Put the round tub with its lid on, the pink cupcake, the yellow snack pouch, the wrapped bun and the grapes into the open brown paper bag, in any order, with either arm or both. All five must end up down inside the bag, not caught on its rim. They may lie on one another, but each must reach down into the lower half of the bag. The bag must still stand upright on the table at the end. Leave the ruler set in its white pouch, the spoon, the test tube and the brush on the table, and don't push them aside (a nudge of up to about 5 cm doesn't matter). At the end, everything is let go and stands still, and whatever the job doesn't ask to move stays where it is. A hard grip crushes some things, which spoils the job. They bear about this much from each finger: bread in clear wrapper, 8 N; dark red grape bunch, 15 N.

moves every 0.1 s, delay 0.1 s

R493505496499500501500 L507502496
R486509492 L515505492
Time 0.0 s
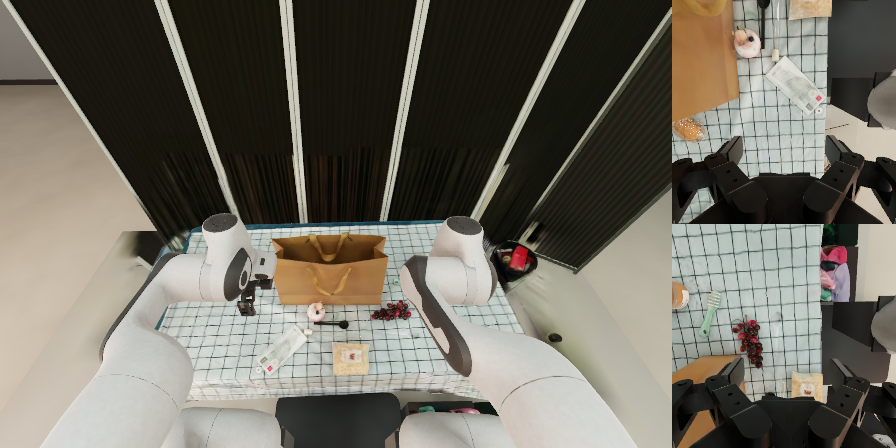C547 R564692352501600499496499400085e560606234 L438690354500600500499500400085e435607235

R478521487497500506481 L525512487
R470531483495500510481 L534520481
R472532484495500510482 L533522480
R473536485495500511475 L534526479501497498500
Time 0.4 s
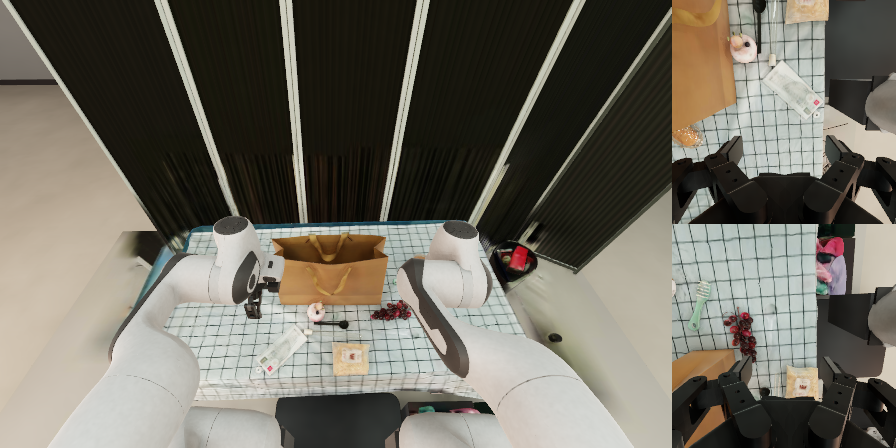C547 R558697348496600495496495400066e560606234 L445693351499600498498498400085e435607235

R472538486494499512479 L534528478501494498500
R471542486493499514479 L535531477501492498500
R478534491495498511494 L527524481501494499500
R478536491495498512479 L527526481501492499500
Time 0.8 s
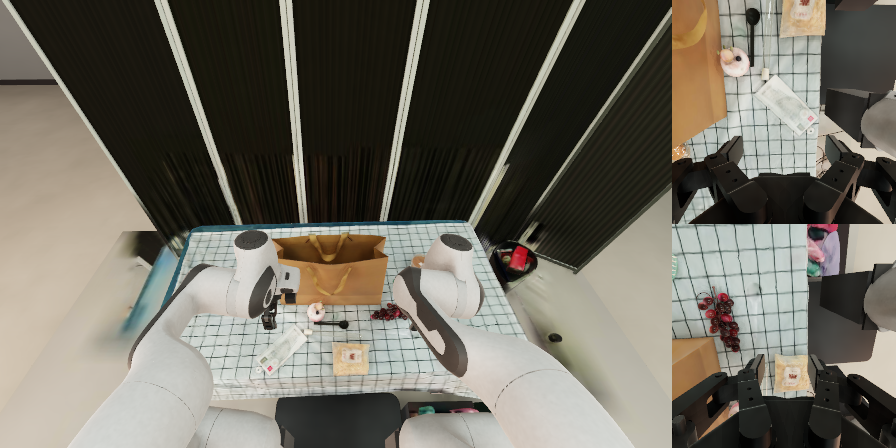C547 R552706344486598490497489401045e562605237 L454701347499600498502498400085e434608233

R477538491494498513479 L528527481500489498500
R474543489493498514480 L532531479500486498500
R480535492494498511494 L525525483500489498500
R480538491494497511476 L526528483500488499500
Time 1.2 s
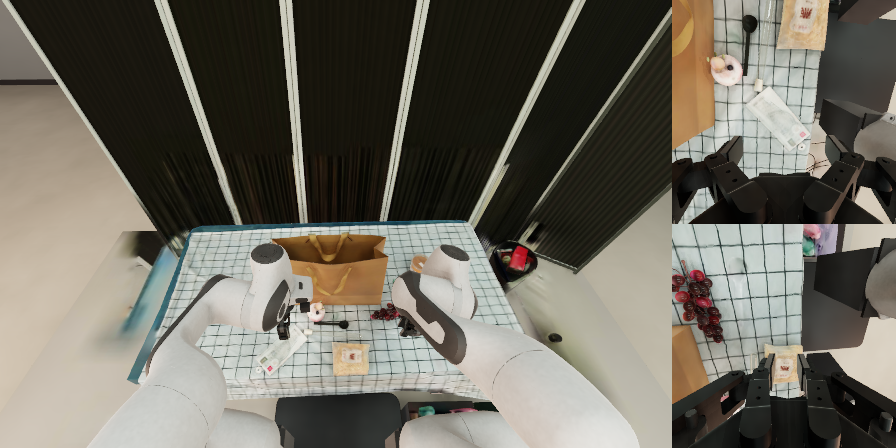C547 R546716340475596484500483401024e564603243 L462708342499600497512498401085e435608233

R479539492494497512476 L528530483499487498500
R477544490494497513476 L532535481499485498500
R482537492495498510490 L525530484498489498500
R484540492496498507500 L525533485498488499500
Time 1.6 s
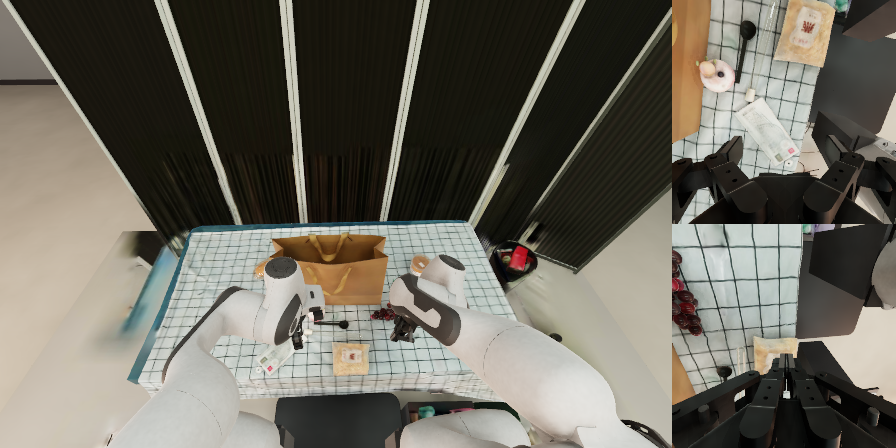C547 R540726337465591478504478402001e566600252 L469714338500600498524498403085e435608234

R484542493498499504500 L527535485497487498500
R482546492498499504500 L531540483497485498500
R486537492498499502499 L524533485497489499500
R489537492 L524536485497489499500
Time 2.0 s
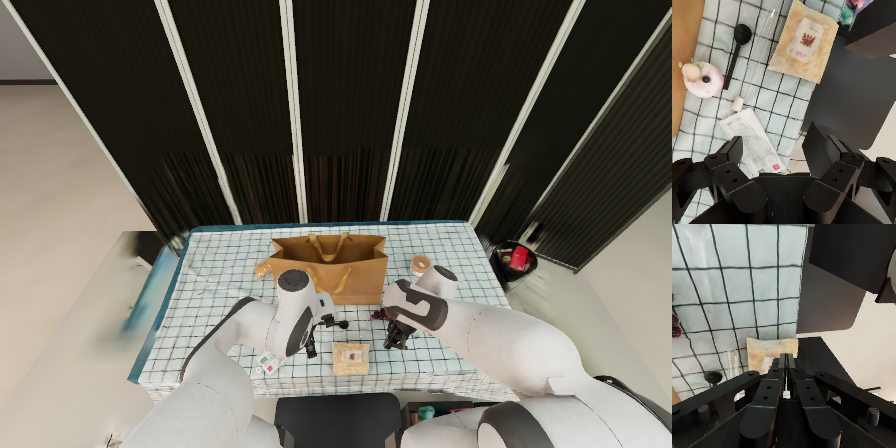C547 R536735336463590477505477403001e565599262 L476721335501600497534497406085e437606237

R492536494 L525537485497487498500
R491538495 L529542483497485498500
R494531495 L522535485497488499500
R496528495 L521537485496488499500
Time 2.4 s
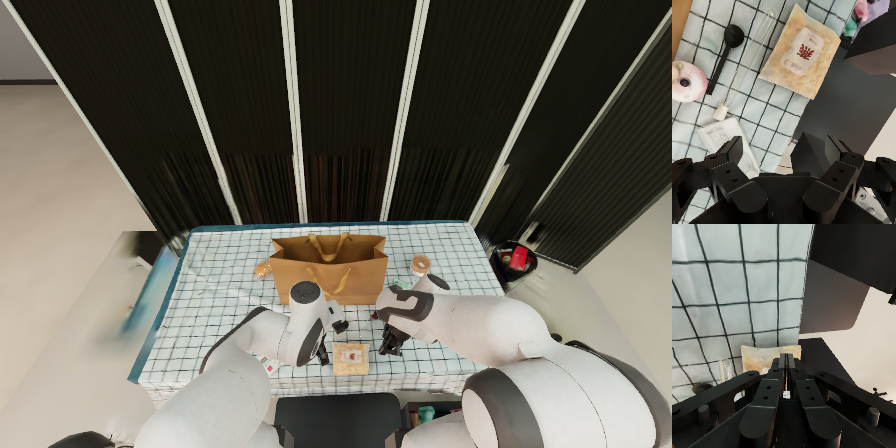C547 R534744334462589476506476403001e563599272 L483731331502600497546496411085e440603245

R498526497 L522540485496487498500
R498524499 L523543485497486498500
R498519500 L519537486497489498500e521493543
R499514500 L515536486496491499500
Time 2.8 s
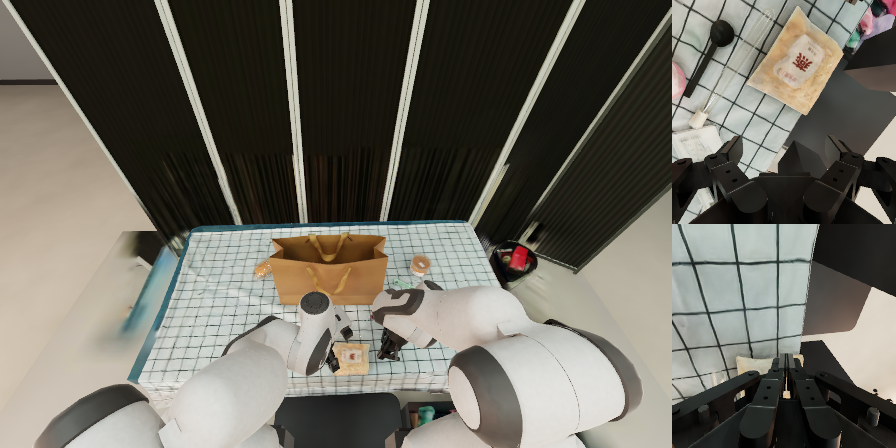C547 R533750333462589475506476403001e561599279 L489741329504600496555494417085e444600255

R498510501 L511532490497492499500
R498506502 L509529494497492499500
R498505502 L508526496497492499500
R498505502 L507523496497493499500
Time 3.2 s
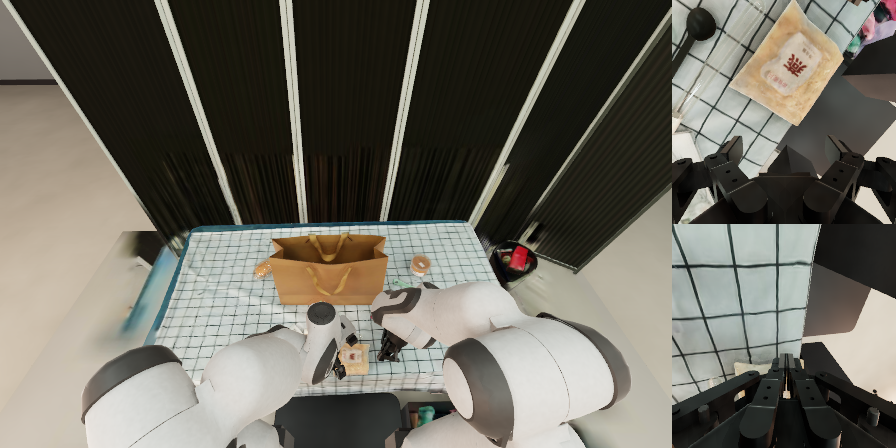C547 R533751333462589475506475403001e560599281 L492748326504600495560494420085e448600265

R498505502 L506520497498495499500
R498505502 L506517498498496499500
R498505502 L505515499498497499500
R498505501 L504515500498498499500
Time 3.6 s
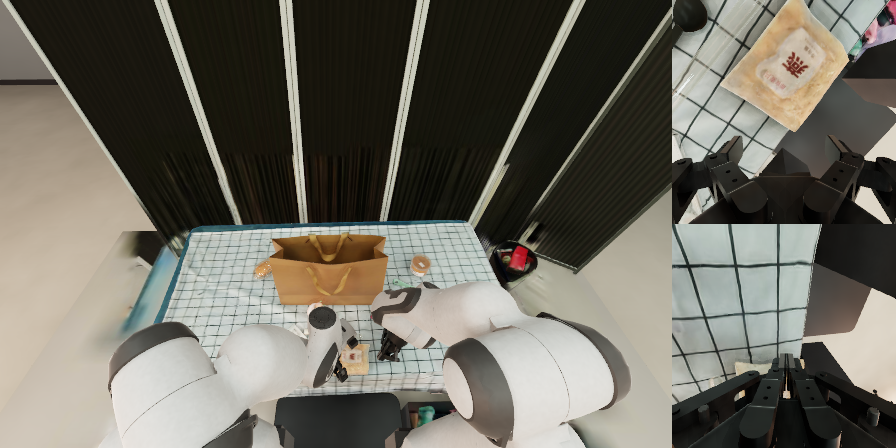C547 R533751333462589475506475403001e560599281 L493752325505600495562493422085e450600272

R499505501 L504515500
R500505501 L504514500
R500504501 L503512500
R500503501 L503509500
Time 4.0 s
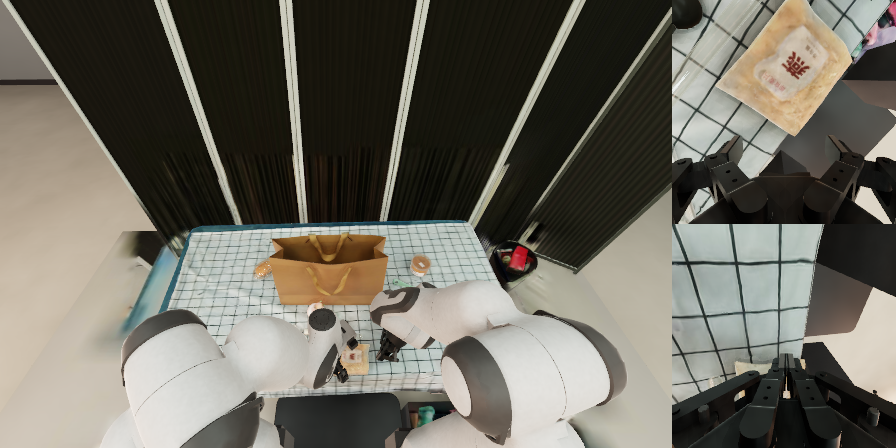C547 R533752333462589475506476403001e560600282 L493755325506600494563492422085e450600276

R500502501 L502507500
R500502501 L502505501
R500502501 L502504501
R501502500 L502504501
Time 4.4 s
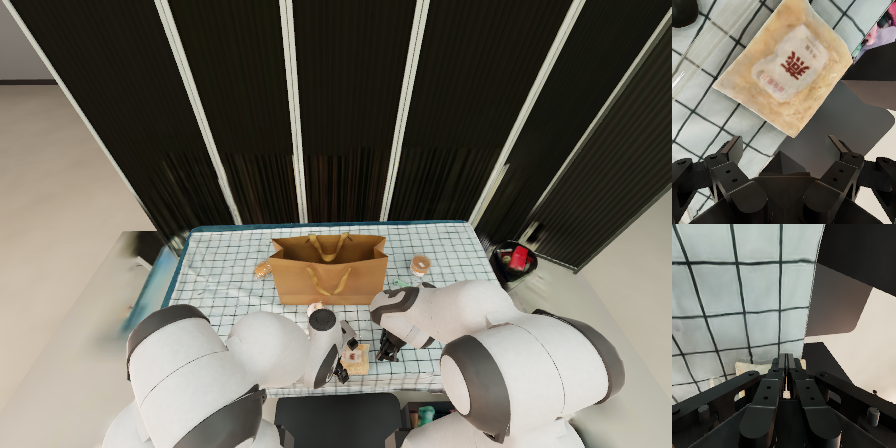C547 R533752333462589475506476403001e560600282 L494755325506600494563491422085e451600278

R501502500 L501505501
R501502500 L501505500
R501502500 L501505500
R500502500 L501505500
R500502500 L501505500
L501505500
L501505500
L501504500
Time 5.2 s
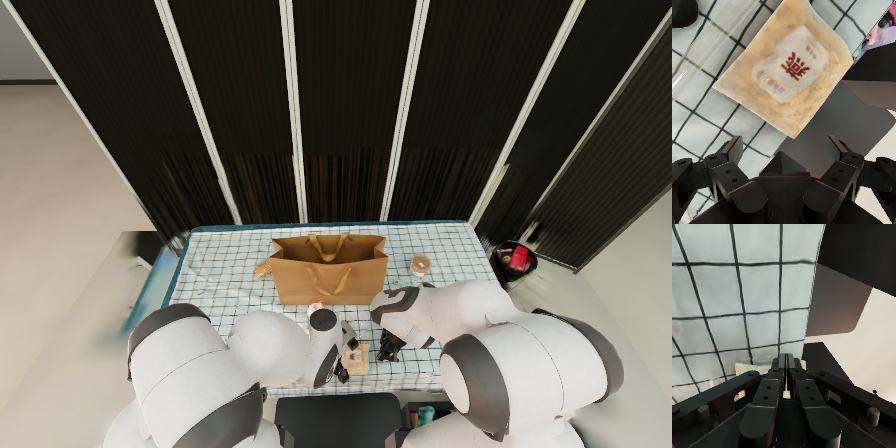C547 R533752333462589475506476403001e559600283 L494756325505600494563492423085e451600279

L501502500
hold
hold
hold
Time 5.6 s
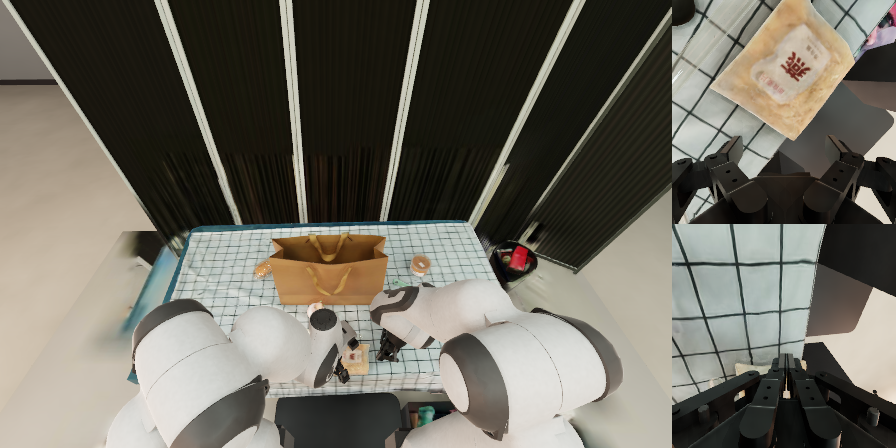C547 R533752333462589475506476403001e559600283 L494756325506600493563491423085e451601281

hold
R499505500 L502504500
R497510500 L504509500
R495514499 L506513500
R495515499 L507514498
R496512499 L507512498
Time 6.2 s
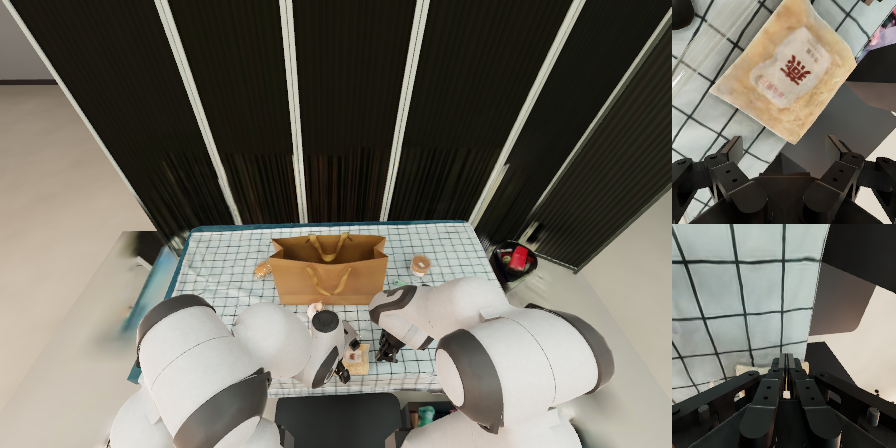C547 R532755333461589476506476403001e558600286 L495758326505600494563493422085e452601284

R496510500 L506511499
R495509501 L505510501
R495507501 L503508501
R494507500 L503508501
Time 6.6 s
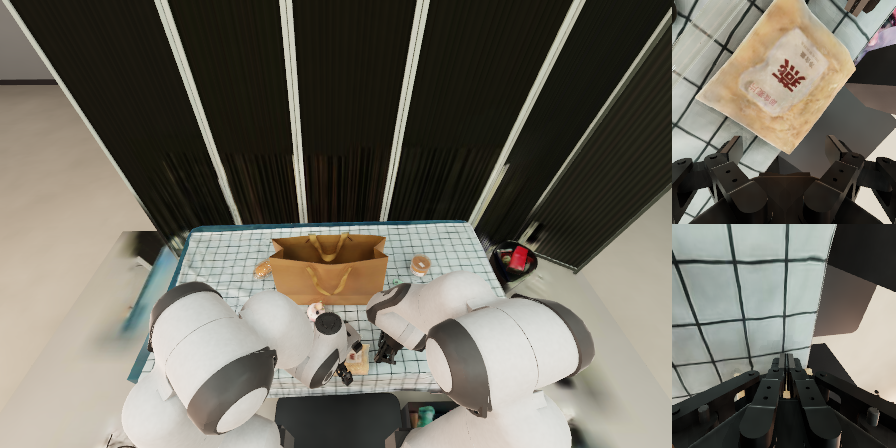C547 R531758333462589475506476403001e556602290 L497761325506600494563491423085e452603291

R494507500 L503509500
R494505500 L503507499
R496503500 L503505498
R497501500 L502503498
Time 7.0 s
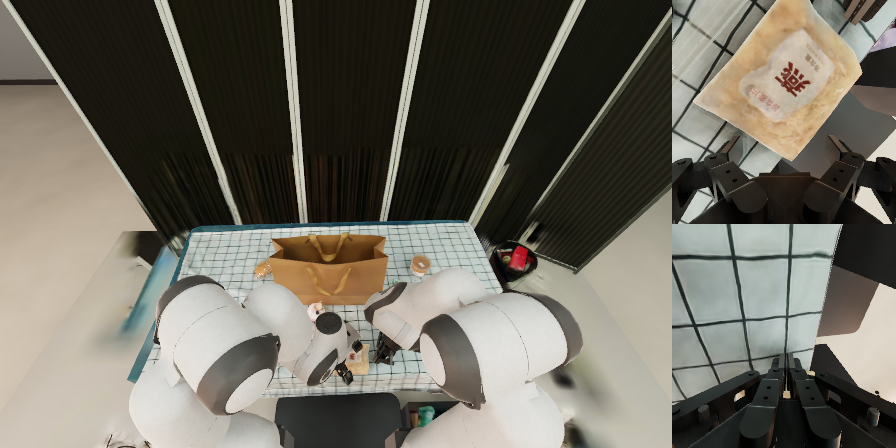C547 R530760333462589475506475403001e555602292 L497763326506600493563491423085e452604294

R497500500 L502501498
R497499500
R497499500
R497499500
R497499500
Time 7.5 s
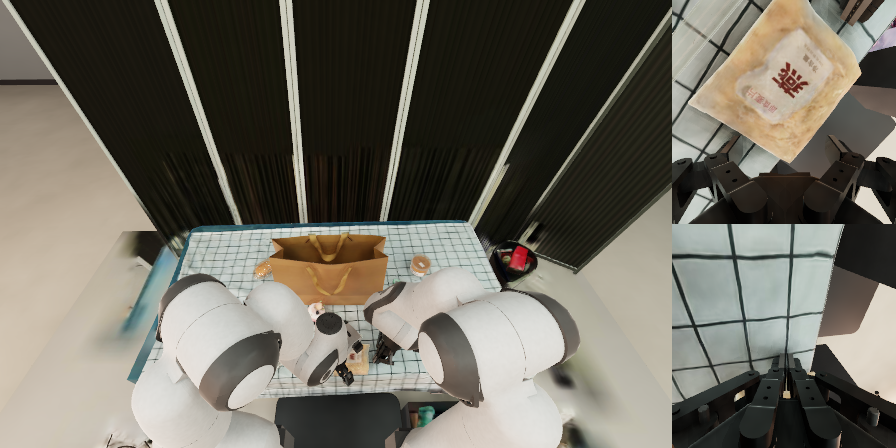C547 R530760333462589475506475403001e554602293 L498763325506600493563491423085e453604295

R497499500
R498499500
hold
hold
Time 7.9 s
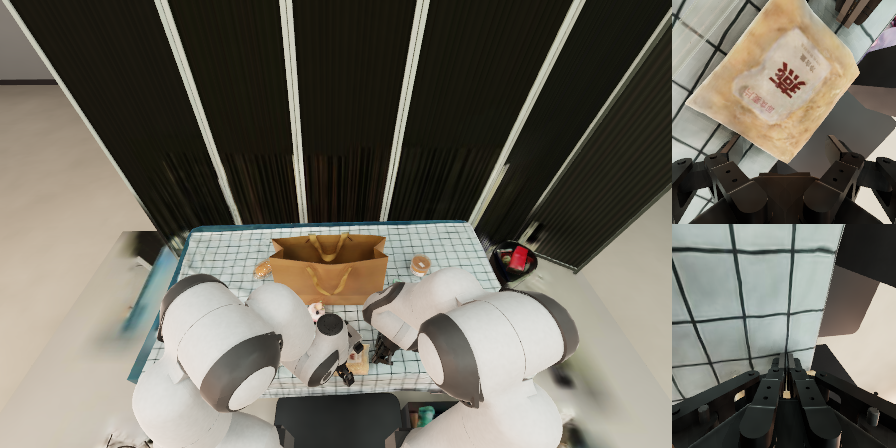C547 R530760333462589475507476403001e554602293 L498763325506600493563491423085e453604295

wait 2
L503499501
L506499500
L510500500
L512500499
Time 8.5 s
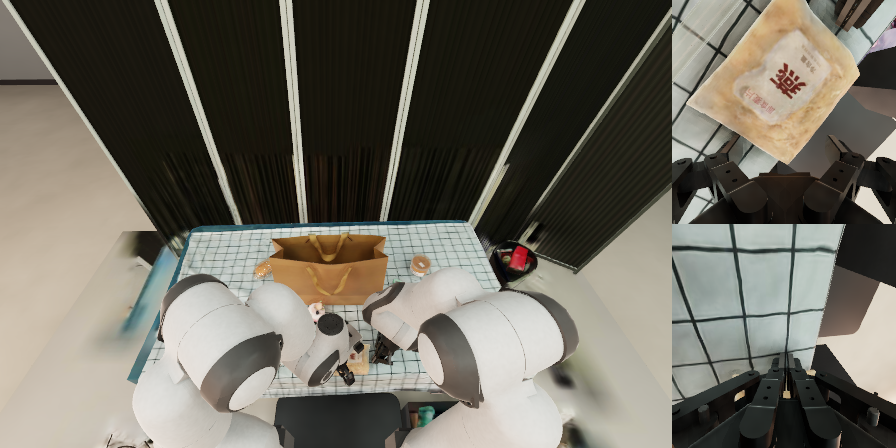C547 R530760333462589475507476403001e554602293 L499763325506600493563491423085e453604295

L513501498
L513501498
L513500498497499499500
R498499499 L513497498496497498500
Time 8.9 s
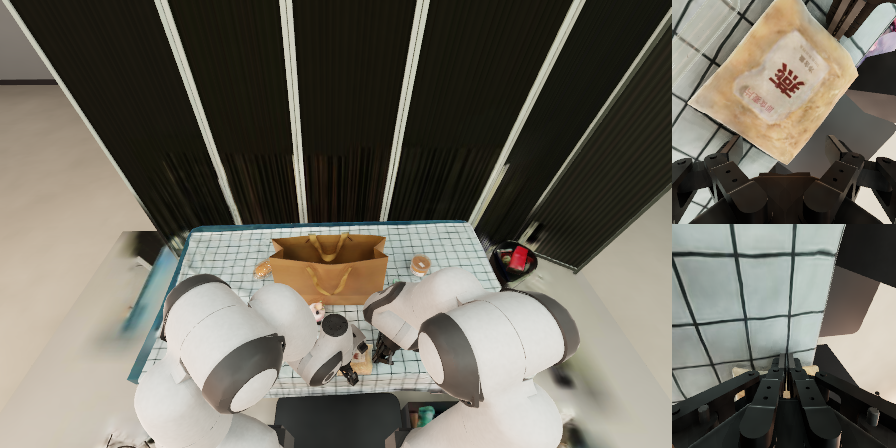C547 R530760334462589475506476403001e554602293 L502763325506600494564492423085e454604295

R497499498 L513493499493494496500
R497499498 L514489500491492493500
R497499498 L514485502490491491500
R497499497 L515482504490491489500
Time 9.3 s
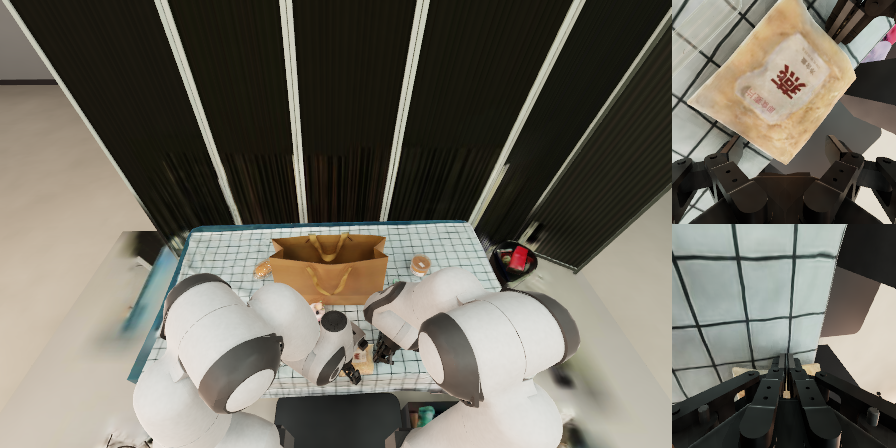C547 R531760334462589476505476403001e554602293 L503762325510599489569485429085e453604295

R496499497 L515480506489489487500
R496499497 L516478507489487486500
R496499497 L516477508489486484500
R496499497 L517476508490485483500
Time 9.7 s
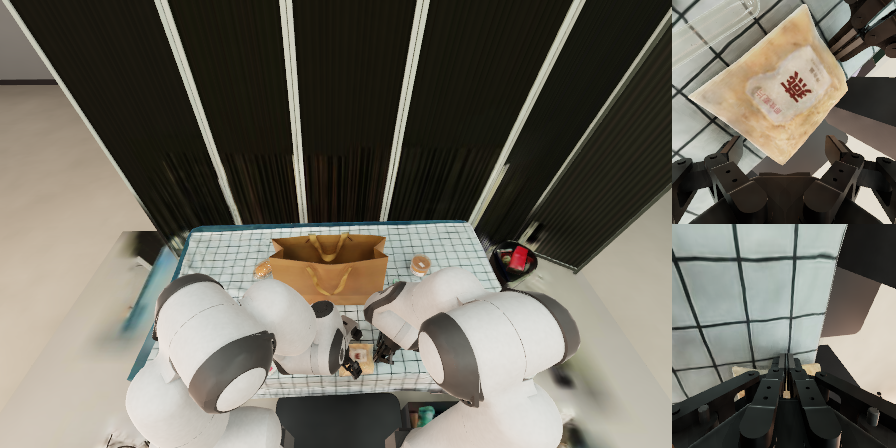C547 R531760334462589476505476403001e554602293 L505758326525595479577468445085e450603294

R496499497 L517475508491485481500
R496499497 L518475508492484480500
R496499497 L516476508493484479500
R497499497 L515476508493485478500
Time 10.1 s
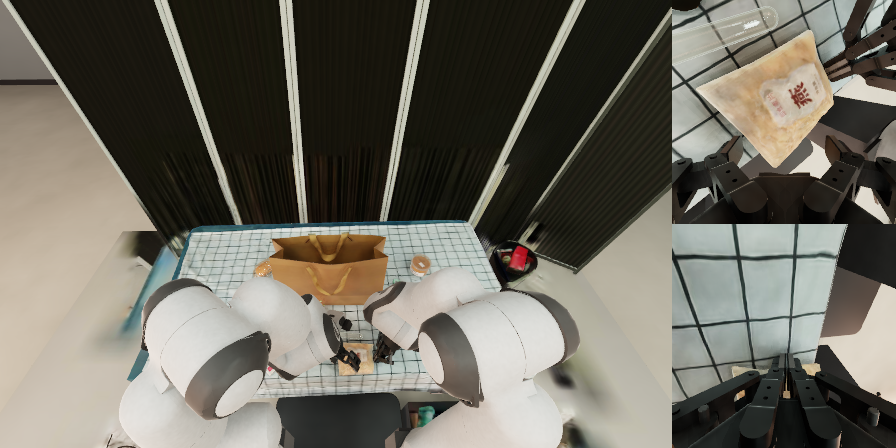C547 R530760334462589476506476403001e554602293 L505755327541588476579453461085e449602292

R497499497 L514477508494485477500
R497499497 L512478508494485476500
R497499497 L510479507496485475486
R498499498 L508480506497485475486
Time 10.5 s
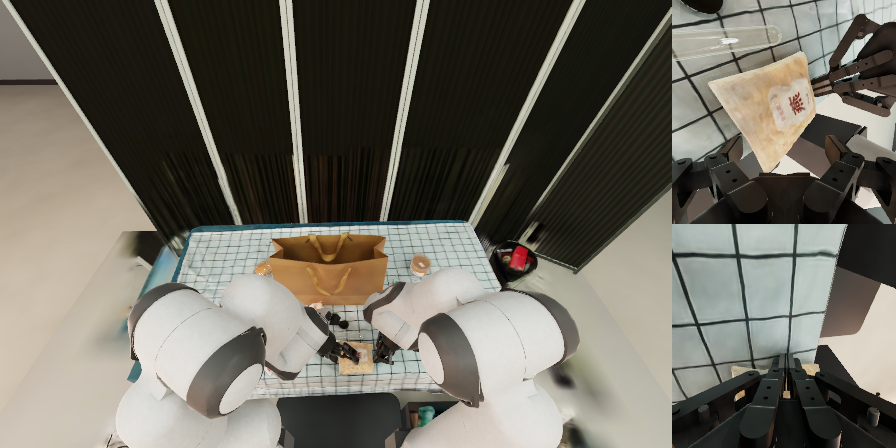C547 R530760334463589475506476403001e554602293 L507750330563575479572434481084e446602292

L505482506498485476486
L502485505498485477500
R503499502 L500488505499486477490
R503499502 L499492504500488477491
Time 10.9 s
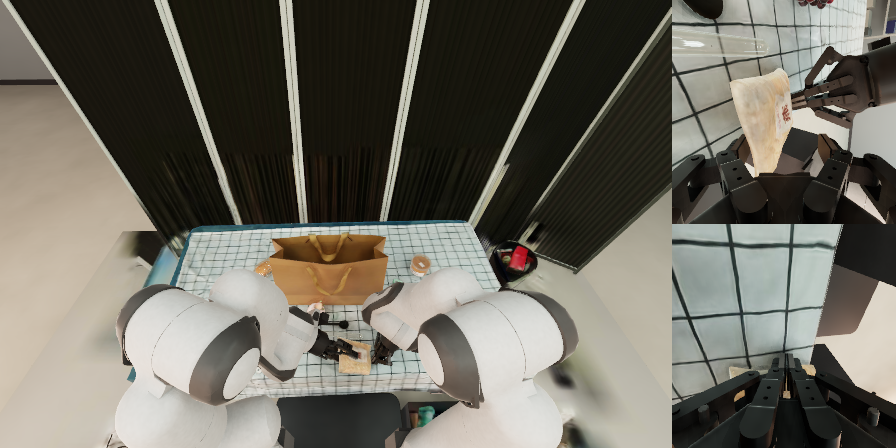C547 R529760333462589474508475403001e554602293 L508746331578561485560421491070e444602294

R503500502 L500494504500489478491
R503500502 L502496504500489478500
R503500502 L506498505501491484492
R503500502 L510499505502493489492e486511526
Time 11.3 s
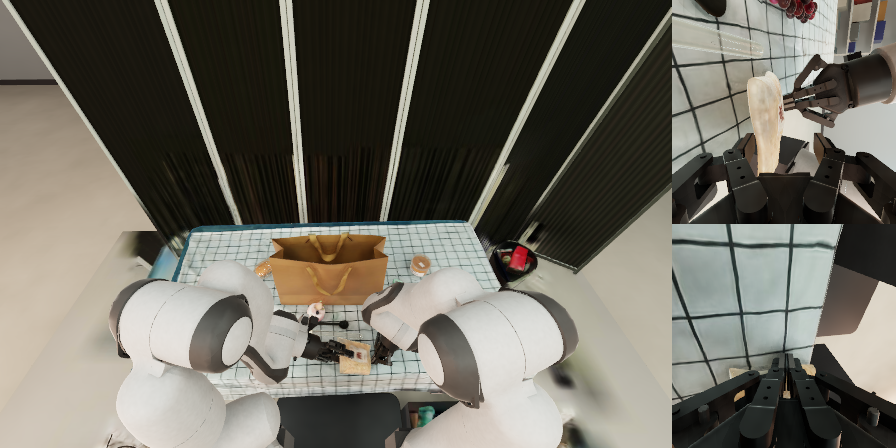C547 R529760333462589474508475403001e554602293 L506745331588546490546411498061e438604301

R503500502 L513499505503495493493
R503500502 L515497507504496494500
R503500502 L514496508504497495500
R503500502 L512496508504497496500
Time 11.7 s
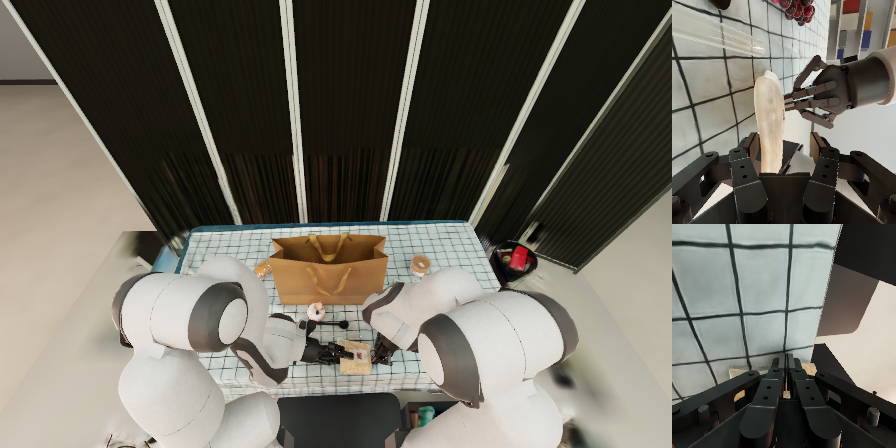C547 R529760333462589474507475403001e554602293 L507747330590542492542409500054e434607306

R502500501 L510496507504497496460
L509496507504497497460
L509496507504497497460
L509496507504497497461
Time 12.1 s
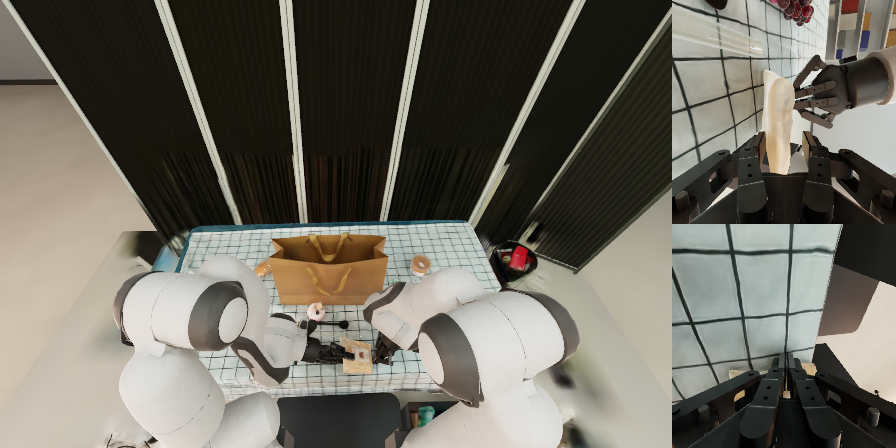C547 R530760333462589475506475403001e554602293 L508747330591541492541409500025e434607307

L508496507504497497475
L508496506504497497483
L508496506504497497483
L508496506504497497483
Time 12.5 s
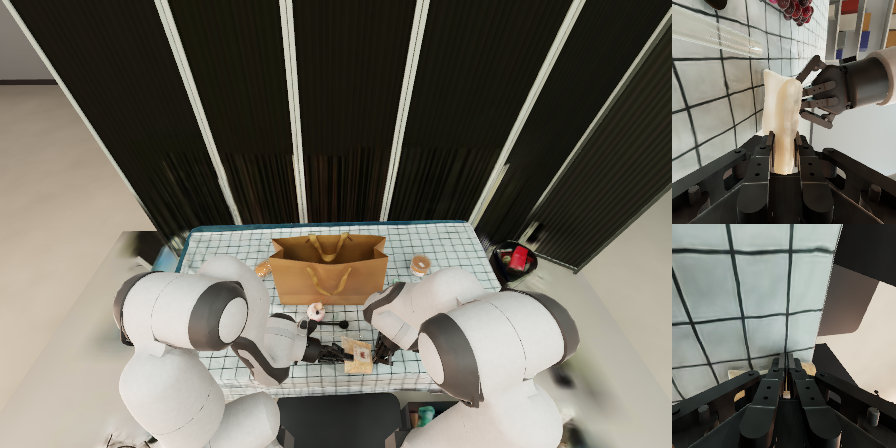C547 R530760333462589475506475403001e554602293 L508746330591541492541409500017e434607307

L508496506504497497490
L508496506504497497490
L508496505503498497490
R499499499 L507496504502499497490
R507493497500500501514 L502488505
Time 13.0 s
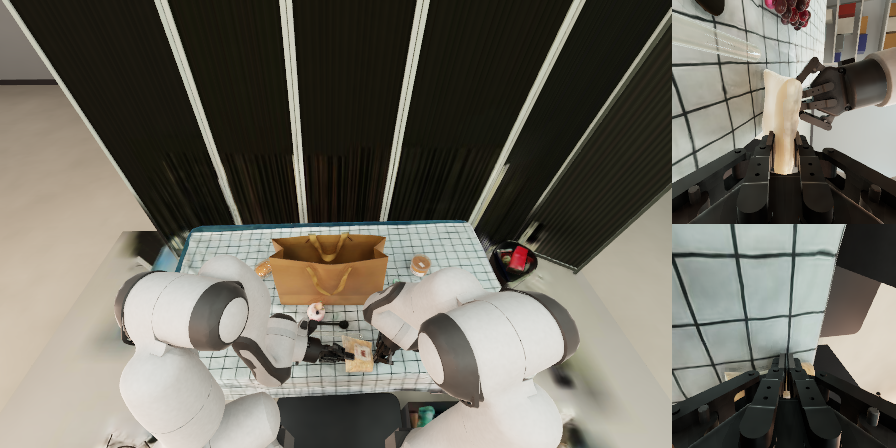C547 R530760334462589476506476403001e555602292 L508746331591541495541409499017e435607307

R516486497500500501508 L499480507
R525474496500500501521 L497468513
R530462496500500501510 L496457517
R527456496500500501520 L492455517
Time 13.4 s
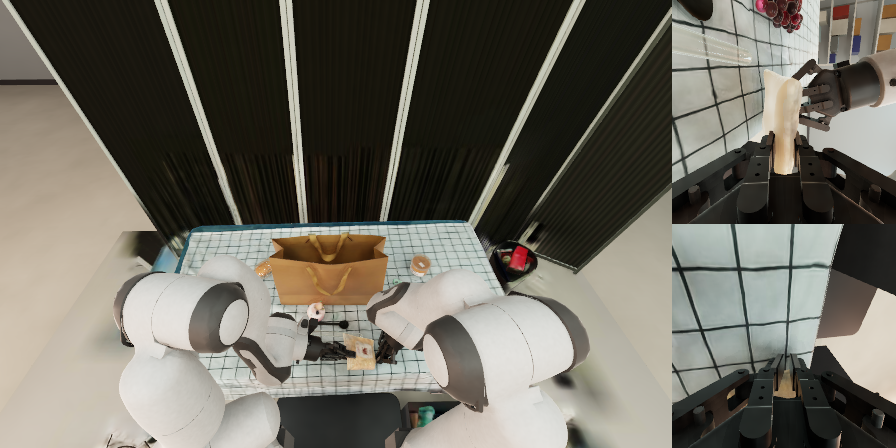C547 R534757334463589475506475403021e558601287 L510741334593536496536407499017e436605303

R521453495501501501509 L489457513501501503490
R514464495501501501507 L487470504500502505490
R510477494 L486483496499502505490
R510490493 L486494490498502505490
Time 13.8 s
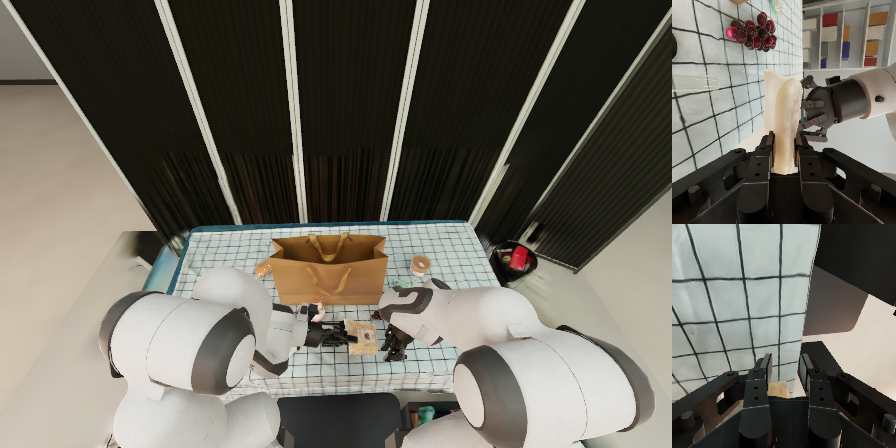C547 R537746335461589476506477403030e563599276 L511731340593535498535407497017e441602292

R511498493 L487499488498502504490
R512500494 L489501489498502503490
R512500496 L490500491498502503490
R512500497 L490500492498502503490
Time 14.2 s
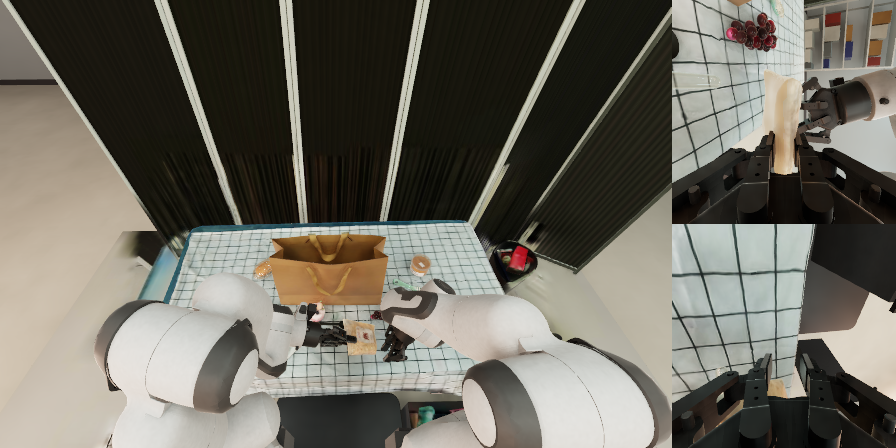C547 R537745333460589477506477403030e564599272 L510731339593537498537407497017e443601288

R512500498 L490500492498502503490
R512500498 L490500492498502503490
R512500498 L490500492498502503490
R512500498 L490500492498502503490
R512500498 L491499494498501503490
R510499498 L493498497
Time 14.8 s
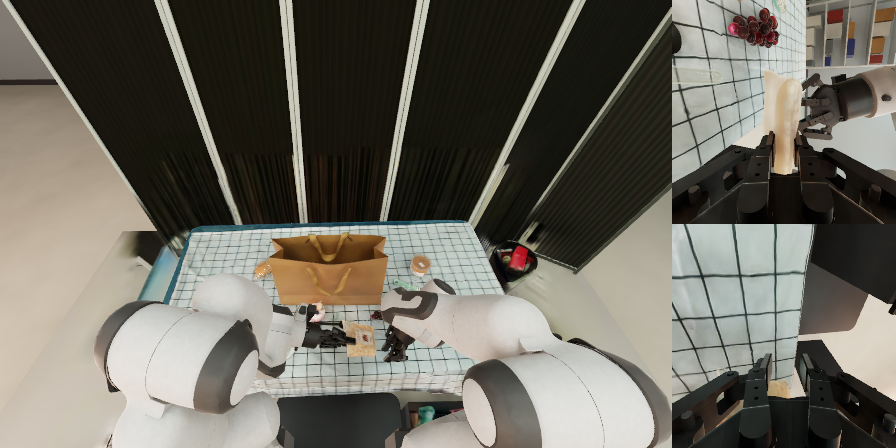C547 R538745333461589476506477403030e564599272 L508731337592538496538408498017e444601287

R506499499 L496498499
R502499500 L498498499
R500498500 L499499499
hold
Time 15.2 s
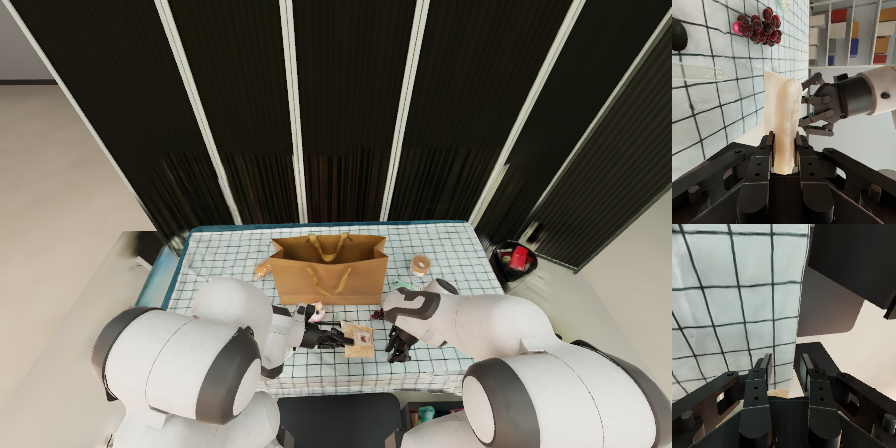C547 R540745333461589476505476403030e564599272 L508731337592539496539408498017e445600285

hold
hold
hold
hold
R499498501
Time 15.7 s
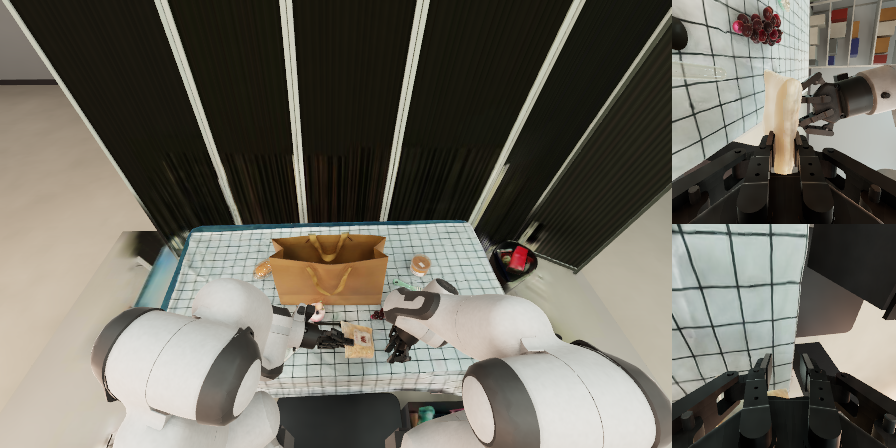C547 R540745333462589475506476403030e564599272 L508731337592539496539408498017e445600285

R499498501
R499498501
hold
hold
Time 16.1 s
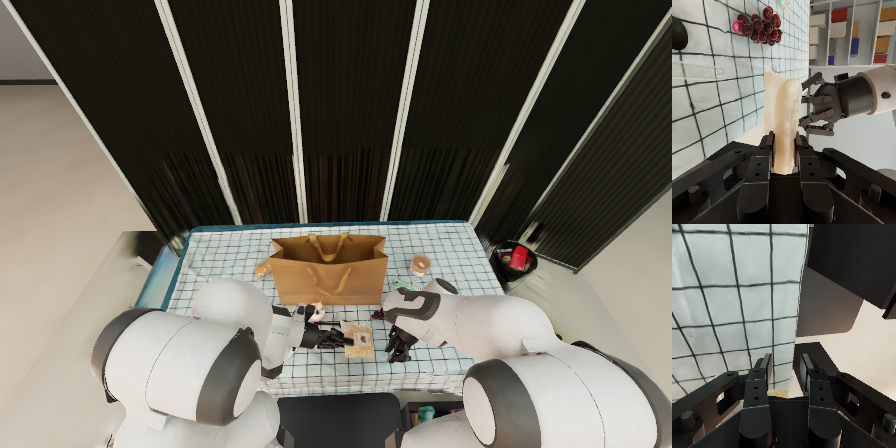C547 R540745333461589476506476403030e564599272 L507731337592539496539408498017e445600284

hold
hold
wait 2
R504495505500499499500 L500492500500500501490
R508490510500498498500 L500484500500500502490
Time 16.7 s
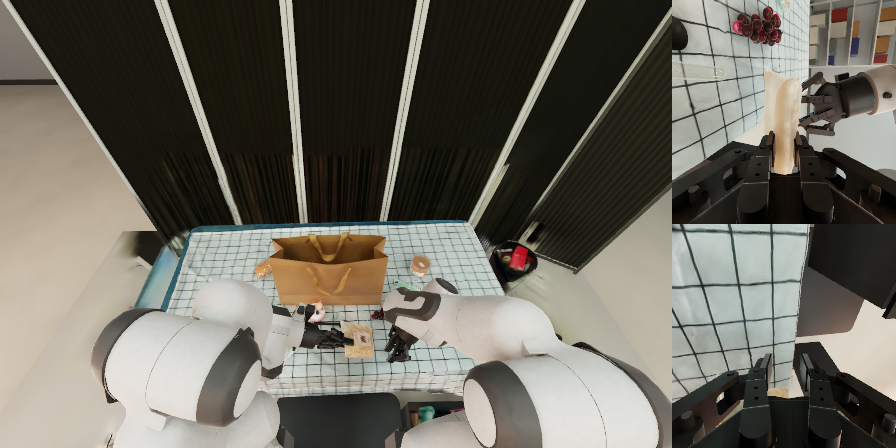C547 R540744333462589476506476403030e564599271 L507730337592539496539408498017e446600283

R515484522501493495510 L499472501501500509490
R521480531503489493510 L498463501501499516490
R516484527503491494509 L498469499502500516490
R516486529503488493500 L499468497504500520490
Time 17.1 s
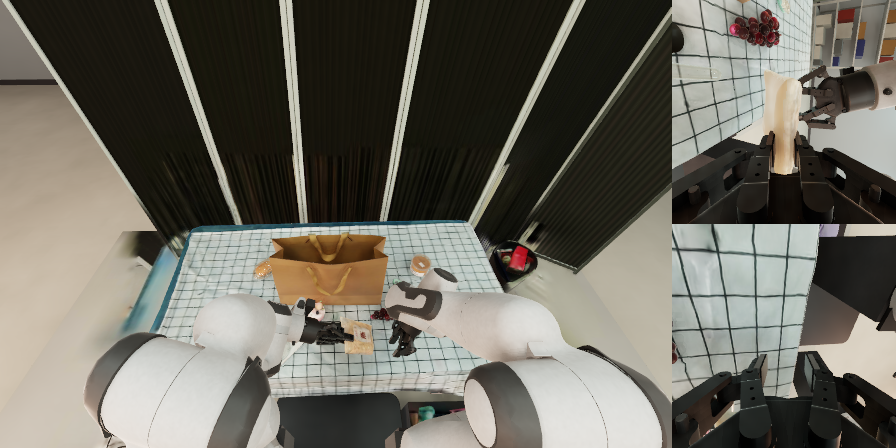C547 R545739340470592475513477403040e564599270 L507723339589546495546411502017e452601268

R519488530503485490500 L499469496504500523490
R514493523502488492500 L499478497503500517490
R515494528503486492510 L500476500503499519490
R518496531504483491510 L501475502503499521490
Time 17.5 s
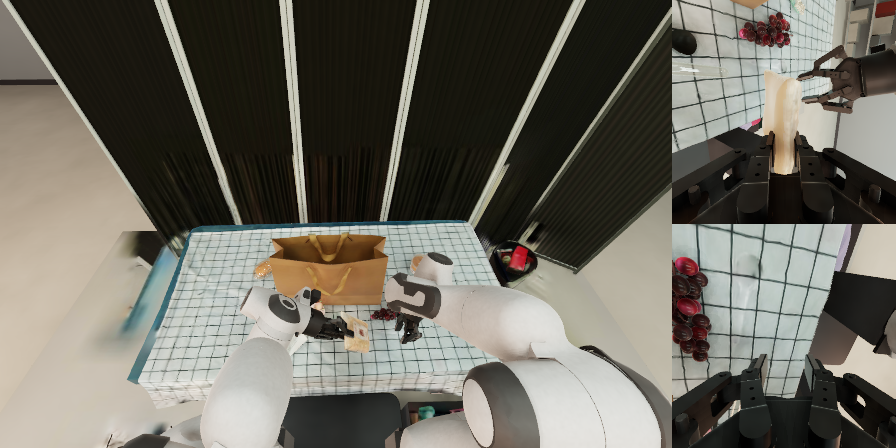C547 R551735347482595476523480405040e564599270 L506715338577563495564423501017e461608243

R523498537505480489510 L502471505502499524490
R524499542506478489500 L506465509503499525490
R524502545507477489510 L508462511504499525490
R523505547508476490509 L509461511503500524490
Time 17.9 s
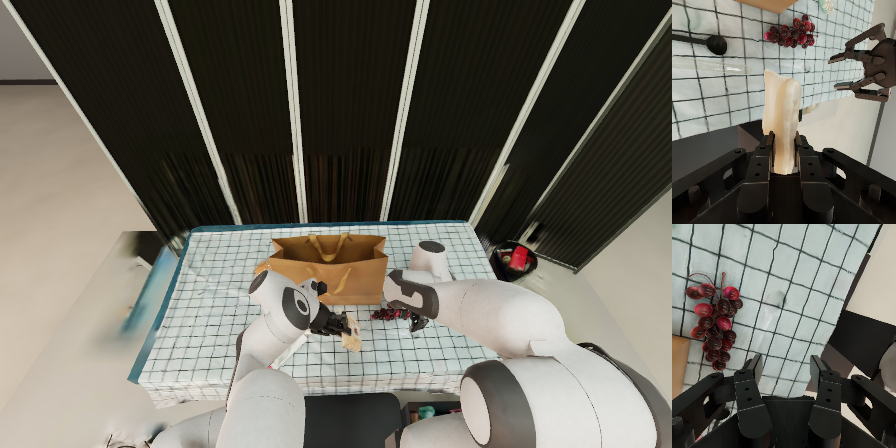C547 R558731356497598481536483408050e563599271 L504710338560580494580440503017e464614231

R522508548509475491509 L510461510502501524490
R522510548509474492500 L509461511501501524490
R521511548509474492509 L509461514500501523490
R521512549510474493509 L509461517500502523490
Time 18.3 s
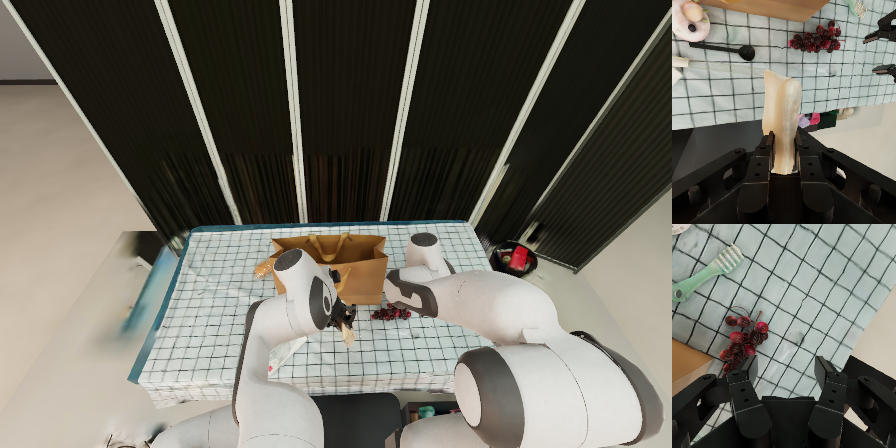C547 R567728370513599494556487418059e563599276 L503700340531595494595469505017e468620226

R520514549510474494509 L509461519500502523490
R519516549510473495500 L510461519499503523490
R519518548511473495510 L512458522499503522490e515485535
R519520549511474495510 L513455524498503522490e512481542
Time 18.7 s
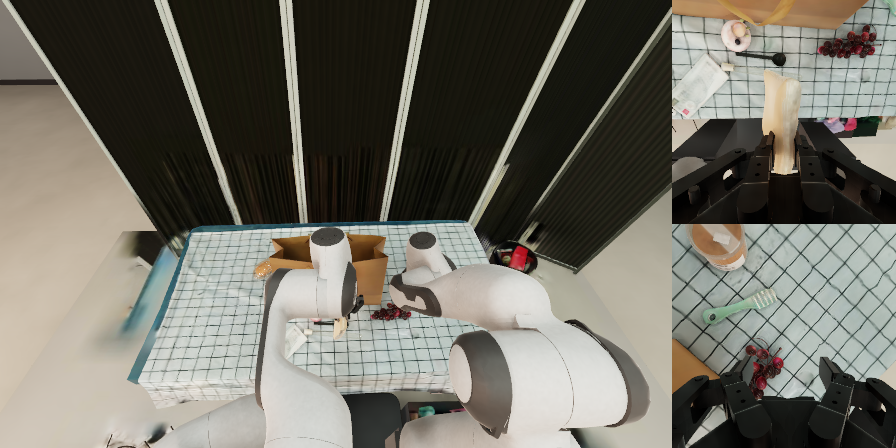C547 R573729383521597511573492432068e563600282 L501691343502600493600499506017e475621230

R516521544510476496509 L516452529497504515490
R514522540509478497500 L518450533497504508490
R511522537508479498500 L518450536496504503490
R510522535508480499508 L516452539496504498490
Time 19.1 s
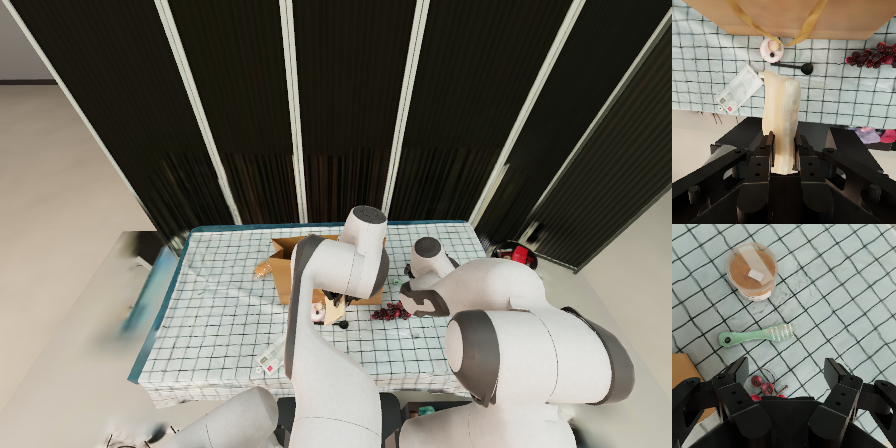C547 R578731393521594526585495447077e564601289 L500679349481598493598519507017e480619239

R509523534507481499508 L516454541496504495490
R509523534508481499508 L517455543497505494490
R506521527505485499500 L517464534497505493490
R506523527505486499500 L517467536498505493490
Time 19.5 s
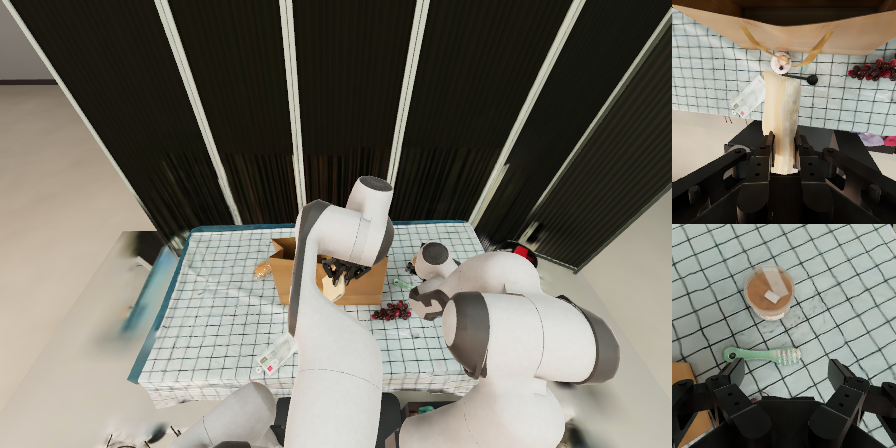C547 R581734401518591537591499460085e565604296 L499669359479597491597522507017e480614251

R506525529505486499500 L517468538498505493490
R506526533506486499500 L516466544499505493490
R505525528504488499500 L516470536499505493490
R504525525502491499500 L515471540499504492490
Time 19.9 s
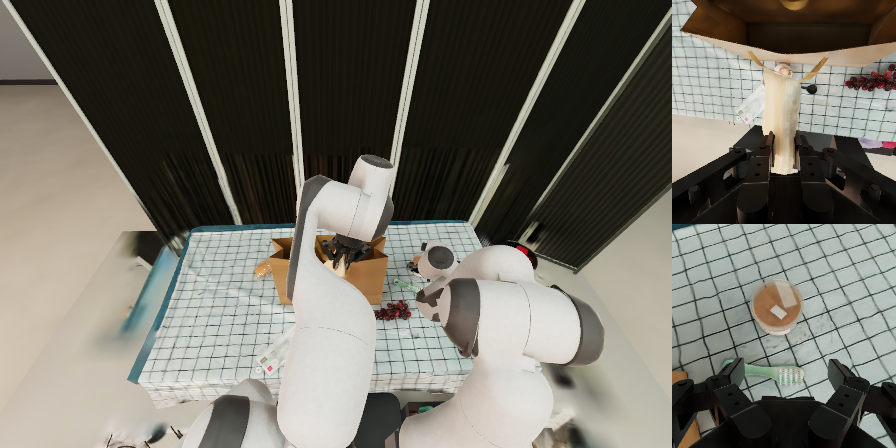C547 R584737407515589543595500468085e567607303 L500664369478597491597523507017e478611262

R501524523501492499500 L514472543499504492490
R500522522501493500500 L514472548499504492490
R500519518501494500500 L514474539499505491490
R499517514501494500500 L513476541500505490490
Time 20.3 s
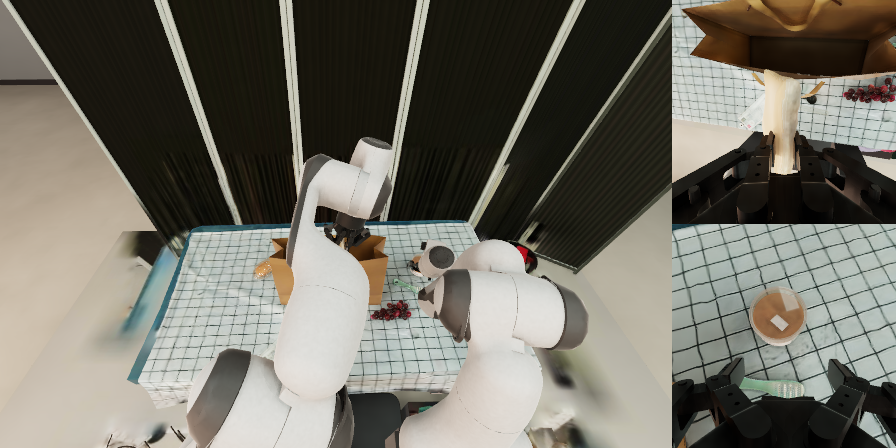C547 R585740412514589544595499470085e567609309 L500662381477597489597523507017e477610275

R498515510501495500500 L512478543501505491490
R496513508501495500500 L512480545502505492490
R496512506501495500500 L512481537502505493490
R497511506501495500500 L513485532502506493490
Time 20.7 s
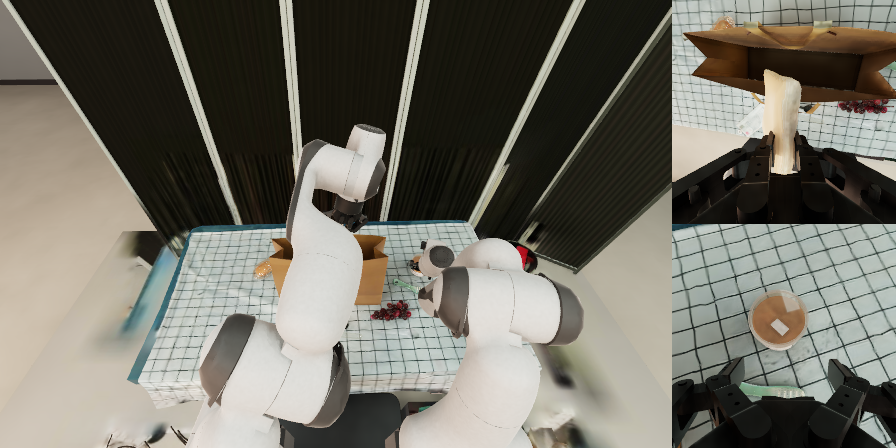C547 R585741413514589544596500471085e567610311 L498662392480597487597522508017e477611287

R496512506501495500500 L515489527503507493490
R496512506500495500500 L518492525503507493490
R496512505500495500500 L519493524503507493490
R497512505500495500500 L519491522504507493490
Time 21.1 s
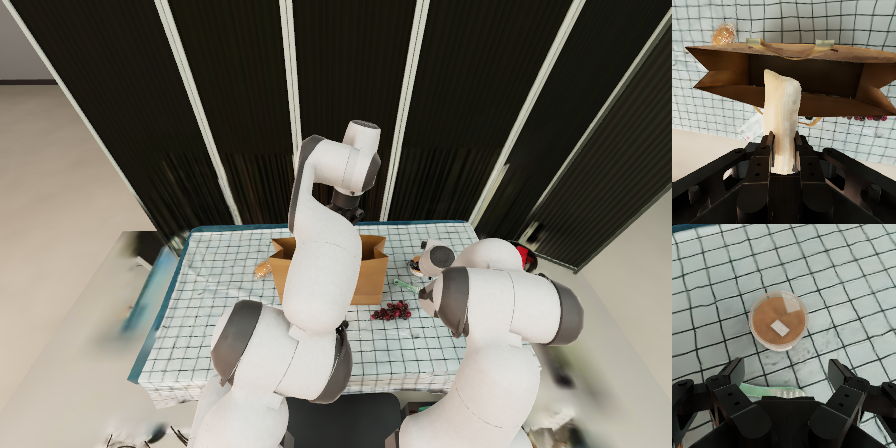C547 R585741413514588545596500471085e567610311 L497664398480597486597522508017e478614293

R497512505500496500500 L519490518504507493490
R497512505500496500500 L519488515504507493490
R496512505500496500500 L520488513504507492490
R496512505500496500500 L520488512504507491490
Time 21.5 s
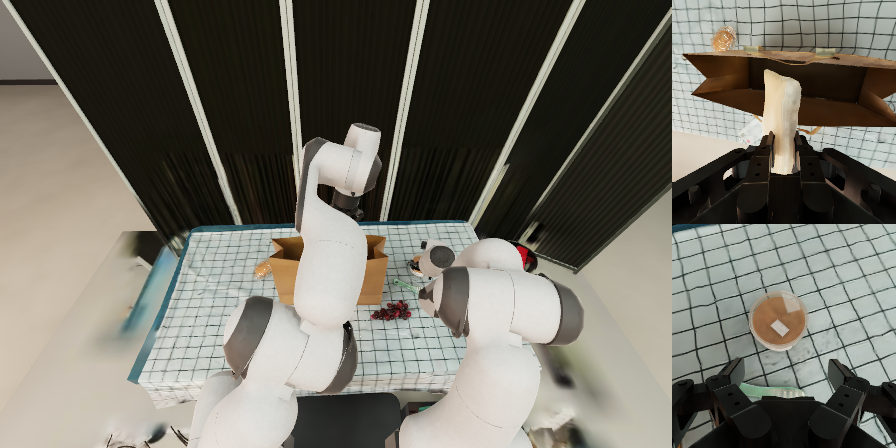C547 R585741413514588545596500471085e567610311 L497667400478596485597523508017e480616296

R496512505500496500500 L519489512505507491490
R496512505500496500500 L519488512505507491490
R496512505500496500500 L519486512505507491490
R497511505500496500500 L519485511505507491490
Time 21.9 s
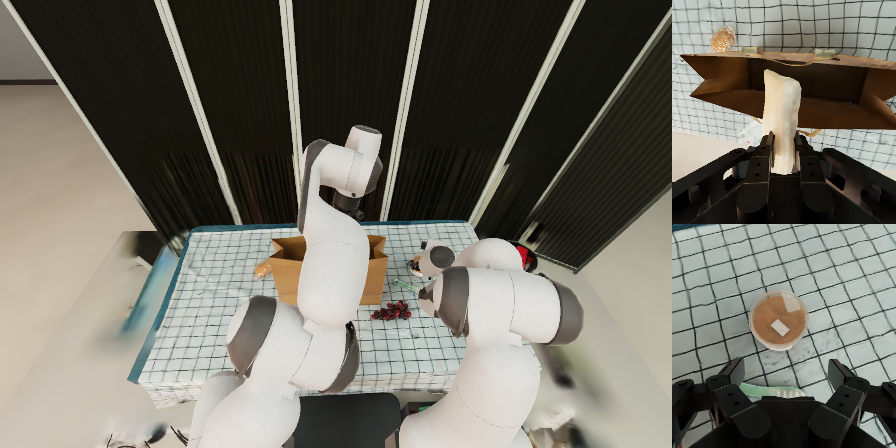C547 R585741413513589545596500472085e567611311 L497669400477596485597524508017e481617296

R498509505500497500500 L518485511505507490490
R499505504 L518484511505506490490
R499501503 L518484511505506490490
R499499502 L518484510505506490490
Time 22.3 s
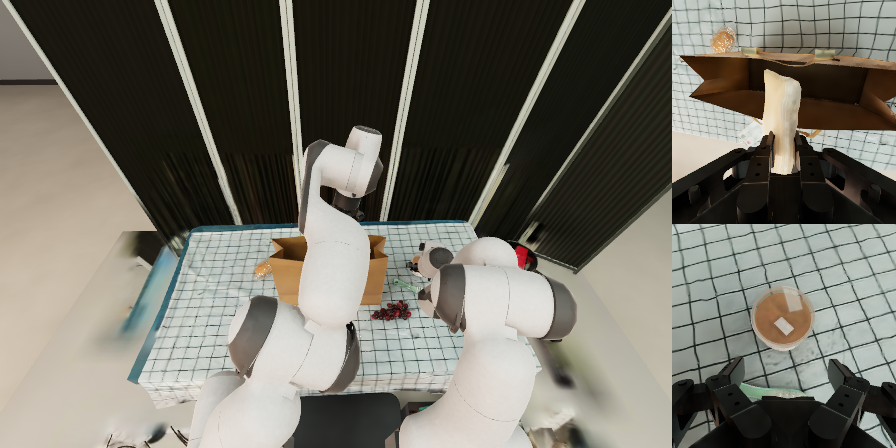C547 R584744414512589544597500474085e568612313 L497669401477596485597524508017e481617296

R499498502 L519484510505507490490
R499499501 L519484510505507490490
L519484510505507490490
L519484510504507490490
L519484510504506490490
L515484508504505492490
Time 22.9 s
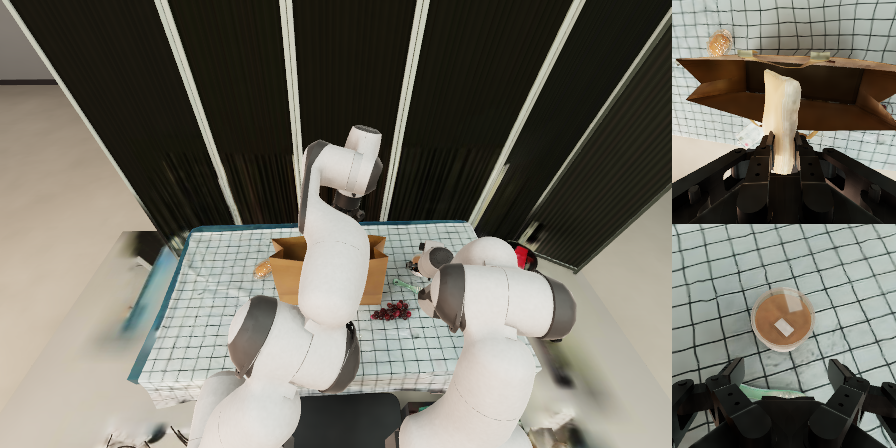C547 R584744414512589545597500474085e568612314 L499669401480597487598521506017e481617296

L513484507504504493490
L512484506504504494490
L512484505503504494490
L512484505503504494490
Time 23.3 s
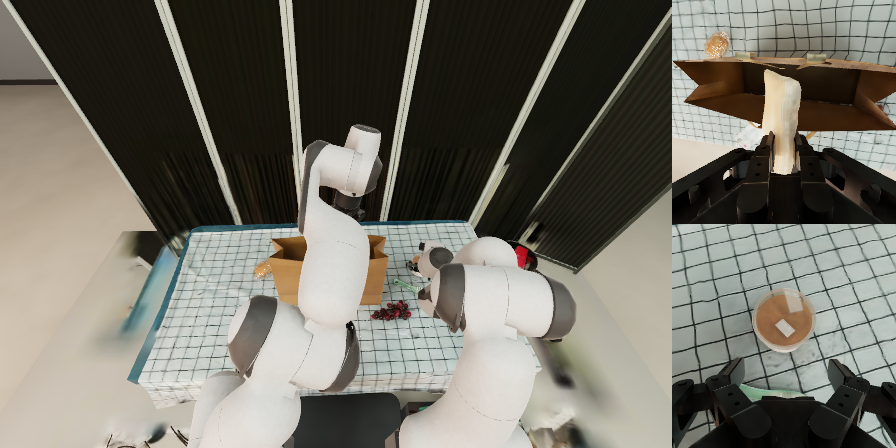C547 R584744414512588545597500475085e568612314 L499669402480597487598521506017e481617296

L512484505503504494490
L512485505503504494490
L512485505503504494490
L510486505503504495490
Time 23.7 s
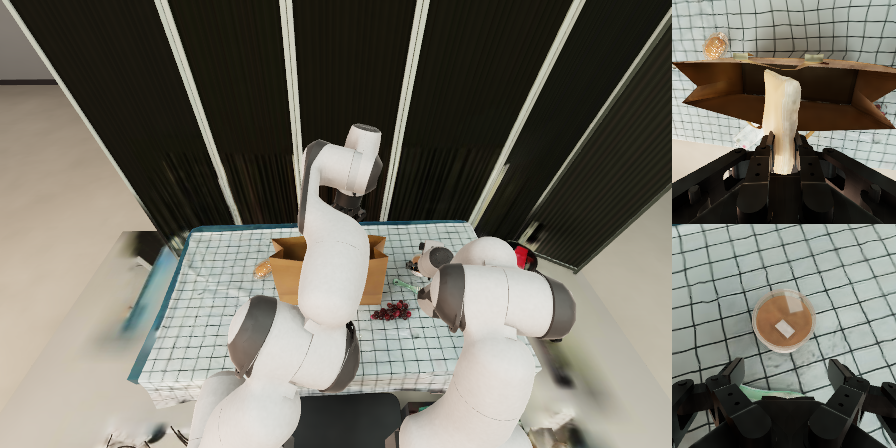C547 R584744414512588545597500475085e567612314 L500668402481597488598520505017e481617296

L508488504502503495490
L507490503502503495490
L507490503502503496490
L507490503502503496490
L507490503502502496490
L507490503502502496490
L507490503502502496490
L507490503502502496490
L507490503502502496490
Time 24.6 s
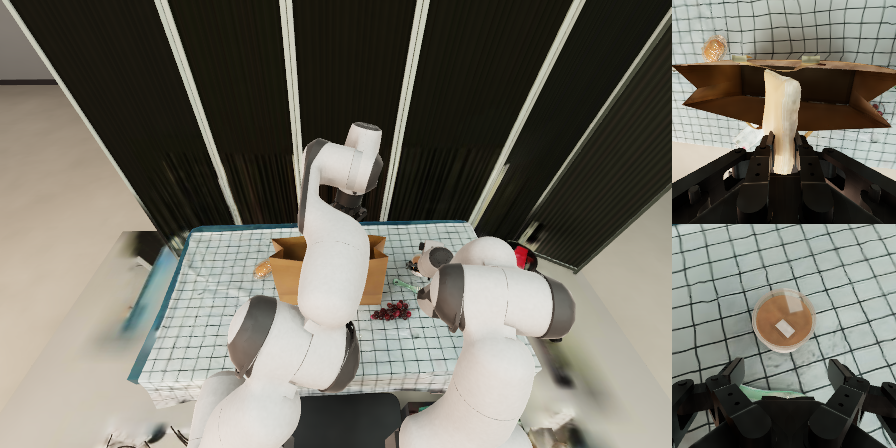C547 R584744414512589545597500475085e567612314 L501667403482598488598519504017e481617296

L506491503502502496490
L504494502501502497490
L502497500
L501499499
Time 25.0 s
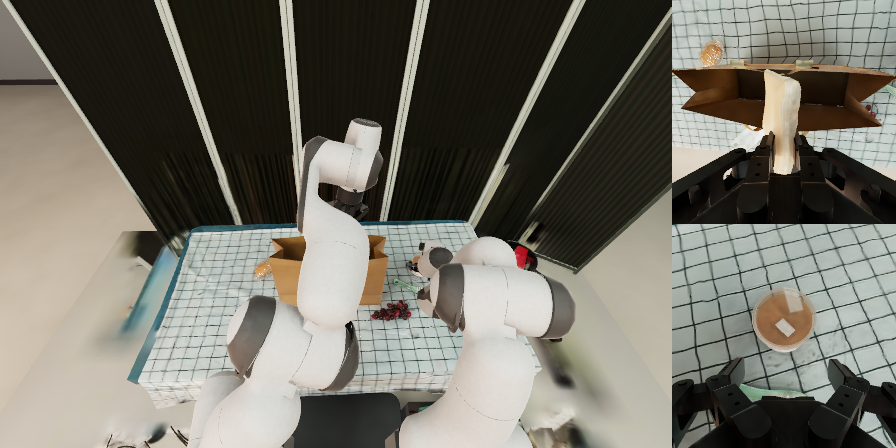C547 R584744414512589545597500475085e567612314 L502665404484598490599517503017e481617296

hold
hold
hold
hold
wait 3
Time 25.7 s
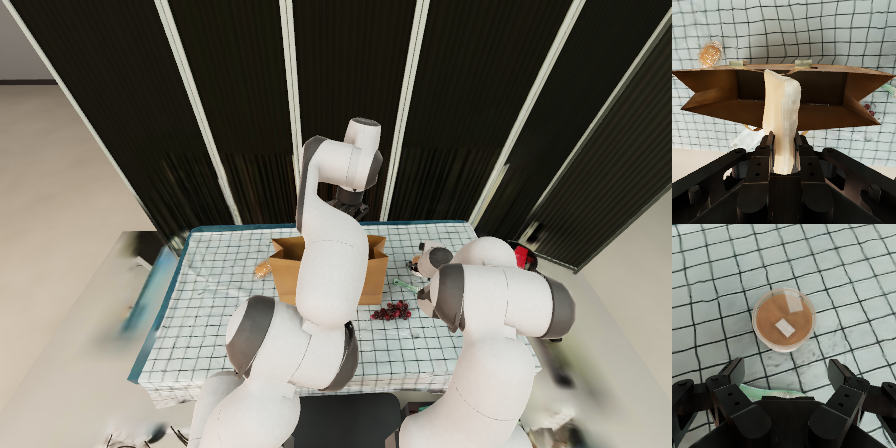C547 R584744414512589545597500475085e567612314 L502664404484598491599516503016e481617296

L501502499
L501502499
L501503499
L501502499
L500502499
L500502499
L499511500
L499520501500501500490
L499533501
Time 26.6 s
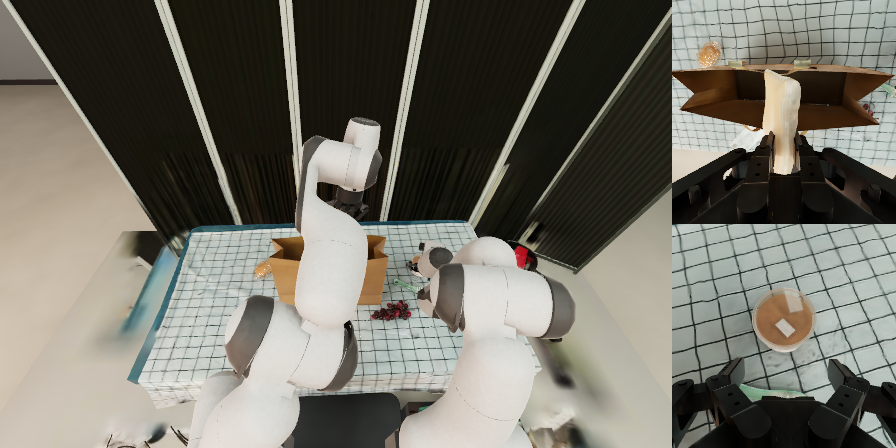C547 R584744414512589545597500475085e567612314 L502666404485598491599515502016e481617296

L499543499
L500549496
L500552495
L499543496
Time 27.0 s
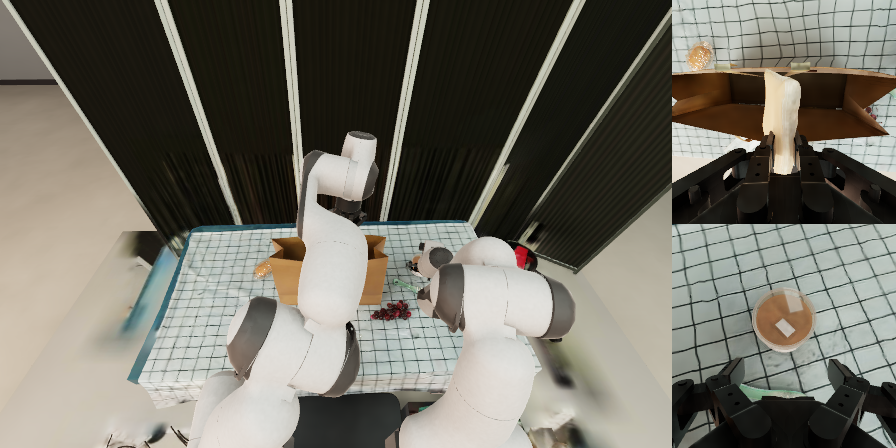C547 R584744414512589545597500475085e567612314 L502676404487599491599514502016e481617295

L498543497
L497544498
L497538499501501503490
L497542498501501503490
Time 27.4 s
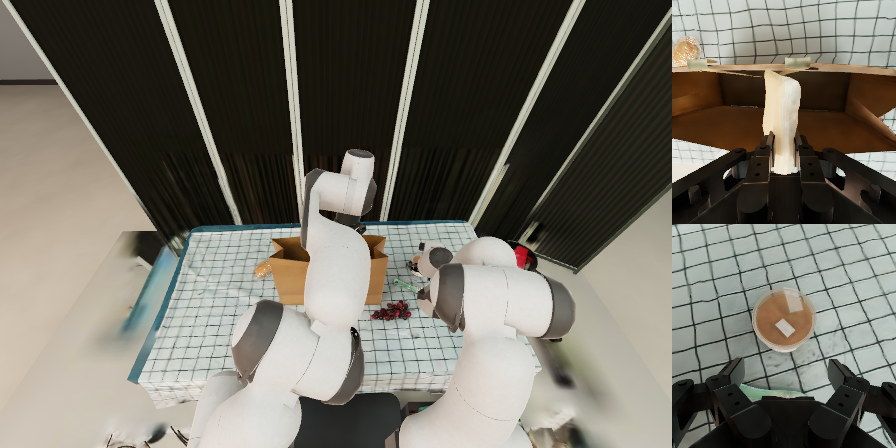C547 R584744414512589545597500475085e567612314 L502690403487599490599513502016e484618293

L498545498501501503490
L498539499501500503490
L497542498501500503490e521517495
L496544498501500503490
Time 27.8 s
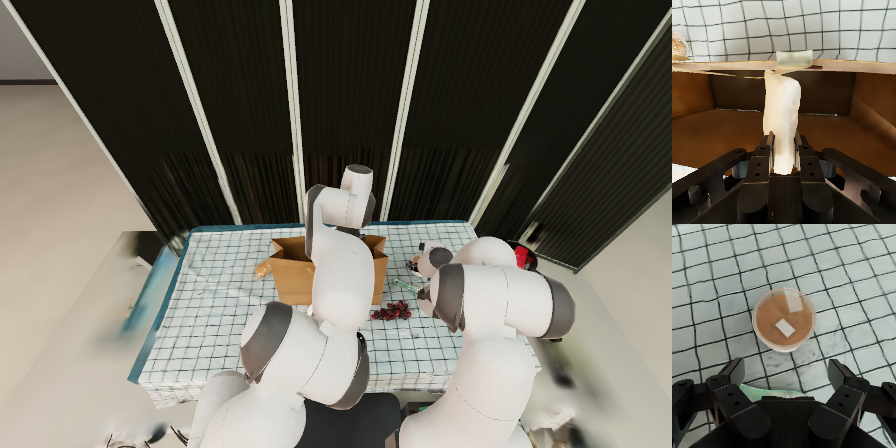C547 R584744414512589545597500475085e567612314 L503701402488599489599512502016e487620293

L496538499502501504490
L496542498502501504490
L497544497501501504490
L497538497501501503490
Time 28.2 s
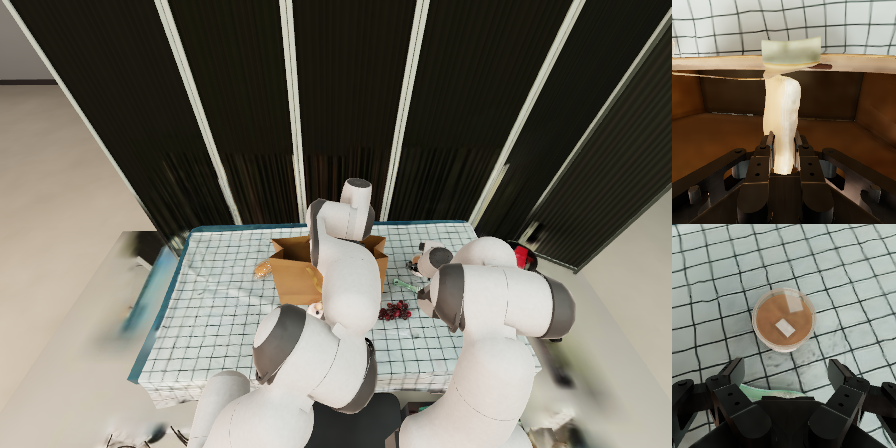C547 R584744414512589545597500475085e567612314 L503712401487599490599513502016e490623292

R501505505 L496542498501501503490
R502511510 L495545499501500503490
R502511510 L494536500501500503490
R503519516 L493535502501500503490
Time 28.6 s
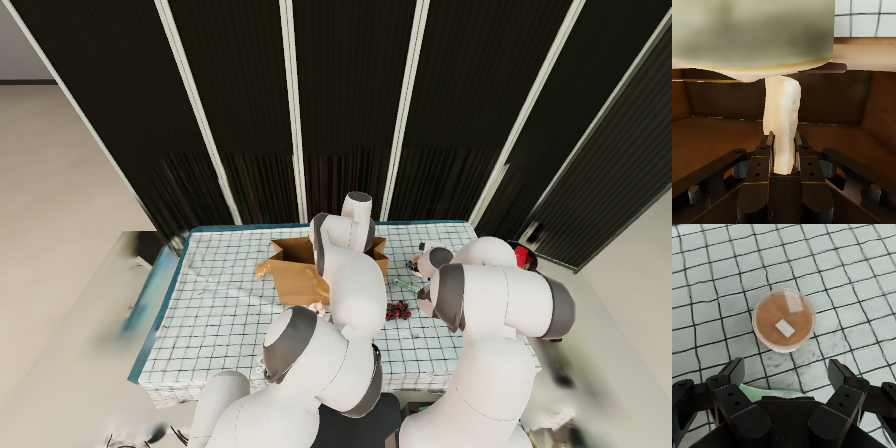C547 R584744414512589545597500474085e567613314 L503724400487599490599513502016e493626293

R503526523 L493533504501501503490
R504529528 L494530504e516521503
R505531531 L494529504e516521504
R505528532 L494521504
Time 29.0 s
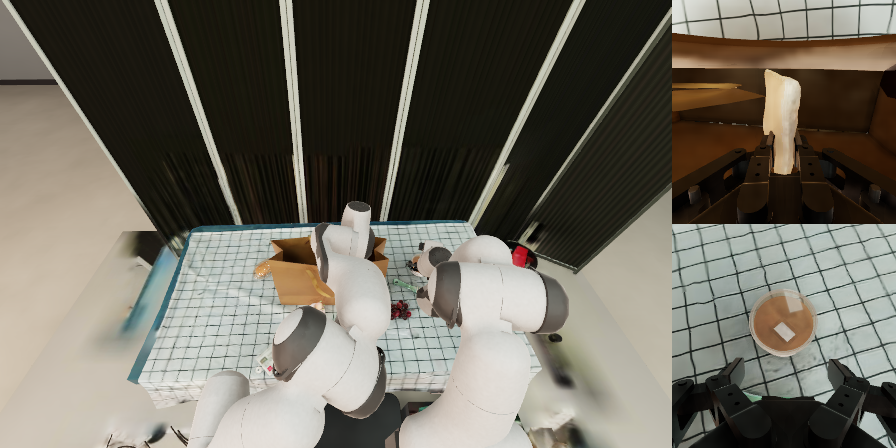C547 R585748417512589545597500474085e567616318 L503731399487599490599513502016e496629293

R504525531 L494514505501501503490
R503520529 L495509504501501503533
R504517527 L495505504500501502533
R505514521 L500504504500500498533
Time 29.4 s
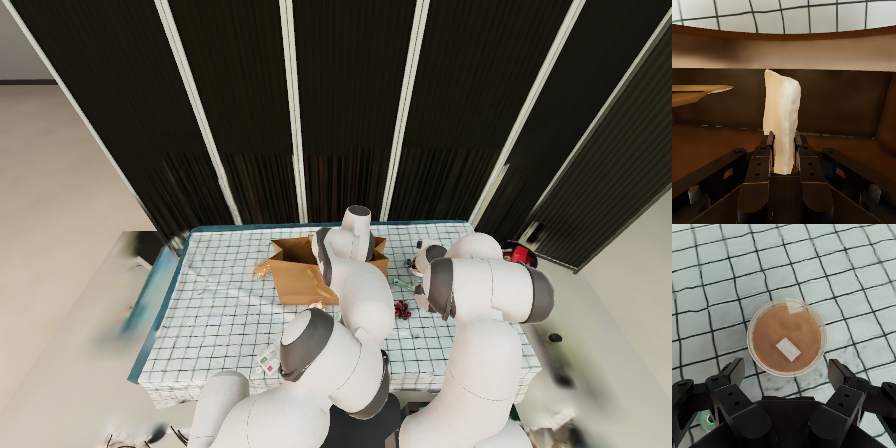C547 R585752423512588545597499475085e568620323 L503734400486599490599514502025e497631294

R505512515 L505504504500500495524
R504511511 L508504504500500491513
R503511509 L509504503500500490500
R502510508 L509503501500500490500
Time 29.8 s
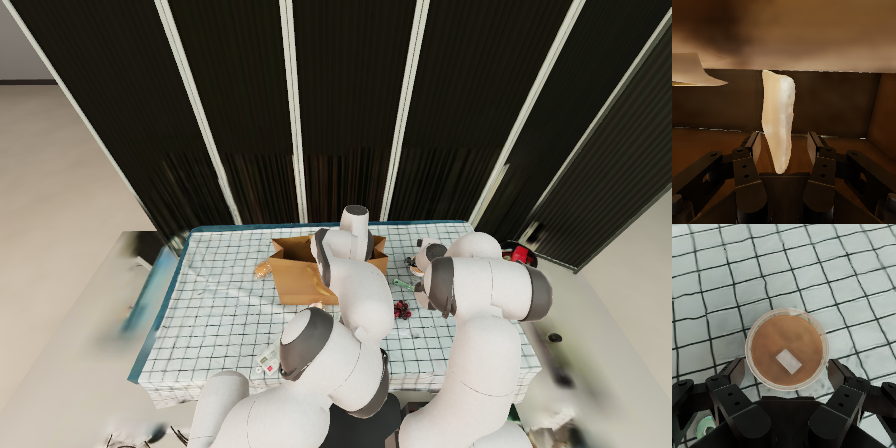C547 R586752425512588546597500475085e569621324 L505734401492599491600509502049e497631294

R502510508 L509502499500500491500
R502510508 L509502497500500491500
R502510508 L509502496499500490500
R503510508 L508502496499500491500
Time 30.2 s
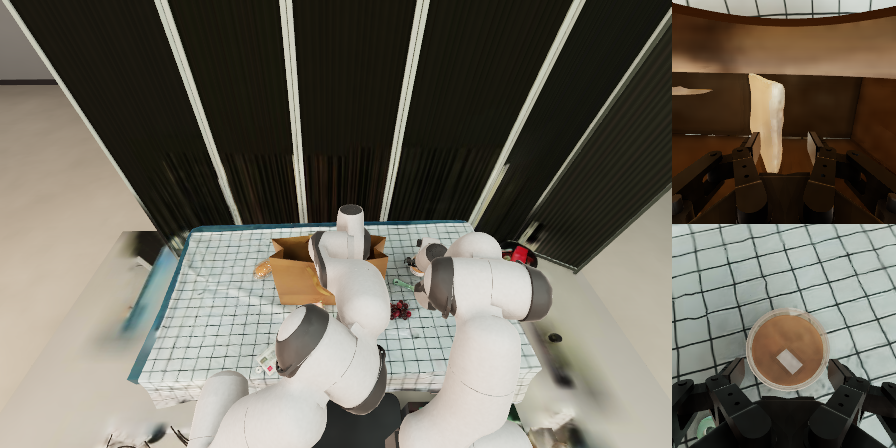C547 R586752425512588546597500475085e569621325 L508735402500600492600500503049e496630295

R503510507 L504502497499500494500
R502509506 L501502497499500496500
R501506504 L500502497
R500504503 L499503497
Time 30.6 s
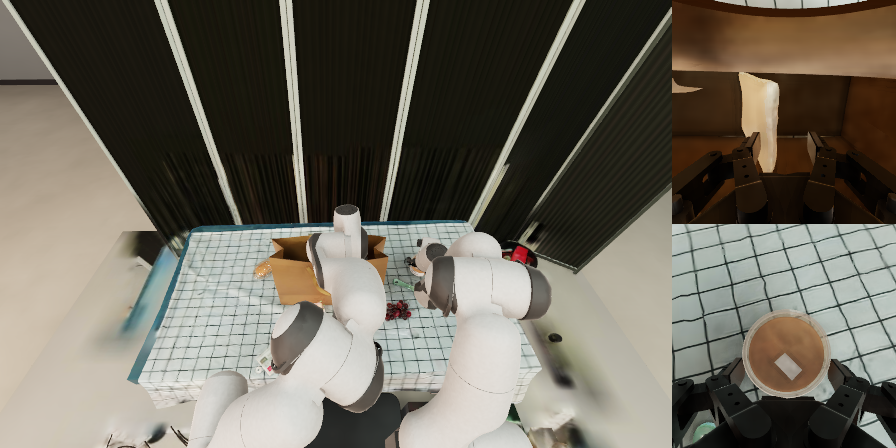C547 R587754427512588545597500475085e570623326 L510734401506599492600494504049e494628295

R500502502 L499503498
R501502502 L498503498
R501502502 L498503498
R501502502 L499502499
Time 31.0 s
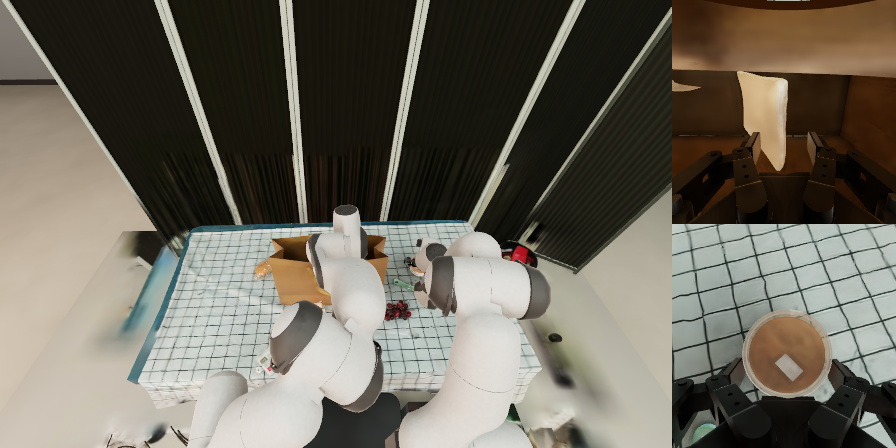C547 R587754427512588545597500475085e570623326 L510735401506599491600494504049e494628295

R501502502 L499502499
R501502502 L500501499
R501502502
R501502501
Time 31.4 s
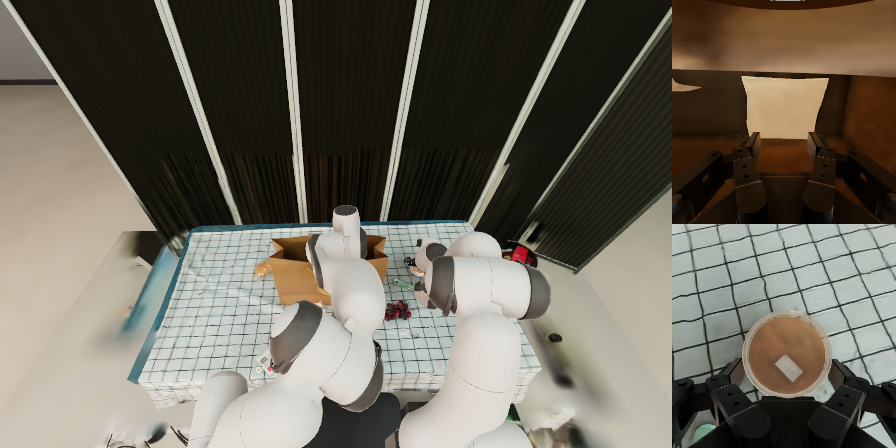C547 R587754427512588545597500475085e570623326 L510735401507599491600494504049e494628296

R500502501
L499501499
L499501499
hold
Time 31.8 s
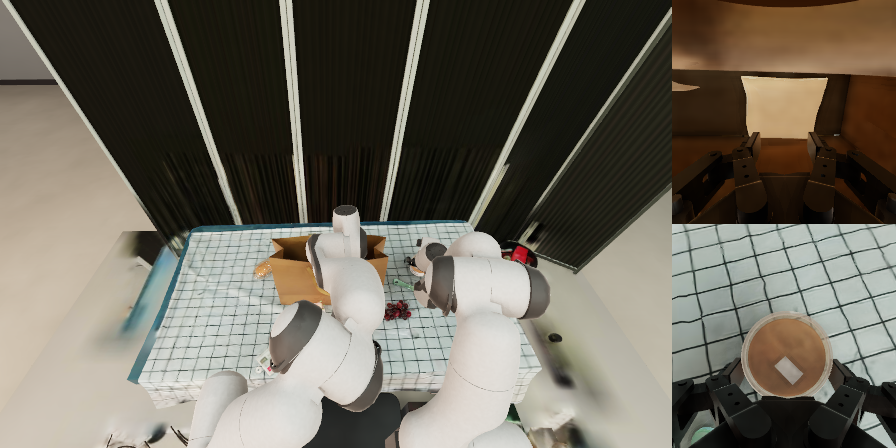C547 R587755427512589545597500475085e570623327 L510735401507599491600493503049e493628296

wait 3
R500500499500500500480 L500492499
R500500499500500500480 L500482500
R500500499500500500481 L499468500
R500501499500500500484 L498457499
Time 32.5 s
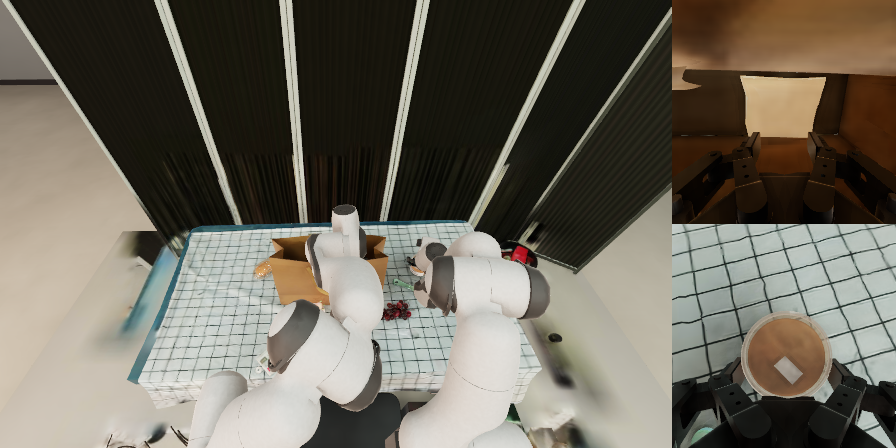C547 R587755428512588545597500475082e570623327 L510733402509599492600491504049e492626295

R500501499500500500484 L498448497
R500501499500500500484 L498444495499501504500
L499455495499500505500
L498456495499499505500
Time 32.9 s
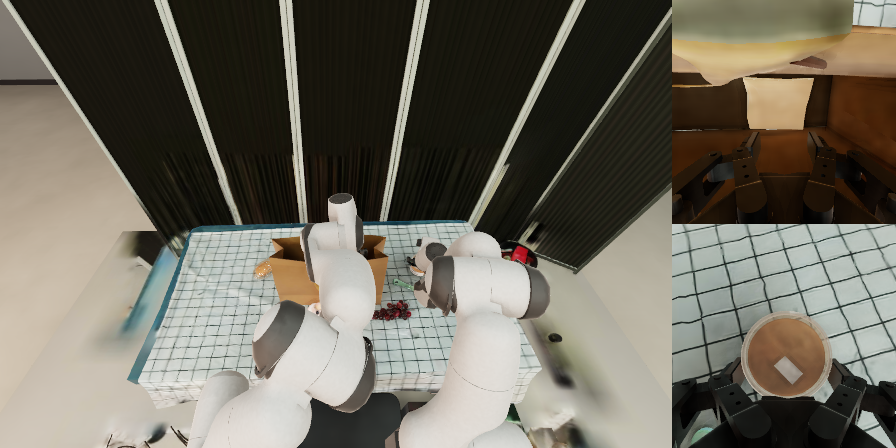C547 R587755428512588545597500475082e570623327 L510719402512599493599488502049e488621293

L497455495499499506500
L496458495499499506500e499496490
R500495499 L497453496499499506500e498496490
R499489499 L496450496499499507500
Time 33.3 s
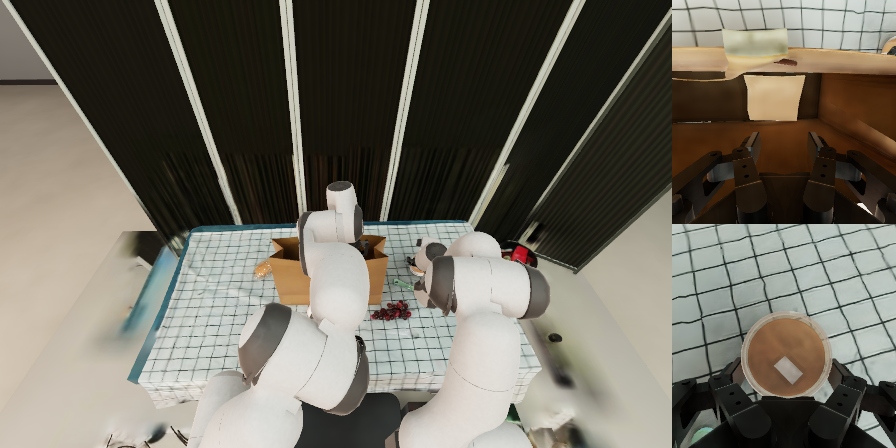C547 R587755428512588545597500475082e570623326 L510708402513599492599487502049e485618291

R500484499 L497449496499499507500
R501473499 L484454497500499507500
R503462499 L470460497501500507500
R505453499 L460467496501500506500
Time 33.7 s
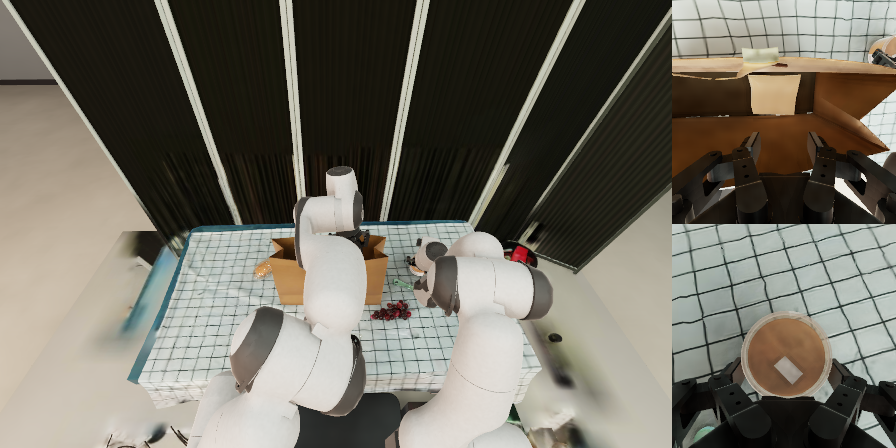C547 R586753428511589544597500475082e572622325 L508696403512599493599489501049e482616289

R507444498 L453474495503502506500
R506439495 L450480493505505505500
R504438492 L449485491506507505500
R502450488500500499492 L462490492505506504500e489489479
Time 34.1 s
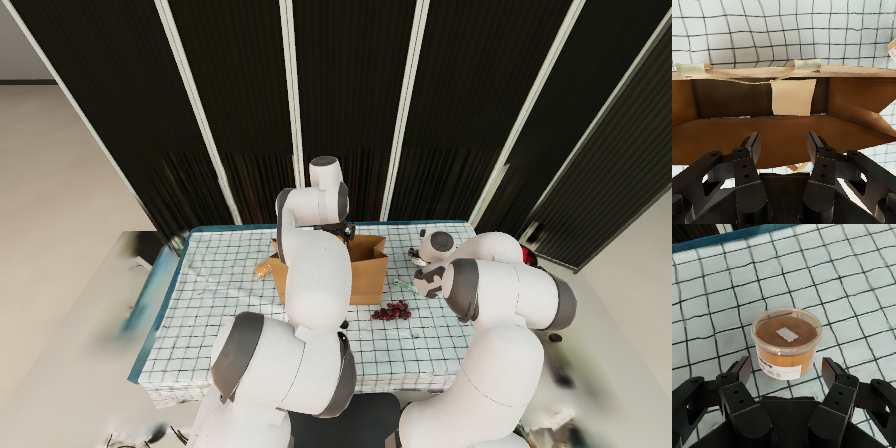C547 R589739431511588546597501474063e576617318 L494688403510600498600490498049e478612286

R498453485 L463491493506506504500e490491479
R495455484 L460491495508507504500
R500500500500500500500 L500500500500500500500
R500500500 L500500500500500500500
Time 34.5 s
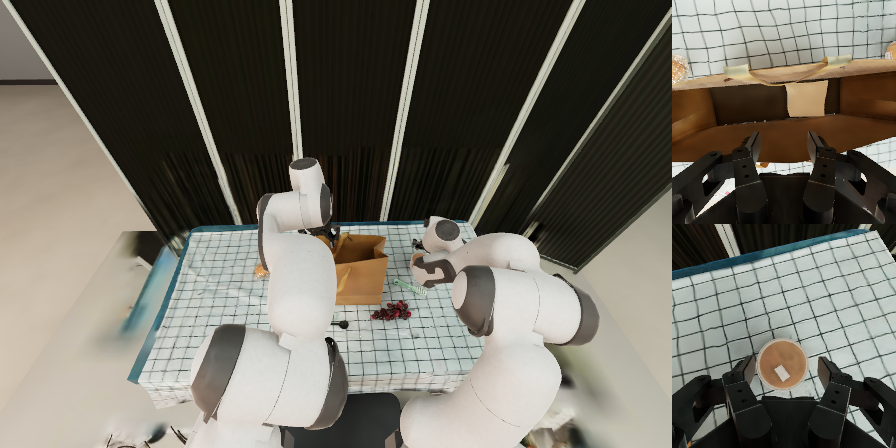C547 R588729431512588546597501474065e576612311 L485687403511599502599489493049e475609283

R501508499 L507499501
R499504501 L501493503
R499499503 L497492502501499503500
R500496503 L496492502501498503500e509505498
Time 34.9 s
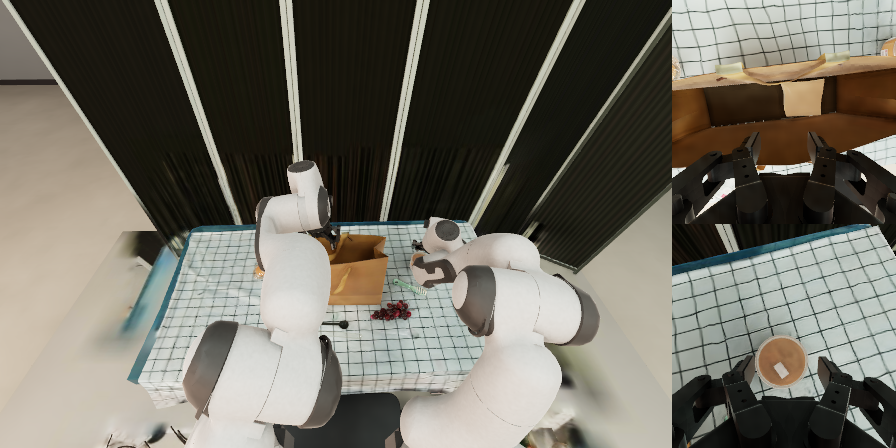C547 R589731430511589545597501474065e576612311 L487689402514599501599486492049e473608283

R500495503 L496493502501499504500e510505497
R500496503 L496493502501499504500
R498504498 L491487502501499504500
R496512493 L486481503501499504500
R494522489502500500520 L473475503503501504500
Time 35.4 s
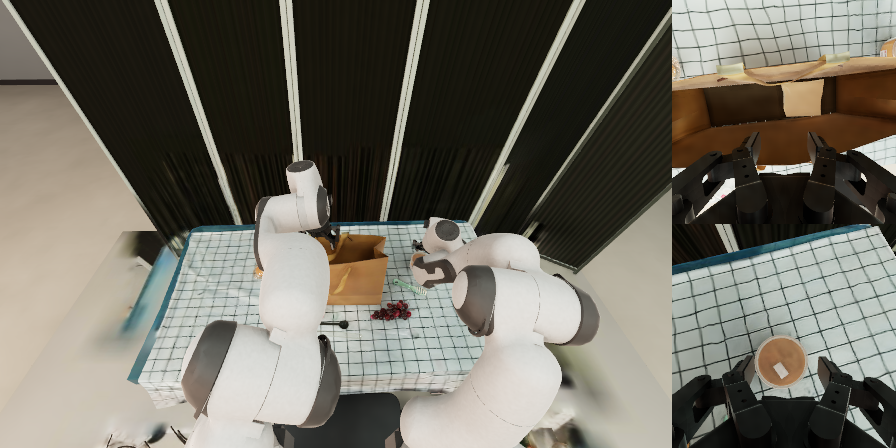C547 R589731430512589545597500474065e576613312 L486689403514599501599486492049e472608283

R491529485502500500520 L463470503504503504500
R491524488502500500520 L468473501504503505500
R491520491501500500507 L465478499505504505511
R492516494 L462483497507506505511
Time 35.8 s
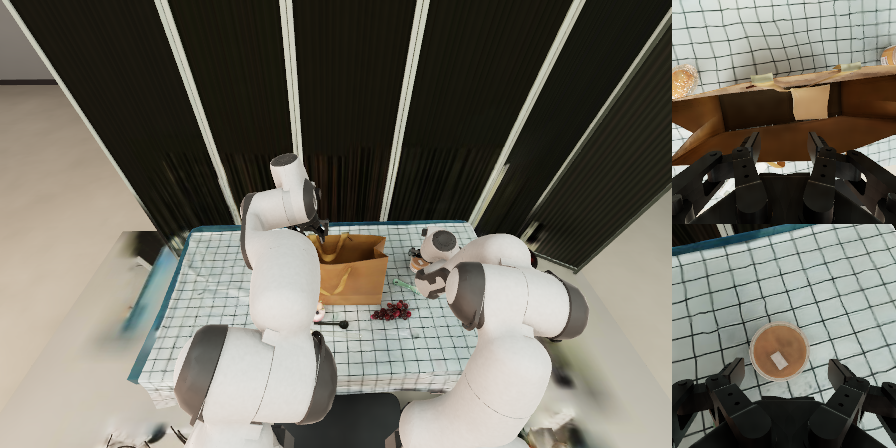C547 R588740426512589545597499475085e574615316 L476682405515599505598486489050e471607282

R492514495 L456486496508507506511
R494509496 L465488497507505506500
R495510497 L463491498508505505500
R495511499 L462492500509506505500
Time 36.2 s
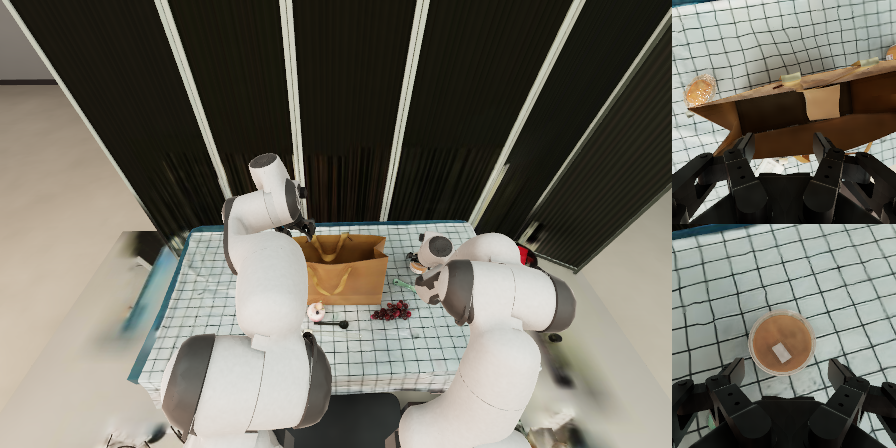C547 R587744425513589544597499475085e572616318 L465681405515598510598486483061e469606280

R495513500 L456492501511507505500
R495510500 L466491500509505504500
R496509503 L466492501509505503500
R497508507 L466493502510506502500
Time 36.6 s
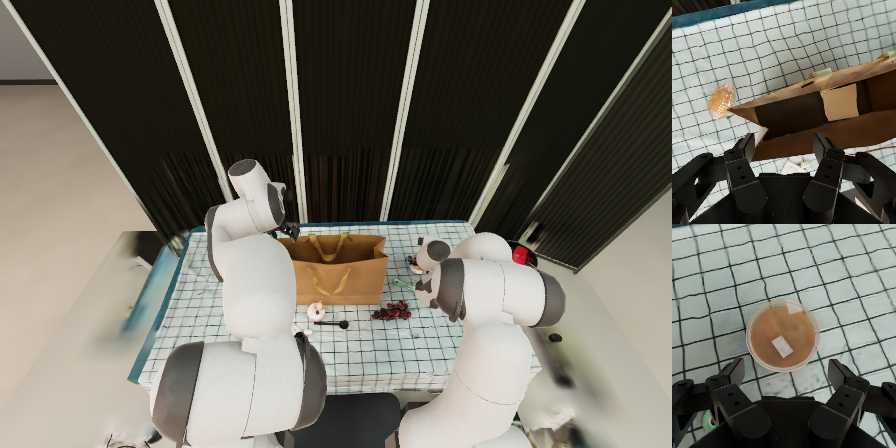C547 R586749424512589544597499475085e571618321 L453682405514598516596490476061e467605278

R498508509503500501500 L462494504511507501500
R498506509503500501500 L471494502509505500500
R499506511 L470497503509505499509
R499505512 L470499506510506499509
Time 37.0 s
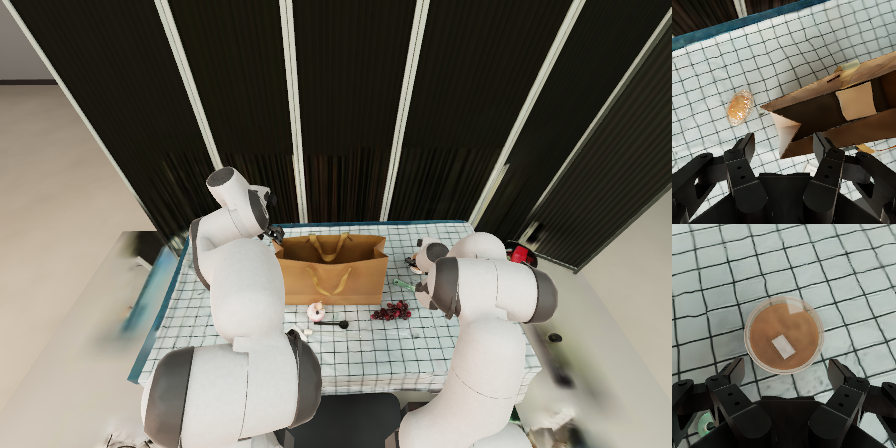C547 R586752425512589544597499475085e570621324 L439683406515596524595493469061e465604278

R499504514 L465501508511508499509
R499502512 L474499507509506499500e478493499
R499502512 L473502508509506498500e473492502
R499501512 L473505510509507497500
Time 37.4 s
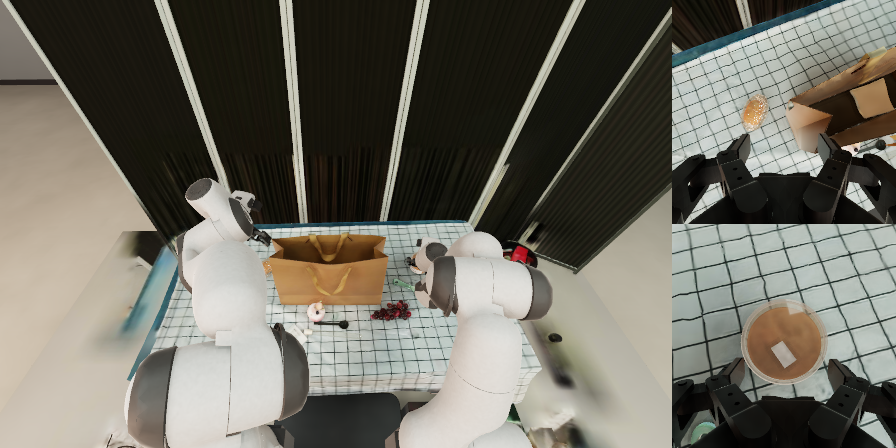C547 R587754427512589545597499475085e570623326 L428687407517594531593495462070e459603279

R499501513 L469508512510508497500
R499500512 L476505510508506497500
R499499509 L477509512509506497500
R499498506 L477512514510506497500
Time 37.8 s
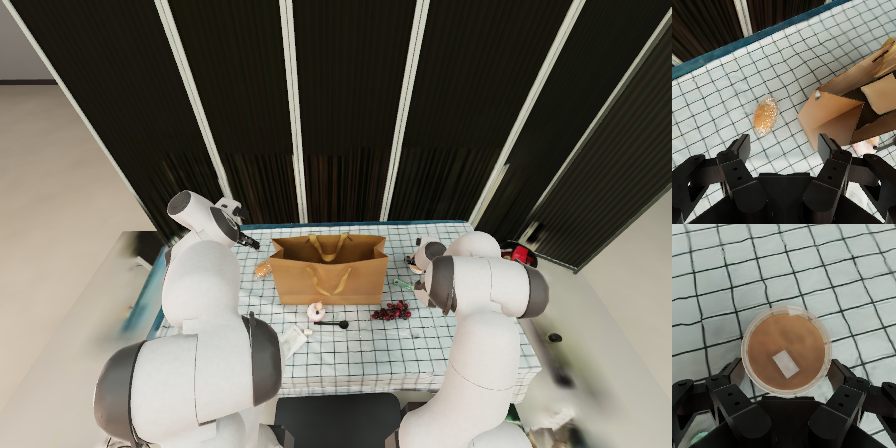C547 R587755429512588545597499476085e570624327 L419693408522591536590496456070e450601282

R500498504 L474516516511507497500
R499497503 L479511513508506497500
R499497503 L482516515508506497510
R499497503 L484519519509506497510
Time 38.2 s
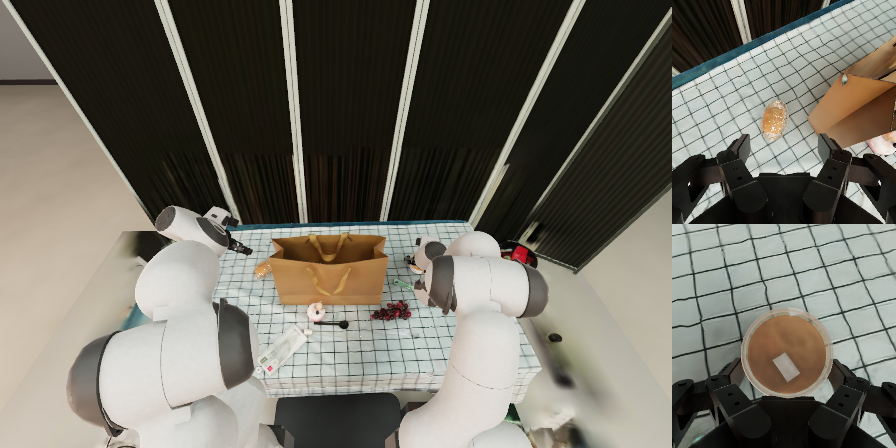C547 R587755430512588545597499476085e571625328 L412701409527587541586496450070e440600286

R499497503 L484524521511507497509
R499497503 L487518518509505497500
R499497503 L490522518509505496500
R499498502 L493524520509506496500
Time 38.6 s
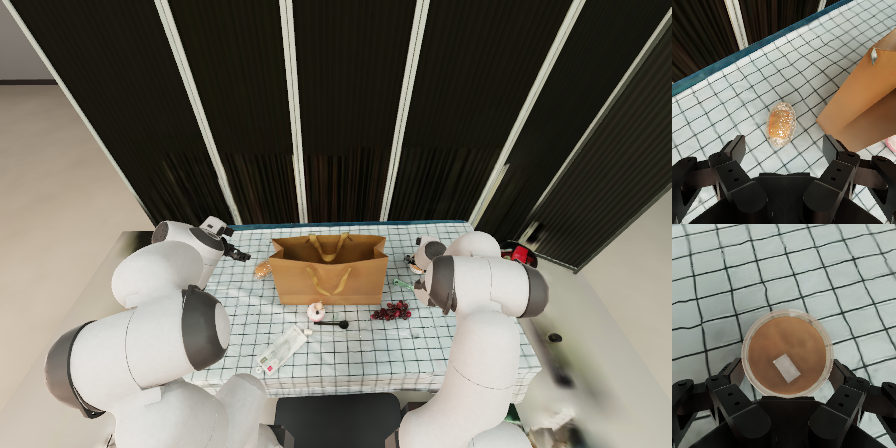C547 R587755430512588546597500475085e571625328 L408711412533583546583497445079e428602291

R499498502 L495528523510507496500
R499499501 L496519522509505497500
L500520525509505496500
L504521528510505496500
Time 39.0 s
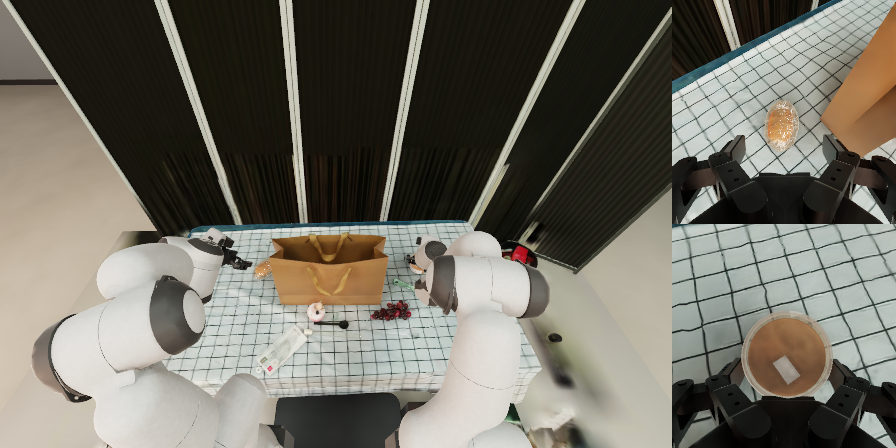C547 R587755430512588546597500474085e571625328 L408723413539578548580498439079e416606297

L506523529510506496500
L504516527509504497500
L504514527507503497500e477519521
L503510526506502498500e483517519
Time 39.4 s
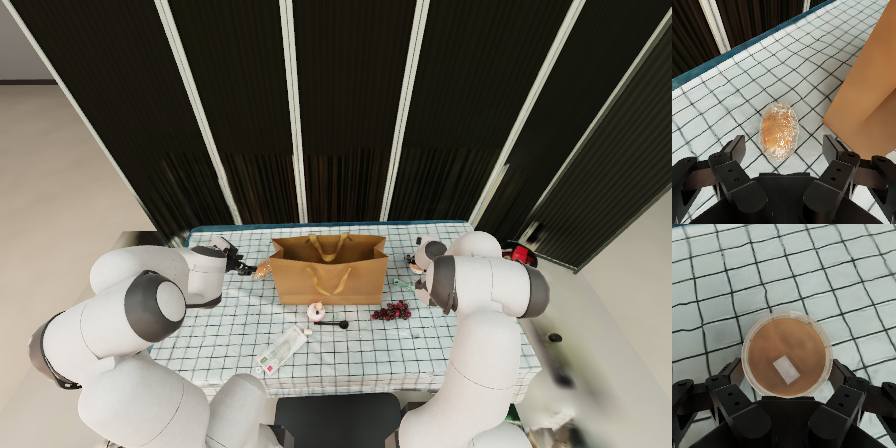C547 R587755430512588546597500475085e571625328 L412733416545574550576498435079e406611302

L503507525506501499500
L501505523505501500500
L499502522505500501500
L497500521504500501500
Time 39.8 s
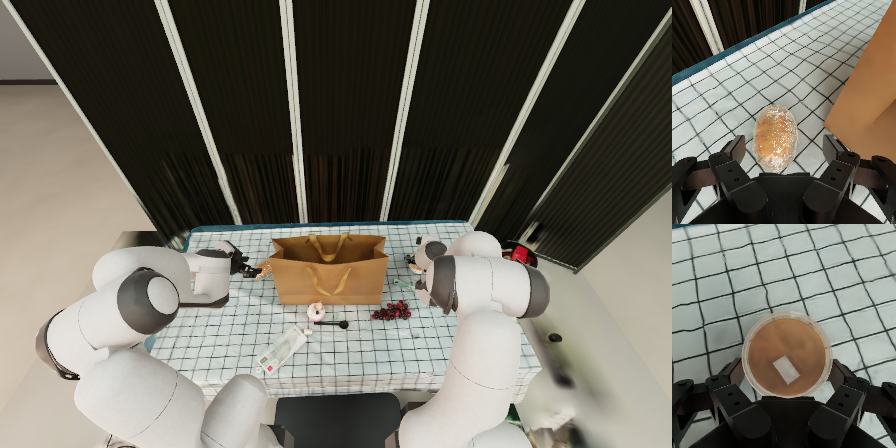C547 R587754430512588546597500475085e571625328 L415738418548572551575498433079e401615306

L496498520504499501500
L496497520504499501500
L496497520504499501500
L496497520504499501500
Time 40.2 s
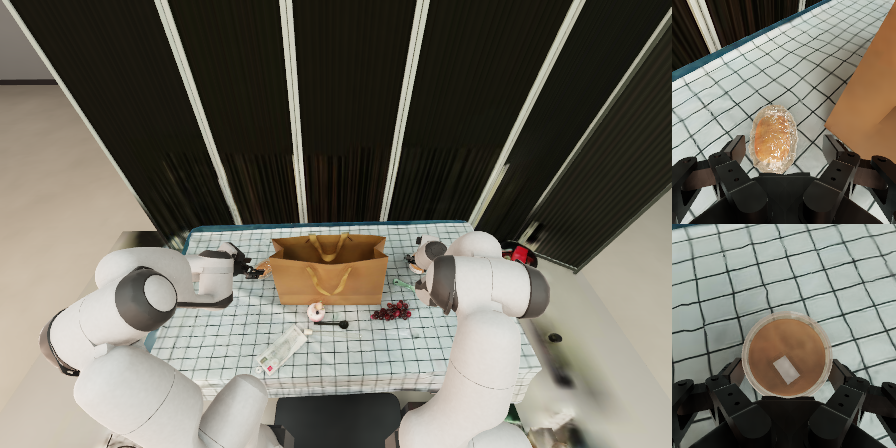C547 R587754430512588546597501475085e571625328 L416741419548571551575498433079e399617308

L495495519504499501500
L494493519504499501500
L493491518503499502500
L492489518503499502500
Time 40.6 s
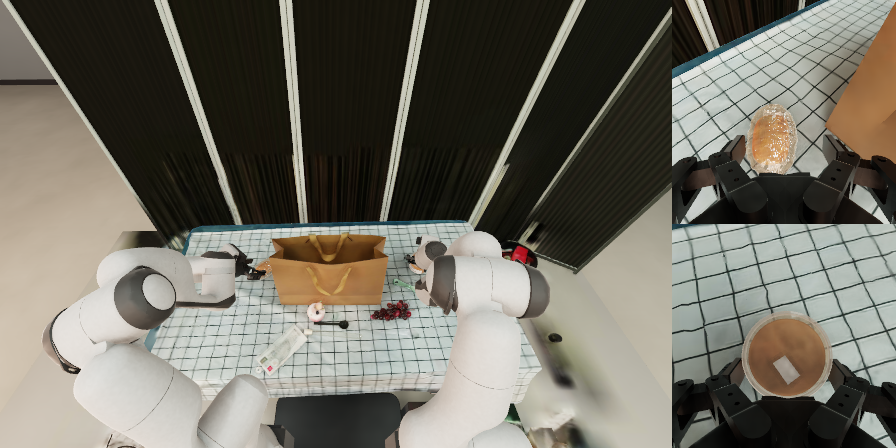C547 R587754430512588546597501475085e571625328 L417743419548571551575498433079e398619309

L492488518503499502500
L492488517503500502500
L492488517503499502500
L492489516503499502500
L492489516503499502500
L492489516503499501500
L492489516503499501500
L492489516503499501500
L492489516503499501500
L492488516503499501500
L493490514503500501500
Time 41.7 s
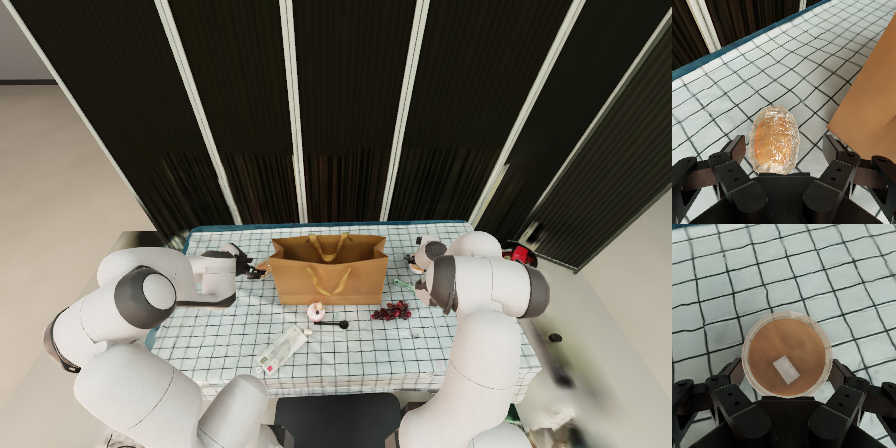C547 R587754430512588546597501475085e571625328 L416742421547571553575499434079e398619309

L495493510
L497496506
L498497504
L498498504
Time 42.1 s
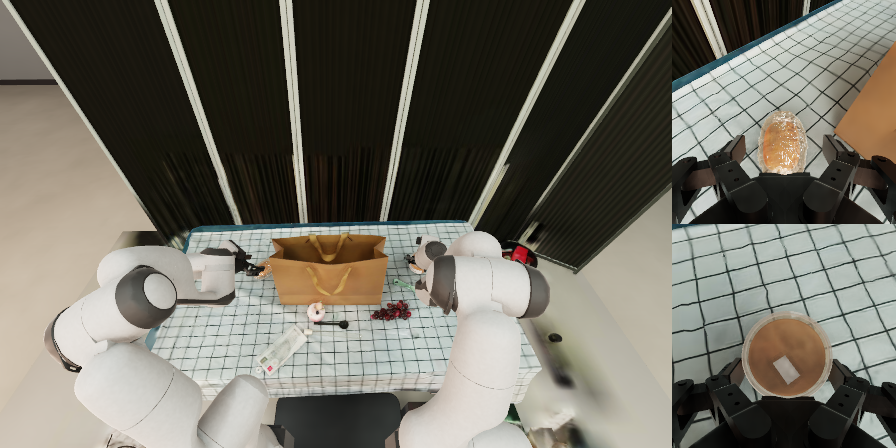C547 R587754430512588546597501475085e571625328 L415741423547570553575500434079e398619309

L498497504
L498498503
L499498503
L499498502
L499498502
L499498502
L499498502
L499498502
L500498502
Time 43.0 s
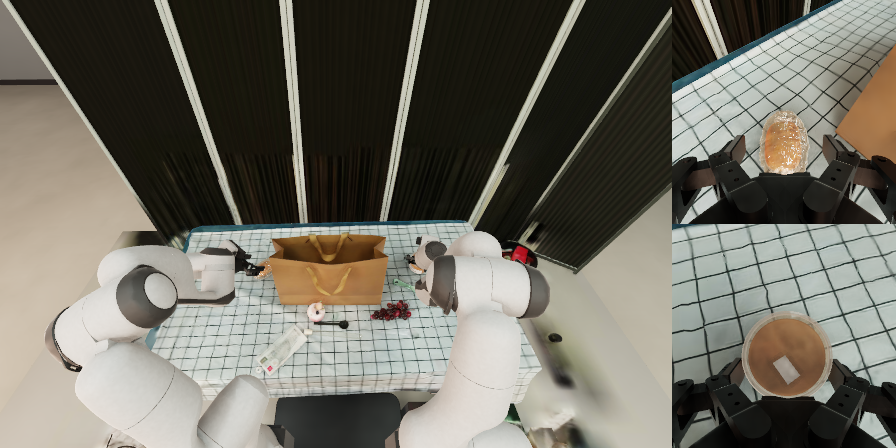C547 R587754430512588546597501475085e571625328 L415741423547570554575501434079e398619310

L500498502
L500498501
hold
hold
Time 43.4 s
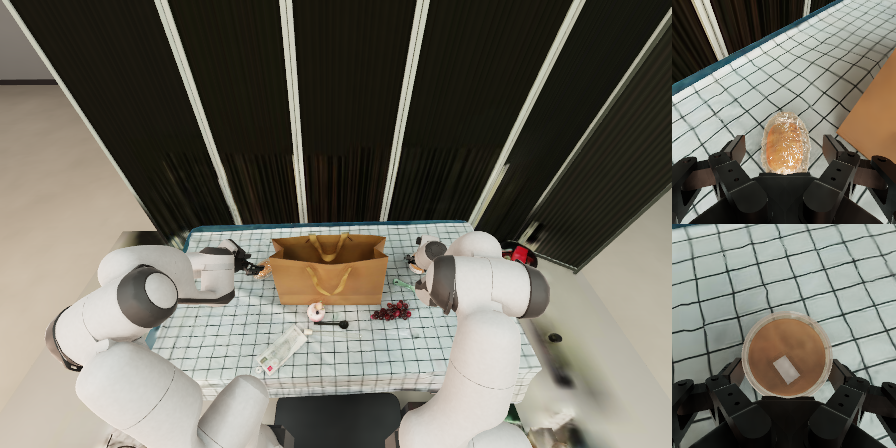C547 R587754430512588546597501475085e571625328 L415740424547570554575501434079e398619310

hold
R500499500500500500480
R500499500500500500480
R500499500500500500481
R500500499500500500483
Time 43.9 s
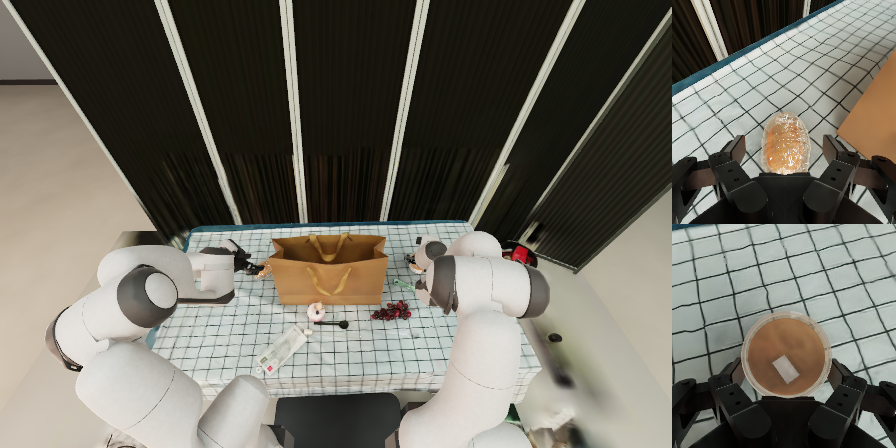C547 R587754431511588547597501475082e572625328 L415740424547570554575501433079e398619310

R500500499500500500483
R500500499500500500483
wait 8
R500496499
R500491499
R500486499
R500480499
R501480499
R503481498
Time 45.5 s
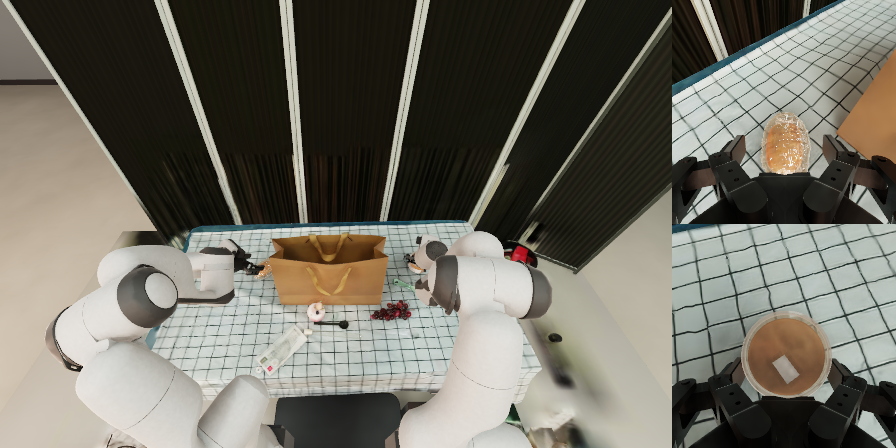C547 R586753431510588547597503475082e572625327 L415740424547570554575501433079e398619310

R504484497499500497490
R504487496498500497490
R503488495498500497490
R503488495498500497490
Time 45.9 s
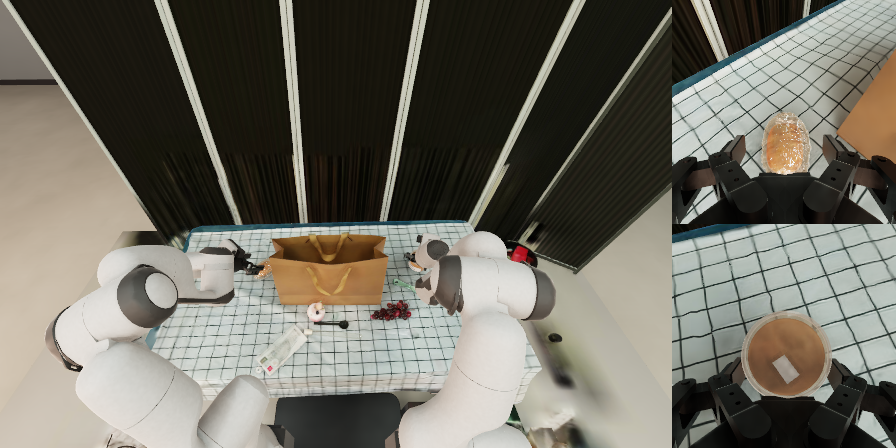C547 R586752432510587548597503474082e573624326 L415740424547570554575501433079e398619310

R503488495498500497490
R503488495498500497490
R503488495498500497490
R503488495498500497490
R503488496498500497490
R502488496498499497490
R501491496
R500495495
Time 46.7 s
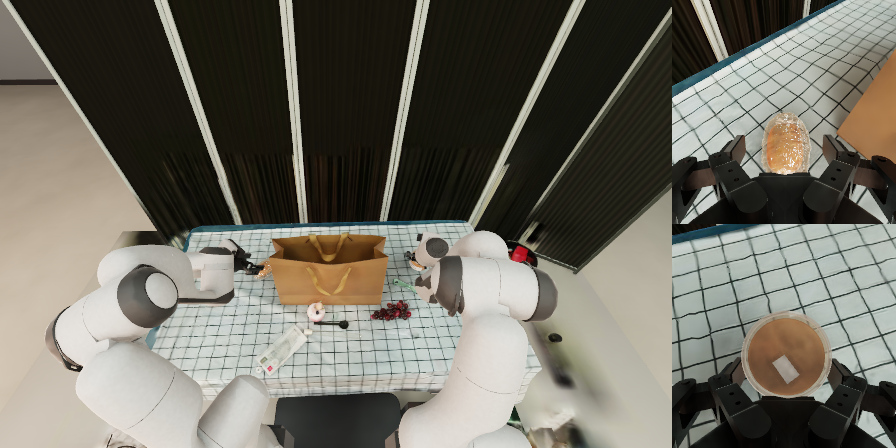C547 R586750432512588547596501474082e573623325 L415740424547570554575501433079e398619310

R501498495
R501499495
R501498496
R502498496
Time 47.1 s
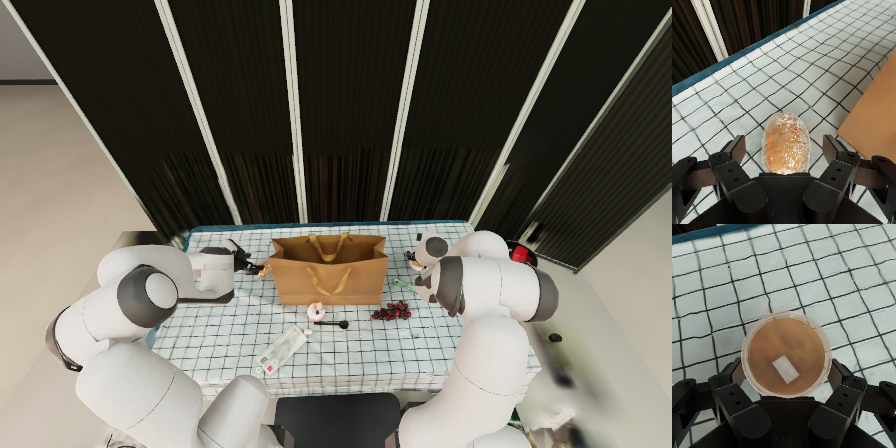C547 R586750431512588547596501474082e573622325 L415740424547570554575501433079e398619310

R502498497
R502498497
R502498497
R502498497
R502498497
R501497497
R501497497
R500498498
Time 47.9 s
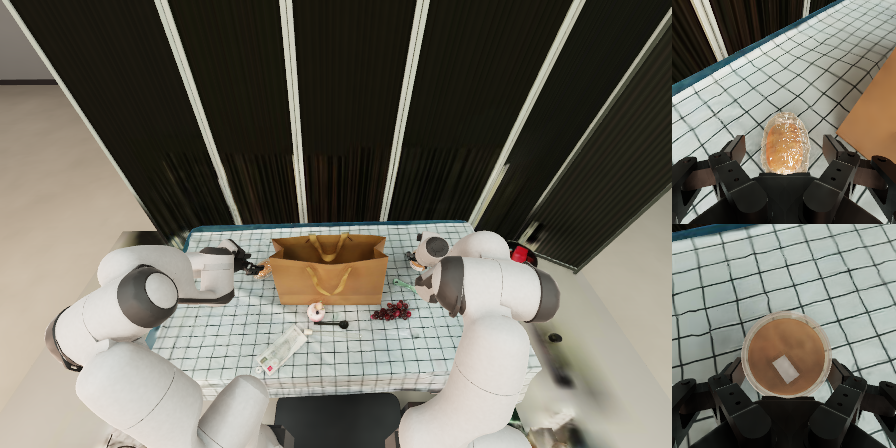C547 R587750431512588546597500475082e573622325 L415740423547570554575501433079e398619310

hold
hold
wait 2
R501492500
R502485500
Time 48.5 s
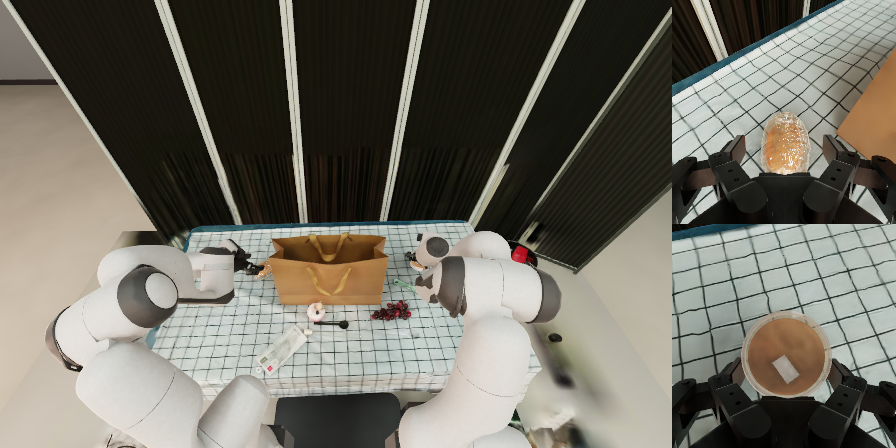C547 R587749430512588546597500475082e573621324 L415740424547570554575501433079e398619310

R504471500
R506459500
R505444499
R504434497
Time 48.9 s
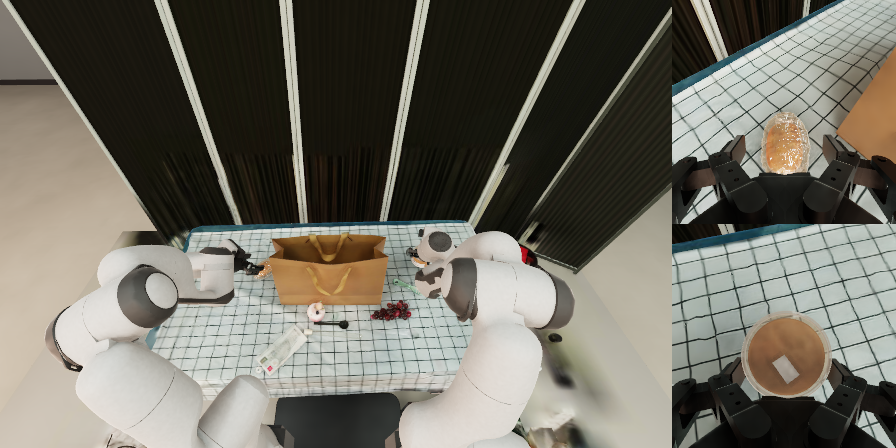C547 R588740432512588546597500476082e576617318 L415740423547570554575501433079e399619310

R498427494
R493424492
R484426490
R478428489
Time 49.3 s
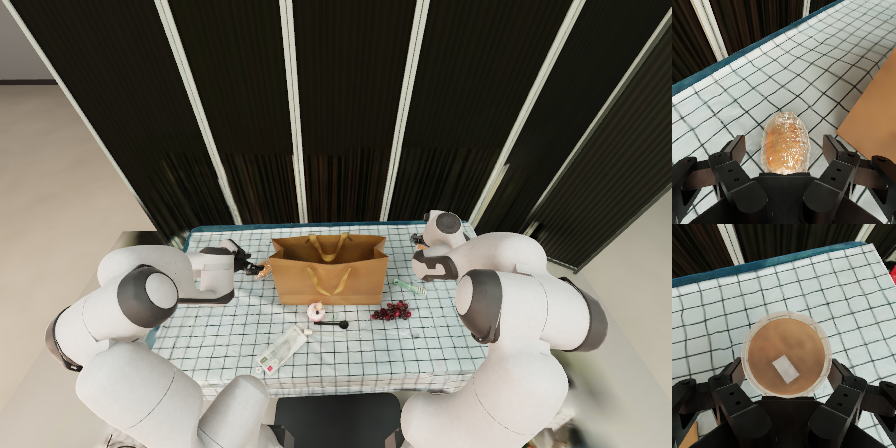C547 R587717431512588546597500476082e574608305 L415740423547570554575501433079e399619310

R470432488
R465435487
R458440486499501502490
R453443486498500502490
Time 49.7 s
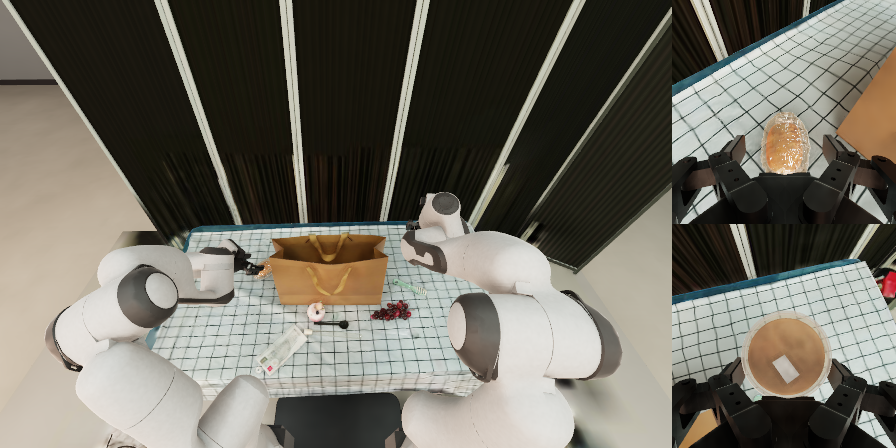C547 R578700428512588545597499476082e566603293 L415740423547570554575501433079e399619310

R447449486495498503490
R441453487493496504490
R443460492493495504490
R447467496493495505490
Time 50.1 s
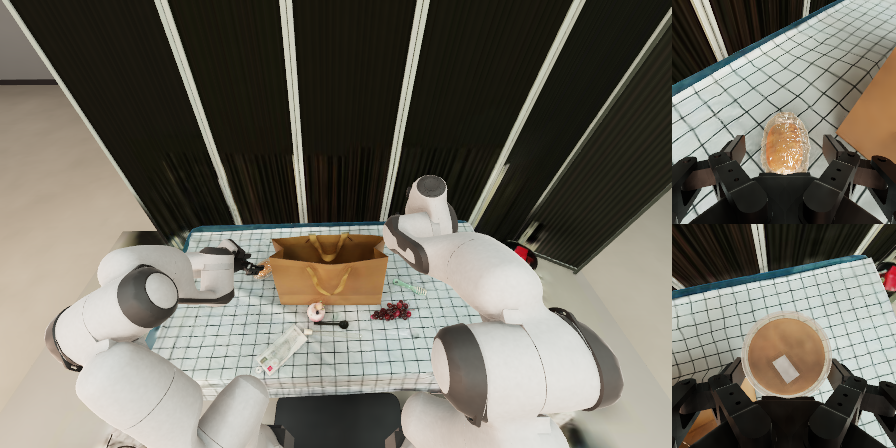C547 R560684420511592538598497479082e557600283 L415740423547570554575501433079e399619310

R452473499493495505490
R467482503495497505490
R466484504496497505490
R463485503495497505490
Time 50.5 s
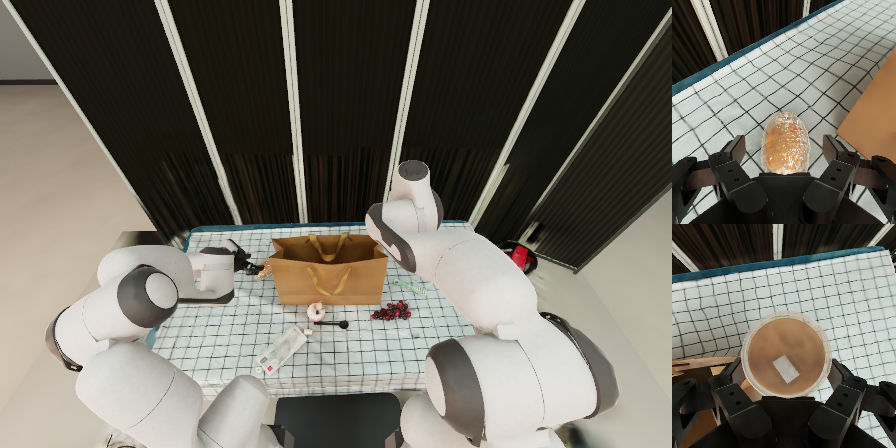C547 R549678417509594532599496484082e554600280 L415740423547570554575501433079e399619310

R455484501494496506490
R461486504495497506490
R458486505495498506490
R457488505494498506490
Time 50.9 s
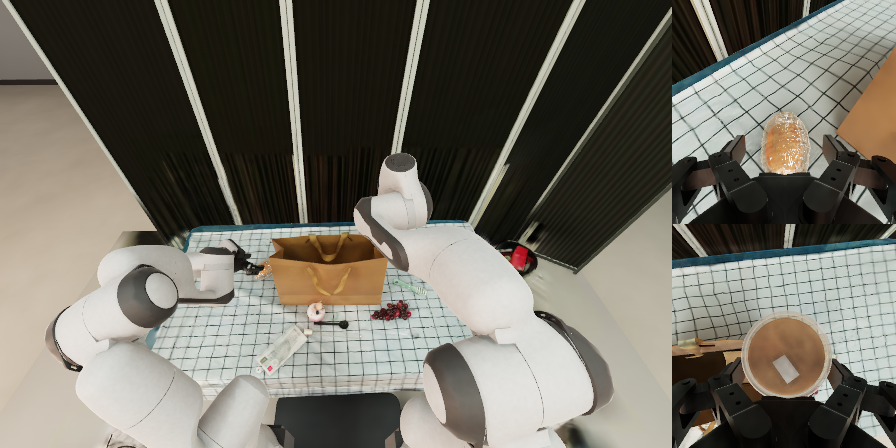C547 R540676414507596526599496489082e553600280 L415740423547570554575501433079e399619310

R451490504493498506490
R459492508495499506490
R456494508495500507490
R455495507494500506490
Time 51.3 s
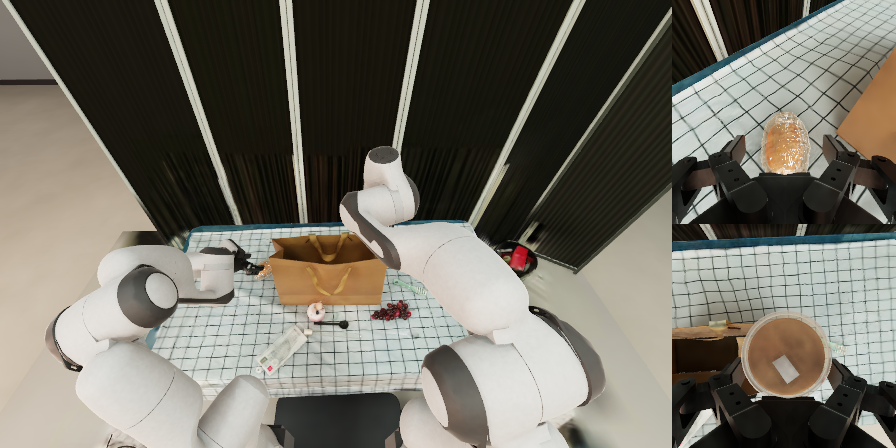C547 R528673410506598520600495495082e553600281 L415740423547570554575501433079e399619310

R450496506492500506490
R459496508494500506490
R457497509494500505490
R456499509494500505490
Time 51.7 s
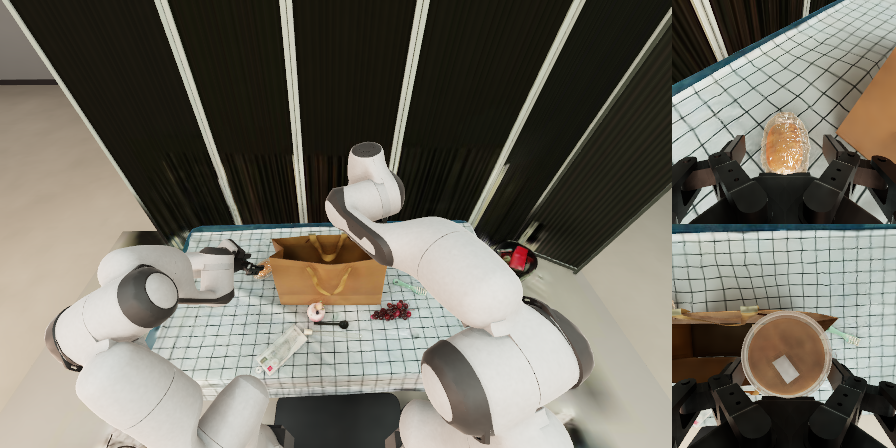C547 R516672406503599513600497499082e553601285 L415740423547570554575501433079e399619310

R451500507493500504490
R461500510494501503490
R459501510495501503490
R458503510495501502490
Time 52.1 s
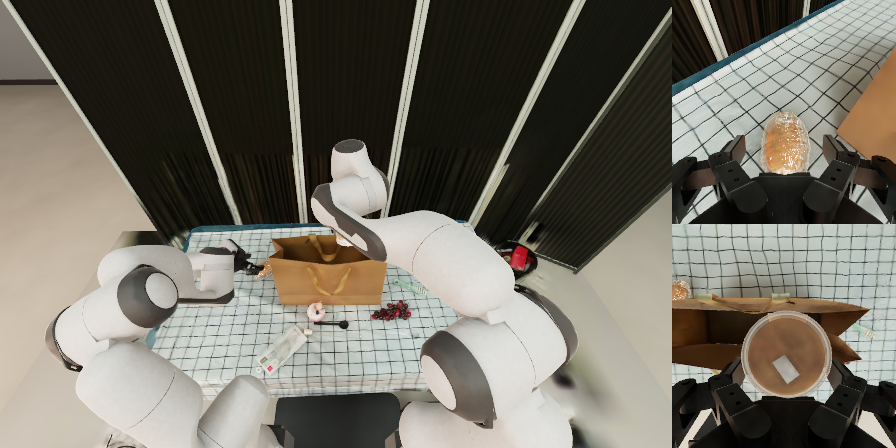C547 R506672404502600507600498502082e553602289 L415740423547570554575501433079e399619310

R457505509495500502490
R464504511496501502490
R467505512497502502490
R472506513498503502490
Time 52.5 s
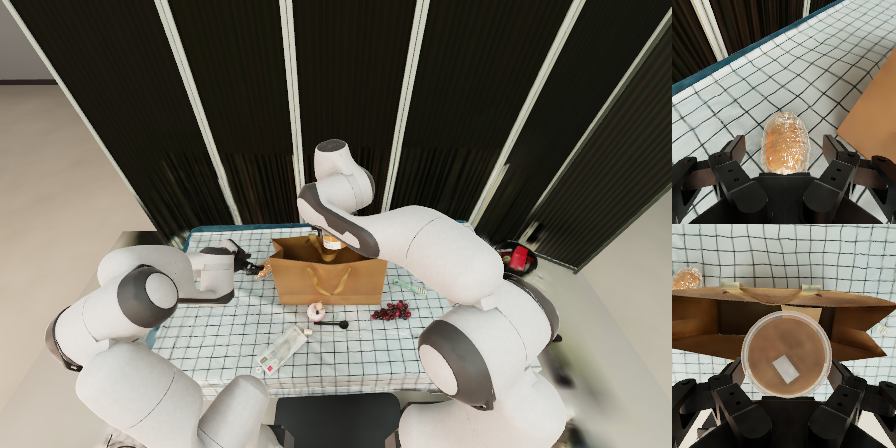C547 R494674401502600502600498506082e553604295 L415740423547570554575501433079e399619310

R474506513498503502490
R476506512499503502490
R479505512499504501490
R482504512500504501490
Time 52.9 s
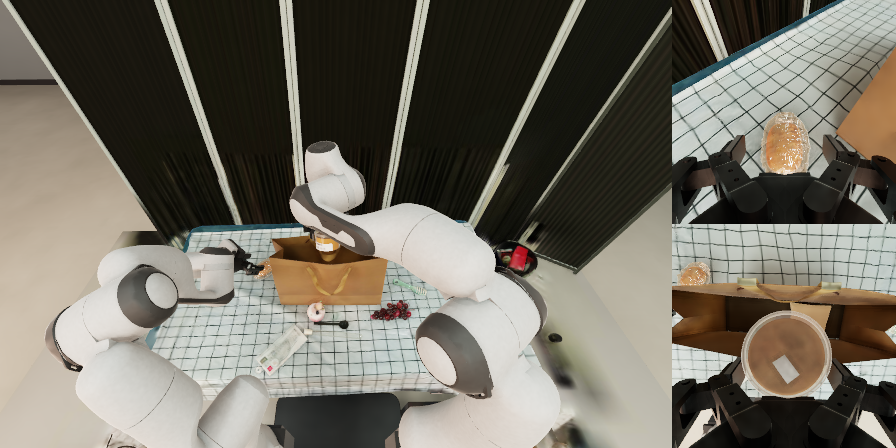C547 R489675400501600500600499507082e553605299 L415740423547570554575501433079e399619310

R484504513500504501490
R485505513500504501490
R485506513500504501490
R484506513500504501490
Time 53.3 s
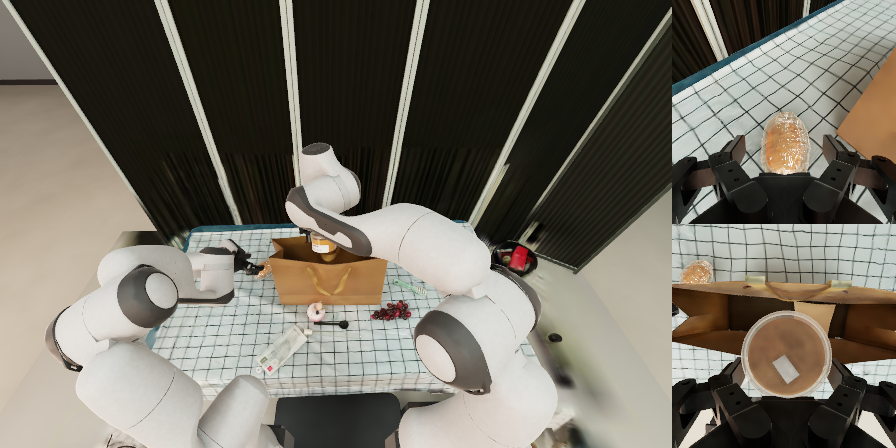C547 R486676400502600500600498507082e552605300 L415740423547570554575501433079e399619310

R486505513500504502490
R489504514500504502490
R491502515501504502490
R492501515501504502490
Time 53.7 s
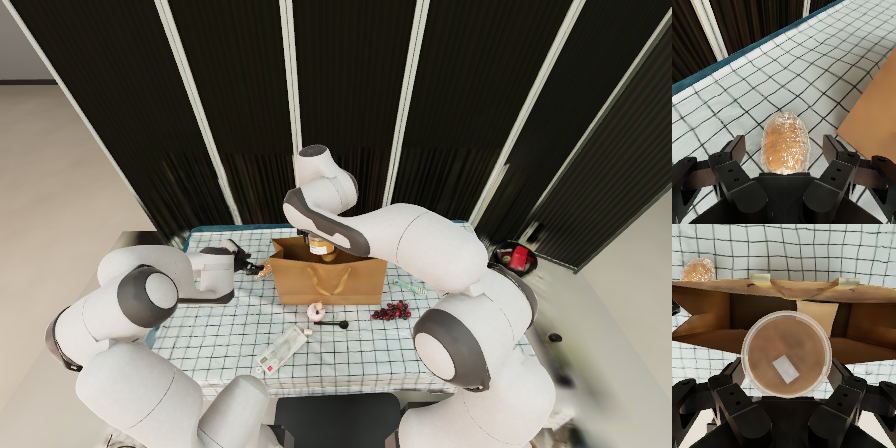C547 R485677399502600499600498507082e552606301 L415740423547570554575501433079e399619310

R492501515501504501490
R492501515501504501490
R492501515501504501490
R492502514501504502490
R492502514500504502490
R492502513500504502490
R494502512500503501490
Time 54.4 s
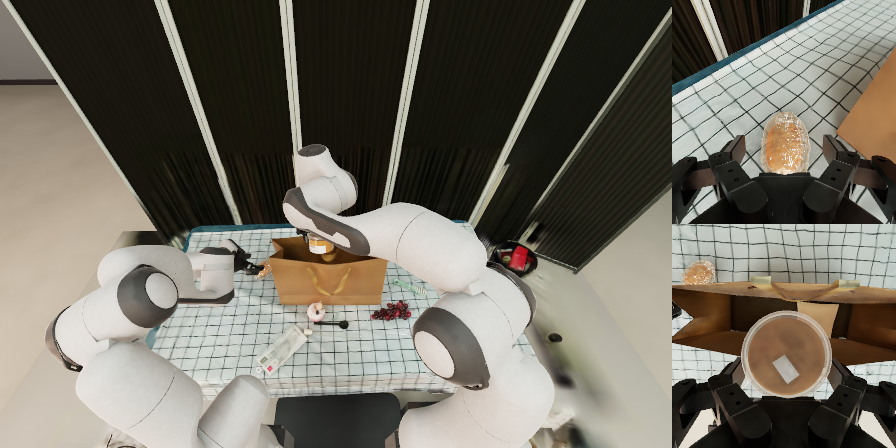C547 R484677400501600499600499506082e552606302 L415740423547570554575501433079e399619310

R495501511501503501490
R495501510
R495500509
R495500510
R496500510
R496500510
R496501510
R496501510
R496501510
R496501509
R496501509
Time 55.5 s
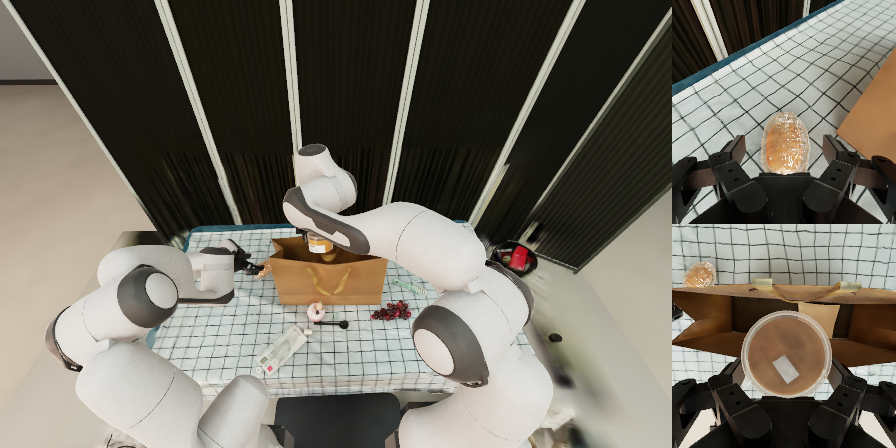C547 R484677401501600500600499505082e552606303 L415740423547570554575501433079e399619310

R496501509
R496501508
R497501508
R497501508
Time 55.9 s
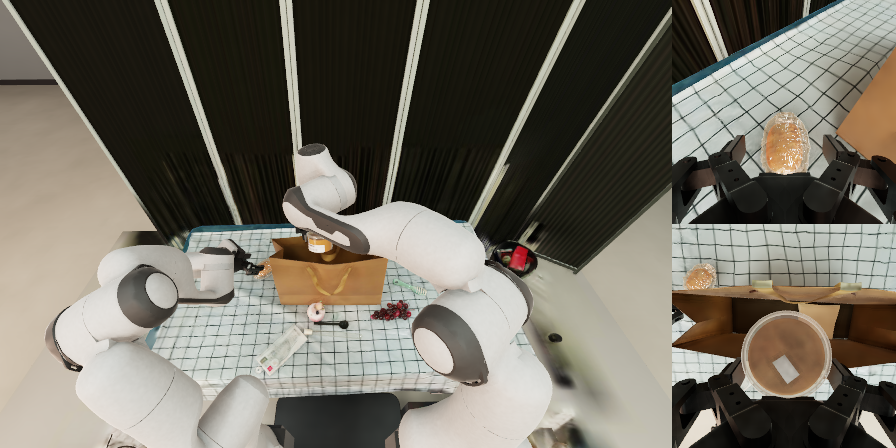C547 R484677401501600500600499504082e552607303 L415740423547570554575501433079e399619310

R497501508
R497501507
R497501507
R497501507
R497501507
R497501507
R497501507
R498501505
R498500504
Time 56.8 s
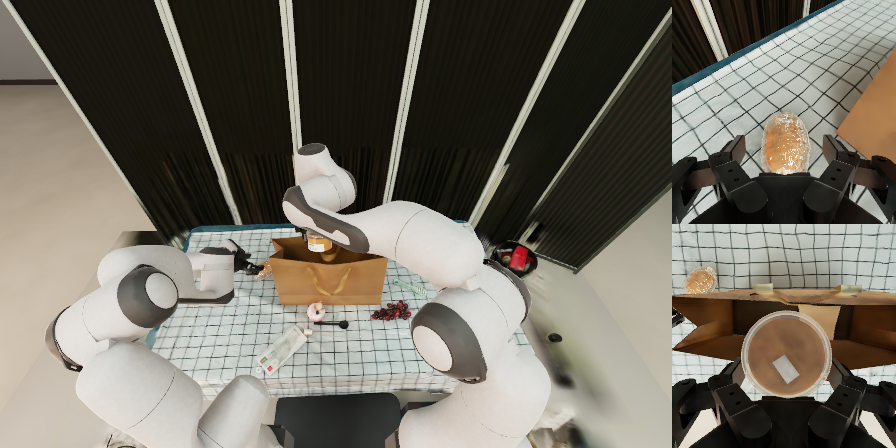C547 R483678402501600500600499503082e552607304 L415740423547570554575501433079e399619310

R499500502
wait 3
R500509500
R501519499
R501533499
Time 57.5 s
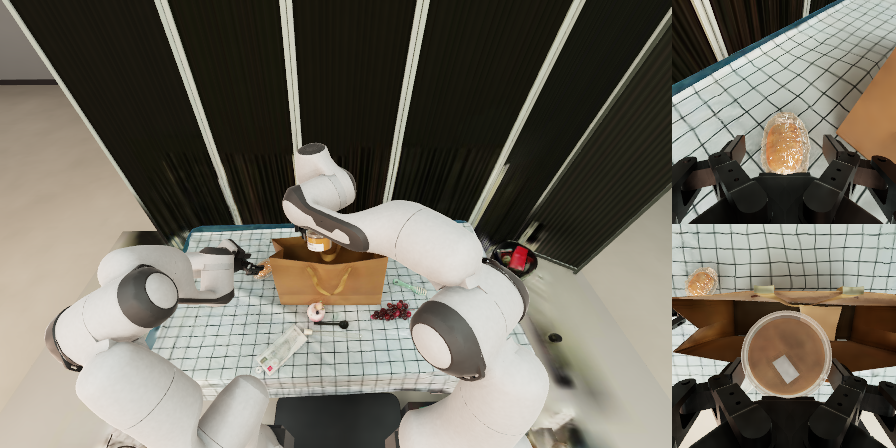C547 R483678403500600500600500503082e552608305 L415740423547570554575501433079e399619310

R502546498
R502540497
R502543497 L502507502
R502543497 L504515504499501500500
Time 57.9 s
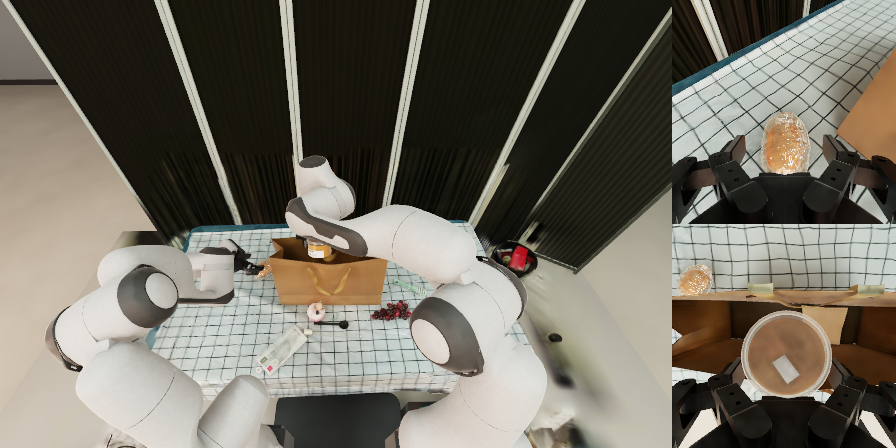C547 R483690403500600499600500503082e552609307 L415740423547570554575501434079e398619310

R502538498 L506518505
R503542497 L508526507499503500500
R503545497 L510532510499505500500
R503541497 L509532512499505500500
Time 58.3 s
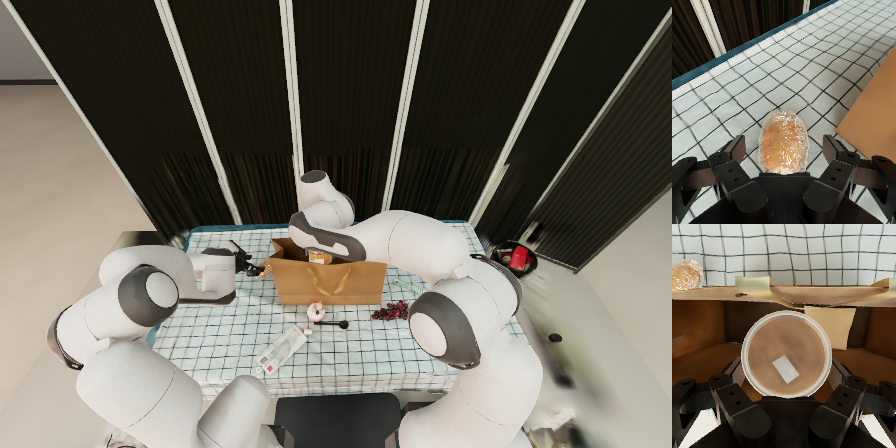C547 R482702403500600499600500503082e552610310 L416743423547571552575500433079e398621311

R503543497 L507532515500505500500
R503545497 L506531517501504500500
R503540498 L504528516501504500500
R503542498 L504528515502504501500
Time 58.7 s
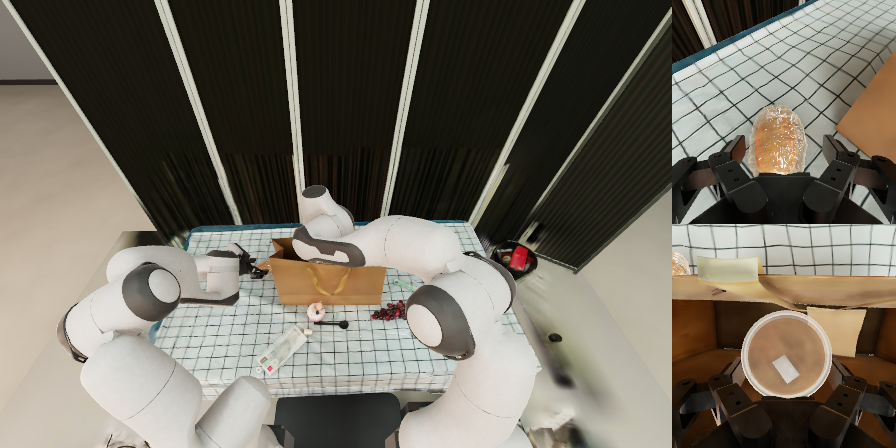C547 R482715403500600499600500503082e552613314 L418750424549571551573498432079e396625315

R503540498 L504526515502503501500
R503537498 L504525514502503502500
R503526498 L503520513502503501500
R503521498 L503518513502503501500
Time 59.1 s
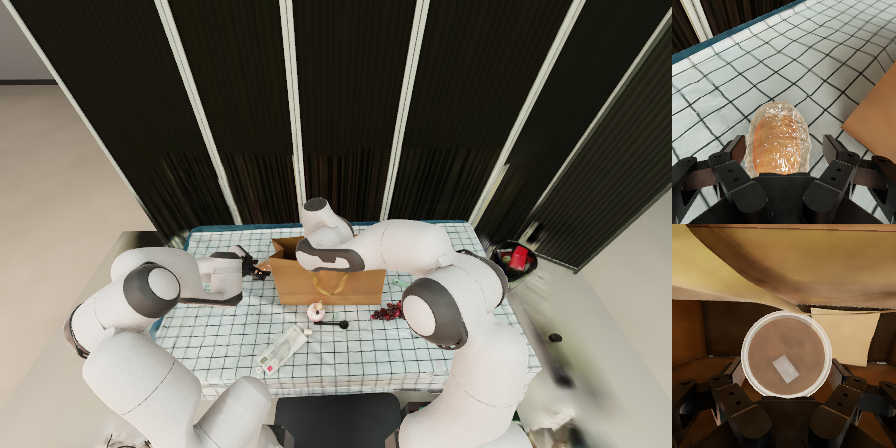C547 R482727403501600499600500503082e551616318 L419754425549571550573498432079e394628317

R503517498 L503517513502503501500
R503516498 L502517512502503501500
R504515497 L502518511502503501500
R504512497 L502517511502503501500
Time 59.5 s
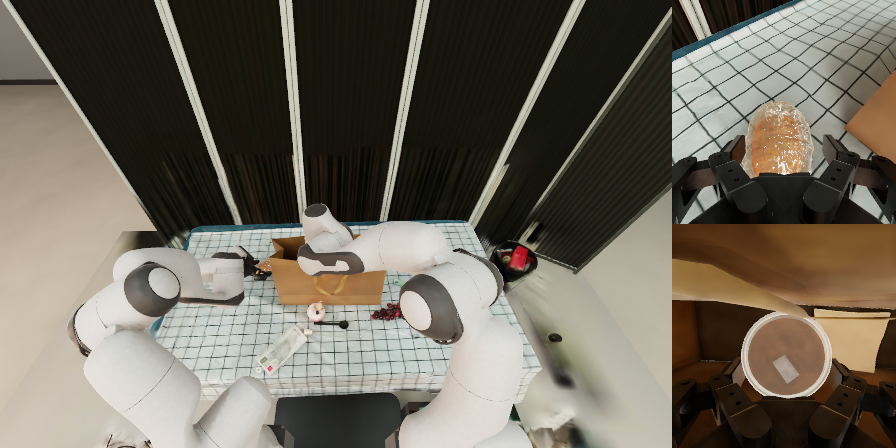C547 R482732403501600499600500504082e551618320 L420756426549571551573498432079e393630319

R504510498 L501515510502503502500
R504509498 L501513510502503502500
R504509498 L501512510502503502500
R503510498 L501511509501503501500
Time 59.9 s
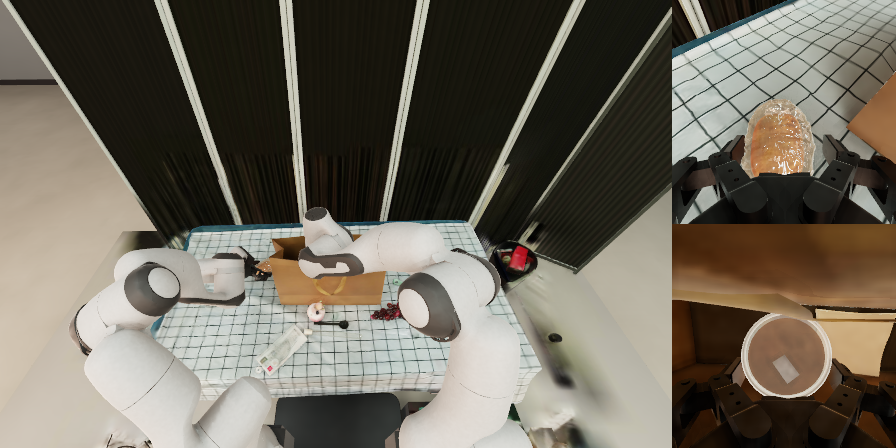C547 R482734403501600499600499504082e551619322 L420757426549571551573498432079e392631319

R503510497 L501511509501503501500
R503507497 L501511509501503501500
R504504498 L502510509501503501500
R504501498501501500514 L502510509501503501500
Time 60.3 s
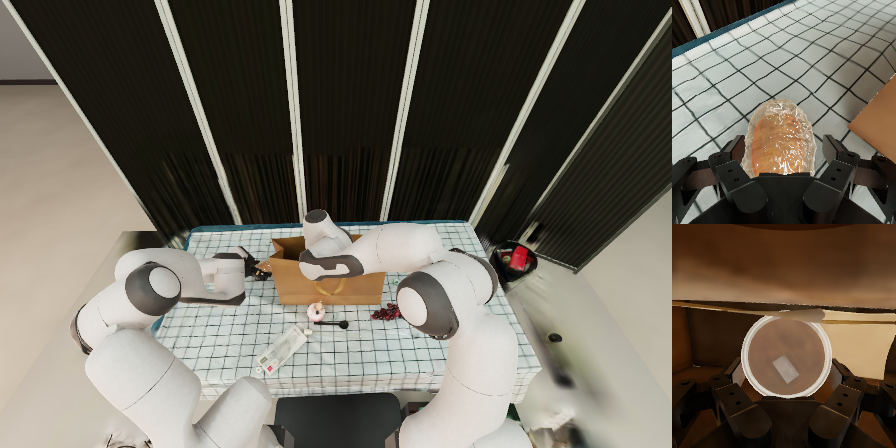C547 R482737403501600499600499504082e551620322 L420757427549571551573498432079e392631319

R504500498 L502510508501503501500
R504499498 L501510508501503501500
R504499498 L501510508501503501500
R504499498 L501510508501503501500
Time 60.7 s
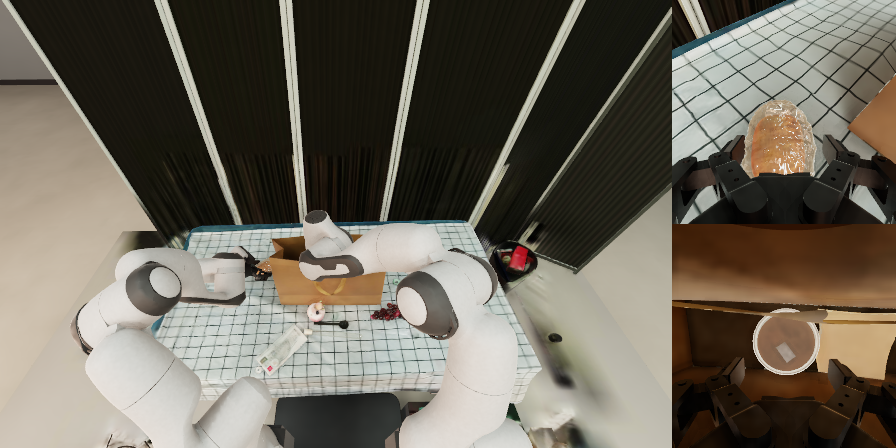C547 R482737403501600499600499503085e551620323 L420757427549571551573498432079e393631320

R504499498 L501510508501503501500
R504499498 L501510508501503501500
R505500498 L501510507
R505500497 L502508506
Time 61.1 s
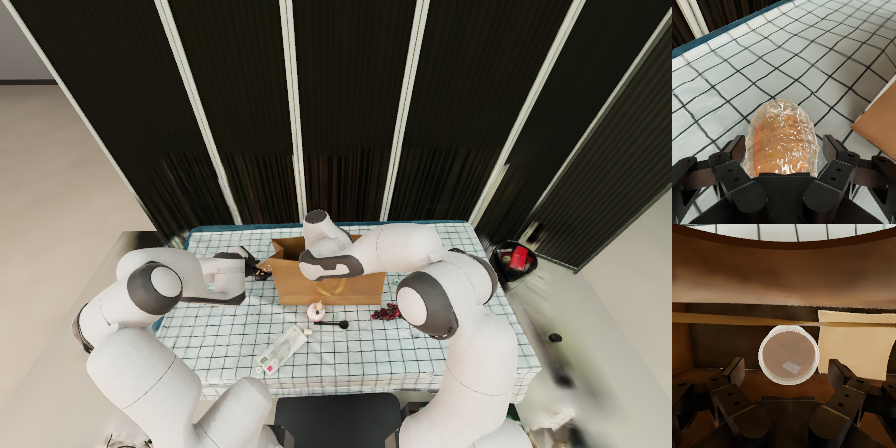C547 R482737403500600499600500503085e551620323 L420758428549572550572500430079e392632320

R505500497 L501505504
R505499497 L500502502
R504499497
R504499497
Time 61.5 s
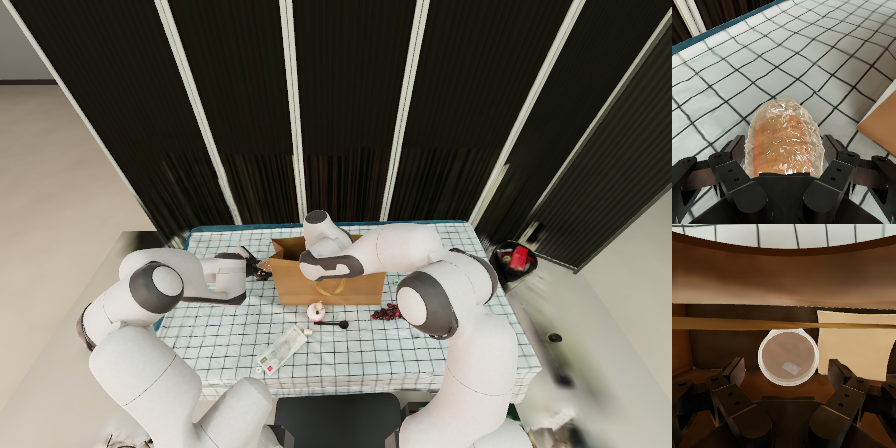C547 R482737403500600499600500503085e551620323 L420760429549571550572499430079e392634322

R504499497
R504499497
R504499497
R504499497
R504498497
R503498498
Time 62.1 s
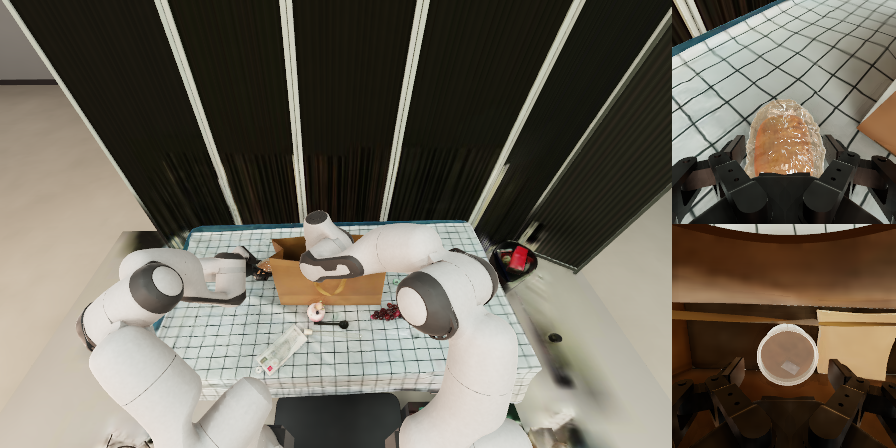C547 R483737403500600500600500503085e551620322 L420759429549571550571500430079e392634322

R502498499
hold
hold
hold
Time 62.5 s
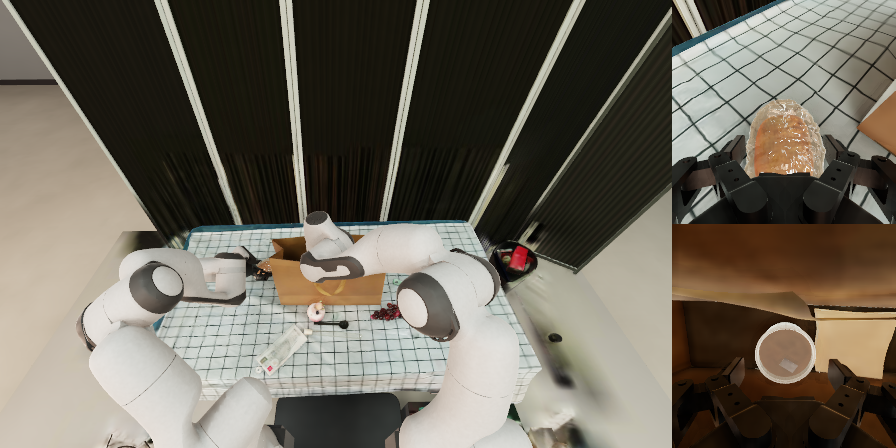C547 R483737402501600500600499503085e551619321 L420759429549571550571500430079e392634322

hold
R500492500500500501495 L500500499500500500471
R500482500500500501495 L500500499500500500471
R500469500499500501495 L500500499500500500471
R499458498 L500500499500500500486
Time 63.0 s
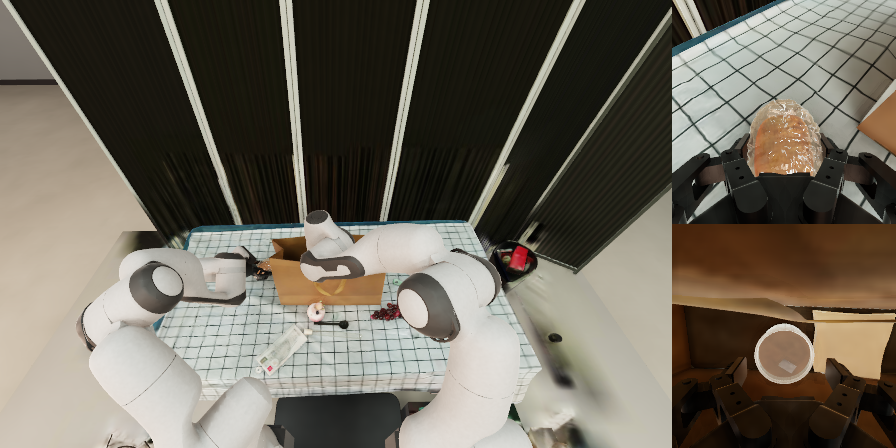C547 R483735403501600501600499502080e551618320 L420759429549571550571500430058e392634322

R499450495
R498445494497499501500
R497456495496498501500
R497457495496498501500
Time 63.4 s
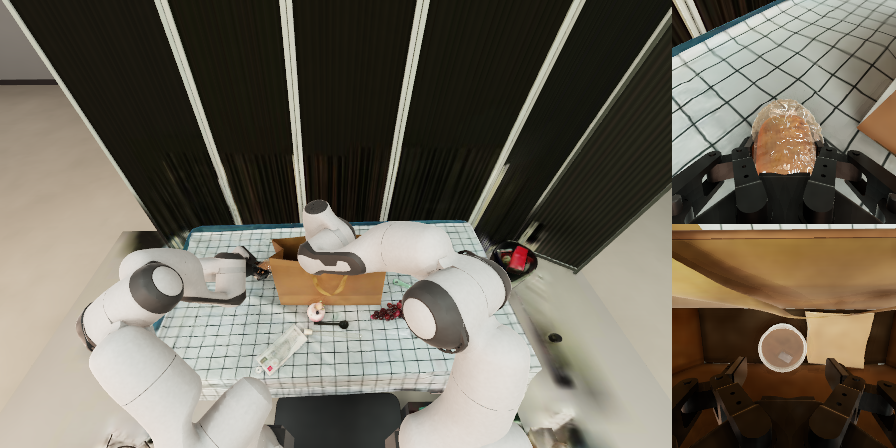C547 R484720404502600504600498500080e551613314 L420759429549571550571500430050e392634322

R496457495495497502500
R495461495495497502500
R495456496495497503500 L500494499
R495453496495497503500 L500488499
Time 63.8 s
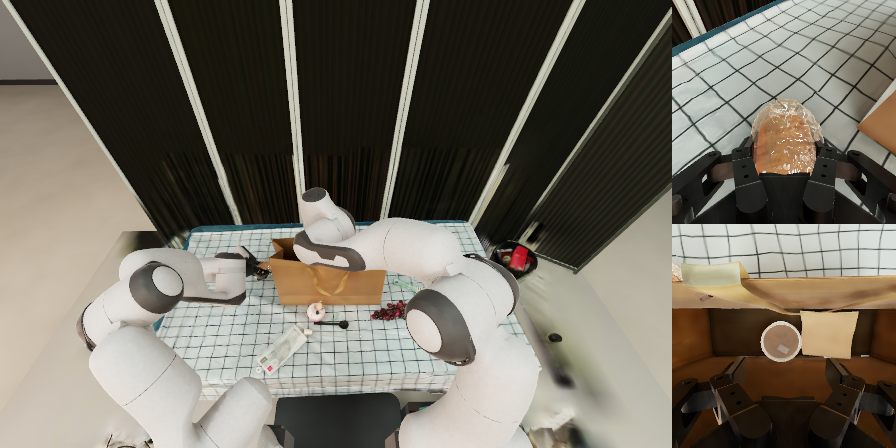C547 R484710403503600504600497500080e551610310 L420759429549571550571500430050e392634322

R495451495495497503500 L500483499
R514450492494500503500 L495468501500499500500
R532452489492502503500 L490454503499498500500
R543463488490506503500 L488444503497496501500
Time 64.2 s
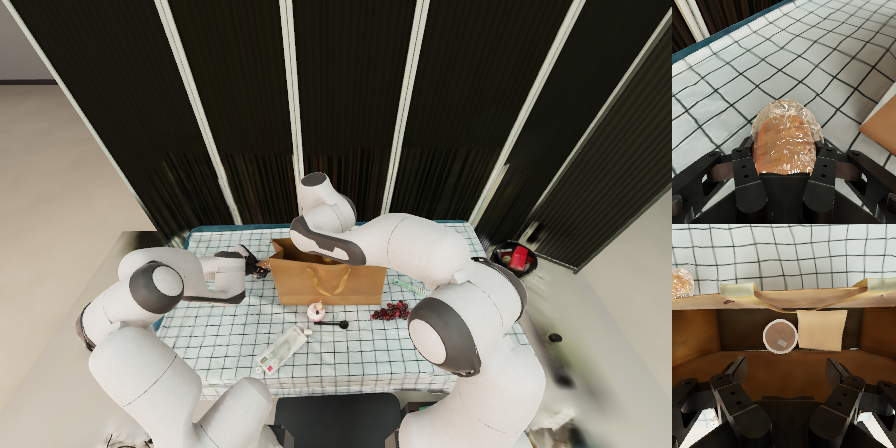C547 R487696403502600502600498497080e552607304 L419755430548571551572501430050e394631320

R546473488488508504500 L487440501495495502500
R542482487488510504500 L487441498494495503500
R526490488490506504500 L493457494494496502500
R523493488490506505500 L497459493493495503500
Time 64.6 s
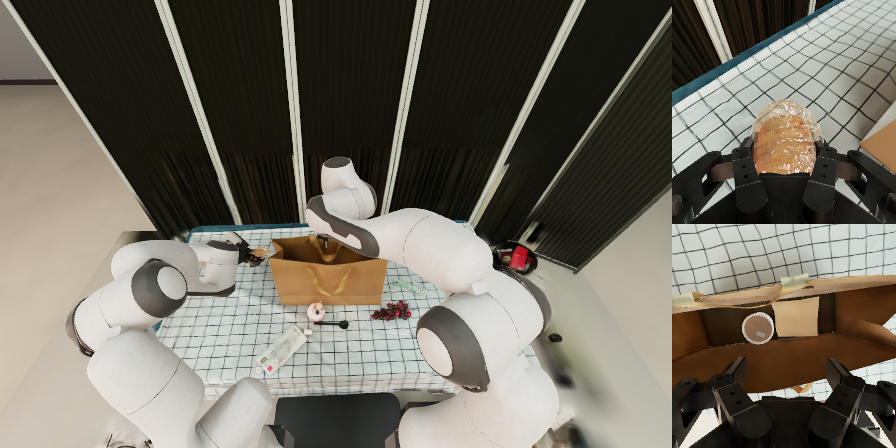C547 R503689402502600495599497484080e554605300 L413739434544573552575502434050e400622316

R523493486489507506500 L499459493492494504500
R529492485488510506500 L499455495491493504500
R524491487490508506500 L500460495493494503500
R525491487491509506500 L502456494493493503500
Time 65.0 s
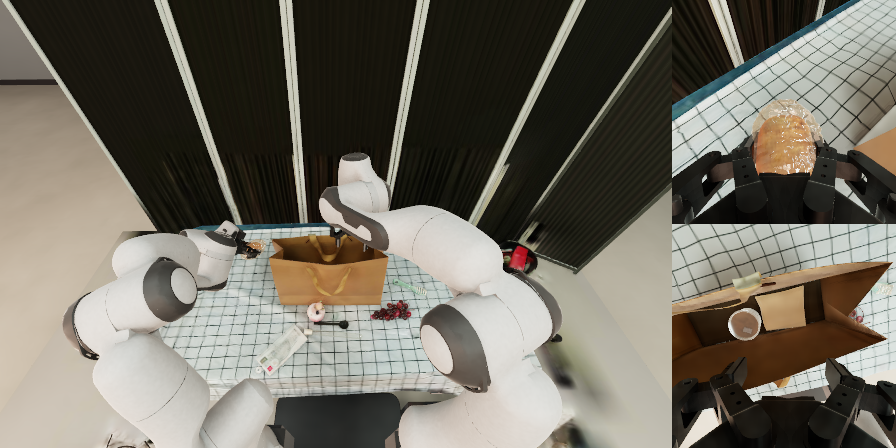C547 R511688401500599488597497475080e556604299 L412730434539577550578501437050e407616313

R525492486490509506500 L504455492493493504500
R528492484489511507500 L505451492491492504500
R521493486491509506500 L506459491493493503500
R522494487491510507500 L510457490493492503500
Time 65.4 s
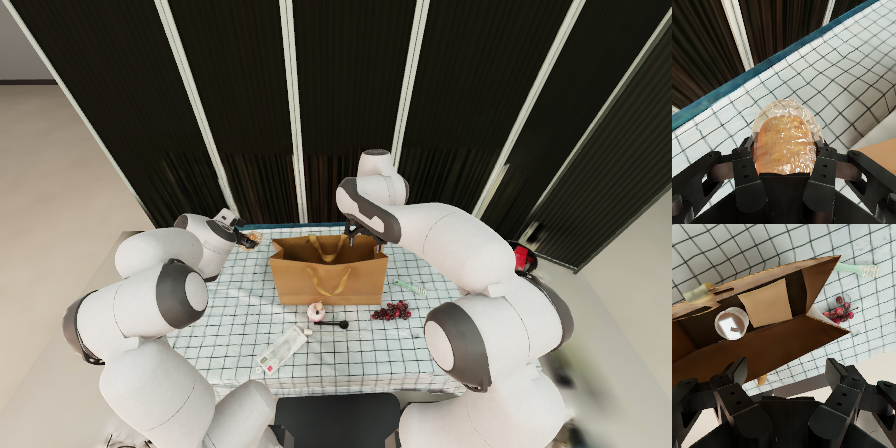C547 R522687399496598481593497464080e558604298 L411718435533581548582501442050e415611308

R523495486491511508500 L513456489493492503500
R526496484490512508500 L515454488491491503500
R520496486492509507500 L514461488493493503500
R521497486492510508500 L518460487493492503500
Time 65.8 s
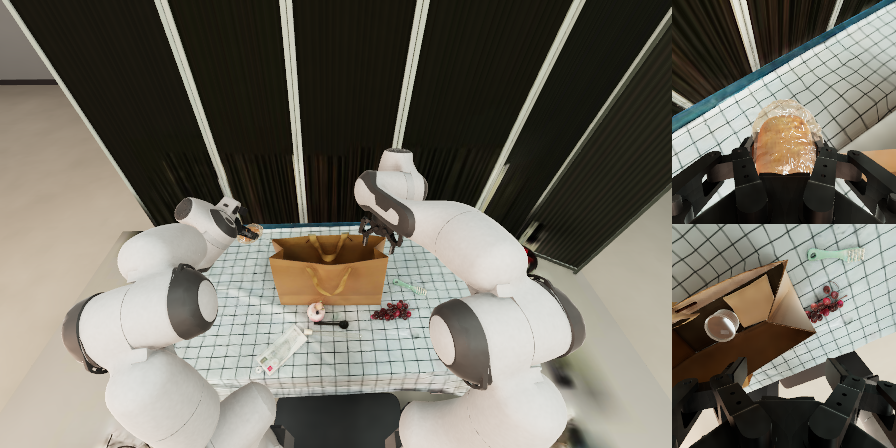C547 R534687397489596475588497452080e561604297 L415705434527585545586501448050e422606303

R521498486492511509500 L521460487493492503500
R525498485491512509500 L526459486492490503500
R519498487493510508500 L522465487493492502500
R519499487493510509500 L526465487493492502500
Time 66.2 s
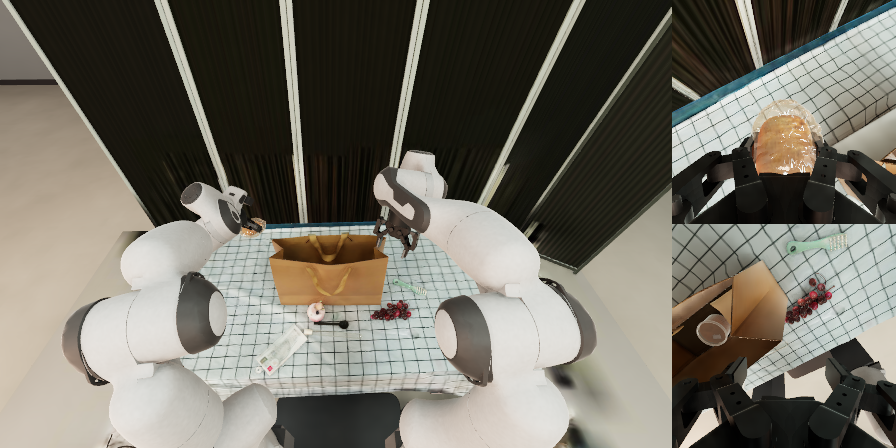C547 R545688395482594470581497442080e563604297 L421695432521589541589501454050e428604298

R519501487493511510500 L528466486493492502500
R522502486492512510500 L533465486492490502500
R516501488494510509500 L528470488494492502500
R516504489494510510500 L533472487494492502500
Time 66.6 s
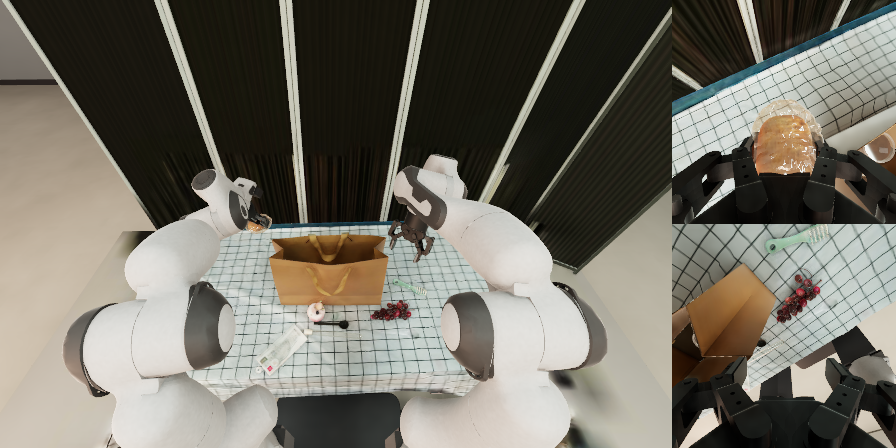C547 R555690392474591468574497433080e566604297 L429687430516592537592500460050e433602293

R516507489494511511500 L535474485493491502500
R519510488493512512500 L540474483492490502500
R513507490494510511500 L533477486494492502500
R512512491494510511500 L535478485494492502500
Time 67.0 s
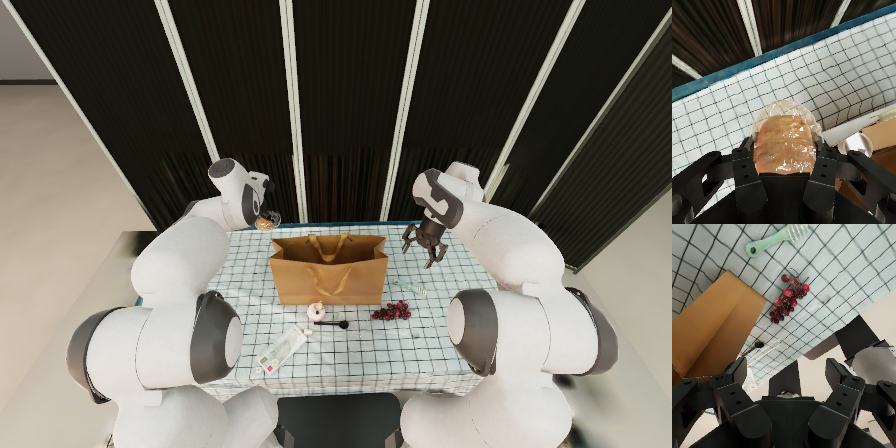C547 R564694389466588468565497424080e568604296 L440682427512594532594500466050e436601290

R510517493495511512500 L536480484493491502500
R511523493495512513500 L541480482492490502500
R507520497496510512500 L534482485494492502500
R504525499497511512500 L536483485494492502500
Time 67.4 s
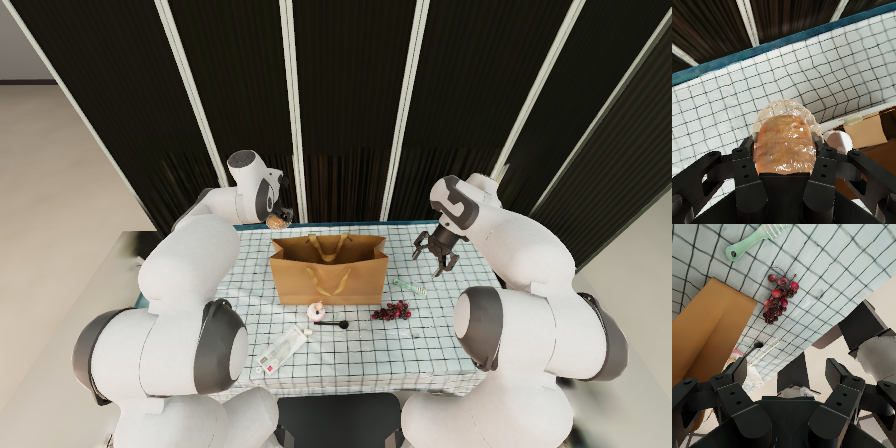C547 R571699385456584468555497417080e571604297 L451678423508596527596500472050e439601289

R500530502497511512500 L537485484493491502500
R498535501497513513500 L542486482492490502500
R496529502498510511500 L535487485494492502500
R492531503498511511500 L537489486494492502500
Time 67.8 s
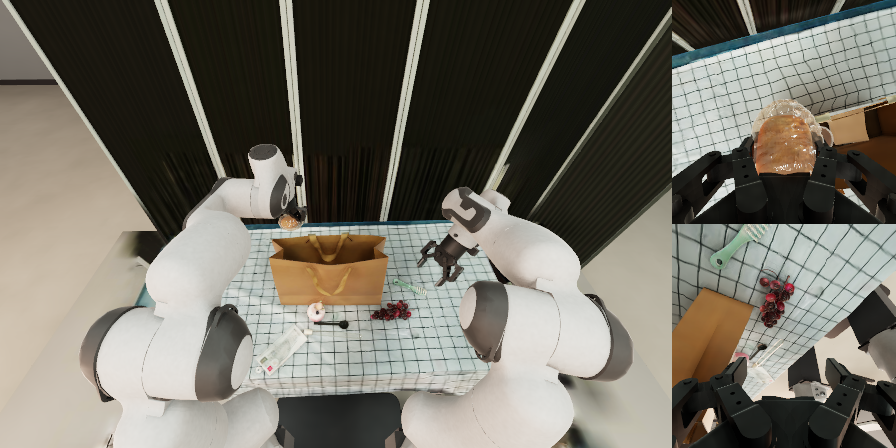C547 R573707383448580470547497412080e574605298 L460676420505597522598500478050e441601288

R488532504499512512500 L539492485493491501500
R484535504499514513500 L543494484492490501500
R486529504499511511500 L537495488493492501500
R484530503499511511500 L539497489493492500500
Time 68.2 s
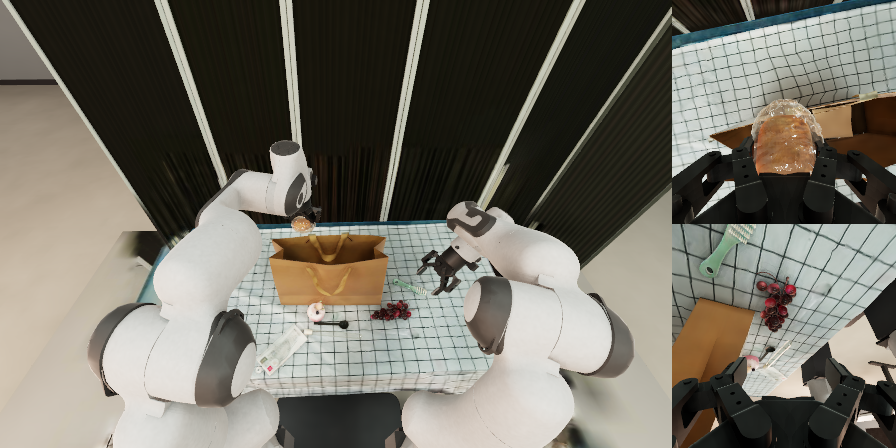C547 R572718380438575475534497406080e577607301 L472675414502599516599501486050e442601289

R481531505500512511500 L541499489492491500500
R477535506501513512500 L545501488491490500500
R480528506501510510500 L538500491492492500500
R480527505501507509500 L540502490493493499500
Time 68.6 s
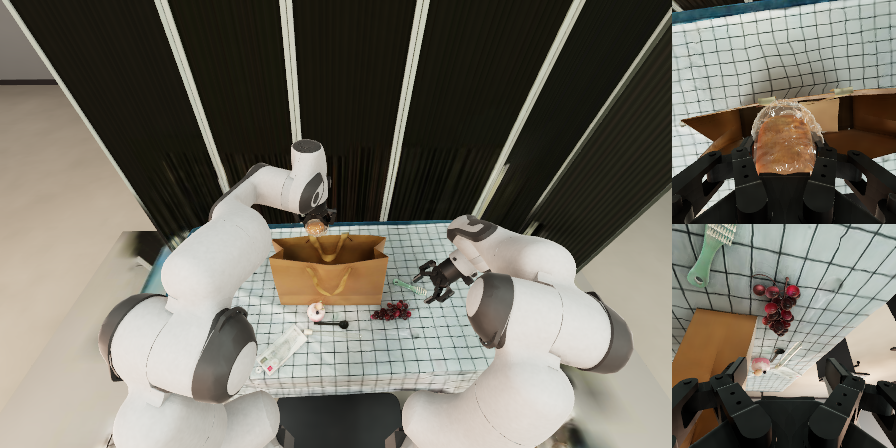C547 R568728379431570482522496403080e579608303 L484676411500600509600501493050e442602292

R480525507503505508500 L541504489493493499500
R479525509504504508500 L542506487493492500500
R481520509504503507500 L535504489494493500500
R481517509504501507500 L532505491495495500500
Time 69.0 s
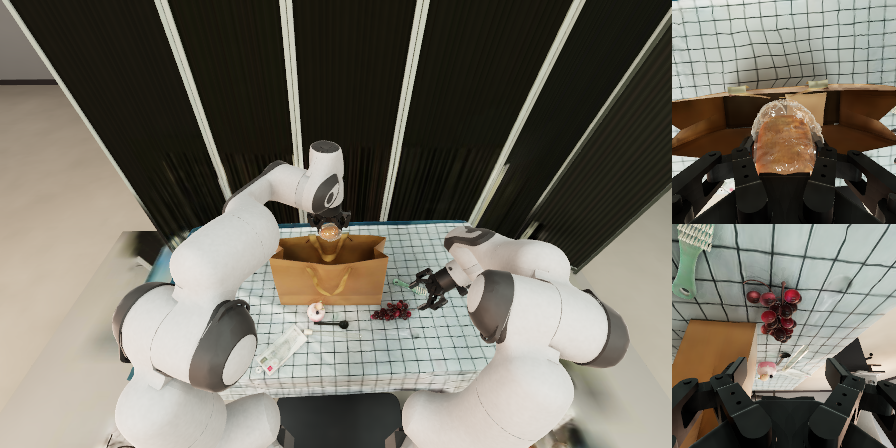C547 R565735378428568485516495401080e580610305 L494678407500600504600500498050e442603297

R482513511504500506500 L527505492496496500500
R483511512504499505500 L523505493496496501500e507505511
R484509512505499505500 L521504493497496501500e507504509
R484508512505499505500 L519502493497497501500
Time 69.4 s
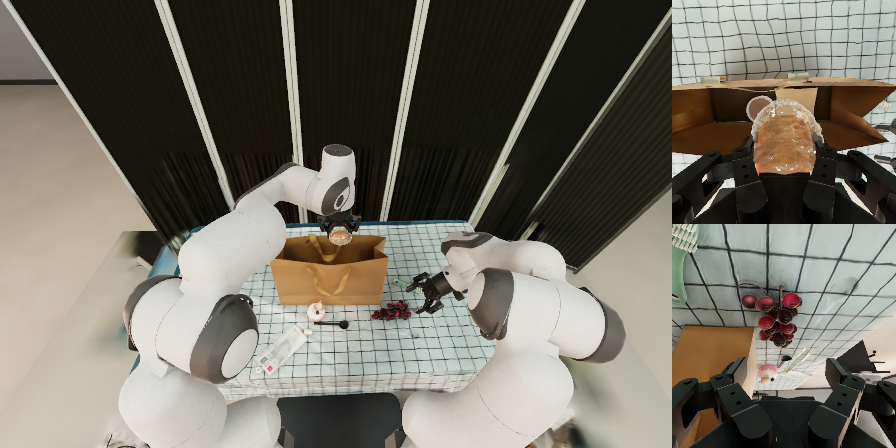C547 R563739377427567485515495401080e581611307 L501681406501600502600499500050e442604299

R486506512505499505500 L517501494498497500500
R487504512504499505500 L513500495498497500500
R488502512504499504500 L511501496499497501500
R489502512504499504500 L511502497499497501500
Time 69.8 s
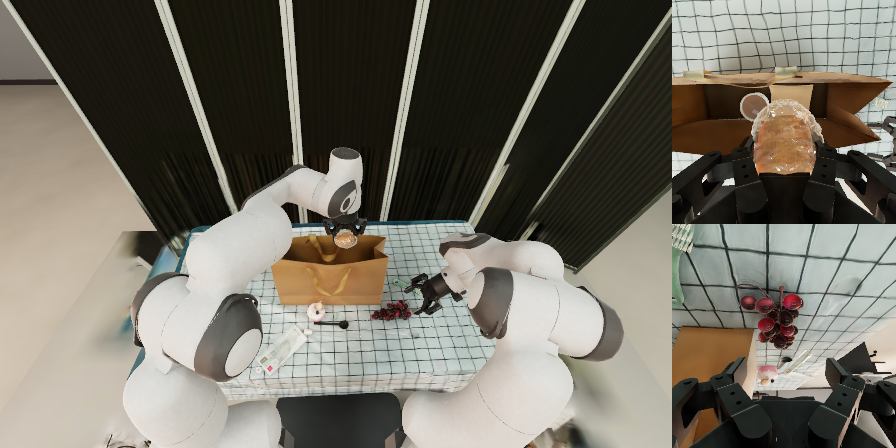C547 R562740377427566486515495401080e581611307 L504682404501600501600499500050e444604300

R489502512505499504500 L512502496
R489501512504499504500 L510501497
R489501512504499505500 L508500498
R489501512504499505500 L506499500
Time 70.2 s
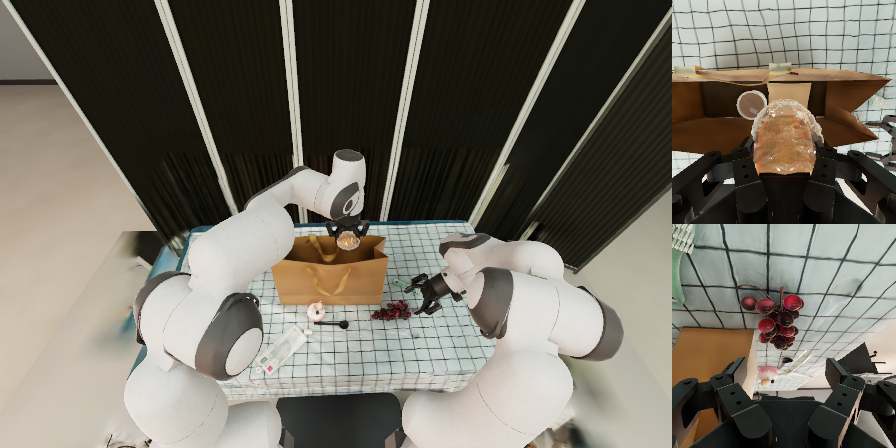C547 R562740377427567486515495401080e581611307 L506683403500600500600500500050e444605301

R489501512504499505500 L505498500
R489501512504499505500 L505498500
R489501512504499505500 L505497500
R490501510504499504500 L505497500
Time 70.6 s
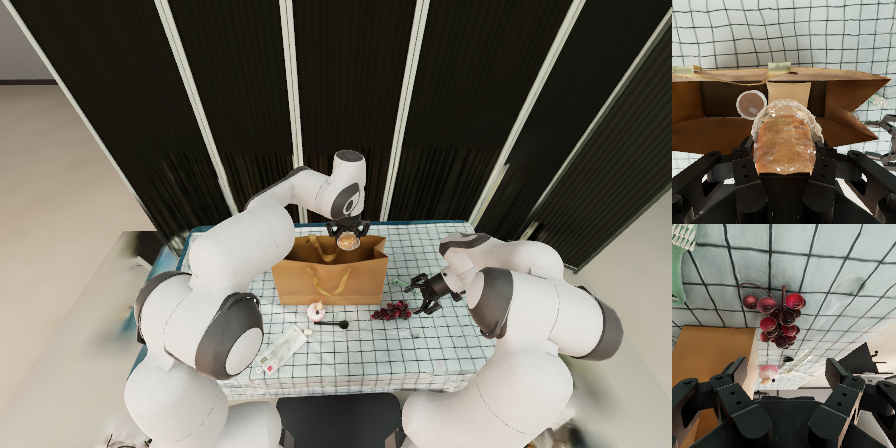C547 R562740378426566487515497401080e582611308 L506684403500600500600500501050e444605301

R494501509503499503500 L505497500
R498501507 L505497500
R500500506 L505497500
R501499505 L505498500
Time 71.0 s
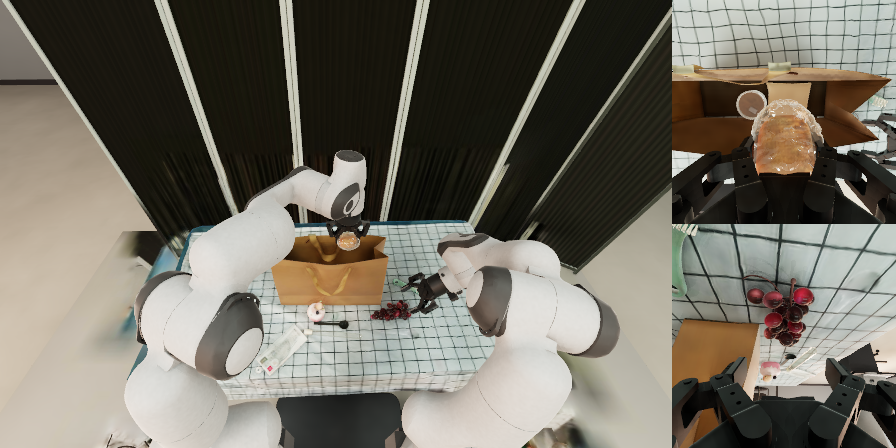C547 R559741379424564487516499401080e582612309 L507683403500600500600500502050e444605301

R501499505 L503498500
R501499504
R500499503
R500500503
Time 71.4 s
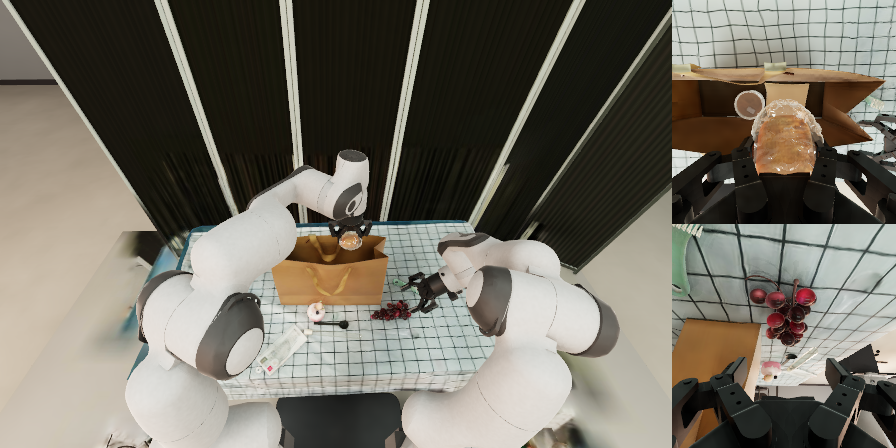C547 R559740379424564488516500401080e582612309 L508683403500600501600500502050e444605301

R500500503
R500500503
R500500503
R500499503
R500499502
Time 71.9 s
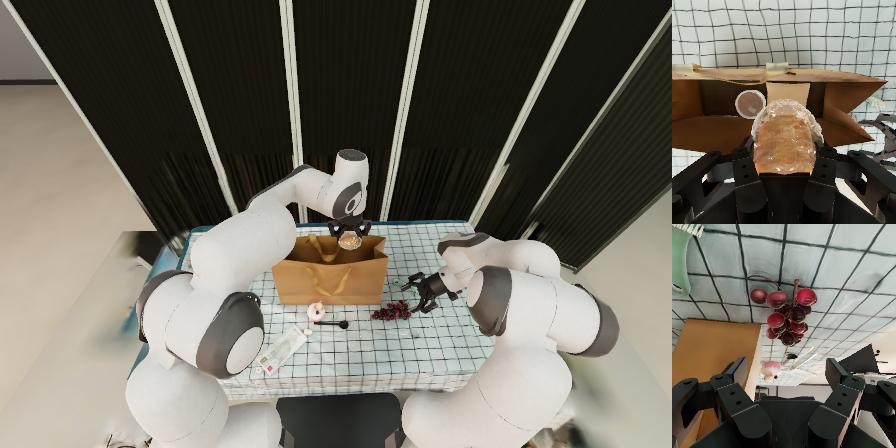C547 R559740380424564488516500401080e582612309 L507683403500600500600500503050e444605302

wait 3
L500509500
L499518500500499500500
R495507499 L500532500
R489513498499501500500 L500544500
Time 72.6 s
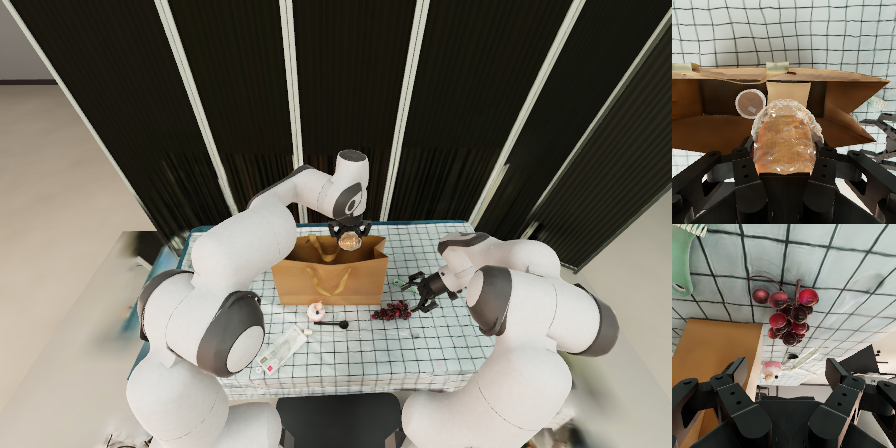C547 R559740380424564488516500401080e582613310 L507685403499600499600501503050e444606303

R484521496 L500552500
R480526494499502499500 L500555499
R483523492 L500544499
R485522491 L499542498
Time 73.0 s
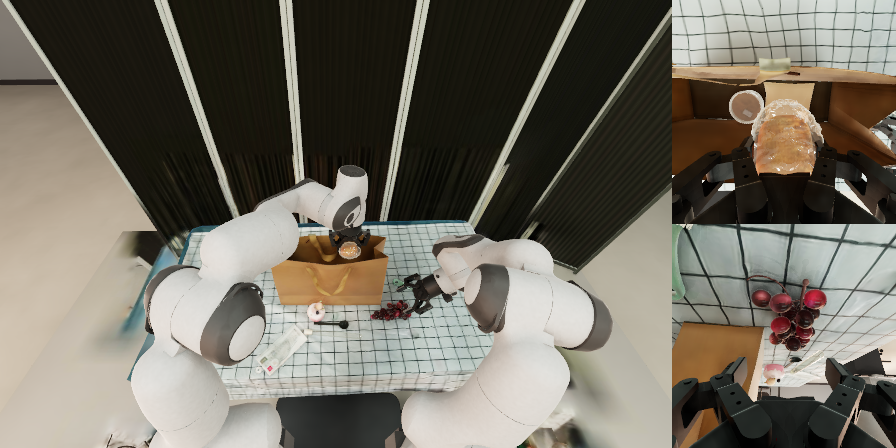C547 R554746380424563489514500401080e582615312 L508700404499600498600501503050e444608307

R487520491 L499542499
R491515493 L498535499
R491515493 L498539498
R491515493 L498543499
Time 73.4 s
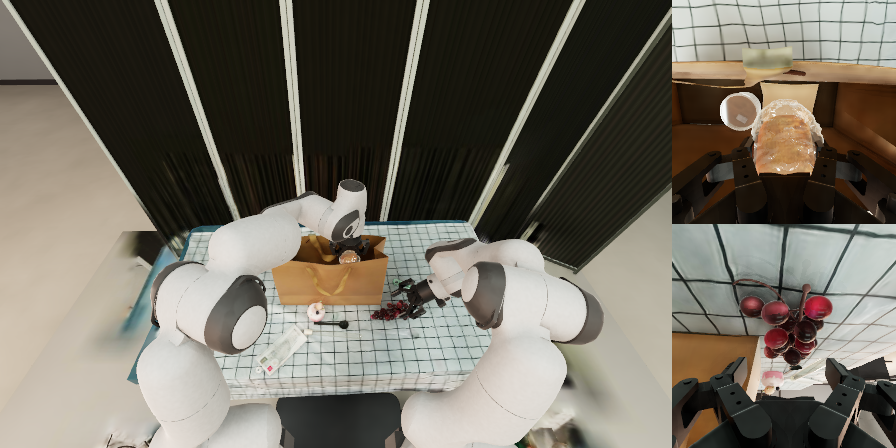C547 R551751379424563489514499401080e583616315 L508711404499600498600501503050e443610311

R492513494 L498537499
R492514494 L499538498
R493513494 L499536499
R494512495 L499533499
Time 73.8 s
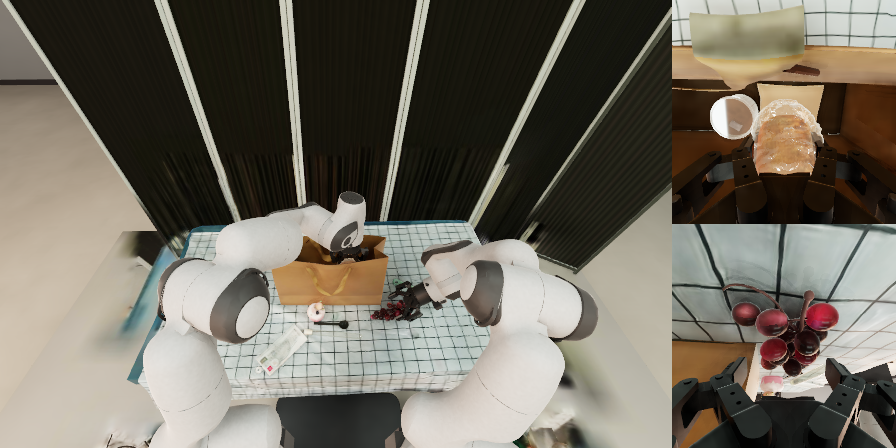C547 R549755378424563489514499401080e583618317 L508721403499600498600501503050e443612315

R496509495 L499523499
R497508495 L499519499
R497507496 L498516499
R497507496 L498515499
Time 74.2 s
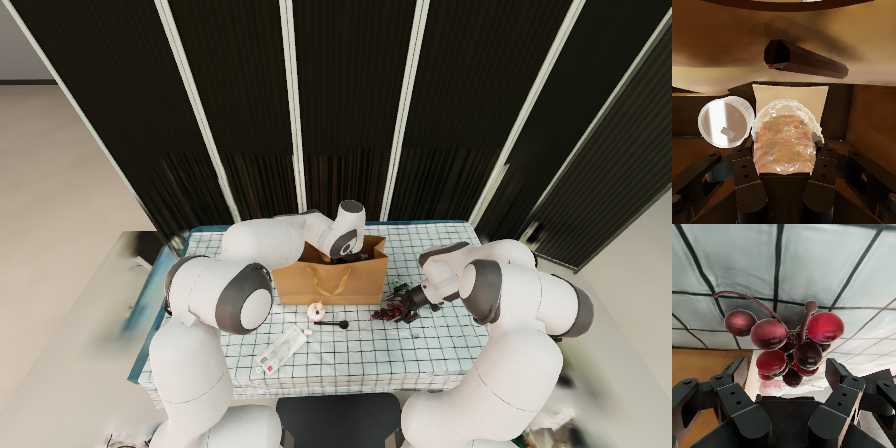C547 R547757378424563489514499401080e583619318 L508729403499600498600501503050e443615319

R497507496 L498514499
R497506496 L498511498e504498497
R498504496 L498510499e504498497
R499502496 L498509498
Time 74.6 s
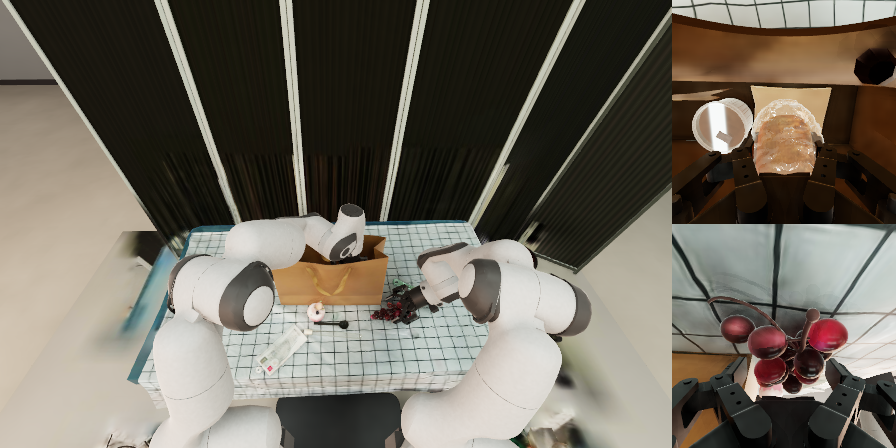C547 R546759378424563489514499401080e583620319 L508734404498600498600502503050e444616321

R500501497 L499508497
R500501497 L499509497
R500501497 L498507498
R500501497 L498505499
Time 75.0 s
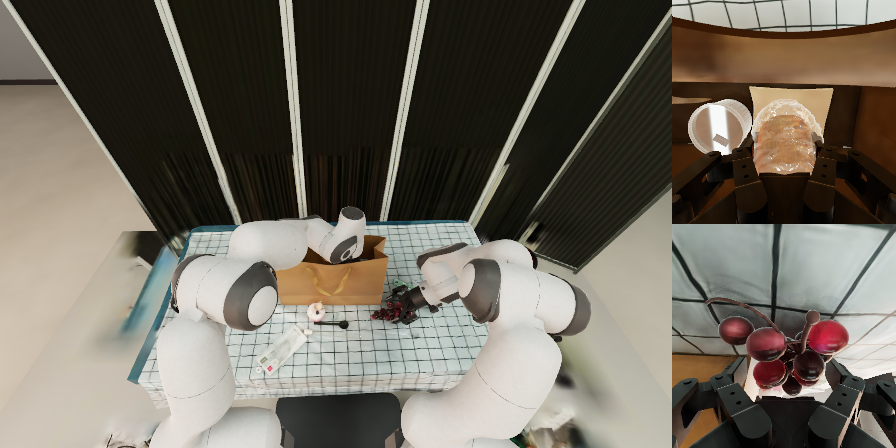C547 R546759377424563489514499401080e583620319 L508736403498600498600502503050e445617321

R500501497 L497502499
R500500497 L498501499502499498517
R500500497 L498500499502499498517
R500499497 L498500499502499498517
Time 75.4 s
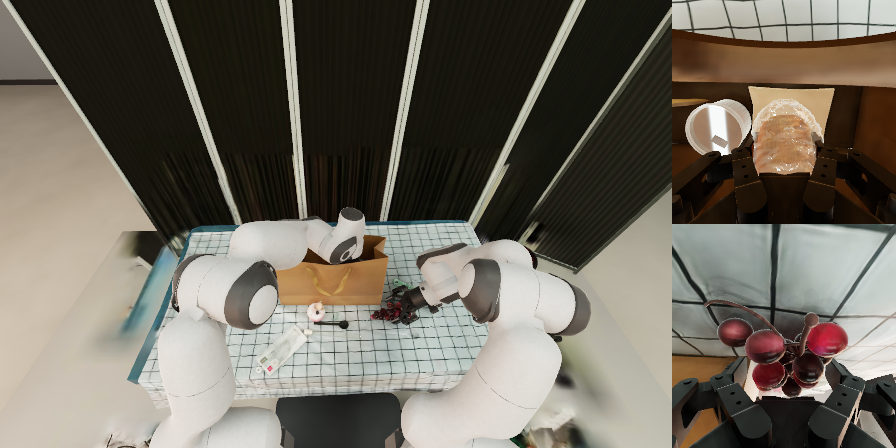C547 R546760377424564489514499401080e583620319 L508737404498600498600502503062e445617322

R500498498 L498500499502499498505
R500498498 L498500498
R500498499 L498500498
R500498499 L497500497
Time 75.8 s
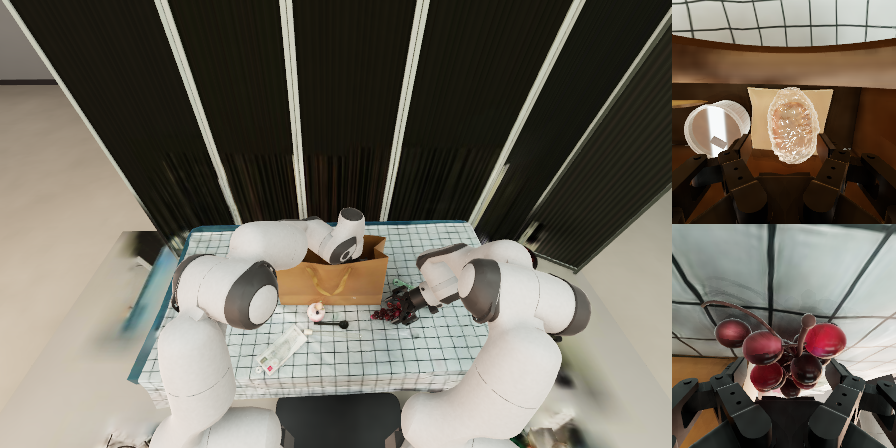C547 R546760377424564489514499401080e583620319 L508737404499600498600501503068e445617322

R500498499 L496499497
R500498499 L496499498
R500498499 L496498498
R500498499 L496497498
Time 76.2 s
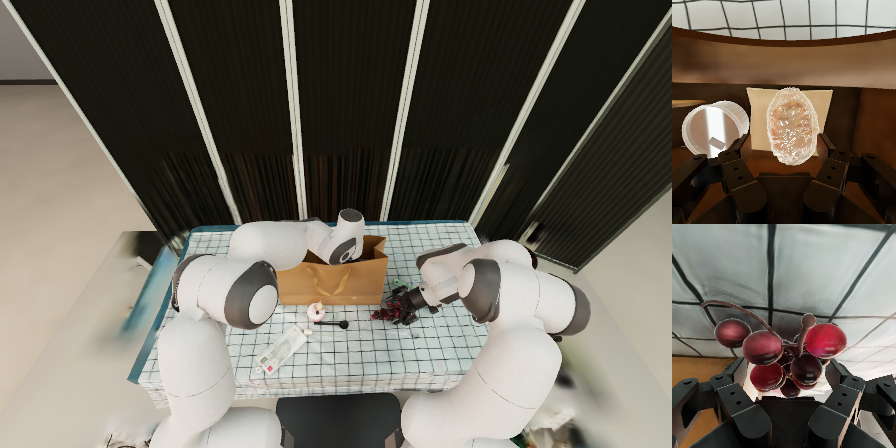C547 R546760377424564489514499401080e583620319 L508737404500600499600500503068e445617322

R501498499 L497497498
R501498499 L497497497
R501498499 L497497497
R501497499 L497497497
R501497499 L497497497
R501497499 L497497497
R501497499 L496497497
R501497499 L496496498
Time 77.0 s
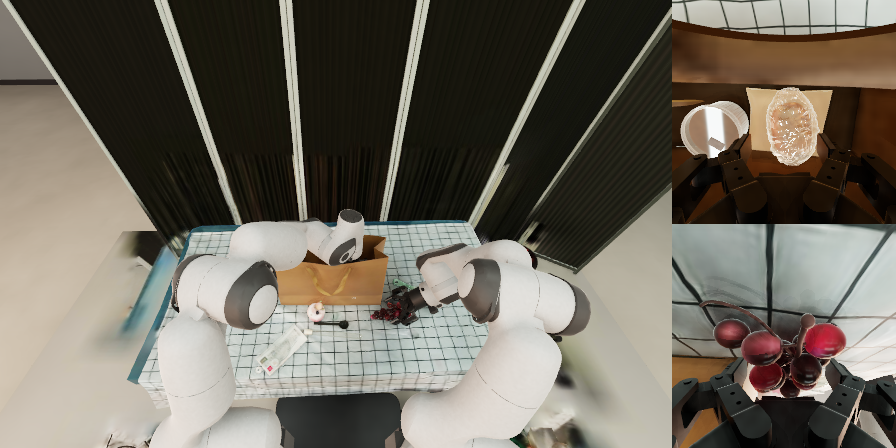C547 R546760377424564489514499401080e583620319 L508738404500600499600500504068e445617321

R501498499 L496496498
R501498499 L498497499
L499498499
hold
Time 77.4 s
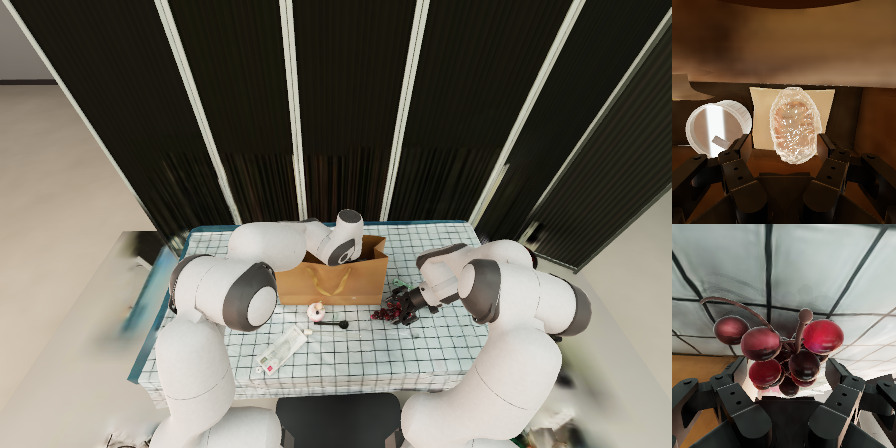C547 R546759377424564489514499401080e583620319 L507737403499600500600501504068e444616320

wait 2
R502498501500501500500 L501491500
R504496502 L501482500
R504496502500501500487 L501469499
R503497501500501500487 L502458498
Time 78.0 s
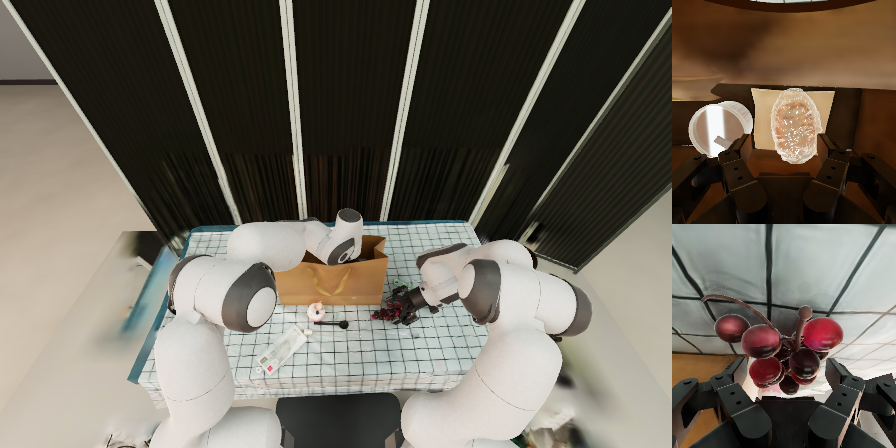C547 R546759377424565489514500401079e583619318 L507734404500600501600500505068e444614318

R503498500500501501477 L501450496
R502499499500501501489 L501446497498502500500
R502499499500500501490 L501458498497503500500
R502499499 L502458498497503500500
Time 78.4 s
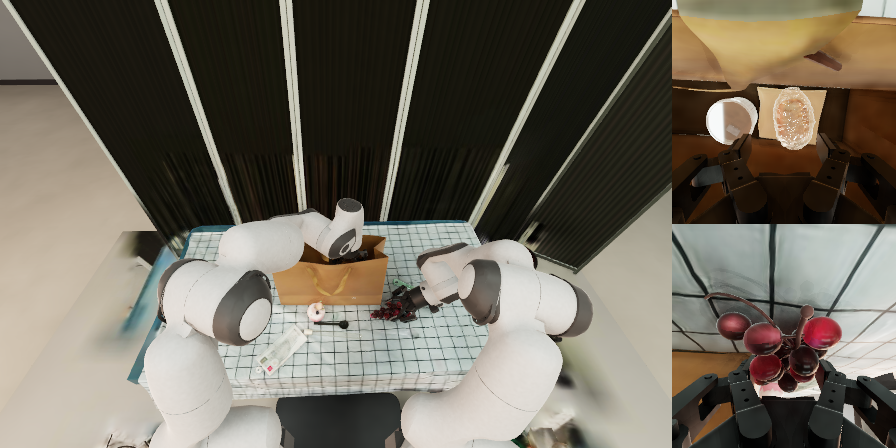C547 R547759377424565490513500401057e583619318 L506720404499600503600501506068e444610312

R502499499 L503458498496503499500
R502499499 L504463499496502498500
R502499499 L504458500497502498500
R502499499 L504454500497502498500
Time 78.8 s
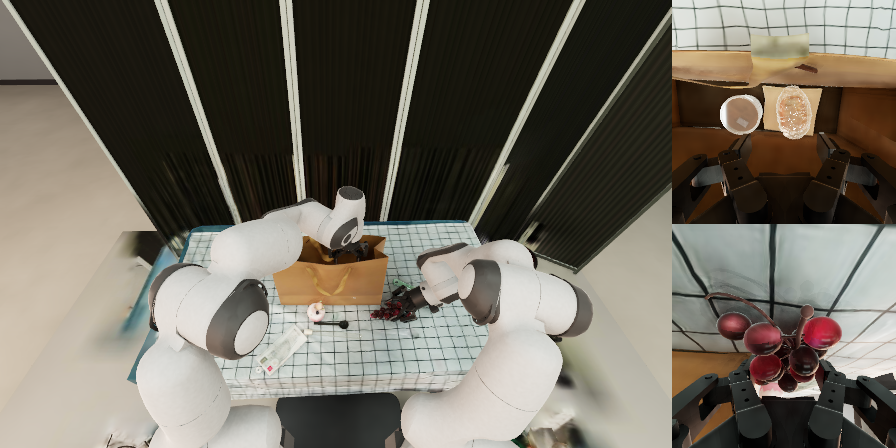C547 R547759377424565490513500401057e583619318 L506710404499600502600501506068e444608307

R502499499 L504453499497503499500
R502494499 L504449497497503499500
R502489499 L503448495498502498500
R501484499 L503447494499502498500
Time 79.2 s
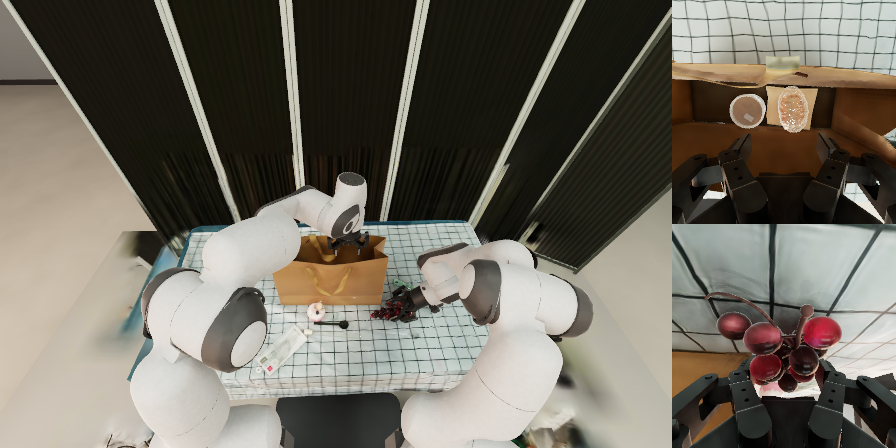C547 R547758377424564490513500401057e583618317 L506696403499600503600501506068e445605302

R500485499 L502460495499502498500
R503475493499499499500 L495461479502501499509
R506466486499497498500 L489462464505500499509
R508460481498494496500 L483476453507500500509
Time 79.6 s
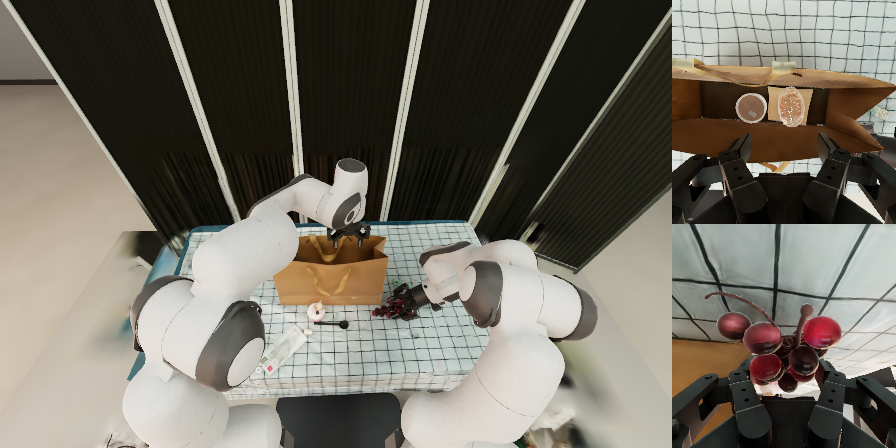C547 R548753377424564491514502401057e581615314 L506684401500600506600499508076e446603293

R510456478499491493500 L477490447509500501500
R510456477498489491500 L475504447510499501500
R507468481498491492500 L478509460508500501500
R506470483498490491500 L479516465508500501500
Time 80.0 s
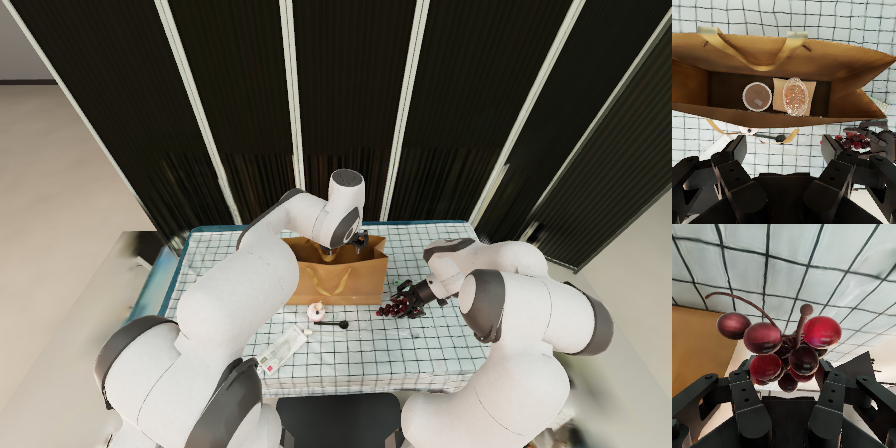C547 R550741373428568485523504403057e576609305 L501683387498599515599500510077e448600274

R506471483498489491500 L482520467508500500500e498503449
R505469483498487490500 L484525466508500499500e496505450
R503475487498490491500 L490520471506501499500
R501473489498489490500 L491522470506500499500
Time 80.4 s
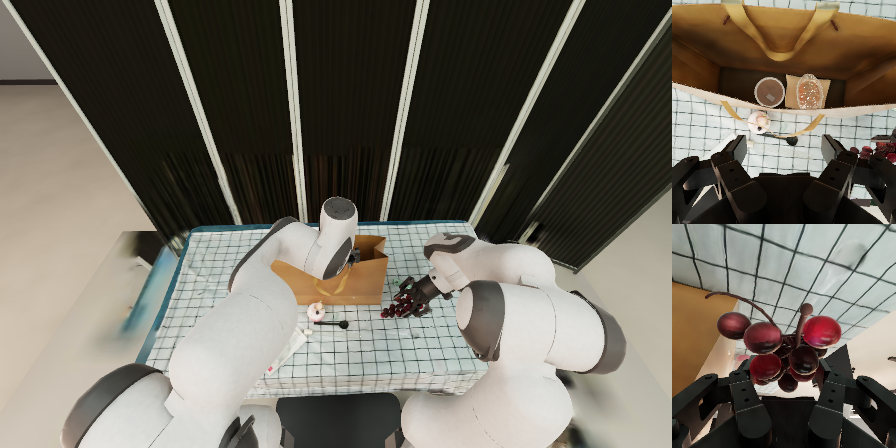C547 R552732369434572479534504406057e571605298 L495690379496597522599502512077e449601259

R500471488499488489500 L492523471508500499500
R500467488499486488500 L491528470509499499500
R499473491499490490500 L494522474507499499500
R499471493500490490500 L494525475507499499508
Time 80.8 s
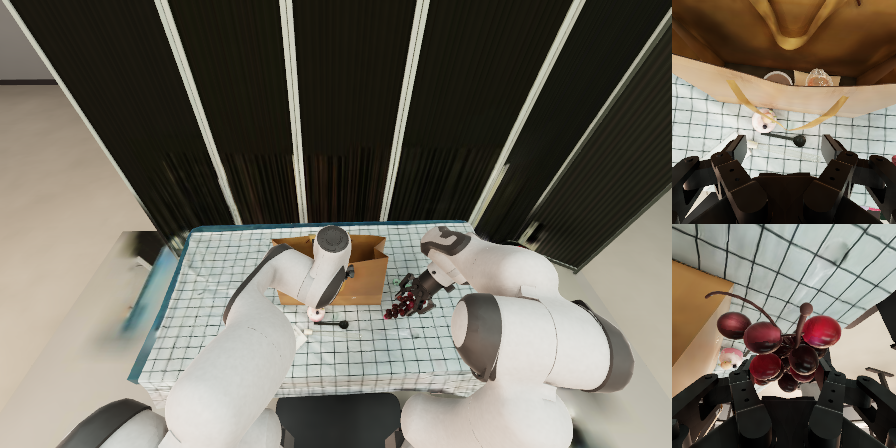C547 R552724366441577473545504411057e567602291 L490699372495595530599501513077e449602250

R499469495501489489500 L495527477508499499508
R499466494501487489500 L495532477509499499507
R498472497500489490500 L497526480506499499500
R497470500501489490500 L497529482506499500500
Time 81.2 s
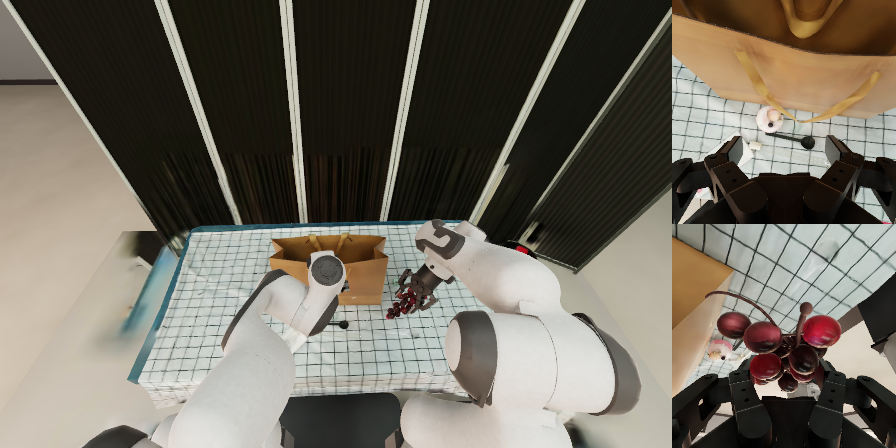C547 R552715364449581470555504417057e562600284 L486708367493593537599501516084e450604245

R496468502502488490500 L497530485507499500500
R495465502503487489500 L497536487509499500500
R496472503502489491500 L497529491507499501500
R494470505503488491500 L495531497507499502500
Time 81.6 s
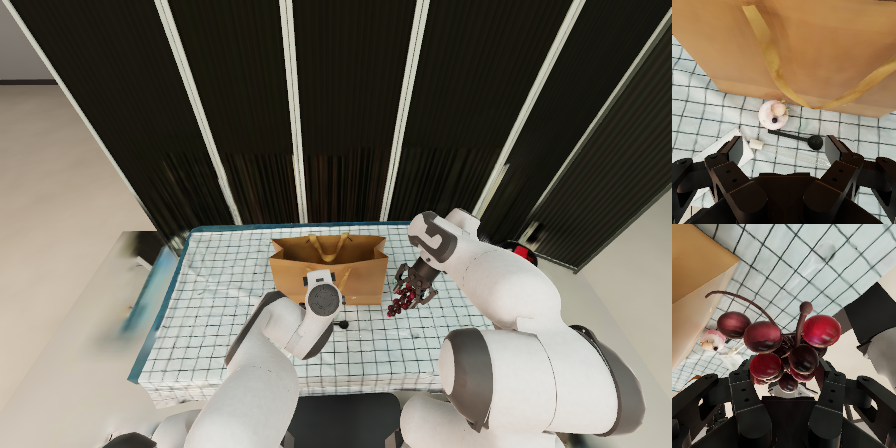C547 R549706364458585468564503423057e558599278 L484719362492589544598499518084e454605243

R493469506503487490500 L496534503507499502500
R492466508504486490500 L497540506508499502500
R494473507503488492500 L501534505505500501500
R490470510505487491500 L505536507502501500500
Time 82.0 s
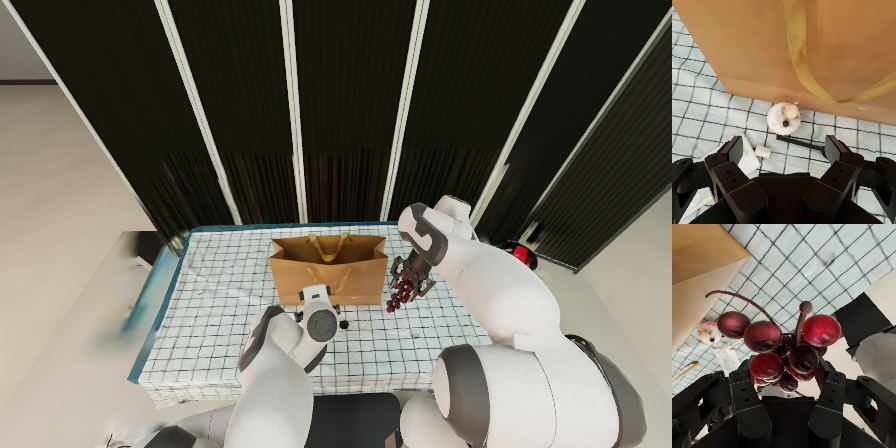C547 R547699365465588468571503430057e556599274 L479727363488585552598501521084e463607246

R488467513506484491500 L509536511501501499500
R488469513505485491500 L512533512501502498500
R483467517506483491500 L514529513500502497500
R481466520507482491500 L517523515499502497500
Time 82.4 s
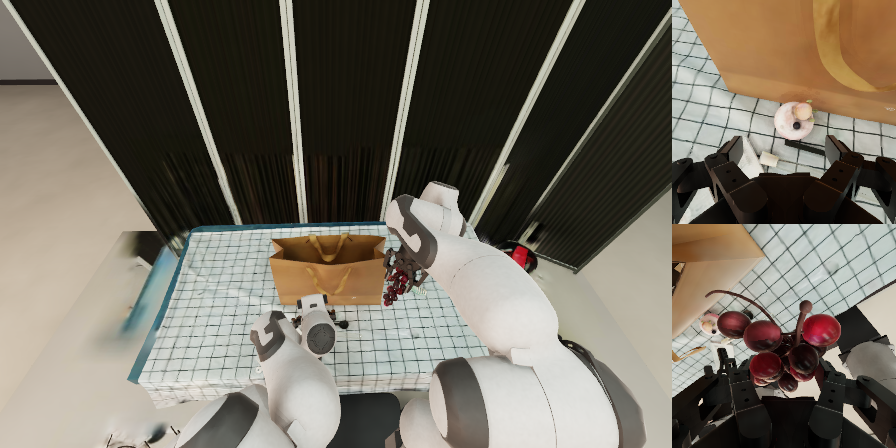C547 R542690368476592470581503442057e554599272 L475739364485582555597503523084e477611256

R483471519507484492500 L520515515498502497500
R480471523507483492500 L522508513499502497500
R479472526508482492500 L523502510499503497500
R481476524507484493500 L524499507499503497500
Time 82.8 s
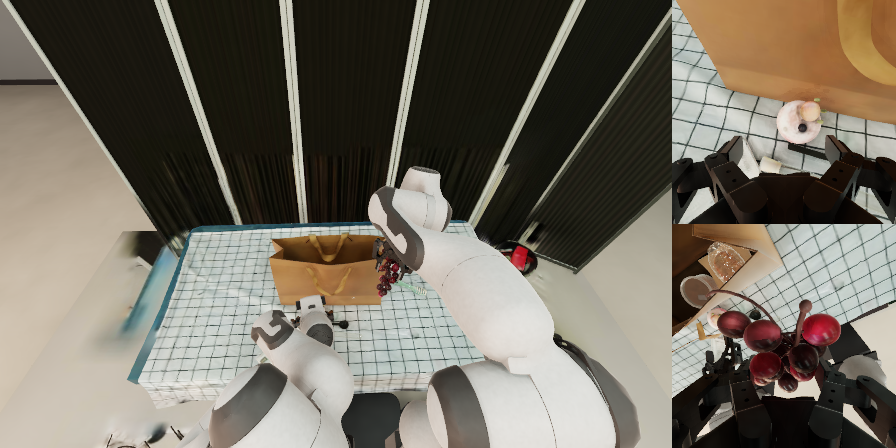C547 R535681373485596475590503456057e553599271 L474743367485582555597502524084e482613263

R478478529507484493500 L523498506499503497500
R475480533508483494500 L523498506499503497500
R478484533507485494500 L523498505499503497500
R474488539508484495500 L523498505499503497500
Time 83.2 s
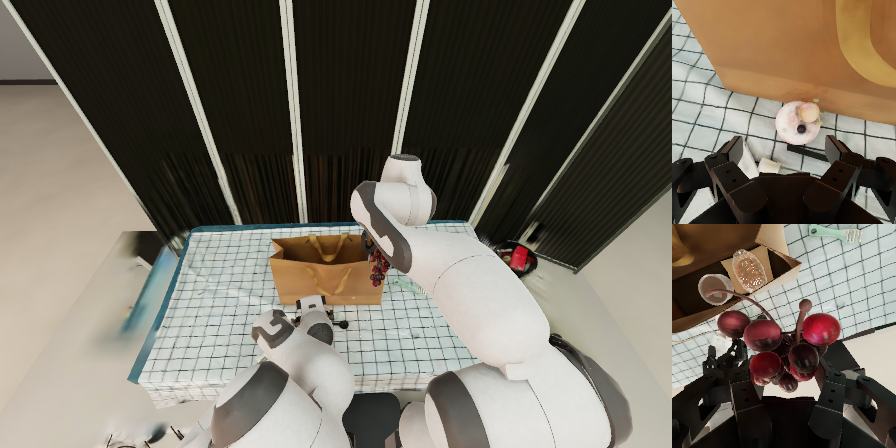C547 R528674377493598482596502471057e552599272 L474743367485582555597502523084e482613263

R471491544509483496500 L523498505499503497500
R473494543508484497500 L523498505499503497500
R471497546509484497500 L523498505499503497500
R470499548509484497500 L520498505499502497500
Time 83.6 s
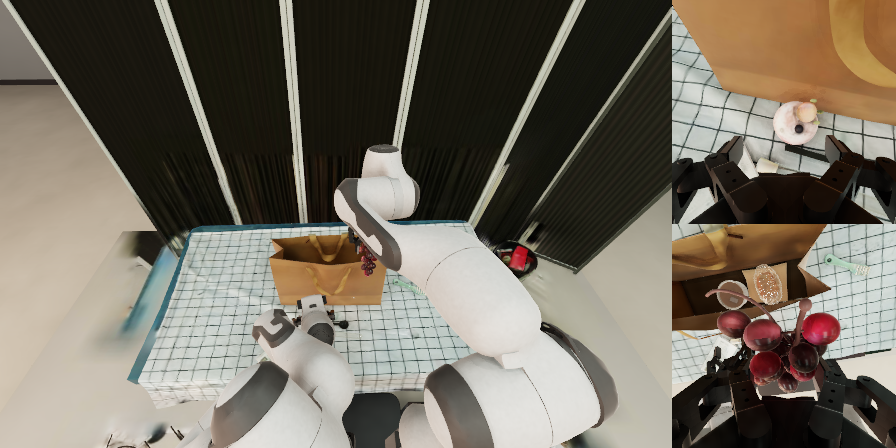C547 R520671385498599489599501486057e552599276 L476743367486582555598502522084e482613263

R472501546509485498500 L513500503
R473504543507488499500 L506501500
R477506539505491499500 L501503499
R481507536504494499500 L500503498
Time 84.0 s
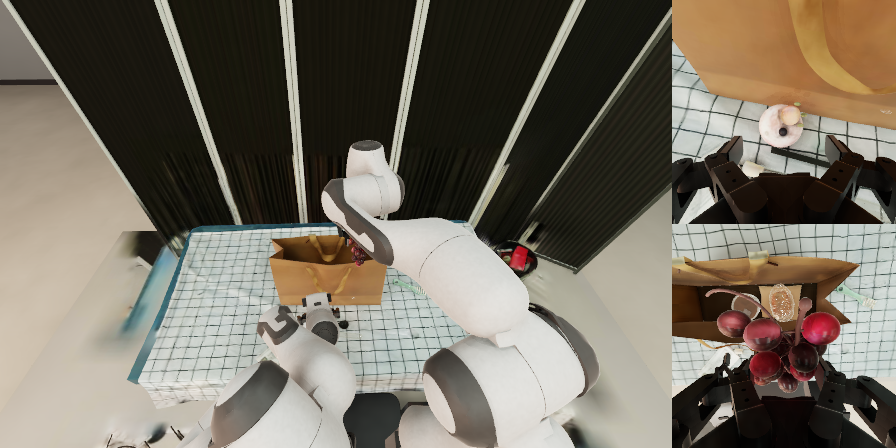C547 R514672393499600496600501498057e553600282 L480742369488582556598500521084e482613263

R483507533504495499500 L500503498
R485506529503496499500 L500503498
R487506526503498499500 L501503498
R488505524503499499500 L501503498
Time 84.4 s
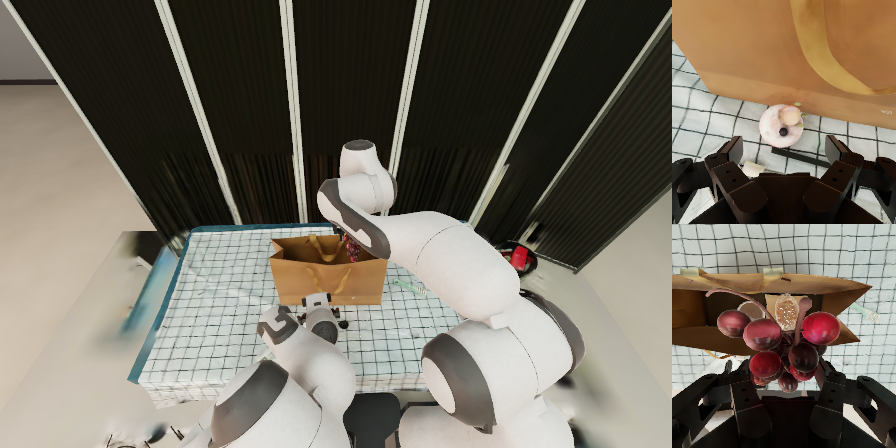C547 R510674398499600497600501503057e554601288 L479742369488582556598500521084e482613264

R489505523 L501503498
R489505522 L501502498
R489506522 L501502498
R490505521 L500502498
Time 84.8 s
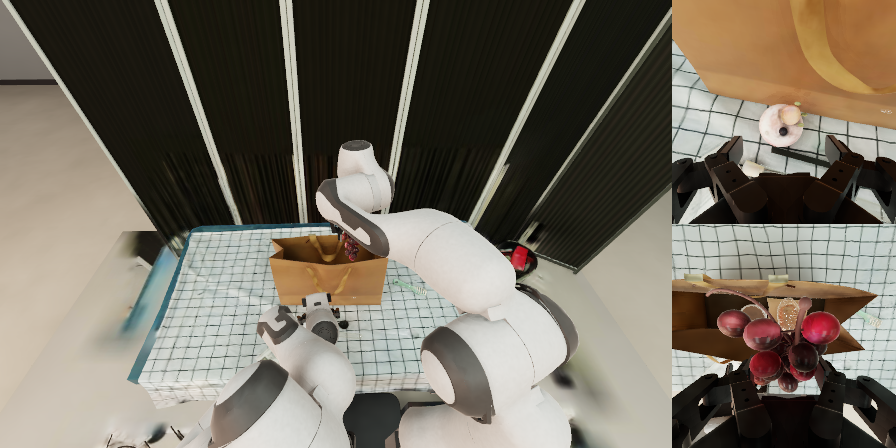C547 R509675400499600498600501504057e554602290 L480742368488582556598500521084e482613264

R491504519 L500502499
R492502517 L500502499
R492501516 L499502499
R492501515502502499500
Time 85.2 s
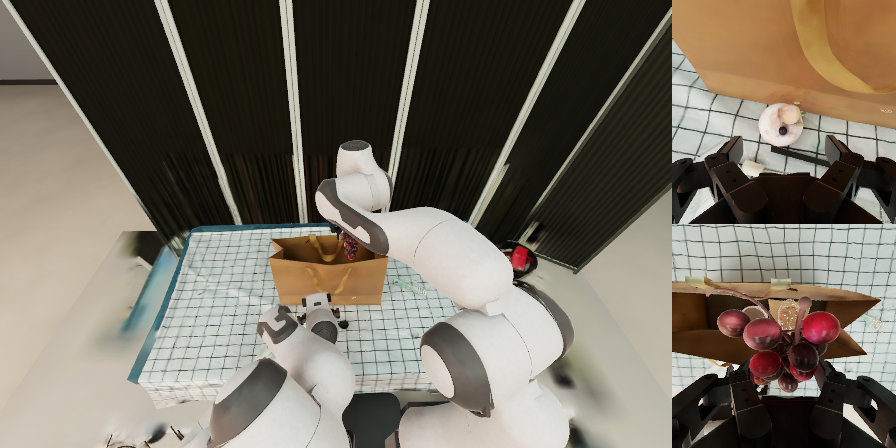C547 R508676401499600498600501505057e554602292 L480742368488582555598500521084e482613264

R492501515502502499500
R493501515502502498500
R493501515502502498500 L500502499
R493501514502502499500
R493501514502502499500
R493501514502502499500
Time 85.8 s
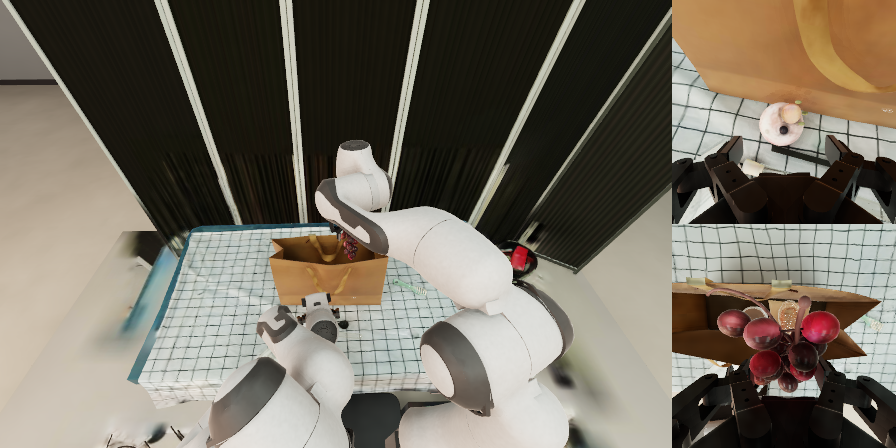C547 R508676401499600498600501505057e554602292 L479742368488583555598500521084e482613264

R493501514502502499500
R493501514502502499500
R493501514502502499500
R493502513
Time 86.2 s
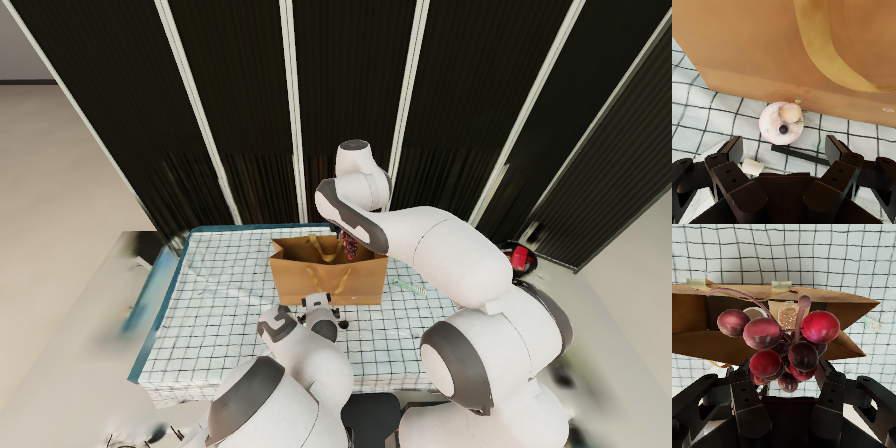C547 R507675403500600499600500505057e554603293 L480743368488583554598500522084e481612265

R495502509
R497502505
R500500503
hold
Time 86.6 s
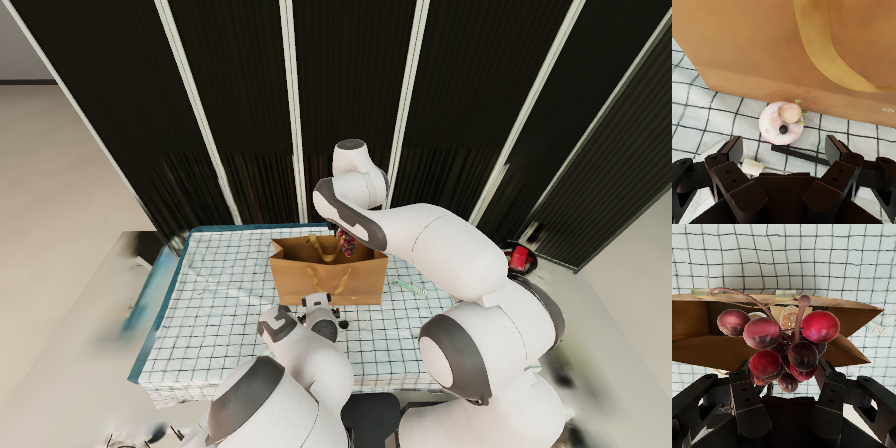C547 R506676405499600499600501504057e554603295 L480743368488583554598500522084e481612265

hold
hold
hold
hold
hold
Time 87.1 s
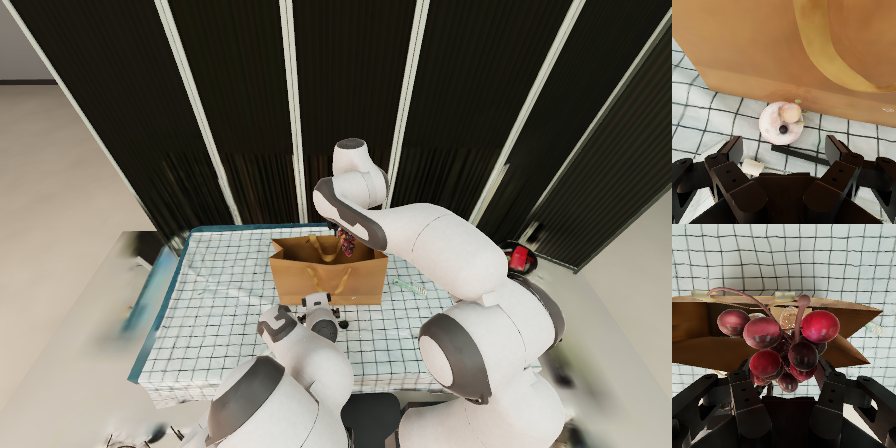C547 R506676405500600500600500504057e554603295 L480743368488583554598500521084e481612265

hold
R506507498
R511515496
R513528496
R514538495
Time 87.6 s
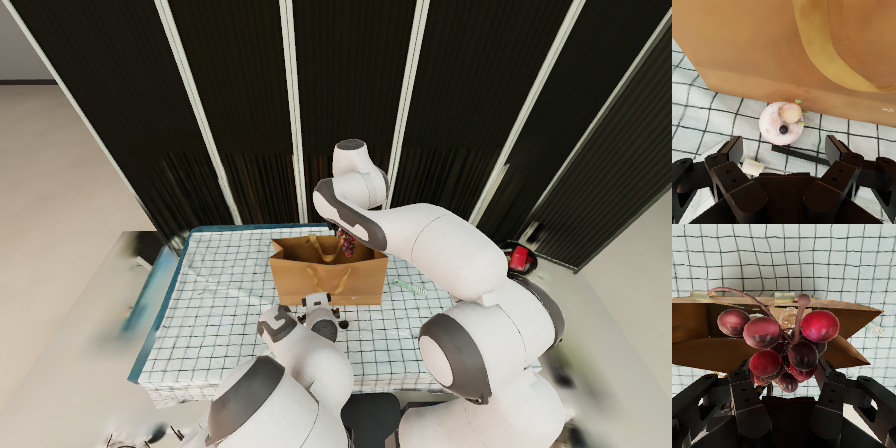C547 R506678405500600500600500503057e554603296 L479743368488583554598500521084e481613265

R512547495 L499505504
R510551495 L498511507
R509544496 L498513509
R508545497 L497515513
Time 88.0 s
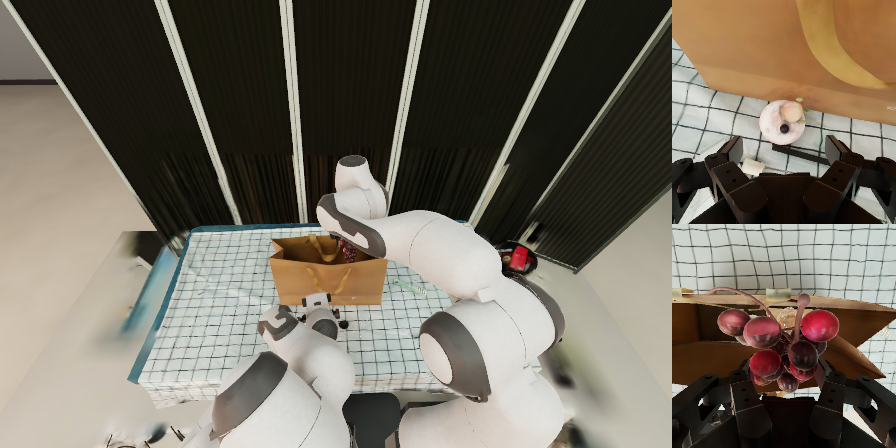C547 R508690405500600500600500503057e555604296 L479745368488584553598501521084e482613267

R507545498 L496517516
R507540498 L496516515
R506543497 L495516515
R506546497 L494517515503500502500
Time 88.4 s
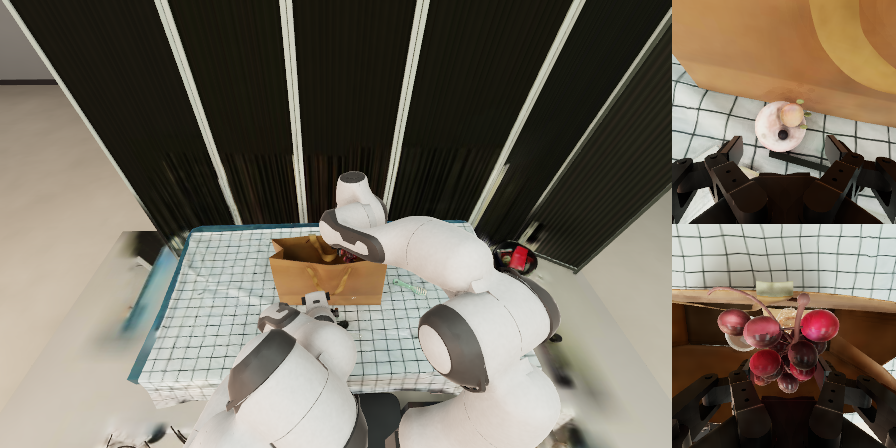C547 R508703405500600500600500504057e555605300 L479750372490585552598499521084e485615277

R506541498 L494516513504500502500
R505544498 L493516513504500503500
R505542498 L493516512504499503500
R505540498 L494516510504499503500
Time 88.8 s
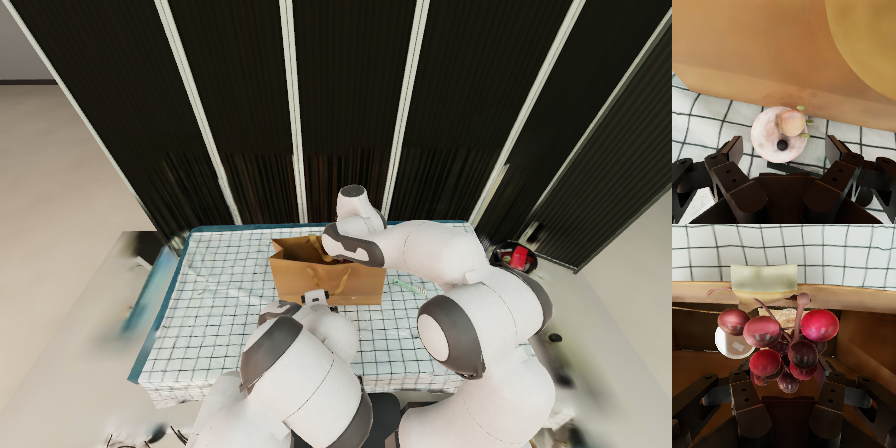C547 R508716405500600500600500504057e556607304 L478753375491585552598499520084e487618283

R505528498 L495513508504499502500
R505524498 L495512507503499502500
R505520498 L494512506503499502500
R506518498 L495511506503499502500
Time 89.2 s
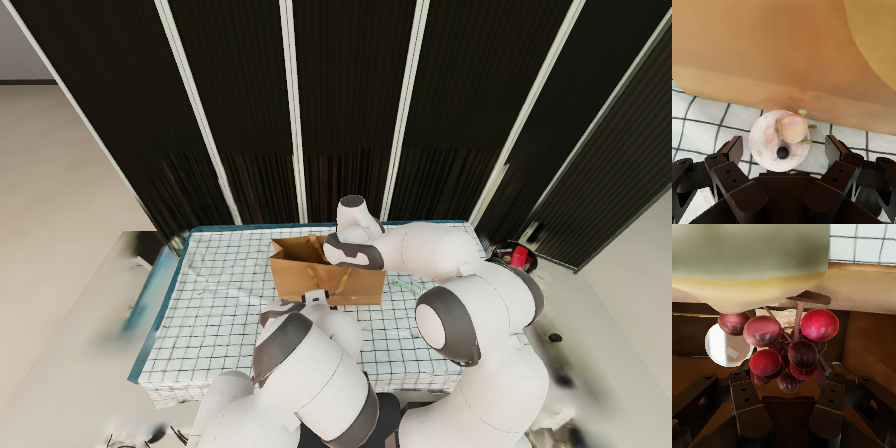C547 R508724405499600499600501504057e556609308 L478756377490585552598499520084e490621285

R506518498 L495511506503499501500
R506515498 L495510505503499501500
R506513498 L495509504503499502500
R506512498 L495508503503499502500
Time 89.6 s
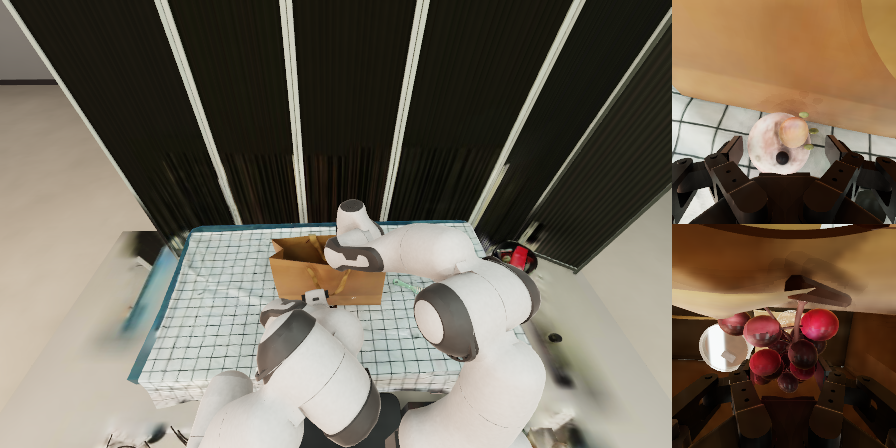C547 R508728404500600499600501504057e556610310 L478757378490584553598499520084e491622287

R506512498 L496507502503499502500
R506513498 L496507501
R506512498 L496507501
R506510498 L496506501
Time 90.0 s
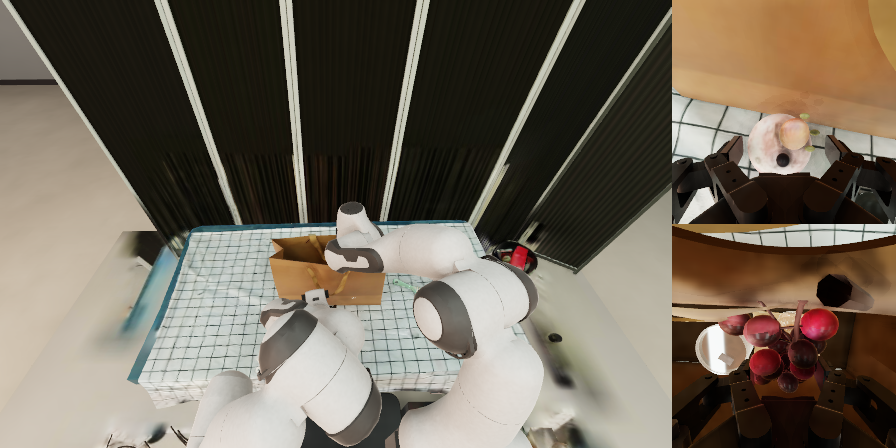C547 R508730405500600499600500504057e556611312 L478757378490584553598499520084e491622287

R506507498 L496506501
R506505498500502499521 L496506501
R506503498501502499521 L496506501
R505502498501501499521 L496506501
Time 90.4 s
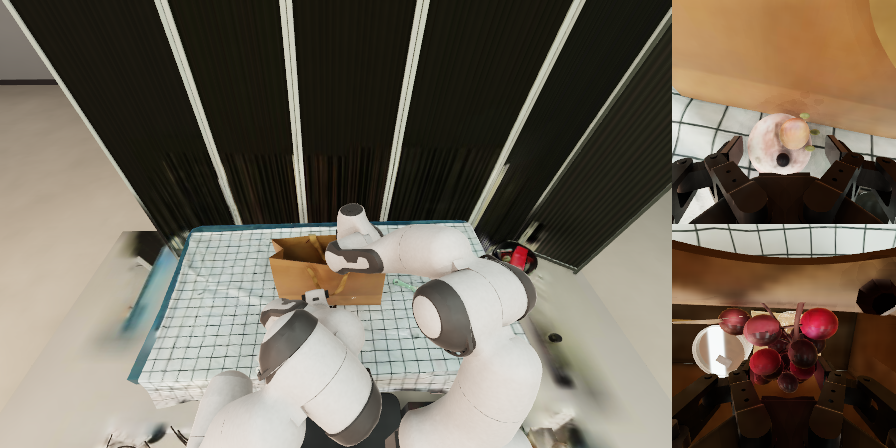C547 R508731405500600499600500503069e556611312 L478757378490584553598499520084e492623287

R505502497500501499509 L496506501
R505502497 L495505501
R505502497 L496503501
R505502497 L498501501
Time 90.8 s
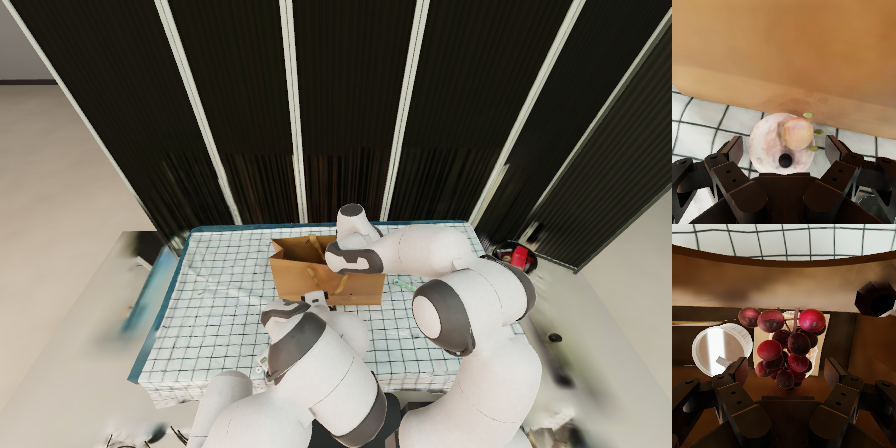C547 R508731405500600500600500503078e556611312 L476759378488583555598500521084e494625287

R505502497
R505502497 L501499499
R505502497 L502498498
R503501497 L501498498
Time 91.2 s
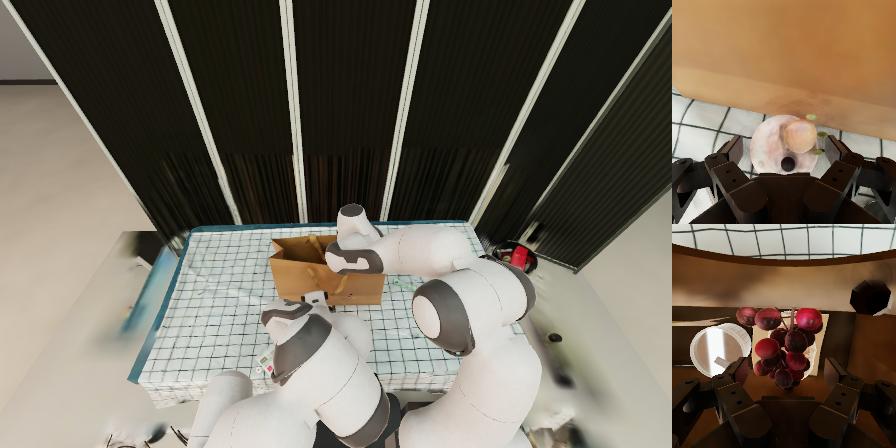C547 R509732404500600499600500503078e556611312 L476759379488583555598500521084e496627286

R502499498 L501498498
R501498499 L501498498
R500498499 L501498498
R500498500 L501498498
R500498500 L501498498
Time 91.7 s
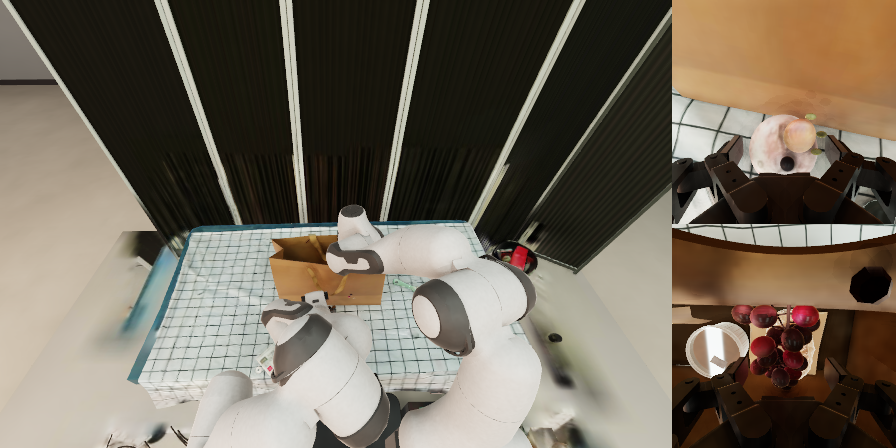C547 R510732404501600499600500502078e556611312 L477759379488583555598500521084e496627286

R500498500 L500498498
R500498500 L499498499
R500498500 L498498499
R500498500 L497499499
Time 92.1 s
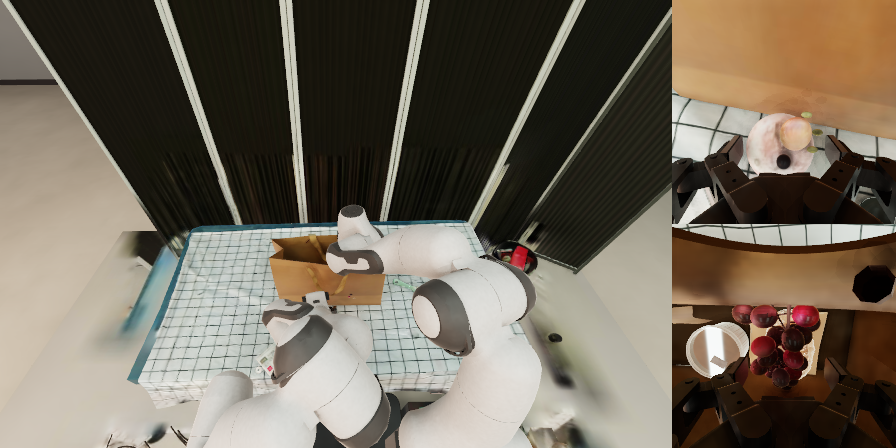C547 R510732404501600499600499502078e556611312 L477759379488583555598500520084e496627286

R501498500 L497499499
R501498500 L497500498
R501498500 L497500498
R501498500 L497500498
R501489500 L497500498499500500474
R501481500 L497500498499500500474
R501468499 L497500498499500500475
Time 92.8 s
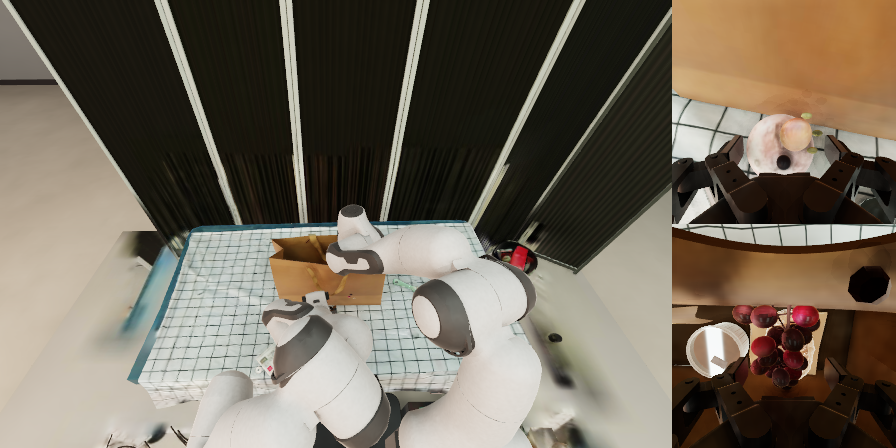C547 R510731404501600500600499502078e556611311 L477759379488583555598500520069e496627286

R500457498 L497500498499500500489
R500449496 L497500498
R498445495498499502500 L498500498
R496457494497498503500 L498500498
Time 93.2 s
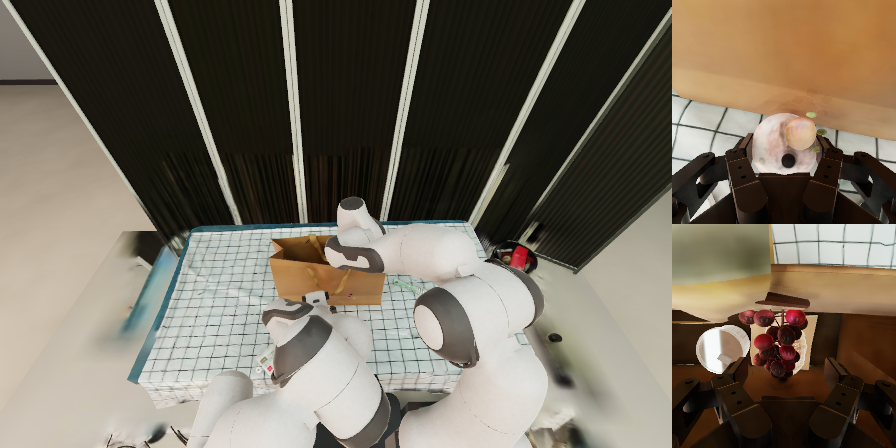C547 R510719406503600503600497501078e555608306 L477758379488582555598500520058e496627286

R496459494497498503500 L498500498
R497459493496498503500 L498500498
R497463494495497503500 L498500498
R499458494495497504500 L497495495
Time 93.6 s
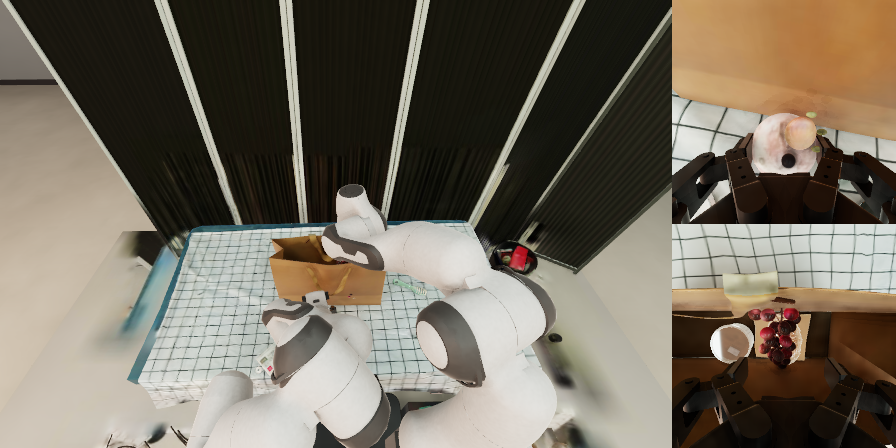C547 R511707405504600504600496500078e555605300 L477758379488582555598500520058e496626286

R500454494496497504500 L498491492
R502454494496497504500 L499487489
R514461489496499504500 L498481484
R526469484496500504500 L495477481497501499500
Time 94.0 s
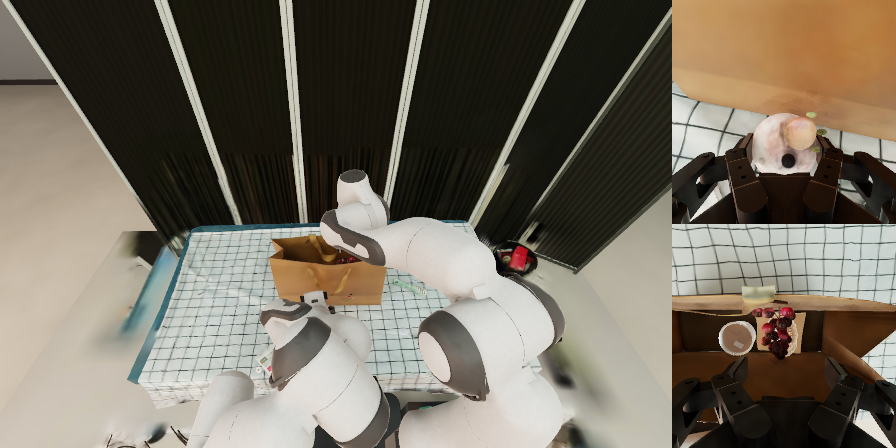C547 R512695405503600503600497500078e555603295 L475756378487582556598501521058e494624283

R536477480496501504500 L491474478496501498500e461462481
R530486482496500503500 L493481481496501498500
R532491479496500503500 L491478479492502497500
R532493477496501503500 L488474477488504497500
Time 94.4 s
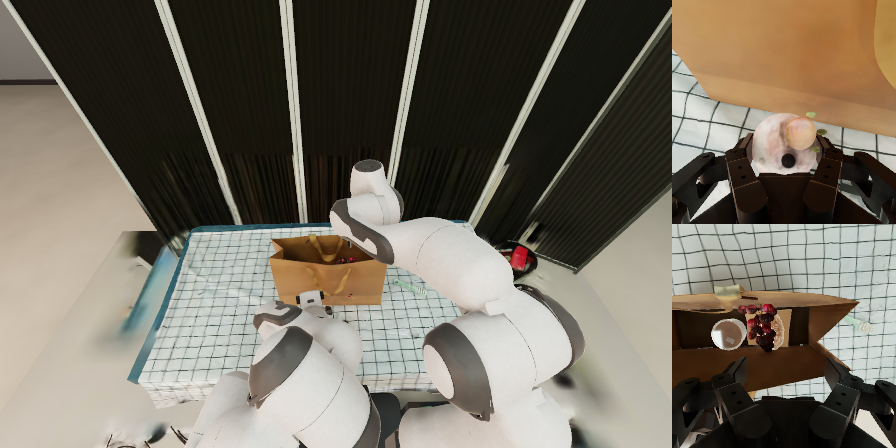C547 R522688403503600503600497496078e555601288 L472749374487583554598501521058e486616277

R537493474497502504500 L486467475486505496500
R528494478497501504500 L493477476487504495500
R531494477497500504500 L494479471484505494500e408460483
R532494476497501503500 L494477470482506494500
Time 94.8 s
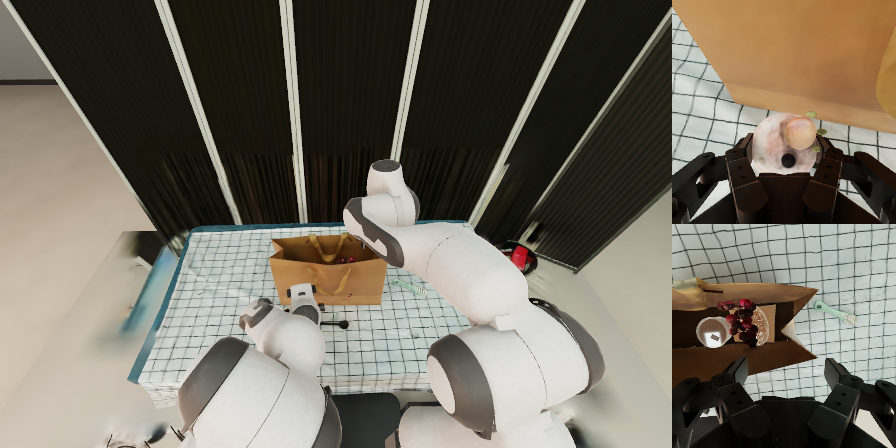C547 R533686399503600502600497491078e555600282 L466739370489587547598502520058e469606271

R536494474497501504500 L490469473481507495500e408478461
R527496478497500504500 L492471480484507496500e426486464
R529496477498500504500 L492462480482508496500e429492452
R530497477498501504500 L492454479480508495500e435498445
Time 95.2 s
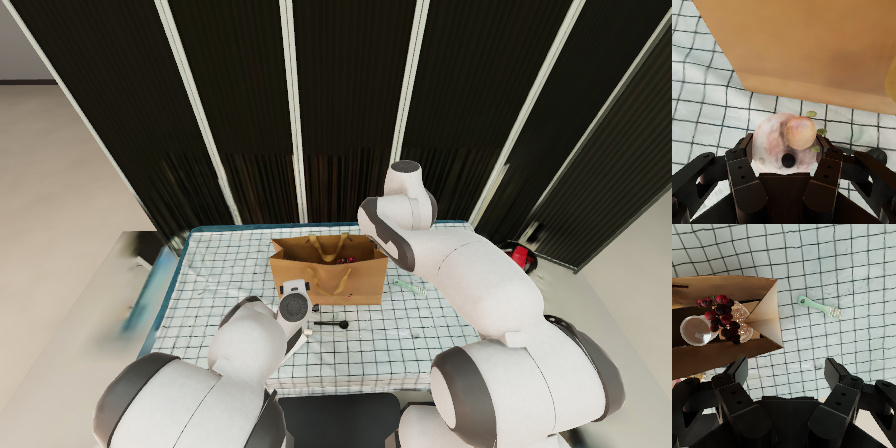C547 R544685396504600502599497487078e555599277 L462735366491593537599503516058e452601264

R535497475498502504500 L493445480479508494500e444504440
R526498479498500504500 L500448487485507494500e459506447
R524498480498500504500 L505443493488507494500
R522499480498500504500 L506444496490506495500
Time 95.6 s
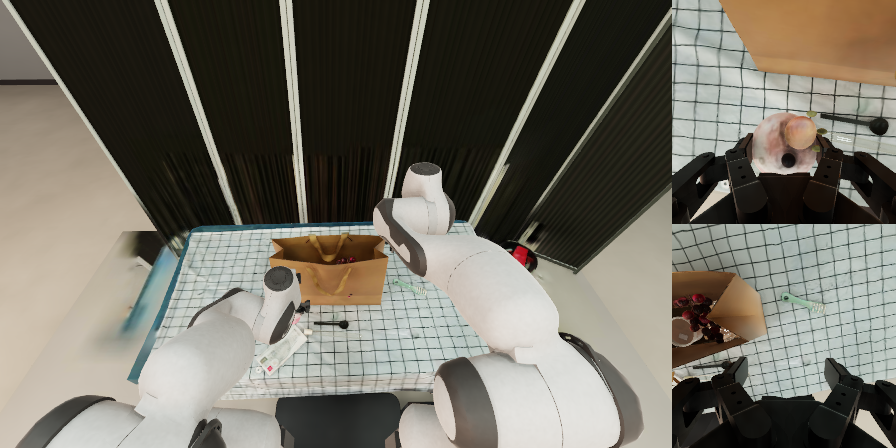C547 R555684392504600502598496483078e556599272 L458724361495598518599504510058e440600254

R524499480498500504500 L505445497487506495500
R517500483498499505500 L507458501490504495500
R513500484498498505500 L510457506492504494500
R510501486498497505500 L513456508493504494500
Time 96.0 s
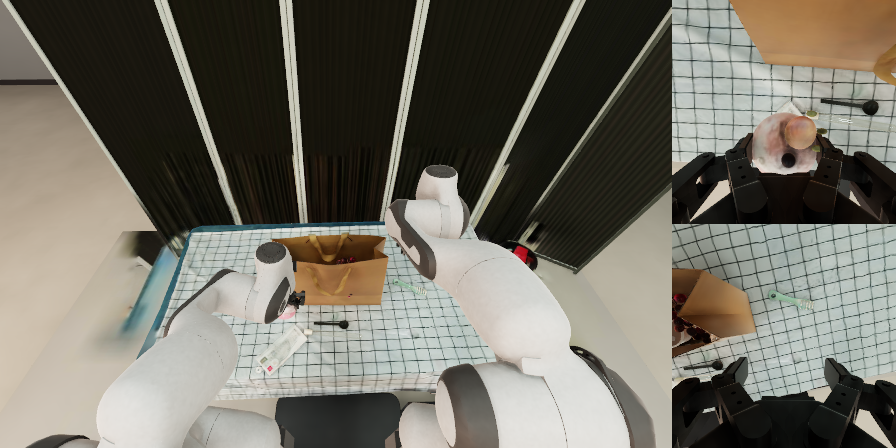C547 R563684389504600502598497480078e556599270 L455711360495600506600505507058e437602248

R510502486498497504500 L514450508492504494500
R506502488498497504500 L515459508495504494500
R502501490498497504500 L518457512497503494500
R498500492498497504500 L521457515498503494500
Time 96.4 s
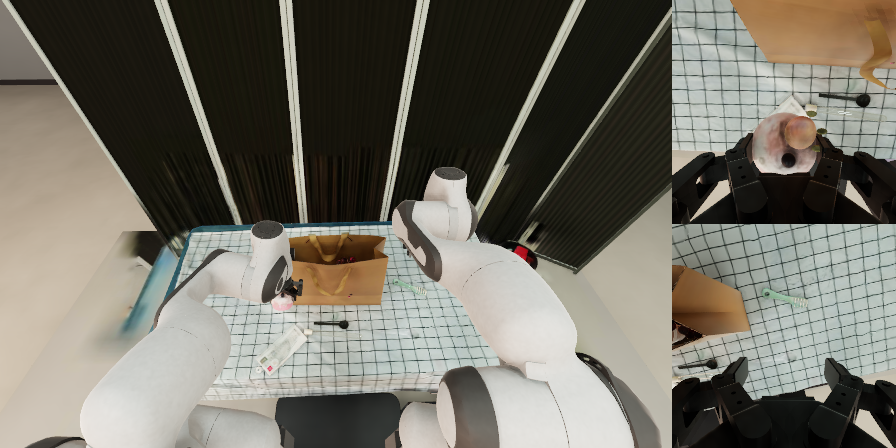C547 R567684387504600501598497480078e556599268 L455701361495600501600505505058e436602248

R496500493498497504500 L523453518498502494500
R495500493498497504500 L522462516499502494500
R495500493498497504500 L525464521499502494500
R495500493498497504500 L528465524498502494500
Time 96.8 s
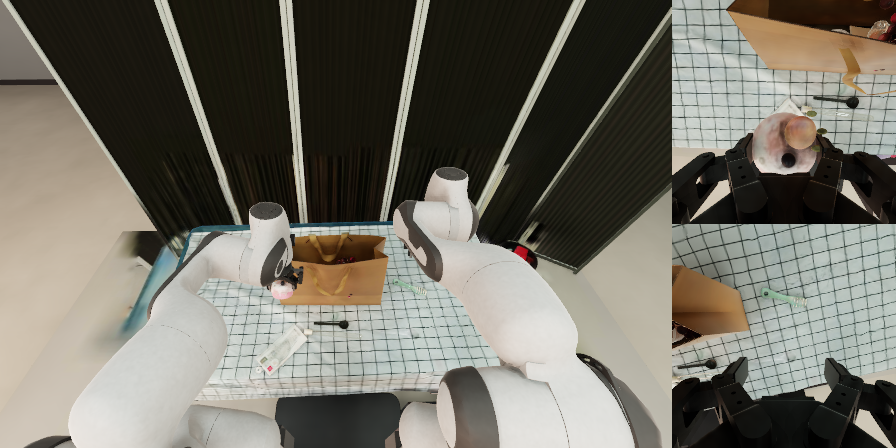C547 R567684387504600501598497480078e556599268 L456690365495600501600505505058e436602249

R495500493498497504500 L531462528498502495500
R495500493498497504500 L529469524498502495500
R496500494499497503500 L533471528498502495500
R497499496499498502500 L536472531498502495500
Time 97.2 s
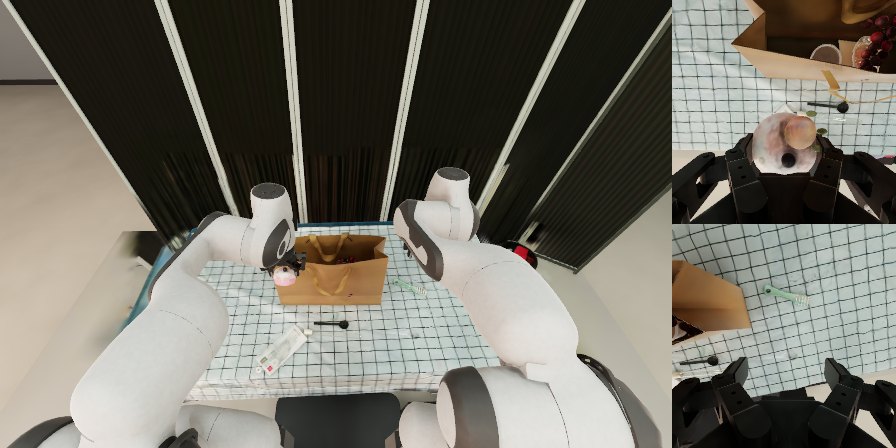C547 R566684386501600500598499481078e556599268 L459680372496600501600504504058e437600254

R498500498 L539470534498501495500
R498500499 L535475528498501495500
R498500499 L538478531498501496500
R498500500 L540481534498501496500
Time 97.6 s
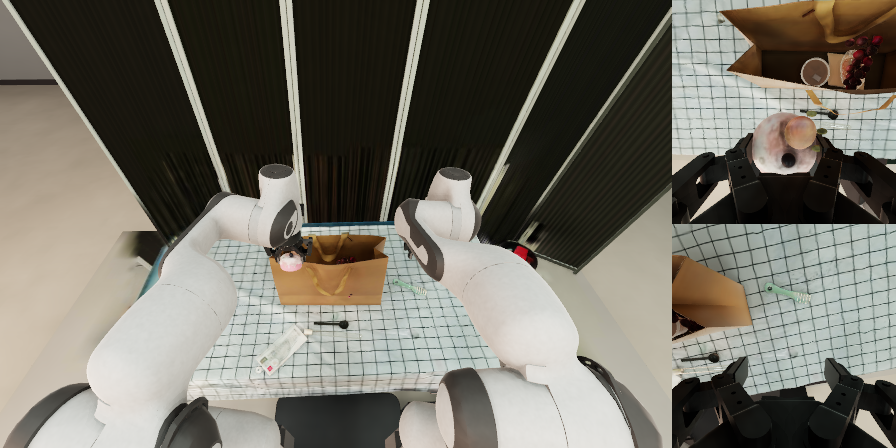C547 R566684385501600500598499482078e555599268 L464674380497600501600503503058e438599263

R498500500 L543481539498501496500
R498500500 L537484531498501496500
R498500500 L538493533498501496500
R498500500 L538501534498501497500
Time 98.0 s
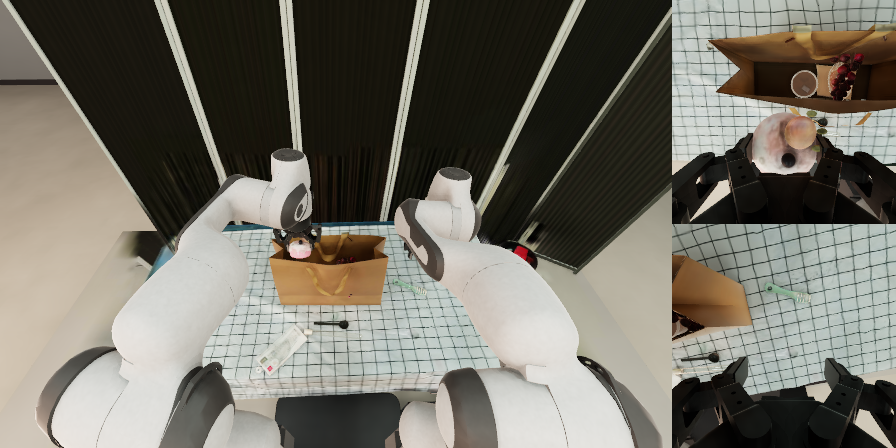C547 R566684385501600500598499482078e555599268 L471671389498600501600502503058e440599273

L539506535499501497500
L534504529
L529508524
L524510519
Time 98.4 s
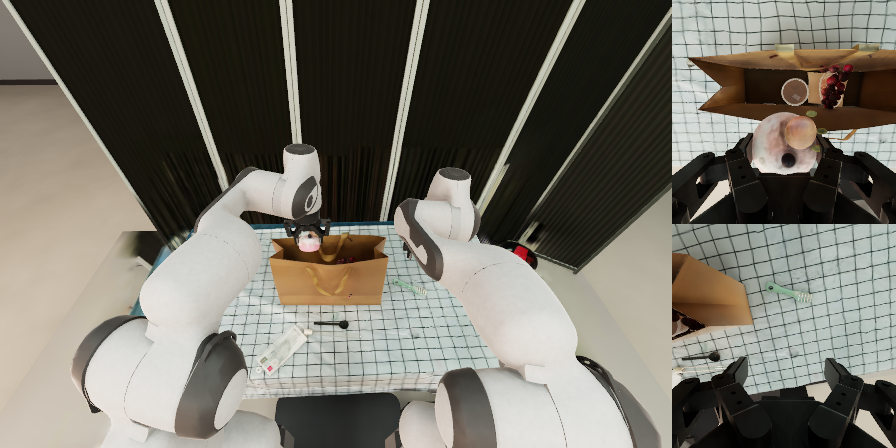C547 R566684385500600499598500482078e555599268 L477675397499600498600501504058e441600283

L521511516
L520510513
L519507511
L517505509
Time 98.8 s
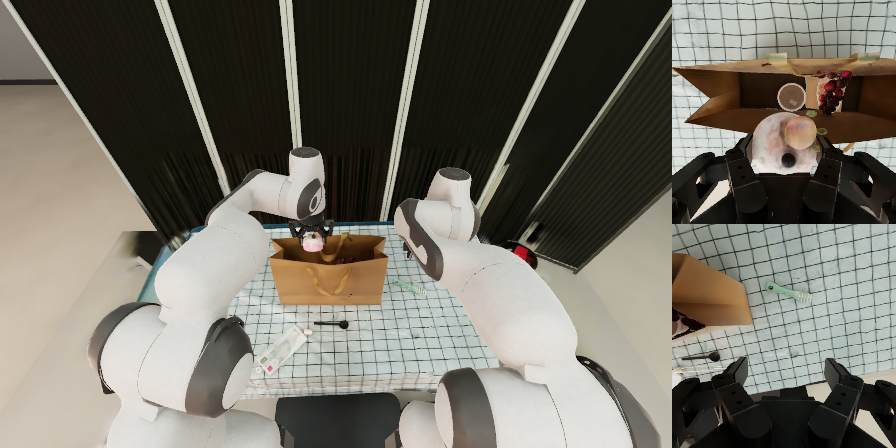C547 R566684385500600499598500482078e555599268 L478680400499600498600501504058e442600287

L516503507
L515503506
L515504505
L515505504
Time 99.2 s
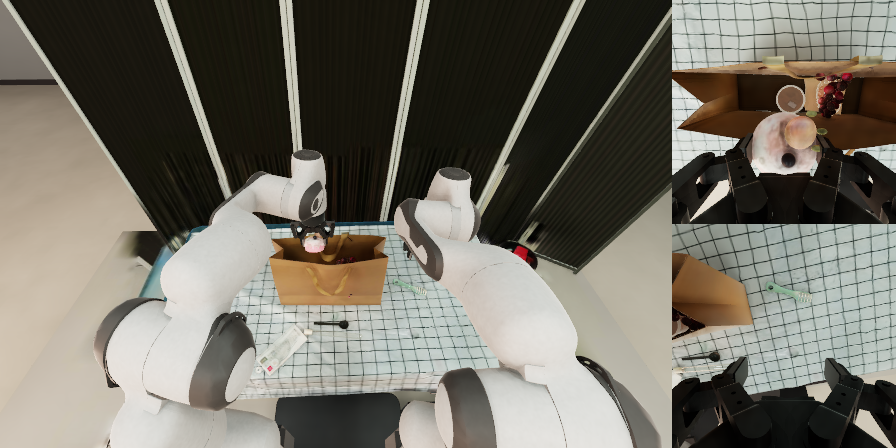C547 R566684385500600499598500482078e555599268 L479682401499600498600501504058e442601289

L514504503
L514502502
L513499502
L513497502
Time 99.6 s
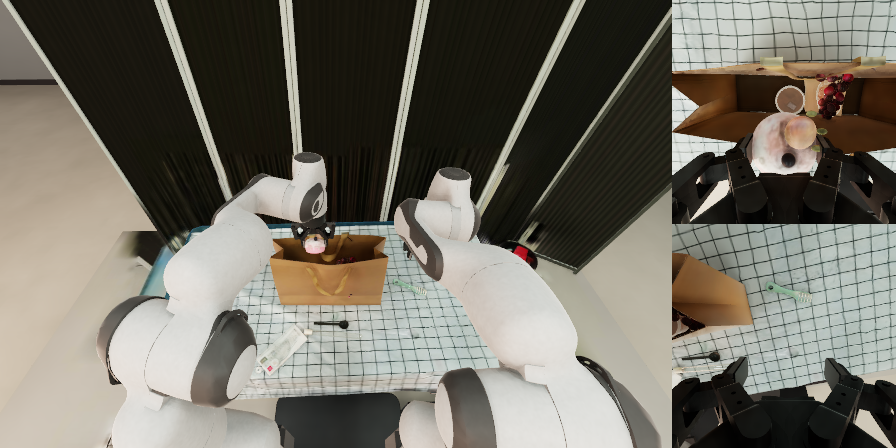C547 R566684385500600499598500482078e555599268 L479685401499600498600501504058e443601290

L513496502
L512497501
L508497500
L504498500
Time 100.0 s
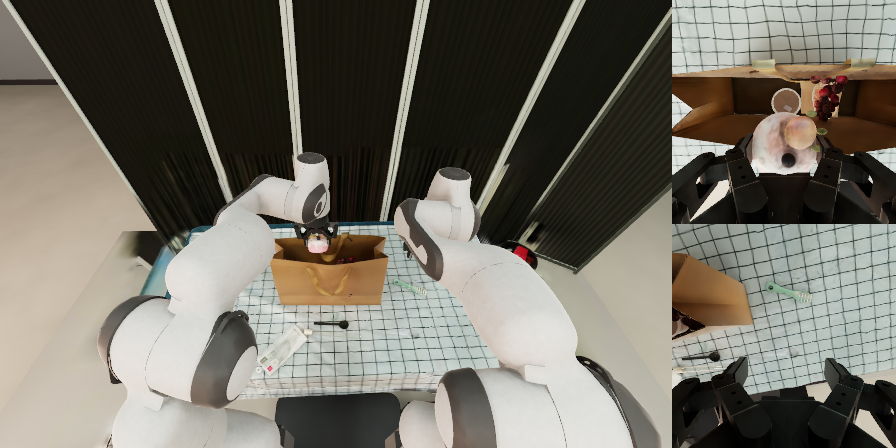C547 R566684385500600499598500482078e555599268 L482684401500600500600500503058e443601290

L501498501
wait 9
L500507501
L501517501
L501531501
L501544500
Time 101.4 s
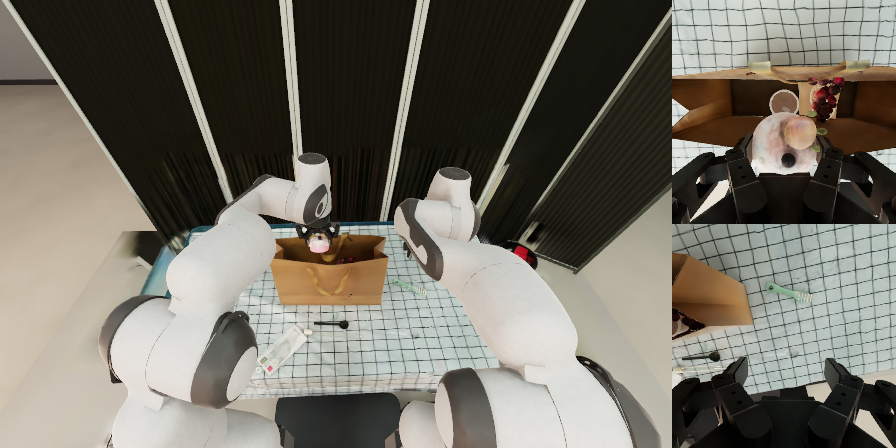C547 R566684385500600499598500482078e555599268 L483686402500600501600500502058e443601290

L500553499
L500557498
L500546498
L499545498
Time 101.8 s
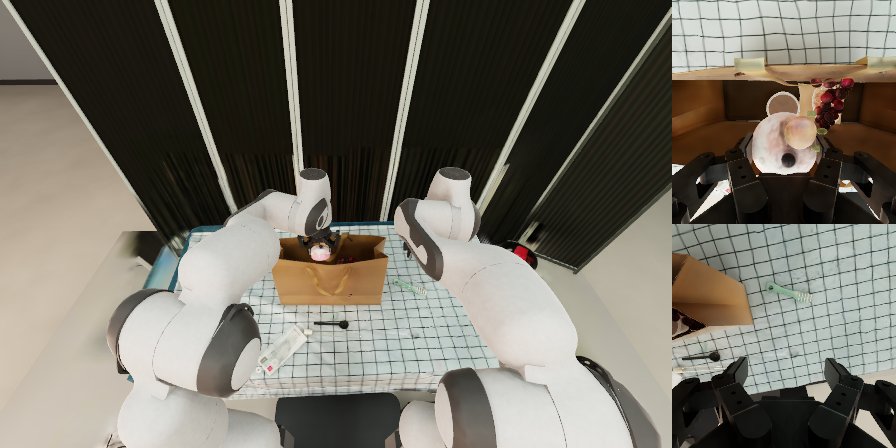C547 R566684385500600499598500482078e555599268 L483700402501600500600499503058e443602294

L499544498
L499537498
L498542497
L498545498
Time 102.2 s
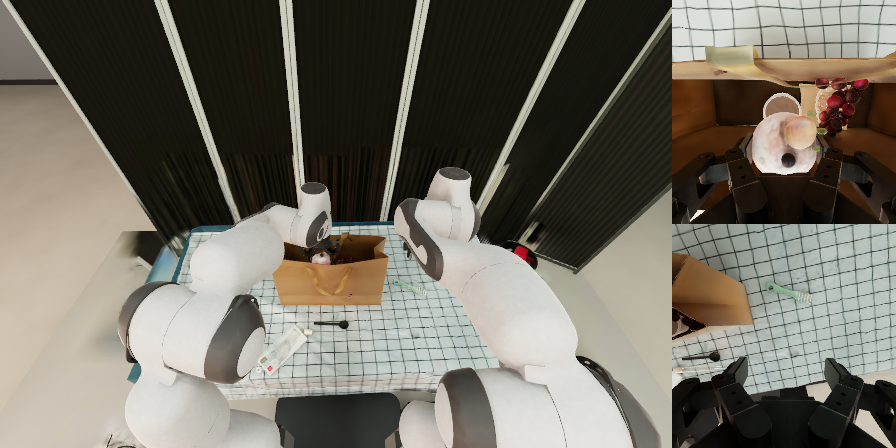C547 R566684385500600499598500482078e555599268 L483711402502600500600498503058e444604298

L498540498
L499541498
L499539498
L499537499
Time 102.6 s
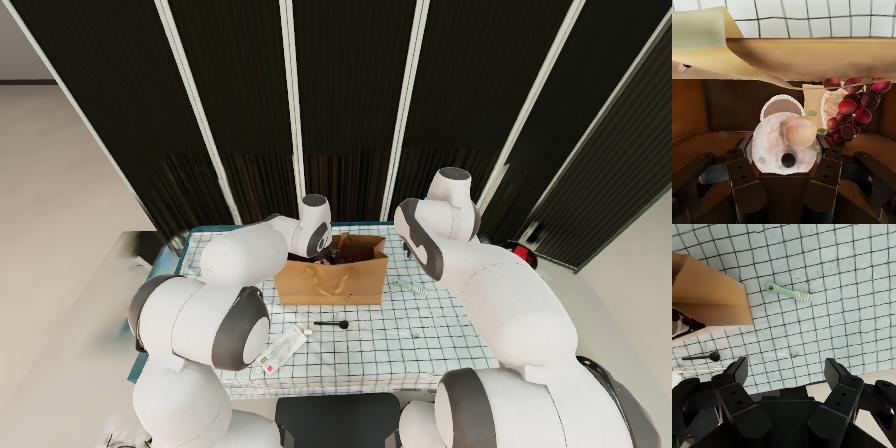C547 R566684385500600499598500482078e555599268 L483721402502600500600498503058e445605302

L499527498
L499524498
L498520498
L498519498
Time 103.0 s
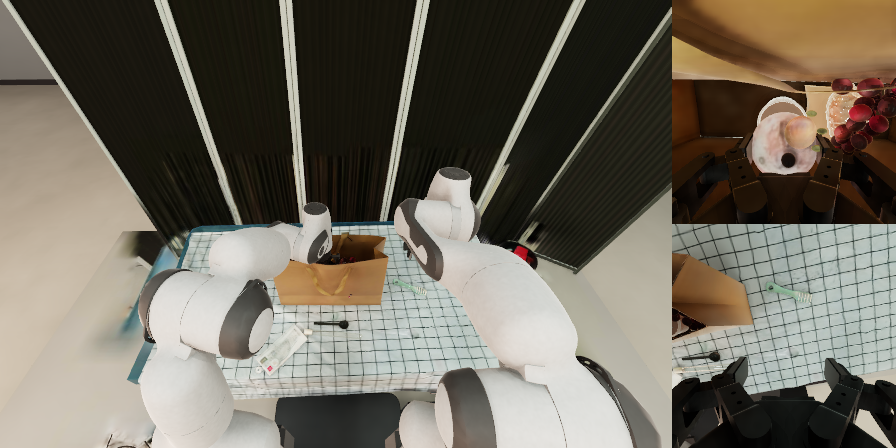C547 R566684385500600499598500482078e555599268 L483729402502600500600498503058e445607306

L498518498
L498516498
L498515498
L498515498
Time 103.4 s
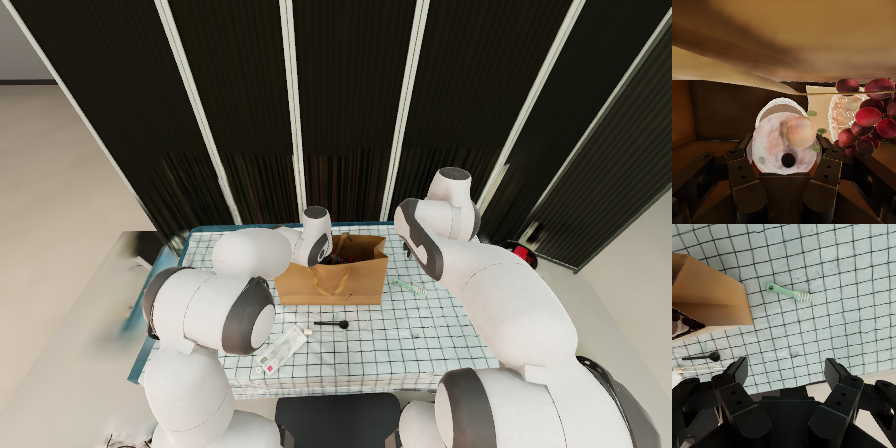C547 R566684385500600499598500482078e555599268 L483732402502600500600498503058e445608308

L498515498
L498516498
L498513498
L498511498
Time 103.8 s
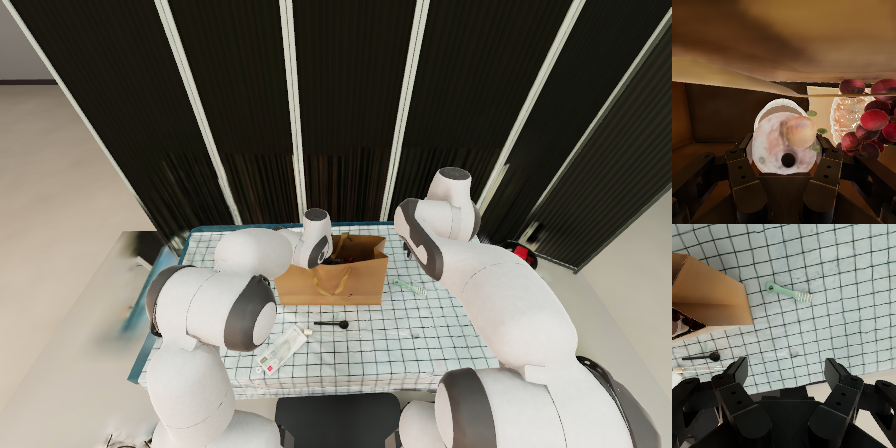C547 R566684385500600499598500482078e555599268 L483735402502600500600498503058e446609309

L497508498
L497506498500500502524
L497505498500500502524
L498505498500500502523
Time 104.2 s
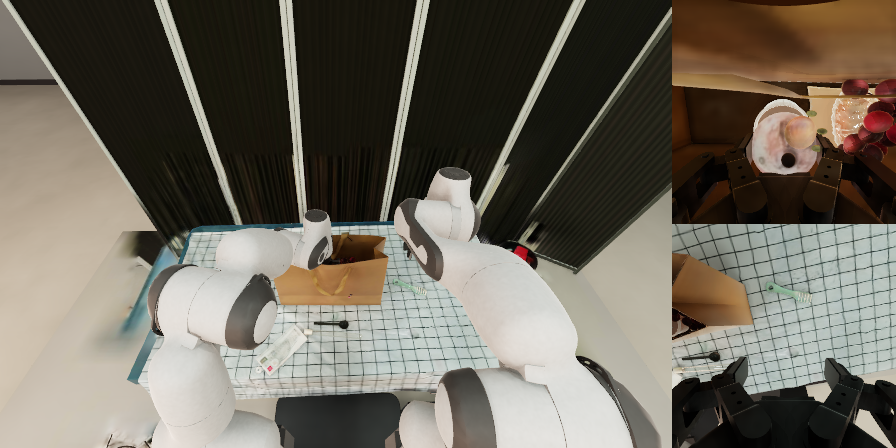C547 R566684385500600499598500482078e555599268 L483736402502600499600498503071e446609310

L498505498500500502512
L498505498
L498505498
L498505498
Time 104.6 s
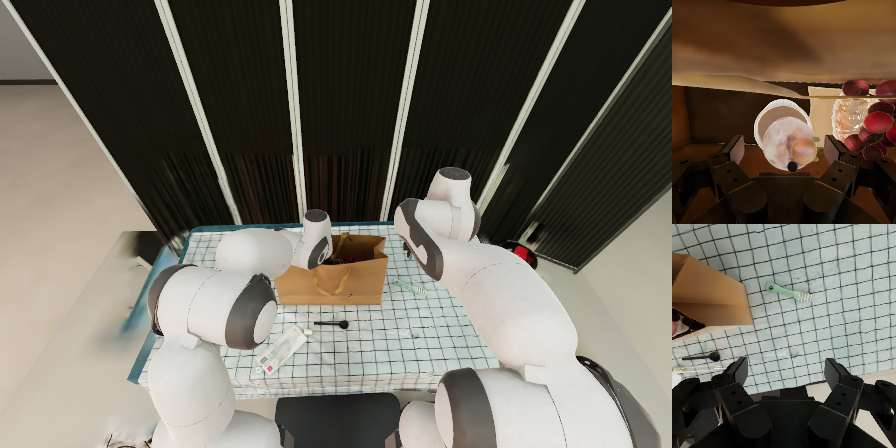C547 R566684385500600499598500482078e555599268 L483736402501600499600499504082e446609310

L498505498
L499505498
L499505498
L499503498
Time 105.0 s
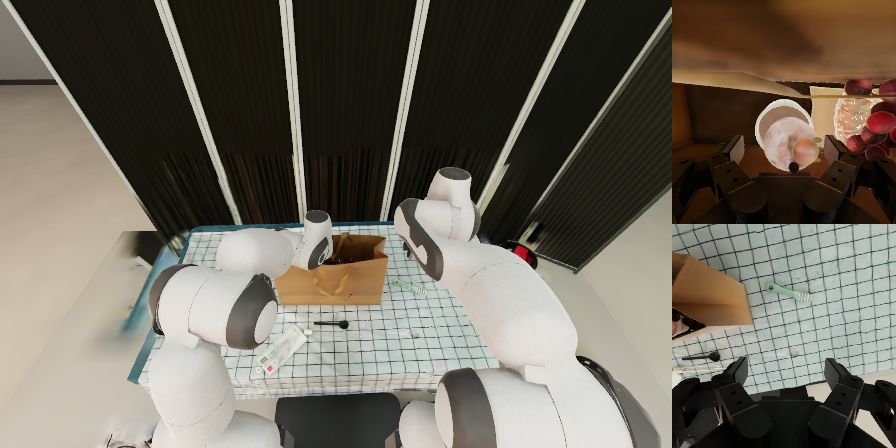C547 R566684385500600499598500482078e555599268 L483736402500600499600500504082e446609310

L499502499
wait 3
L499492500
L500484500
L500471500
L500459499
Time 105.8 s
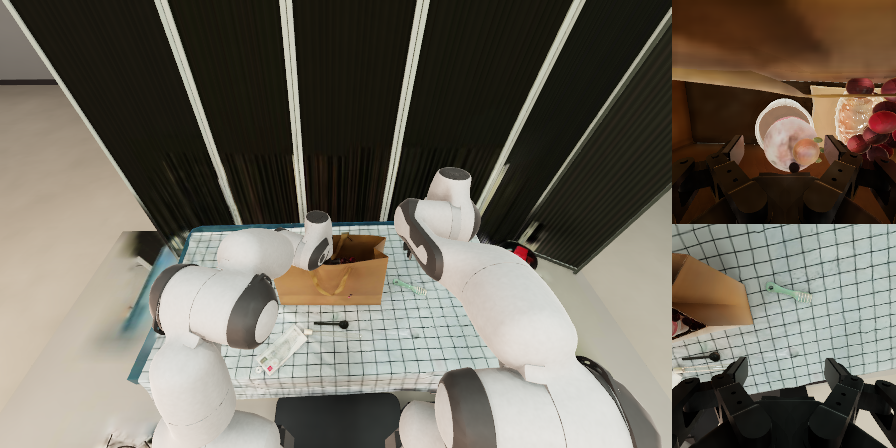C547 R566684385500600499598500482078e555599268 L483736402500600500600500504082e446609309

L499447498
L500441497
L501436496
L503435495
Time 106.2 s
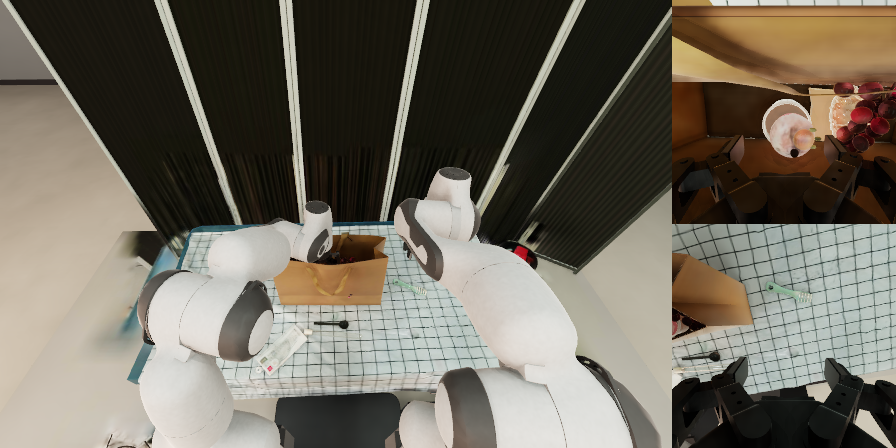C547 R566684385500600499598500482078e555599268 L482724403498600501600502504082e445606304

L504433494498501497500
L506431494498501497500
L507429492497501496500
L508427490497502496500
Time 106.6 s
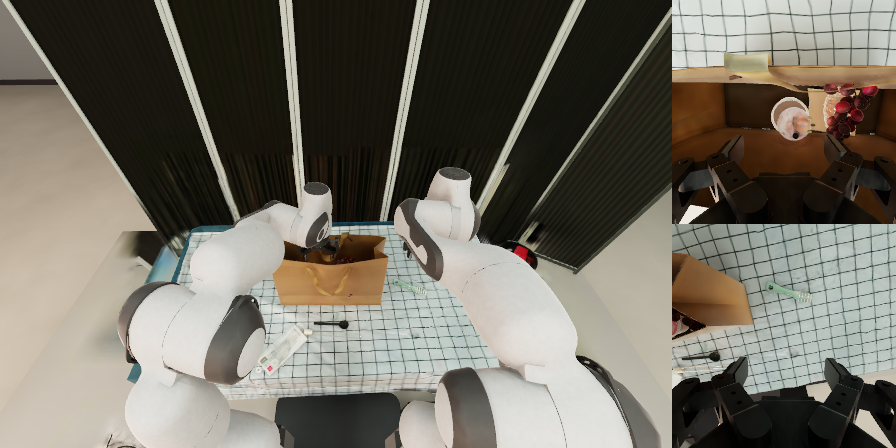C547 R566684385500600499598500482078e555599268 L481703404496600502600504505082e444603295

L508432486497502496500
L508438482497502495500
L509449482497503495500
L508458483496503495500
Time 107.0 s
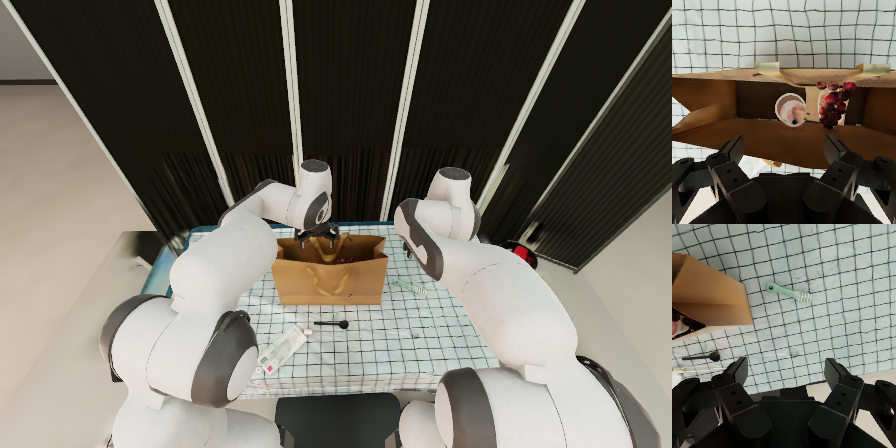C547 R566684385500600499598500482078e555599268 L481685402496600503600504506082e443601289

L509472486496503496500
L509484489496503496500
L510492491496503495500
L509495492496503495500
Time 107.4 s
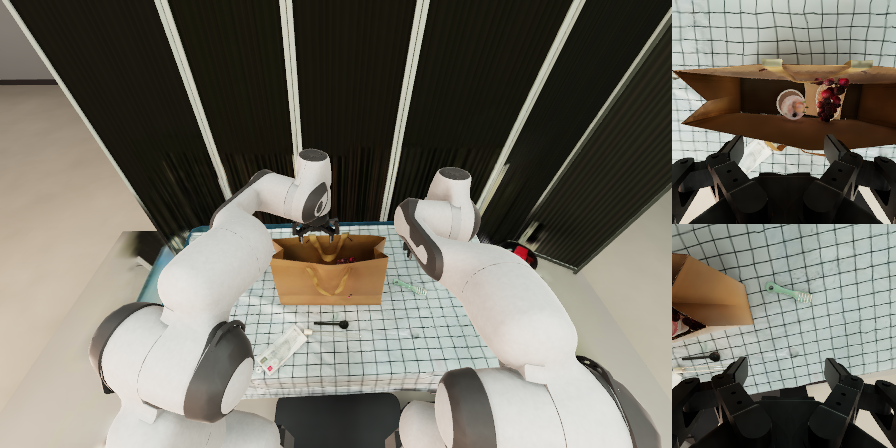C547 R566684385500600499598500482078e555599268 L481679400496600503600504506082e442600286

L509495492496503495500
L509495492496503496500
L509495492496503496500
L509495492497503496500
L509495493497503495500
L509495493497503495500
L509495493497503495500
L509495493497503495500
L509495493497503495500
L506495494497502497500
L503495495498502498500
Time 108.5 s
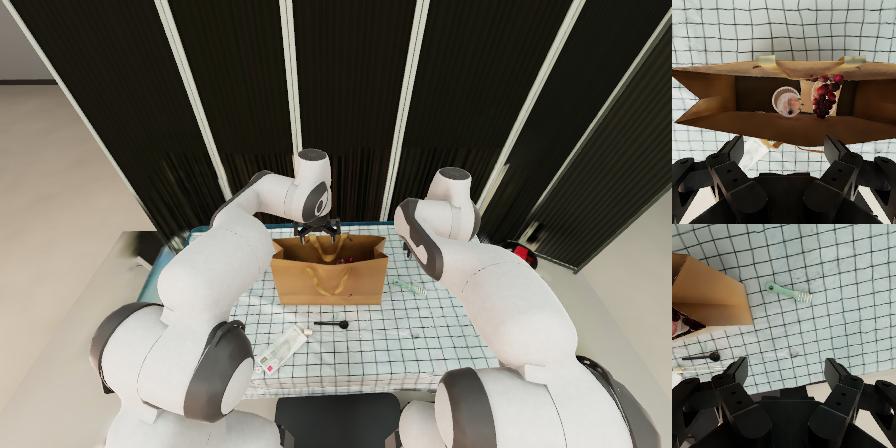C547 R566684385500600499598500482078e555599268 L483679399499600501600501504082e442600286

L501496497
L500497498
L499498498
L499498498
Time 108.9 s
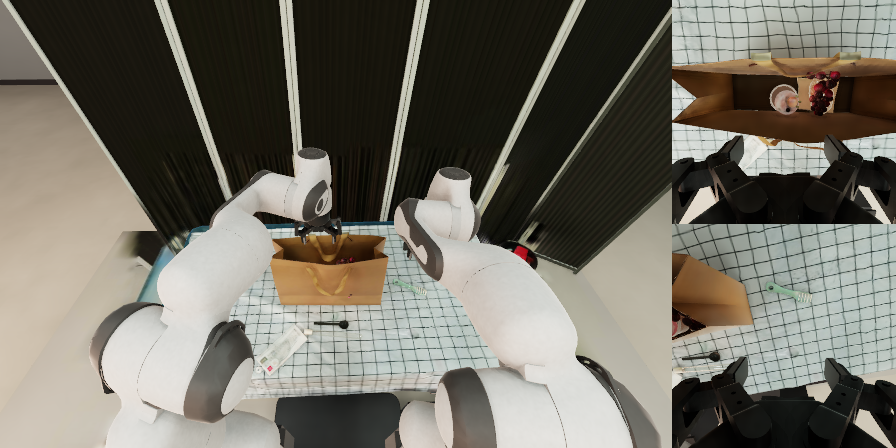C547 R566684385500600499598500482078e555599268 L483679399500600500600500503082e442600286

L499498499
L499498499
L499498499
L499498499
L499498499
L499498499
L499499499
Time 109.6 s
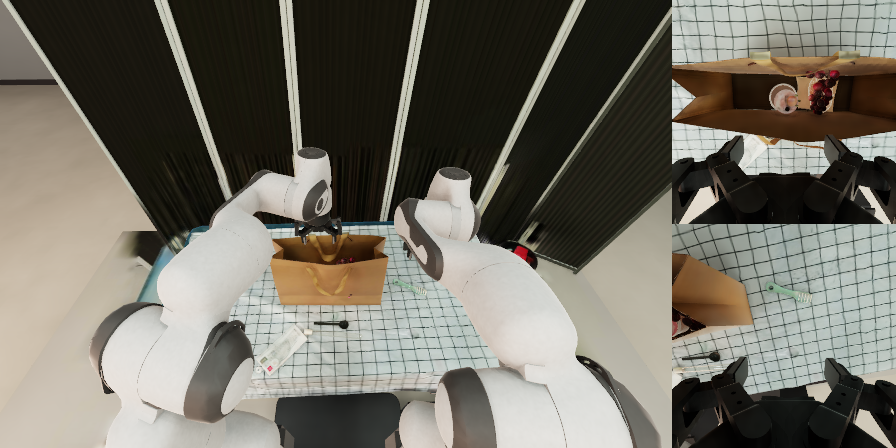C547 R566684385500600499598500482078e555599268 L483678398500600500600500503082e442600286

L499499500
hold
hold
hold
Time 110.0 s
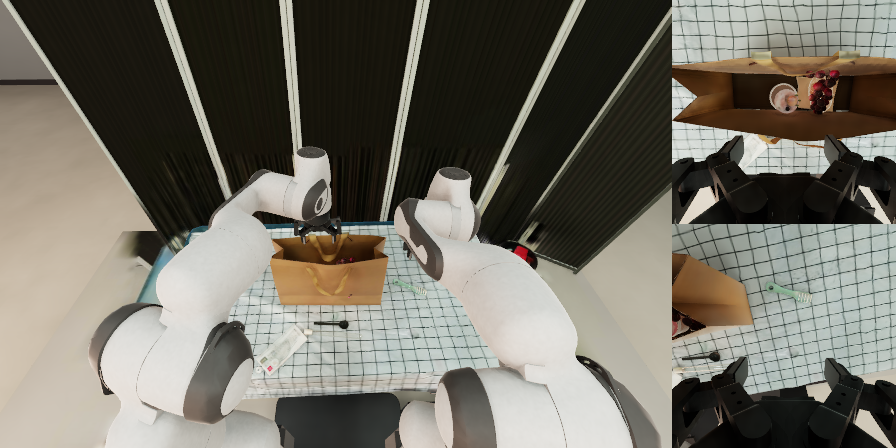C547 R566684385500600499598500482078e555599268 L483678398500600500600500503082e442600286

hold
hold
hold
hold
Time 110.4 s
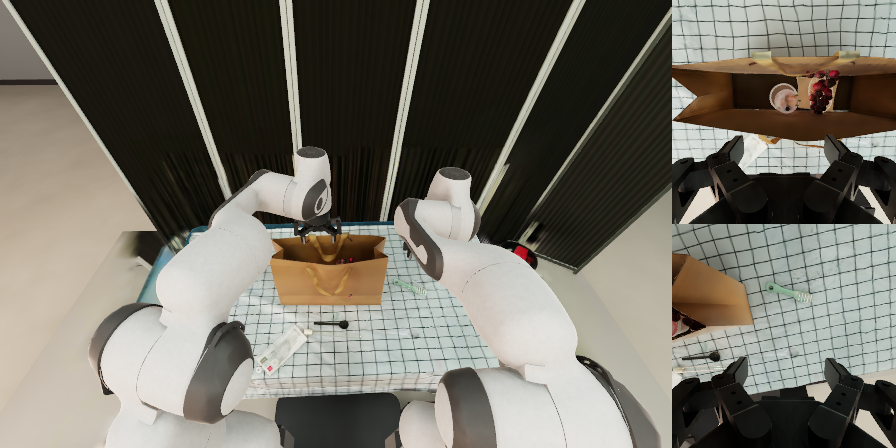C547 R566684385500600499598500482078e555599268 L483678398500600500600500503082e442600286

hold
hold
hold
hold
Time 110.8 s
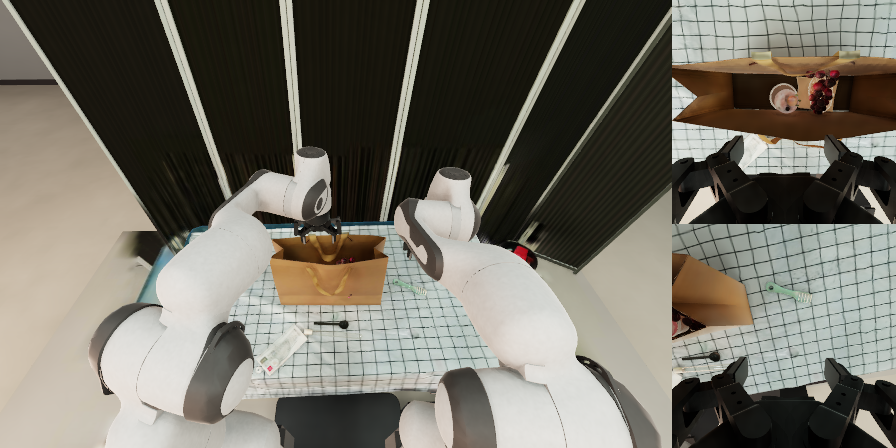C547 R566684385500600499598500482078e555599268 L483678398500600500600500503082e442600286

hold
hold
hold
hold
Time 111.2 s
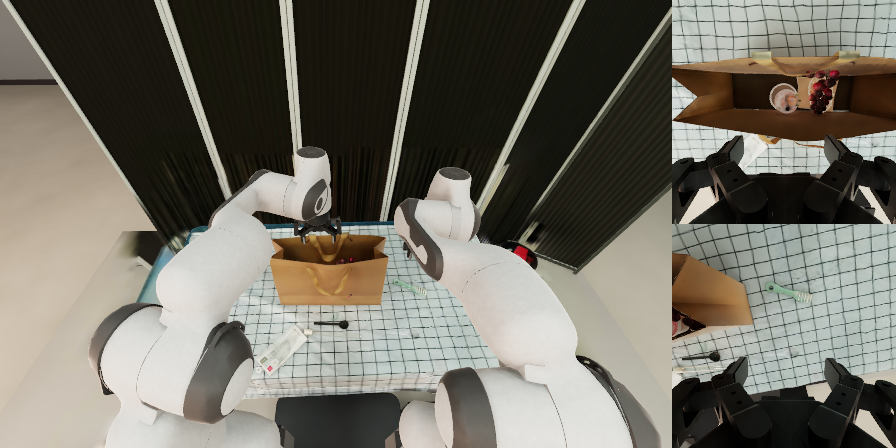C547 R566684385500600499598500482078e555599268 L483678398500600500600500503082e442600286

done
